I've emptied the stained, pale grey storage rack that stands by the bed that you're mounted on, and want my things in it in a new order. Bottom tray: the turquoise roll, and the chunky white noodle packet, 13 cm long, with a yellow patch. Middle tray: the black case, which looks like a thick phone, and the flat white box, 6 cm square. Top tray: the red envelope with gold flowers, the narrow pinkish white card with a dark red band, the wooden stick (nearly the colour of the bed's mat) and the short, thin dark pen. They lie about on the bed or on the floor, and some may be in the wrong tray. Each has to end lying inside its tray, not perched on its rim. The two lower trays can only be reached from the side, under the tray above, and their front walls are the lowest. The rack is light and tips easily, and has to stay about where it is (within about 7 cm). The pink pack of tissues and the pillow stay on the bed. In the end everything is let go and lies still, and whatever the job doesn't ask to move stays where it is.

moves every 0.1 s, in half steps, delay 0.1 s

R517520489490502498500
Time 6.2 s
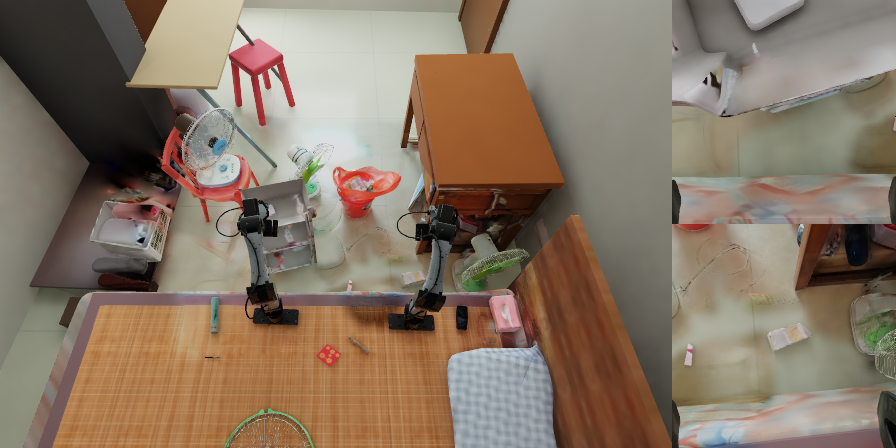C559 R598841446504587549600498495098 L424842452499588547600502497098

R536540478482504495500
R565574459468506494500
R582598442458506492500
R595612425451506494500
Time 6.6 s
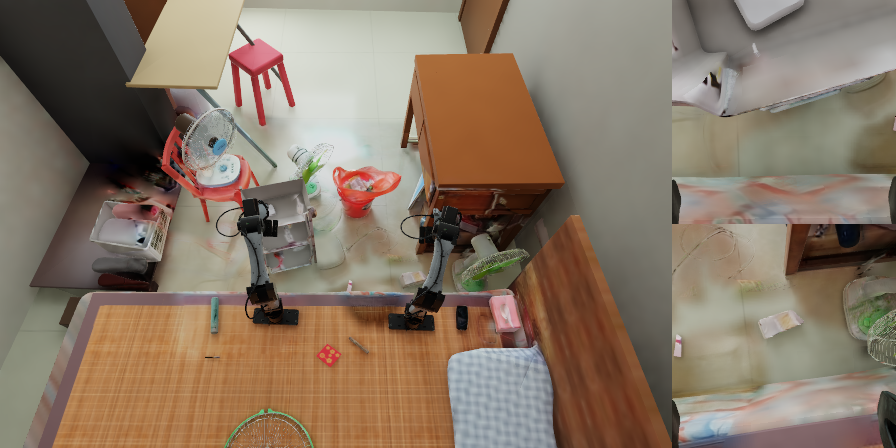C559 R607849441508592539599496490098 L424842452499588547600502497098

R596616417448502495500
R593614407449500498500
R589612401452500501500
R582608392455498504500
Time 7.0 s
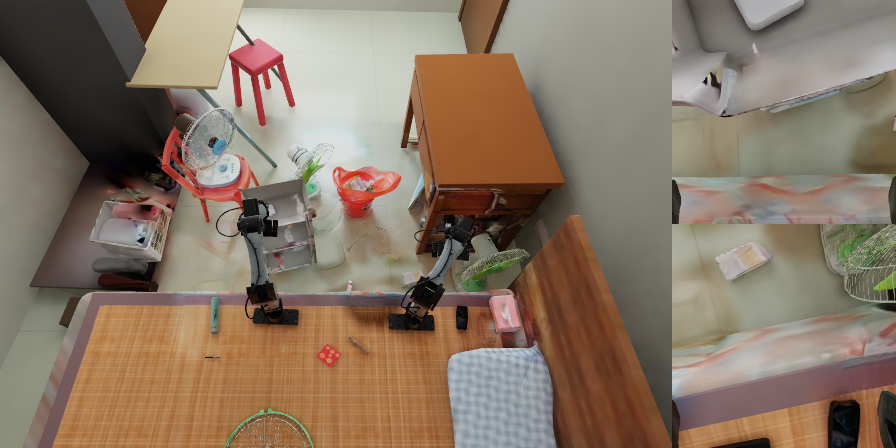C559 R623868427509599513599493484098 L424842452499588547600502497098

R578606386457498507500
R569604381460496508500
R563604376464496510500
R550596376469496509500
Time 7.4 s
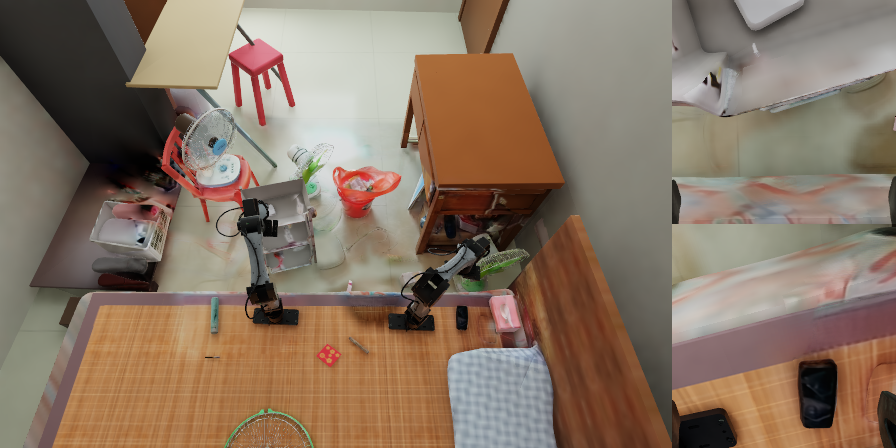C559 R635886408504600492598494480098 L424842452499588547600502497098

R544590380471496508500
R530576394477494510500
R519568405479496509500
R507552421485496511500
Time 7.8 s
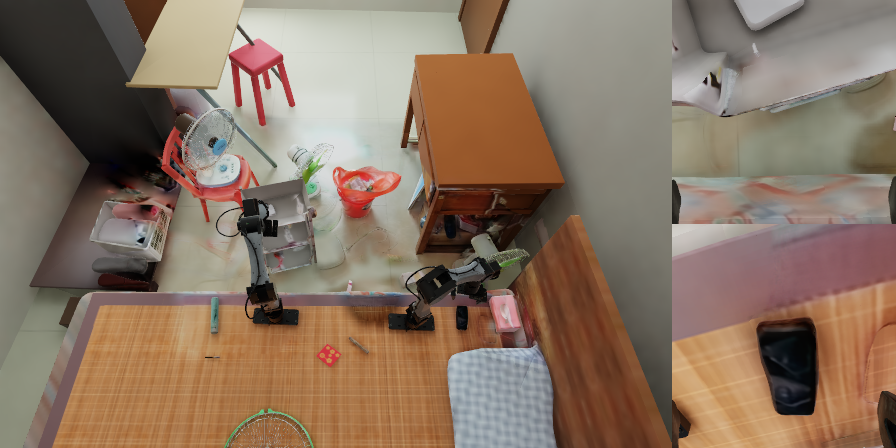C559 R641899390500598481597496476098 L424842452499588547600502497098

R499544435488496510500
R494526459490494509500
R490514477493494508500
R487506489495494509500
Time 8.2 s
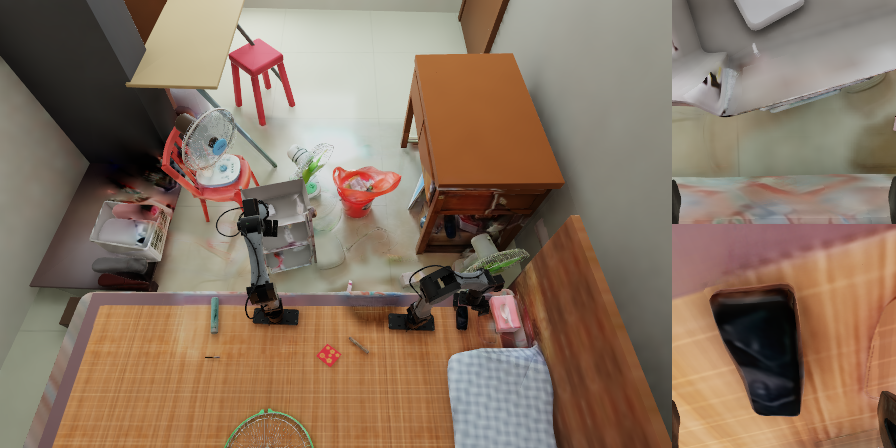C559 R643904383499597477597495477098 L424842452499588547600502497098

R485504490496496509500
R482504491496496511500
R480504490496498511500
R480504490496498511500
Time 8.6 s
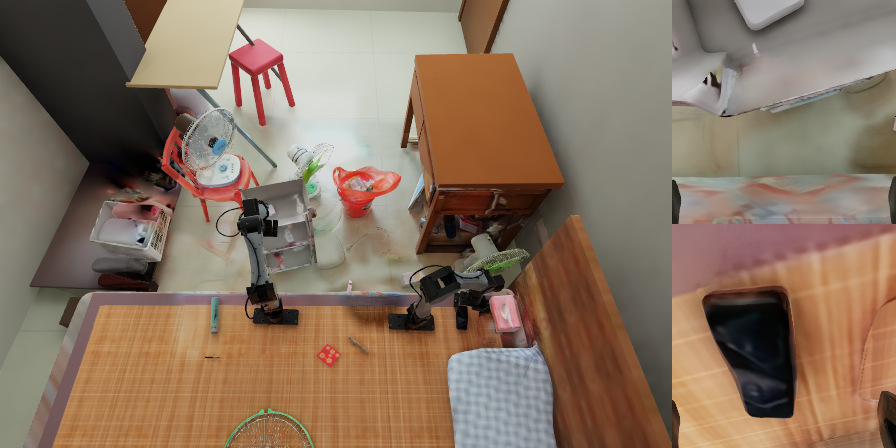C559 R643905383499597477598495478098 L424842452499588547600502497098

R482502491496500509500
R485500494497500507500
R491500496
R494500498
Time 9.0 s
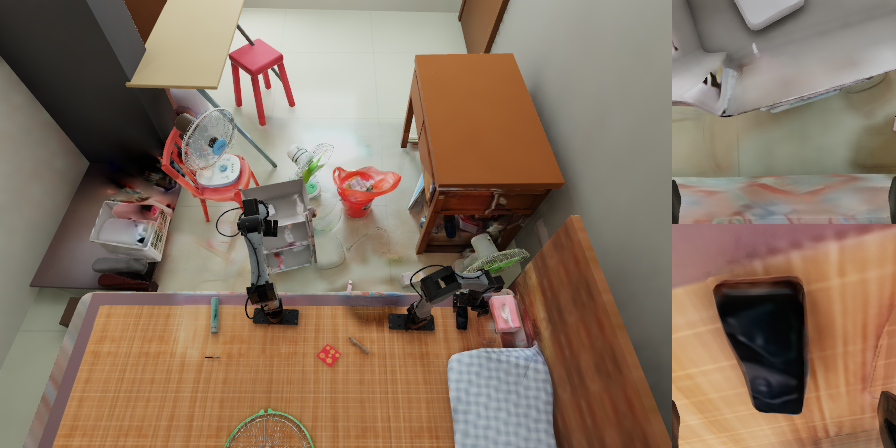C559 R642905382496597475598498479098 L424842452499588547600502497098

hold
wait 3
R502506501501498498500
R504512501501496498500
R506516502501492498500
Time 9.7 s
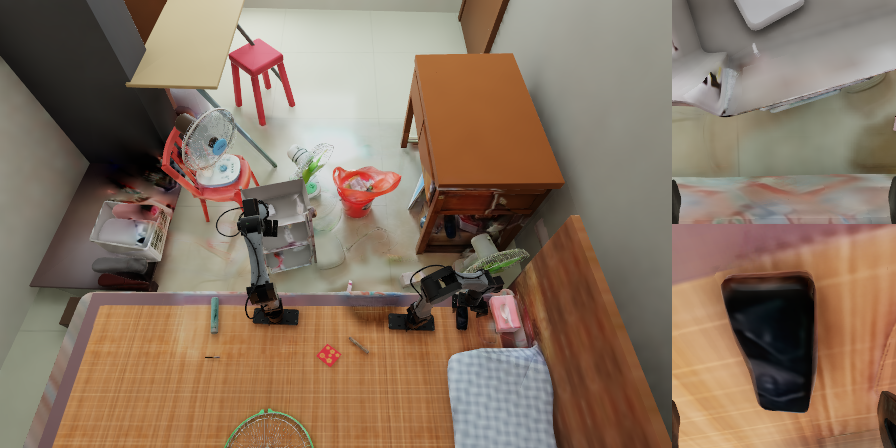C559 R640906381494597475598501479098 L424842452499588547600502497098

R514514503502492494500
R518514505500492494500
R518516505501490492500
R517518506501488492500
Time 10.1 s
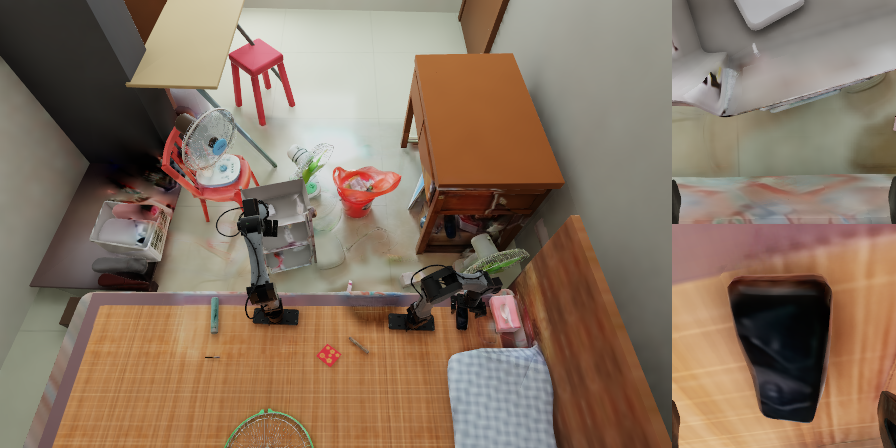C559 R640908381495596474598501483098 L424842452499588547600502497098

R517514506503490493500
R519512507503494493500
R521514508503496493500
R516518508503498493500
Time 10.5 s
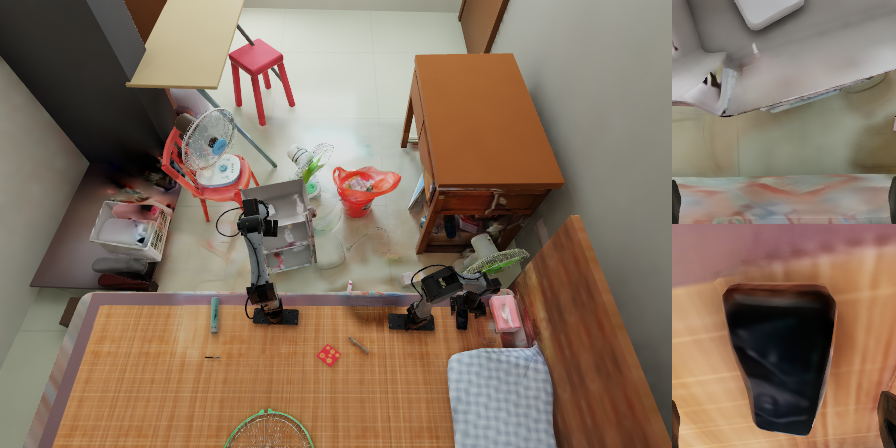C559 R641910381496597474599500486098 L424842452499588547600502497098

R514518508503498493500
R514518508503498493500
R516518508503498493500
R516520508502498494500
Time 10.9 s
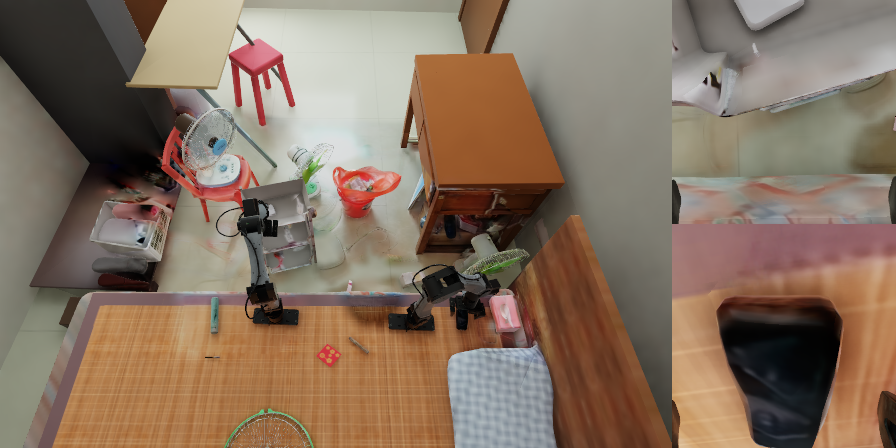C559 R640913381497597474599500486098 L424842452499588547600502497098

R514516508502500494500
R514516508502500494500
R514516508503500493500
R514516508502500494500
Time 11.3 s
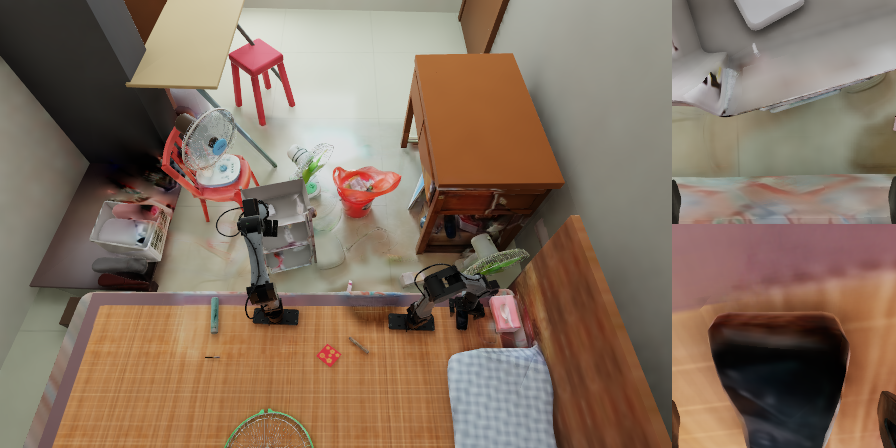C559 R641915381496597474599500486098 L424842452499588547600502497098

R512518507502500494500
R514518508502500494500
R512516507503500493500
R512516507503500493500
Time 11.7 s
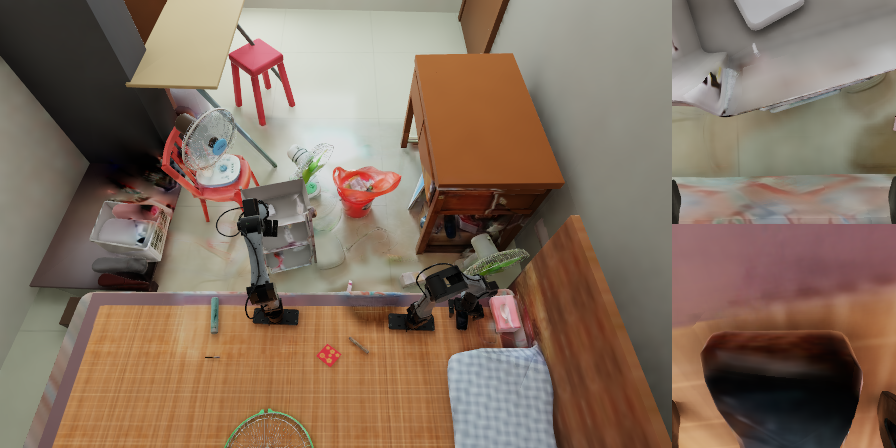C559 R641917381496596474599500486098 L424842452499588547600502497098

R500500500500500500500
R500500500
hold
hold
R500500500500500500460
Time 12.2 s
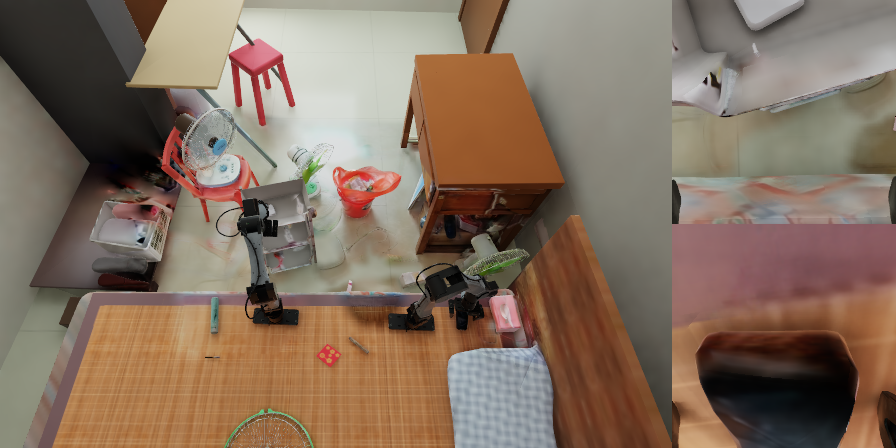C559 R641917381497596474599500486098 L424842452499588547600502497098

R500500500500500500460
R499500502500500500460
R499500502500500500460
R501500503500500500460
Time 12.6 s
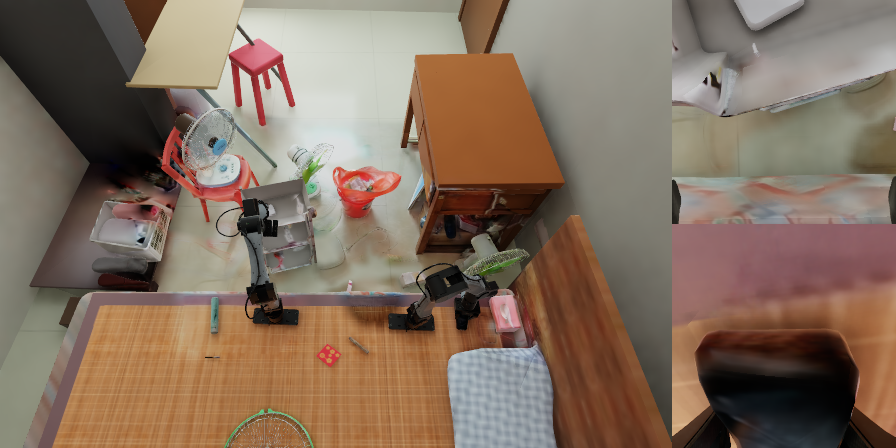C559 R641917381496596473599500486048 L424842452499588547600502497098

R501500503500500500460
R501500503500500500460
R501500503500500500460
R502484501
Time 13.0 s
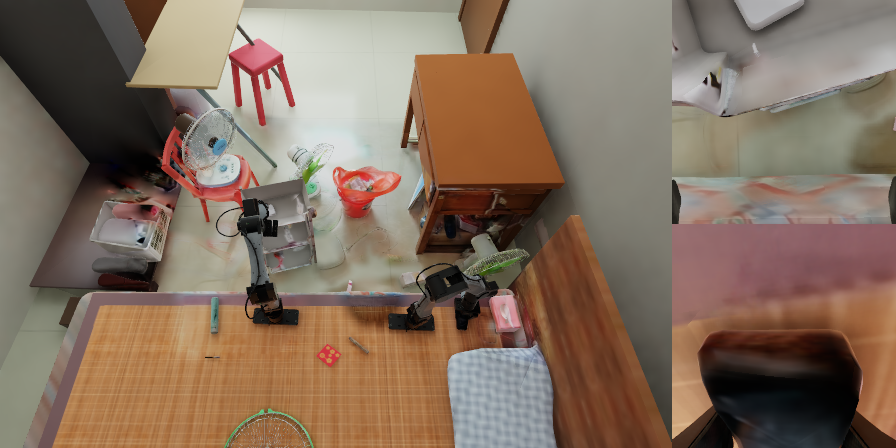C559 R641917381496596473599500486048 L424842452499588547600502497098

R500466500
R502452501
R507442505
R509450504503500493490
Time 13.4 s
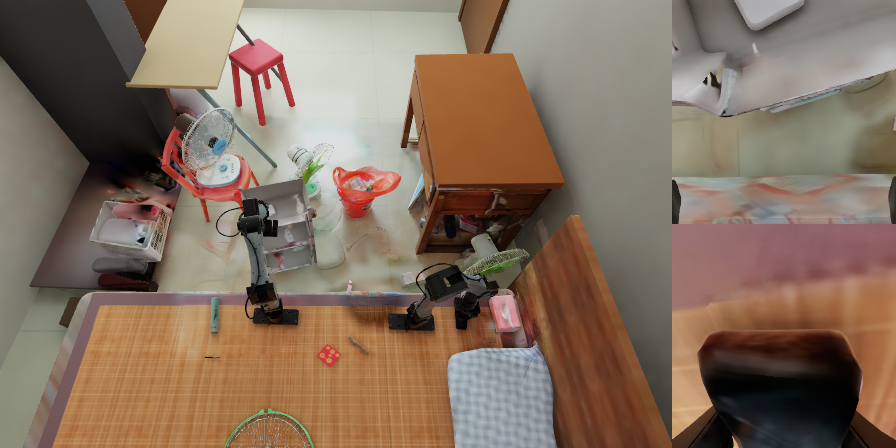C559 R640914381494596473599503486048 L424842452499588547600502497098

R507464503503500493490
R506478502
R507484503
R509484504503500493490
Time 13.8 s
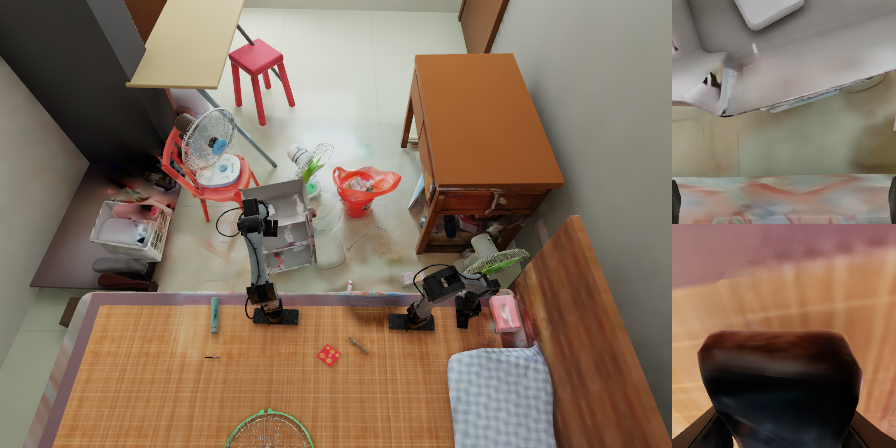C559 R639912380494596473599503486048 L424842452499588547600502497098

R511484504503500493490
R511486504502500494490
R509490504
R506494502
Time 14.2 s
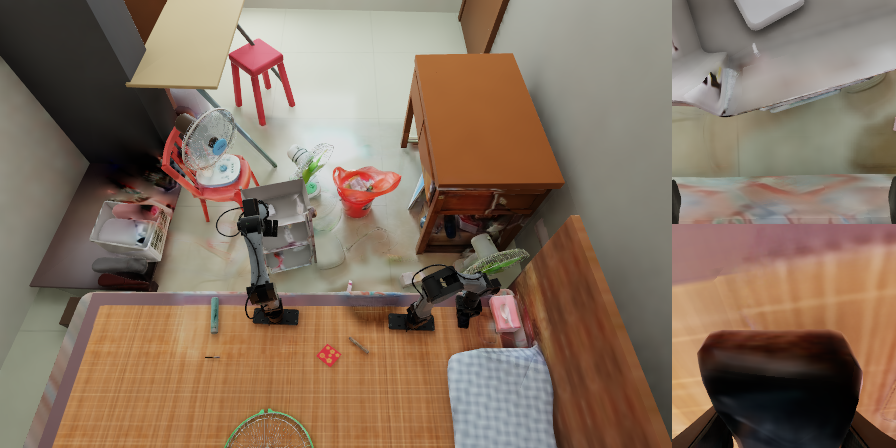C559 R641910381496596473599500486048 L424842452499588547600502497098

hold
hold
hold
hold
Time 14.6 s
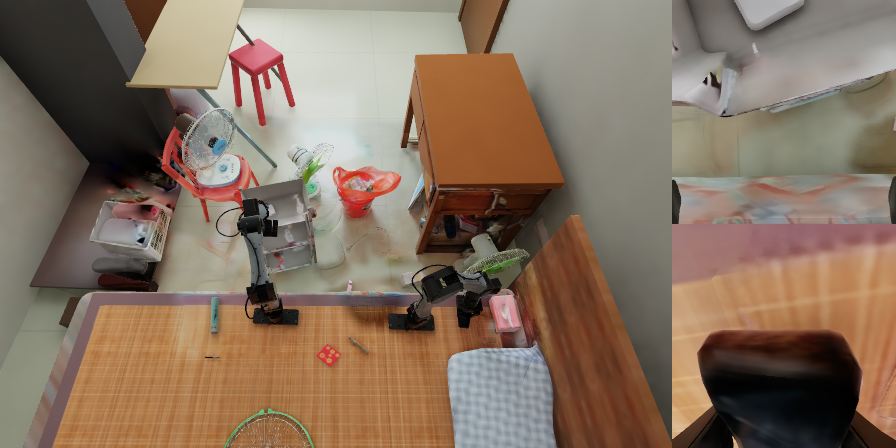C559 R641909381496596473599500486048 L424842452499588547600502497098

R481484521496488505490
R463468541489478511490
R425456574483460521490
R395452588478450530490
R365462583472446534490
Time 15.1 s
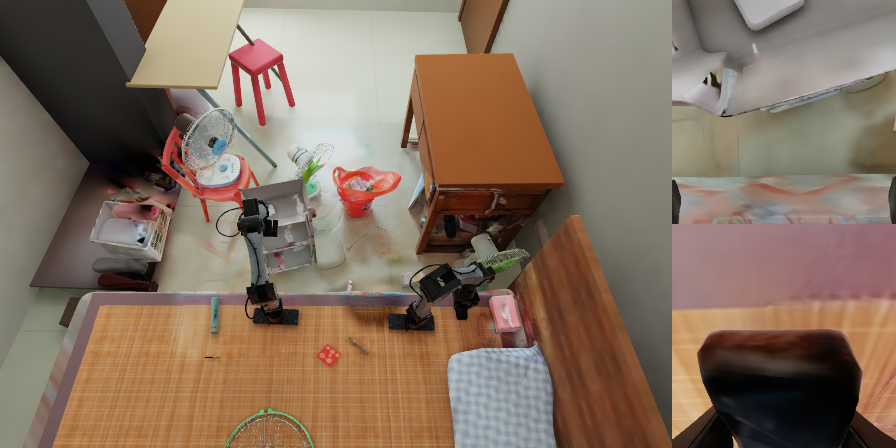C559 R634904393497595469599506508048 L424842452499588547600502497098

R352472574469446535490
R344484560469450531490
R344492554468450526490
R342494542471454519490
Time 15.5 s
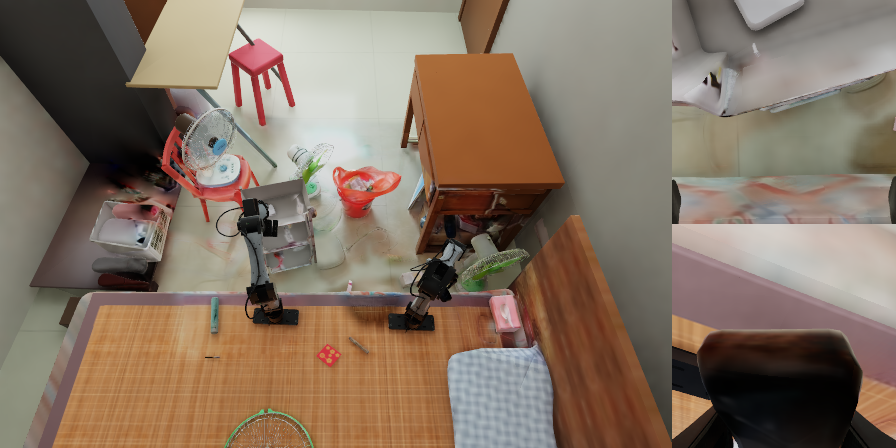C559 R611900409500590457588521543048 L424842452499588547600502497098

R343494534475454514490
R342496521480456507490
R340496509484458502490
R337502495490460498490
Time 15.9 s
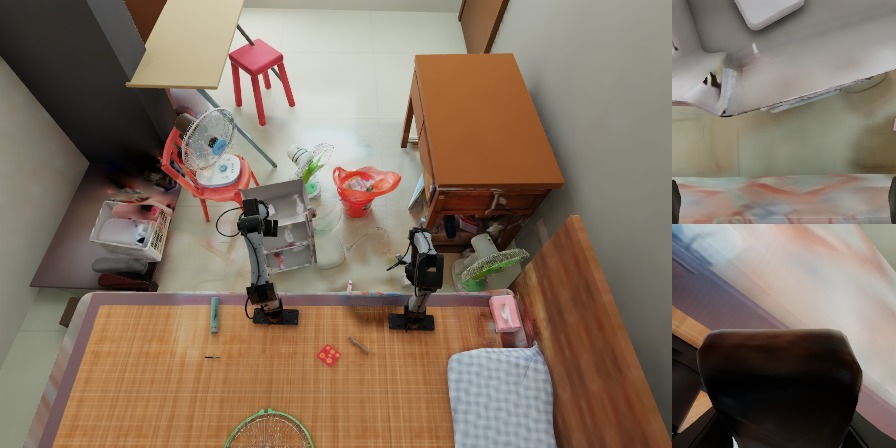C559 R589900417510588454569527567048 L424842452499588547600502497098

R333504487494460498490
R335506473501460496490
R336508463508460497490
R340510454516460498490
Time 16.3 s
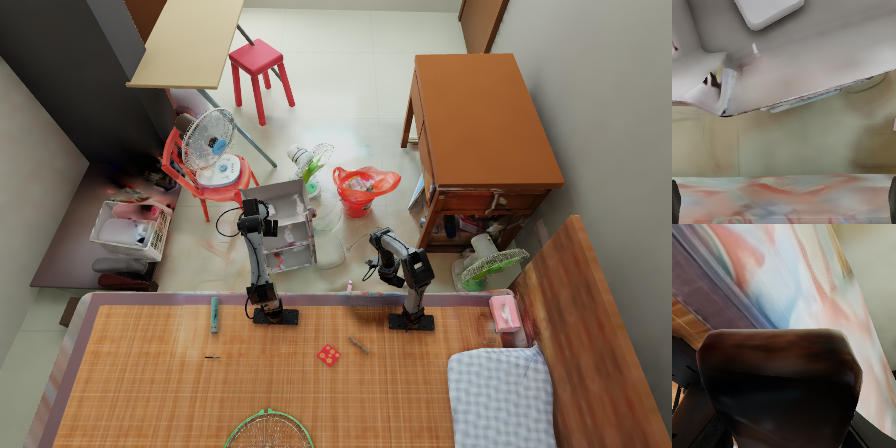C559 R557899416525590464541523588048 L424842452499588547600502497098

R343514452524460499490
R345522447530462505490
R347530441534464511490
R366546442534470513490
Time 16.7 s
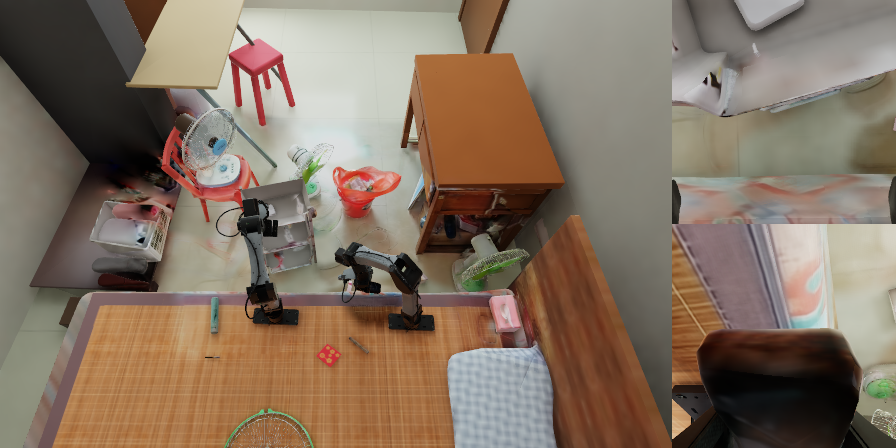C559 R531899406529595485512512599048 L424842452499588547600502497098

R378560449531474514490
R418578468524486509490
R444590483517492506490
R473584498510500502490
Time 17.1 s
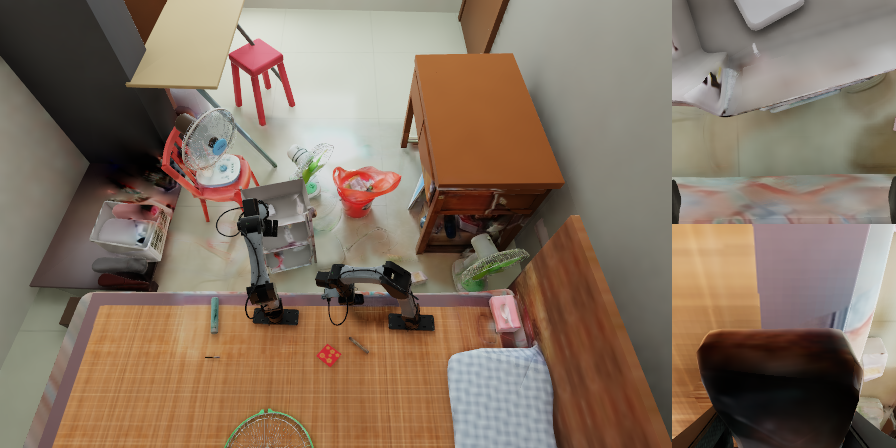C559 R515907397523597499497502600048 L424842452499588547600502497098

R494578504506502496490
R502558507504502495490
R502540505
R505528504503502497522
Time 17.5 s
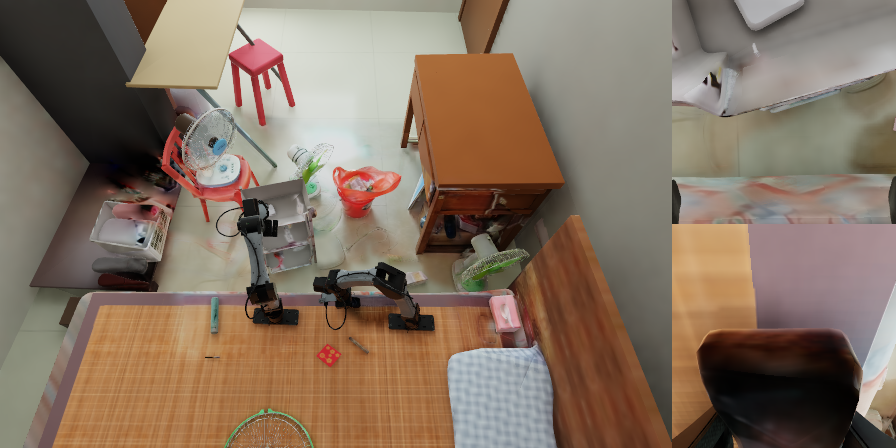C559 R514914397523597500497501600048 L424842452499588547600502497098

R507526503504502495522
R509524504504502495520
R509524504502502494500
R508522501502502494500
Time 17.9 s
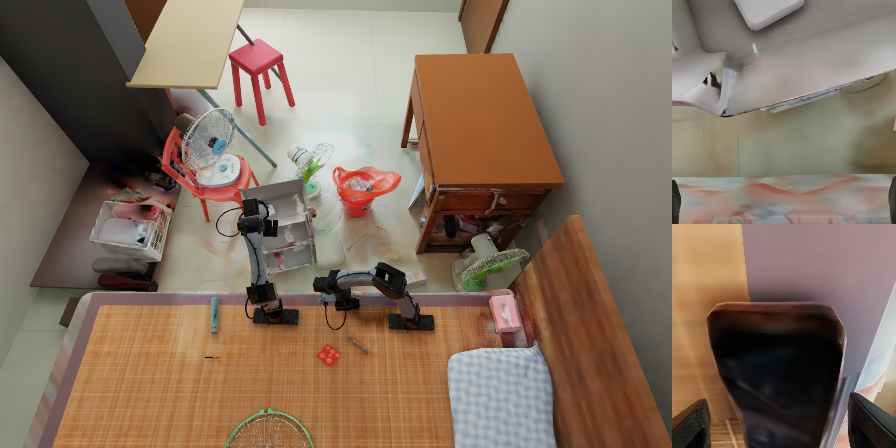C559 R514915397523597501498500600069 L424842452499588547600502497098

R506516502
R504508501
hold
hold
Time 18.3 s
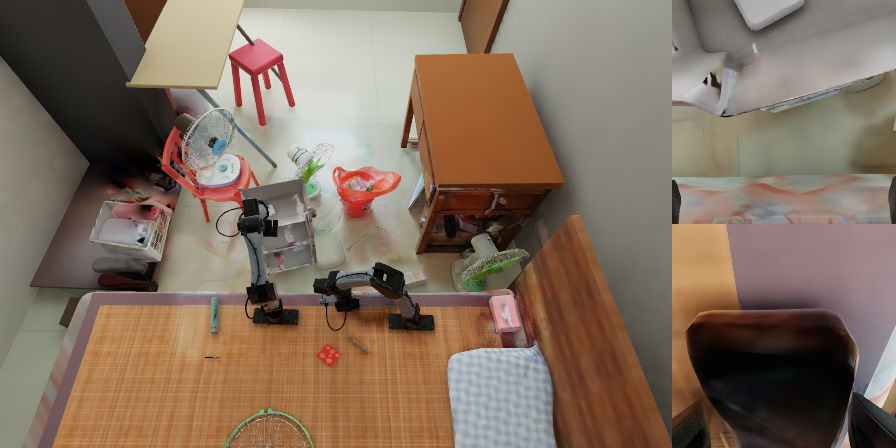C559 R515917397525597501498499600069 L424842452499588547600502497098

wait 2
R496478499
R494456498
R494432515503510499500
R493414534505522498500
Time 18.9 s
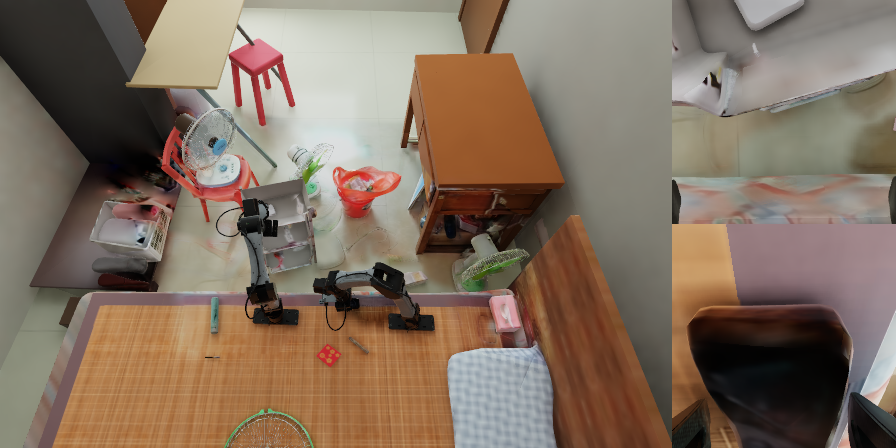C559 R514914398526597501499499600069 L424842452499588547600502497098

R510424568510544497507
R527440596512562496507
R546474610515572495512
R545494612515576495508
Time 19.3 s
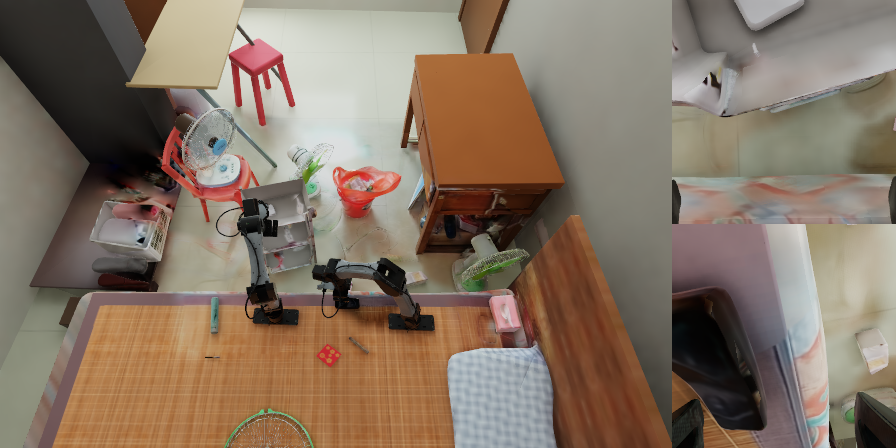C559 R516907411525597500526494596079 L424842452499588547600502497098

R549522607515580495512
R555540609513584494508
R565562609513590494512
R574578610512594496508
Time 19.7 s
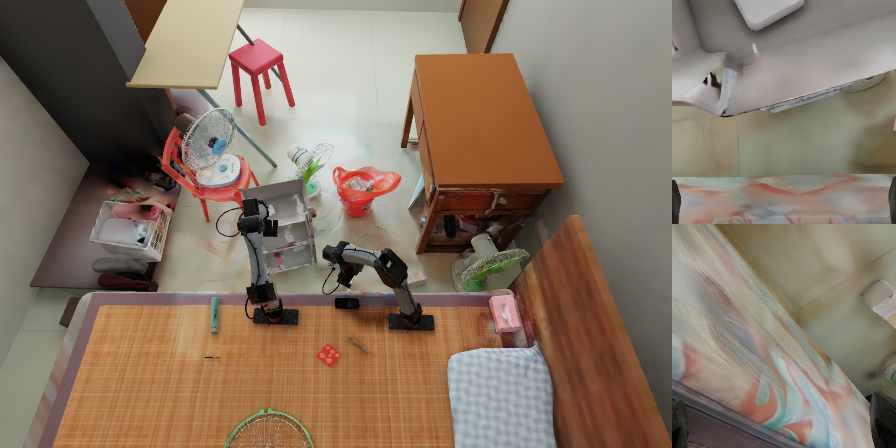C559 R526912428528596493564487576094 L424842452499588547600502497098

R586598604510598495500
R596610597510600495500
R601618588512600496500
R601620584515600499500
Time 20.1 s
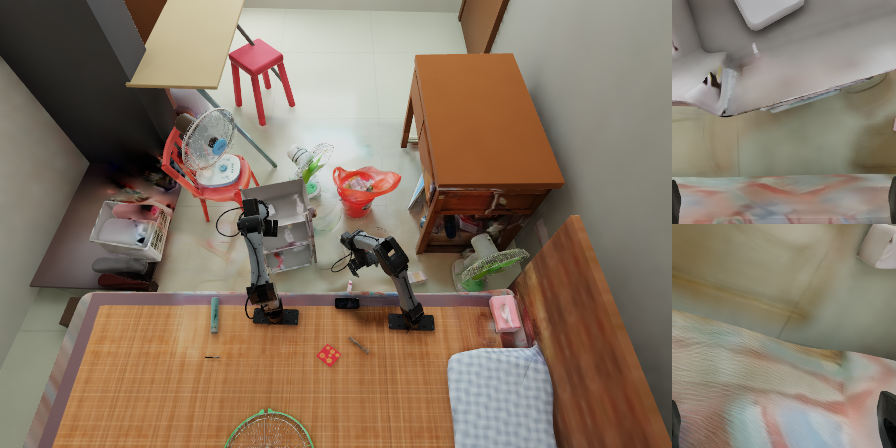C559 R544929443527594481592480533098 L424842452499588547600502497098

R603620578519598501500
R605620577523598502500
R611620573526600504500
R614620572528600504500
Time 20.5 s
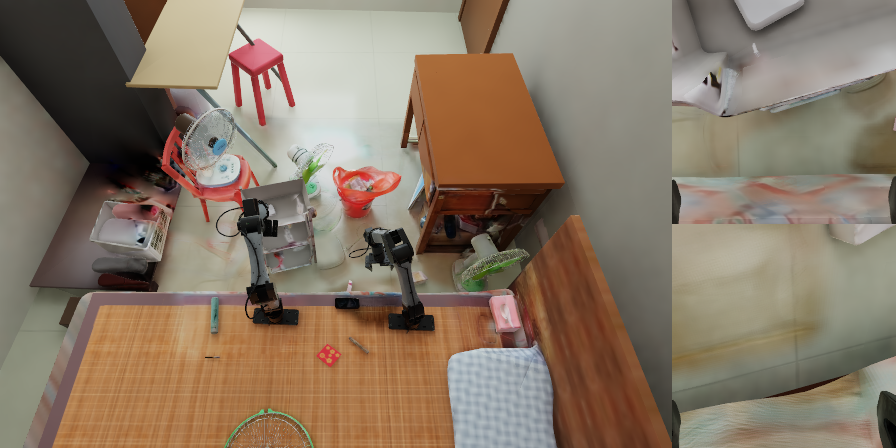C559 R564948453518595476595477481098 L424842452499588547600502497098

R619618569533600504500
R622616568536598505500
R622608562539596504500
R623602560541592505500
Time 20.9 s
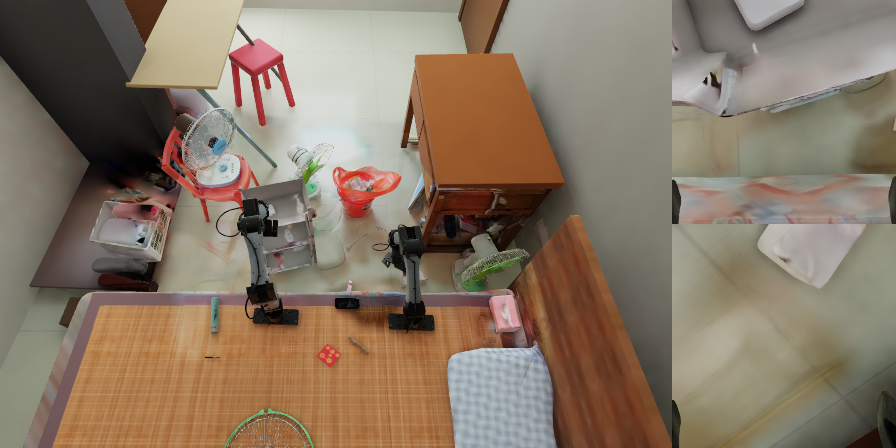C559 R587967459507598482572482433098 L424842452499588547600502497098

R609588550539582504500
R598576540535570505500
R576558531529554503500
R560548523523544502500
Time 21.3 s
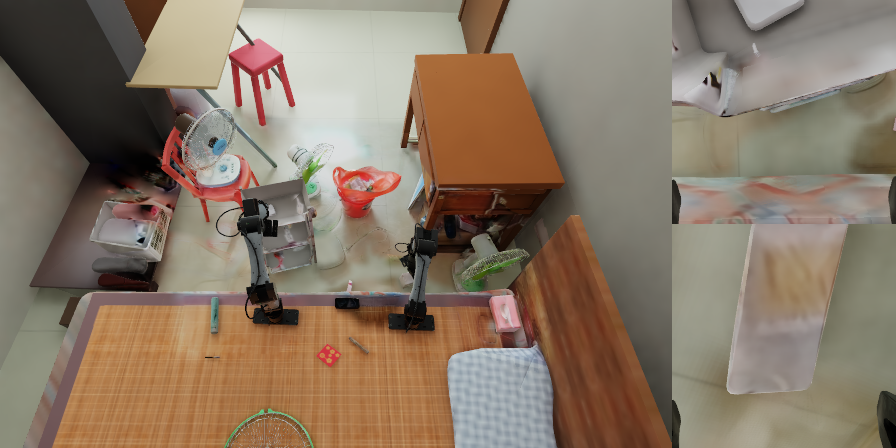C559 R605980462502600494539493408098 L424842452499588547600502497098

R532530523516526502500
R513514522512514502500
R504504523510506502500
R502500522510504502500
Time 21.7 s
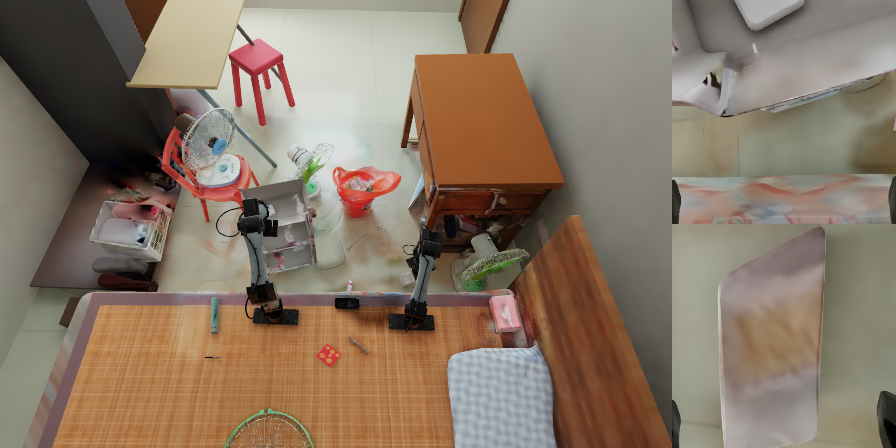C559 R609983462502600498529497404098 L424842452499588547600502497098

R501500520507502503500
R501500515506502502500
R500500511
R500500511
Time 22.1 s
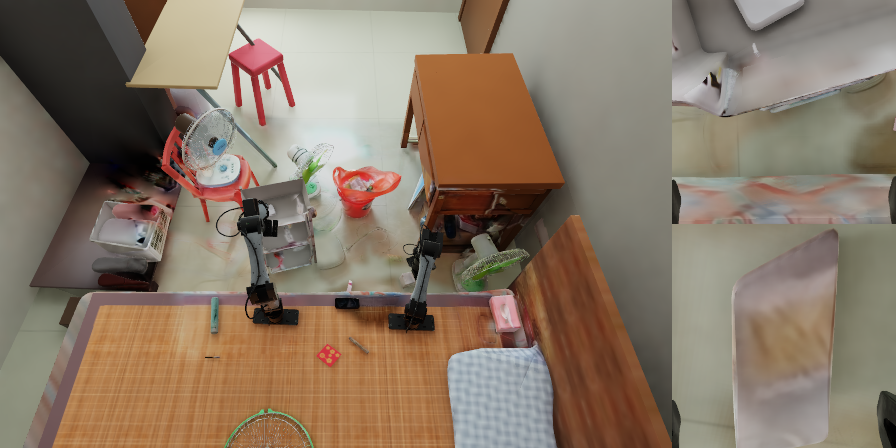C559 R609983464501600500529500404098 L424842452499588547600502497098

R500500506
hold
hold
R500502496
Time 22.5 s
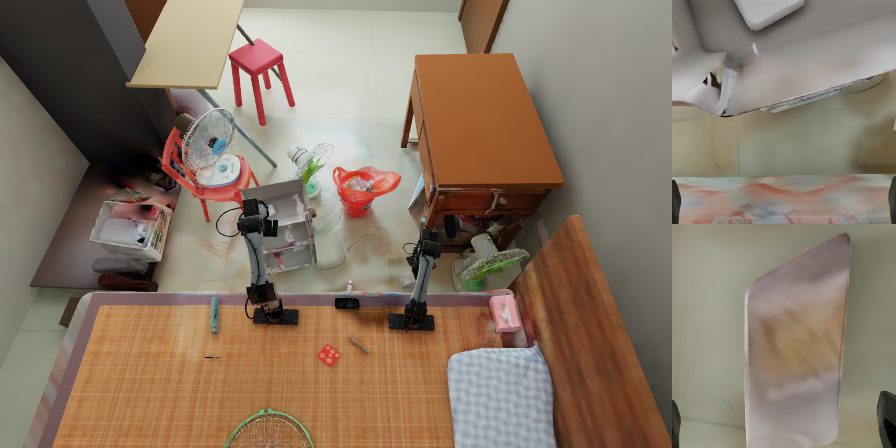C559 R609983465501600501528501404098 L424842452499588547600502497098

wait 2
R504524495500502500500
R507546492500506500500
R508566490
R510572491
R508564497
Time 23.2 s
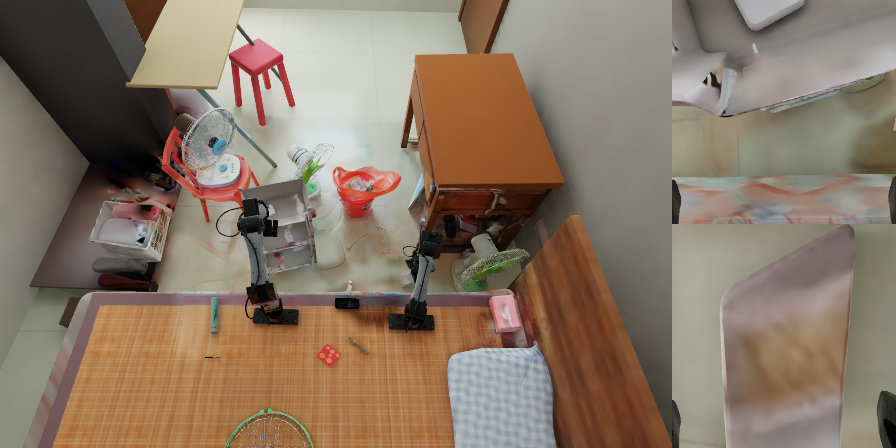C559 R609993462501600499527499404098 L424842452499588547600502497098

R507554503
R506530507
R505510508
R505498508
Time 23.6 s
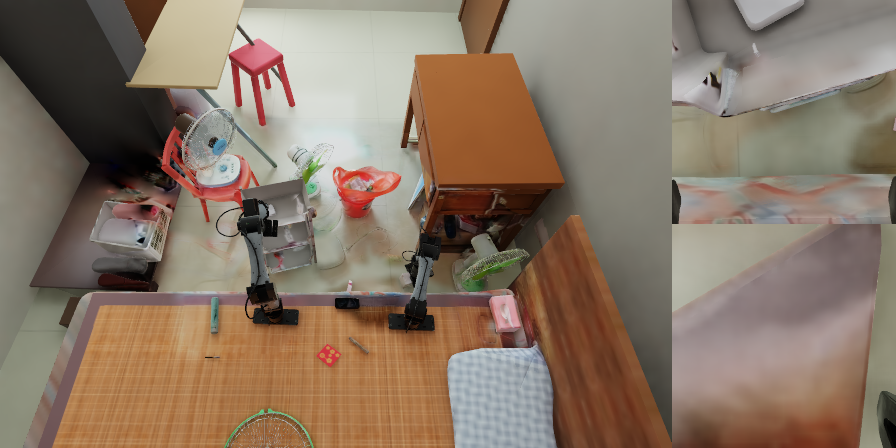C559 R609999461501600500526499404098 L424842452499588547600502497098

R506496511
R505496508501502498460
R504496506500502500460
R503496503500502500460
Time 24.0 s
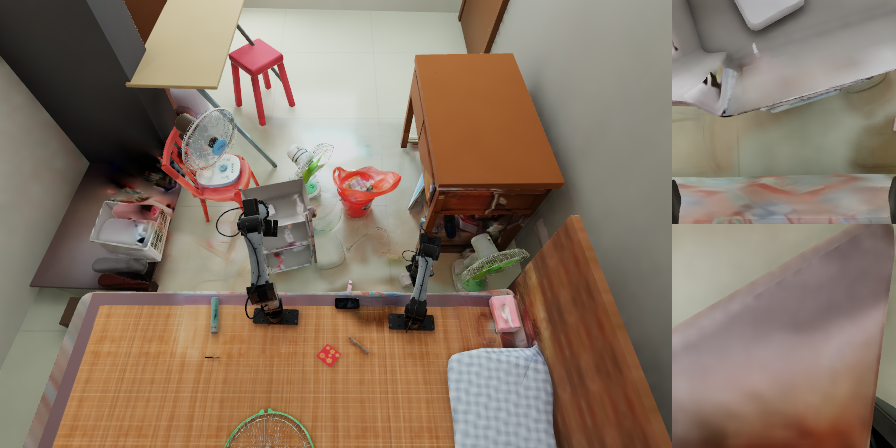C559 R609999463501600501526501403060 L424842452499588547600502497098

R503496499498500499460
R501498496498500499460
R501498498498500499460
R501498498498500499460
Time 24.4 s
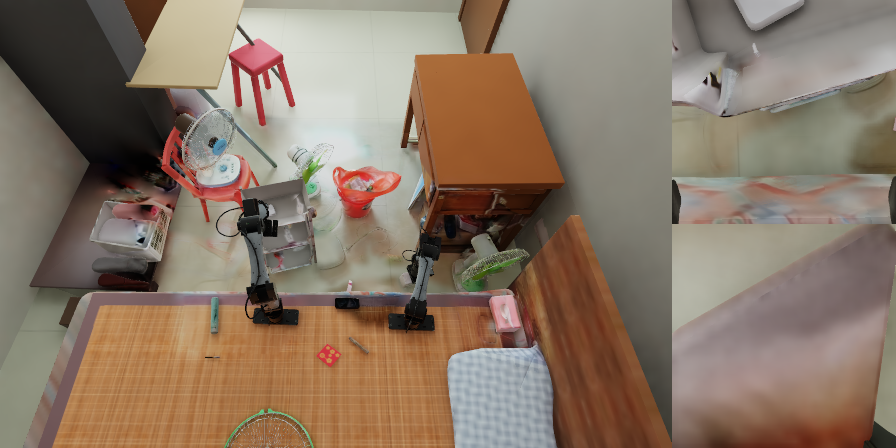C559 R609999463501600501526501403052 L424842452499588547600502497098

R501498498500500500460
R502484501
R503472503
R502460505
R503448508
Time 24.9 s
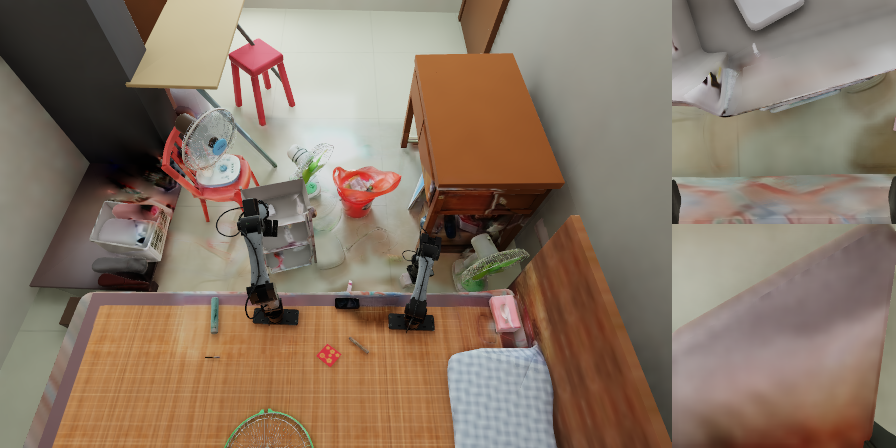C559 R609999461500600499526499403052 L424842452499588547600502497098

R504446517
R505450519
R504466517
R502476511
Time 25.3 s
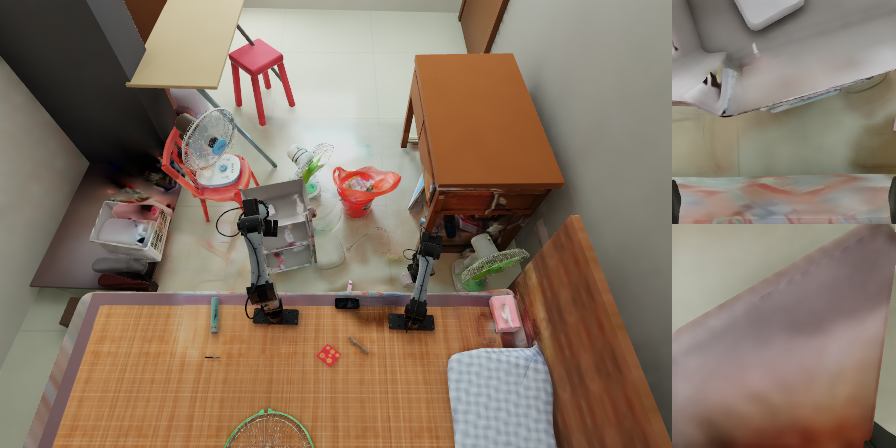C559 R609994461500600499526499403052 L424842452499588547600502497098

R502482511
R504482512
R505482515
R504482517
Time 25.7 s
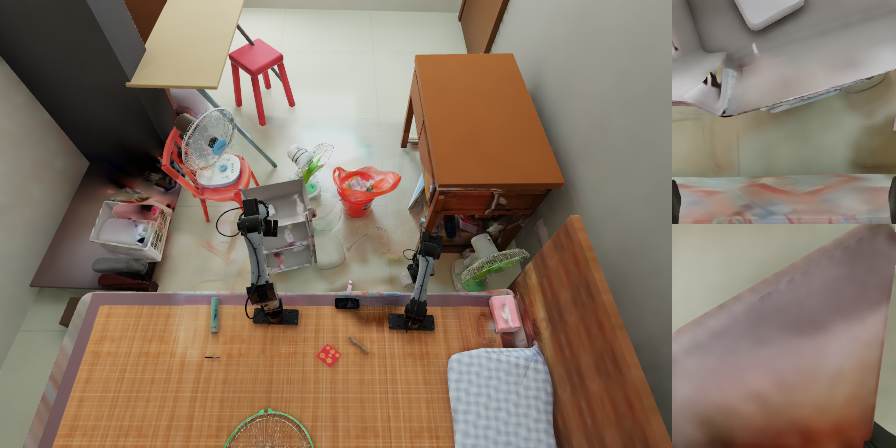C559 R609994461500600499526498403052 L424842452499588547600502497098

R504482517
R503486514
R502492507
hold
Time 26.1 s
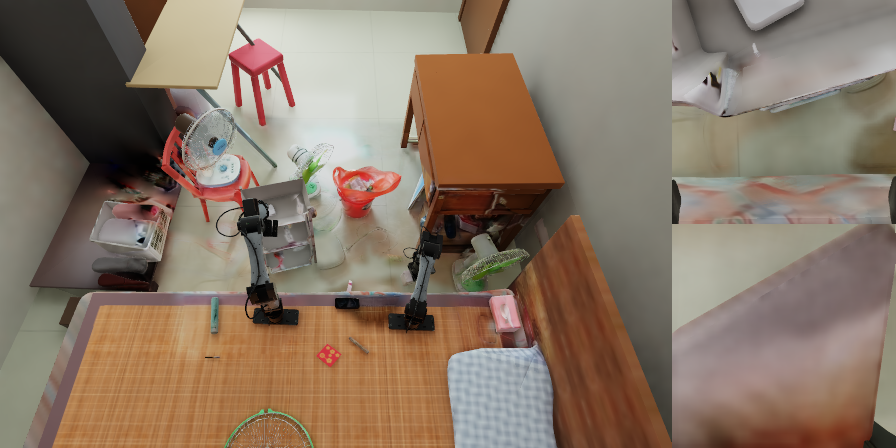C559 R610992463501600501526501403052 L424842452499588547600502497098

R499504497
hold
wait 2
R471492515497496503490
R440482528494492504490
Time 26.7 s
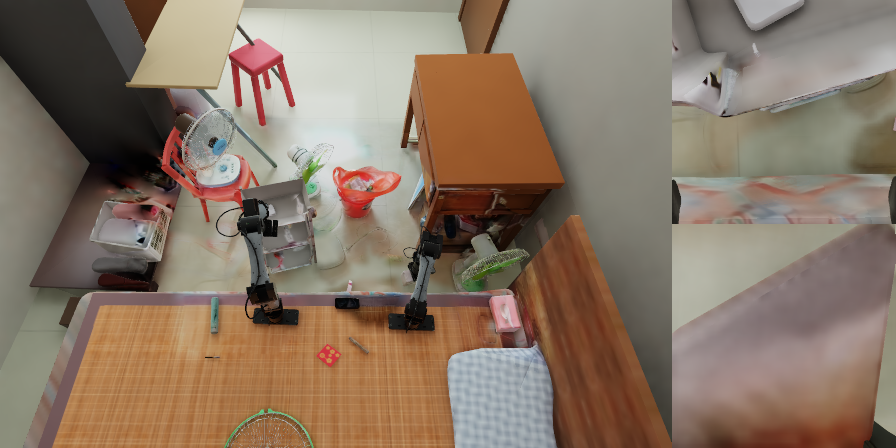C559 R609992462501600500526500403052 L424842452499588547600502497098

R394472541489488506490
R353464548484484507490
R328462545484486507490
R324462535483488506490
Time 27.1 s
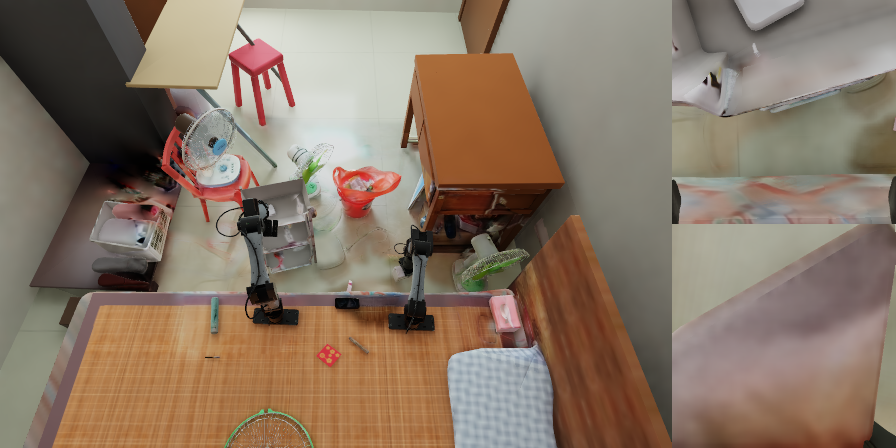C559 R590988472500600497536498407052 L424842452499588547600502497098

R327470521485490505490
R332478513487492501490
R334492498490492498490
R335504488491492496490
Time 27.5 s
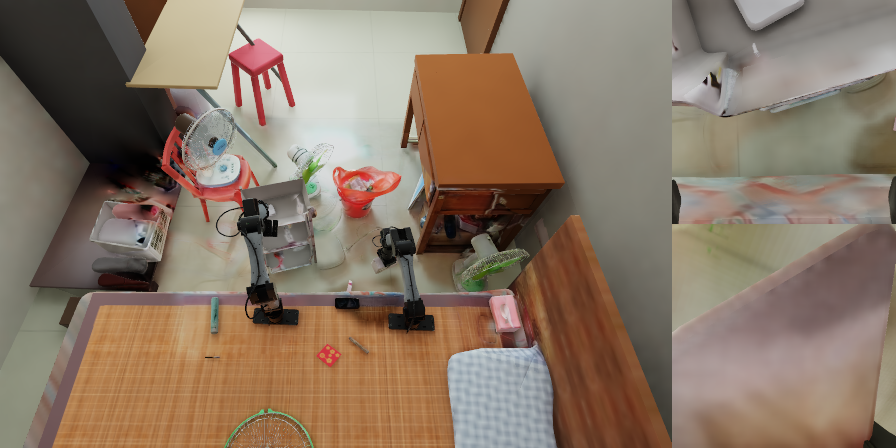C559 R561981482498600499545500411052 L424842452499588547600502497098

R337522474491492495490
R343536463492492493490
R361550460496494494490
R380560462498496493490
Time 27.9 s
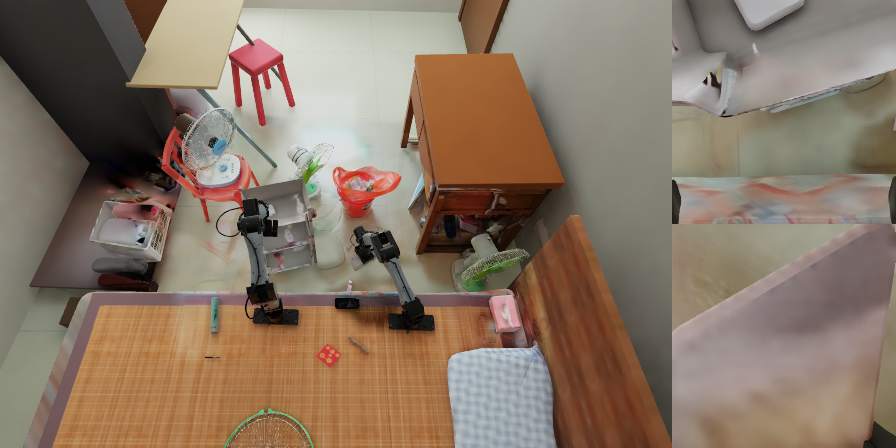C559 R531981482497600502554503416052 L424842452499588547600502497098

R421578465498498493490
R456594470497500492490
R494596470495502492490
R514590473493504491490
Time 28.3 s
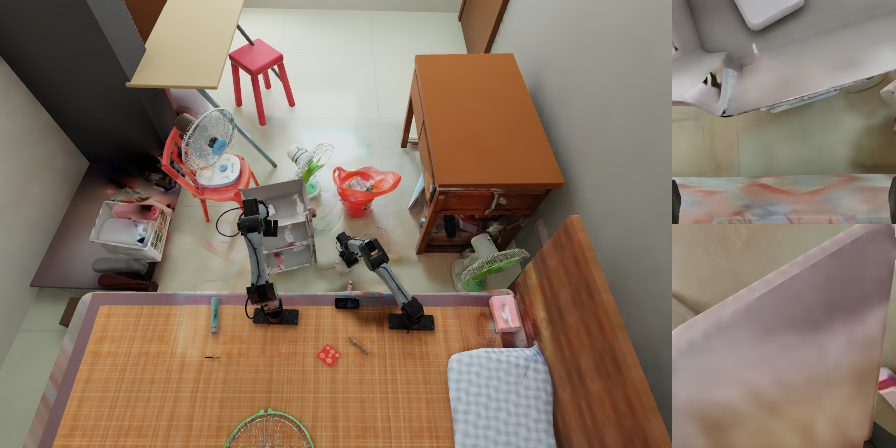C559 R516991480495600504557506418052 L424842452499588547600502497098

R522562476493504491490
R517538485497502492490
R513520488497502492531
R512516492498502493531
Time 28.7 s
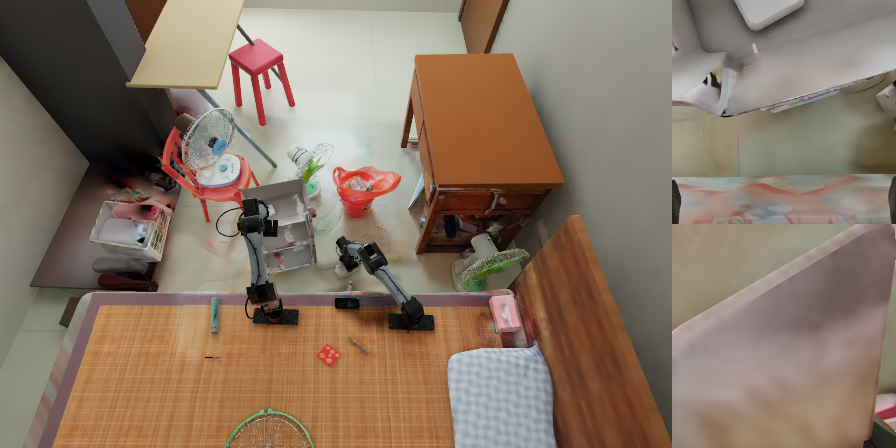C559 R518997478497600502556504417055 L424842452499588547600502497098

R512518492498502493526
R514520486497500492500
R514522486496500494500
R515522482496500494500
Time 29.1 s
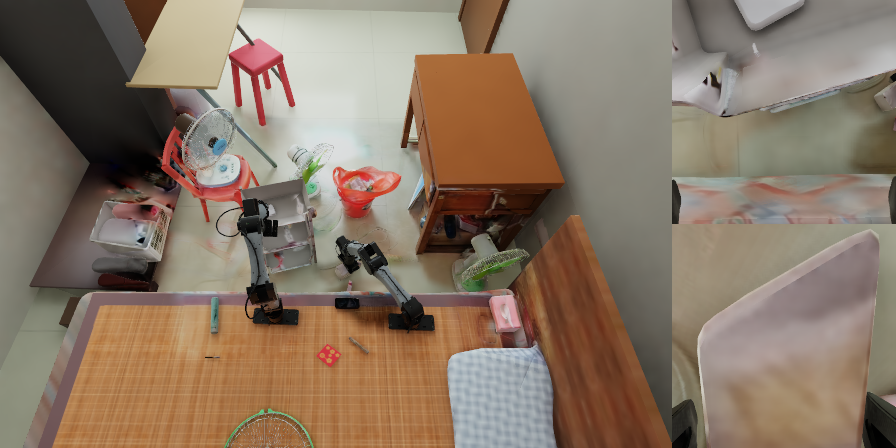C559 R518997479498600503555504417081 L424842452499588547600502497098

R513516483
R505508491
R501502496
R501502496
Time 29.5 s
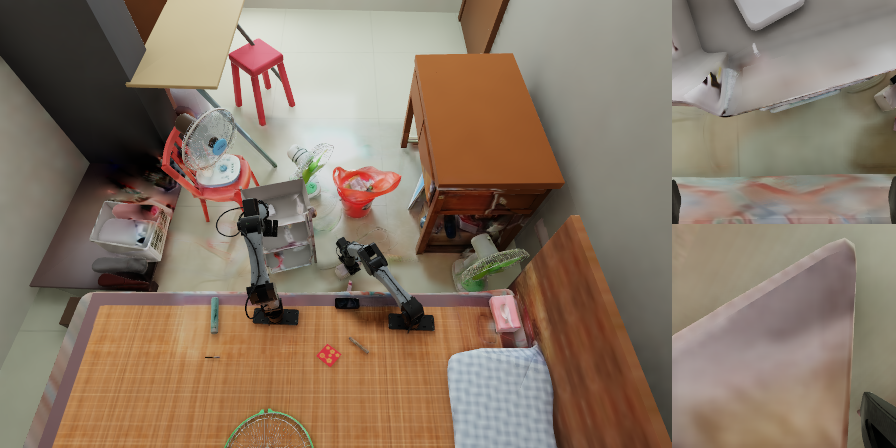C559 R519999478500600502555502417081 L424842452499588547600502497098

R501502496
hold
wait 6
R497498503
R496472505501500503517 L502482516507500503500
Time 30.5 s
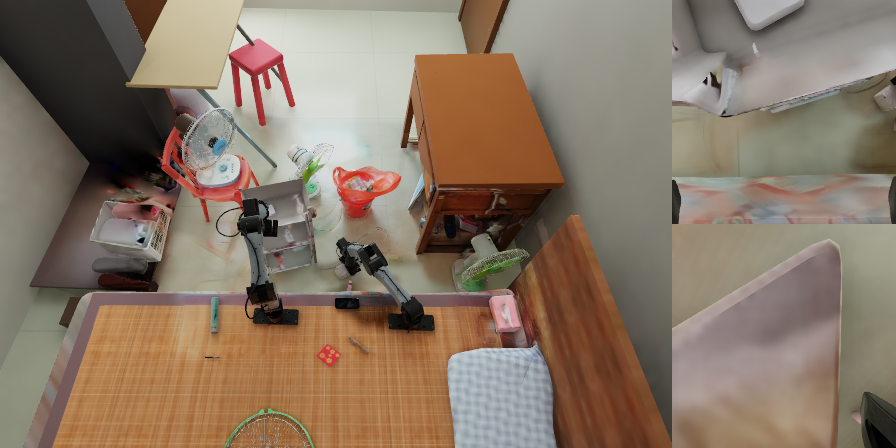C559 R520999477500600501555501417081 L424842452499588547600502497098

R495446509501500503517 L504466534515500506500
R495410513500498504509 L508446563523498507500
R481370538507496509500 L510434585529494507500
R486330548506490511500 L514454621525482501500
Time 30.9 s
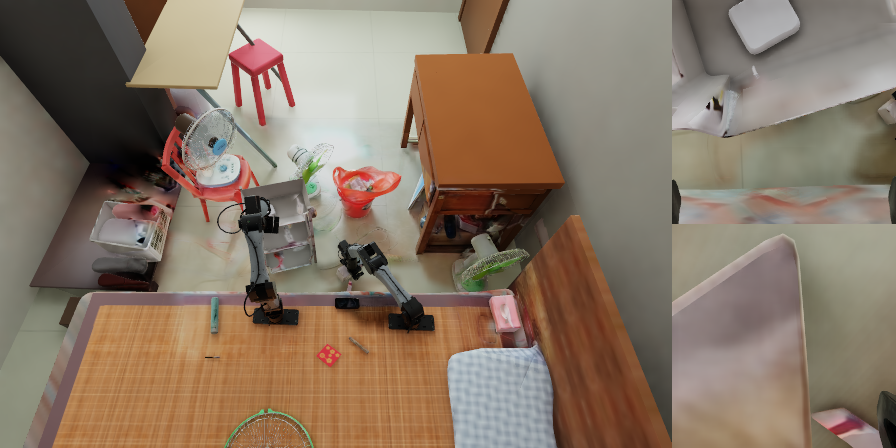C559 R523995472503600497555495417098 L426837459498585553600505496098

R498312549502484511500 L516480648521472495500
R530304533494476510500 L504530651506454490500
R554306516488470508500 L490566642497440486500
R572312498484466509500 L468584599489432485500
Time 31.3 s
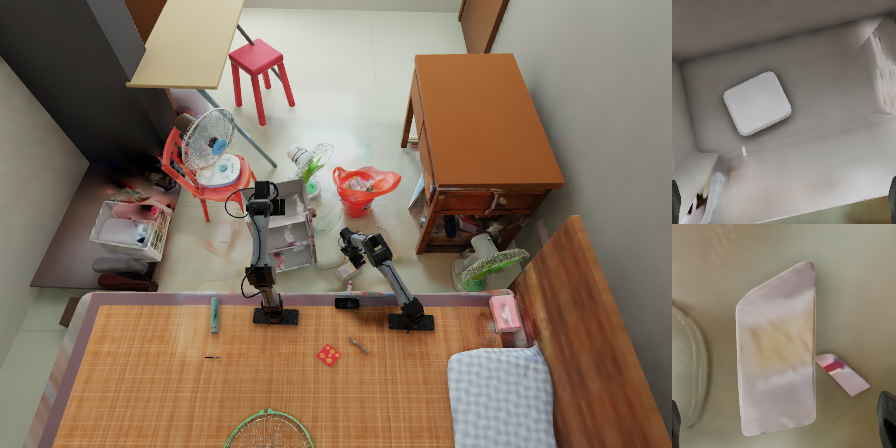C559 R527969479500600497561498421098 L429841481493584554600502510098

R576314491484462509500 L456586564485430488500
R577316483485460511500 L455564534488440491500
R577316478486458514500 L459548523491450495500
R580318471490458515500 L468524511497464497500
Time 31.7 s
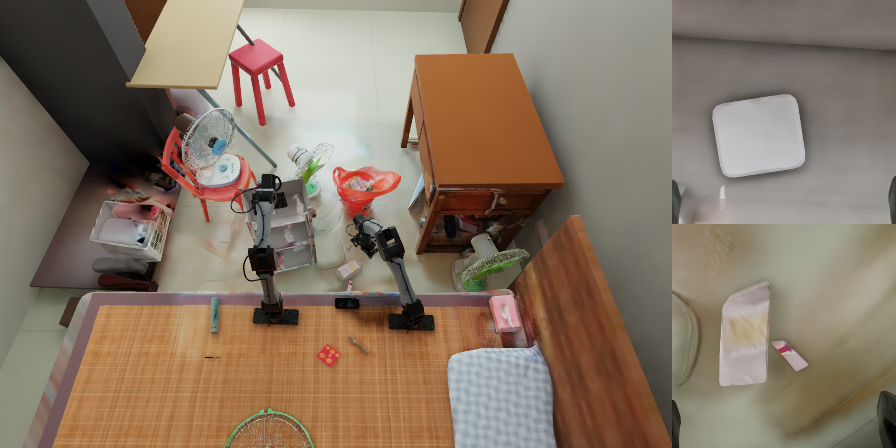C559 R541943479499600491571495430098 L425856489485590541593499536098

R581318467494458517500 L474508505500476500500
R582320461497458518500 L483496500501486503500
R580322458502456518500 L487494499501490503500
R578324453508456518500 L489496500501492503500
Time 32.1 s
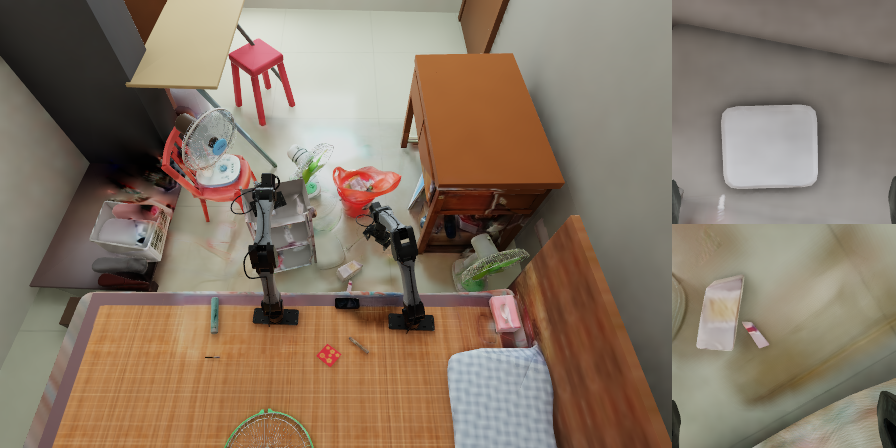C559 R556918477495599491582499442098 L424857490483590540590498543098

R578328447513456518500 L489496500501494503500
R578330442518456515500 L491498501
R577332440523456513500 L494498500
R576336435529456509500 L496500500
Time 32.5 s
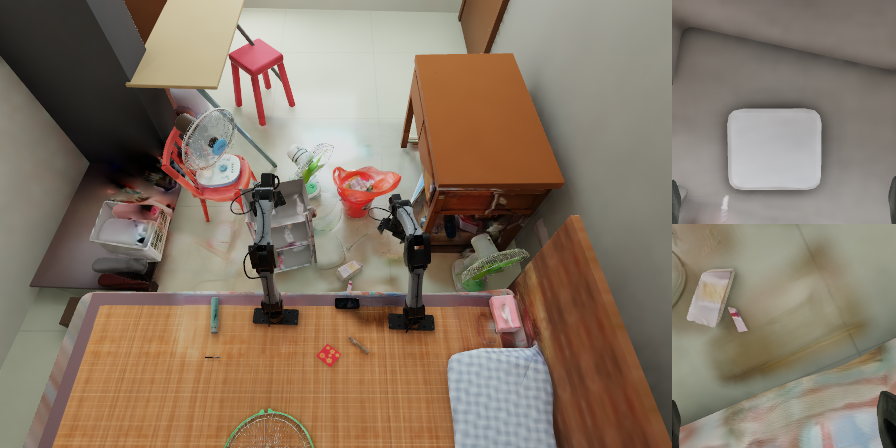C559 R571893471491600499590507456098 L423856490481589540589498545098

R575338432533456504500 L496504499
R573342427539456498500 L499504497
R572344425544456491500 L501504498
R567352425547458484500
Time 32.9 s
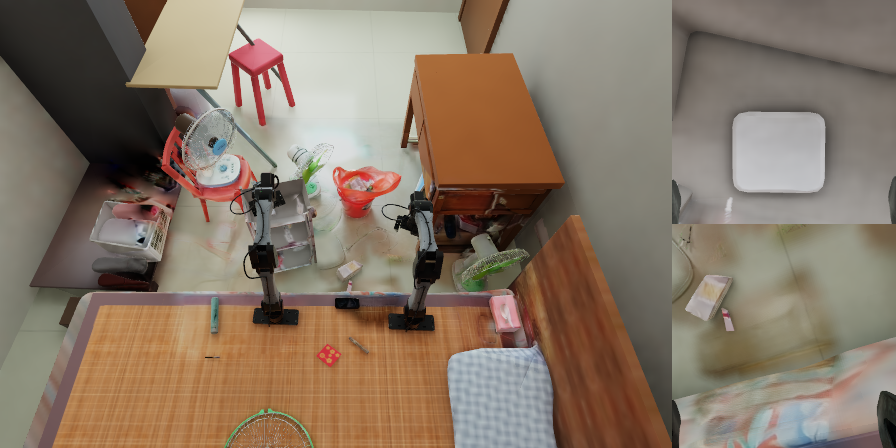C559 R585869462492598516595512473098 L422856490480589540589499546098

R563358426548460480500
R551378434545466477500
R545390444542472473500
R531408458537476476500
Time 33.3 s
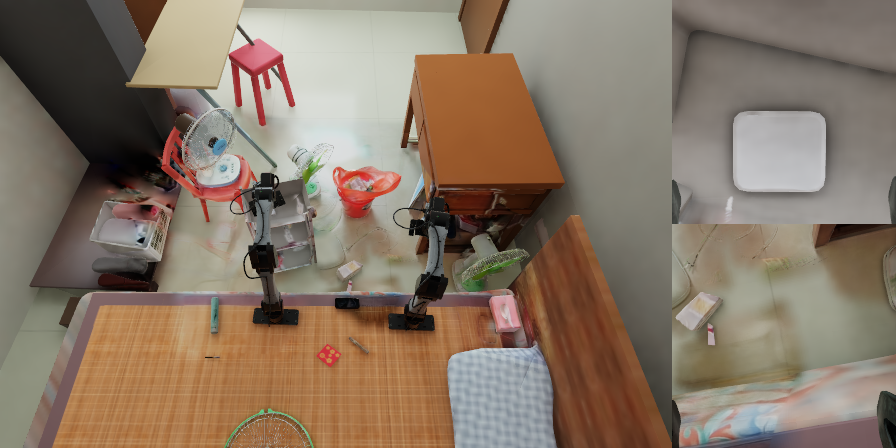C559 R595851450499593536599506487098 L422856490480590540589499546098

R523420468534480479500
R513442483525484486500
R504456495519488490500
R497466501515490495500
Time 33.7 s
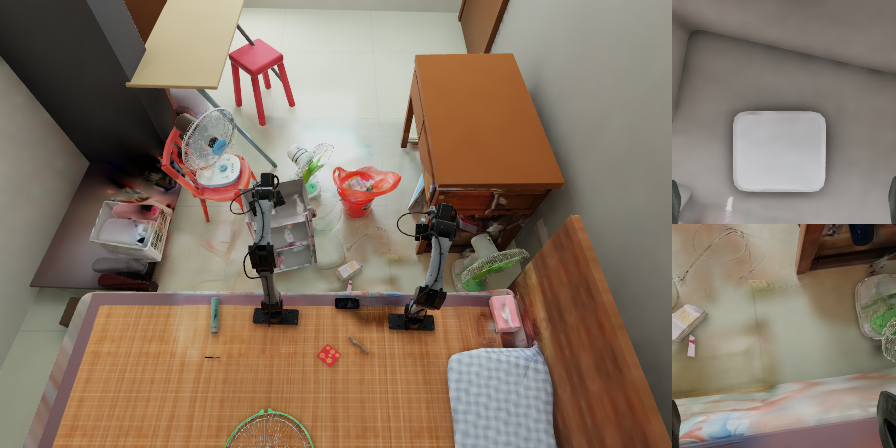C559 R599845446503590543600500493098 L422856490480590540589499546098

R497470503514494497500
R497470503514494497500
R497470503514494497500
R497472503513496499500
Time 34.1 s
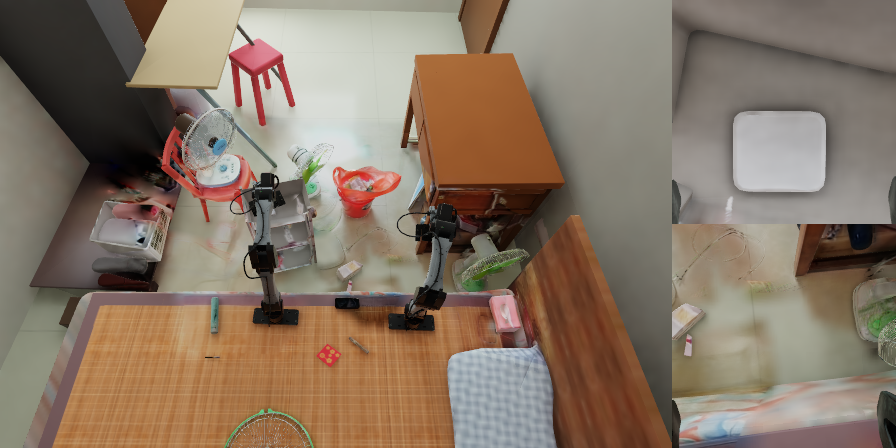C559 R599844446504590544600499494098 L422856490480590540589499546098

R497478503511498498500
R499486504509498499500
R498494506
R499500508
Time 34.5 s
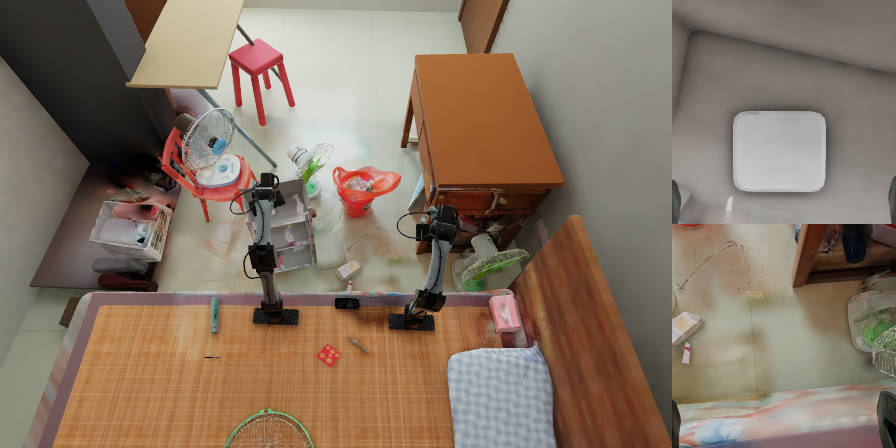C559 R599841445505587549600497495098 L422856490480590540589499546098

R498502506
R499502504
R499504502
R499504502
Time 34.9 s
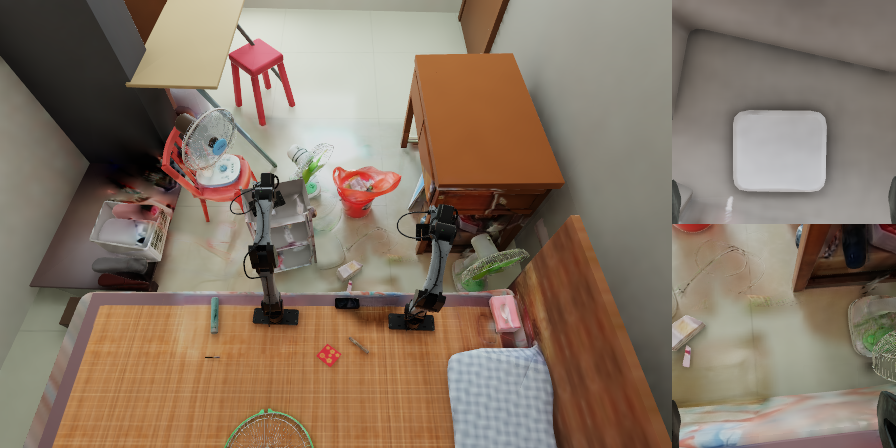C559 R598840446504587550600498496098 L422857490480590540589499546098

R499504502
R500504500
R500504500
R500504500
R500504500
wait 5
L497504503504500501500
L495508507509502504500
L493508512515502506500
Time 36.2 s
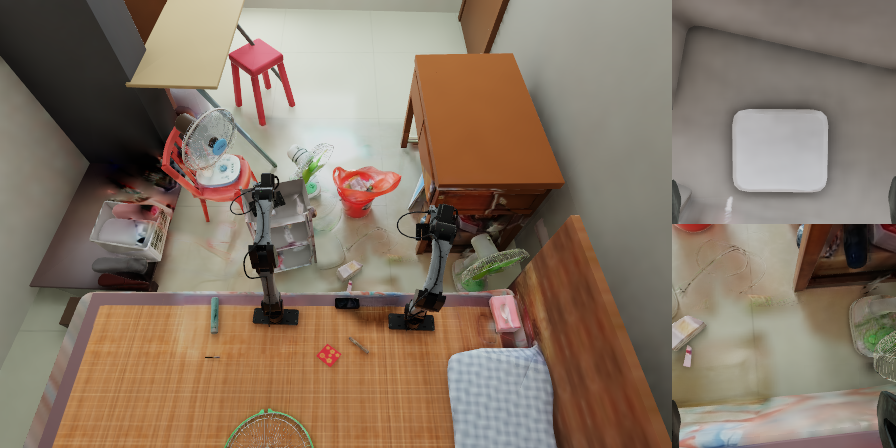C559 R598841446504587549600498496098 L422860489480591537589500546098

L492490516524504509500
L488468521532504510500
L485460522534504511500
L486466525532504510500
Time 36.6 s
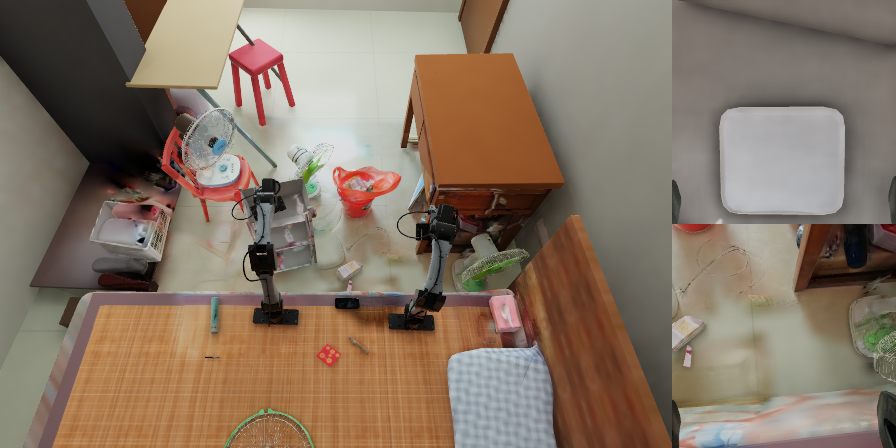C559 R598841446504587549600498496098 L422865490480589541590500545098

L487474523530502511500
L487482523528502511500
L488480521526500510500
L490480522526500510500
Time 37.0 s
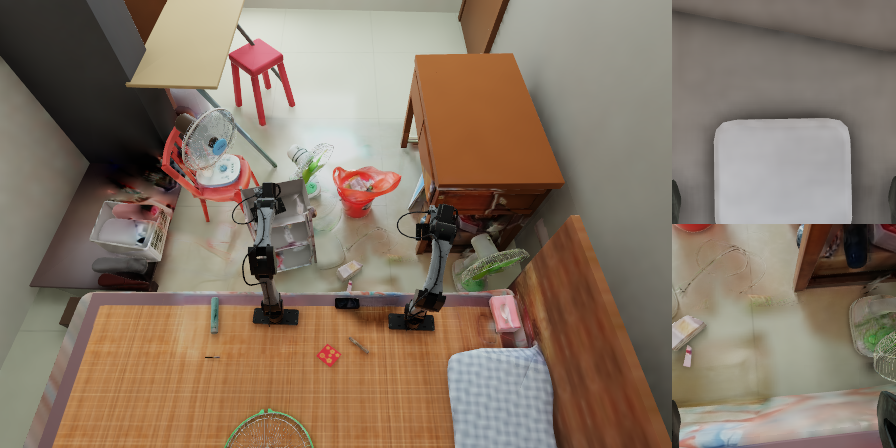C559 R598841446504587549600498496098 L421869491478586546590500544098

L490482522524500509500
L491486518522500509500
L491498514516500508500
L494498510512500507500
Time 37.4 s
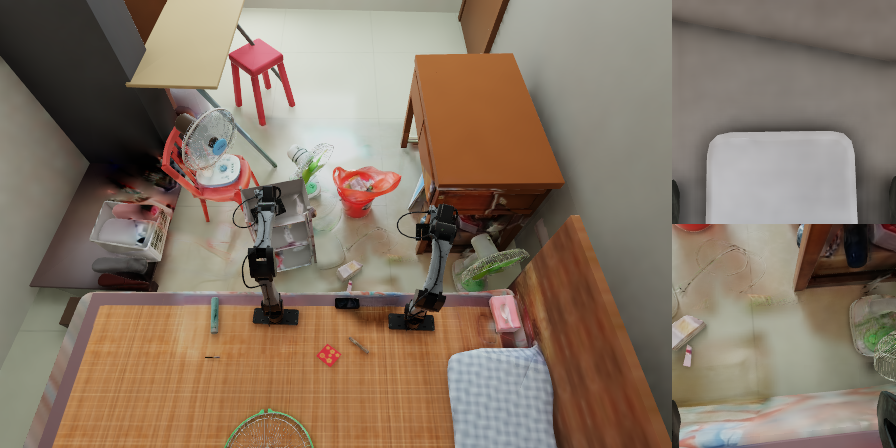C559 R598841446504587549600498496098 L420870493475581553590499544098

L497498507507500503500
L499498504
hold
hold
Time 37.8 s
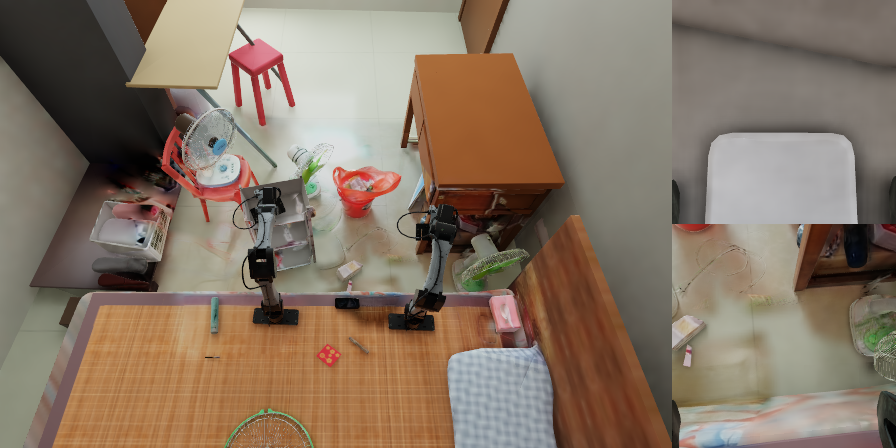C559 R598841446504587549600498496098 L420870494474580555590499544098

L500498500502502501460
L500498500502502501460
L501498498500502500460
L503500497500502500460
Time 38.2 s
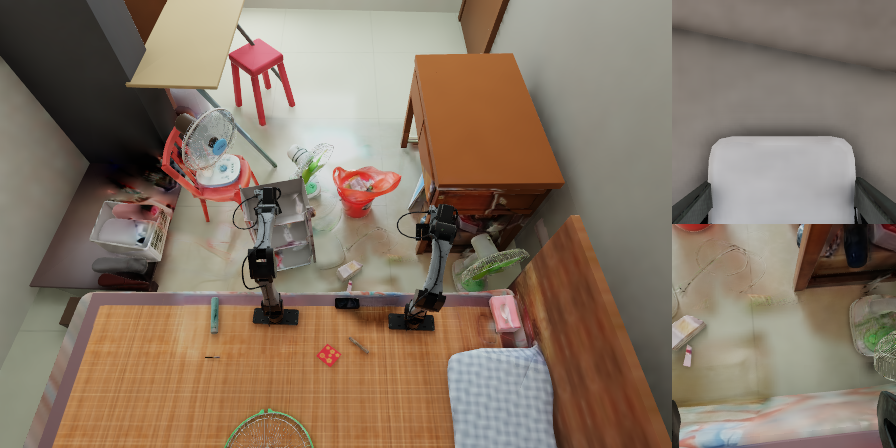C559 R598841446504587549600498496098 L419870494474579555590499544062

L503500497500502500460
L501498496500502500460
hold
L500486496
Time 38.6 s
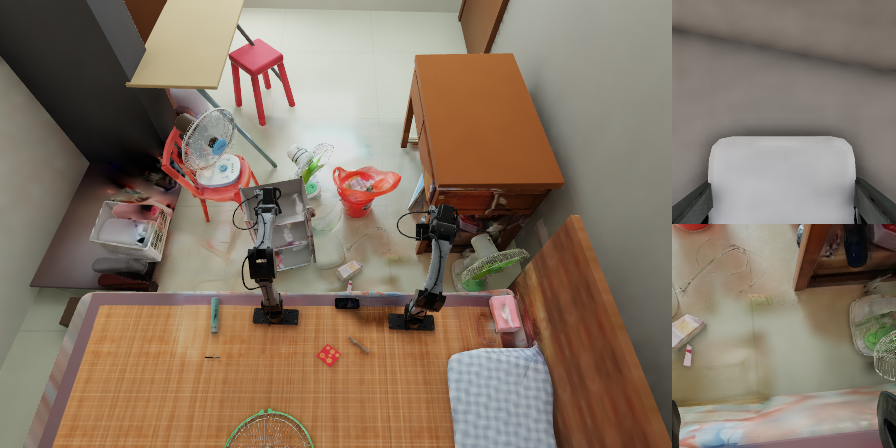C559 R598841446504587549600498496098 L419870494474579556590499544062

L502472494
L500460494
L500450496
L499442504
L499442513508498501490
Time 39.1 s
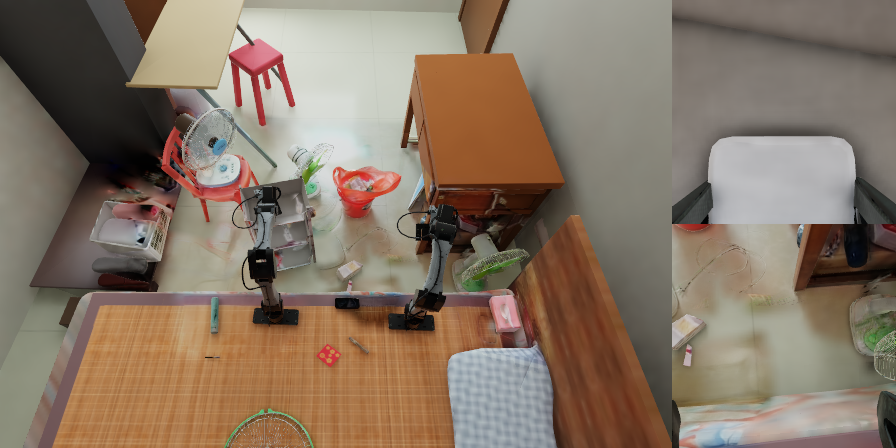C559 R598841446504587549600498496098 L420867492475581553590500543062

L499454513508498501490
L497468514506498500490
L497480514
L496480516506498500490
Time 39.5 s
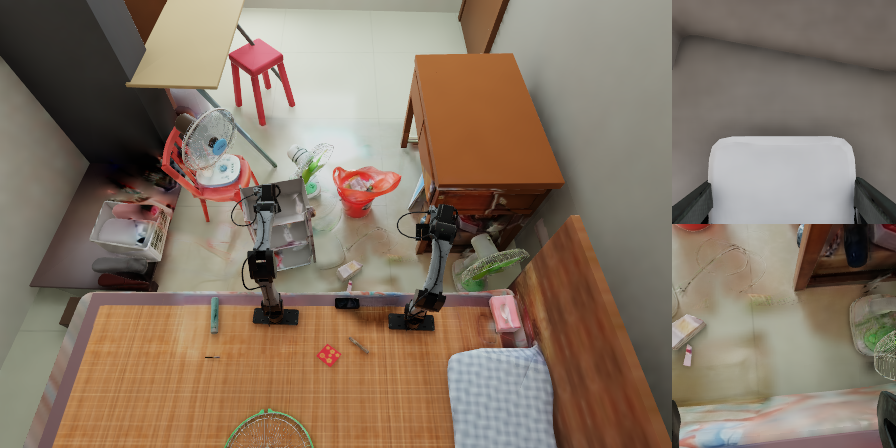C559 R598841446504587549600498496098 L420864491475581553590500543062

L497478518508498501490
L497476518510498502490
L498478516508498501490
L498486512506498500490
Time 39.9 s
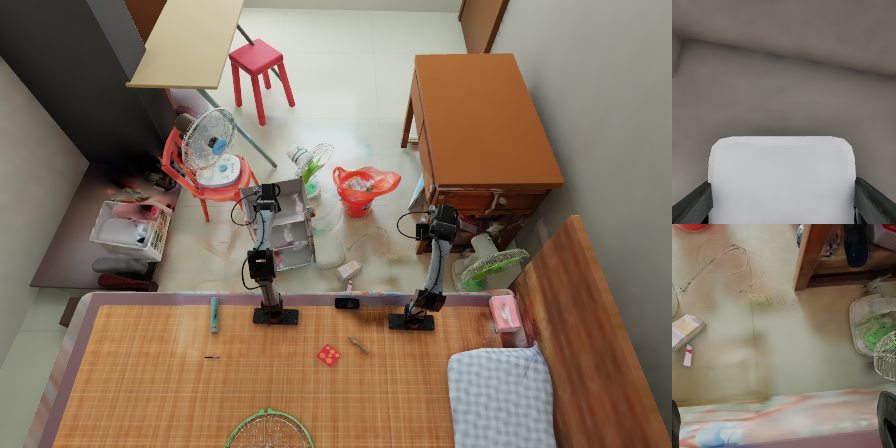C559 R598841446504587549600498496098 L420863492475580554590500543062

L496490509
L498496506
L499498504
L499498504
L497498501
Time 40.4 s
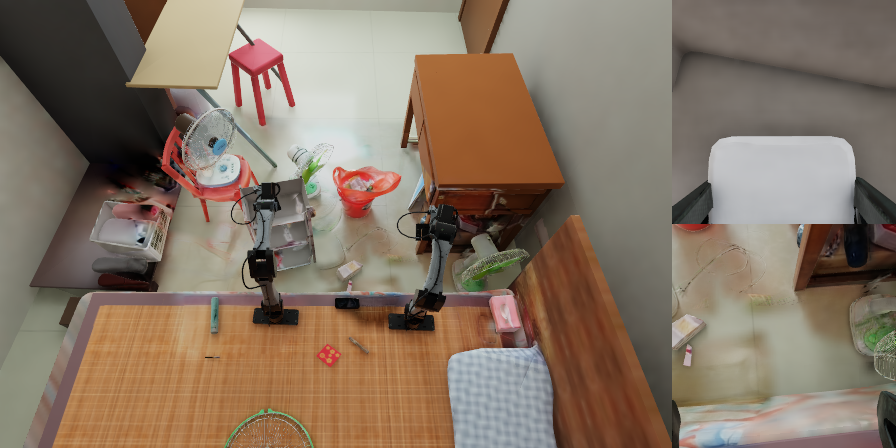C559 R598841446504587549600498496098 L420862493475580555590499543062

hold
hold
hold
hold
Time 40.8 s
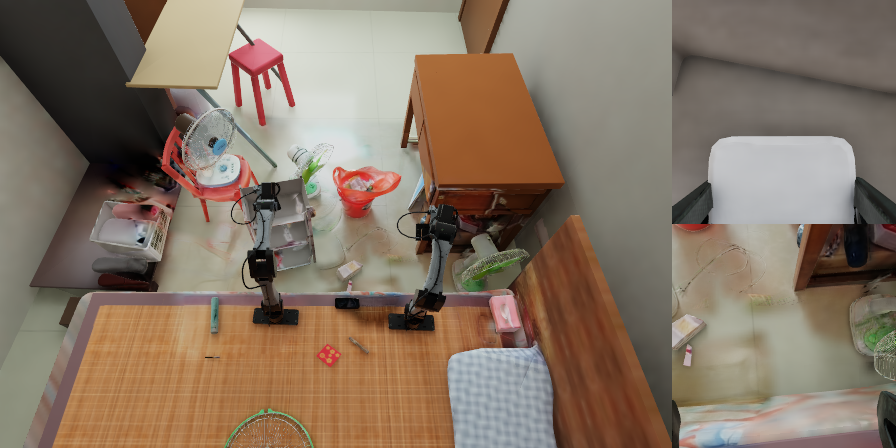C559 R598841446504587549600498496098 L420861494475579556590499543062

L514480492507498498490
L529458485513498494490
L551434468522498487490
L569412454529498481490
L586406422529496468490
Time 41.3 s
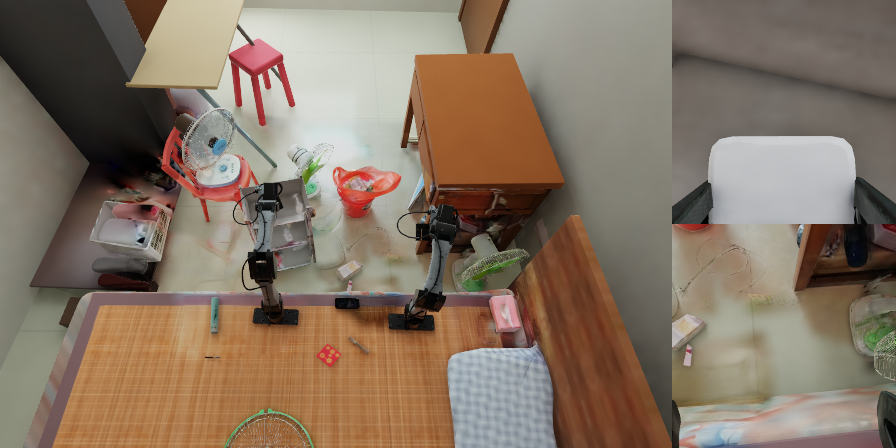C559 R598841446504587549600498496098 L426855492477575561590492543062

L596414402527494459490
L606454376514492446490
L611488361503492437490
L604536364489488434490
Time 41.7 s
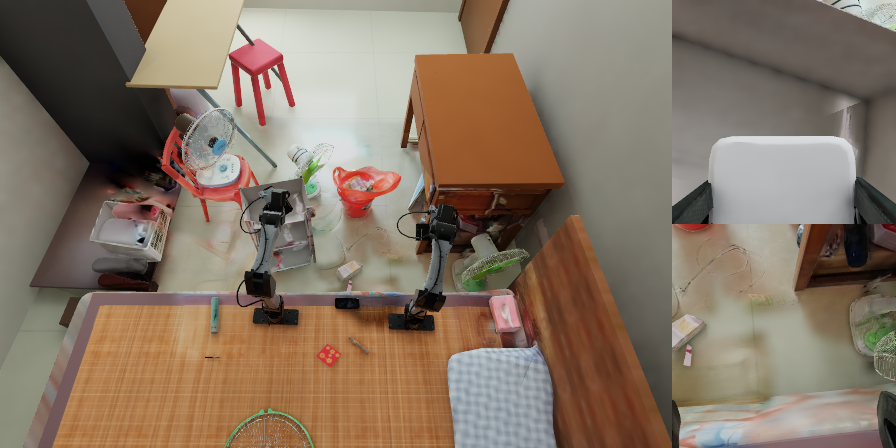C559 R598841446504587549600498496098 L442841476491568573584466542062

L594568378479484432490
L569604409474474441490
L551624434470466450490
L531628465475460460490
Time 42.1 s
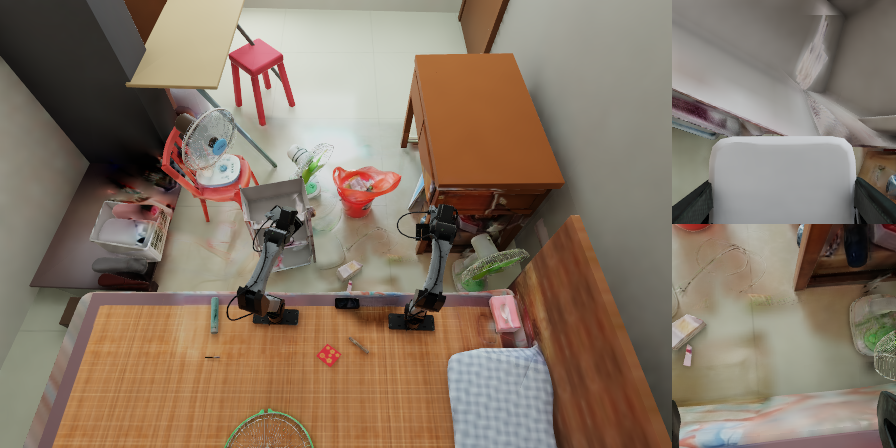C559 R598841446504587549600498496098 L454854459505575566568449553062

L522618487481458467490
L507610509494452472490
L500610523500448477490
L491604535506450483490
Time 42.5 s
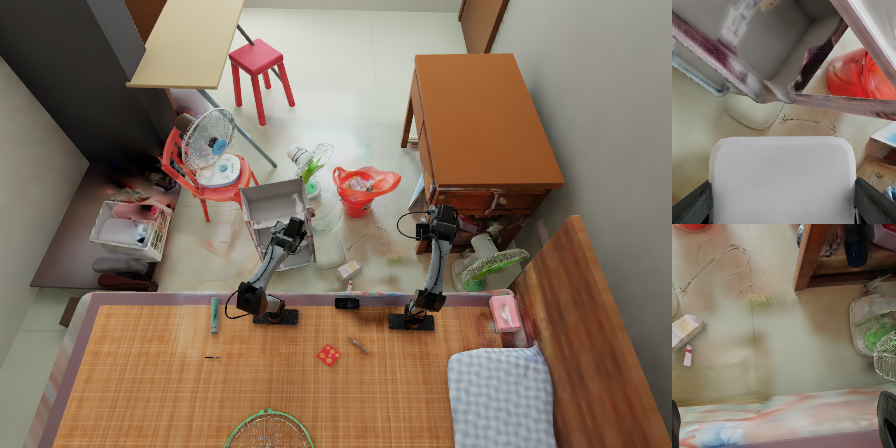C559 R598841446504587549600498496098 L456874458502581559548448571062

L486592542512454485490
L482568547521462491490
L481556549524468492490
L478544552529474498490
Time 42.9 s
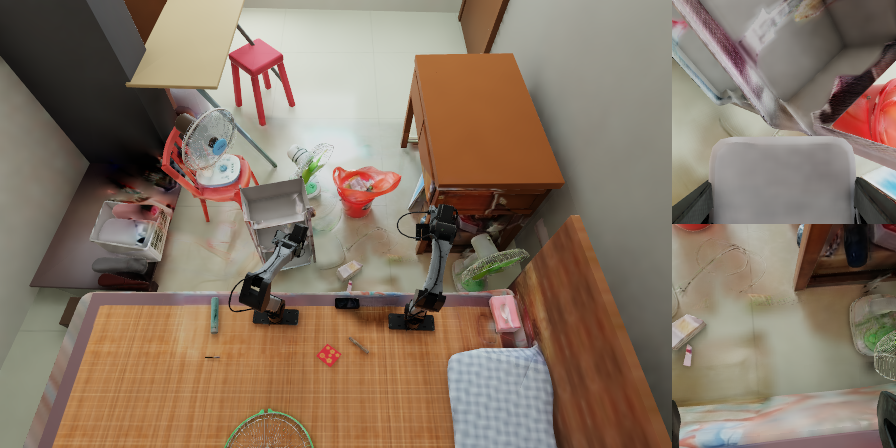C559 R598841446504587549600498496098 L455889463493579562531443576062

L475540553529478503490
L470532557532480506490
L464526559535482509490
L459518557538486512490
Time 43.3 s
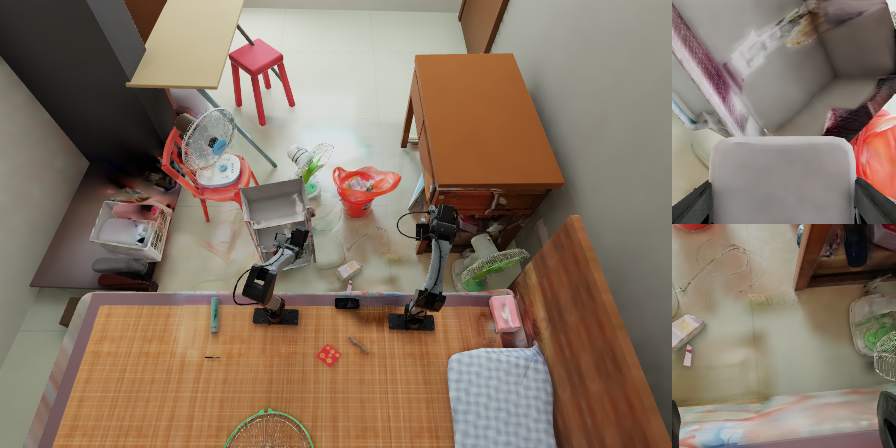C559 R598841446504587549600498496098 L452896470486570570524434571062

L457512556538490517490
L456504554536494523490
L456498554534498528490
L457494550528502532490
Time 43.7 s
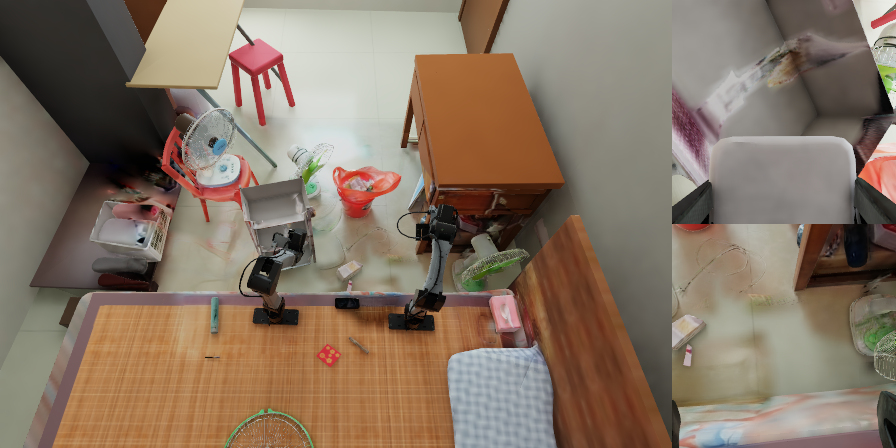C559 R598841446504587549600498496098 L446901478477557579526426562062

L457494546525504535490
L458496542519510539490
L462500539513514544490
L464506533504518545490
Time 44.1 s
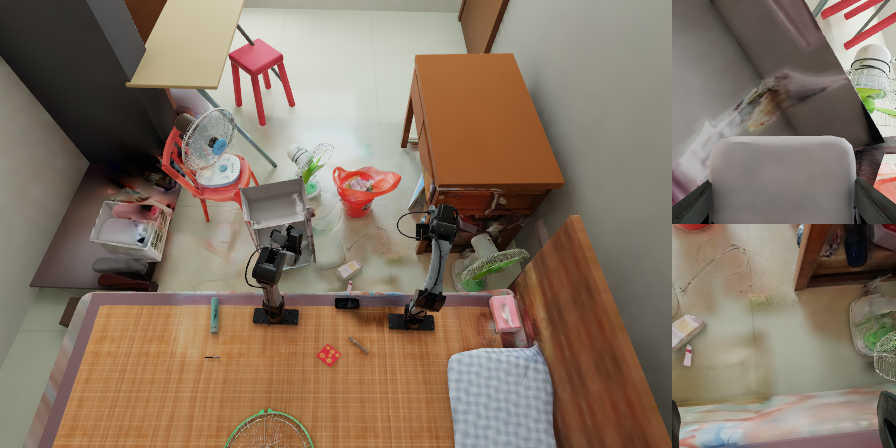C559 R598841446504587549600498496098 L439903485471546584539425554062

L468510528497520546490
L473516526492522544490
L480520524487526544490
L486524527484528543490
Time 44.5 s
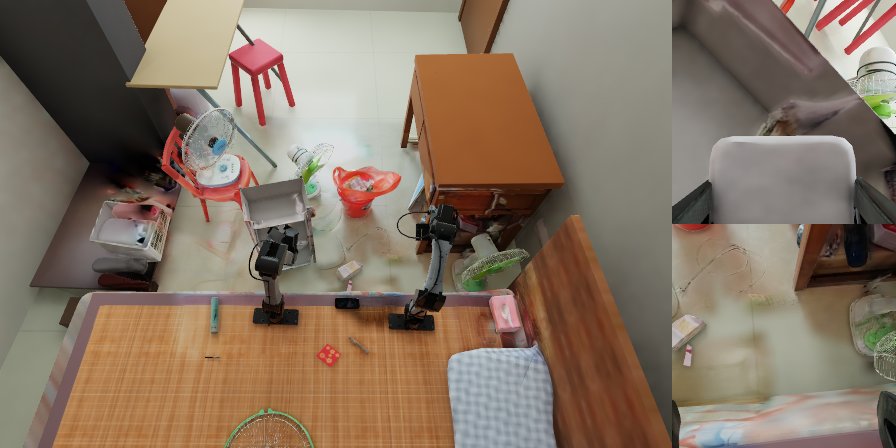C559 R598841446504587549600498496098 L433906488467543584556437554062

L487522527484530543490
L490526526480530540490
L491530522479532539490
L492530521477532536490
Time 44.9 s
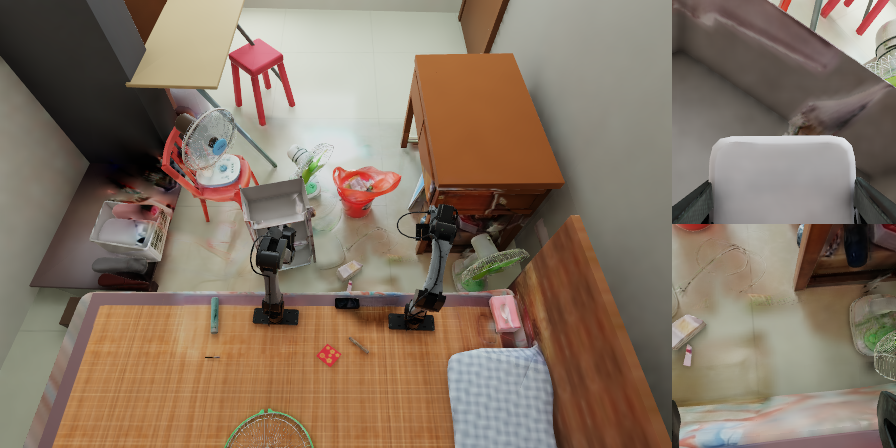C559 R598841446504587549600498496098 L430910492468545584572453552062

L495530519477532536490
L495532519476532536490
L495534518474534535490
L494538515472534534490
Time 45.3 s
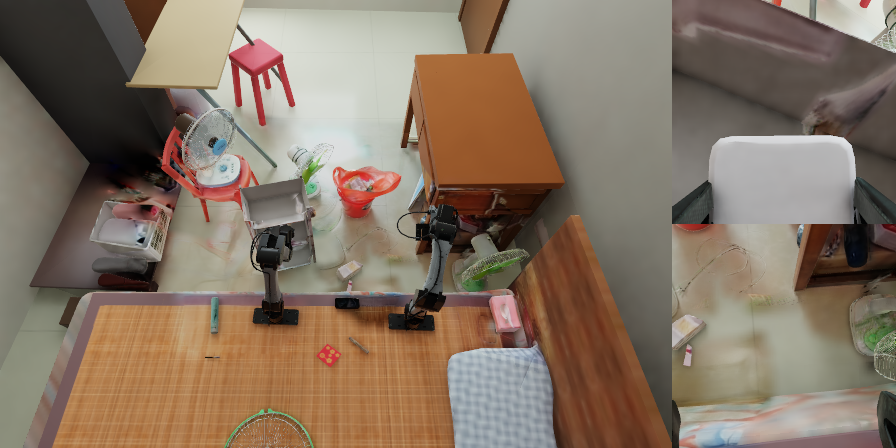C559 R598841446504587549600498496098 L428913496471547583583470546062

L493542512470534533490
L496546511470534529490
L496546509470536527490
L496546509472534523490
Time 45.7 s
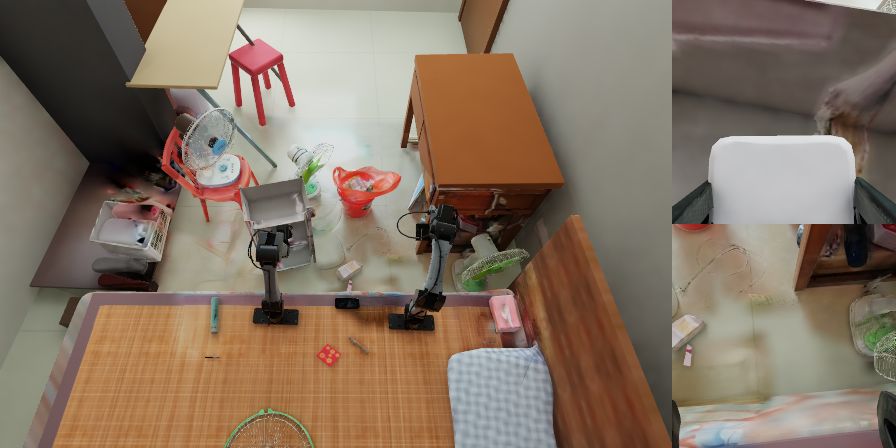C559 R598841446504587549600498496098 L426917499474553581592487538062

L496546509473532520490
L500552506477526515490
L504554501481520510490
L507546494487516506490
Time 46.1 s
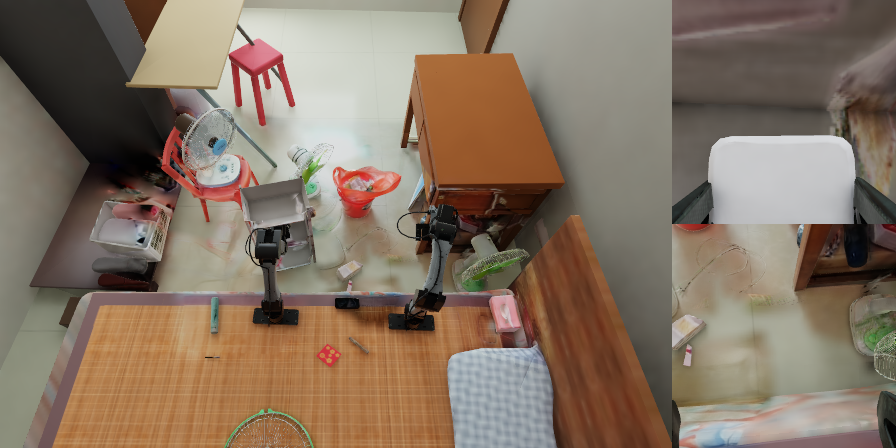C559 R598841446504587549600498496098 L424923502477558578595497530062

L507530494490512503490
L505512498495510502518
L505506498497508501518
L505506498497508501516
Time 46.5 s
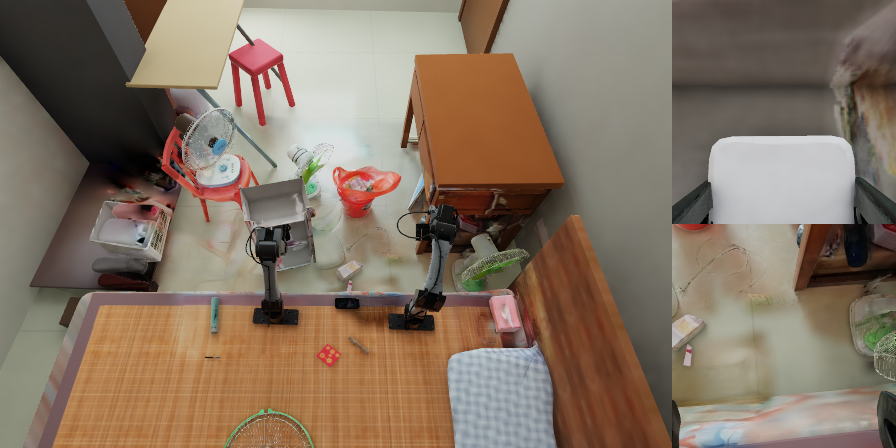C559 R598841446504587549600498496098 L424926501478560577596499528078

L505506498497506501500
L503506499497506501500
L501506498
L501506498
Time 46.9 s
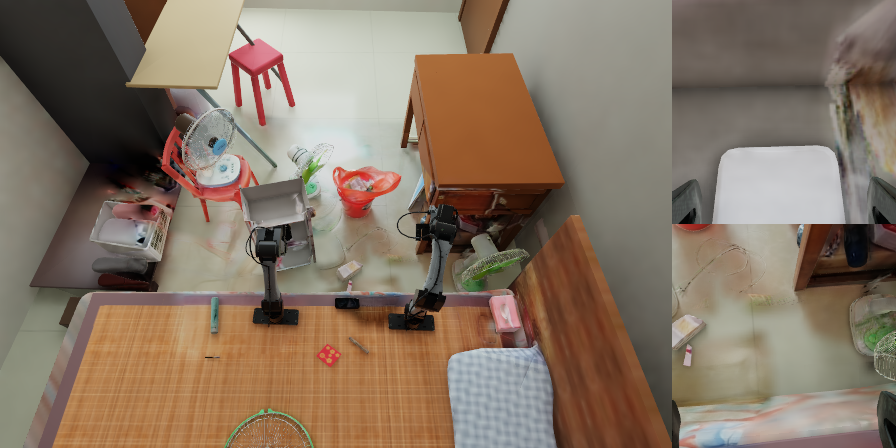C559 R598841446504587549600498496098 L425926501480560577597500525078

L501506496
L501504496
L501504498
L501504498
L501504498
hold
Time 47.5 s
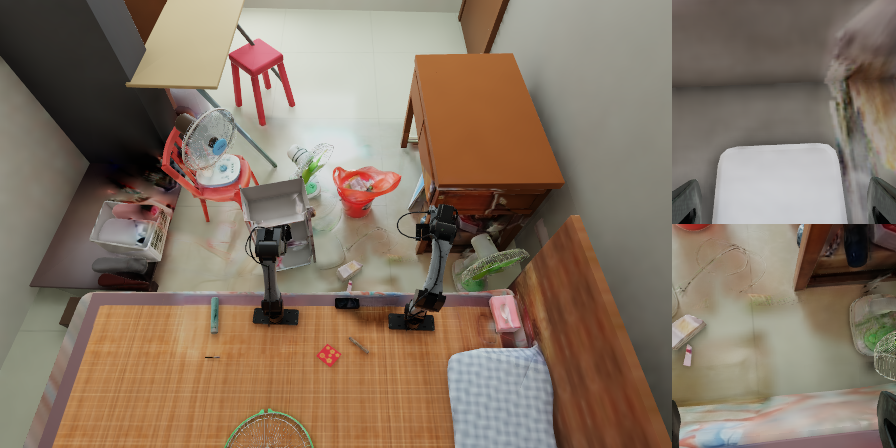C559 R598841446504587549600498496098 L425927501480561577597500525078

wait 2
L507482488503498499500
L512466475504498500500
L522446466511498500500
L528420472522498500500
L534412472528498500505
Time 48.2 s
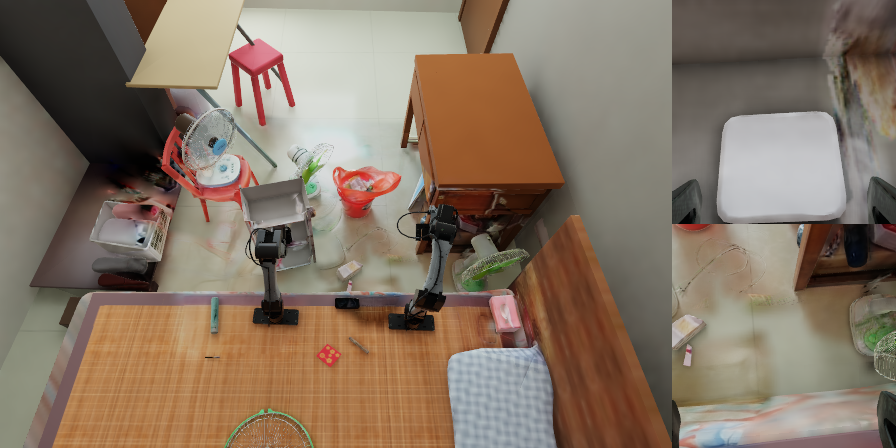C559 R598841446504587549600498496098 L428924495481561577597500523078

L532416467528496500505
L527428459525494501508
L523432457523494500506
L522438453522494500508
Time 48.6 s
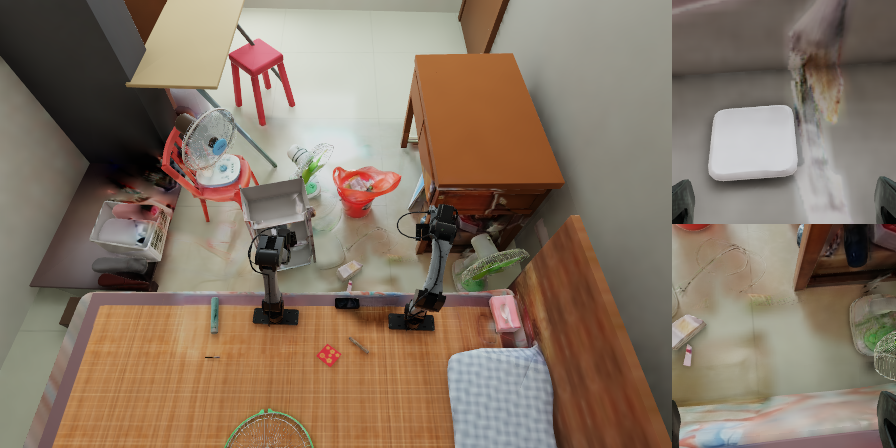C559 R598841446504587549600498496098 L434916488482553583598499521088

L523442447520496499506
L537452437515504501508
L549462429508512501506
L569474426502524501500
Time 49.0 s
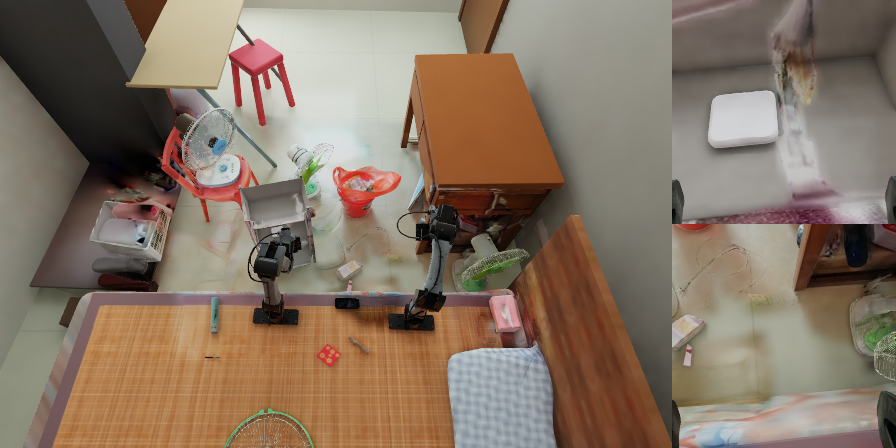C559 R598841446504587549600498496098 L440911477486549586599500516098

L582486426495532502500
L606500421487548501500
L626510411480562501500
L639510401478572502500
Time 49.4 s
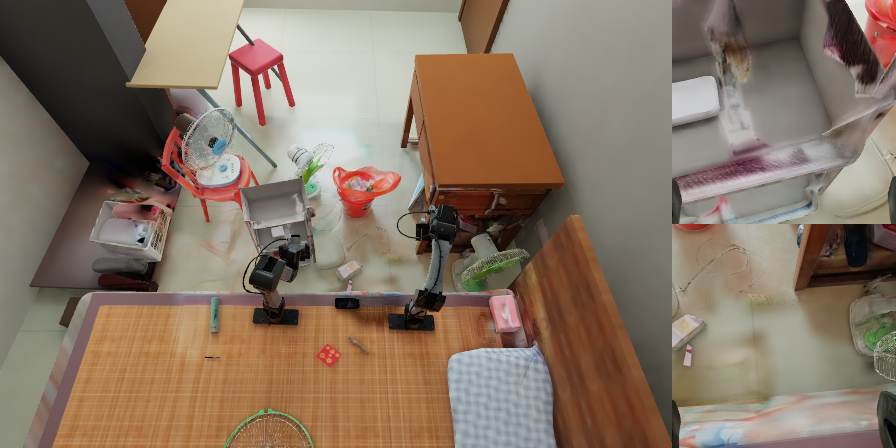C559 R598841446504587549600498496098 L457908467506550586600499493098

L646510393476580501500
L642506381476582501500
L635506372475584503500
L624498361477586504500
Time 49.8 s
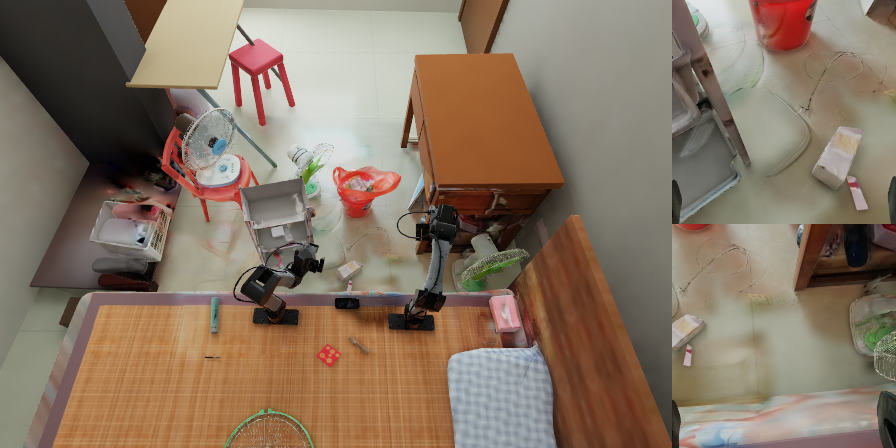C559 R598841446504587549600498496098 L481907450541557571588496453098

L616490354480588503500
L600480346485592505500
L588478337491596507500
L562484339496594509500
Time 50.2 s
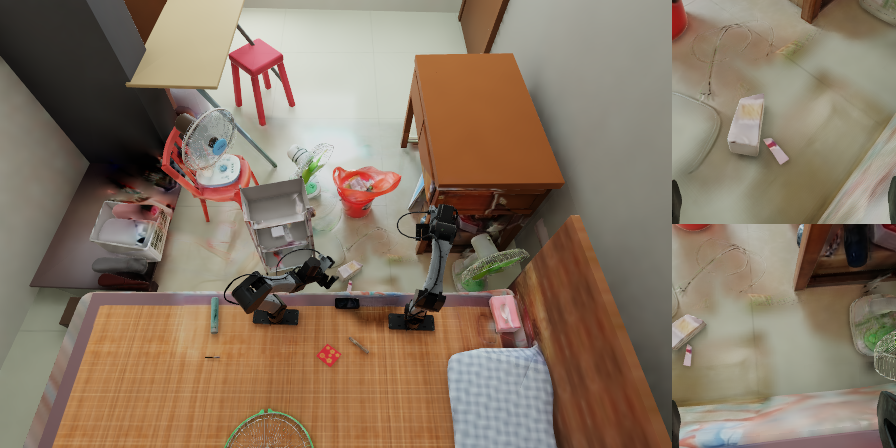C559 R598841446504587549600498496098 L499904428567562541557493418098

L542490347502590511500
L522496369506580511500
L513496387509570510500
L505492414510556506500
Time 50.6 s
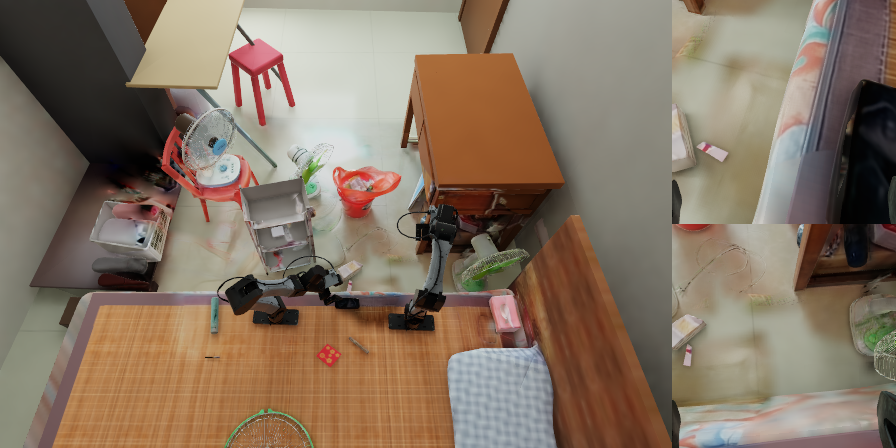C559 R598841446504587549600498496098 L504905407574566512519496402098

L503490431509546504500
L501486458506530500500
L503486475503518499500
L503484486501510496500
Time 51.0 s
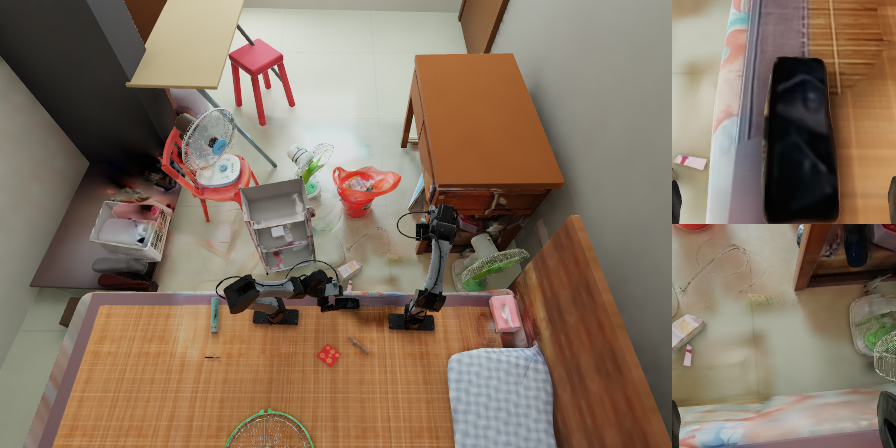C559 R598841446504587549600498496098 L504905399573568501502500400098

L505482491501508496500
L505482491501506496500
L505482491500506496500
L505484493
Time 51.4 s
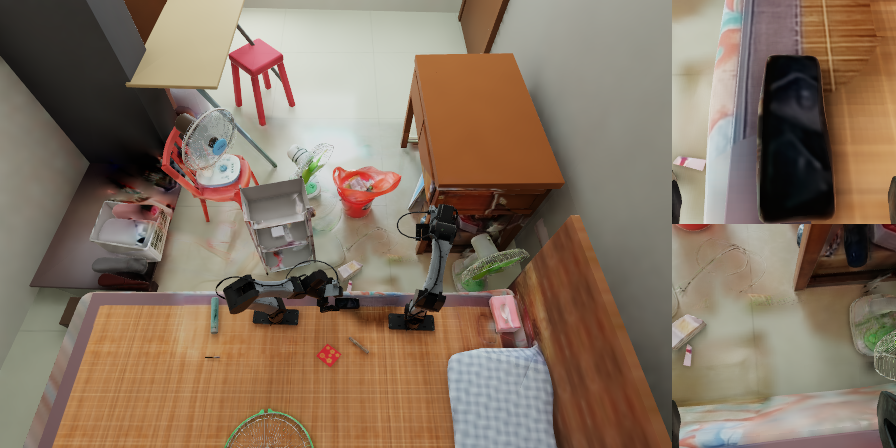C559 R598841446504587549600498496098 L504904399573568500500501400098

L503492497
hold
hold
hold
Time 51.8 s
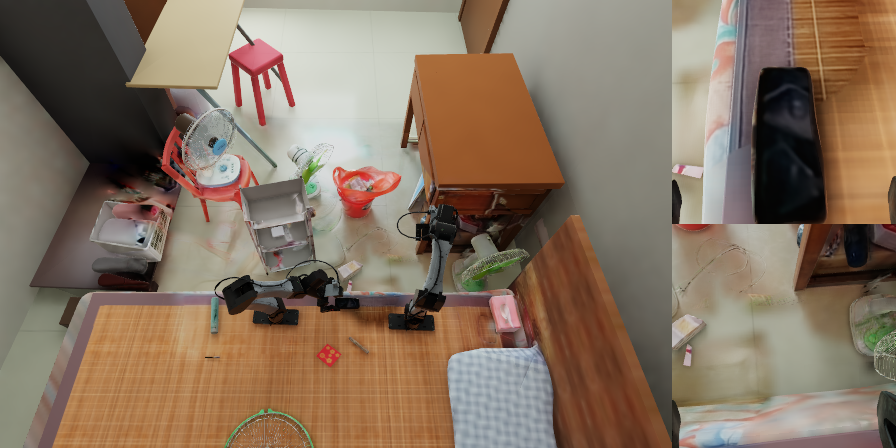C559 R598841446504587549600498496098 L505903398574567499498500400098

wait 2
L506504502
L510508502500498500500
L515510501501496498500
L518504503504496495500
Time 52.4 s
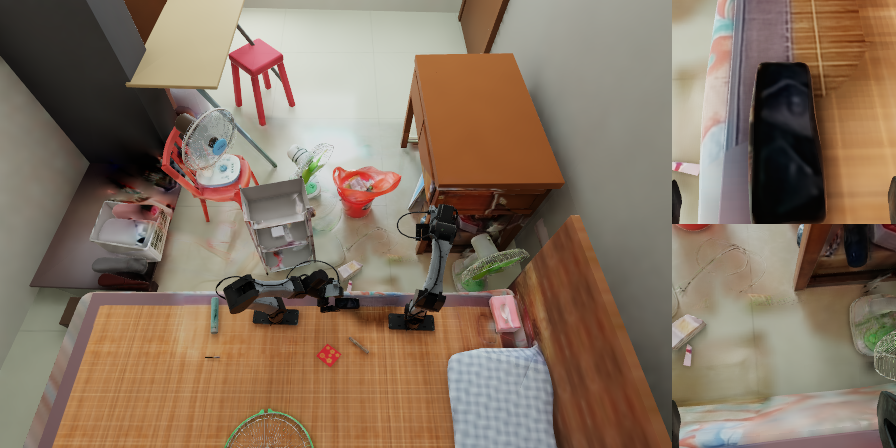C559 R598841446504587549600498496098 L505905397573568497497499400098

L519502505504492495500
L518506509504490495500
L517508511501488496500
L515508512501488496500
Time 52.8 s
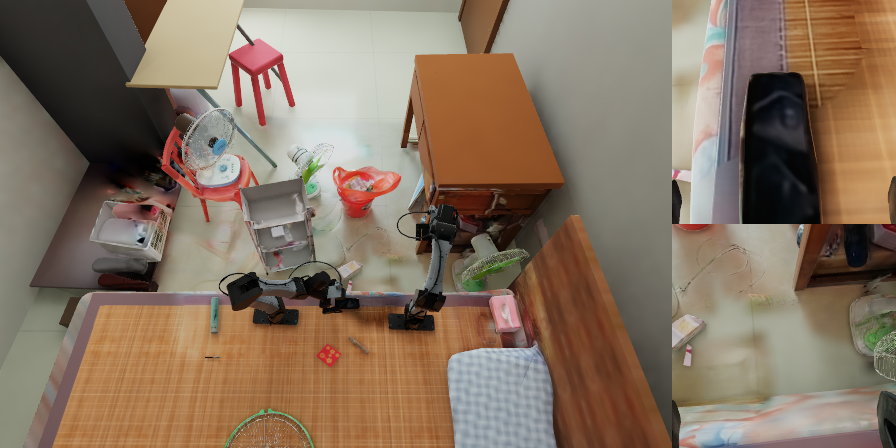C559 R598841446504587549600498496098 L508905397574567498497500400098

L514508509501488496500
L516508508501488496500
L516510508501488496500
L512508509501490496500
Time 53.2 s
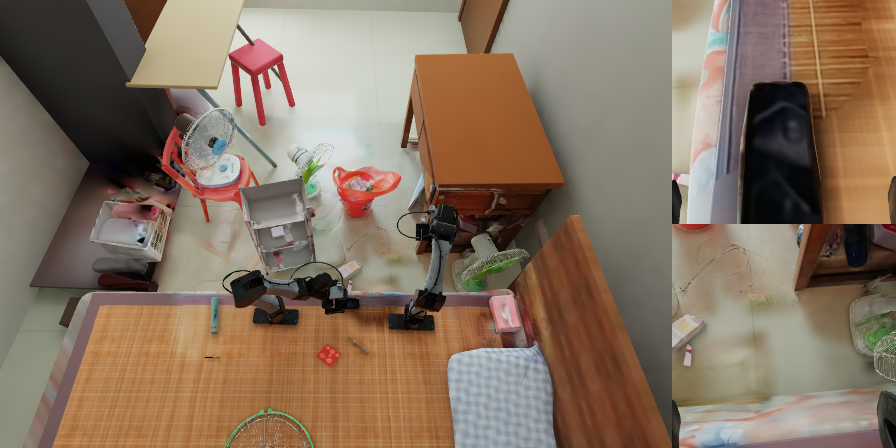C559 R598841446504587549600498496098 L510907397574567499499500400098

L513508511501490496500
L514508509501492496500
L514514508501492496500
L512508507501492496500
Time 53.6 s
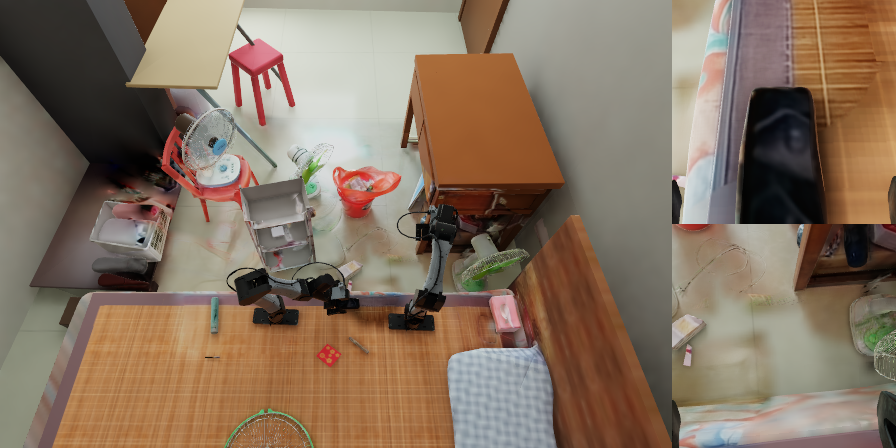C559 R598841446504587549600498496098 L512908397574567500500500400098

L514506509502492494500
L514508509501492496500
L514512509503492497500
L512510507503494499500
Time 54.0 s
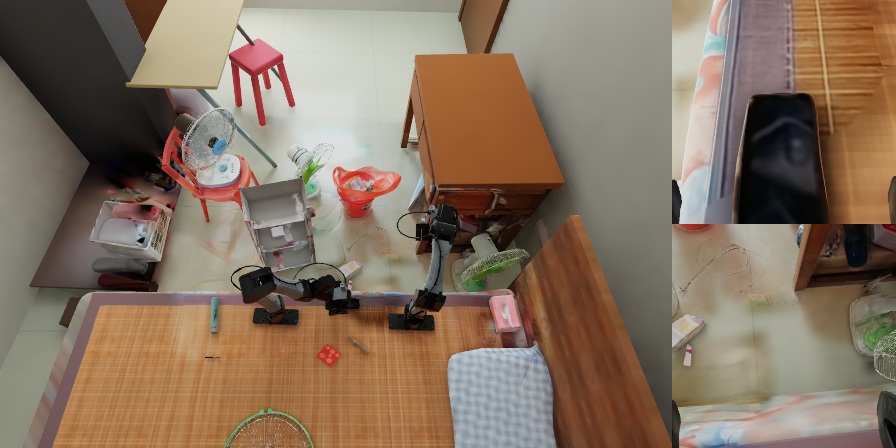C559 R598841446504587549600498496098 L514910397574567500500500400098

L514506508501494496500
L515506510501494496500
L518506509501494496500
L516504508502494494500
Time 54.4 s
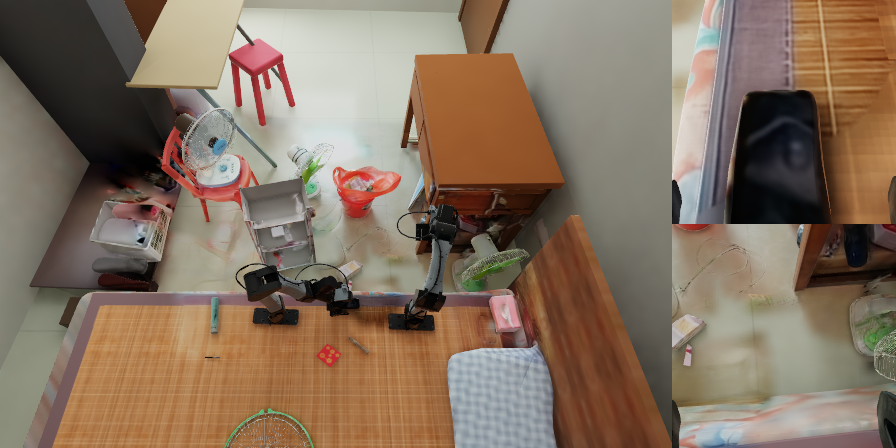C559 R598841446504587549600498496098 L515913397574568500500500400098

L512504507502494494500
L508508507502494494500
L503512508501494496500
L502518507501494498500
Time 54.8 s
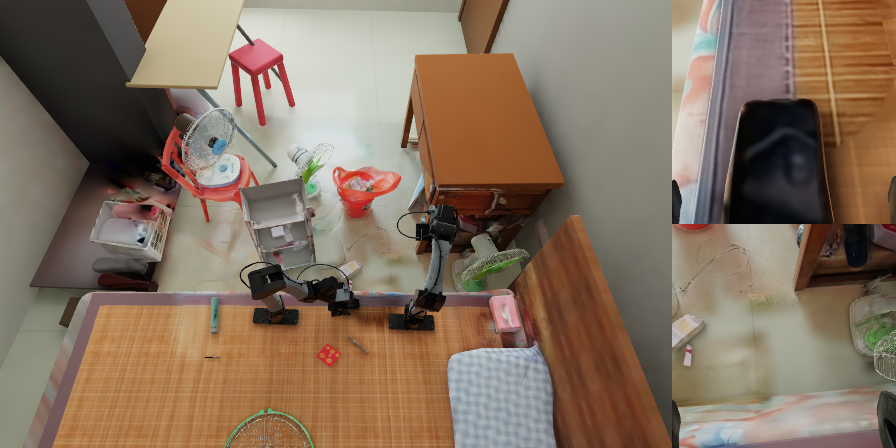C559 R598841446504587549600498496098 L517913397575566500499501400098

L498520506501494498500
L496520505501494498500
L492520503500494500500
L490522503500494500500
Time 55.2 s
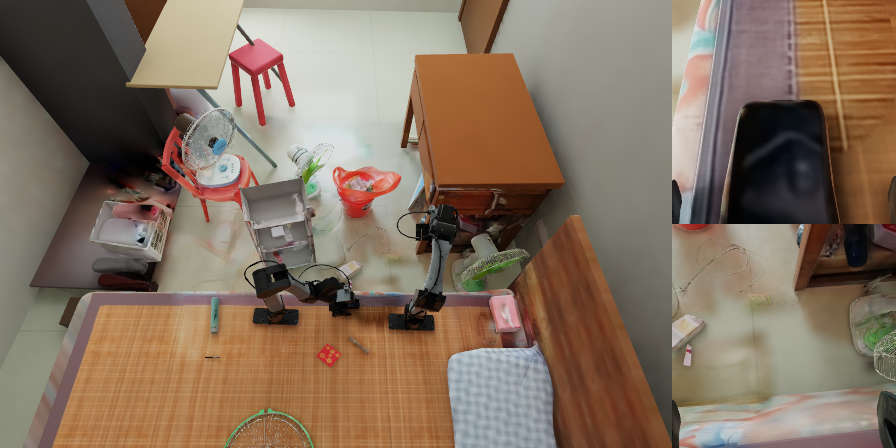C559 R598841446504587549600498496098 L518915397575566500499501400098

L490524503499494502500
L487528501499494502500
L482534502500494506500
L500500500500500500500
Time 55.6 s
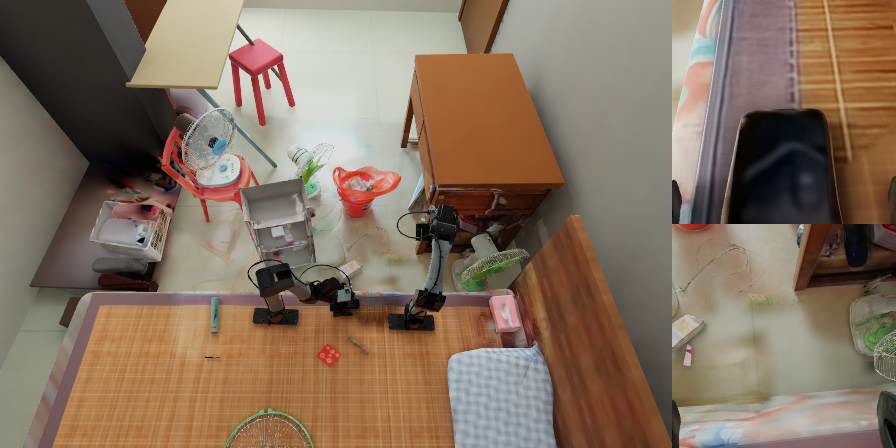C559 R598841446504587549600498496098 L519916398578563500500501400098

L500500500500500500500
hold
hold
L496502500500500500460
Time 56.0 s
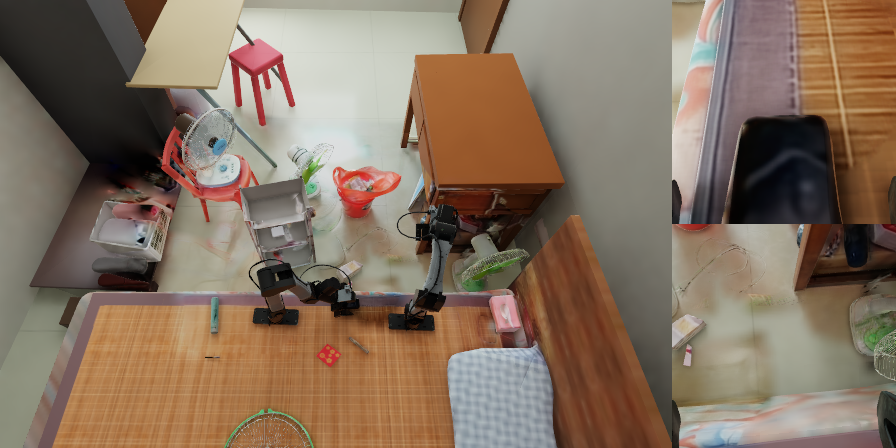C559 R598841446504587549600498496098 L520915398578563500500501400098

L496502500500500500460
L496502499500500500460
L496502499500500500460
L496502499500500500460
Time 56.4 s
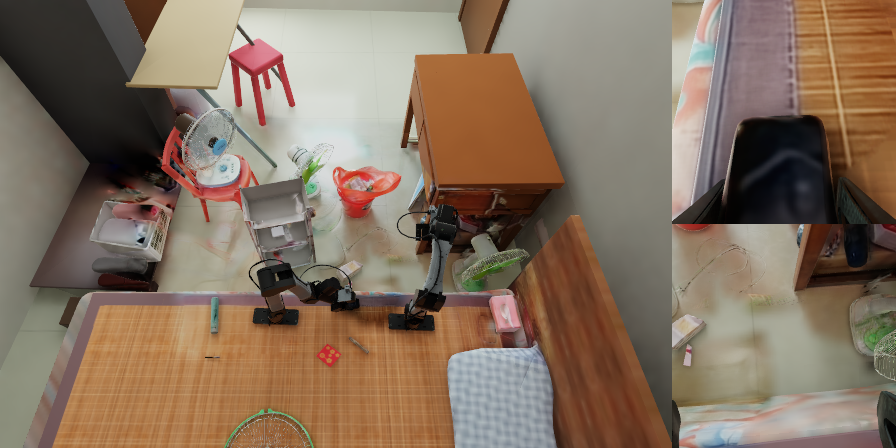C559 R598841446504587549600498496098 L520915397578563500499501400046

L497502501500498500460
L496502500500498500460
L497502501500498500460
L497488501
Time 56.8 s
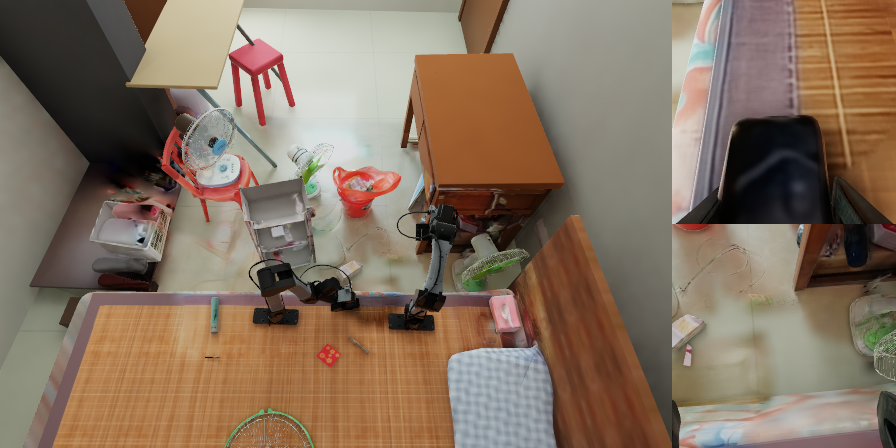C559 R598841446504587549600498496098 L520915397578563500499501400045

L497474501
L497458501
L501450503
L505464504
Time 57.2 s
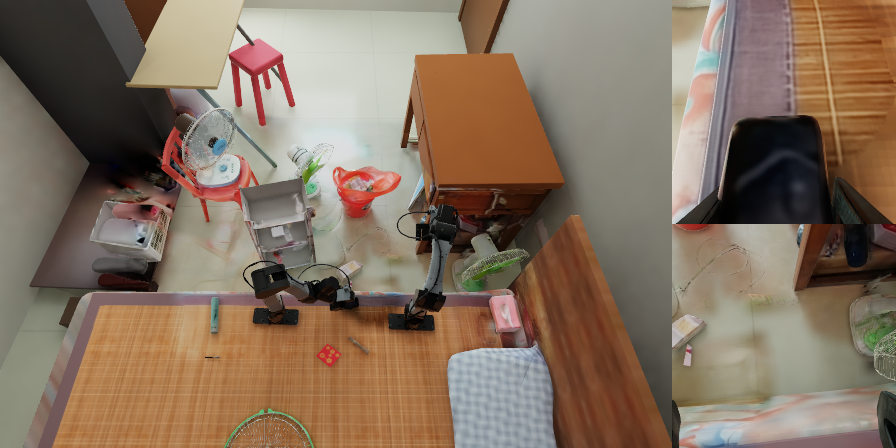C559 R598841446504587549600498496098 L519910397578562500499501400045

L505482504
L503496503
L503498503
L507492505
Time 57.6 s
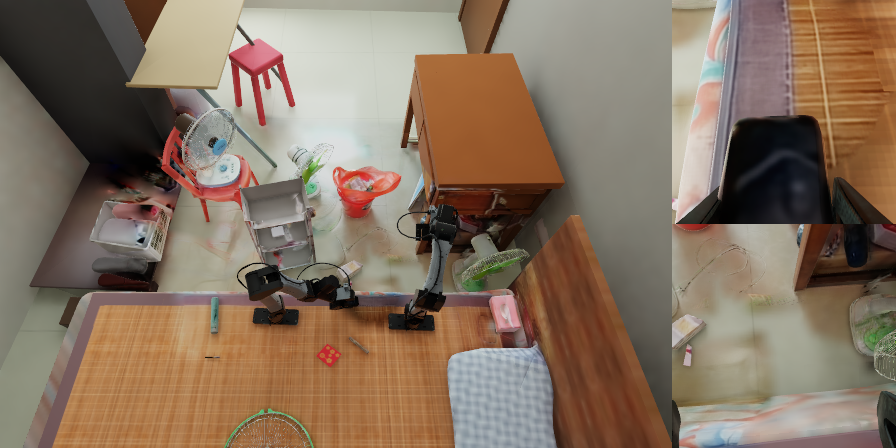C559 R598841446504587549600498496098 L518909397577564500499500400045

L510490506
L510490506
L509490505
L503496503
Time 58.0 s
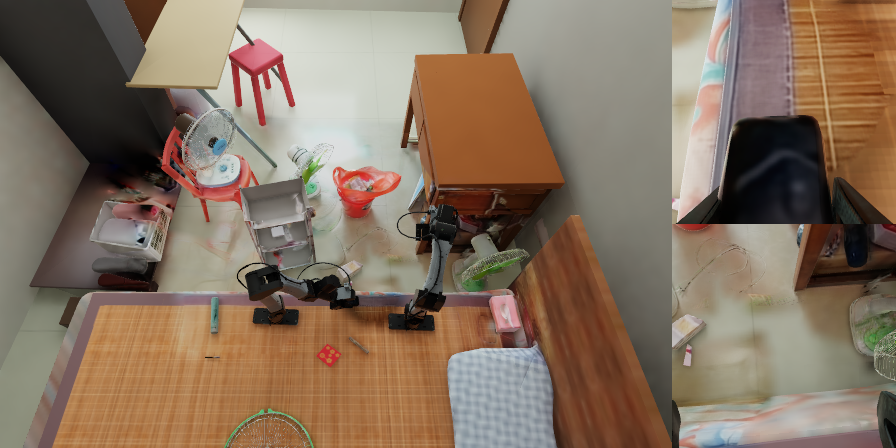C559 R598841446504587549600498496098 L519908397578563500499501400045

hold
hold
hold
L500494532500480496490
L499490564498462493490
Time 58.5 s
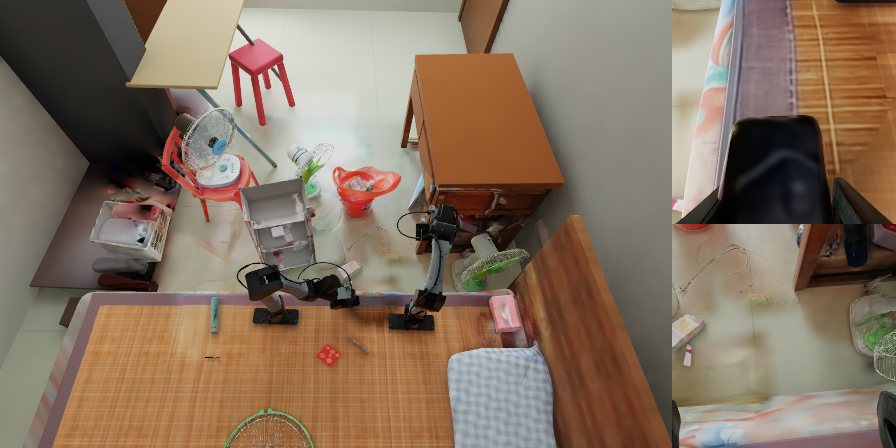C559 R598841446504587549600498496098 L519908398577563501501501400045

L492482604499438487490
L483476633498422482490
L468476644497410475490
L454478647496404473490
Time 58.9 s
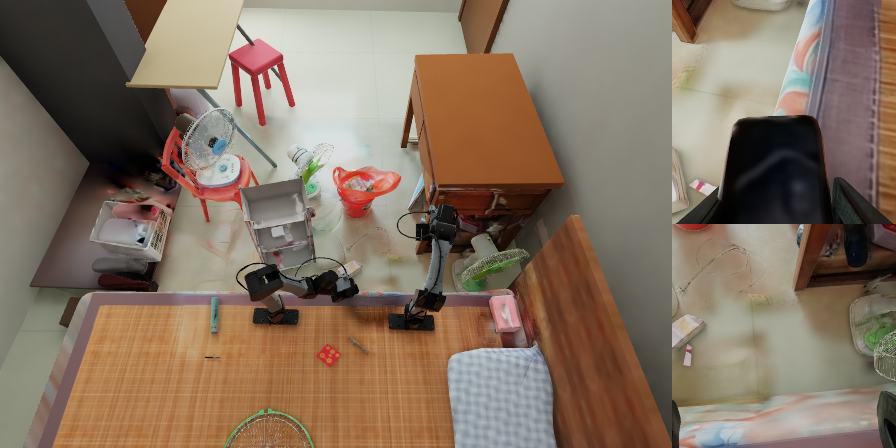C559 R598841446504587549600498496098 L518905415577558527534499406045

L433484646494400470490
L416488646495396468490
L399488639497394464490
L388486635497394463490
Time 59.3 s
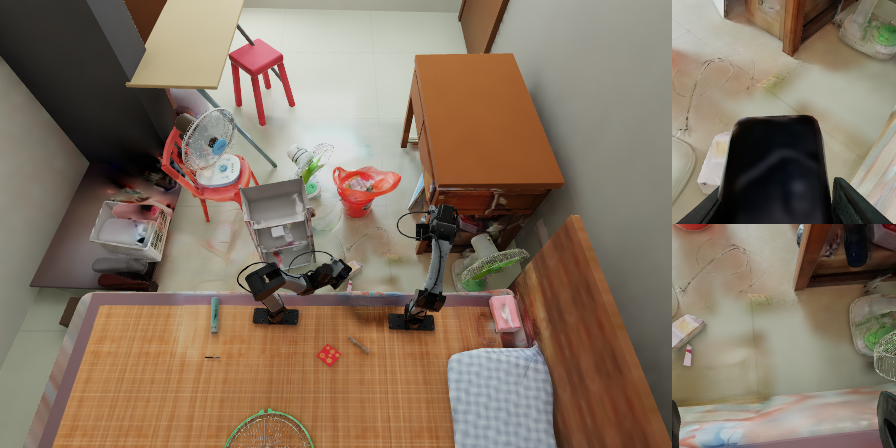C559 R598841446504587549600498496098 L507903437561550561574490434045

L375484624501396458490
L368482616505396455490
L363484600509400454490
L361482588511404455490
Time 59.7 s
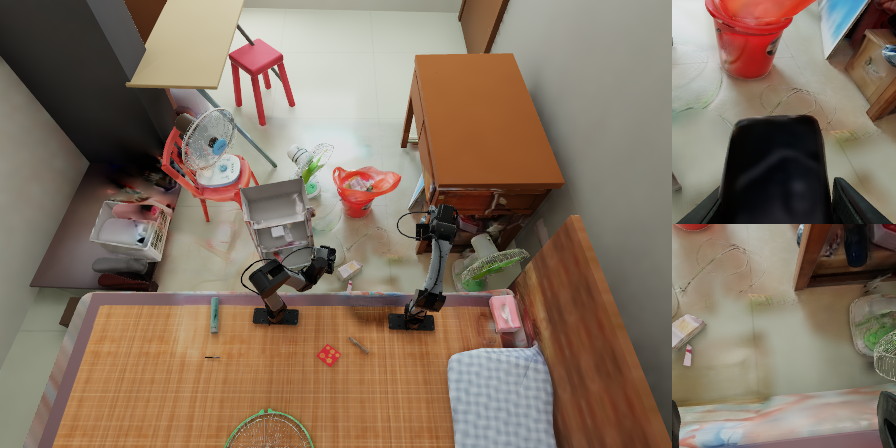C559 R598841446504587549600498496098 L489901456531541585594473479045

L370482570514414458490
L379484559515422461490
L394486547515432465490
L404486544517438468490
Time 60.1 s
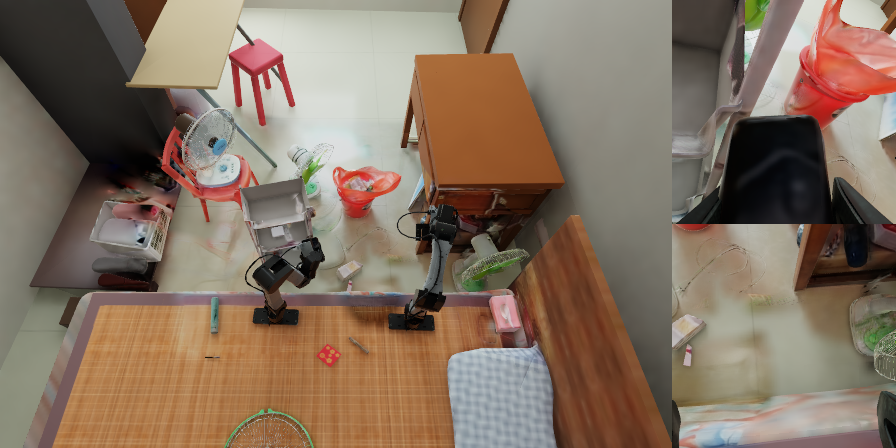C559 R598841446504587549600498496098 L471900466501534594589457515045

L400484547519440467490
L394486552522438466490
L381496564521436463490
L376502577521438463490
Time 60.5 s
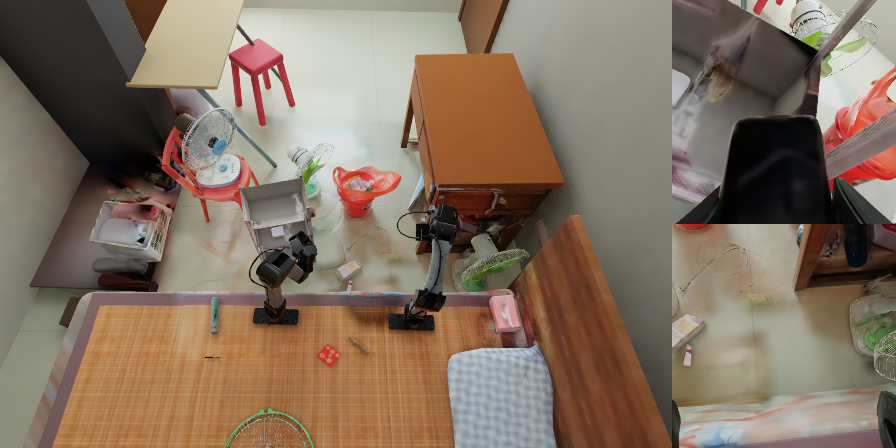C559 R598841446504587549600498496098 L456898475477528593573441536045

L384518584510450478490
L398534583499464491490
L429548573486486509490
L453558566472504522490
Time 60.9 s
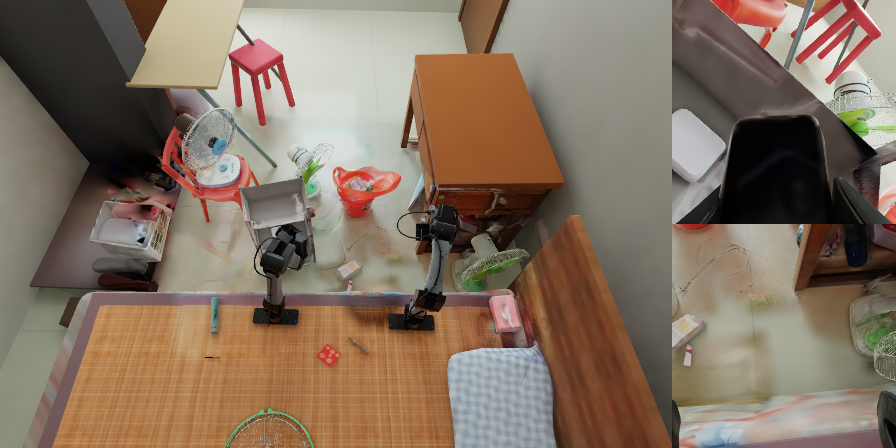C559 R598841446504587549600498496098 L438900490456527586556433549045

L479562550464518531490
L491562539459524535490
L500558528460528538490
L504556523460528538490
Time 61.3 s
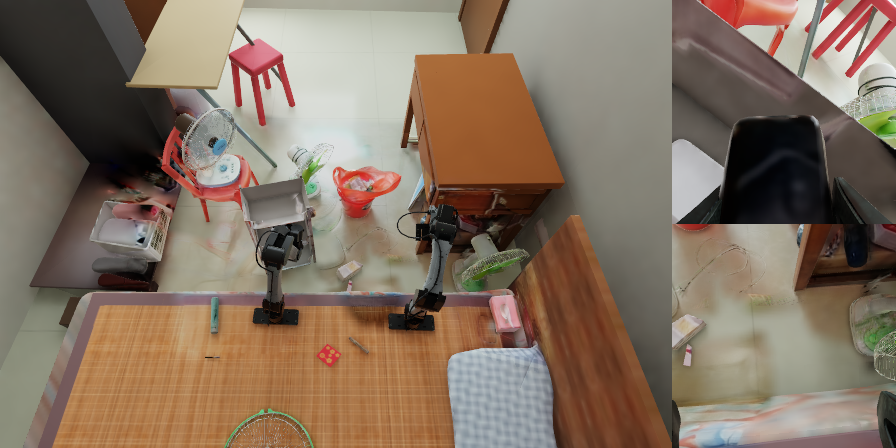C559 R598841446504587549600498496098 L435906499458533585567447553045

L506556517462528537490
L507554516462530537490
L508554514462530537490
L506552511462530537490
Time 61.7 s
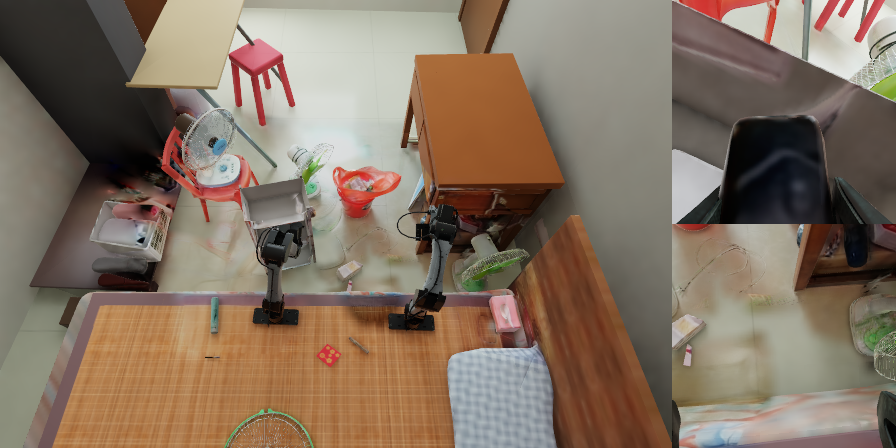C559 R598841446504587549600498496098 L436910503464539585580466550045

L509552510465530536490
L510552508465532536490
L510552506466532534490
L510550506466532532490
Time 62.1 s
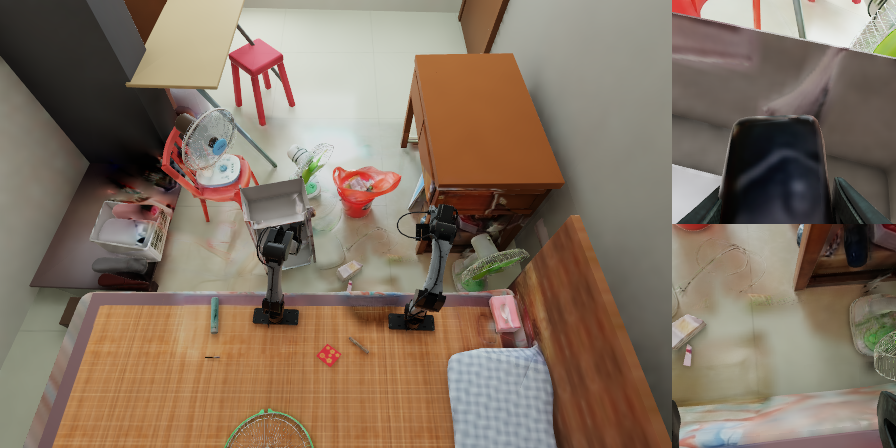C559 R598841446504587549600498496098 L438914506469545584590484542045

L511550504470530529490
L513550505470530527490
L512552502471530525490
L511550504474528524490
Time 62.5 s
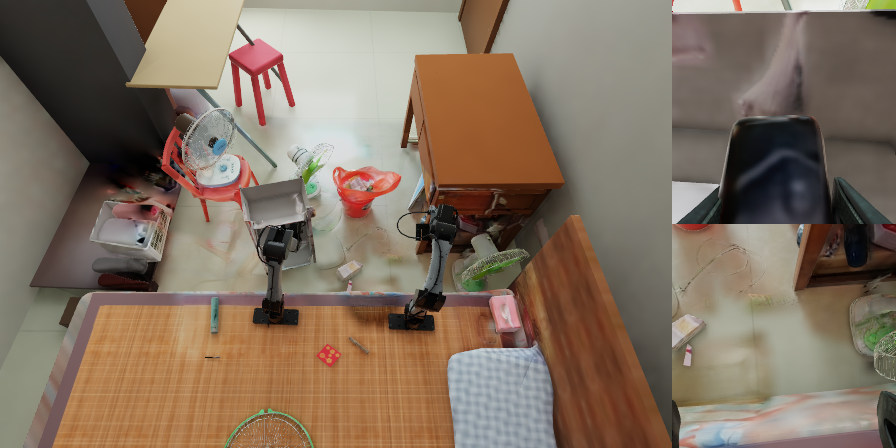C559 R598841446504587549600498496098 L440918508475550583595499530045

L508556501478522519490
L505562498482518514490
L500554494486512509490
L498540493491508507490
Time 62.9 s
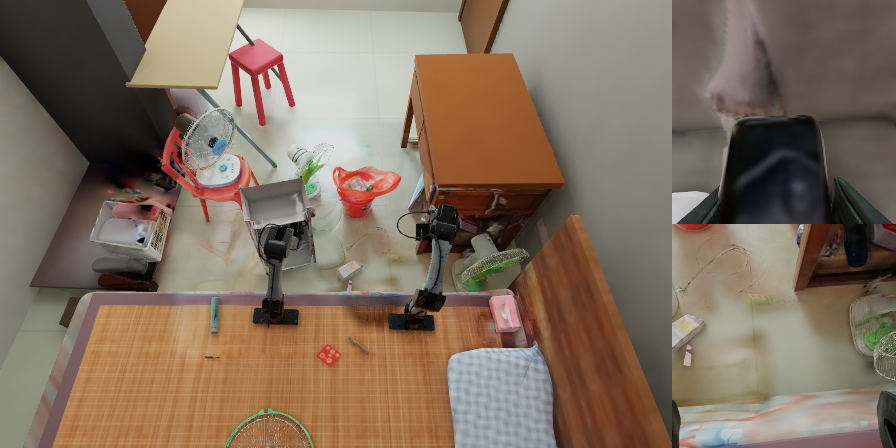C559 R598841446504587549600498496098 L442922509478554581597506522045

L498520495496504505525
L497514497496504505525
L497514497497504503522
L497514497
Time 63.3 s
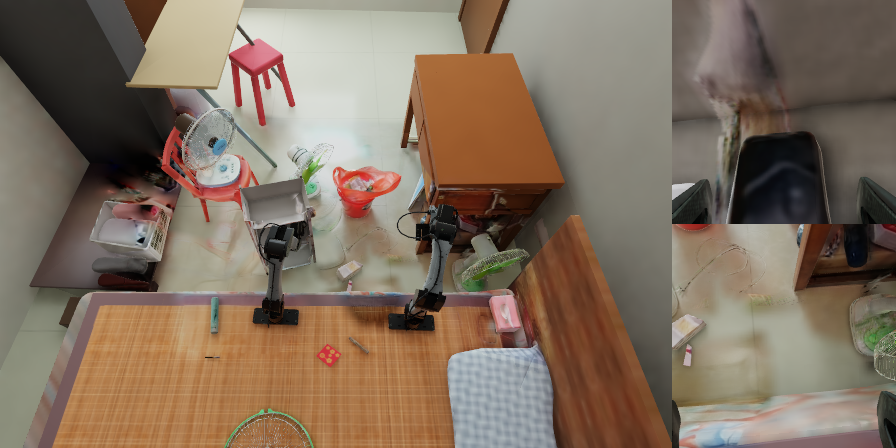C559 R598841446504587549600498496098 L442924509479556580598508520069

L497514497
L497514497
L500510496
L499506497
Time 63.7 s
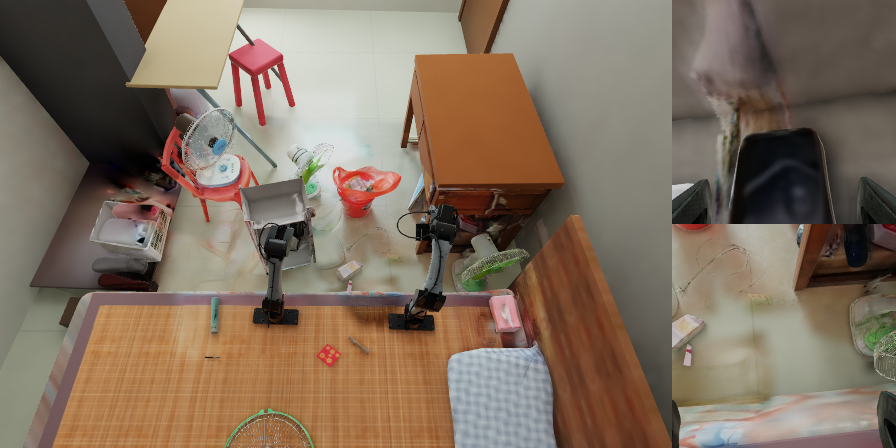C559 R598841446504587549600498496098 L441926509479556580598509519069

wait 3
L500504496
L500502496
L500502496
L500504496
L499502497
hold
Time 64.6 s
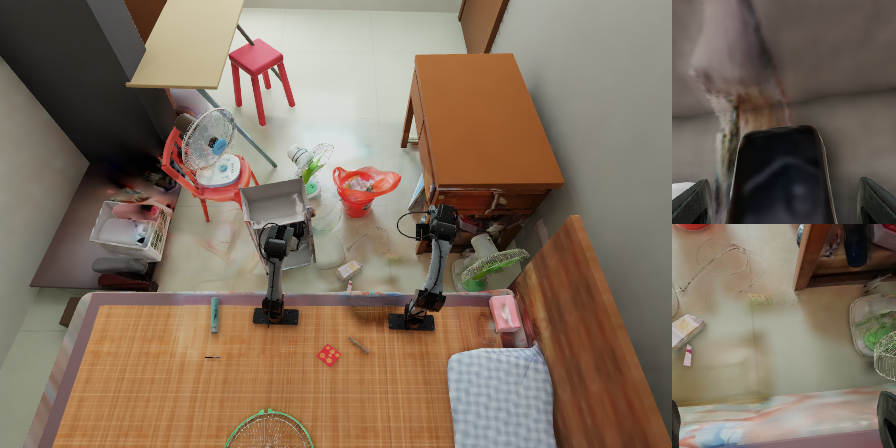C559 R598841446504587549600498496098 L441926509479556580598509519069

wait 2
L498486489502496501500
L498474478504494500500
L480452473513484501500
L465422480523474500500
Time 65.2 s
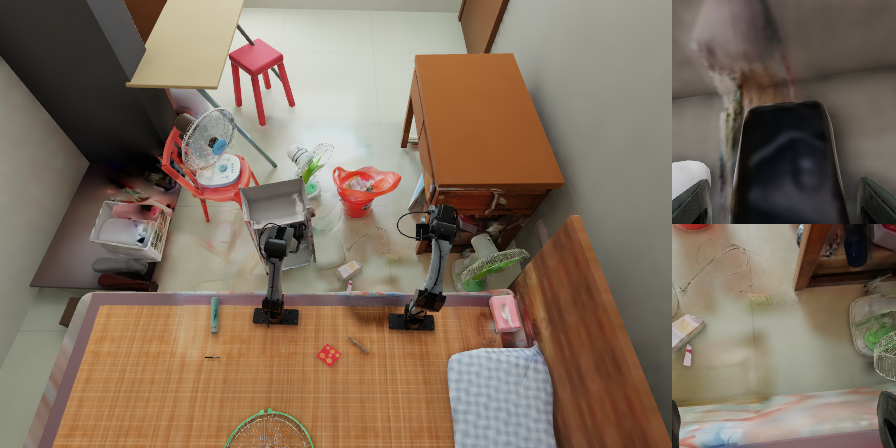C559 R598841446504587549600498496098 L440928504478558578597511520069

L457406477532466500508
L456404468537464499508
L462416453533464498512
L467426447531468497508
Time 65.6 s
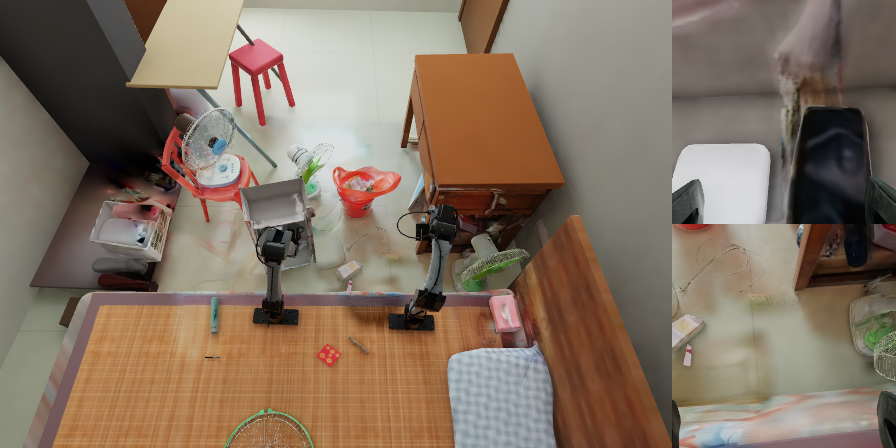C559 R598841446504587549600498496098 L433919497466550580593509535080

L482430446530474494511
L491434445529478492508
L506440440524490488512
L517446434519500484508
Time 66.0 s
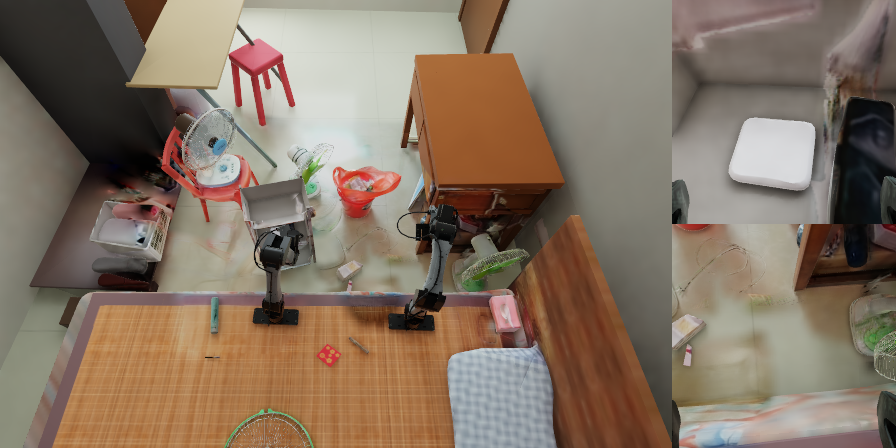C559 R598841446504587549600498496098 L431914486460544580590505543094

L526460420506516483500
L535472415496530483500
L521502405475540486500
L507532398458546492500
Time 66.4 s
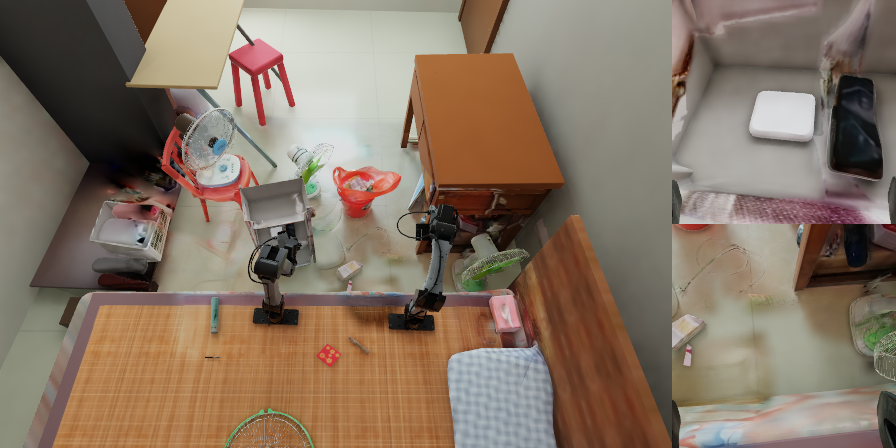C559 R598841446504587549600498496098 L434909472472547584594497533098

L479562400439544502500
L463582402430540510500
L455584406424544514500
L452576402424550514500
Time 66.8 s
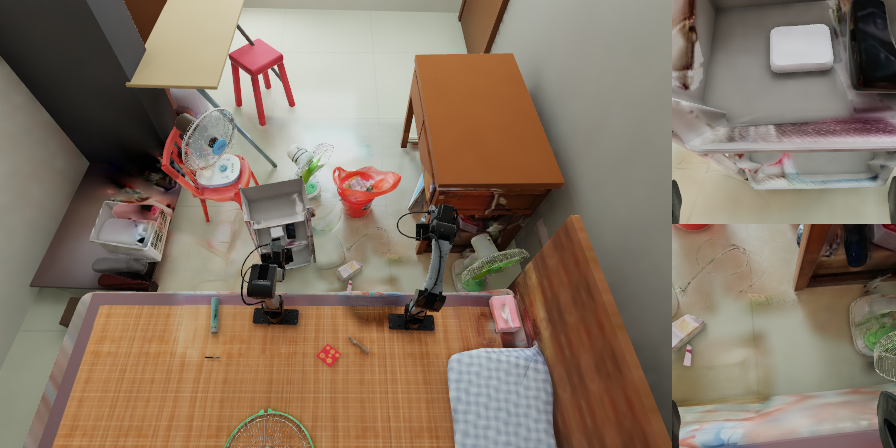C559 R598841446504587549600498496098 L425917458480568571598507521098

L450546412435552507500
L453518426446552501500
L454496435461544491500
L453486437467538485500
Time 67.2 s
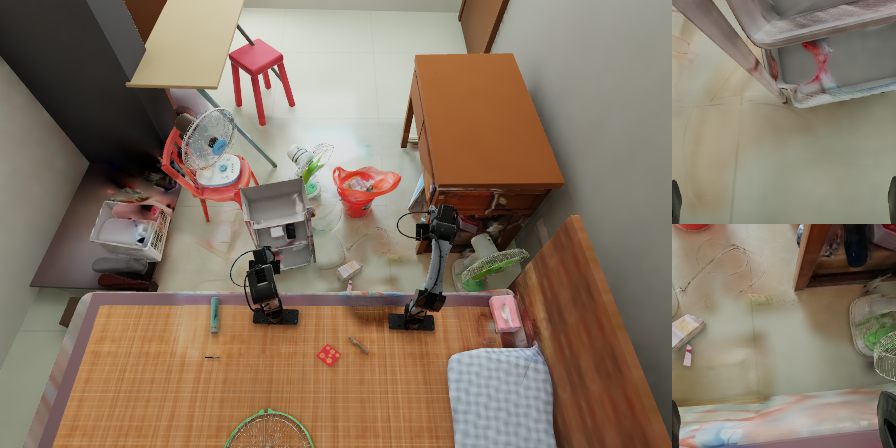C559 R598841446504587549600498496098 L411922447487586550599513504098

L441468437479526481500
L432452437487518478500
L418436428497516480500
L414428422503516482500
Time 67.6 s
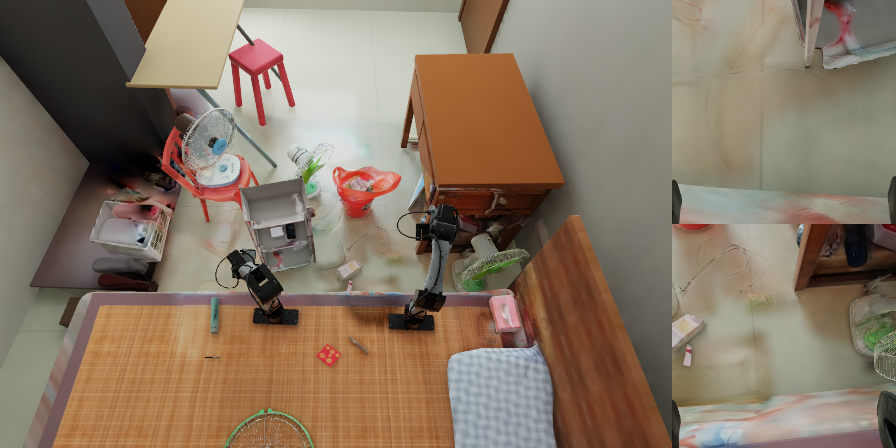C559 R598841446504587549600498496098 L393916437492589544600507504098

L419428405505518487500
L429430396507520492500
L446440379508518495500
L458448370508516497500
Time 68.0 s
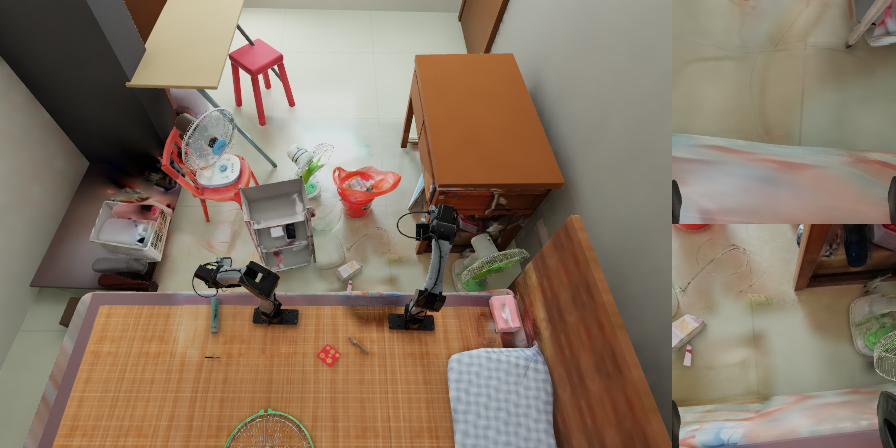C559 R598841446504587549600498496098 L371905418489589545599508508098

L481466364505512493500
L497478362502508488500
L516488380504504484500
L523492395506500485500
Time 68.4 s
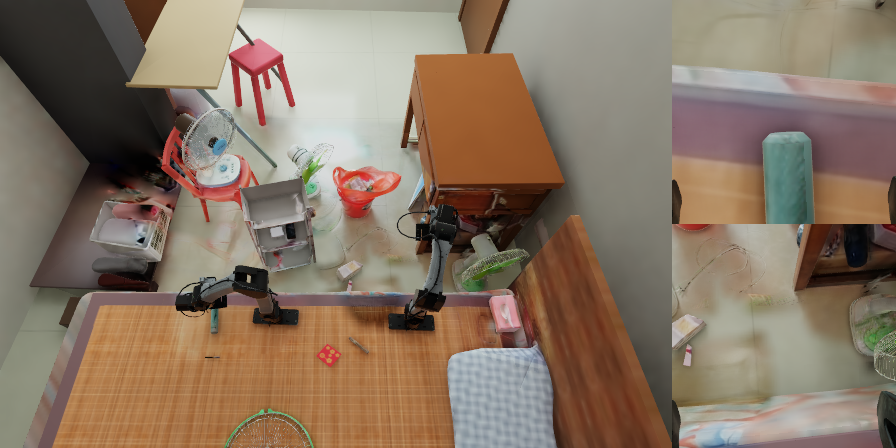C559 R598841446504587549600498496098 L364903395487589543599508513098

L528492427508502486500
L528492444509500488500
L524488477508504490500
L522486498507506492500
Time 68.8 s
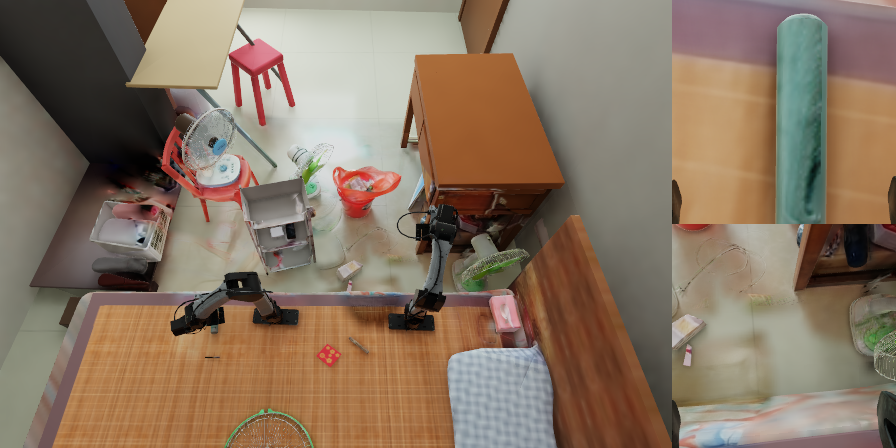C559 R598841446504587549600498496098 L365904378489590543598504518098

L519484512507506492500
L518484515507504494500
L516486515507504492500
L516486515507504492500
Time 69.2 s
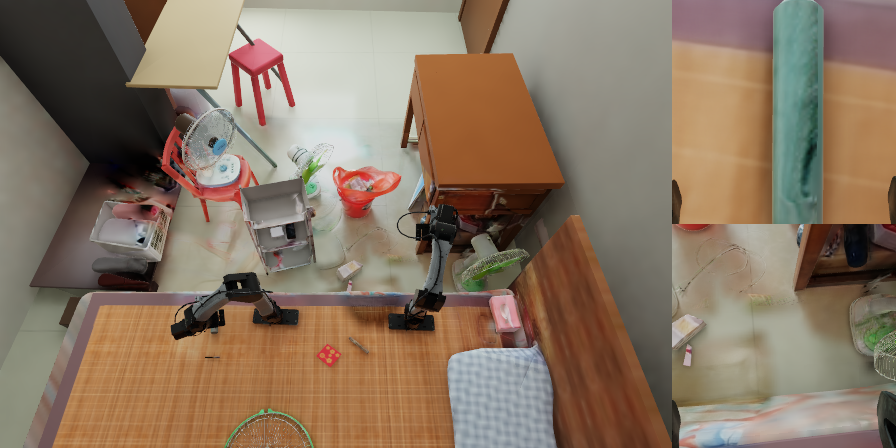C559 R598841446504587549600498496098 L365904378490590543599503517098

L514486514507502494500
L513490511506502496500
L509494510506500496500
L505496508
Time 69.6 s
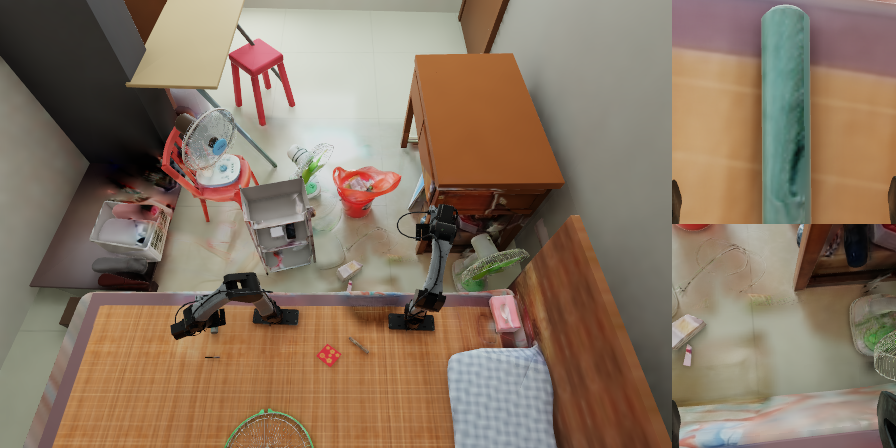C559 R598841446504587549600498496098 L367903379493589545599500516098

L500496506
L497498503
L497498501
hold
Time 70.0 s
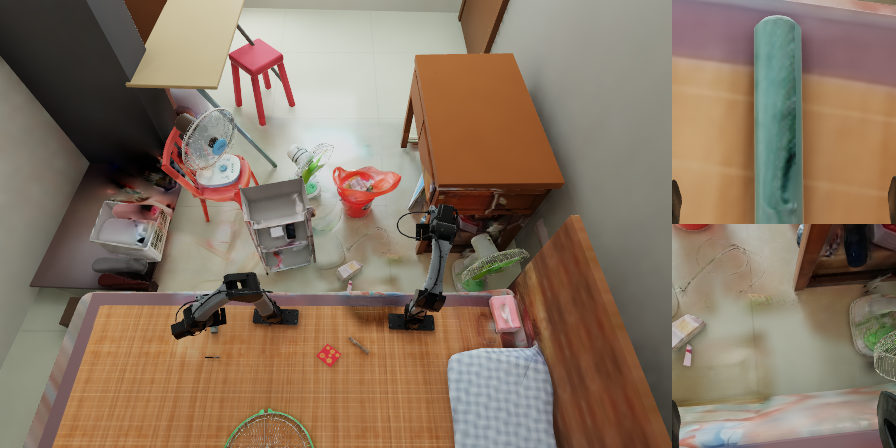C559 R598841446504587549600498496098 L367903379493588546599500515098

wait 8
L491518512
L484538524499502504500
L484558537
L486572542
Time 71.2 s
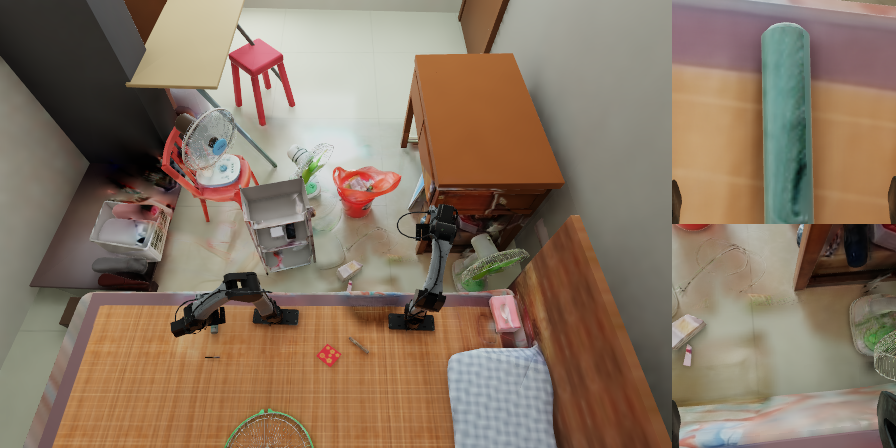C559 R598841446504587549600498496098 L366905383492589546599502513098

L491572535
L493566529501496496500
L496546516
L497528507
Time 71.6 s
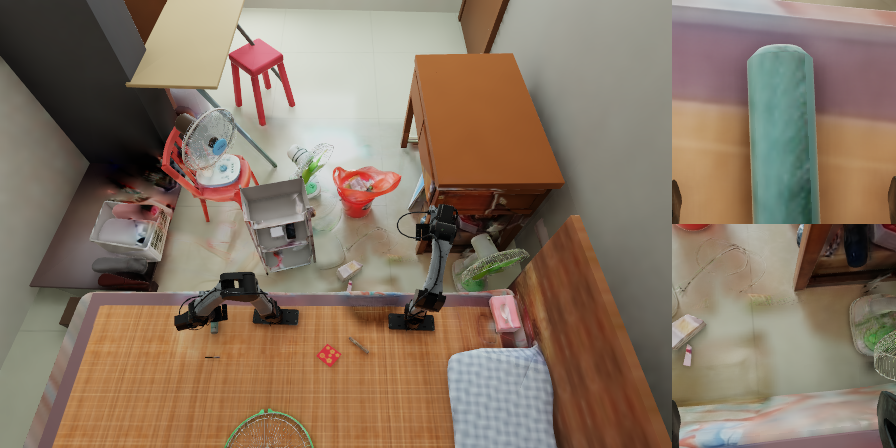C559 R598841446504587549600498496098 L365913388493589546599501512098

L501518503
L506516502
L509516504502498494460
L509516504502498494460
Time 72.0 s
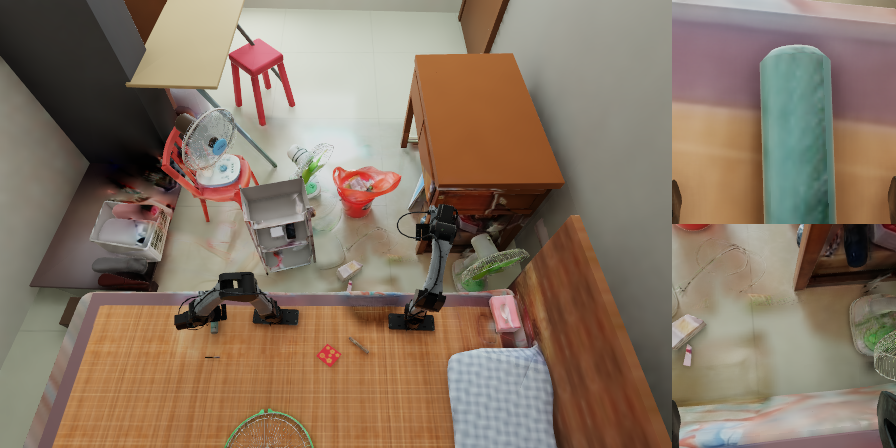C559 R598841446504587549600498496098 L364914388491589545599503514079

L509516504502498494460
L506510502501498496460
L502504501501500498460
L500500500500500500470
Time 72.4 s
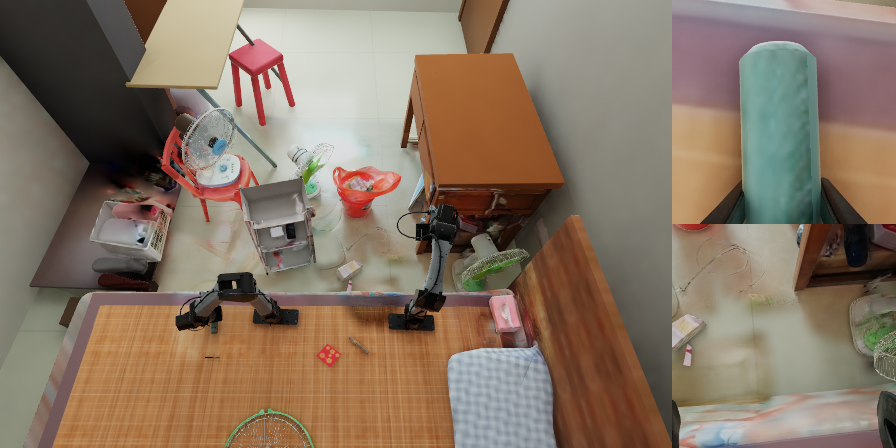C559 R598841446504587549600498496098 L365916388493588546599500515031

L500500500500500500470
L500500500500500500470
L500486500
L502472501
L502460501
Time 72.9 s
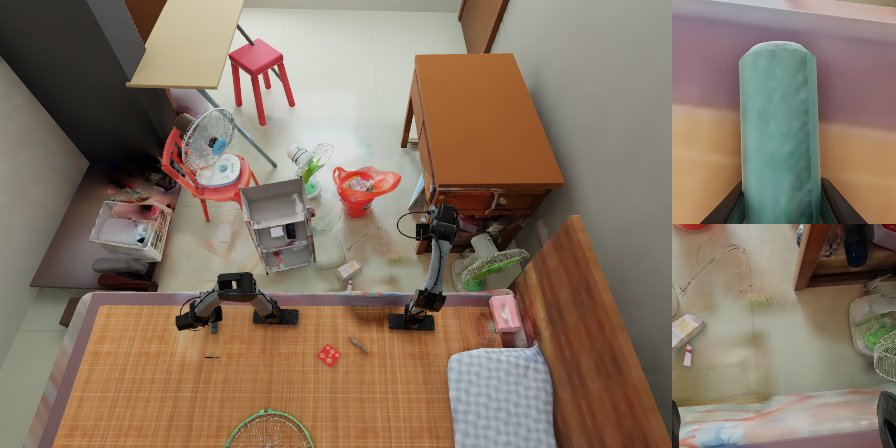C559 R598841446504587549600498496098 L365916388493588546599500515031

L502448501
L496444500
L493448502
L497462501
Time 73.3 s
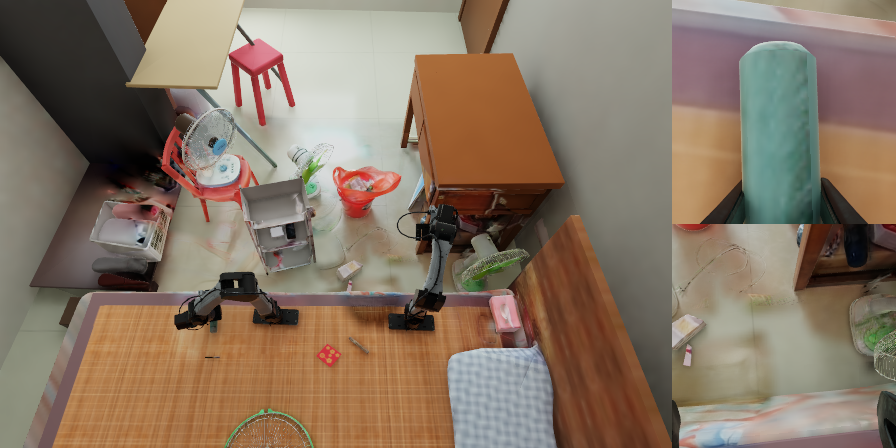C559 R598841446504587549600498496098 L365911388494588546599500515031

L499472502
L500476500
L496476500
L496476500
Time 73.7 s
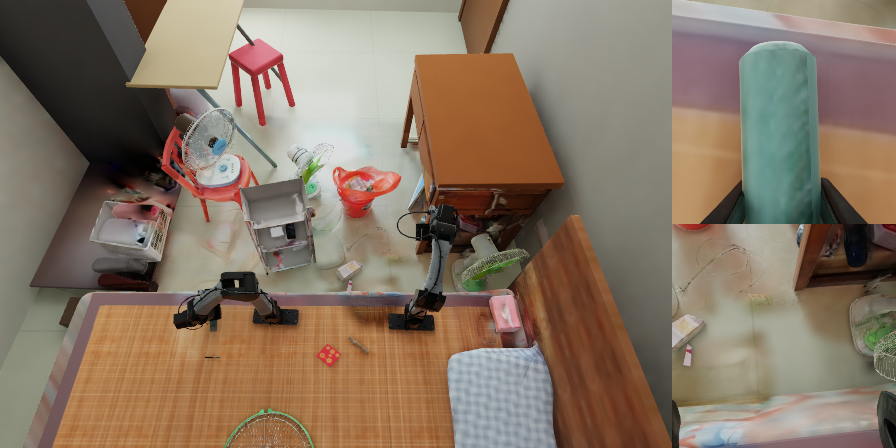C559 R598841446504587549600498496098 L366911388495588547599498515031

L494476500
L494478500
L496486499
L500496500
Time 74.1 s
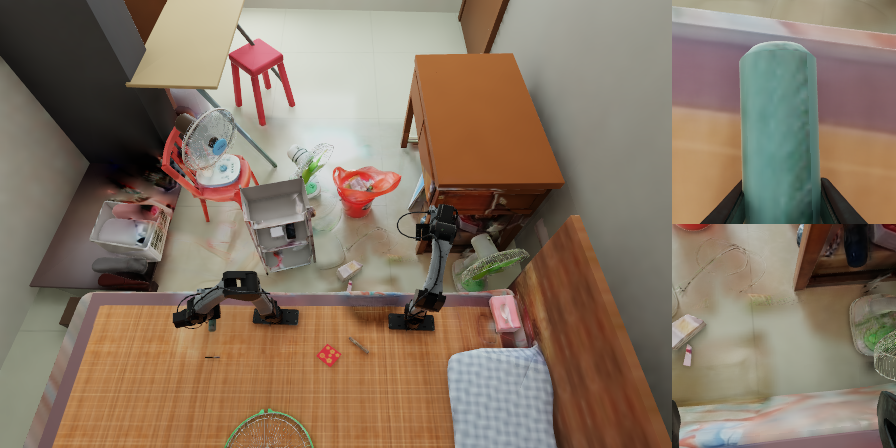C559 R598841446504587549600498496098 L365907388493588546599501515031

hold
hold
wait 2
L493492523505490498490
L487484546509480493490
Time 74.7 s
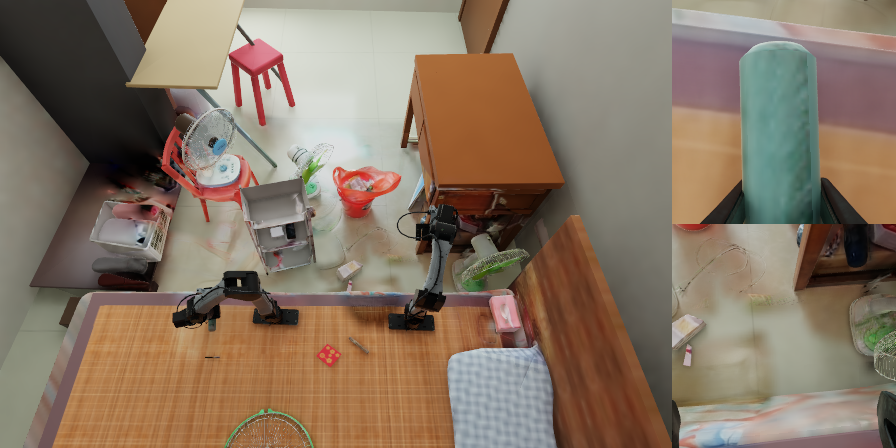C559 R598841446504587549600498496098 L365907389493588546599500515031

L478474579516468487490
L472466601519456484490
L470468611521446478490
L471470615522442476490
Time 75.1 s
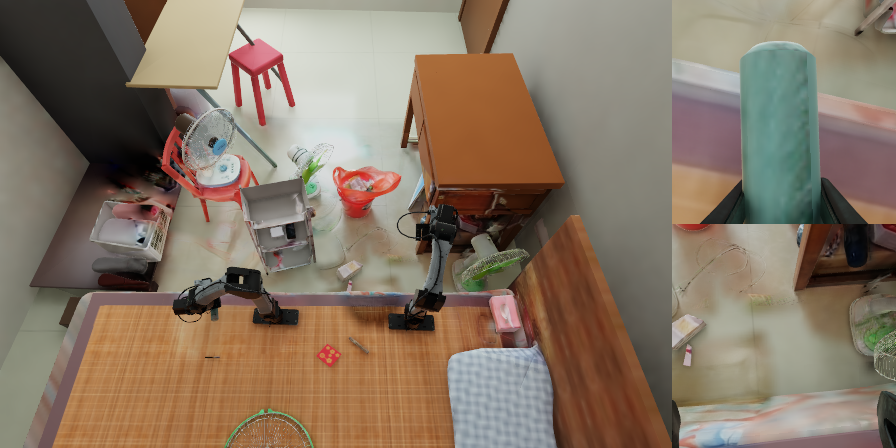C559 R598841446504587549600498496098 L364904404495586551595489528031

L477486611517438472490
L483500607514438469490
L494514605510440468490
L504526602508440467490
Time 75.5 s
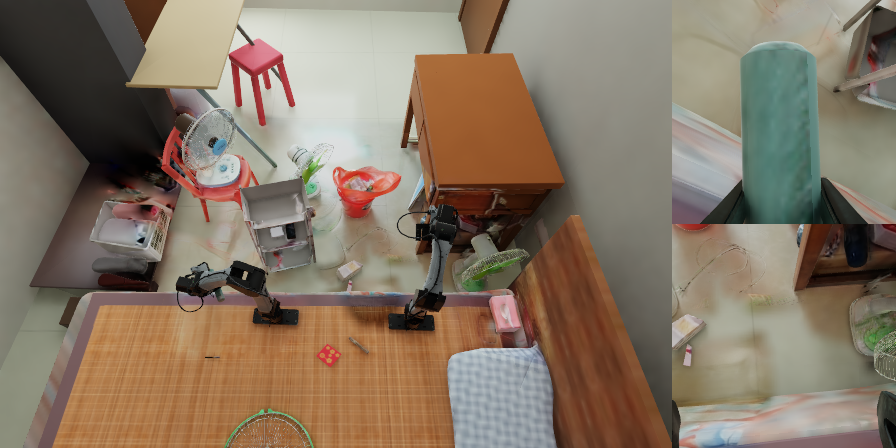C559 R598841446504587549600498496098 L365903422496584555583472548031

L510542598503440469490
L511554594499440470490
L516574587494436476490
L520590583488434480490
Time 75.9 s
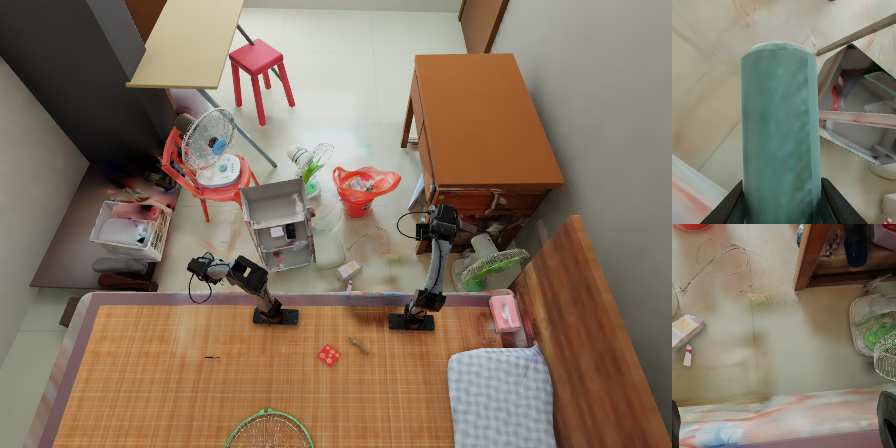C559 R598841446504587549600498496098 L372908439500584555565458564031

L534610569485432488490
L538618562482428495490
L548624538483426504490
L552620522485426511490
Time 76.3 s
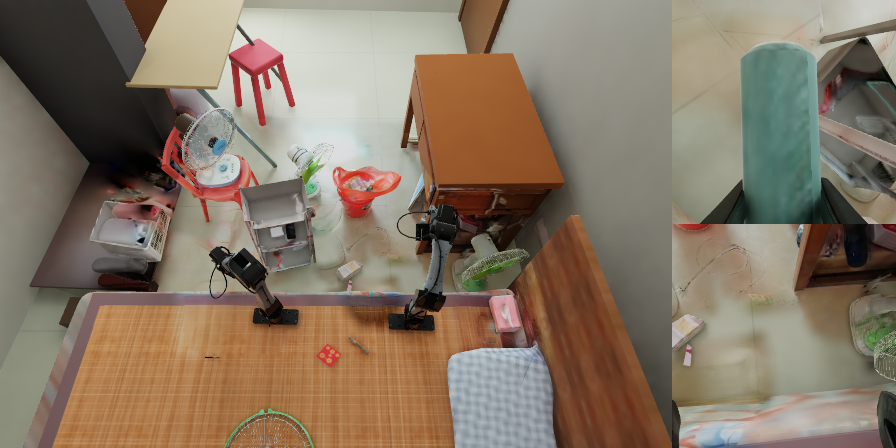C559 R598841446504587549600498496098 L388927449499590543543462582031

L544602504489430517490
L535584498494434521490
L523560502503440527490
L520548503506446528490
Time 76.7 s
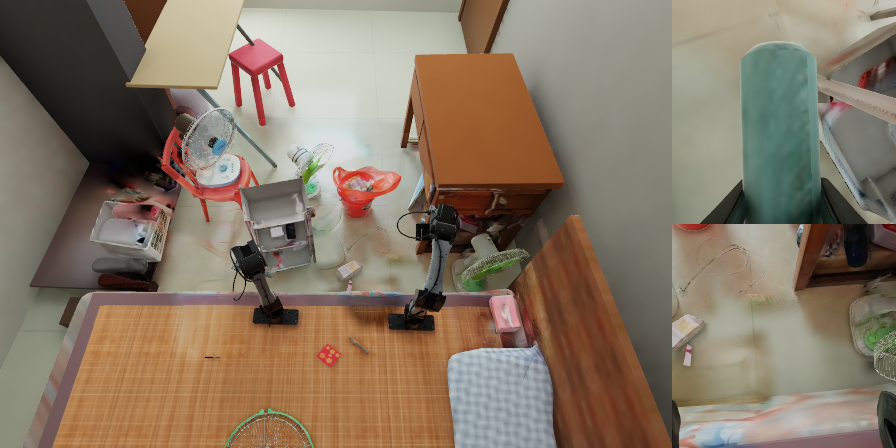C559 R598841446504587549600498496098 L402942448491594532525471592031

L522540515512450530490
L525536525518450532490
L535534543531452537490
L543532555540452541490
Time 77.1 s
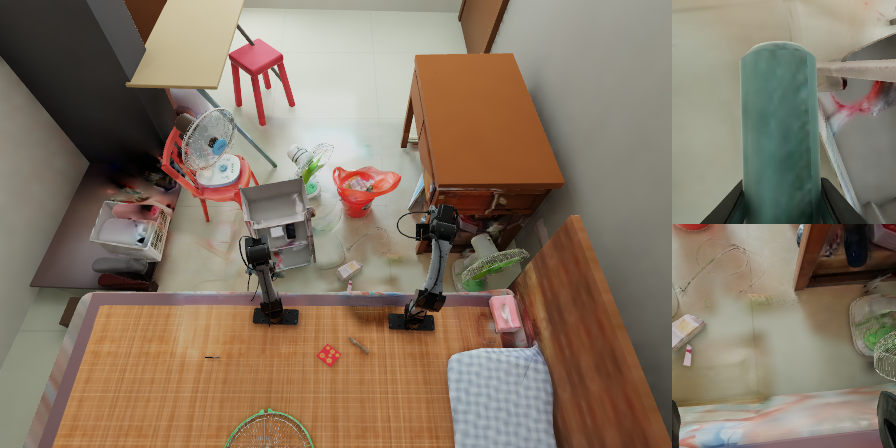C559 R598841446504587549600498496098 L416952450477593530513472595031

L546520576556458545490
L544506596571460549490
L531492602581464546490
L519484595584466543490
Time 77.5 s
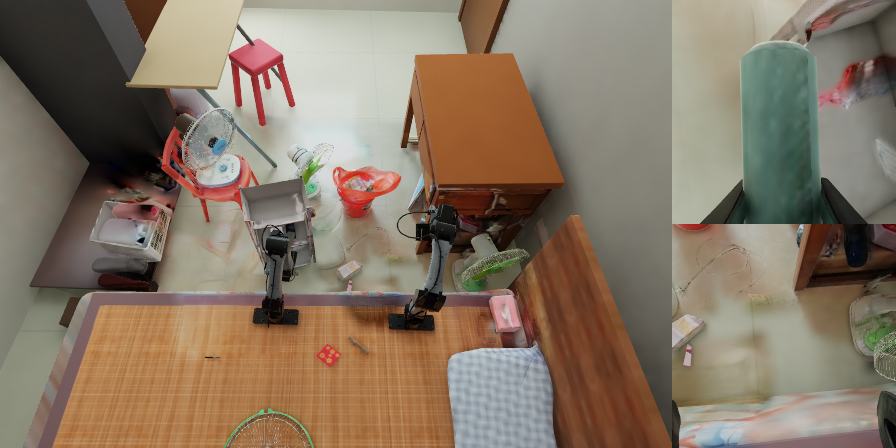C559 R598841446504587549600498496098 L431960461461579547513455588031

L497482576579464535490
L480482563572464530490
L465484557566464523490
L457490556562464517490
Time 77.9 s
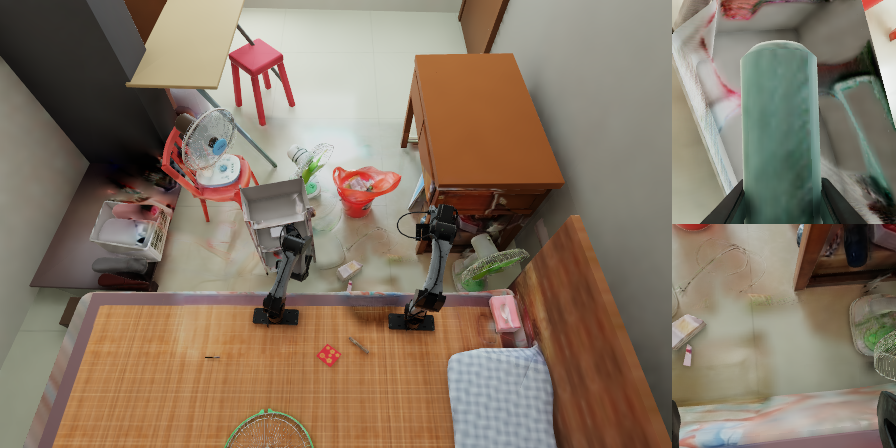C559 R598841446504587549600498496098 L436963474449558564511431572031

L455502568551472511490
L456512575544480504490
L460522577525494507490
L469532570509508510490
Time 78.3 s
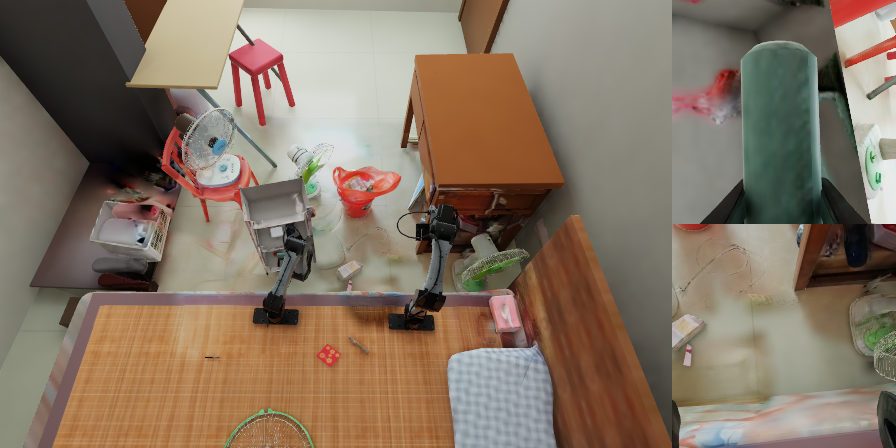C559 R598841446504587549600498496098 L434968488445545570505418557031

L489540558492522514490
L500544551483530517490
L505542538478534519490
L504544527472534522490
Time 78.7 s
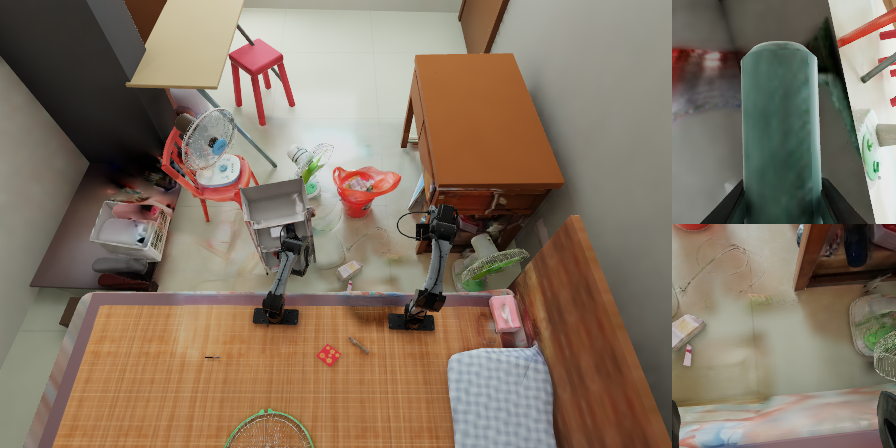C559 R598841446504587549600498496098 L436973500455547576515420558031

L501544515472530522490
L501544509472528522490
L500540506476526523490
L501534509479528522490
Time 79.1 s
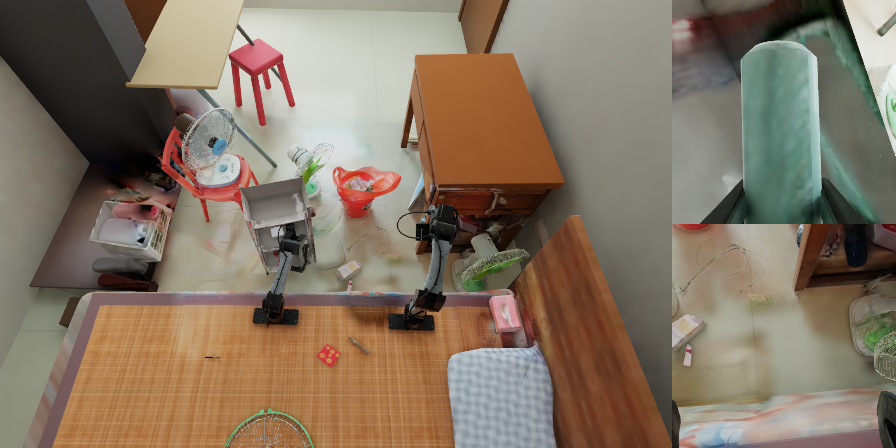C559 R598841446504587549600498496098 L438978505464555576529429564031

L502530507482526519490
L500530504485524518490
L496534500490516515490
L490538498492510514490
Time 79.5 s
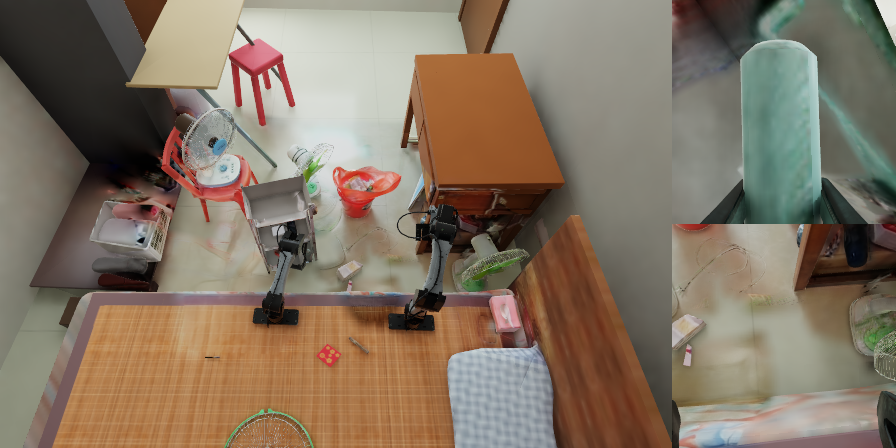C559 R598841446504587549600498496098 L441982508472560575541436566031

L486534492496504511490
L484526485498500510490
L483516483500498511490
L483514483500498511490
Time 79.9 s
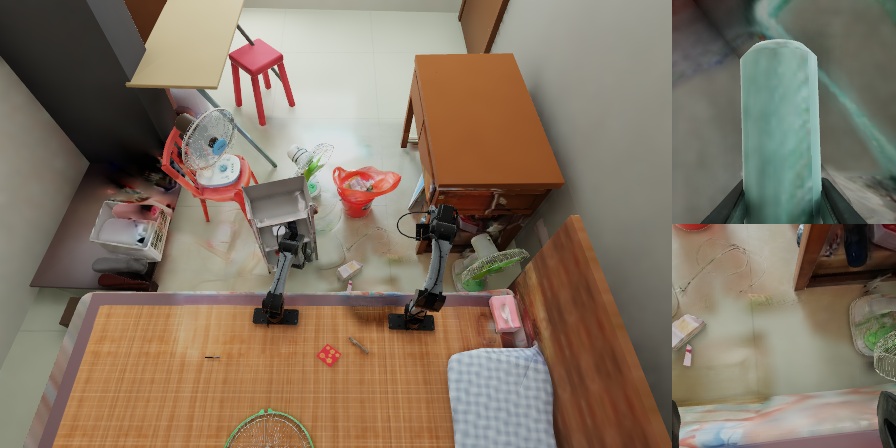C559 R598841446504587549600498496098 L441984509474561575543438565031

L481514482500498511490
L479514483501498509490
L482512485501496509490
L485506488502496507490
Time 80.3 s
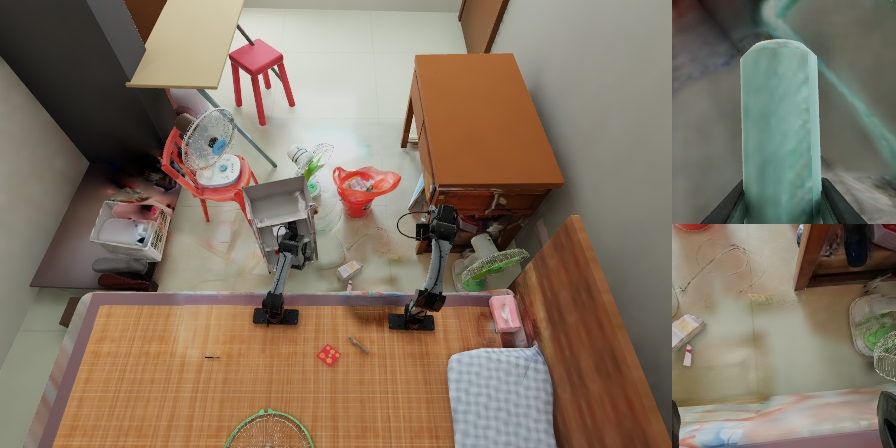C559 R598841446504587549600498496098 L440986507473561575545440566031

L491498495
L493492502
L496492505
L496492505
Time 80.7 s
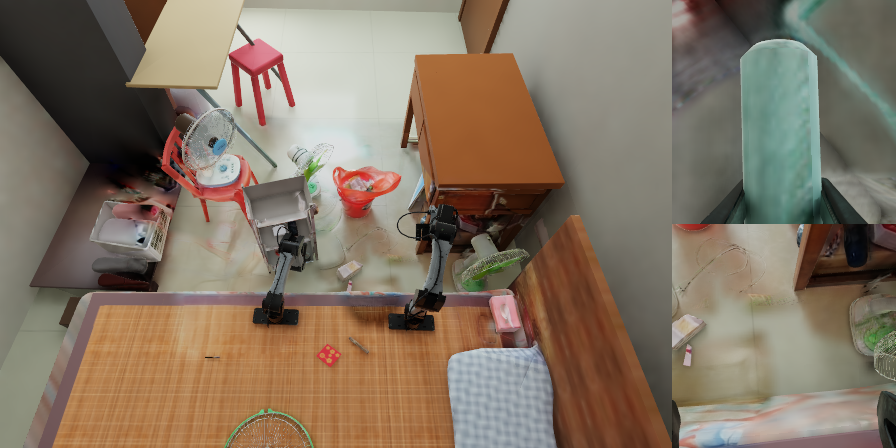C559 R598841446504587549600498496098 L439986506471560575546441566031

L499494504
L499496502
hold
hold
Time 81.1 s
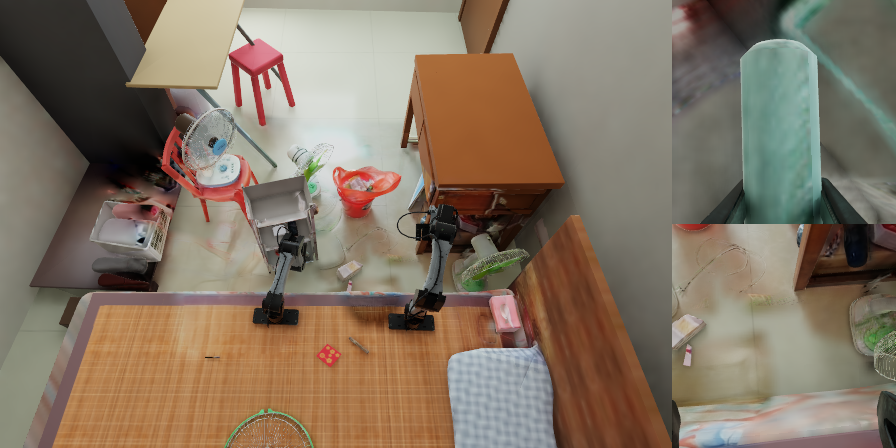C559 R598841446504587549600498496098 L439986507470559575546440566031

L499498502501500498518
L499500502501500498518
L501498503501500498516
hold
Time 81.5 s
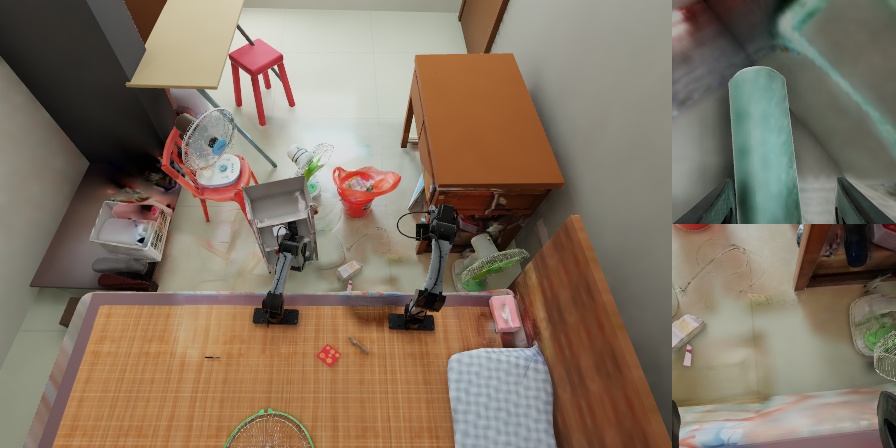C559 R598841446504587549600498496098 L439985507470558576546439565048

hold
L501504498
L501504498
L501504498
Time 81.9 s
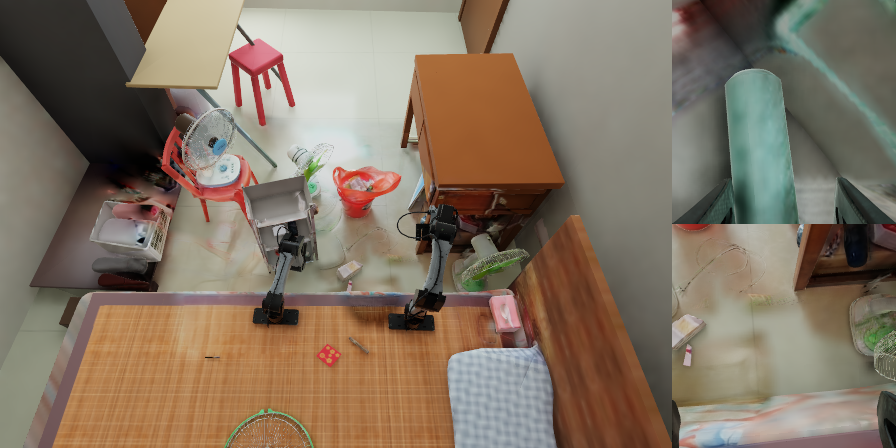C559 R598841446504587549600498496098 L439985507470558575545439565048

hold
hold
hold
hold
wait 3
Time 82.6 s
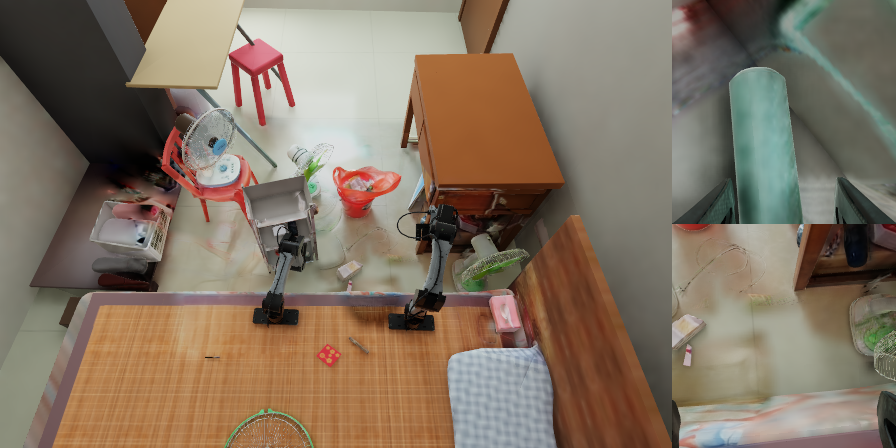C559 R598841446504587549600498496098 L439986507470559575545440566048

hold
L506480496502502501500
L511460489506502502500
L518436486513504505500
L524412494521504506500
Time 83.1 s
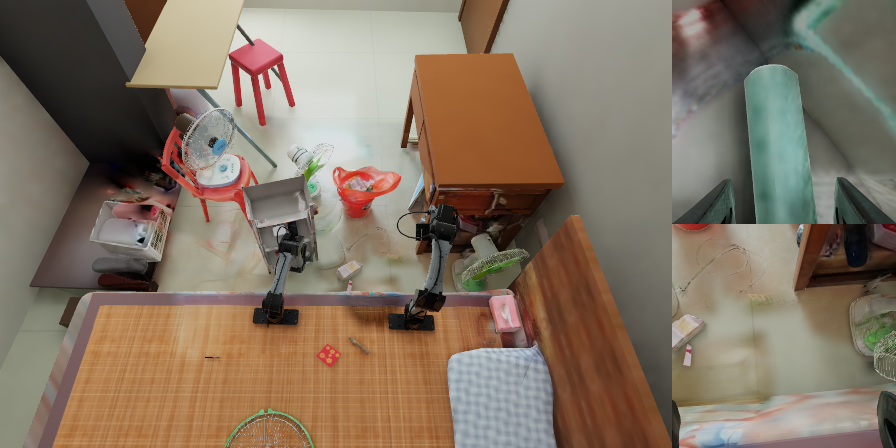C559 R598841446504587549600498496098 L438985502470560574546441567048

L539400500529512507500
L546394503532518506500
L554398493531526508500
L561404485527532508500
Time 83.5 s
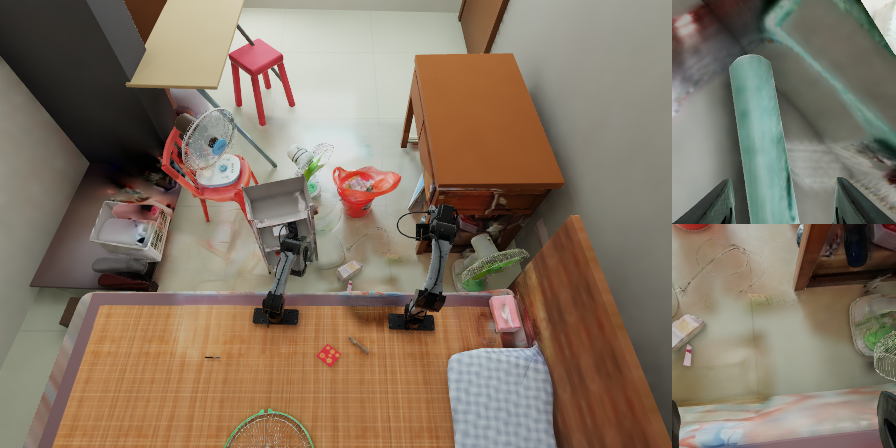C559 R598841446504587549600498496098 L444976497475555580552438559048

L580418477521544512500
L594428474516556515500
L594444478513560516500
L588456482511560517500
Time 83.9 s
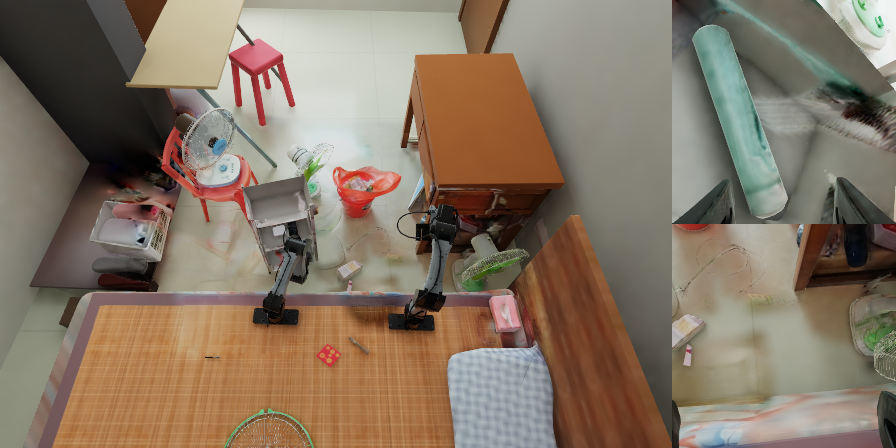C559 R598841446504587549600498496098 L454970489491552585567440544048

L579466490509554516500
L572472491509548516500
L568478490507546516513
L566482491507546516513
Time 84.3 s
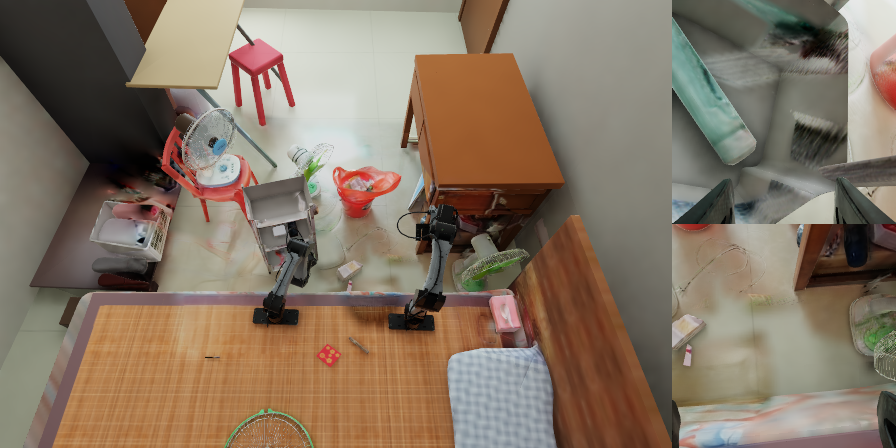C559 R598841446504587549600498496098 L464970486507553585579446527053

L566488489506548517519
L570492486507552520513
L573496483509554521520
L574500481509556521513
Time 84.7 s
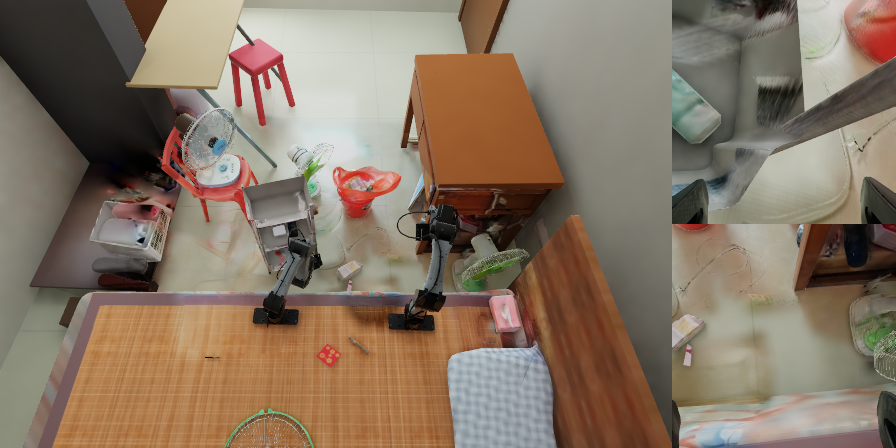C559 R598841446504587549600498496098 L472970484521554581588453509078

L575506477510558523520
L576512476512562524513
L578520470513564527507
L576528465513566528500
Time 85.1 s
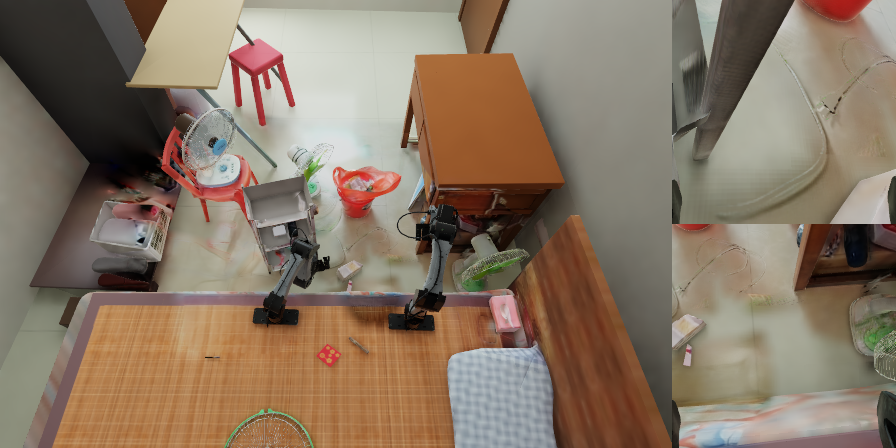C559 R598841446504587549600498496098 L482971482537553576591461483097

L578530459516570530500
L582530459519576529500
L586532454525580529500
L588534450529584530500
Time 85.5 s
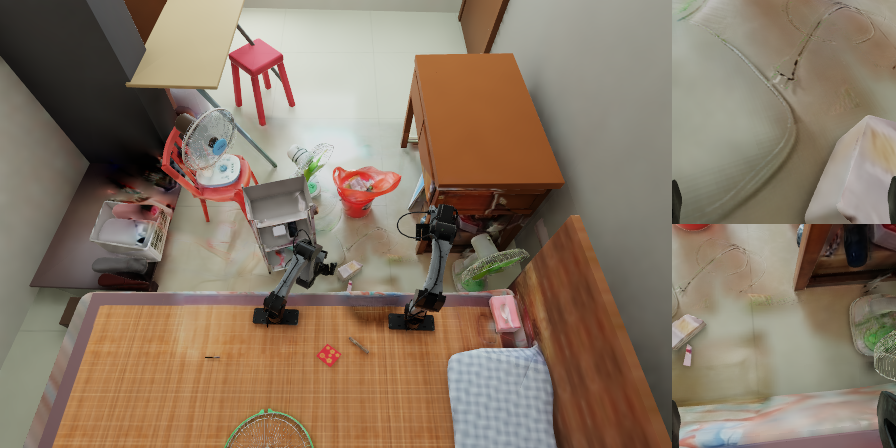C559 R598841446504587549600498496098 L494975479553553566584475452097

L581532450530580527500
L574530451532574523500
L559524458528562517500
L547522462525550514500
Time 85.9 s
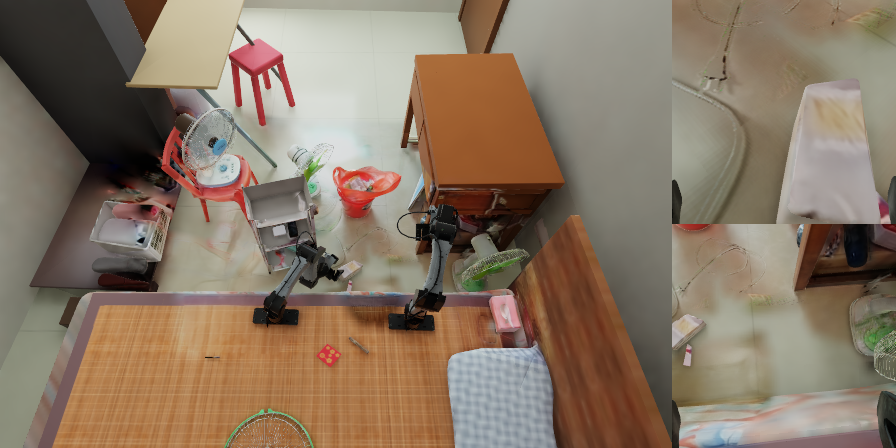C559 R598841446504587549600498496098 L505979474568552553565492424097

L529514468518536509500
L518510475510524506500
L512506481506516502500
L510504485504512501500
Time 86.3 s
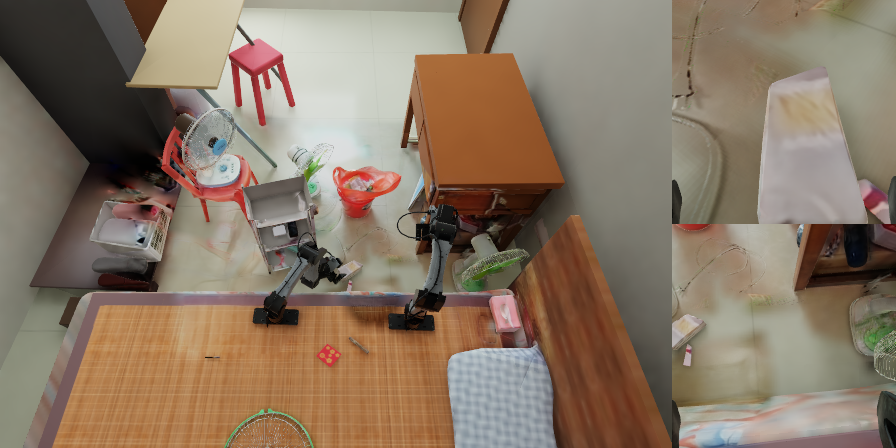C559 R598841446504587549600498496098 L507980472571552547556499417097

L509502486504510500500
L508502486503508499500
L507502488503506499500
L505500491
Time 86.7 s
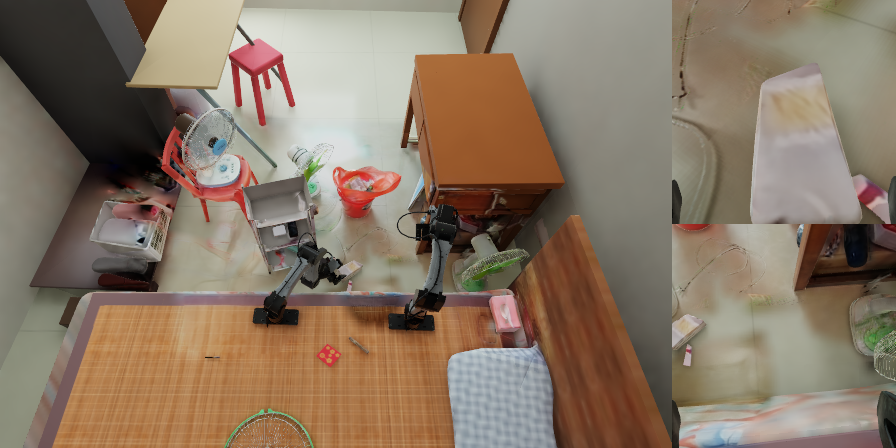C559 R598841446504587549600498496098 L508981471572552545553499415097

L505496498
L503494503
L500494504
L500496504
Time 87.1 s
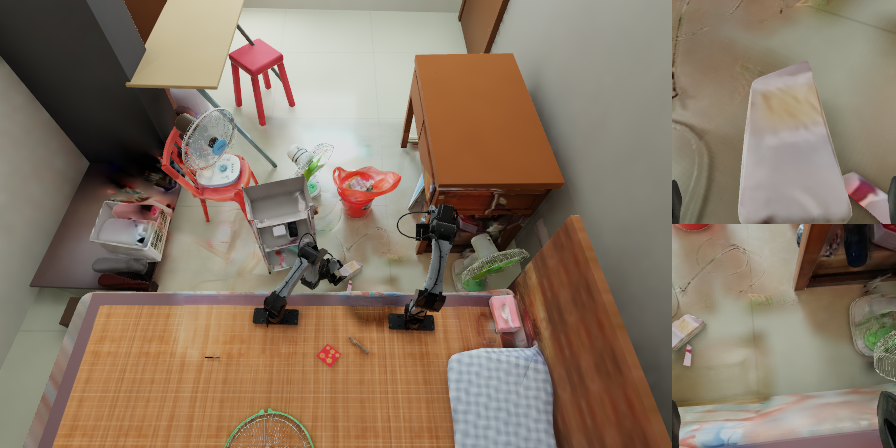C559 R598841446504587549600498496098 L509981470573551545552500415097

hold
hold
hold
L510518506500496500500
L522536510499492502500
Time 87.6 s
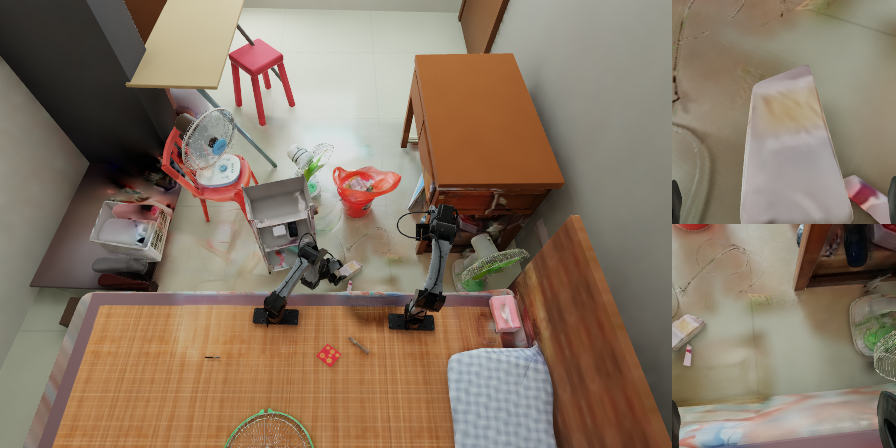C559 R598841446504587549600498496098 L509980471574550545552500415097

L530552511497488501500
L528562511495484502500
L522564515492484503500
L514564518492486505500
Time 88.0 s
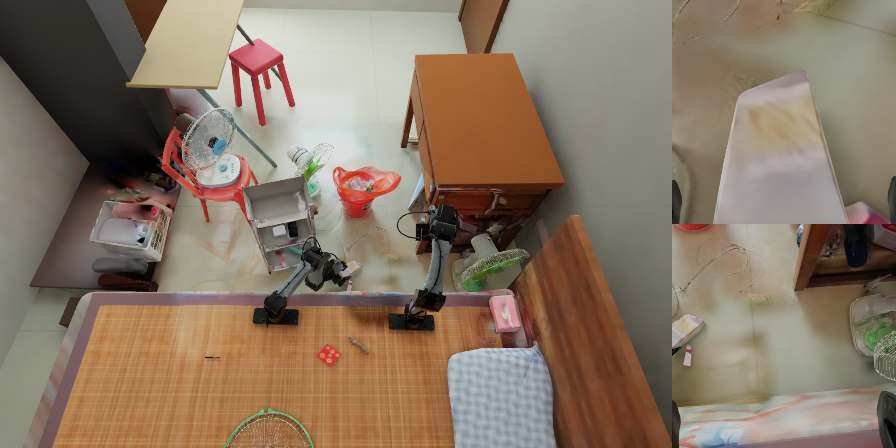C559 R598841446504587549600498496098 L516988472574548548553502415097

L508556518492488505500
L505548515492492503500
L498536506492492505500
L494526500492494505500
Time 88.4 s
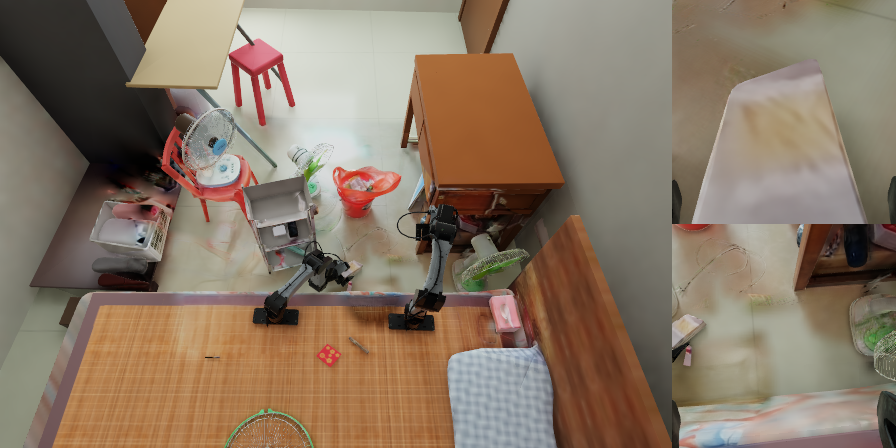C559 R598841446504587549600498496098 L519994475573548549555502416097

L492518499492494505500
L494514500492494503500
L494512500494494504460
L494510500495494502460
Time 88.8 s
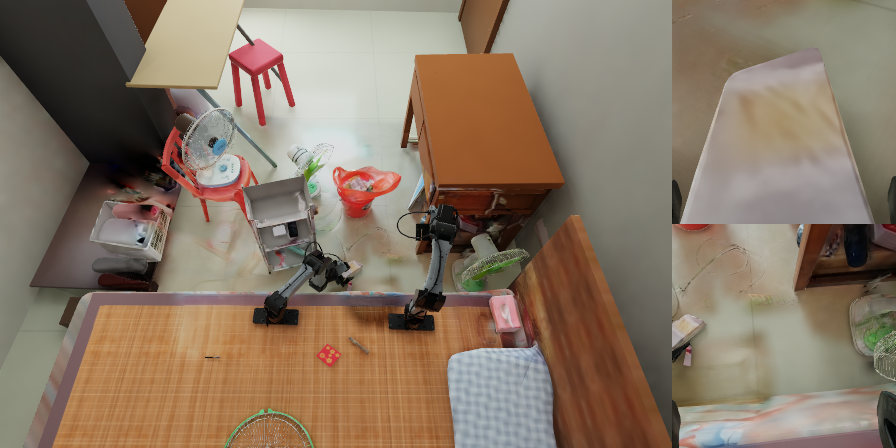C559 R598841446504587549600498496098 L518995475572549549555502417079

L496508500495494502460
L496508500495496502460
L496508500497496503460
L496508499497498501460
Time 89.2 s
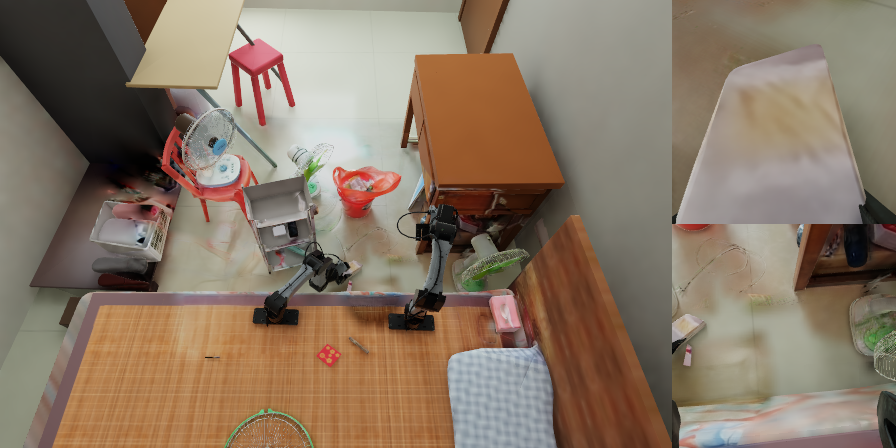C559 R598841446504587549600498496098 L518995475572549549556501417053

L496506499497498501460
L494506498497500501460
L498494499
L499480502
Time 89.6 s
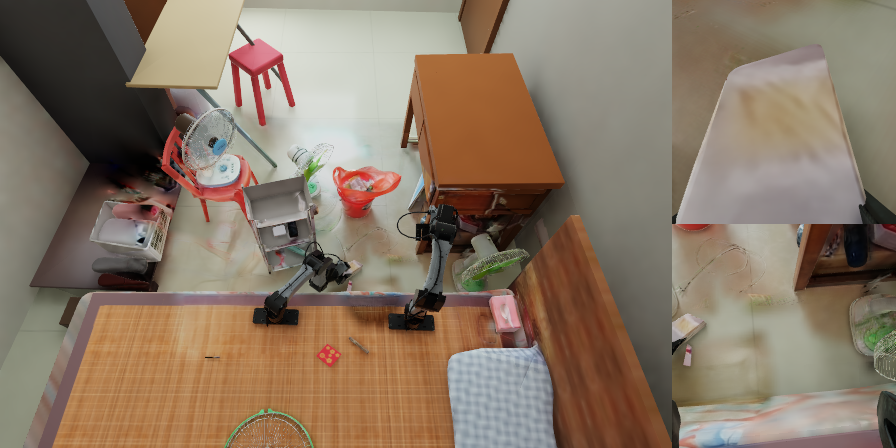C559 R598841446504587549600498496098 L519995475571549550557501418053

L501466503500500500490
L503450508
L505450508
L507452509503500499490
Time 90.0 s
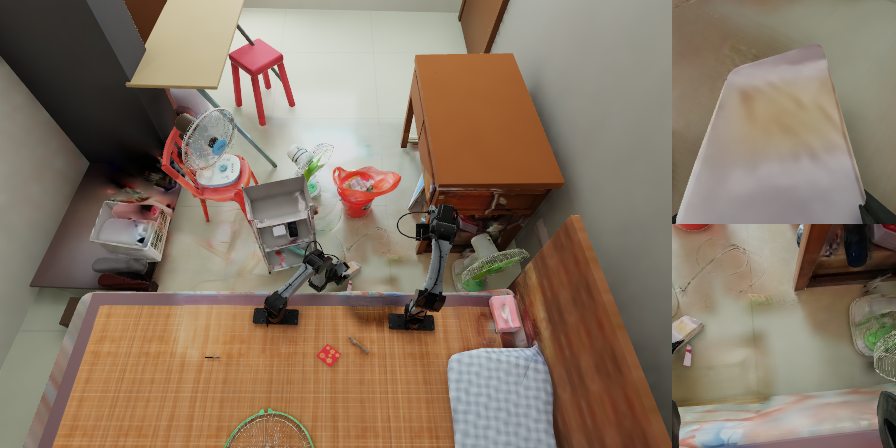C559 R598841446504587549600498496098 L516994473569553548558499418053

L511454515506502496490
L514454518508502495490
L519456522511502494490
L519456522511502494490
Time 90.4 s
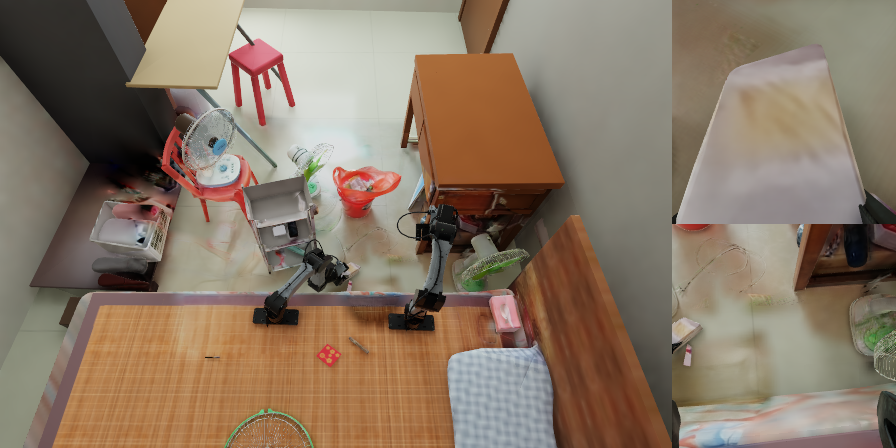C559 R598841446504587549600498496098 L515994472568555548558498419053

L519456524511502494490
L519456524511502494490
L519458524512502492490
L519462522512502492490
L513470516509502493490
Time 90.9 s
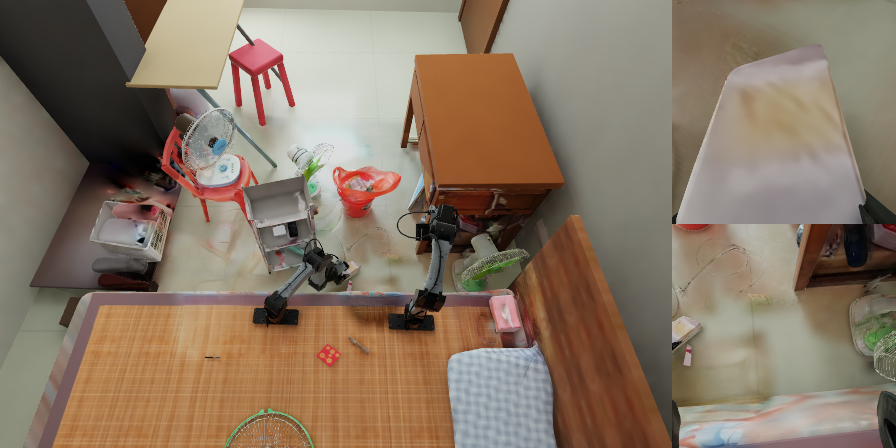C559 R598841446504587549600498496098 L516991474569554548558499419053

L509480510508502495490
L507488505506502496490
L504494501
hold
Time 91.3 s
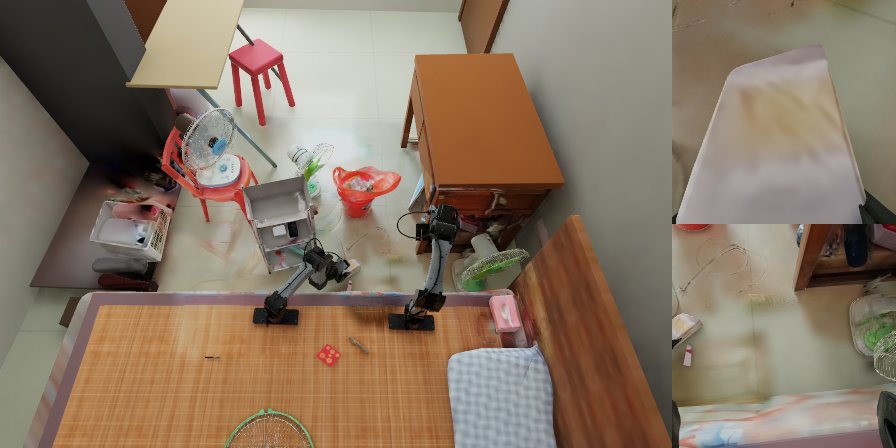C559 R598841446504587549600498496098 L517988475570551550558500419053

hold
hold
L501504498
L501504498
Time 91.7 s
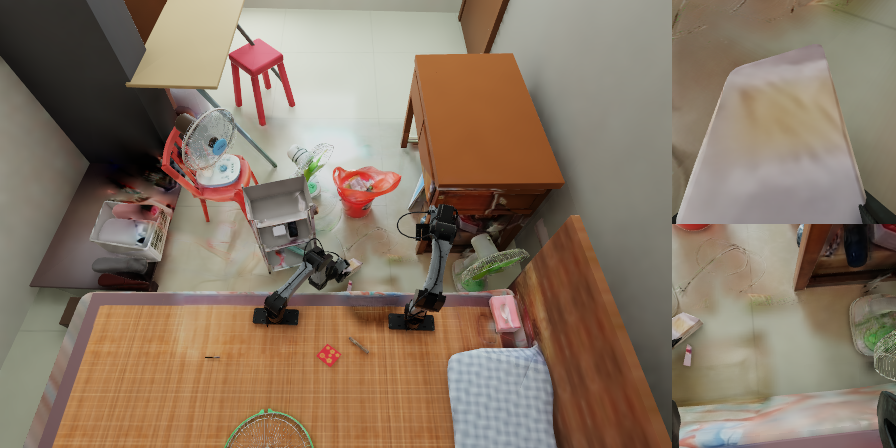C559 R598841446504587549600498496098 L518988475570551550558500418053

hold
L499504497
L497504497
L497504497
L497506497
L497504497
L497504497
L499504497
L495492502487486501490
L492480510473470503490
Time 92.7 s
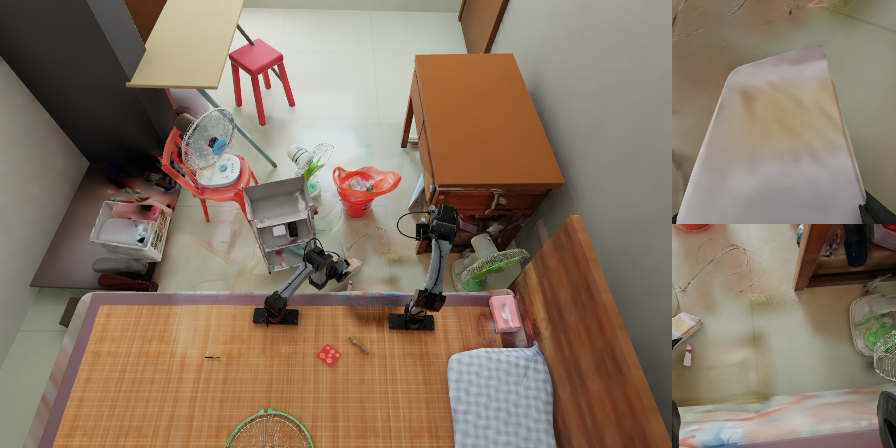C559 R598841446504587549600498496098 L518988475571551550558500418053

L482464514458446503490
L480444524452426503490
L459436518450408507490
L435444503447396510490
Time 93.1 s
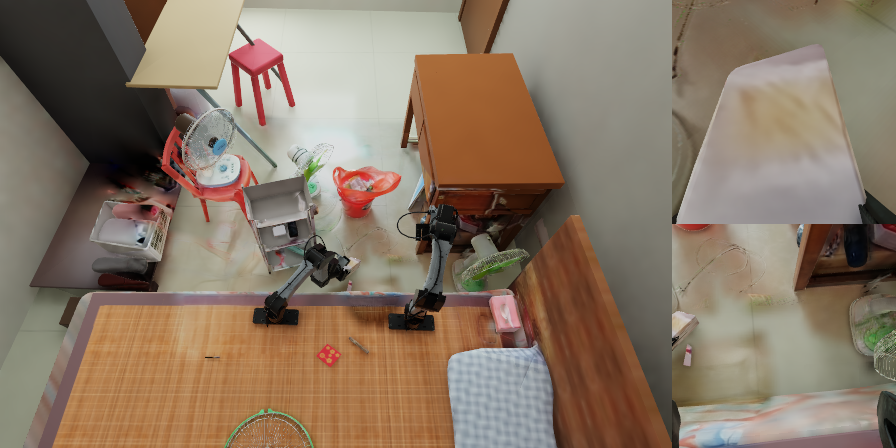C559 R598841446504587549600498496098 L517980476557562554576486436053

L399458478451388516490
L376466461458384520490
L360470453472386523490
L354466450484390526490
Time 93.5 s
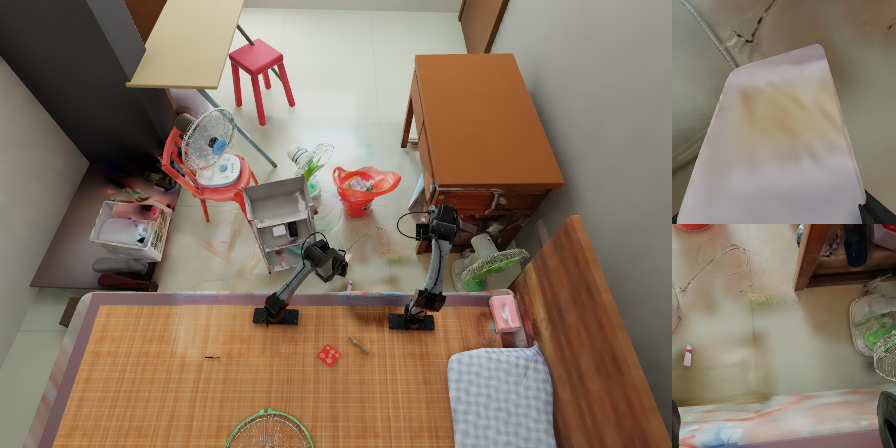C559 R598841446504587549600498496098 L506970471526577559597482482053

L351460460499398525490
L348456467511404528490
L350456479520412527490
L353458486526420527490
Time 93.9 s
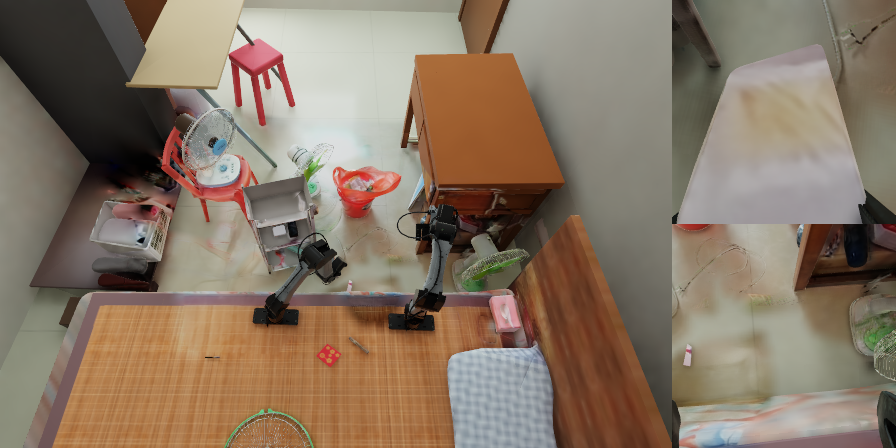C559 R598841446504587549600498496098 L489965466493578563596489524053

L363462494532430523490
L371464500534436522490
L379462514542438518490
L379458524547436518490
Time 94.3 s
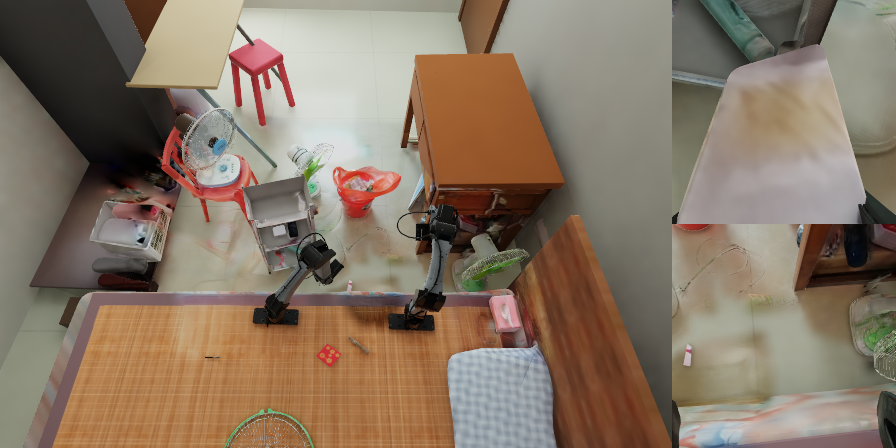C559 R598841446504587549600498496098 L477961466474570567588489546053

L371464530554434514490
L366470532557432513490
L358482540562432511490
L358484546565432510490
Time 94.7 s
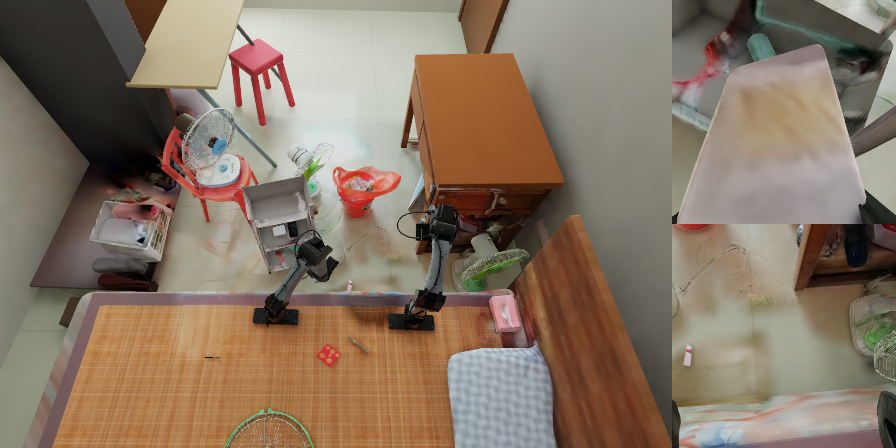C559 R598841446504587549600498496098 L460958473452552570569473567053

L364496553556440511490
L373506552543448510490
L388520547520462514490
L399530540501476520490
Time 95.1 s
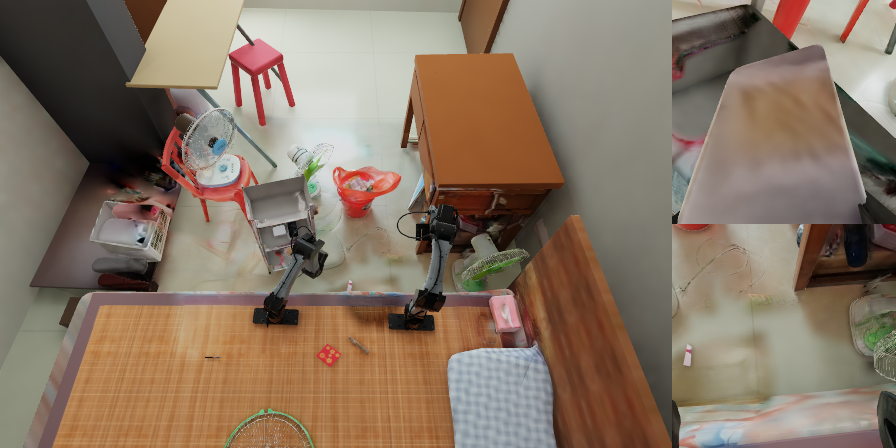C559 R598841446504587549600498496098 L443960485435538566549454574053

L416542528477490526490
L430554516462502526490
L446560507452510524490
L456560502450516524490
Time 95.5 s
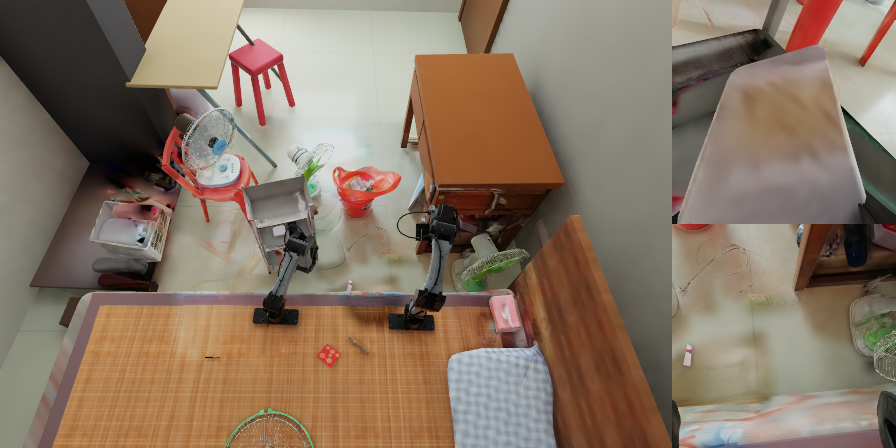C559 R598841446504587549600498496098 L432965493431538562549463578053

L464560499448518523490
L467560496449518521490
L469558492450518519490
L470556489452518520490
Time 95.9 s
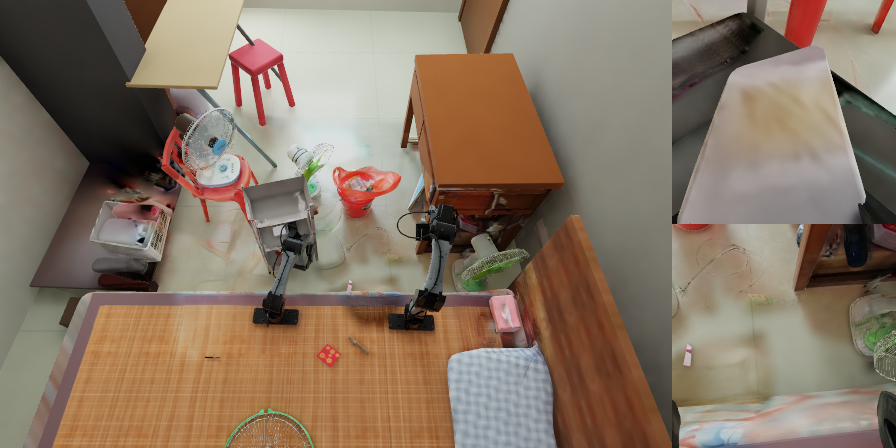C559 R598841446504587549600498496098 L429970497435544561559479578053

L470558484452516518490
L472556485457514518490
L475558482465510514490
L478560479472506511490
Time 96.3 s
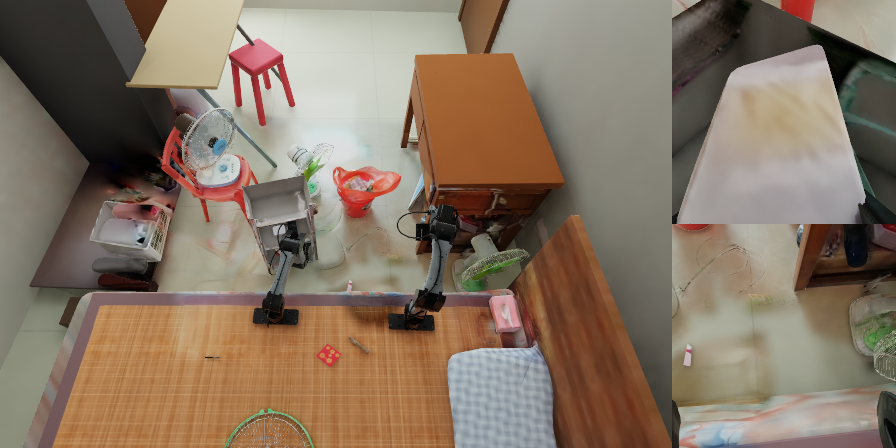C559 R598841446504587549600498496098 L427976499437550560566494575053

L483550476479502509490
L485538473482500508490
L483526472484498509490
L482522474486496508490
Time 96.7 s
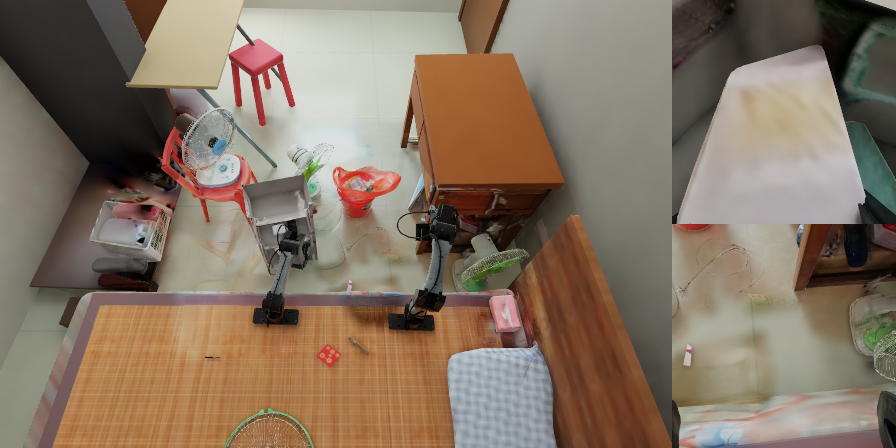C559 R598841446504587549600498496098 L427980499439552560569497572053

L482520474488494508490
L482520474488494508490
L482518474490494509490
L483512478493494508490
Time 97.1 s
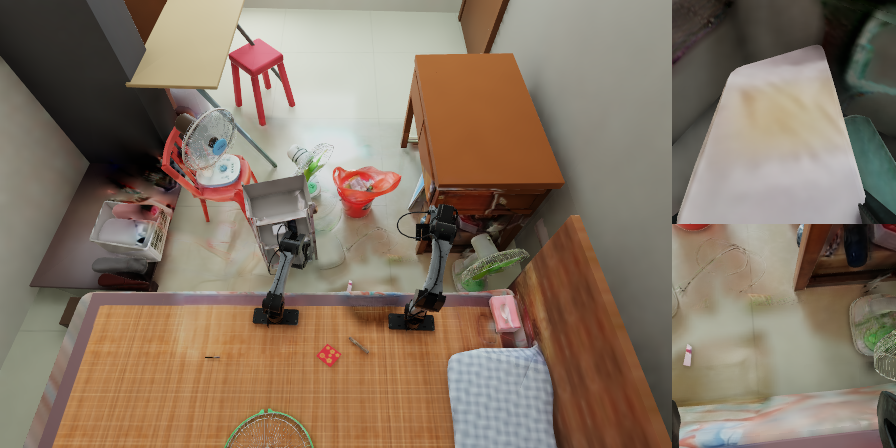C559 R598841446504587549600498496098 L426981498439554558569500573053

L486504486495496507490
L491498495
L496494499
L500496500
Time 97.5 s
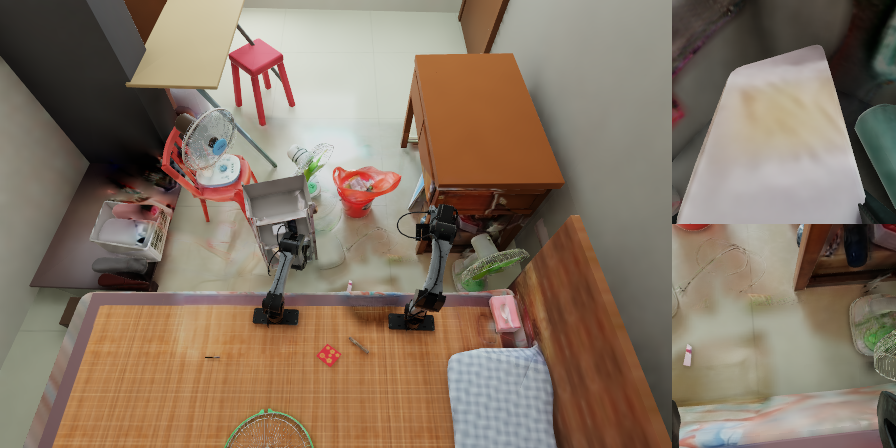C559 R598841446504587549600498496098 L424982496436553555568504574053

hold
hold
hold
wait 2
L502498501501500498530
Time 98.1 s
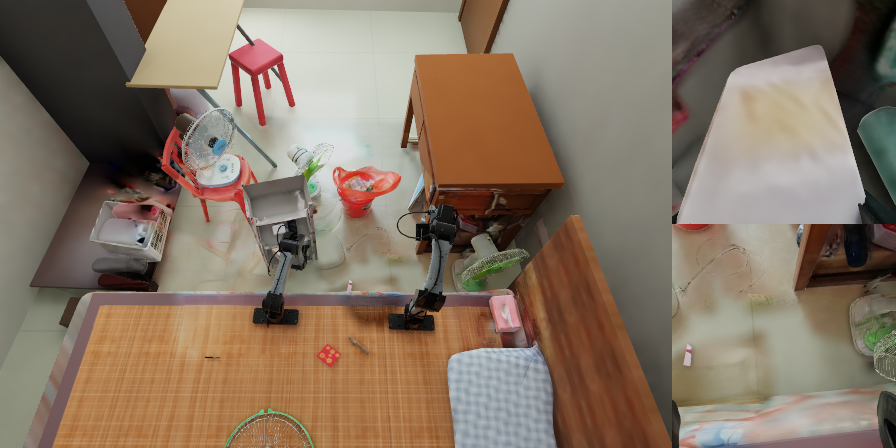C559 R598841446504587549600498496098 L424982496436553555567504574053

L502498501501500498530
L502498501503500499526
L503498503
L503498503
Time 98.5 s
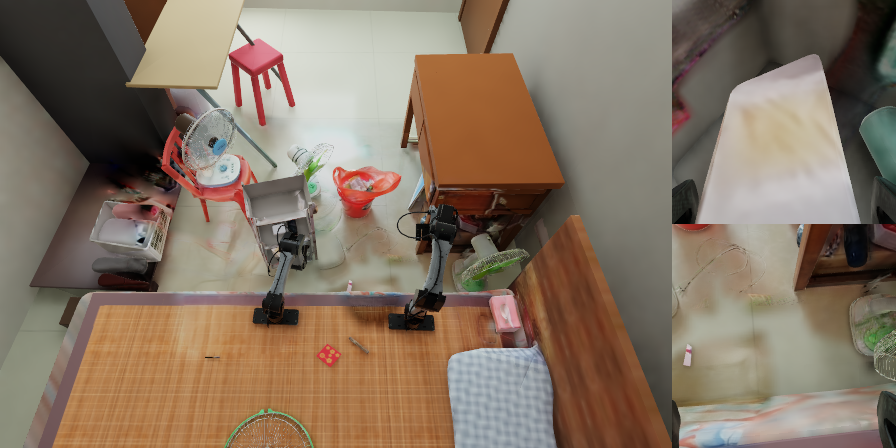C559 R598841446504587549600498496098 L424982496436553555567504574082

hold
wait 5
L510482495502500501500
L520464488504498501500
L528446483509494504500
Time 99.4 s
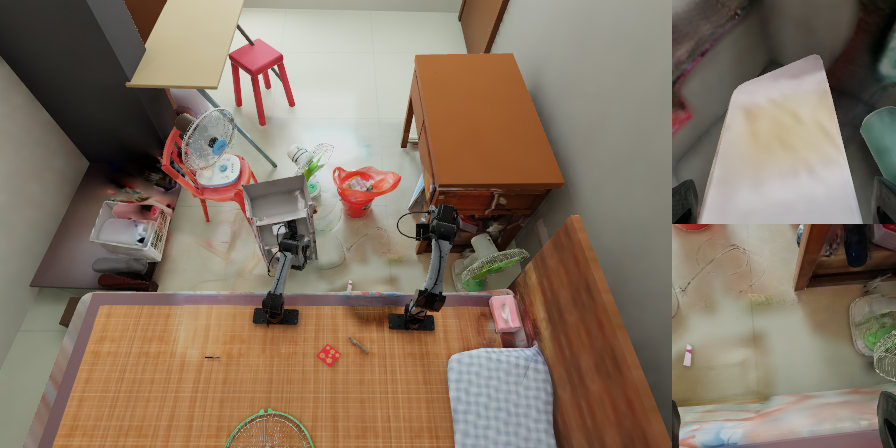C559 R598841446504587549600498496098 L424982493435553554567506574082

L538428489517492506500
L543428482518490509494
L543436465515490510494
L549454444506494513490
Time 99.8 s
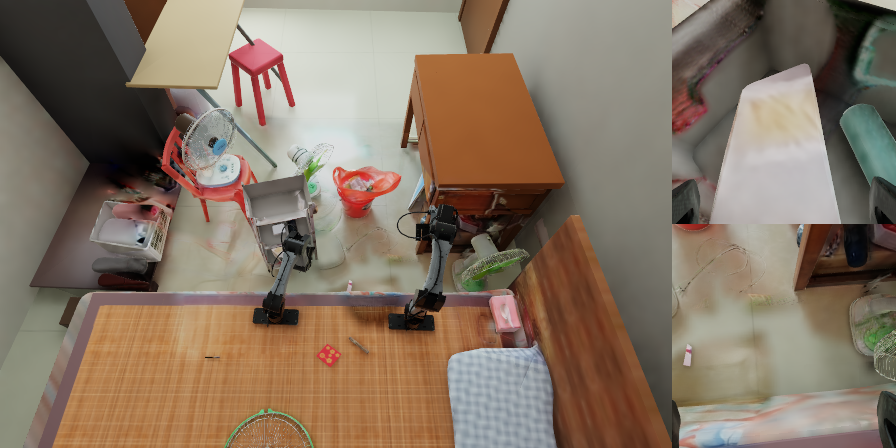C559 R598841446504587549600498496098 L432973490433547557566502575077

L556464432499500515494
L579482429488512510491
L596494430478522507493
L605510439471530504490
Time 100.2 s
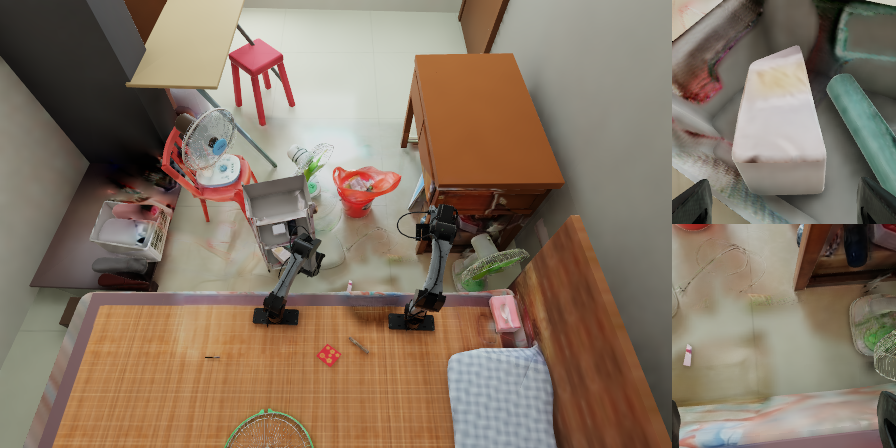C559 R598841446504587549600498496098 L445970479436547561572509569065

L604522448463534503493
L602542451453536499500
L605554455446538494500
L627564454439544487500
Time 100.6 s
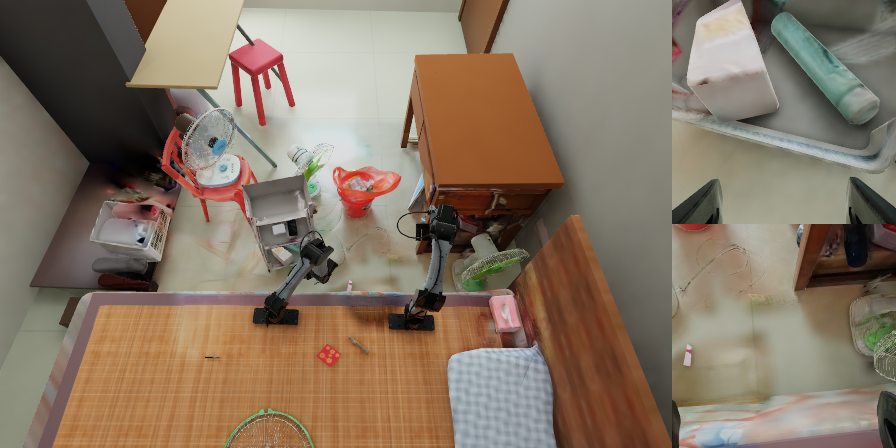C559 R598841446504587549600498496098 L463974473448557564584518552059

L645572446431552484500
L659574437425558482500
L663574428424562481500
L652570417425562482500
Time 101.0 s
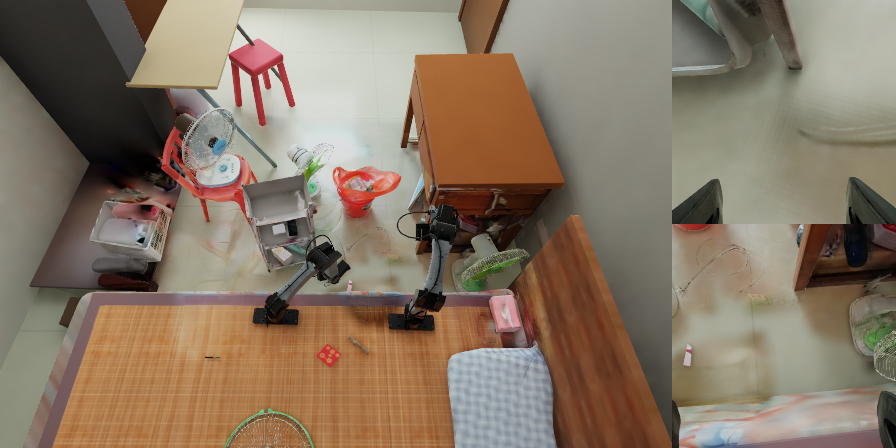C559 R598841446504587549600498496098 L490982470474577557596516522059

L638570407427562483500
L611564407435556486500
L594556412442550489500
L570544424452540490500
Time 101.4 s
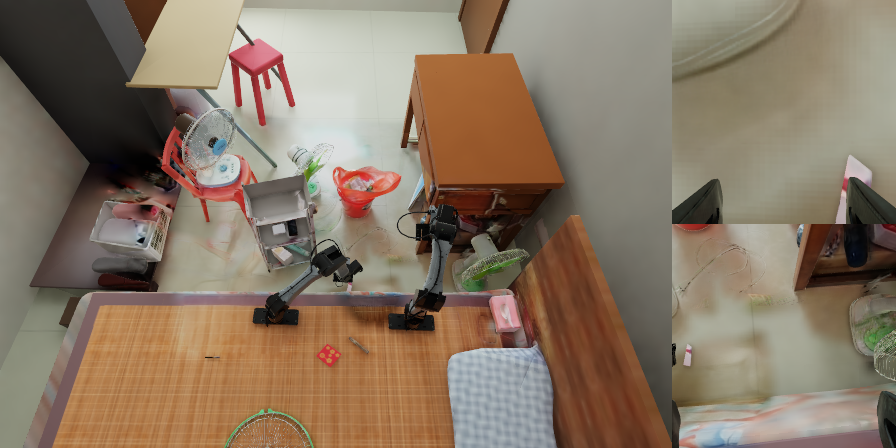C559 R598841446504587549600498496098 L513988462498592540599506492059

L557536436462534492500
L526530448471522497500
L505528459478514502500
L491526467483510504500
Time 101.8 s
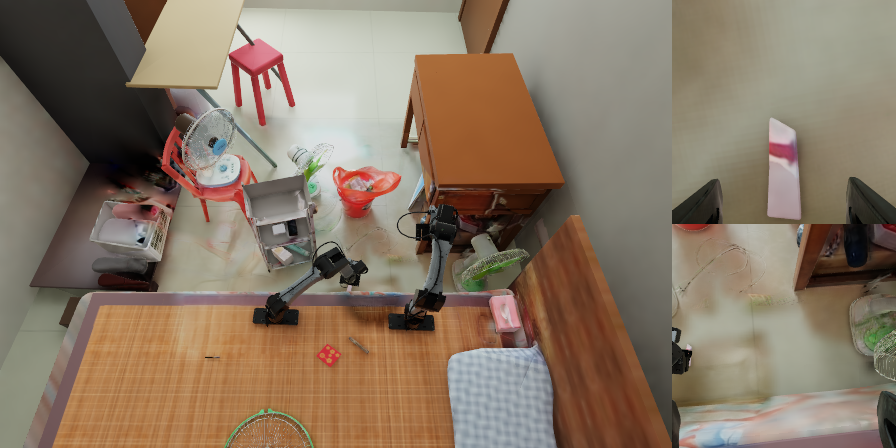C559 R598841446504587549600498496098 L521989457507595529598499480059

L487524472487508506500
L490522477490506505500
L488520476490504505500
L491518479492504505500
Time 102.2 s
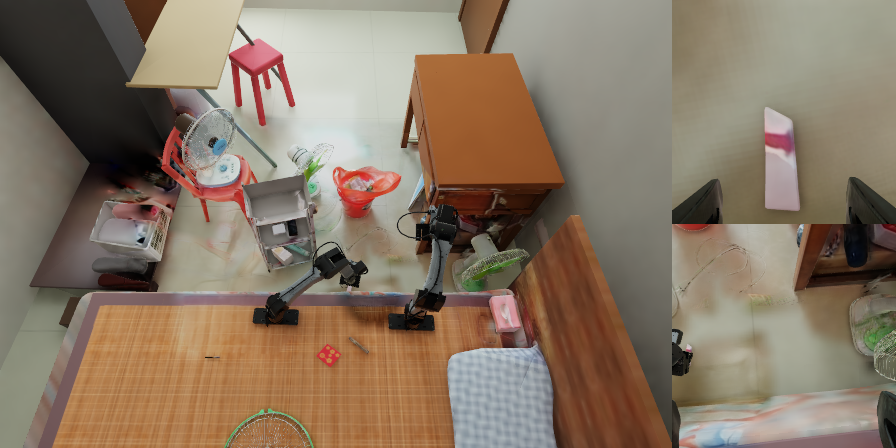C559 R598841446504587549600498496098 L520991456506596526598499478059

L494510487494502504500
L500502494
L504498500
L504498501
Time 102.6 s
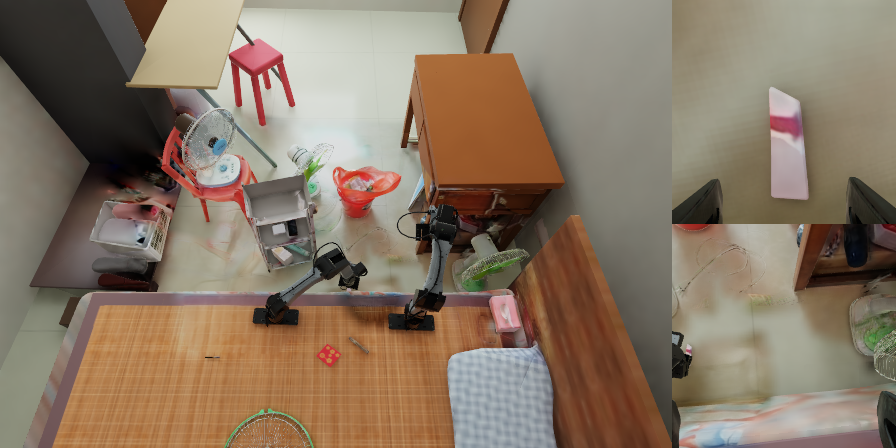C559 R598841446504587549600498496098 L519993454505597523597501477059

L503498503
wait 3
L500504504505500498500
L504510506510498495500
L502510505510498495500
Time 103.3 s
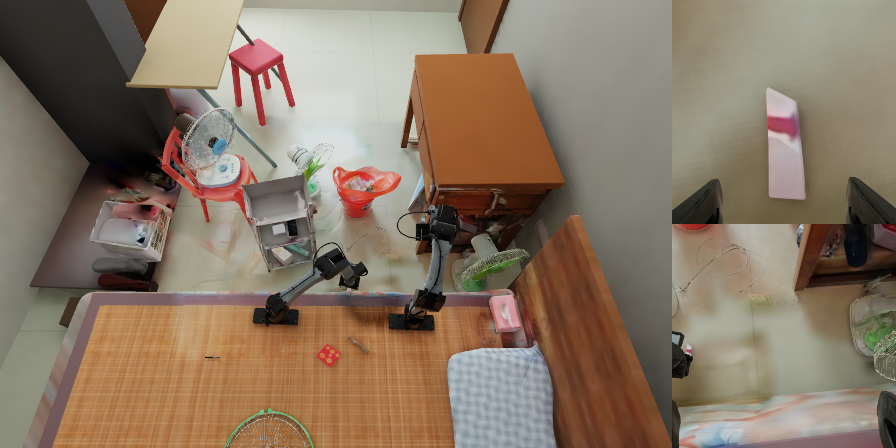C559 R598841446504587549600498496098 L520993454506597524597500477059

L500516506514496497500
L497518507518494498500
L495514509515494499500
L495514509516494498500
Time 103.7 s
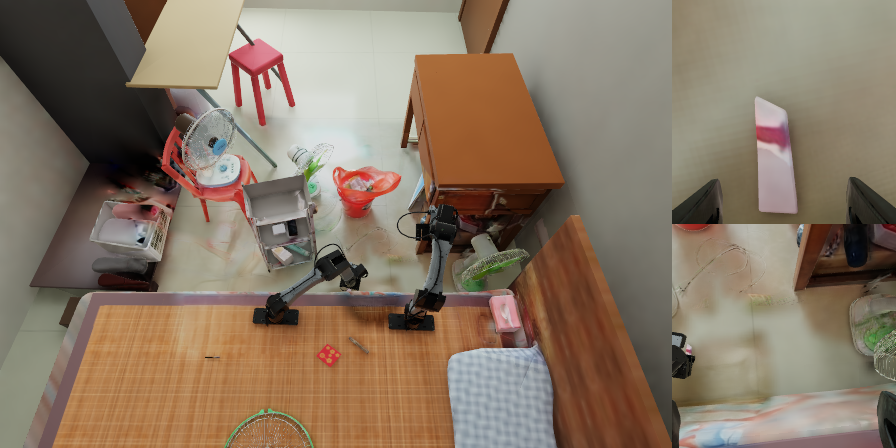C559 R598841446504587549600498496098 L521995454507595529597500476059

L496514511519494496500
L495516513521492495500
L496520511521494495500
L495514509516494498500
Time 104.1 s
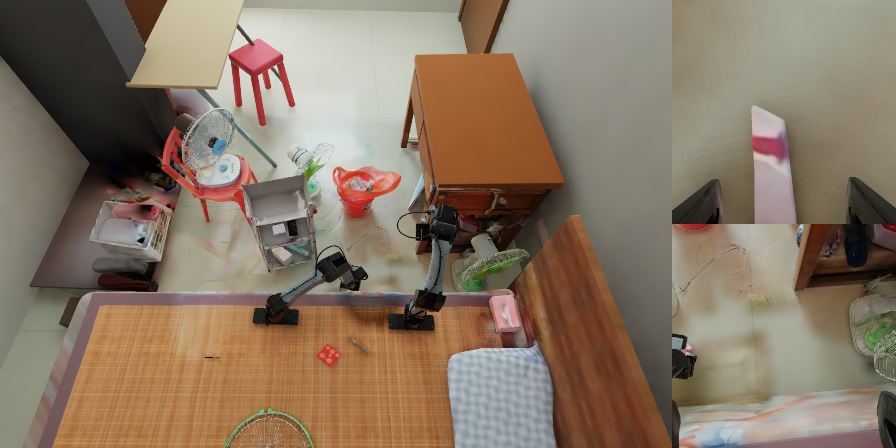C559 R598841446504587549600498496098 L522997454509593535597500477059

L496512511516494498500
L495510513517494496500
L496508511515494495500
L495510509510494497500
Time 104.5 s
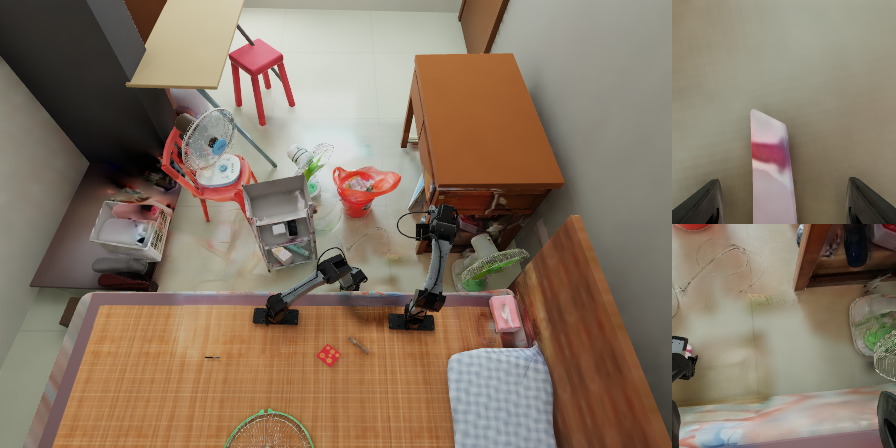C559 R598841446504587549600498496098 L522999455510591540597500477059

L493512506507494498500
L492516505504494500500
L495512507504494500500
L497512507505496498500
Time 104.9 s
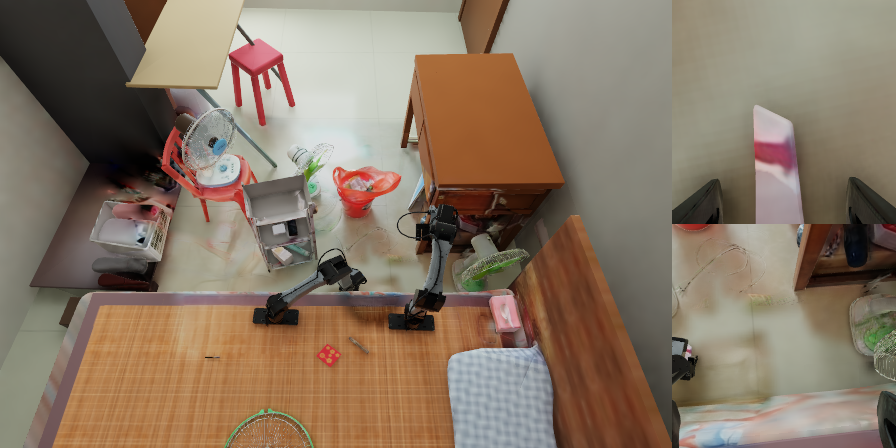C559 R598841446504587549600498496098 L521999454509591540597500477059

L499510508505496498500
L499510508505496498500
L499512508504496500500
L495516507503496499500
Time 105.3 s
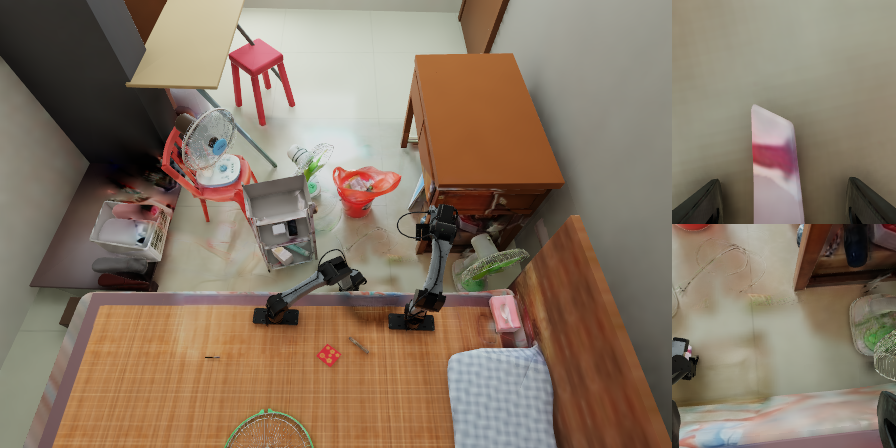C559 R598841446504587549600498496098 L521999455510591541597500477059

L492522503
L485528499
L500500500500500500500
L500500500
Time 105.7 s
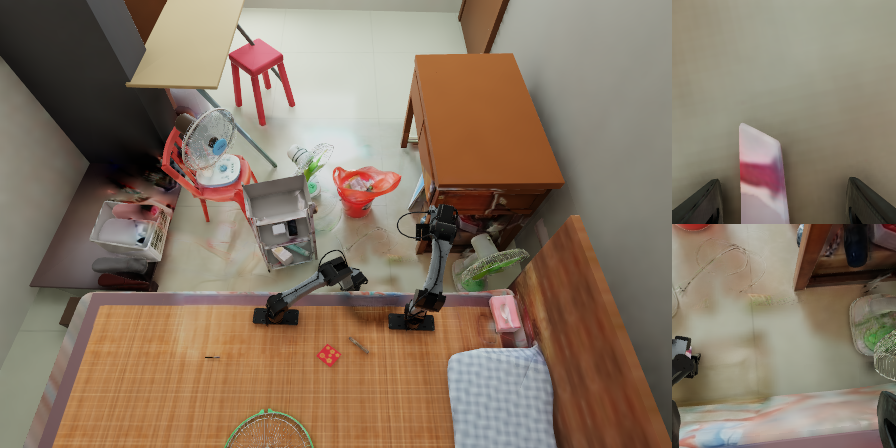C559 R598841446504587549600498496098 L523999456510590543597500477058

hold
hold
L496502499498500499460
L499502497498500499460
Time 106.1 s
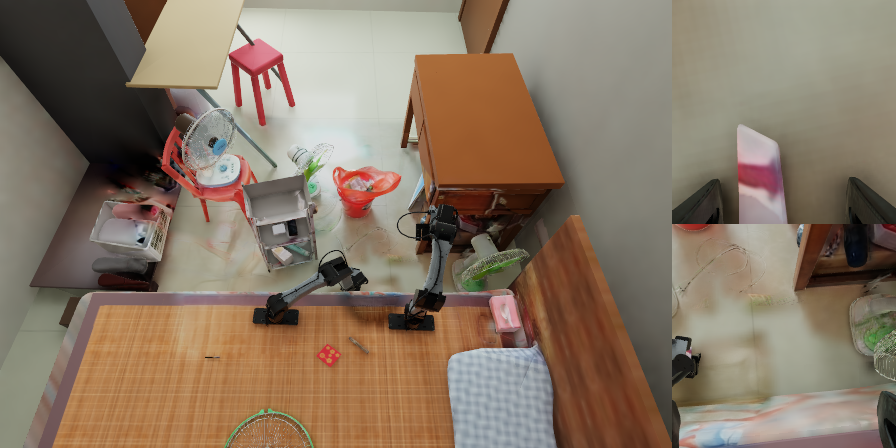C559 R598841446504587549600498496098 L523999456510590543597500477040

L499502497498500499461
L498502499500500500480
L498500499500500500481
L498500499500500500481
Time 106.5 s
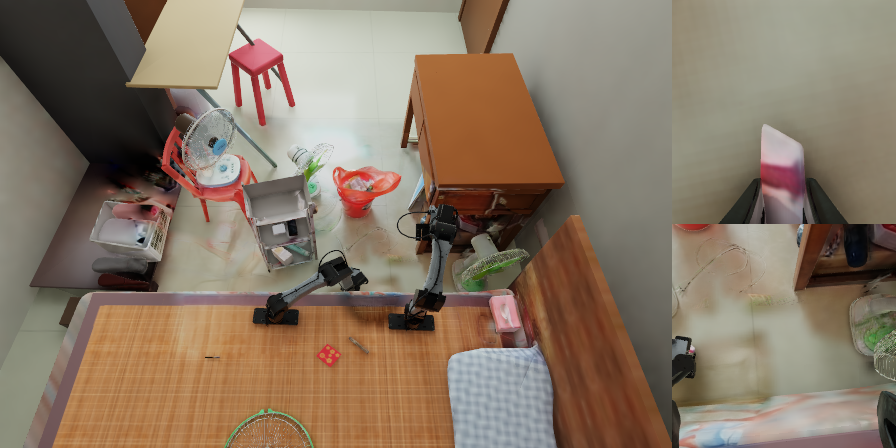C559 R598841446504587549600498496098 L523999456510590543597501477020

L498500499500500500481
L498486499
L498470499
L498454499
L505440504
L516442515
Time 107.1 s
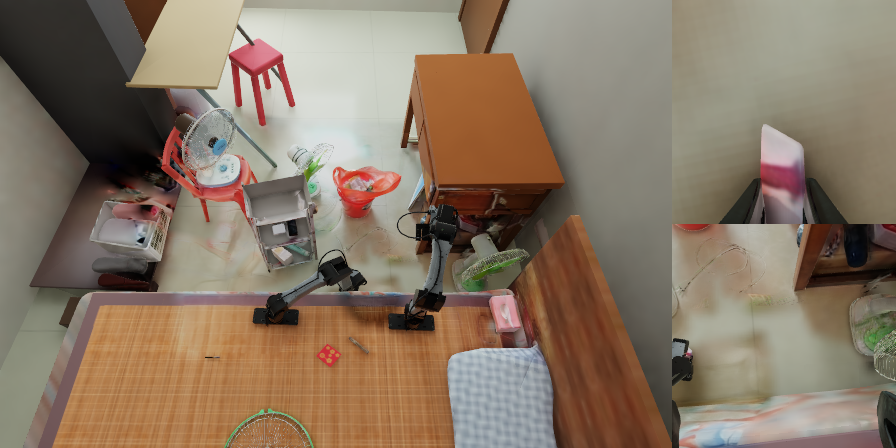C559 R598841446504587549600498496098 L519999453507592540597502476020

L527448523507498494490
L529458524507498492490
L522468521507498494490
L521468519506498496490
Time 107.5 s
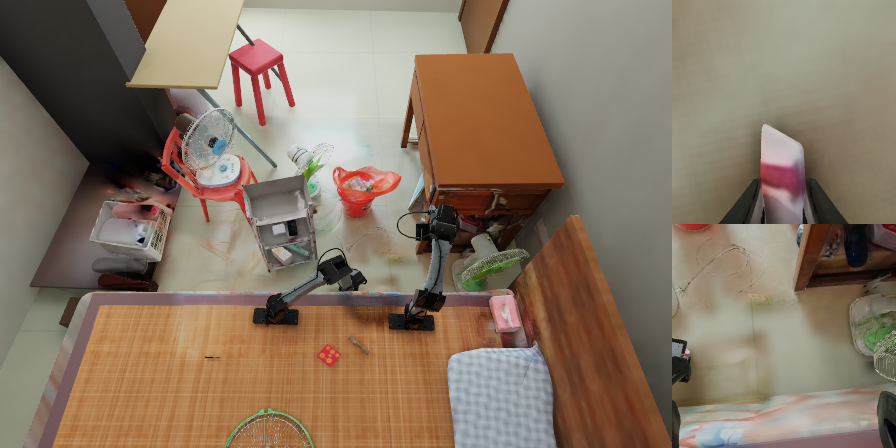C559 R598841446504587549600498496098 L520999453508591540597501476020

L520468521506498496490
L518470520506498496490
L515478517506498496490
L506488511
L498500506
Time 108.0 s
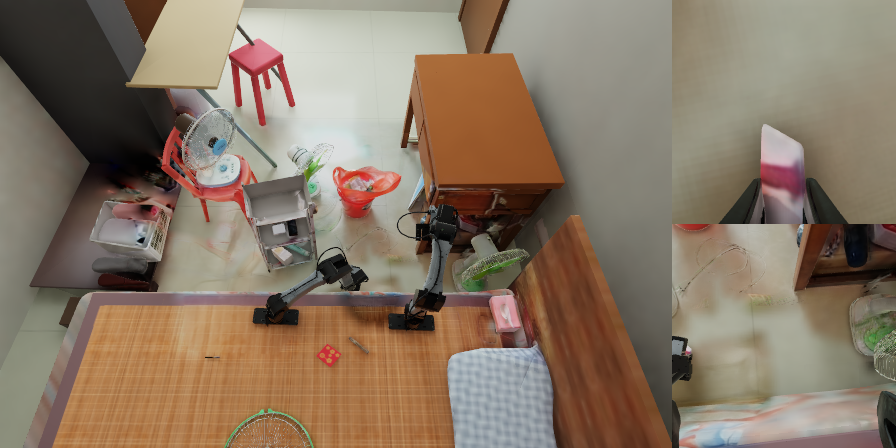C559 R598841446504587549600498496098 L523995455511590541597499476020

L495502502
L497502503
L497502503
L497502501
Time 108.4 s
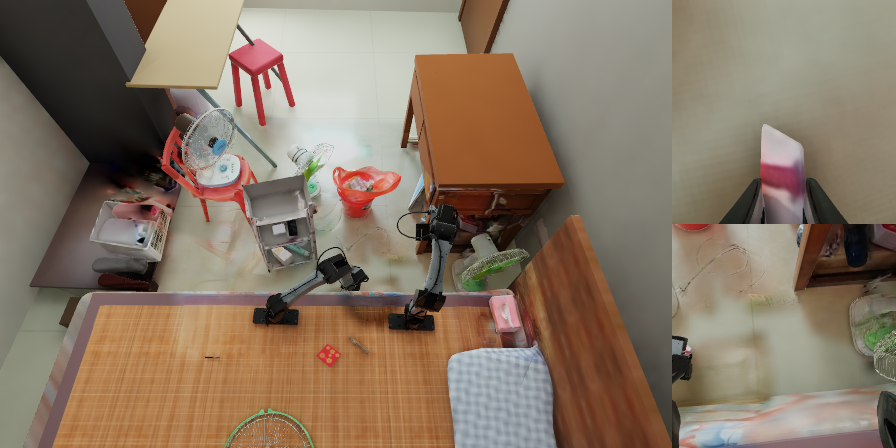C559 R598841446504587549600498496098 L523995456510590542597500477020

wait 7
L499504497
L499504497
L499504497
L497504497
L495470509495500509490
L493438519490500515490
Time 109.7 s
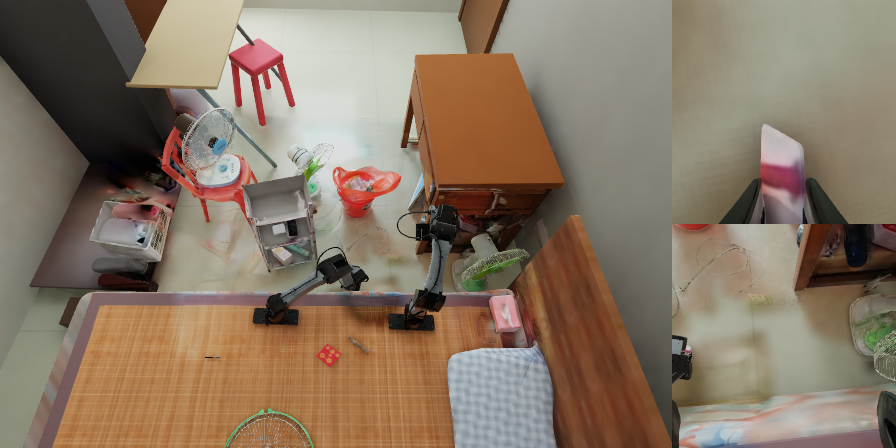C559 R598841446504587549600498496098 L523995456510590542597500477020

L484378530484500524490
L488326543479502526490
L483292538477506527490
L470290523472508528490
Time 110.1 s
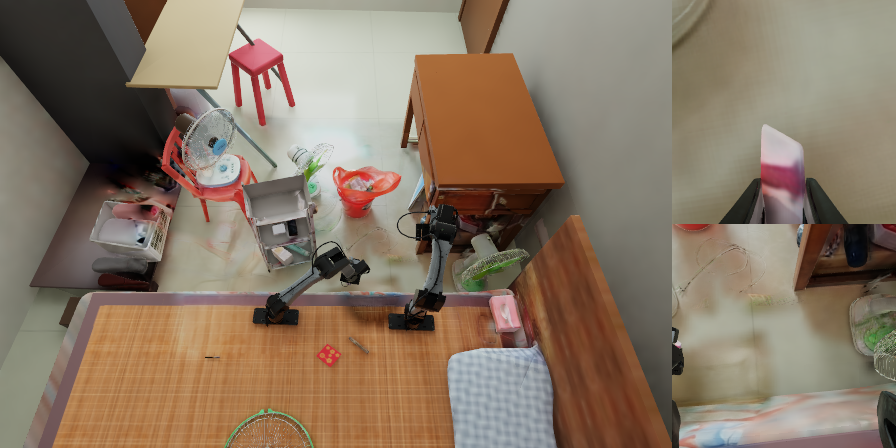C559 R598841446504587549600498496098 L521974464500593537598508480020

L450308496468508528490
L436322477465508529490
L429328468467508526490
L431322467469508520490
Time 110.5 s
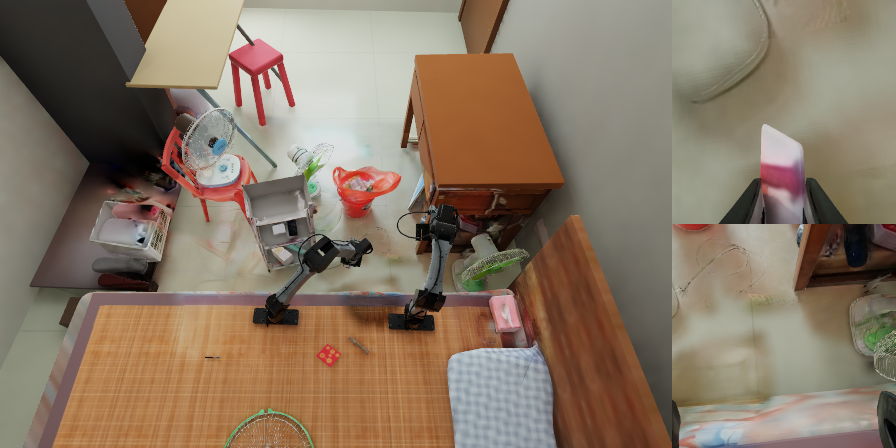C559 R598841446504587549600498496098 L516944468491595529597515479020

L433316468473508513490
L435310469477506510490
L432312465481506505490
L430316460481504504490
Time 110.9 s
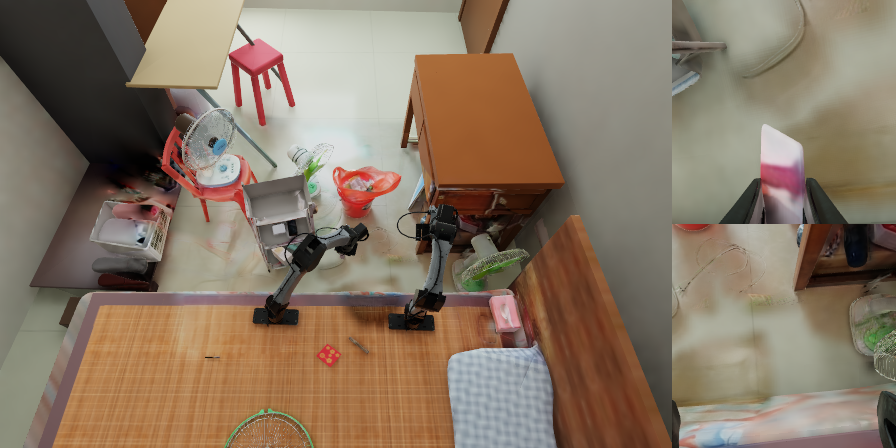C559 R598841446504587549600498496098 L508916468488597523596517479020

L423320455485504501490
L421320455488502498490
L415324453495496496490
L411326453500492496490
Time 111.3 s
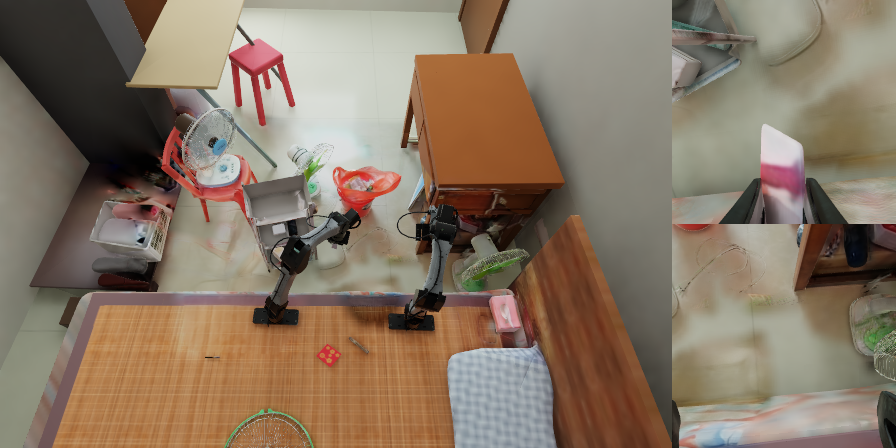C559 R598841446504587549600498496098 L497888466490597523597514481020

L408340456505486493490
L405352462507482492490
L400370470512474492490
L399380478514466491490
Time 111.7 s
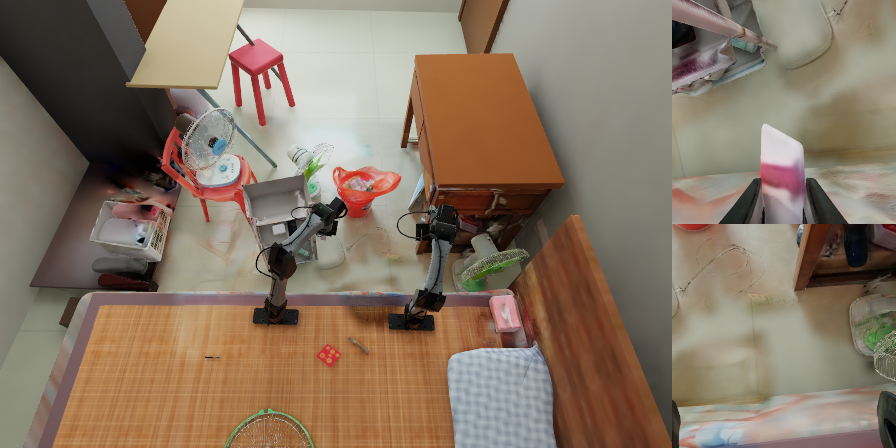C559 R598841446504587549600498496098 L484864463494595529599509492020

L401396490518460492490
L404408499519456495490
L410428517522454498490
L418442530522456498490
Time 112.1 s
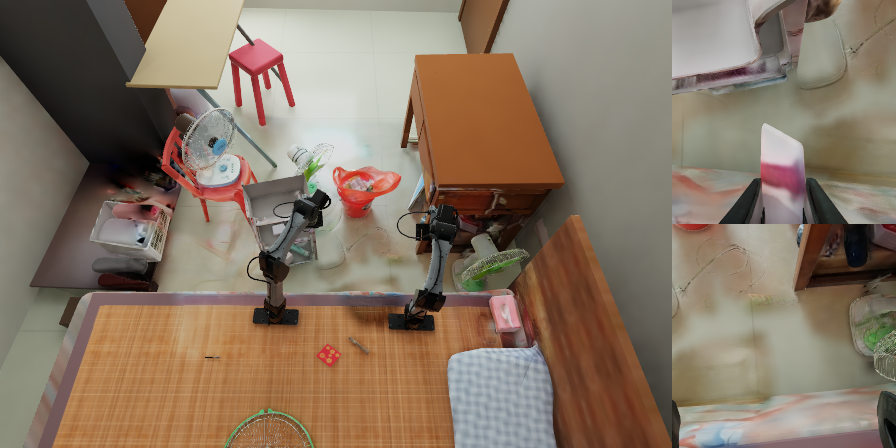C559 R598841446504587549600498496098 L470850465492593537599504512020

L416452547523454500490
L411454558525454501490
L408468589527454502490
L406490616525454503490
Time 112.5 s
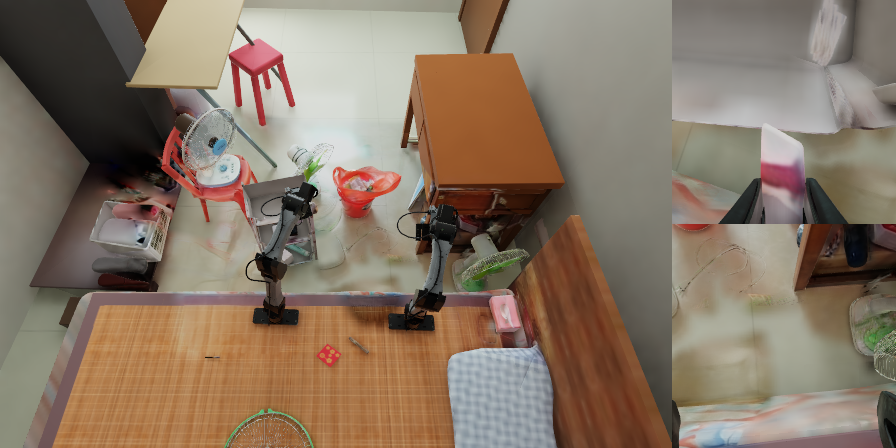C559 R598841446504587549600498496098 L454842474481587546592500539020

L421526639520462499490
L434552648515470495490
L456576625508484495490
L473586603504492495490
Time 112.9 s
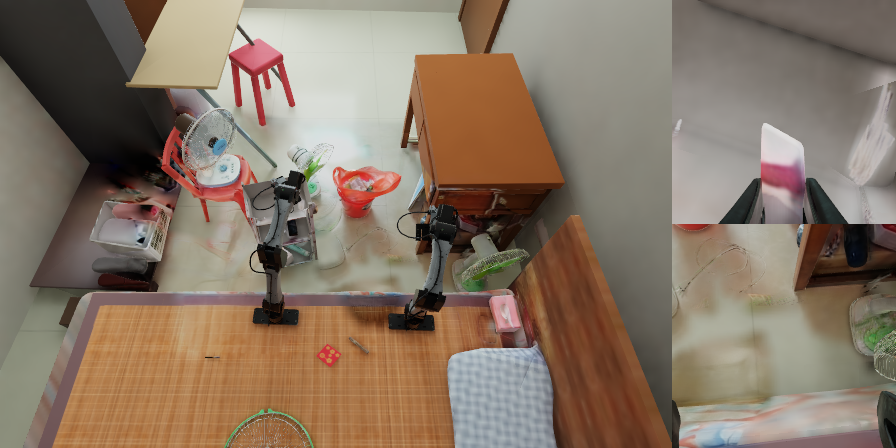C559 R598841446504587549600498496098 L440850495471584545582498557020

L494580560501500496490
L507574533500504496490
L511566515497506497490
L511548511499506497490
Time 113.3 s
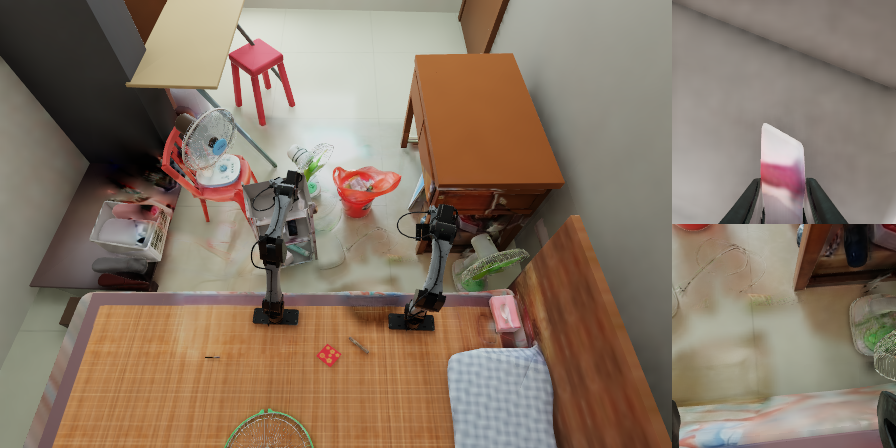C559 R598841446504587549600498496098 L438866500469586540580501560020

L509514510504504495490
L510496508506504496490
L509488505506504496520
L507488503503504497520
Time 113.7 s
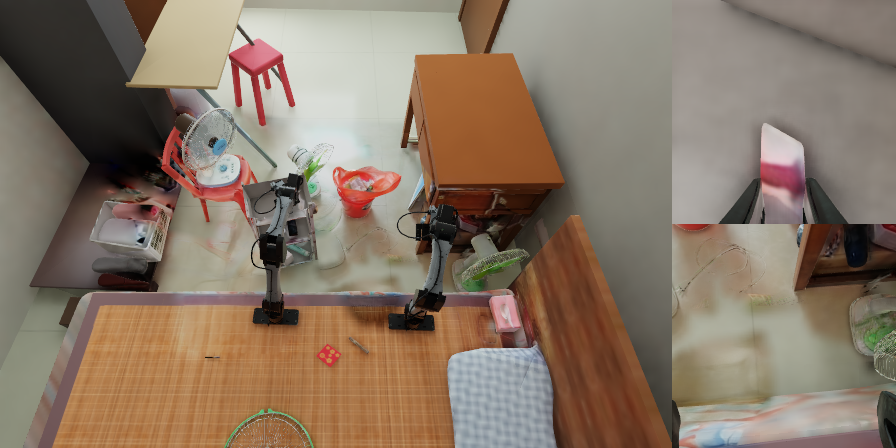C559 R598841446504587549600498496098 L438869501469586541580501559022

L506490500503504497517
L507490498503504497500
L507490498501504496500
L505490498
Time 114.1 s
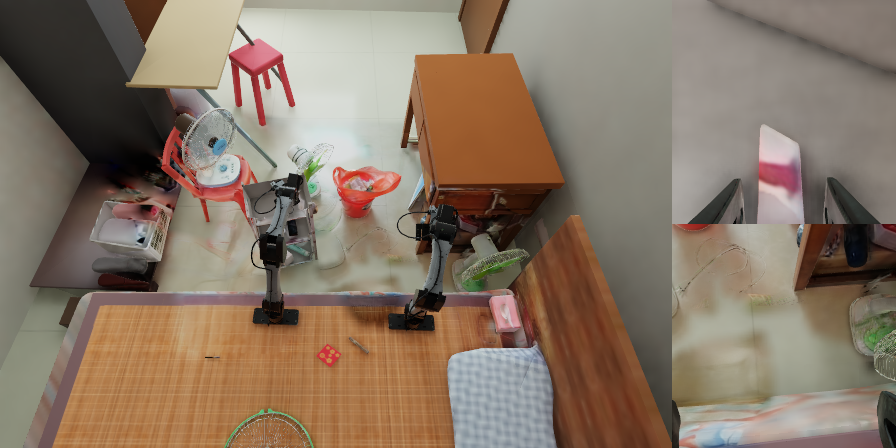C559 R598841446504587549600498496098 L439869501470586541581500559039

L505490498
L503490499
L501490498
L501492498
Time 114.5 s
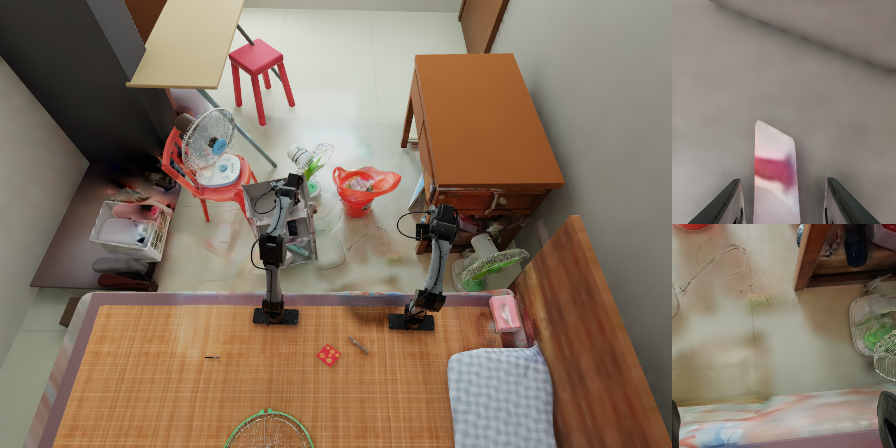C559 R598841446504587549600498496098 L439869501471586542581499558039

L500494500
hold
hold
hold
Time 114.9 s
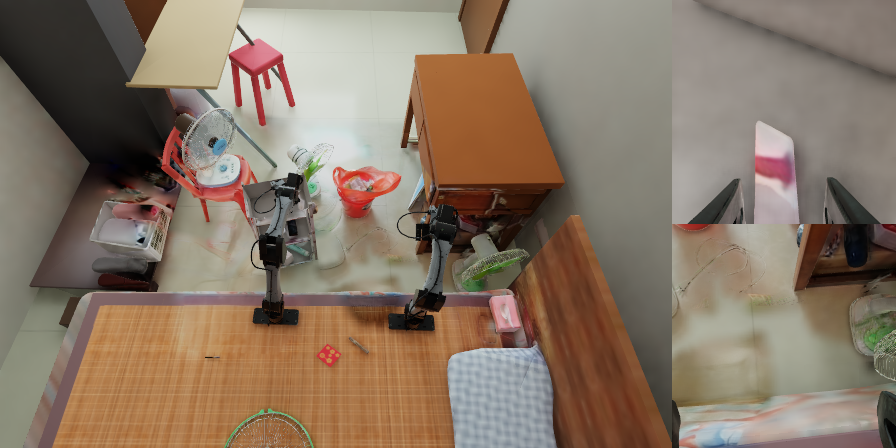C559 R598841446504587549600498496098 L439867501472586543581498558039

L499504497
L500504500
L500504500
L500504500
L500504500
L500504500
hold
hold
hold
L500504500
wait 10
L504480489
L510460478
L507430471508494501500
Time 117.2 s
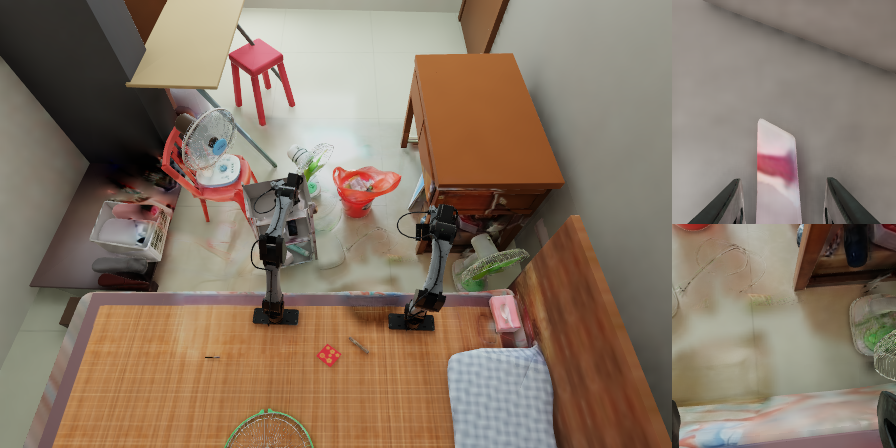C559 R598841446504587549600498496098 L439867500471587541581499558039

L503404469517488500500
L503384465527480496515
L500372461538472491515
L521368452544472485523
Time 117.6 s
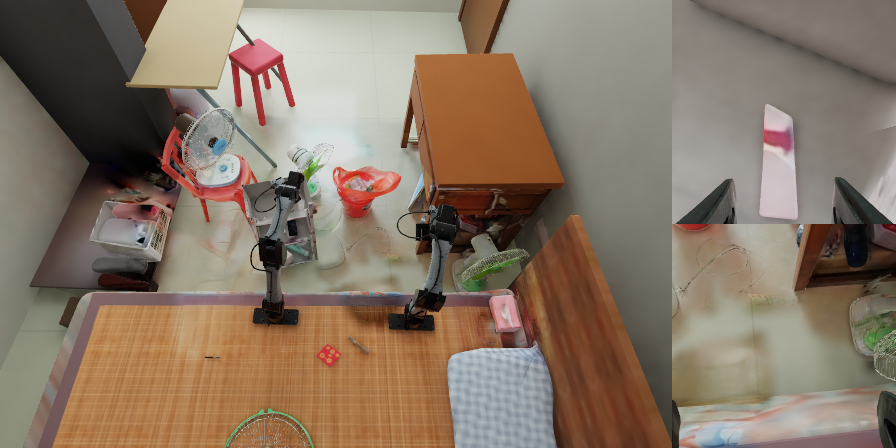C559 R598841446504587549600498496098 L441854497471583548578492562053

L541368443547476479516
L578388425539494481523
L599412409531508482515
L609462396512528492523
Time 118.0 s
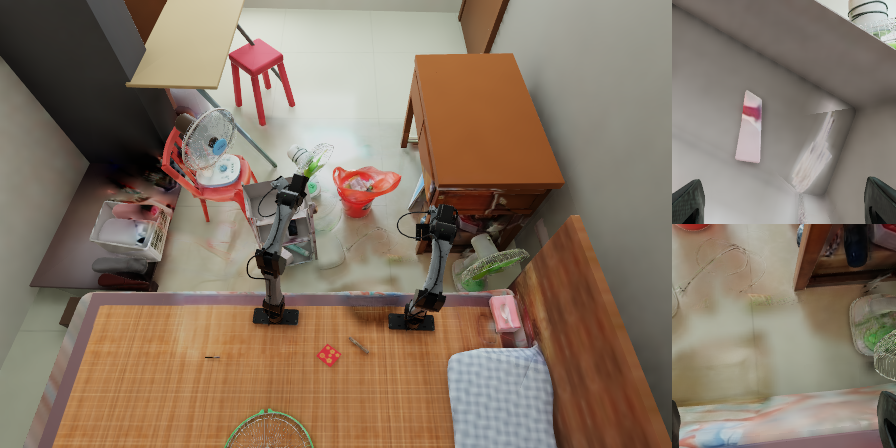C559 R598841446504587549600498496098 L453836486478573564576471559083

L607498395497540501516
L603534394488552515508
L604556392482562523500
L598574383478572530500
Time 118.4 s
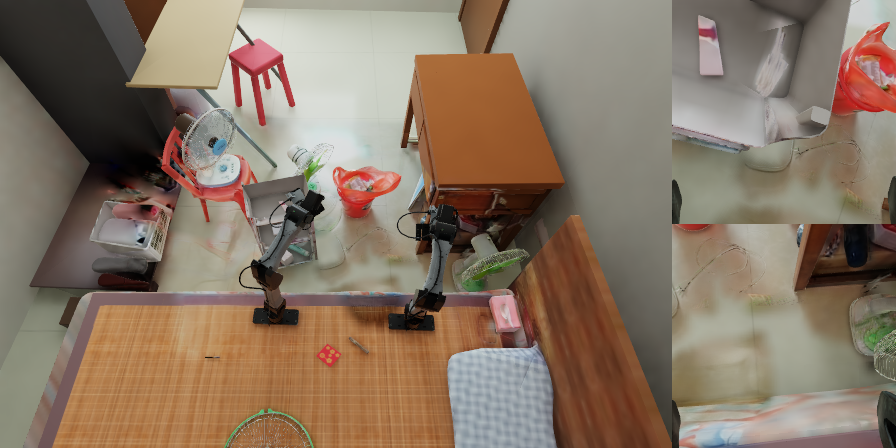C559 R598841446504587549600498496098 L472839467493576565590477538098

L595574382479578533500
L585578378481582531500
L583580373481586531500
L574582368483588528500
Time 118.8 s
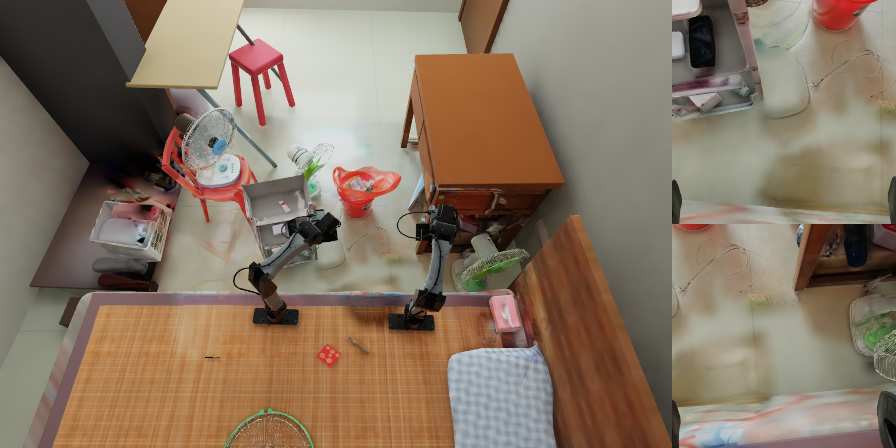C559 R598841446504587549600498496098 L486854446503584555600497498098

L571580366484590524500
L562582361486592520500
L559582358487594517500
L552580353487596512500
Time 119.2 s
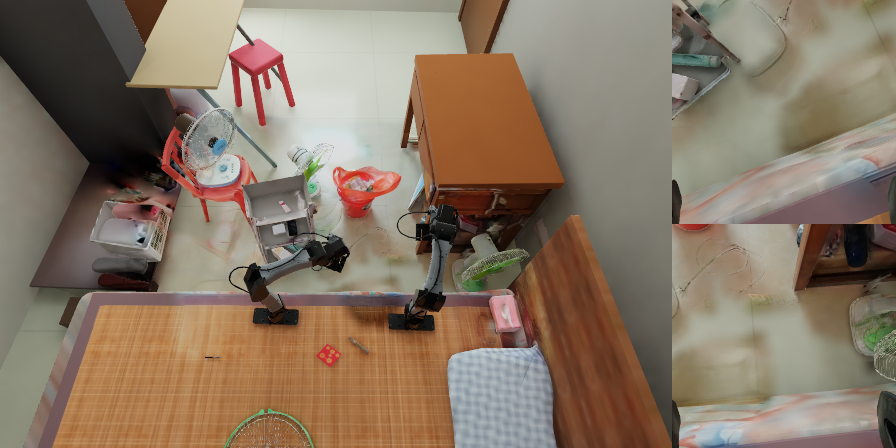C559 R598841446504587549600498496098 L496869423514590542587509451098

L549578350488598508500
L541576344488600504500
L536574340487602499500
L526570338488604493500
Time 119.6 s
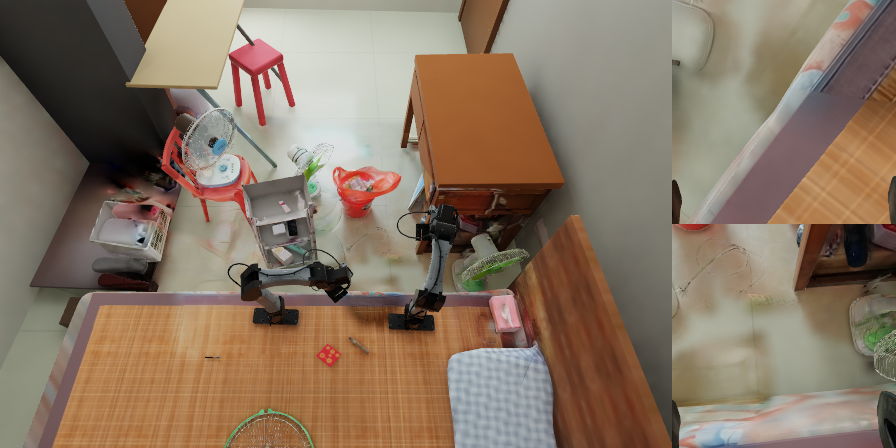C559 R598841446504587549600498496098 L500884398525593526550510414098

L520564336487604489500
L510558335485604483500
L504552332484604479500
L493544341483600476500
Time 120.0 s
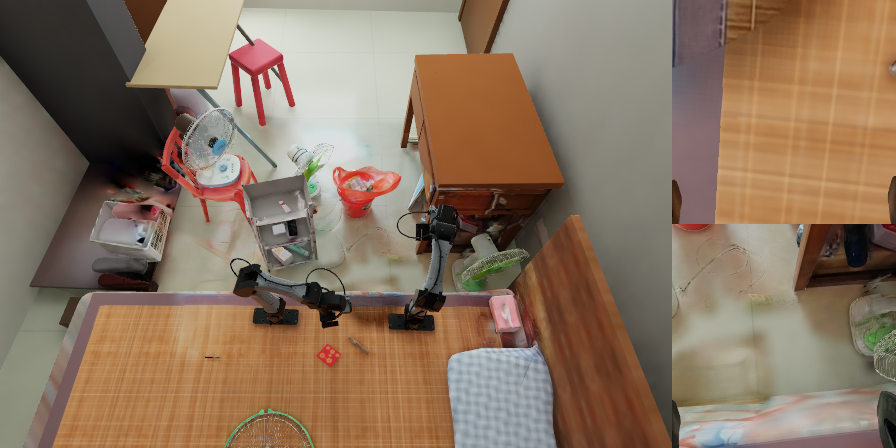C559 R598841446504587549600498496098 L498897373534594504498505400098

L486536347482596474500
L481526371482582474500
L479520387483572476500
L484512413486556482500
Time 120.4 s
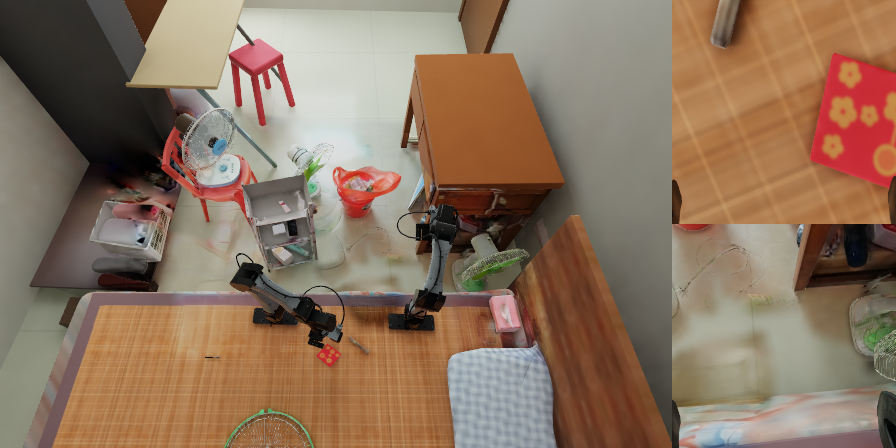C559 R598841446504587549600498496098 L492905353538591482454501411098

L487508428487546484500
L495500451490530488500
L501494468491518490500
L506488479492510493500
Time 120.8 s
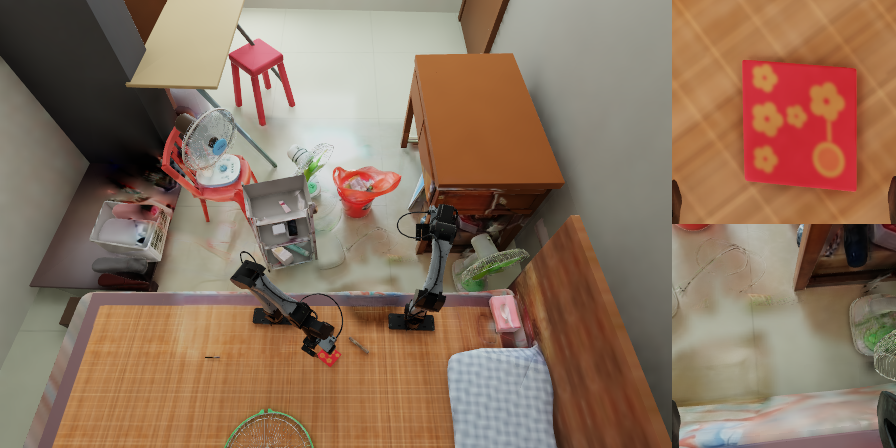C559 R598841446504587549600498496098 L490908346538589473440502420098

L506488483493506495500
L503492486494506498500
L503494486494506498500
L502494488494504498500
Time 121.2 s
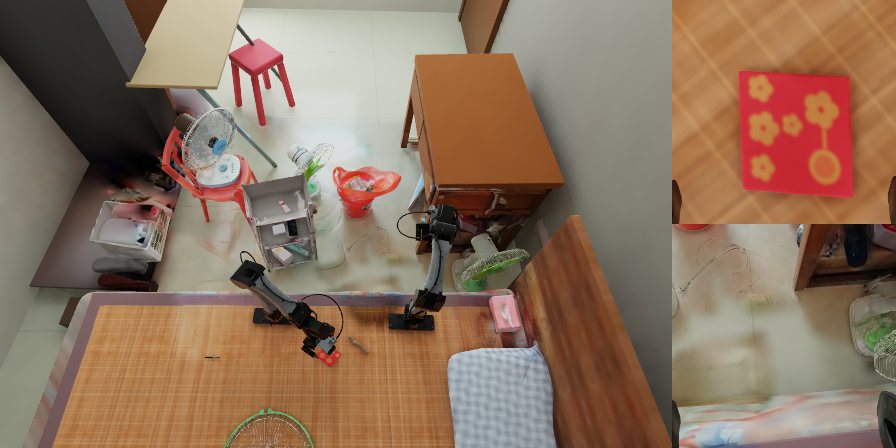C559 R598841446504587549600498496098 L490907345539588472439502421098

L502494490
L500496494
hold
hold
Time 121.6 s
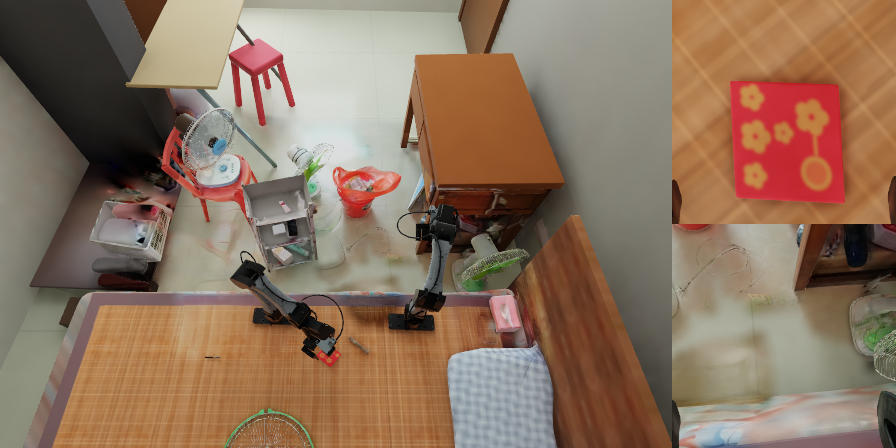C559 R598841446504587549600498496098 L490907344539587469437501422098

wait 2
L505502498
L508508495
L509512493
L509514493
L509516493
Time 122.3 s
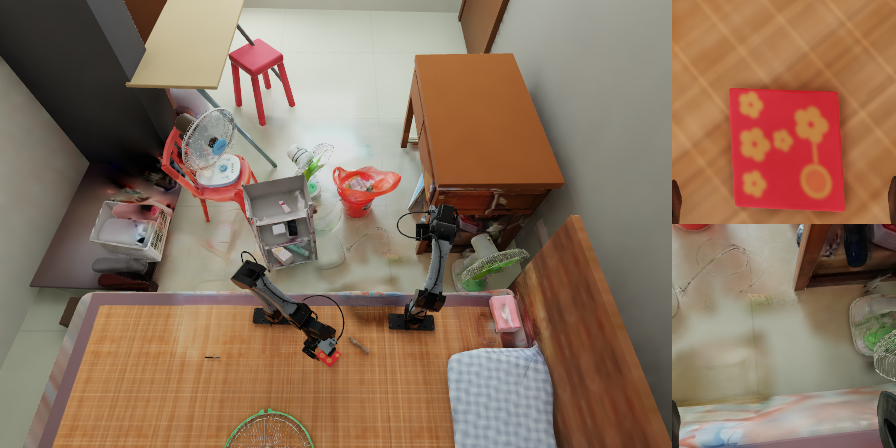C559 R598841446504587549600498496098 L491907343539587469437501422098

L512516492500496500500
L512518492
L511516494
L510516495
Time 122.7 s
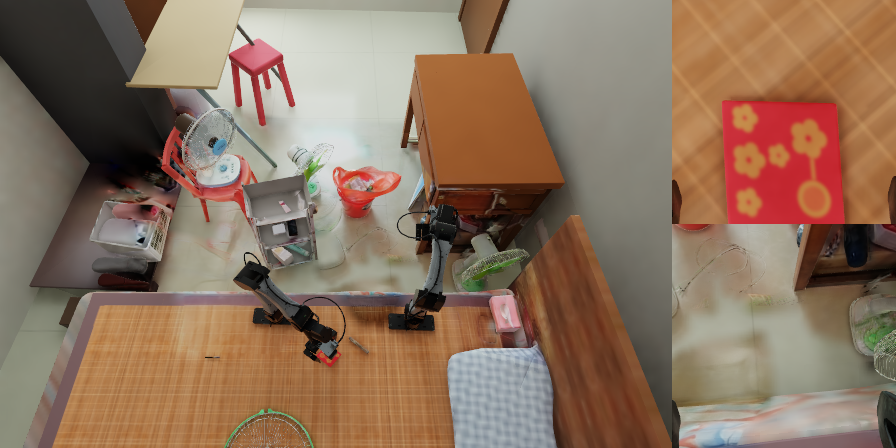C559 R598841446504587549600498496098 L493909341539586468437500423098

L510518495500494500500
L512520496
L511520498
L508522501
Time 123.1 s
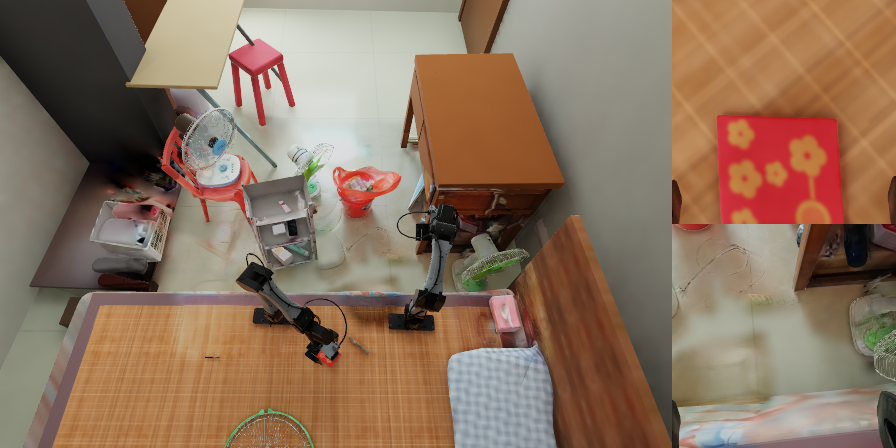C559 R598841446504587549600498496098 L494910340540586467437500422098

L508522501
L508524501
L506524502
L503524503
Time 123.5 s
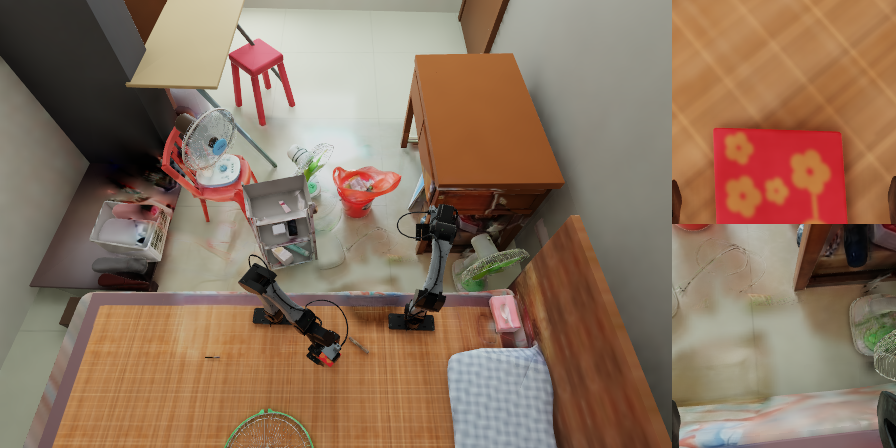C559 R598841446504587549600498496098 L496912339540586467437500422098

L500526506
L499528508
L498530510
L499530508
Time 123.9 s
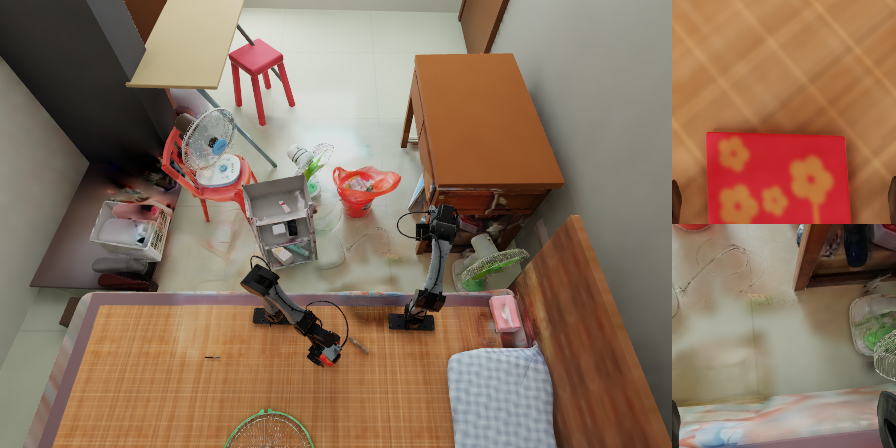C559 R598841446504587549600498496098 L496915338540586467437500422098

L501526509
L501526509
L499526508
L496528509506496502500
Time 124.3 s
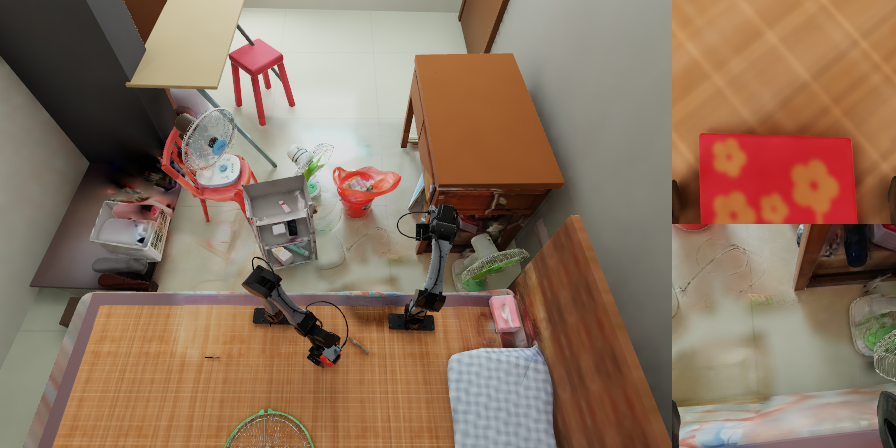C559 R598841446504587549600498496098 L496916338541585466437500422098

L500500500500500500500
L500500500500500500500
hold
hold
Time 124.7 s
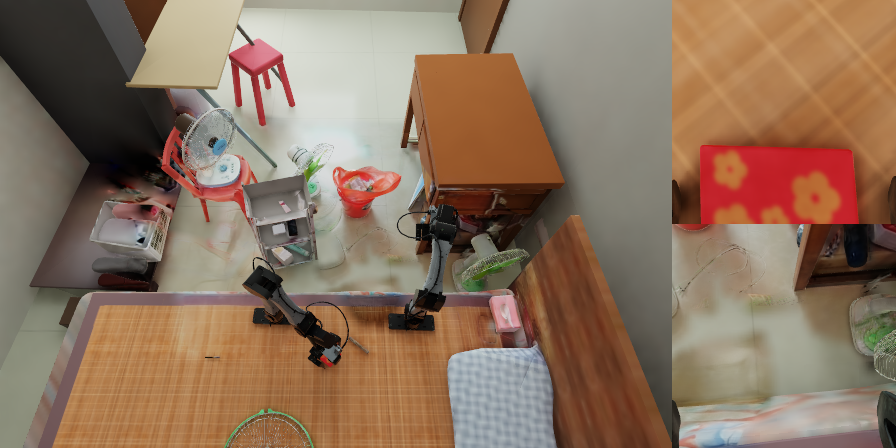C559 R598841446504587549600498496098 L497916337542584466437500423098

L499502502499500502460
L499502502500500500460
L499502502502500501460
L499502502502500501460
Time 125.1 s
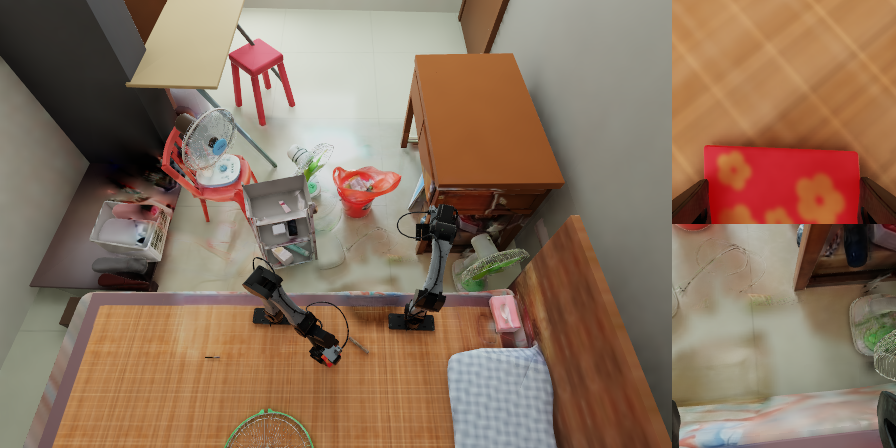C559 R598841446504587549600498496098 L497916337542584465437500423069

L499502504502498501460
L499502504502498501460
L499486504
L499472504
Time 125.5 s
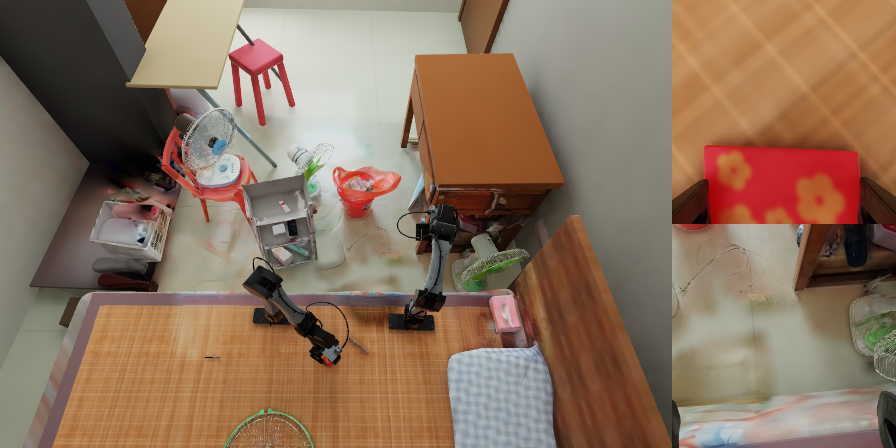C559 R598841446504587549600498496098 L497916337542584466437500423069

L501456503
L504446500
L504462501
L499484504
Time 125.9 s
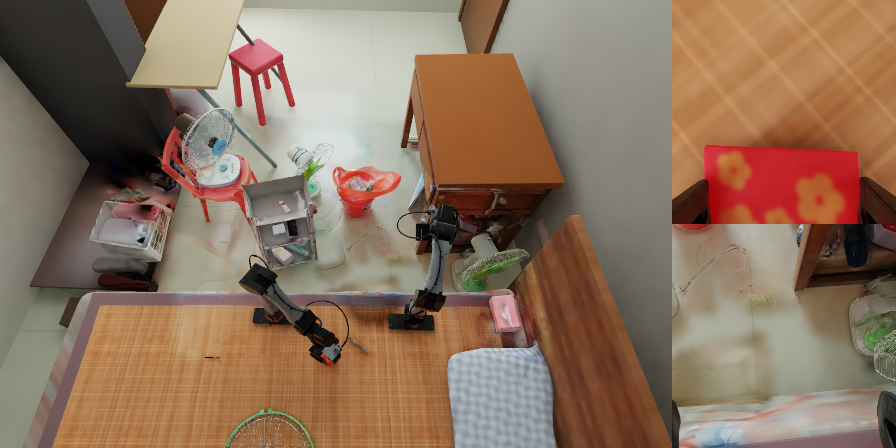C559 R598841446504587549600498496098 L497909337543583465437500423069

L495500507
L499500504
hold
L504496501
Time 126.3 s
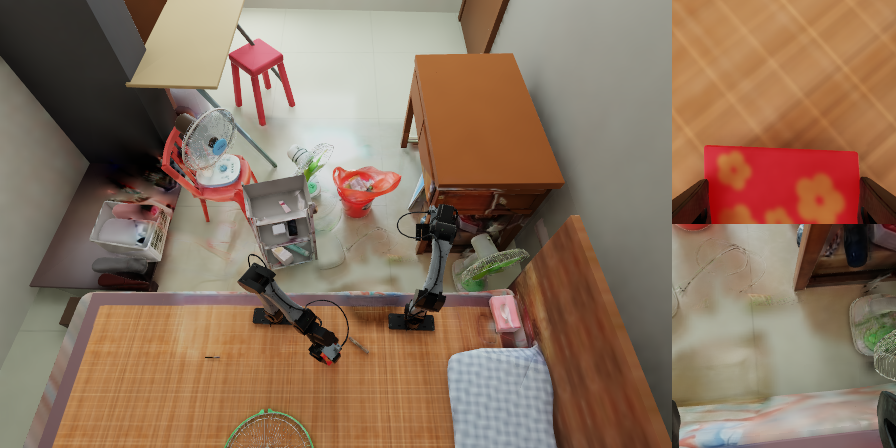C559 R598841446504587549600498496098 L496909338541584466437500423069

L504496500
L504496500
L504498500
hold
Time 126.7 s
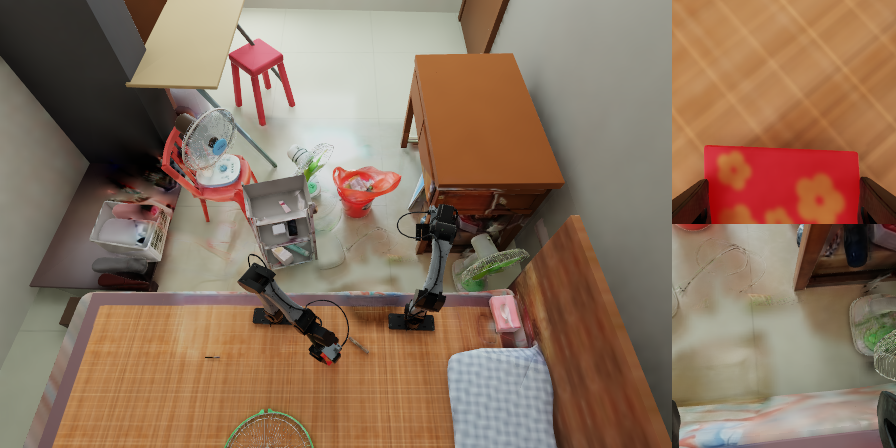C559 R598841446504587549600498496098 L497909338542584466437500423069

hold
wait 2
L517484524501488503490
L533464549502474505490
L544446596508452514490
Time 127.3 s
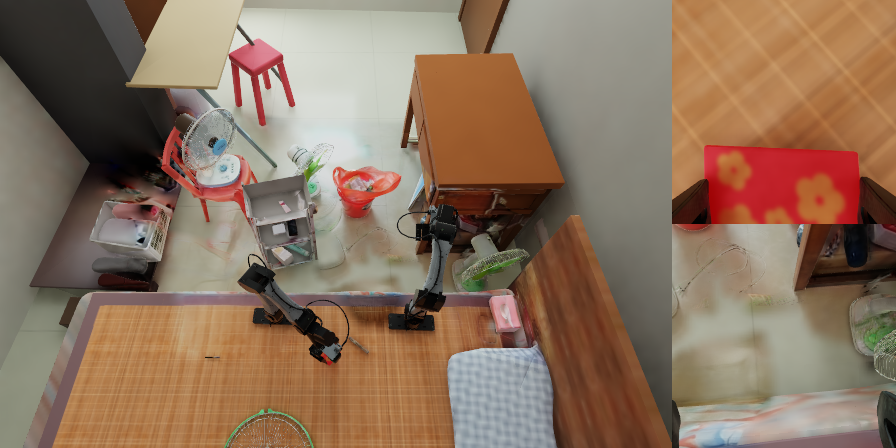C559 R598841446504587549600498496098 L499907339542585468440500420069

L540438635511438521490
L515444667516426532490
L488456682517422539490
L459462684518420543490
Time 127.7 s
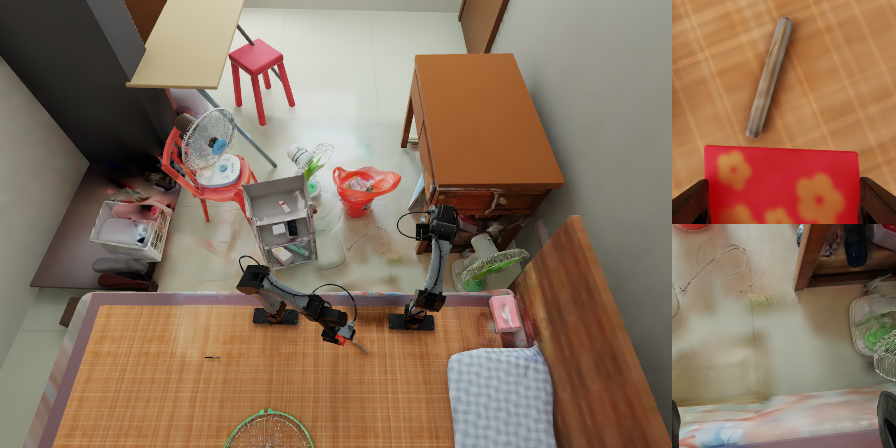C559 R598841446504587549600498496098 L509894362545589488474500404069

L446462681516420542490
L431460673515420540490
L425458668514422537490
L412454661512422535490
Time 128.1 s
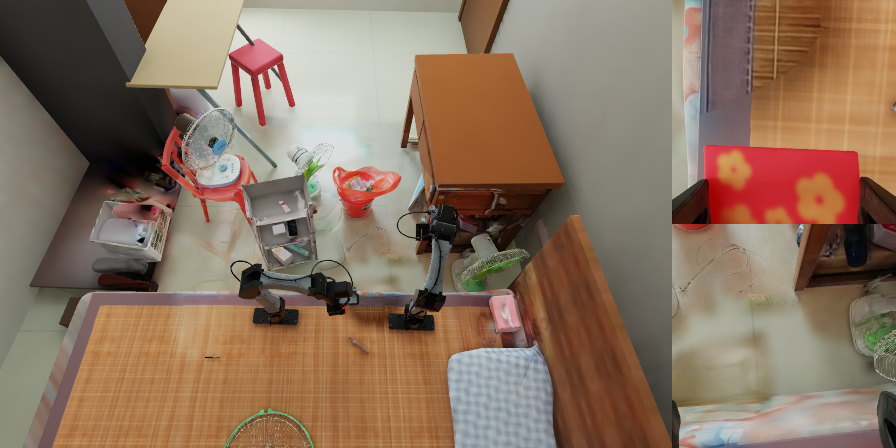C559 R598841446504587549600498496098 L506885392532594511517506402069

L408448655512422530490
L400442648513422527490
L394440641513422522490
L388436635514422518490
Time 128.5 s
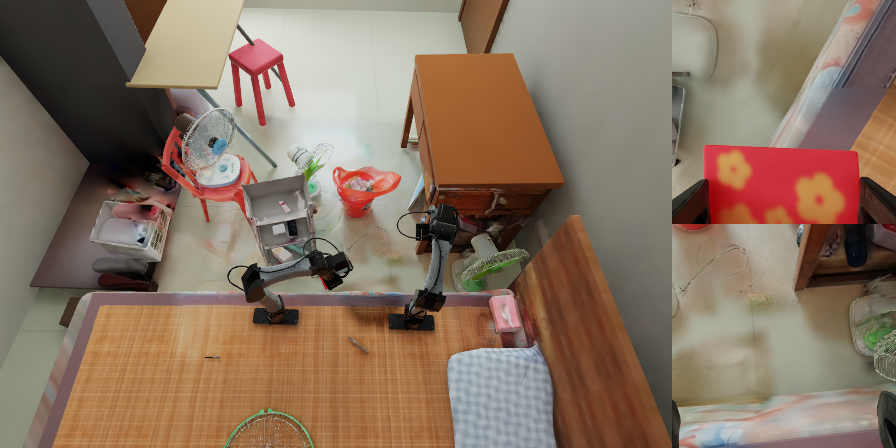C559 R598841446504587549600498496098 L495873419516594528556515419069

L384434629515422517490
L381430621517422513490
L376430617518424509490
L372430611519424505490
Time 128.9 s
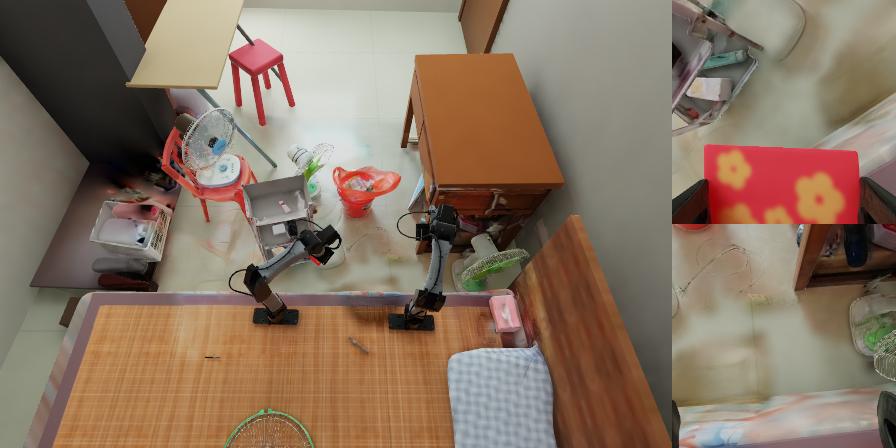C559 R598841446504587549600498496098 L479860441500591541585522451069

L370428609523424502490
L376432606524428499490
L380436606527430496490
L390450603525436490490
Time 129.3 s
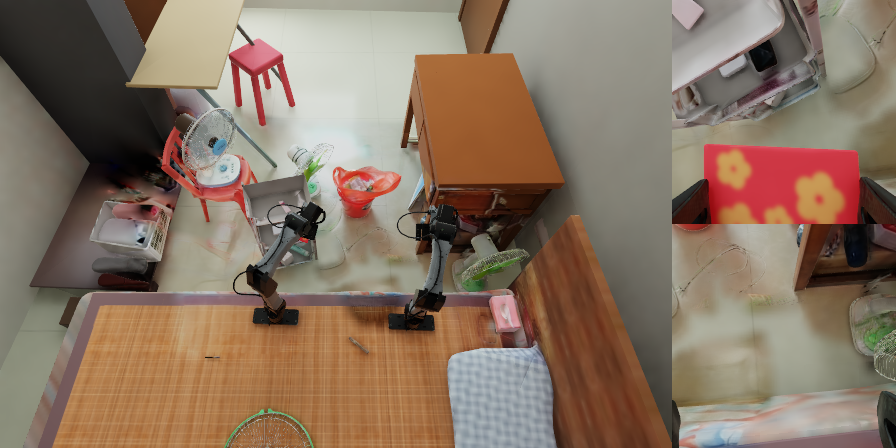C559 R598841446504587549600498496098 L460847460485585551597522492069

L398462604525442486490
L400478622527444480490
L398488637530446477490
L403512641527452474490
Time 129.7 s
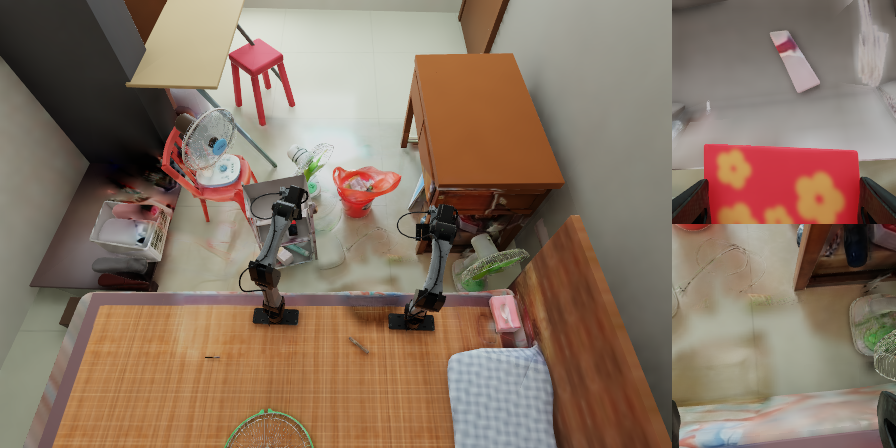C559 R598841446504587549600498496098 L444843475475580554596515522069

L411532637526458471490
L429552612519468473490
L443560592516474476490
L462560567512480481490
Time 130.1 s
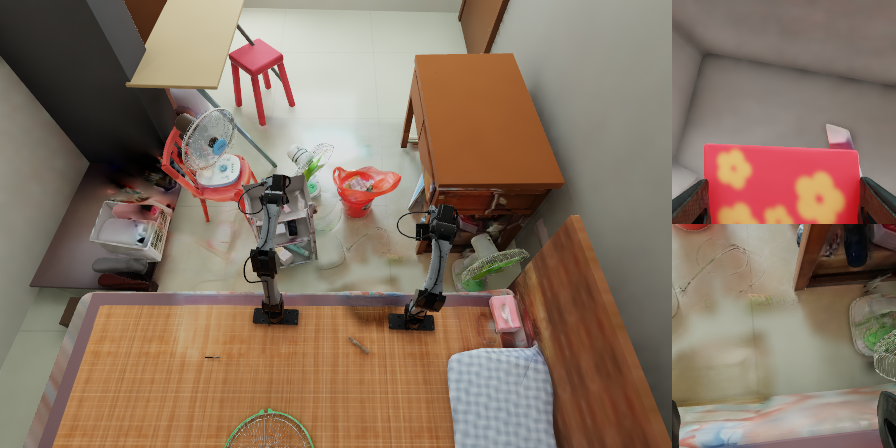C559 R598841446504587549600498496098 L427850496471579555588500547069

L473566548506484485490
L482568530502490490490
L488566519500494494490
L494566510500496496490
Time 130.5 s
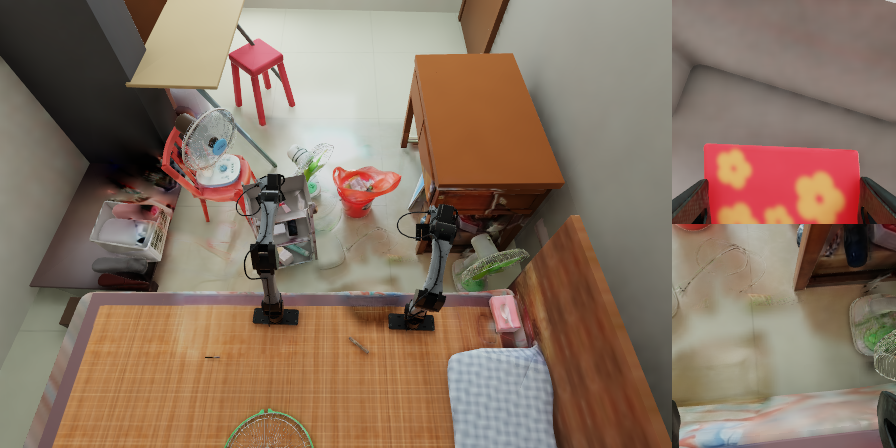C559 R598841446504587549600498496098 L423859500471580553585496553069

L496564509499498497490
L497542507
L497520507
L497506507503498497520
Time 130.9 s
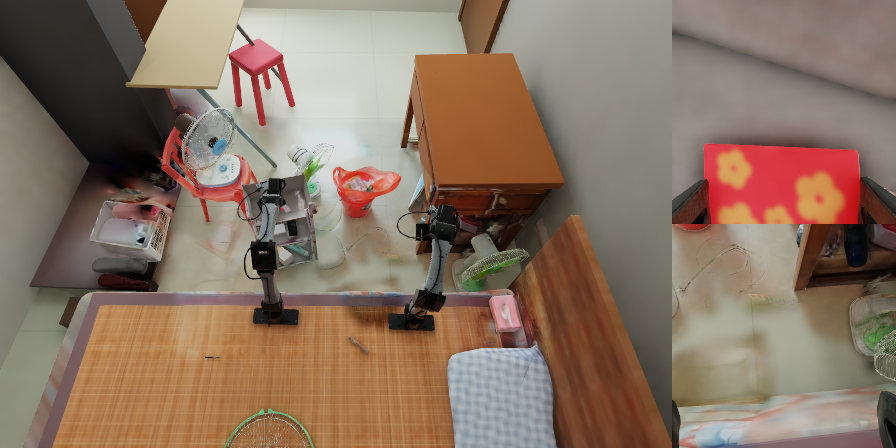C559 R598841446504587549600498496098 L423866501471581552585496553069

L497508503501498498520
L497508501501500498518
L497508501
L496508499
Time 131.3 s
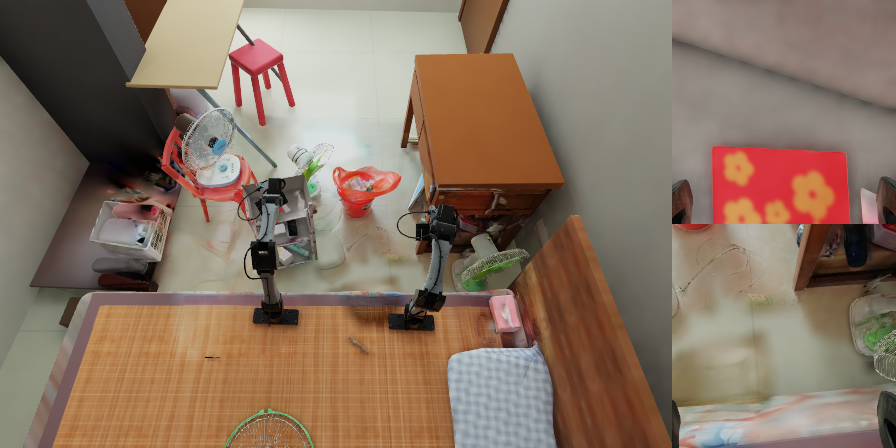C559 R598841446504587549600498496098 L423867501471580553584495553087

L498504499
hold
hold
hold
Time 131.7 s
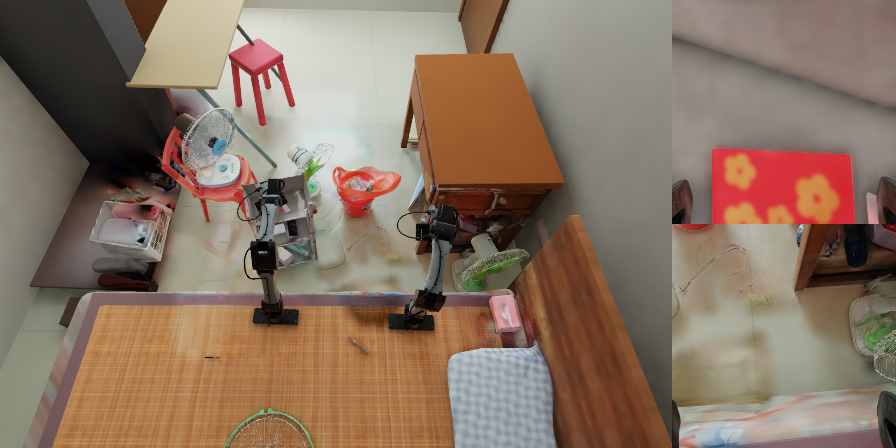C559 R598841446504587549600498496098 L422867501472580553584495554087

hold
L506482485
L511462470
L528436461504500500500
L542408456510502497500
L568380456521504491490
L586368454528506487490
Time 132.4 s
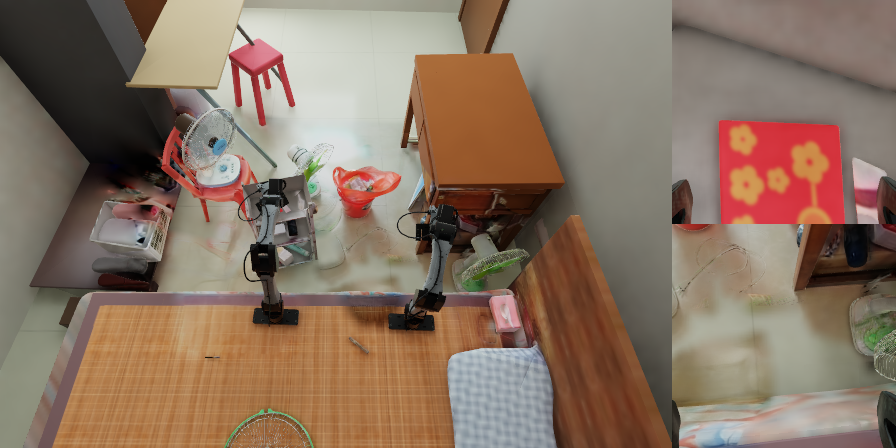C559 R598841446504587549600498496098 L428859497474579555585492552083

L605374444529508479485
L619382436529512475490
L625404430523518474485
L627422425518524477490
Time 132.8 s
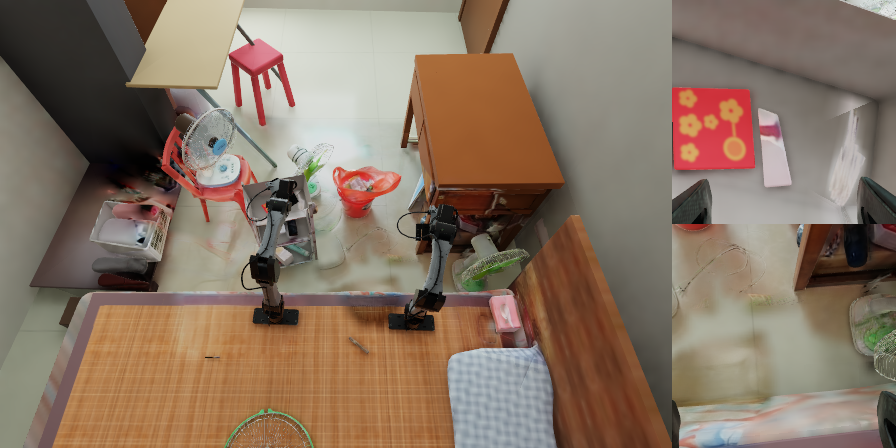C559 R598841446504587549600498496098 L447841489487572569588476541064

L623456421506534483485
L620484417497540492489
L615522411488550504494
L618548406480556512500
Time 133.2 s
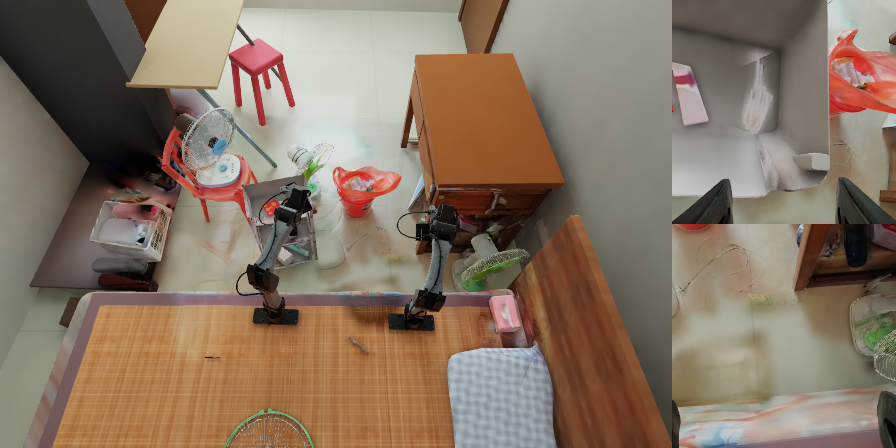C559 R598841446504587549600498496098 L467836477507570572593469521049

L614568398477564521500
L614572394479572526500
L610578388482578530500
L606578385484580530500
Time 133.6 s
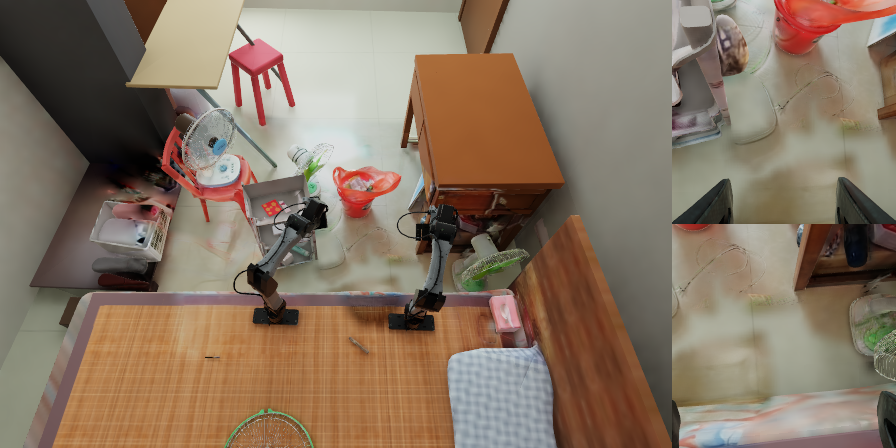C559 R598841446504587549600498496098 L487849461522579557598480491049

L600580380487584529500
L595582376487586527500
L586586370490588526500
L585582368491590522500
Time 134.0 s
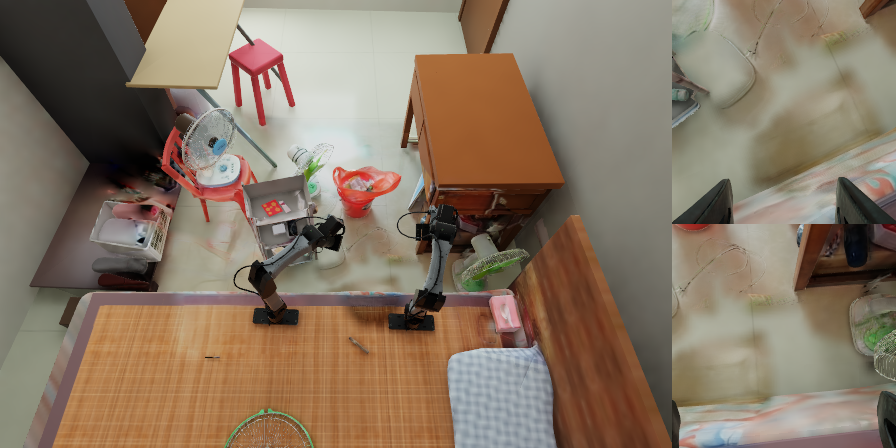C559 R598841446504587549600498496098 L503863441529588538587492451049

L580580364495592519500
L576580362496592516500
L568584357497594514500
L563584353496594509500
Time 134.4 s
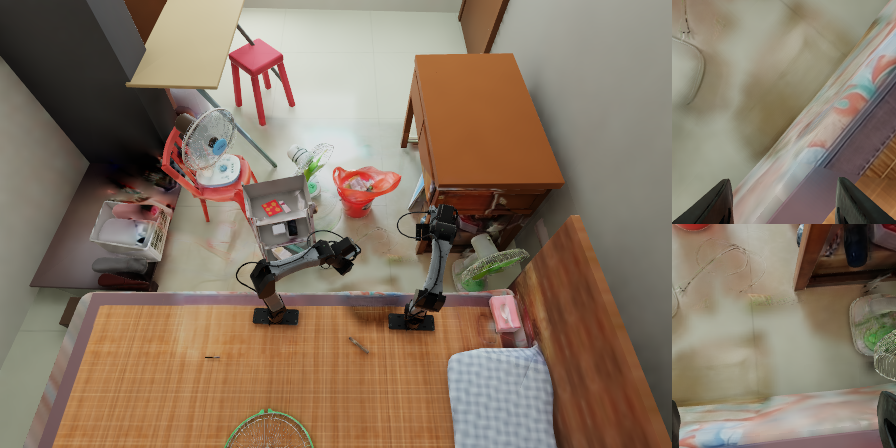C559 R598841446504587549600498496098 L514877419533592519556497417049

L556580348498596506500
L554576343500598500500
L545572339500598496500
L540570335499598491500
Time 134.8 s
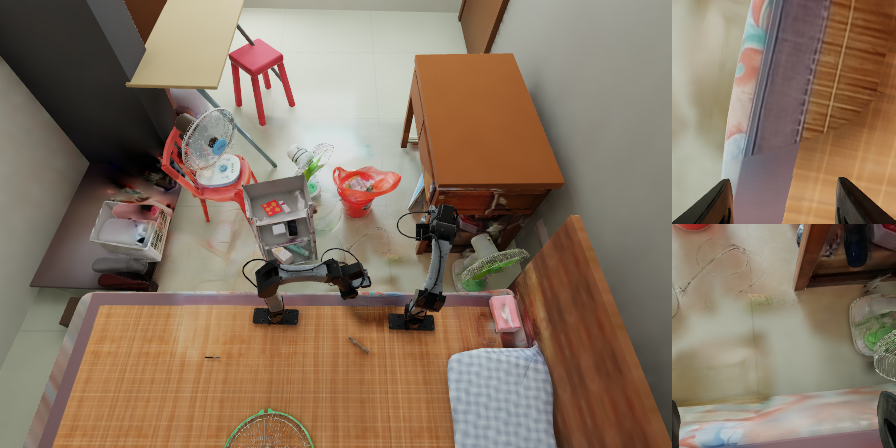C559 R598841446504587549600498496098 L520889397534594503516497401049

L529562340499596487500
L522556343499592485500
L513548361500580483500
L506542378499572485500
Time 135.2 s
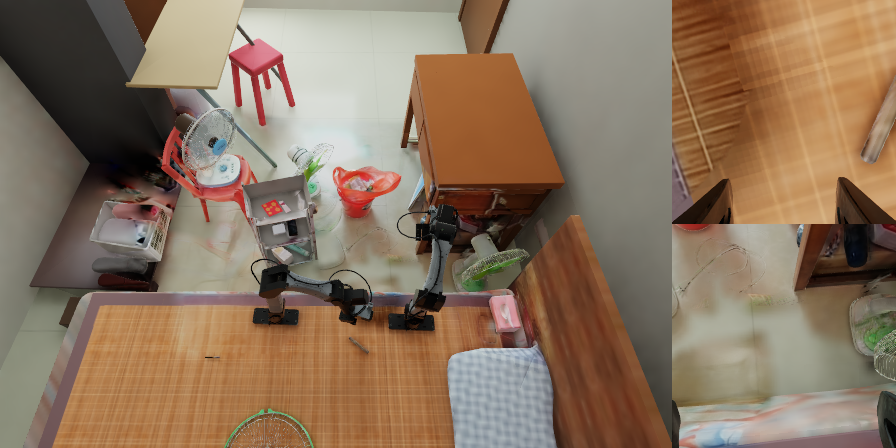C559 R598841446504587549600498496098 L523901369534593484464498407049

L501534404499556487500
L500528423500546489500
L500518451498530493500
L501510470498518495500
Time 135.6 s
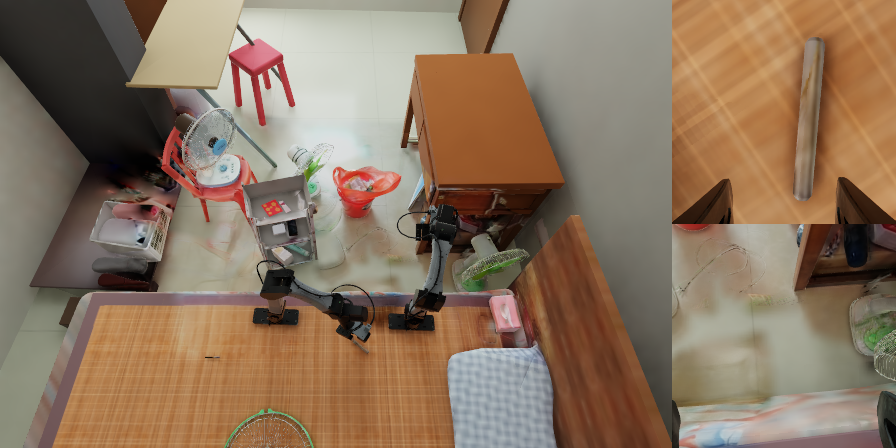C559 R598841446504587549600498496098 L522906357534591477442501418049

L501504485498510499500
L498504489497508501500
L497504490497506501500
L497504490497506501500
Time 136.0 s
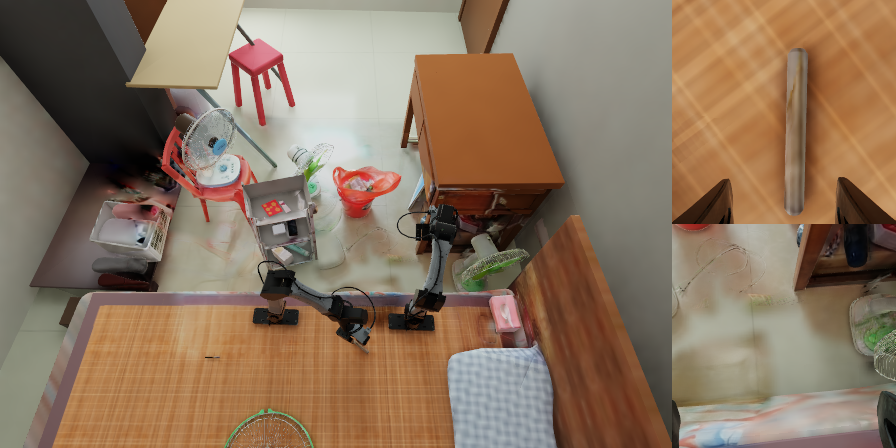C559 R598841446504587549600498496098 L522906356535591476440502420049

L497504490
L498504495
L498502495
hold
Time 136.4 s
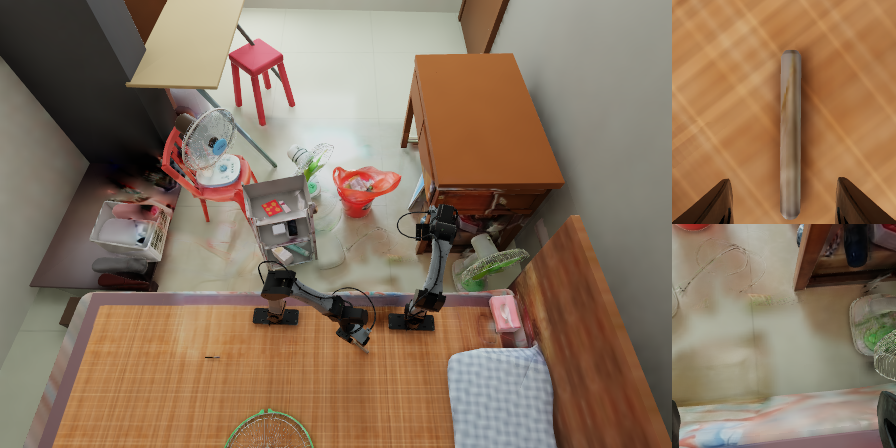C559 R598841446504587549600498496098 L522907355534591474439500421049

hold
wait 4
L505502498
L508506495
L512510492
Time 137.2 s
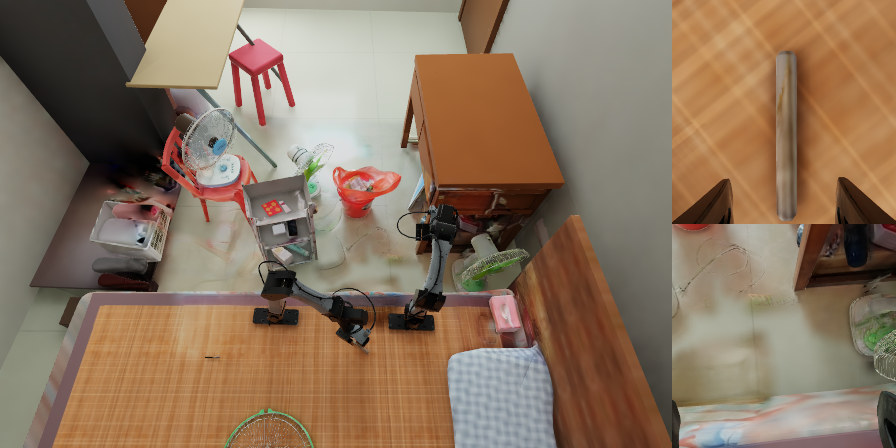C559 R598841446504587549600498496098 L522907354533591474438500421049

L513504494
L516500491500500496500
L521498491498500493500
L521502489498500493500
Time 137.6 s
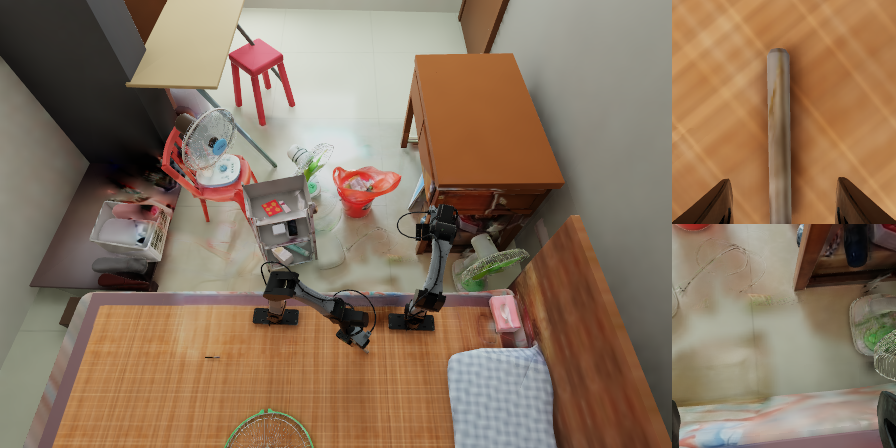C559 R598841446504587549600498496098 L522909353532591474437500422049

L521500491500498494500
L520500493
L522500493500498496500
L524502492500496494500
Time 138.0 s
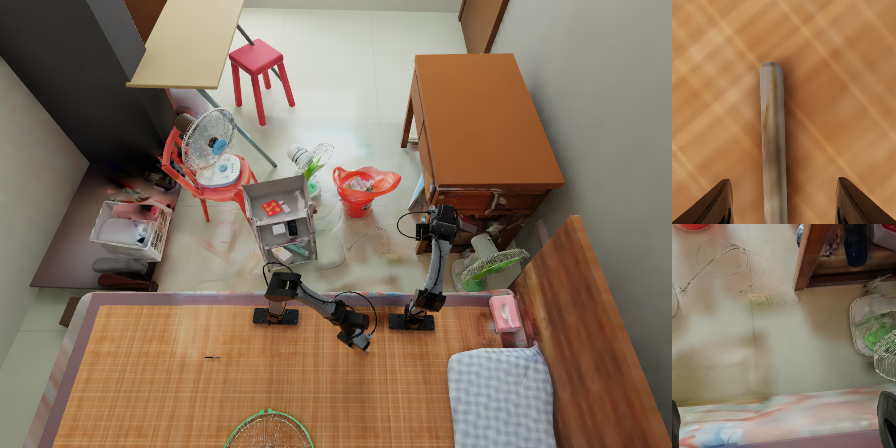C559 R598841446504587549600498496098 L523911351532591473436500423049

L523500496500496494500
L524498494500496494500
L523500496500494496500
L525504497500494496500
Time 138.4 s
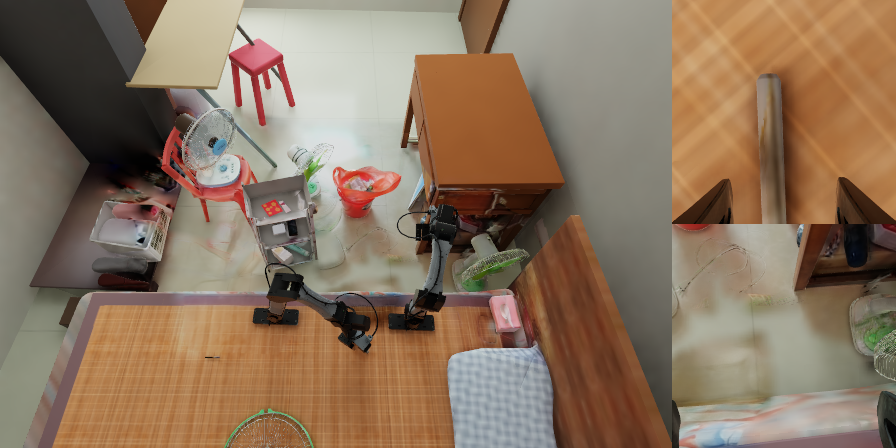C559 R598841446504587549600498496098 L524912350533590473436500423049

L524504494500494496500
L526504495500494496500
L526504493500496496500
L523504496500496496500
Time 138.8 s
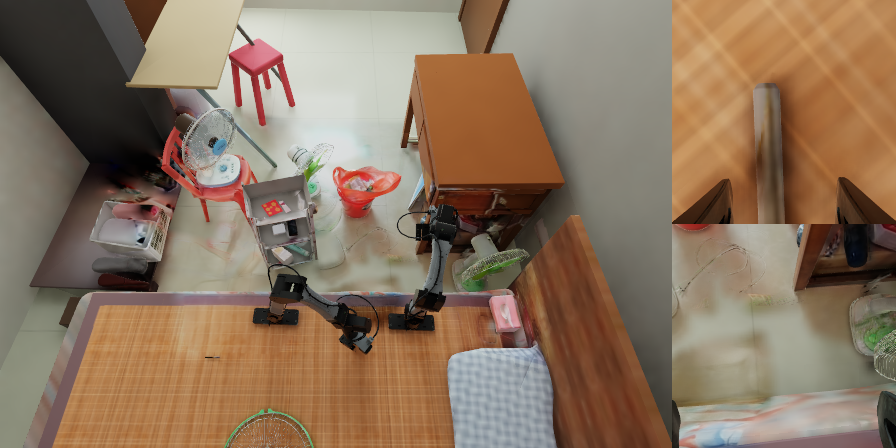C559 R598841446504587549600498496098 L526915349532591473436500423049

L520506499500496496500
L516506502500496496500
L515510501500496496500
L510514502501496496500
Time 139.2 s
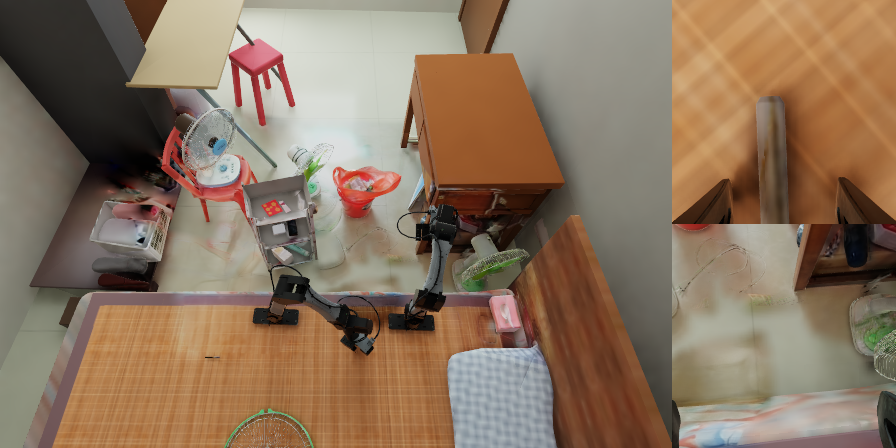C559 R598841446504587549600498496098 L527916349533590472436500424049

L507514503
L502518505
L497524507
L495528509503494503500
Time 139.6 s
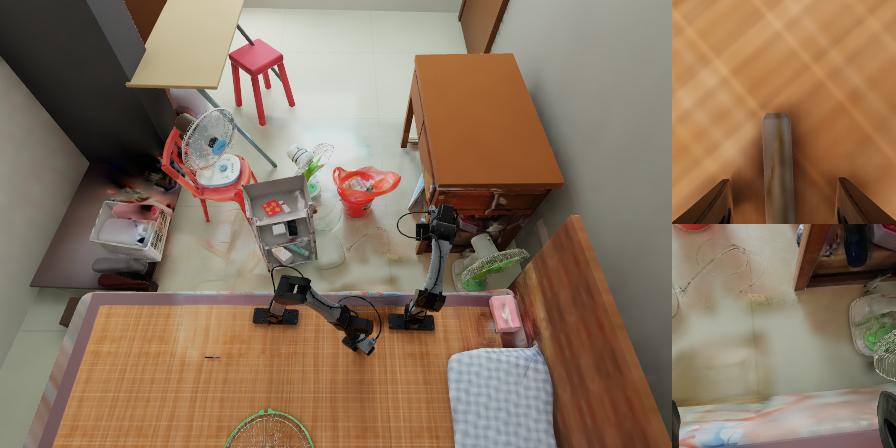C559 R598841446504587549600498496098 L529916348536589471435501424049

L500500500500500500500
L500500500
hold
hold
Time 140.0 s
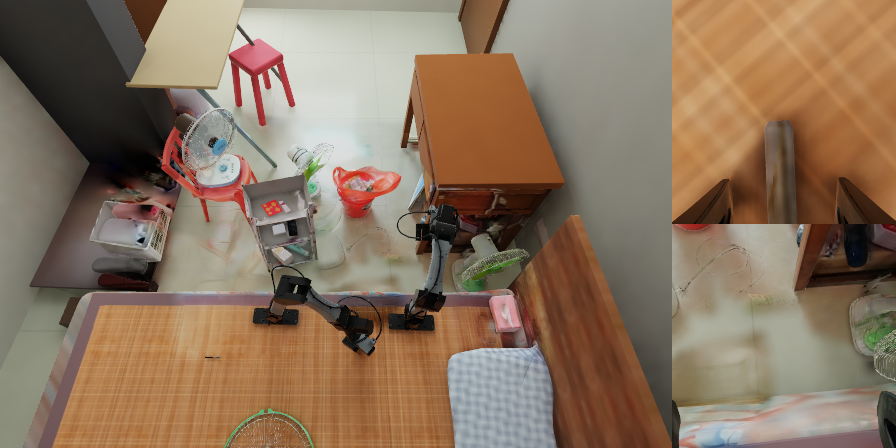C559 R598841446504587549600498496098 L529916348537588471435502424049

L499502502500500500460
L497502501500500500460
L499502502500500500471
L499502502500500500489
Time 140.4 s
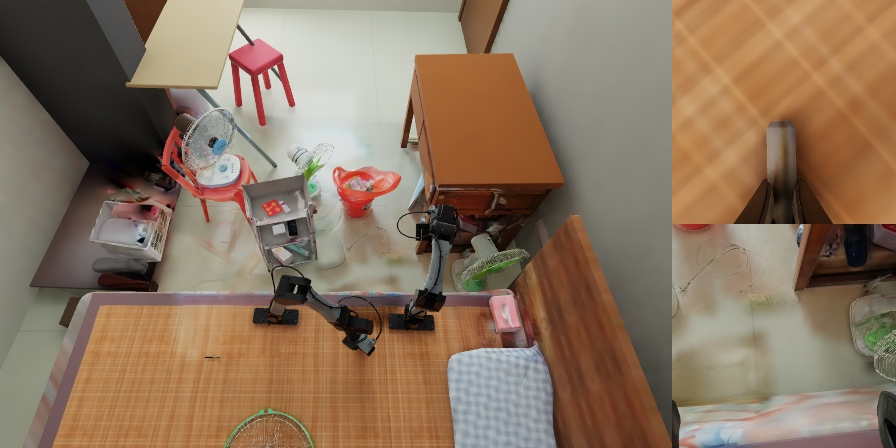C559 R598841446504587549600498496098 L529916348537588471435501424011

L499502502500500500490
L499502502500500500490
hold
L499484502
L499468502
L499454502
L499440502
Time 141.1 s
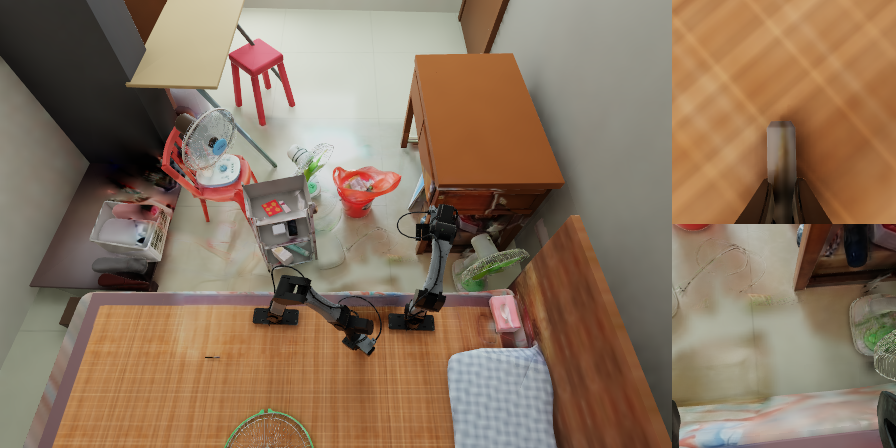C559 R598841446504587549600498496098 L528916348534589471435500424011

L504442500
L507452498
L507468498
L506474500
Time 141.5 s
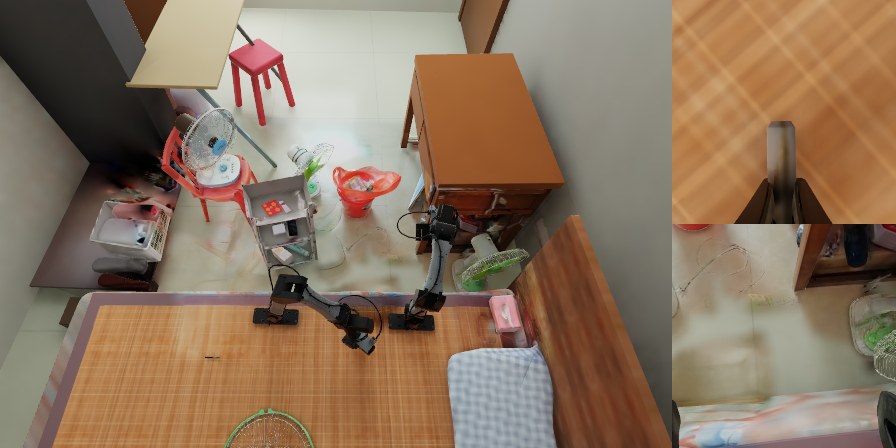C559 R598841446504587549600498496098 L528912348534590471435500424011

L509474499
L510474497498500493490
L510478497
L504488500
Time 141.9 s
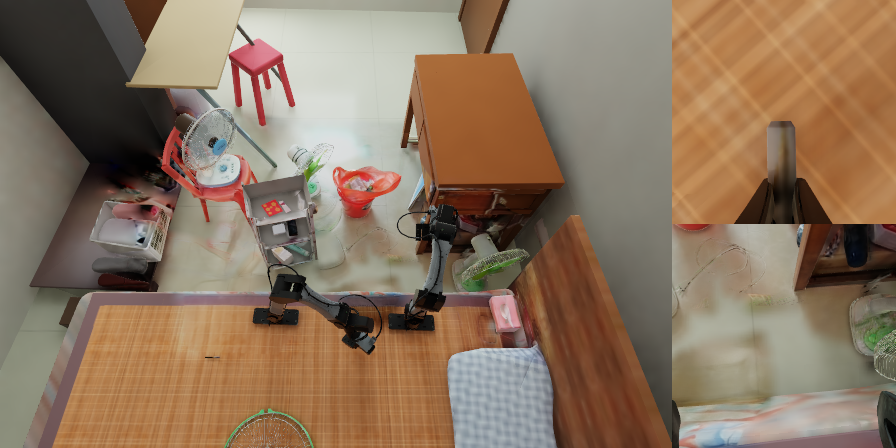C559 R598841446504587549600498496098 L529909348536589471435501424011

hold
hold
hold
L502490533502486505490
L505476566505472510490
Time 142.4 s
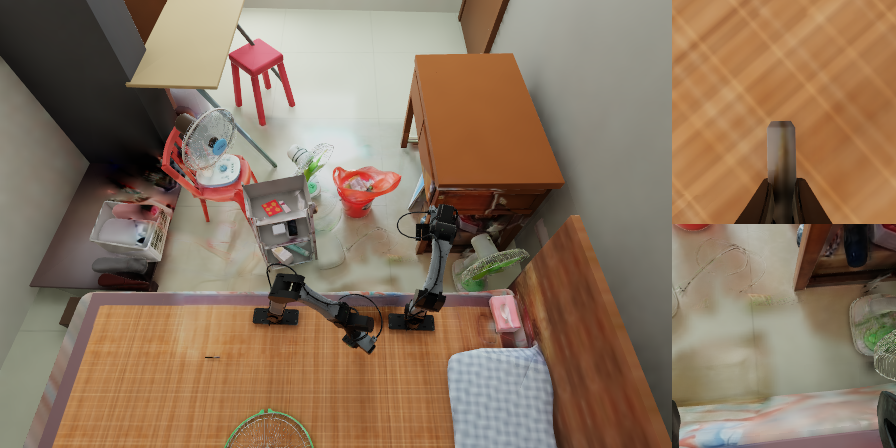C559 R598841446504587549600498496098 L529908348536589471435501424011

L504452617507452516490
L503434653510436519490
L486428675511428521490
L471430677512424524490
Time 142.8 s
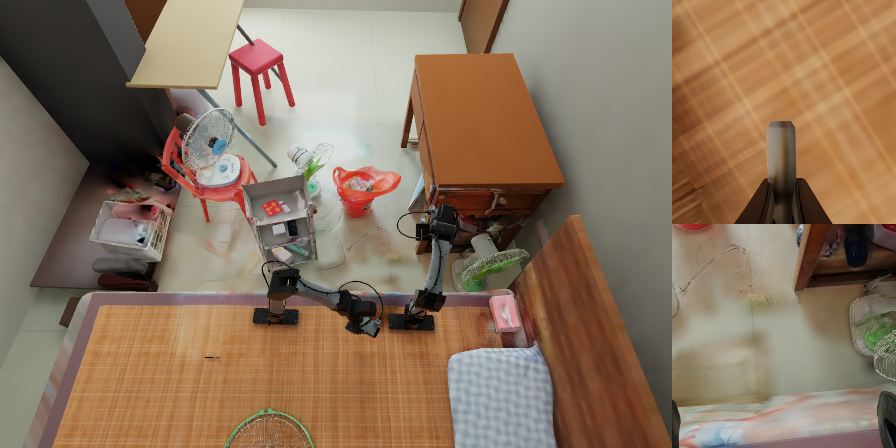C559 R598841446504587549600498496098 L533897368539590483457501410011

L455434673512424524490
L446434668510426523490
L439432663510426519490
L434428661511426515490
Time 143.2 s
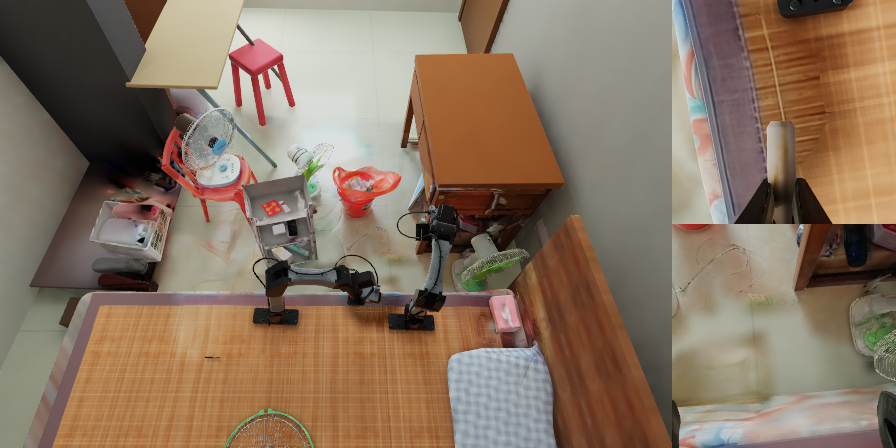C559 R598841446504587549600498496098 L529884396537593501493503400011

L427424656514426509490
L422420652512426507490
L415418648514426503490
L412416644515426499490
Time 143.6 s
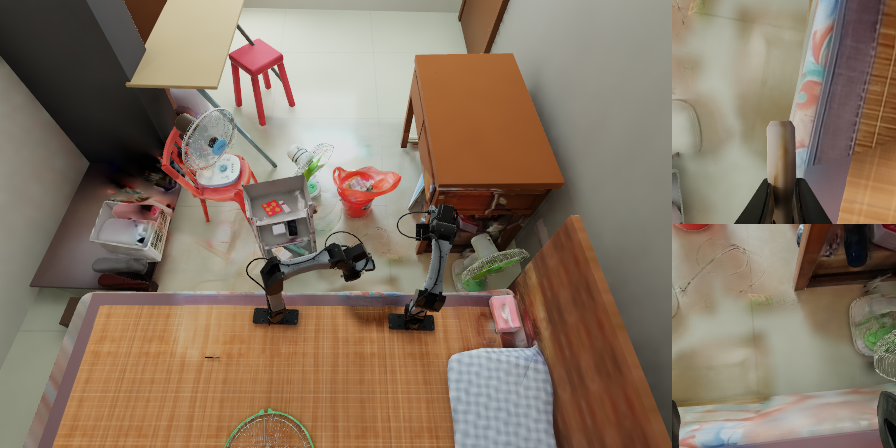C559 R598841446504587549600498496098 L521870421534592519530508405011

L406418639517426496490
L401416635517426494490
L396414631518426492490
L393412628521424489490
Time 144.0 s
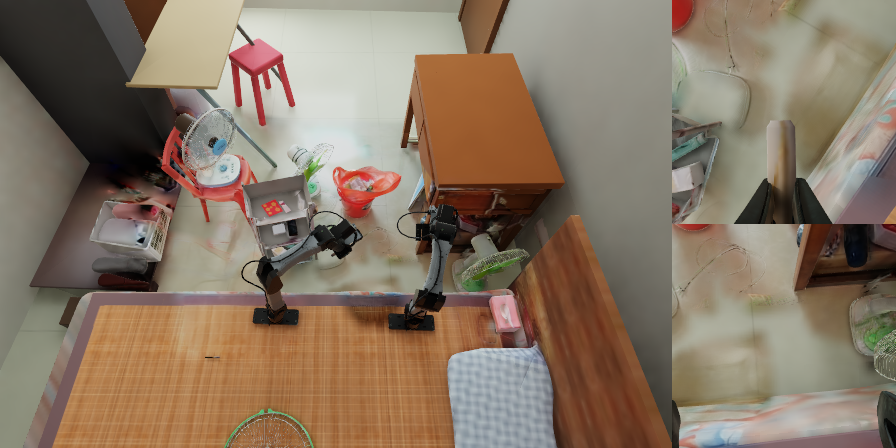C559 R598841446504587549600498496098 L507855444529588538562512423011

L388414624522424487490
L384416623523424485490
L378416622524422481490
L375422624525422480490
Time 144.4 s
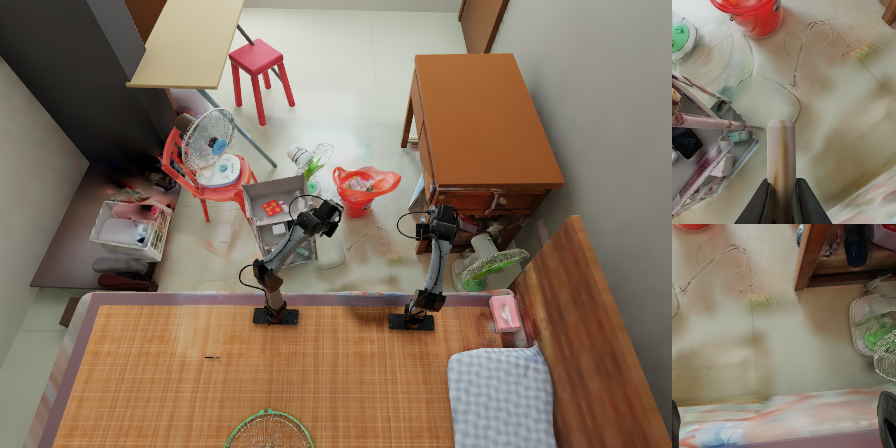C559 R598841446504587549600498496098 L489837463521578558587512452011

L372444620523422479490
L373462618519422479490
L381490621512424475490
L387508626510426469490
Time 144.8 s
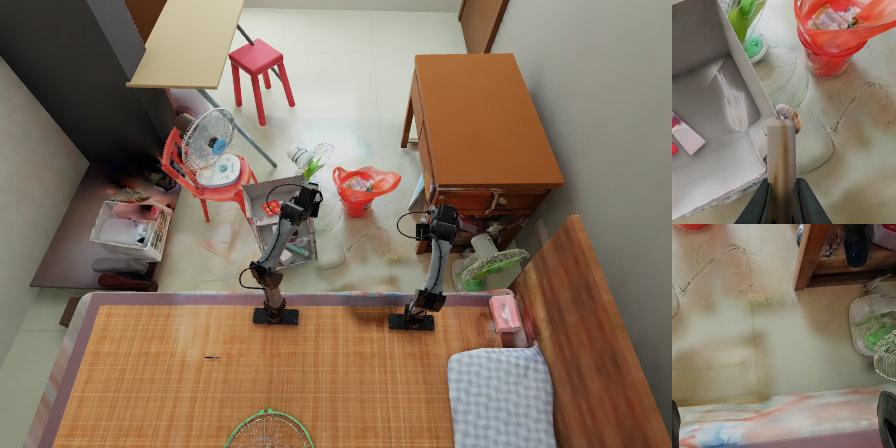C559 R598841446504587549600498496098 L471829477507571570599505485011

L403544624501432464490
L419570617497438463490
L444590607494448461490
L462600599493456463490
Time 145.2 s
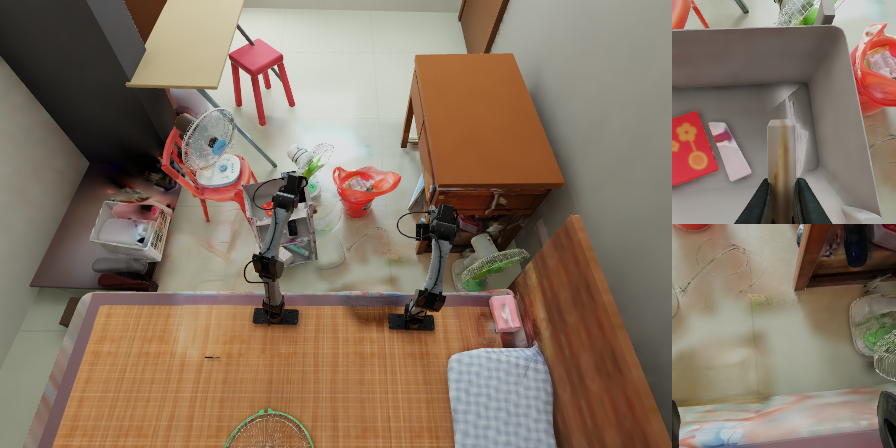C559 R598841446504587549600498496098 L452836495493572569597489522011

L479604582493468469490
L487604568492474476490
L494592554494482483490
L497578548499486487490
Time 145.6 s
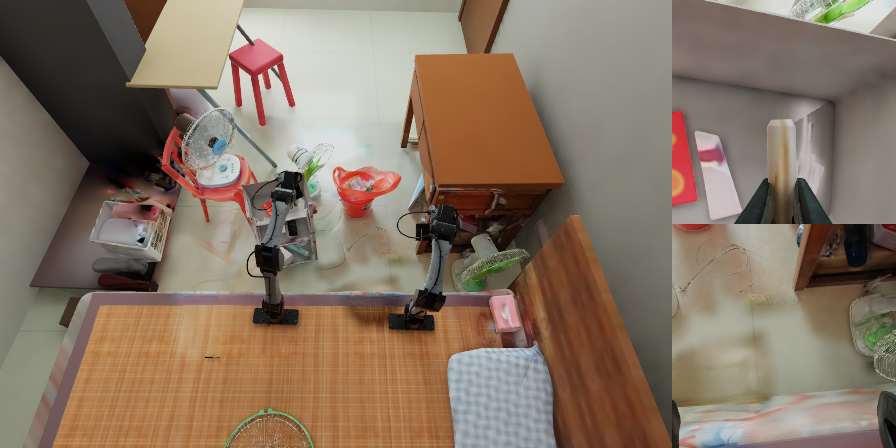C559 R598841446504587549600498496098 L449850503494577563591479535011

L496570539500490494490
L494570532499492497490
L493572525498492499490
L492576521497494501490
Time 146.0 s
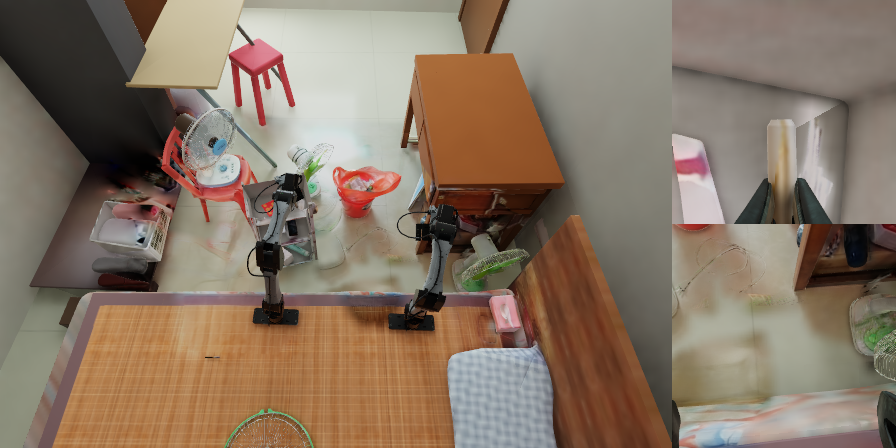C559 R598841446504587549600498496098 L450858505495578562590477536011

L491560518498494499490
L491536518500494500490
L493514519504494500519
L492514516503492499519
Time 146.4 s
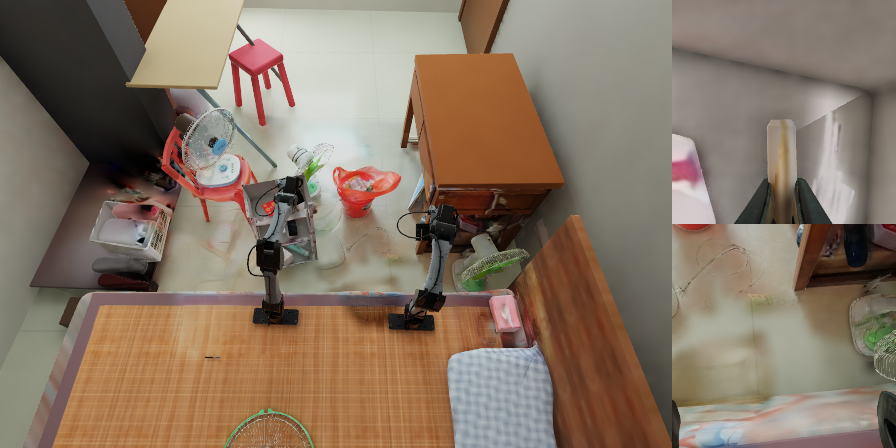C559 R598841446504587549600498496098 L450863506495579561590478537013

L492516514502494501516
L491518512500494500500
L491518512499494502500
L491520507497494501500
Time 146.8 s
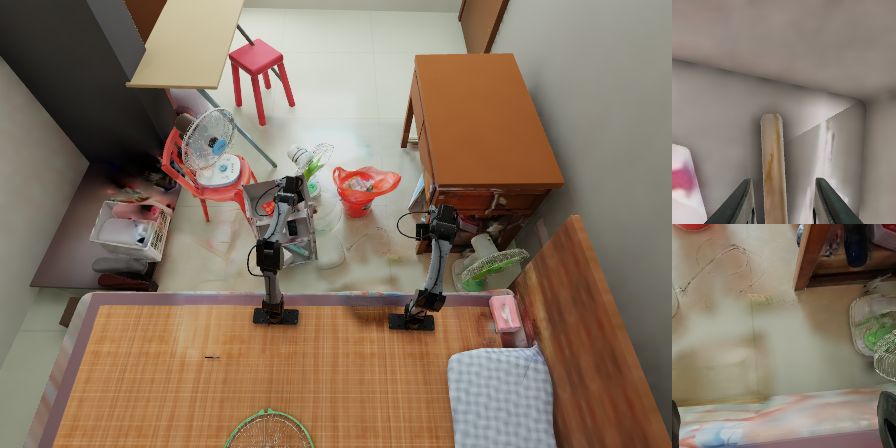C559 R598841446504587549600498496098 L450863507495578562590476537029

L494520504
L496514500
L496504500
hold
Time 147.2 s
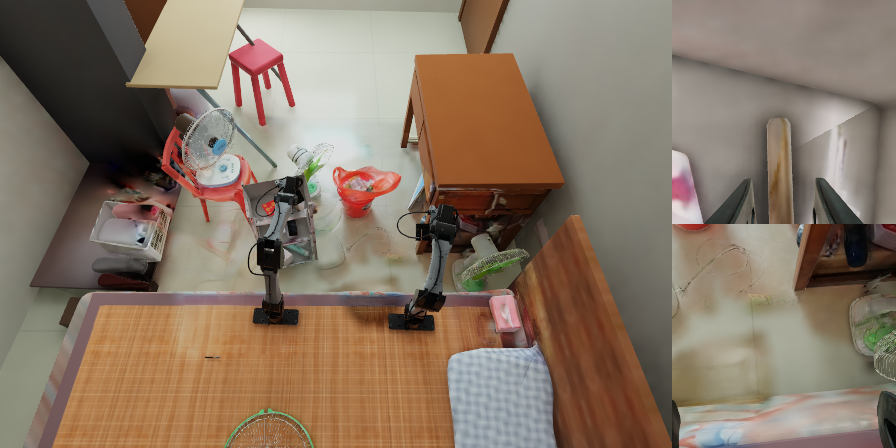C559 R598841446504587549600498496098 L449866508493579561589477539029

hold
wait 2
L502480484
L501460468
L491436456503500499500
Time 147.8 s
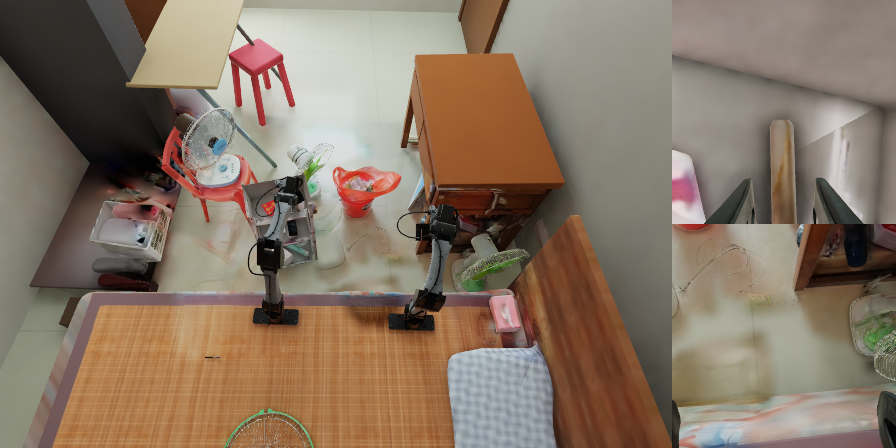C559 R598841446504587549600498496098 L449866507492579560589478540029

L482408446507498498500
L458374441516498498500
L437358441522500500500
L406356438525502503509
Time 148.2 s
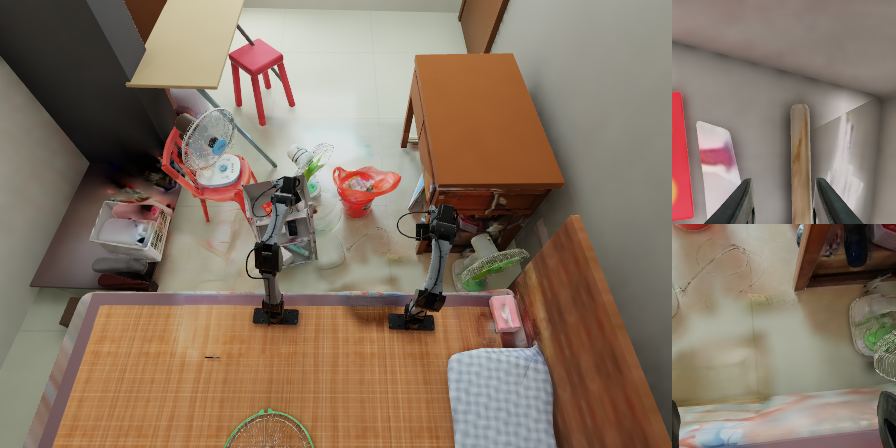C559 R598841446504587549600498496098 L443855501491577563587476542029

L390362434523506507509
L382378427521508512509
L382388423521510519505
L387418414514508518507
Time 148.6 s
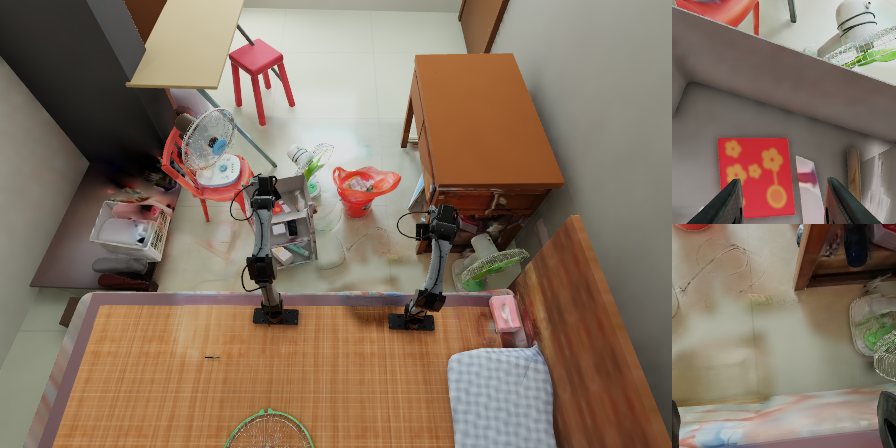C559 R598841446504587549600498496098 L419837492483569571586475545042

L391440409509506516505
L394484402496502511500
L396516396487498506500
L409546390481498499500
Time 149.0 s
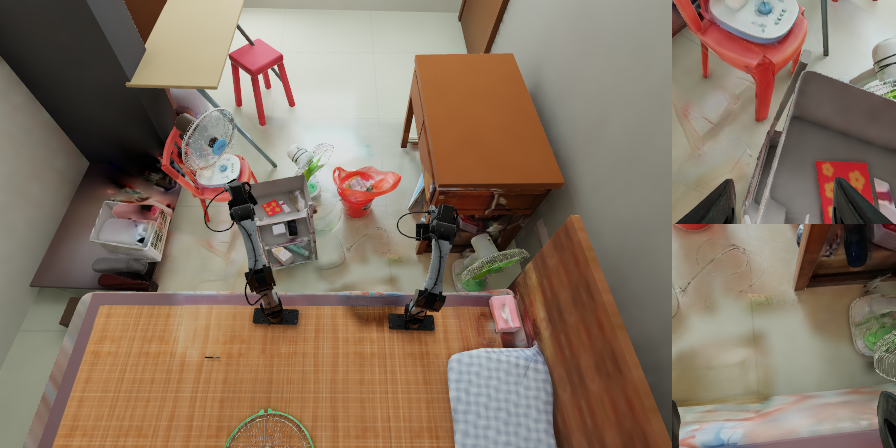C559 R598841446504587549600498496098 L395831477472566570583480552046

L421560388479498494500
L434568382479500488500
L441572379480500486500
L452578374480500484500
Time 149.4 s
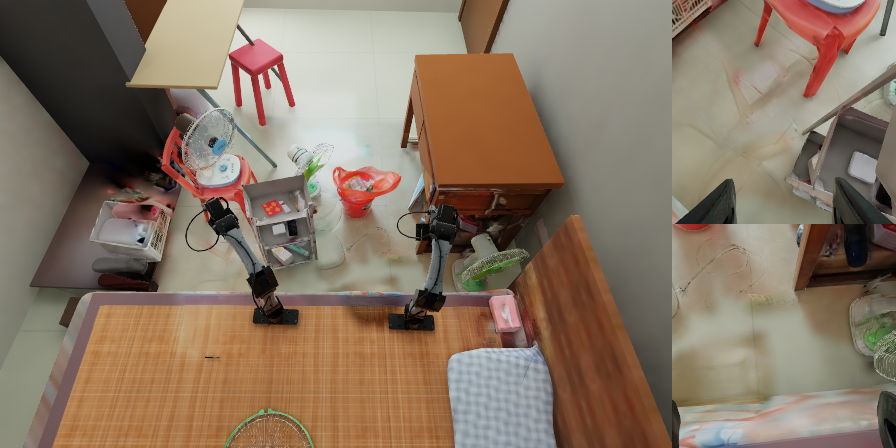C559 R598841446504587549600498496098 L376844457468576556574484565046

L461580374483498483500
L468576372487498482500
L470572373492496486500
L477572371494494487500
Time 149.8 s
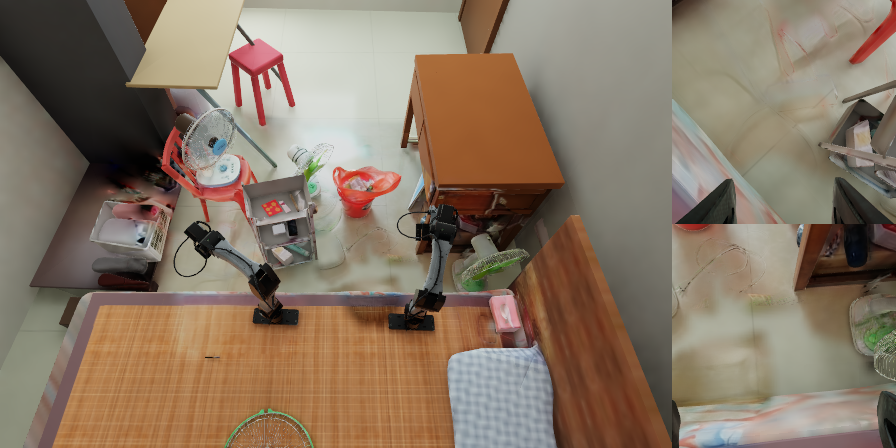C559 R598841446504587549600498496098 L364860433470586542563484576046

L481572371498492489500
L486568370500490494500
L486566368501490496500
L493562367502488501500
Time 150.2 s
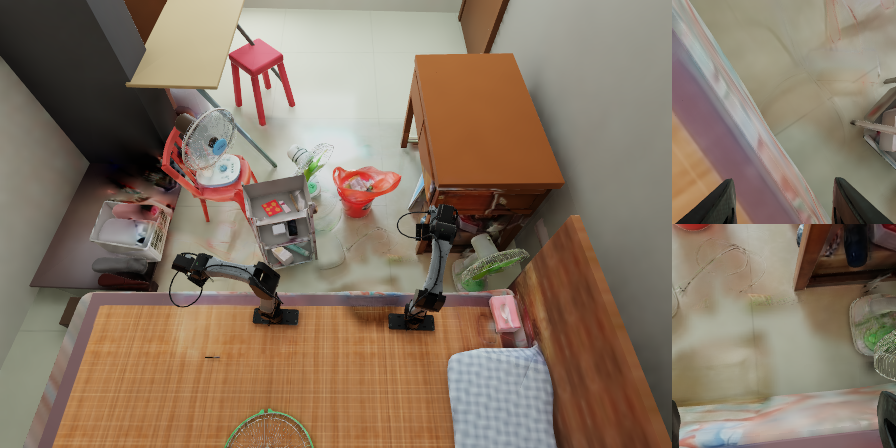C559 R598841446504587549600498496098 L360876407474591533548483586046

L496558366502488505500
L506560363500486511500
L508560362499486515500
L517556361495484518500
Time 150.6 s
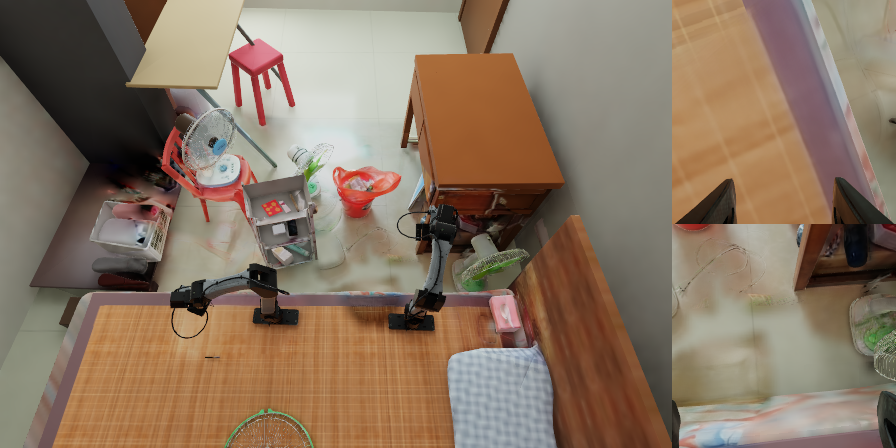C559 R598841446504587549600498496098 L361889380471592525531485594046

L518550359491484522500
L526546364489484524500
L531544370486486525500
L533538391485488522500
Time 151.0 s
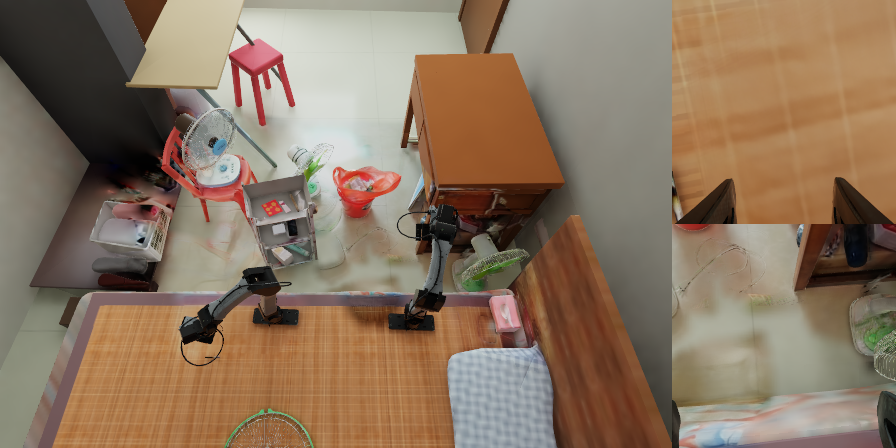C559 R598841446504587549600498496098 L368899353462592512513492599046

L533534408487492518500
L527524435489496517500
L521518450492498514500
L508506479495504513500
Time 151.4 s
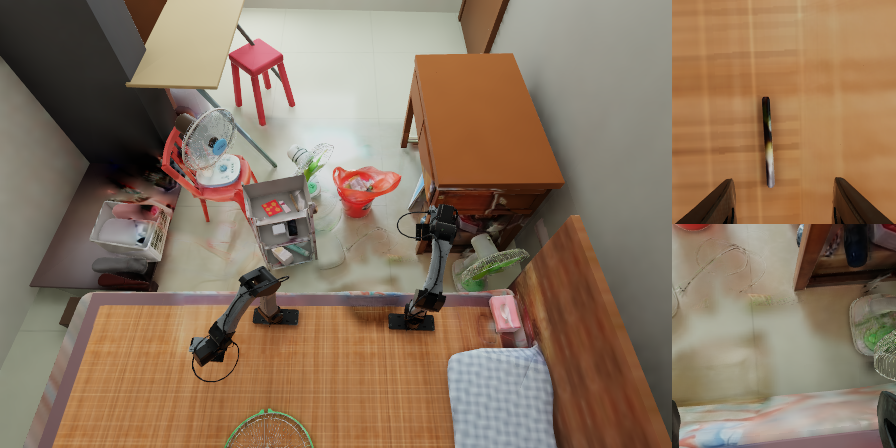C559 R598841446504587549600498496098 L375906338458591500501500600046

L494498500500508511500
L489494513503510510500
L489492517505510508500
L488494519505510508500
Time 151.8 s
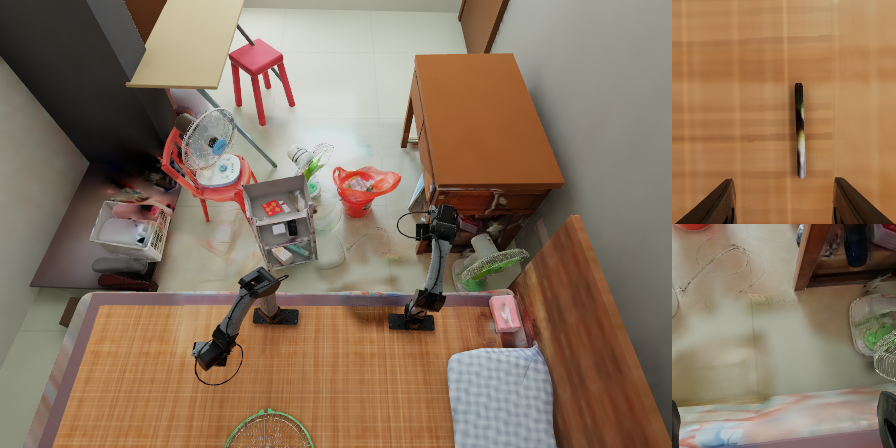C559 R598841446504587549600498496098 L376906335457590498501503600046

L490494520506510507500
L491494518506508507500
L495496513505506504500
L498498510
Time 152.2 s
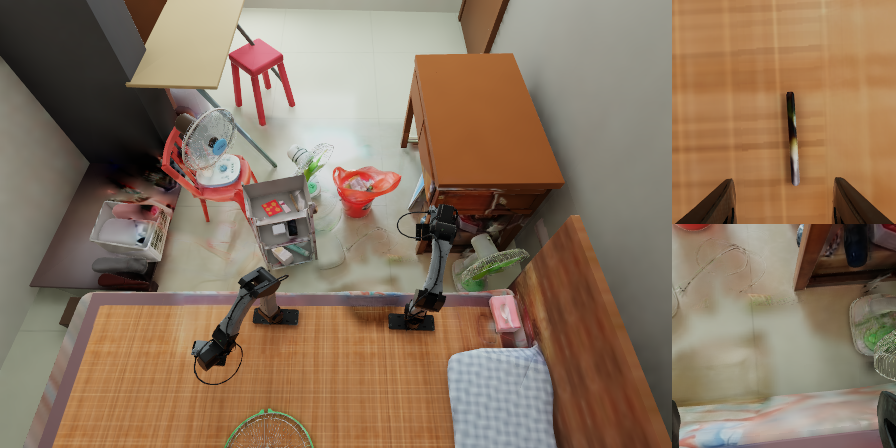C559 R598841446504587549600498496098 L375906337454589501504501600046

L502500507
L502500505
L504500501
hold
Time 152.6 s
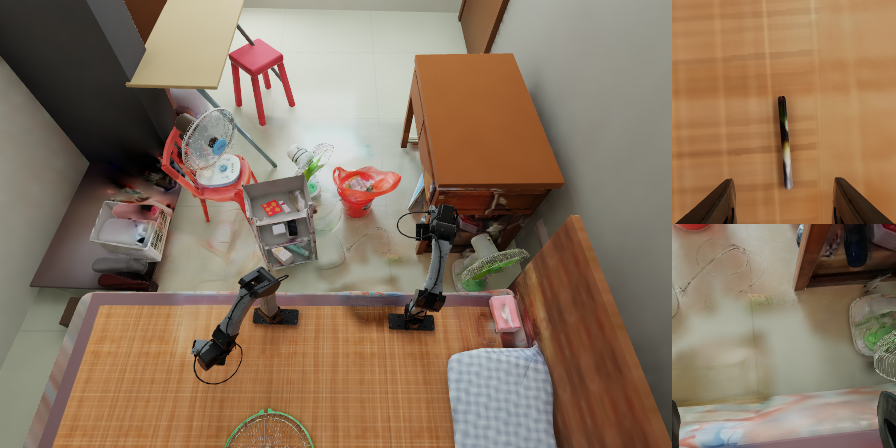C559 R598841446504587549600498496098 L375906338453588503505500600046

hold
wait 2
L496504499498496499500
L493508497497494501500
L490512494497492501500
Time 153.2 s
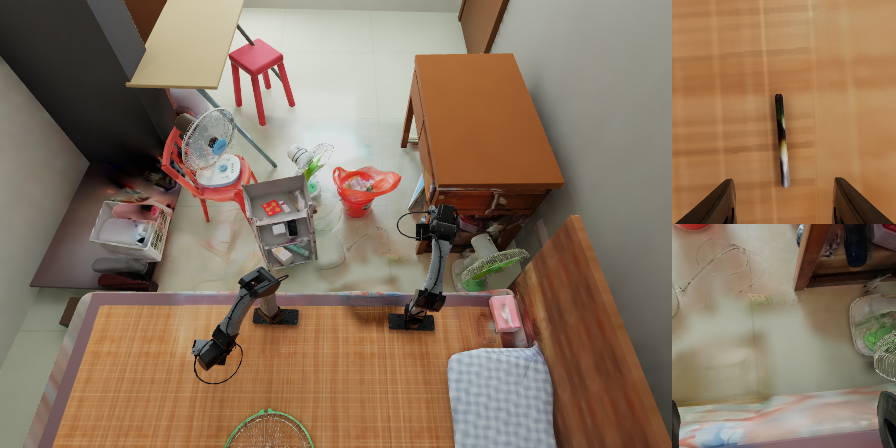C559 R598841446504587549600498496098 L375906338454589503505499600046

L488512491496490500500
L485512488496488500500
L486516486496486499500
L486518486496486499500
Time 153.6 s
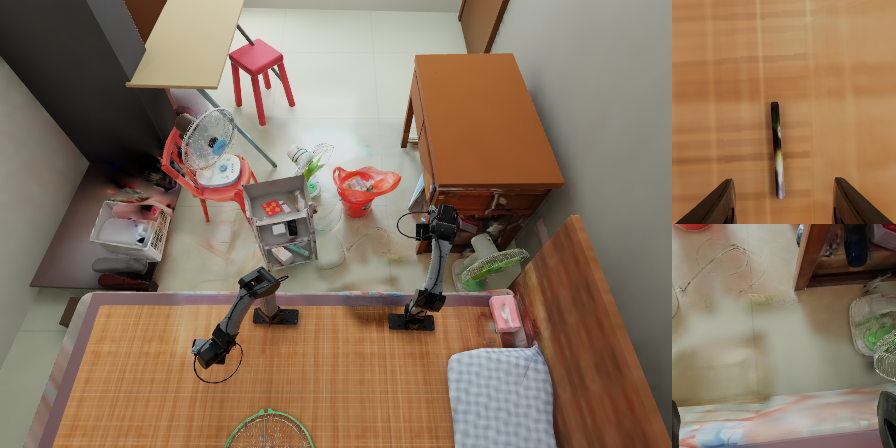C559 R598841446504587549600498496098 L373907339453588502503500600046

L489518485496486499500
L489518485496488499500
L489518485496490499500
L486520486496492499500
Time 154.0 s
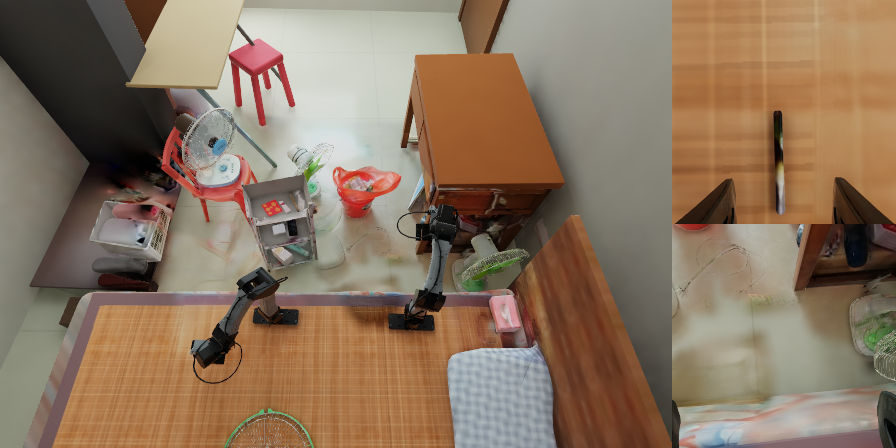C559 R598841446504587549600498496098 L371909338452588500500500600046

L488520487496492499500
L488520487496494499500
L486520486496494499500
L485520488496494499500
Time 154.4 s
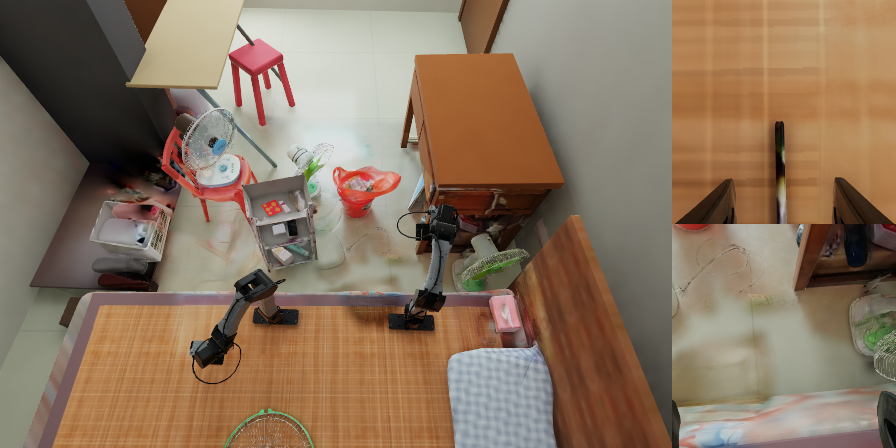C559 R598841446504587549600498496098 L370912338452588500500500600046

L487520489496494499500
L492520488496494500500
L496522488496494500500
L498522489496496499500
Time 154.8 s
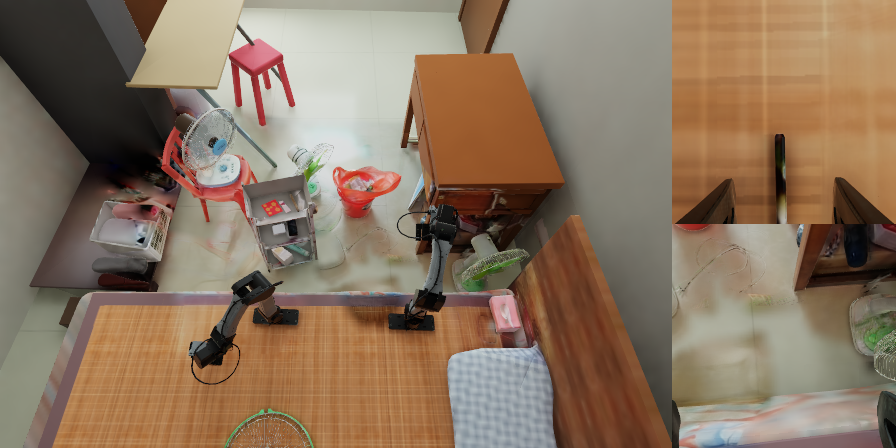C559 R598841446504587549600498496098 L369914339452588500500500600046

L496522488
L496522488496496499500
L496520488496496500500
L497522490496496499500
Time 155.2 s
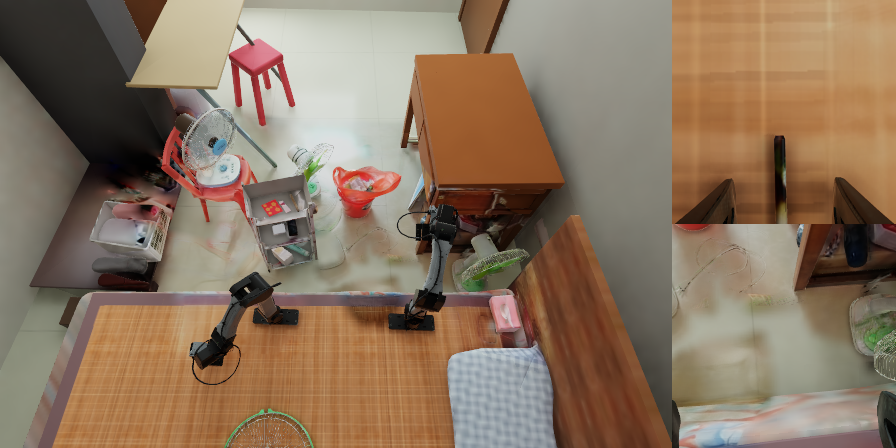C559 R598841446504587549600498496098 L369917339453588500500500600046

L497522490496496499500
L500500500500500500500
L500500500500500500500
hold
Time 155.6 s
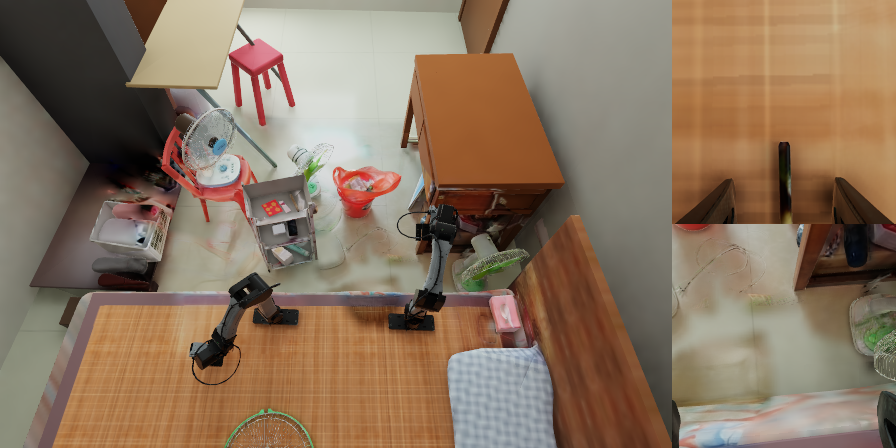C559 R598841446504587549600498496098 L368917338451587499500501600046

hold
L502502501501500498460
L502500501501500498460
L502500501500500500475
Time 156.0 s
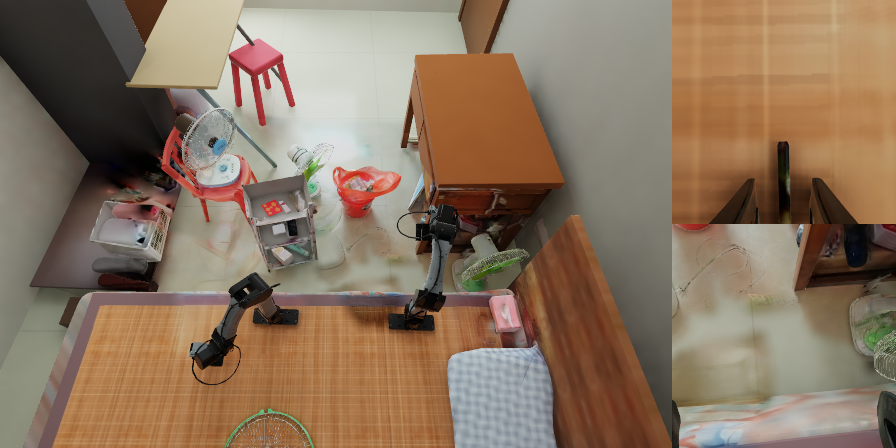C559 R598841446504587549600498496098 L368917338451587500500500600005

L500502500
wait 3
L500484500
L500468500
L500454500
L494440493
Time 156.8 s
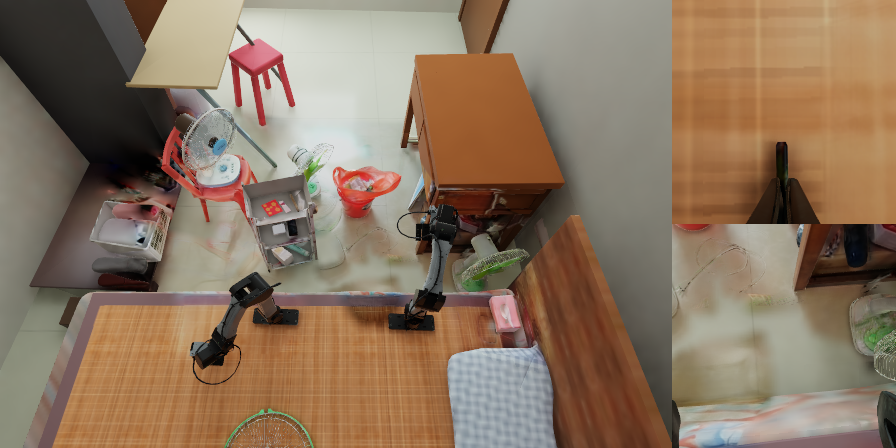C559 R598841446504587549600498496098 L369915339453588501500499600004

L491450490
L494468493
L497486497
L496488494
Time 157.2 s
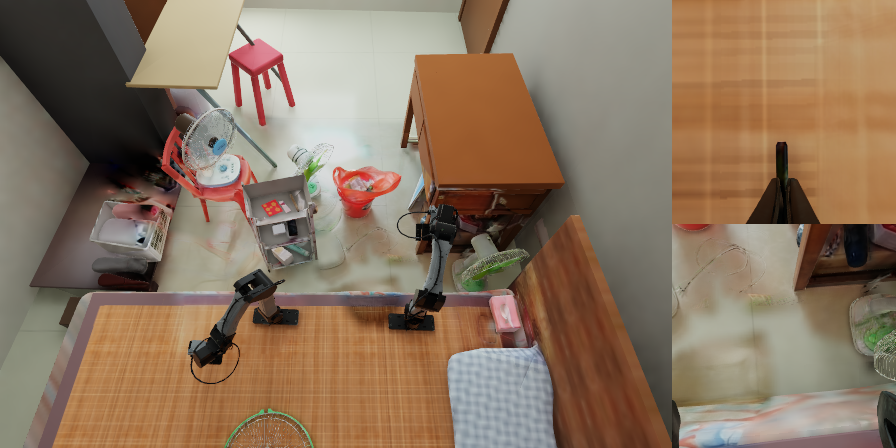C559 R598841446504587549600498496098 L369911339453588501500499600004

L492486493
L491486490
L491486490
L491488490
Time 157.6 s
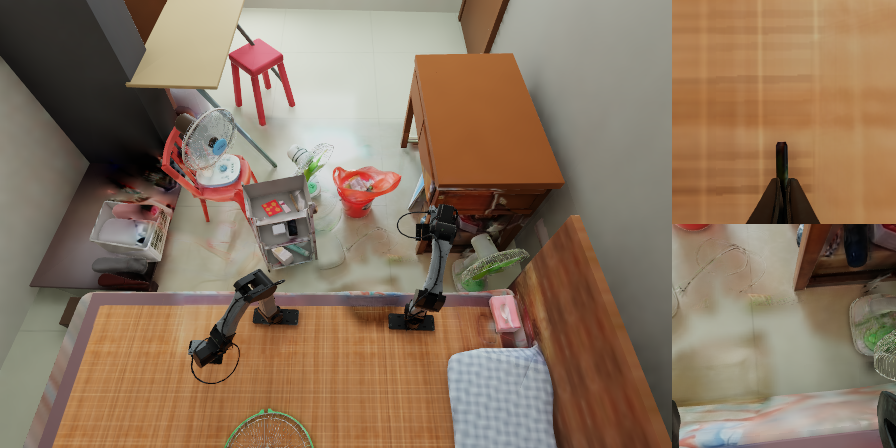C559 R598841446504587549600498496098 L369910339452588501500499600004

L493492495
L497496497
L499498497
hold
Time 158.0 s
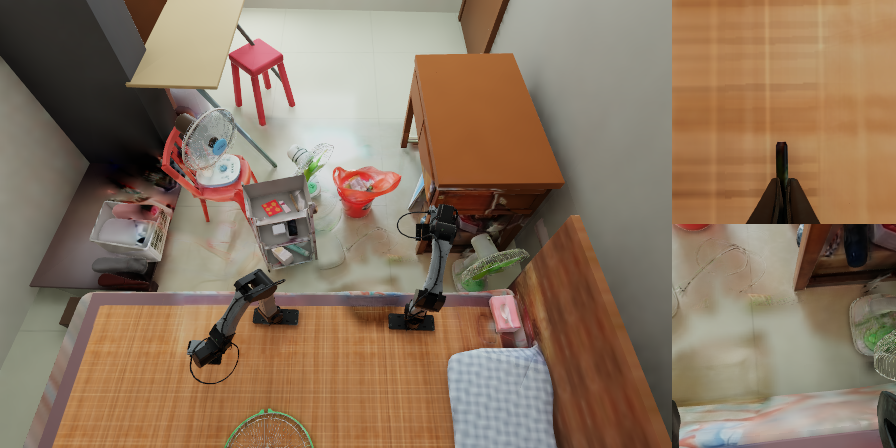C559 R598841446504587549600498496098 L368909338452588500500500600004

hold
L484486526505504498497
L470472555511510494497
L456452599518518486497
L459444630524520477497
L474444651525520469497
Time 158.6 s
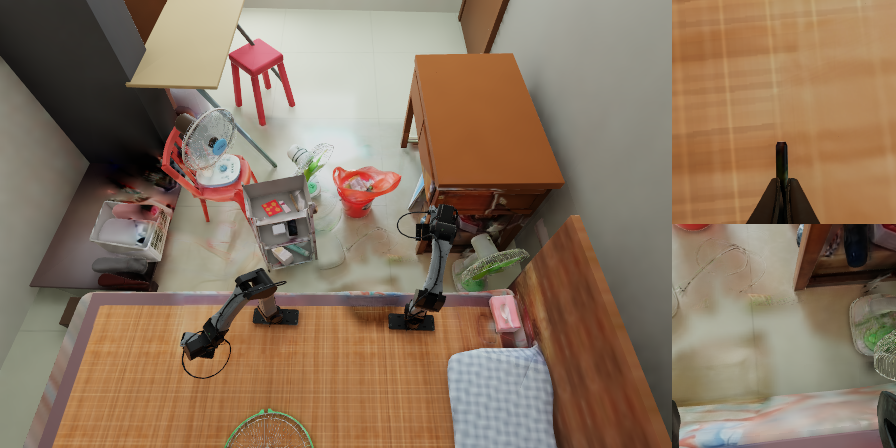C559 R598841446504587549600498496098 L359901350453588509513497599004

L492448660523518462497
L507448659517516462497
L513446655512514464497
L522446650507514466497
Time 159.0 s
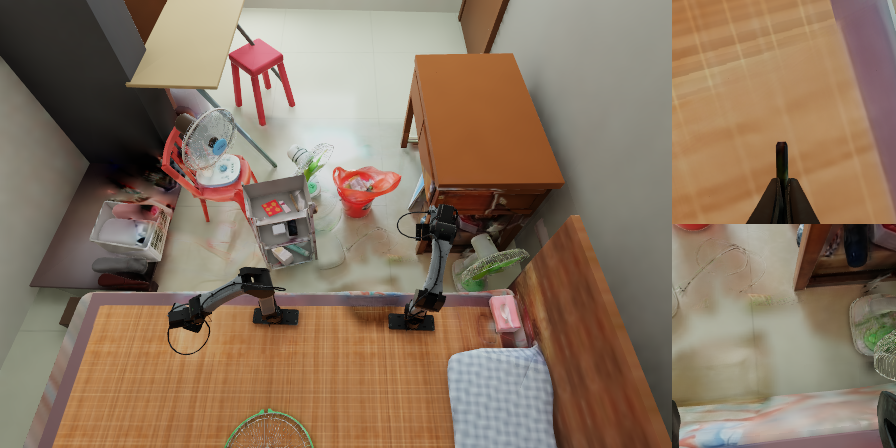C559 R598841446504587549600498496098 L352888378464590524531487594004

L528444646501514468497
L534444640499514474497
L536448636496514477497
L542448632494512483497
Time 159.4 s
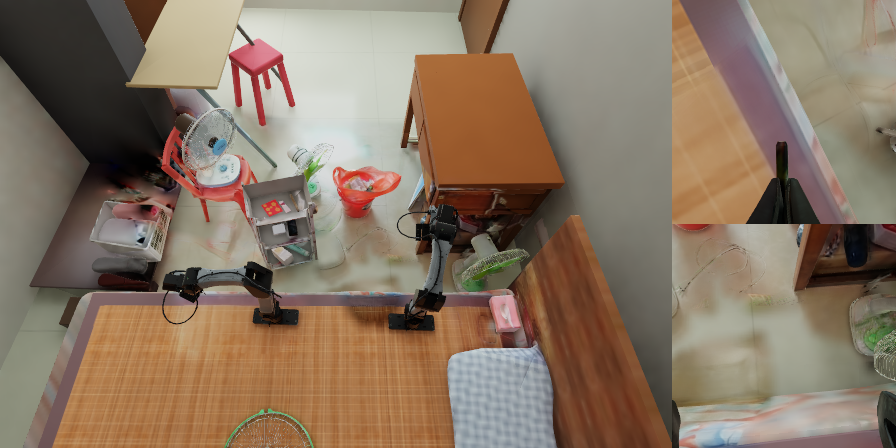C559 R598841446504587549600498496098 L353874405473591531547484587004

L542446630494512487497
L546442625494510493497
L547440623494508498497
L552440621497508501497
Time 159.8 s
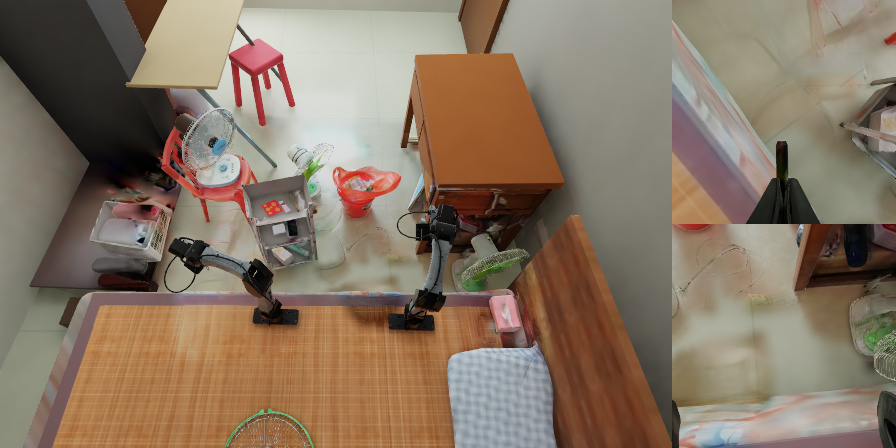C559 R598841446504587549600498496098 L360860430475590537560485578004

L553440619500506506497
L556438616503504508497
L558436617506502511497
L561434615510500512497
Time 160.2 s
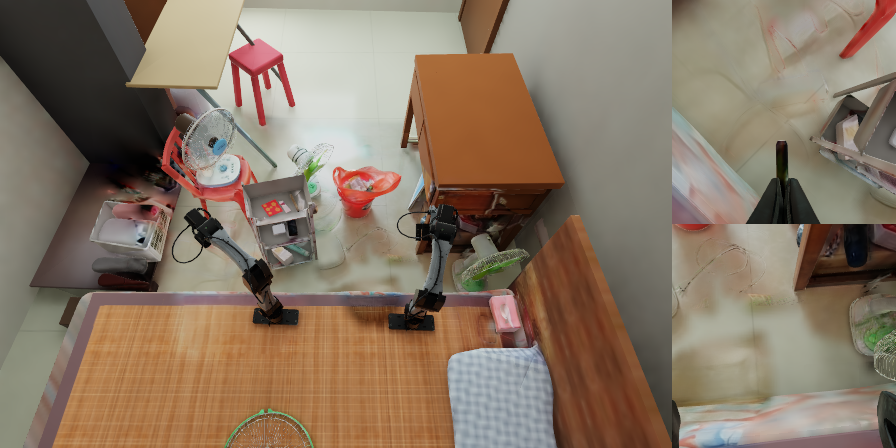C559 R598841446504587549600498496098 L372845453473585546571485569004

L565434615514500514497
L571440611517496513497
L576446609517496511497
L582466600512492507497
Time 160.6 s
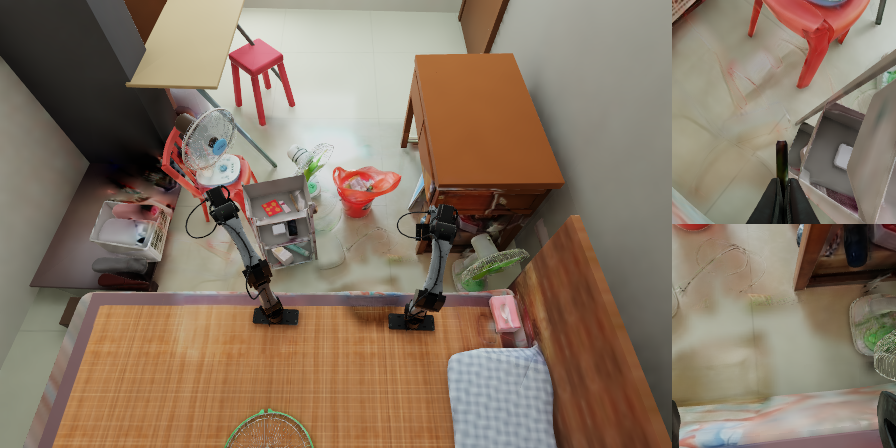C559 R598841446504587549600498496098 L388831472472576558579483560004

L581480595509490505497
L584520588498486506497
L588554583487482506497
L566598564472476511497
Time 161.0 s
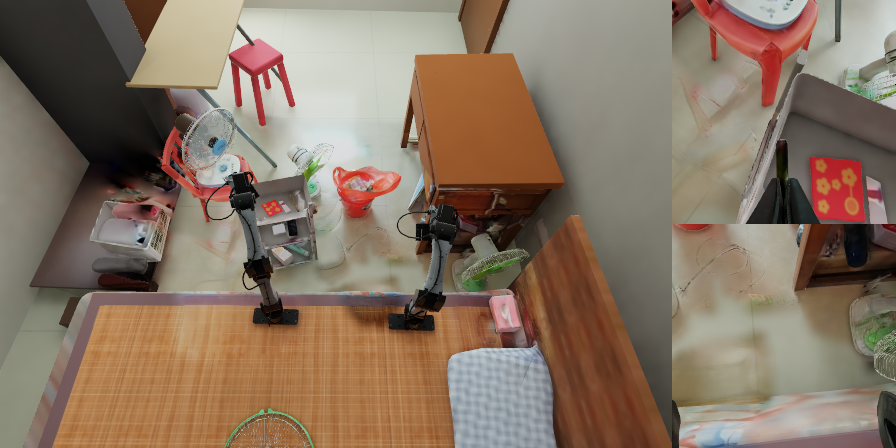C559 R598841446504587549600498496098 L408828488473573563582483555004

L541624550464470516497
L500634528462464522497
L475636514464462527497
L458620499469464525497
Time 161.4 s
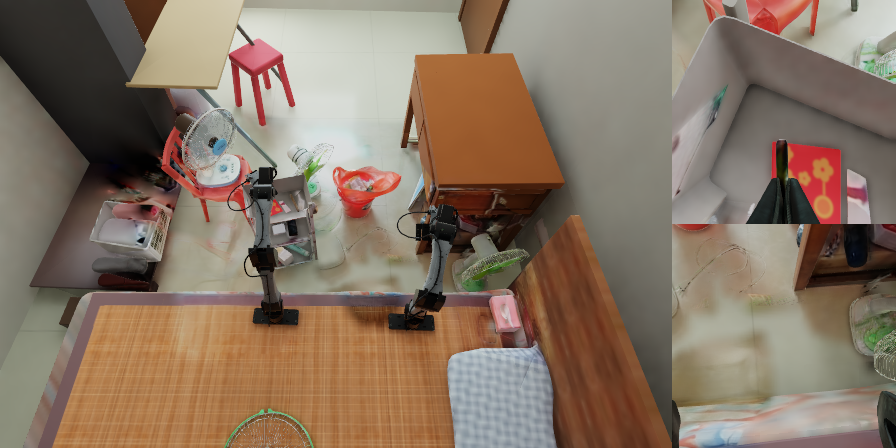C559 R598841446504587549600498496098 L417845495465580548578498562004

L453600493475468525497
L461580496486476520497
L468576499490482515497
L478574500489488511497
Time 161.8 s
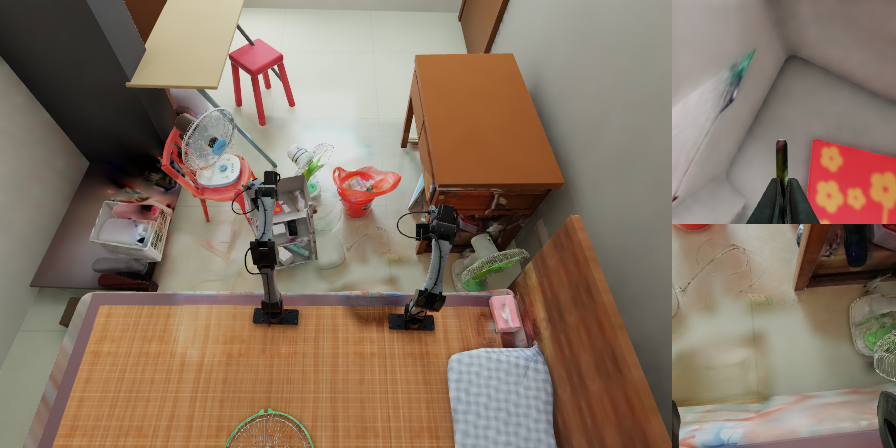C559 R598841446504587549600498496098 L413859493455583534572511569004

L482564502492490510497
L484540502496492509497
L484528502498492510497
L485516501499492508519
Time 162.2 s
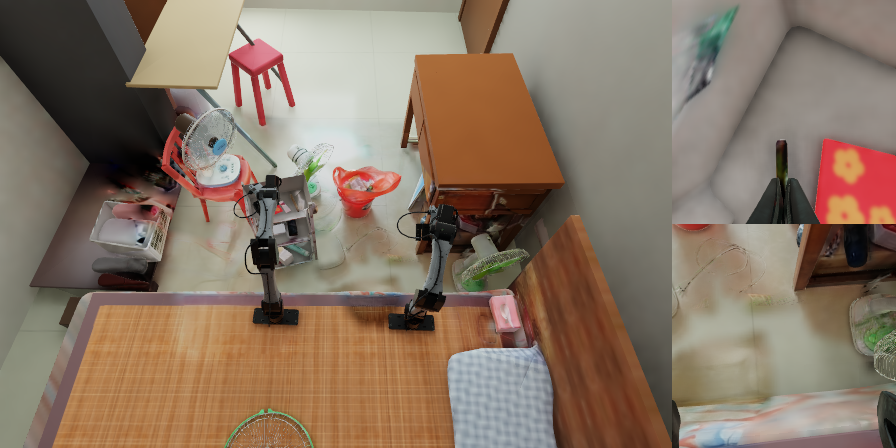C559 R598841446504587549600498496098 L413866493455583532572513569004

L484512498499492508519
L484512496496492509514
L485514494496492509500
L487512495497492507500
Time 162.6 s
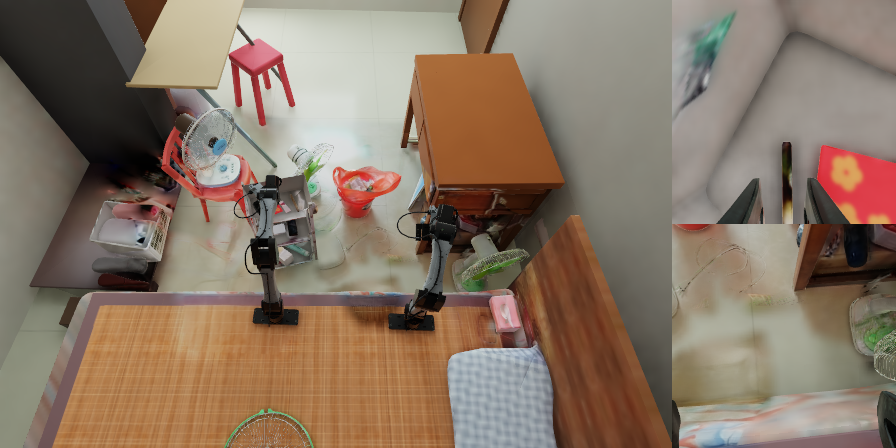C559 R598841446504587549600498496098 L412866493453582532570513570022

L491512496496494505500
L494508498
L498508499
L500508500
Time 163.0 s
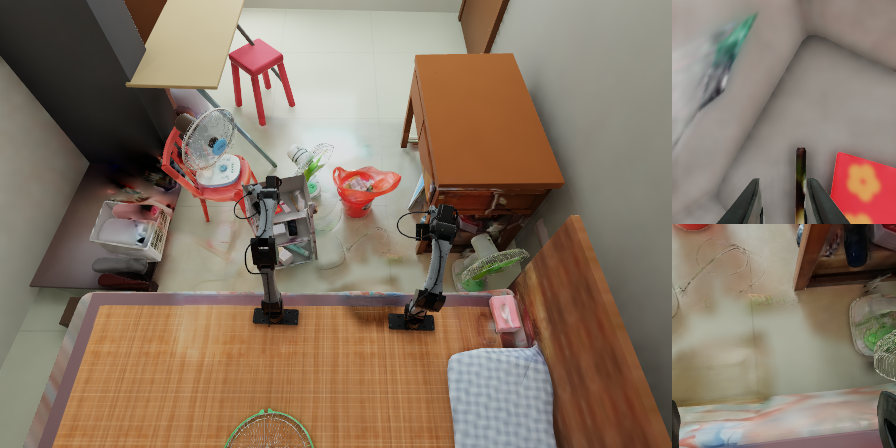C559 R598841446504587549600498496098 L410866493450581530568515572022

L500508500
L500506500
hold
hold
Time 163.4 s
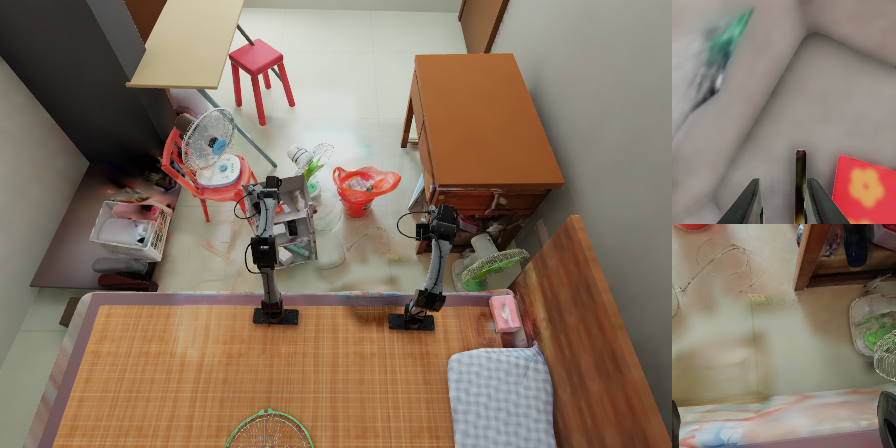C559 R598841446504587549600498496098 L410867493450581530568516572022

hold
L510484491
L518468486
L531448480503502497500
L541434477508502497500
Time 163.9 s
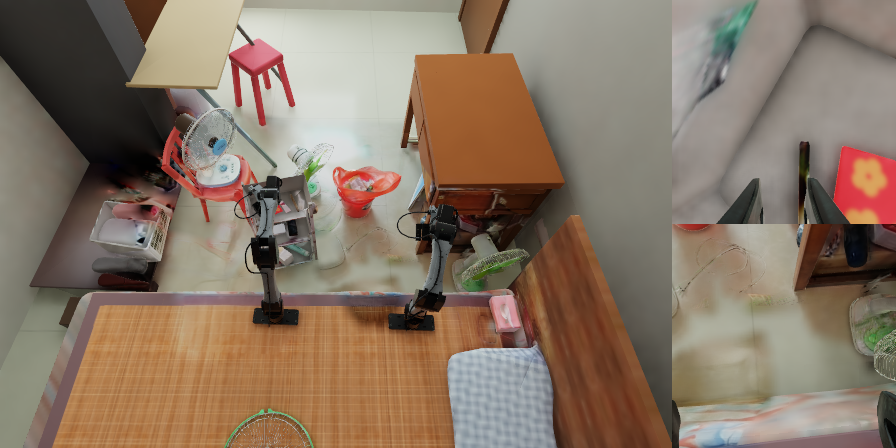C559 R598841446504587549600498496098 L412865492451582529568516571022

L550430464509504493500
L556422449512506490500
L553410424513506488500
L549404405517506485500
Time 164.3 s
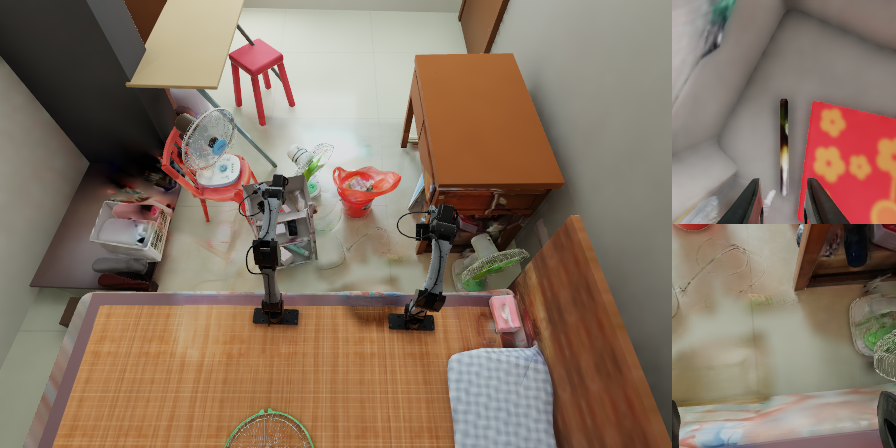C559 R598841446504587549600498496098 L420857487453582532571513569022

L526422392510500491526
L505450386501496496526
L487480401493494502539
L477498414489494506526
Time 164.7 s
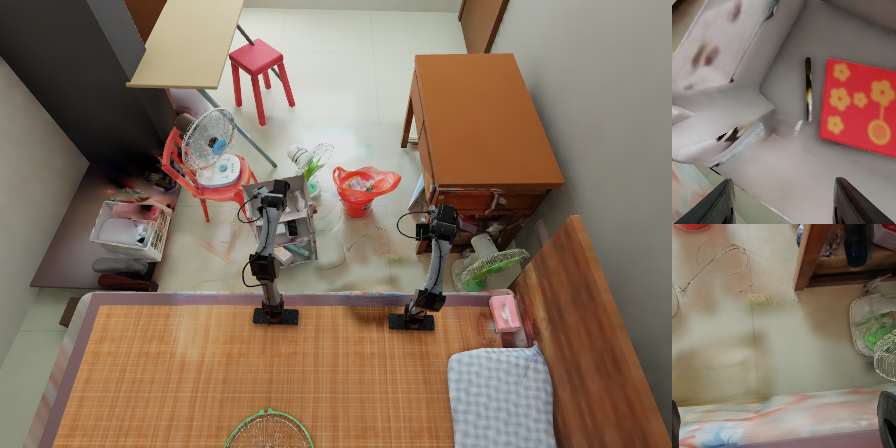C559 R598841446504587549600498496098 L423847472455582536571508570059

L473504430488494508539
L474502439490494509526
L480494458497496507514
L485490473500496504500
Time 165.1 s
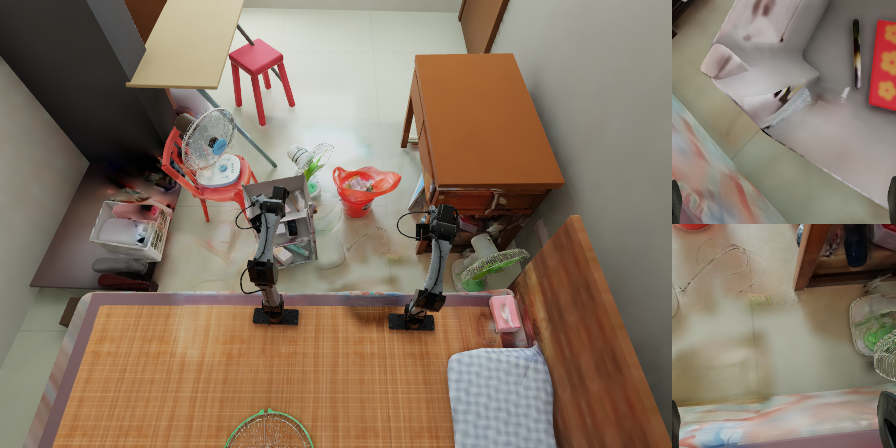C559 R598841446504587549600498496098 L421849464452583530570516569098

L487488482
L491488486
L491490486
L492488486
L492490488
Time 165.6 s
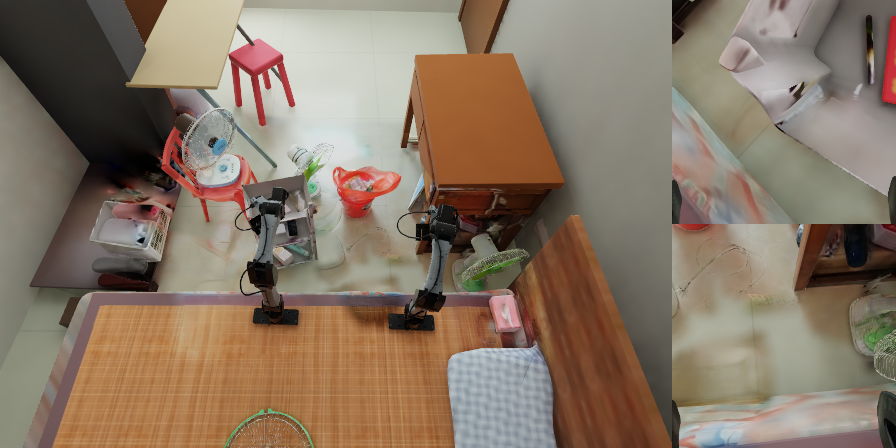C559 R598841446504587549600498496098 L420848463451582530570516570098

L497494492
L497498497
hold
hold
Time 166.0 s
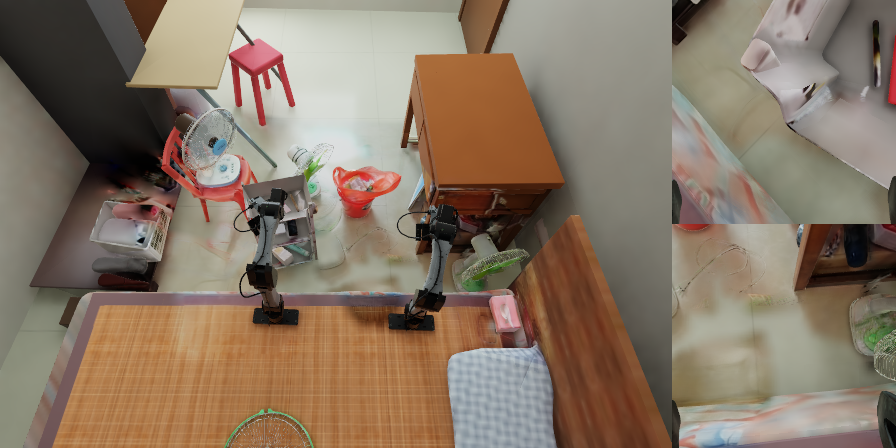C559 R598841446504587549600498496098 L419847462451582530569515571098

hold
hold
hold
hold
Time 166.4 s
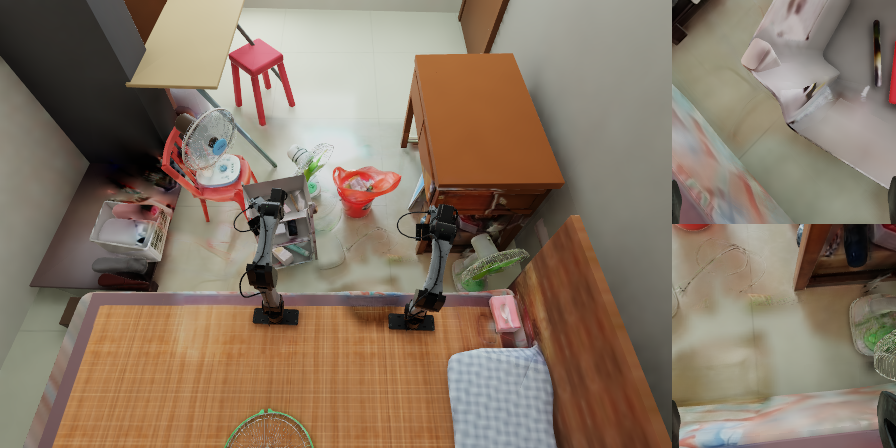C559 R598841446504587549600498496098 L419847461451582530569515571098

hold
hold
hold
hold
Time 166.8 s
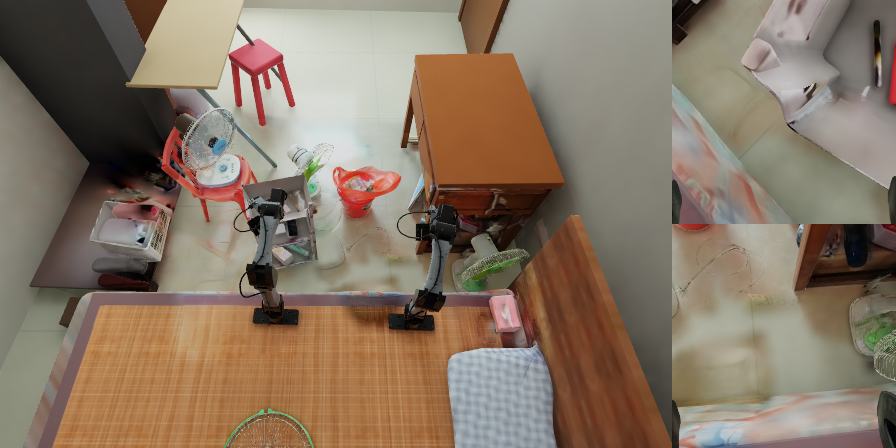C559 R598841446504587549600498496098 L419847461451582530569515571098

hold
hold
hold
hold
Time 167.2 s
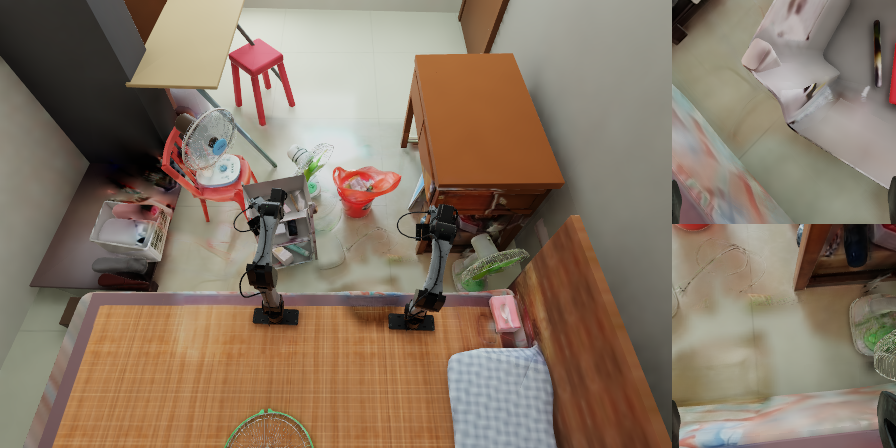C559 R598841446504587549600498496098 L419847461451582530569515571098

done
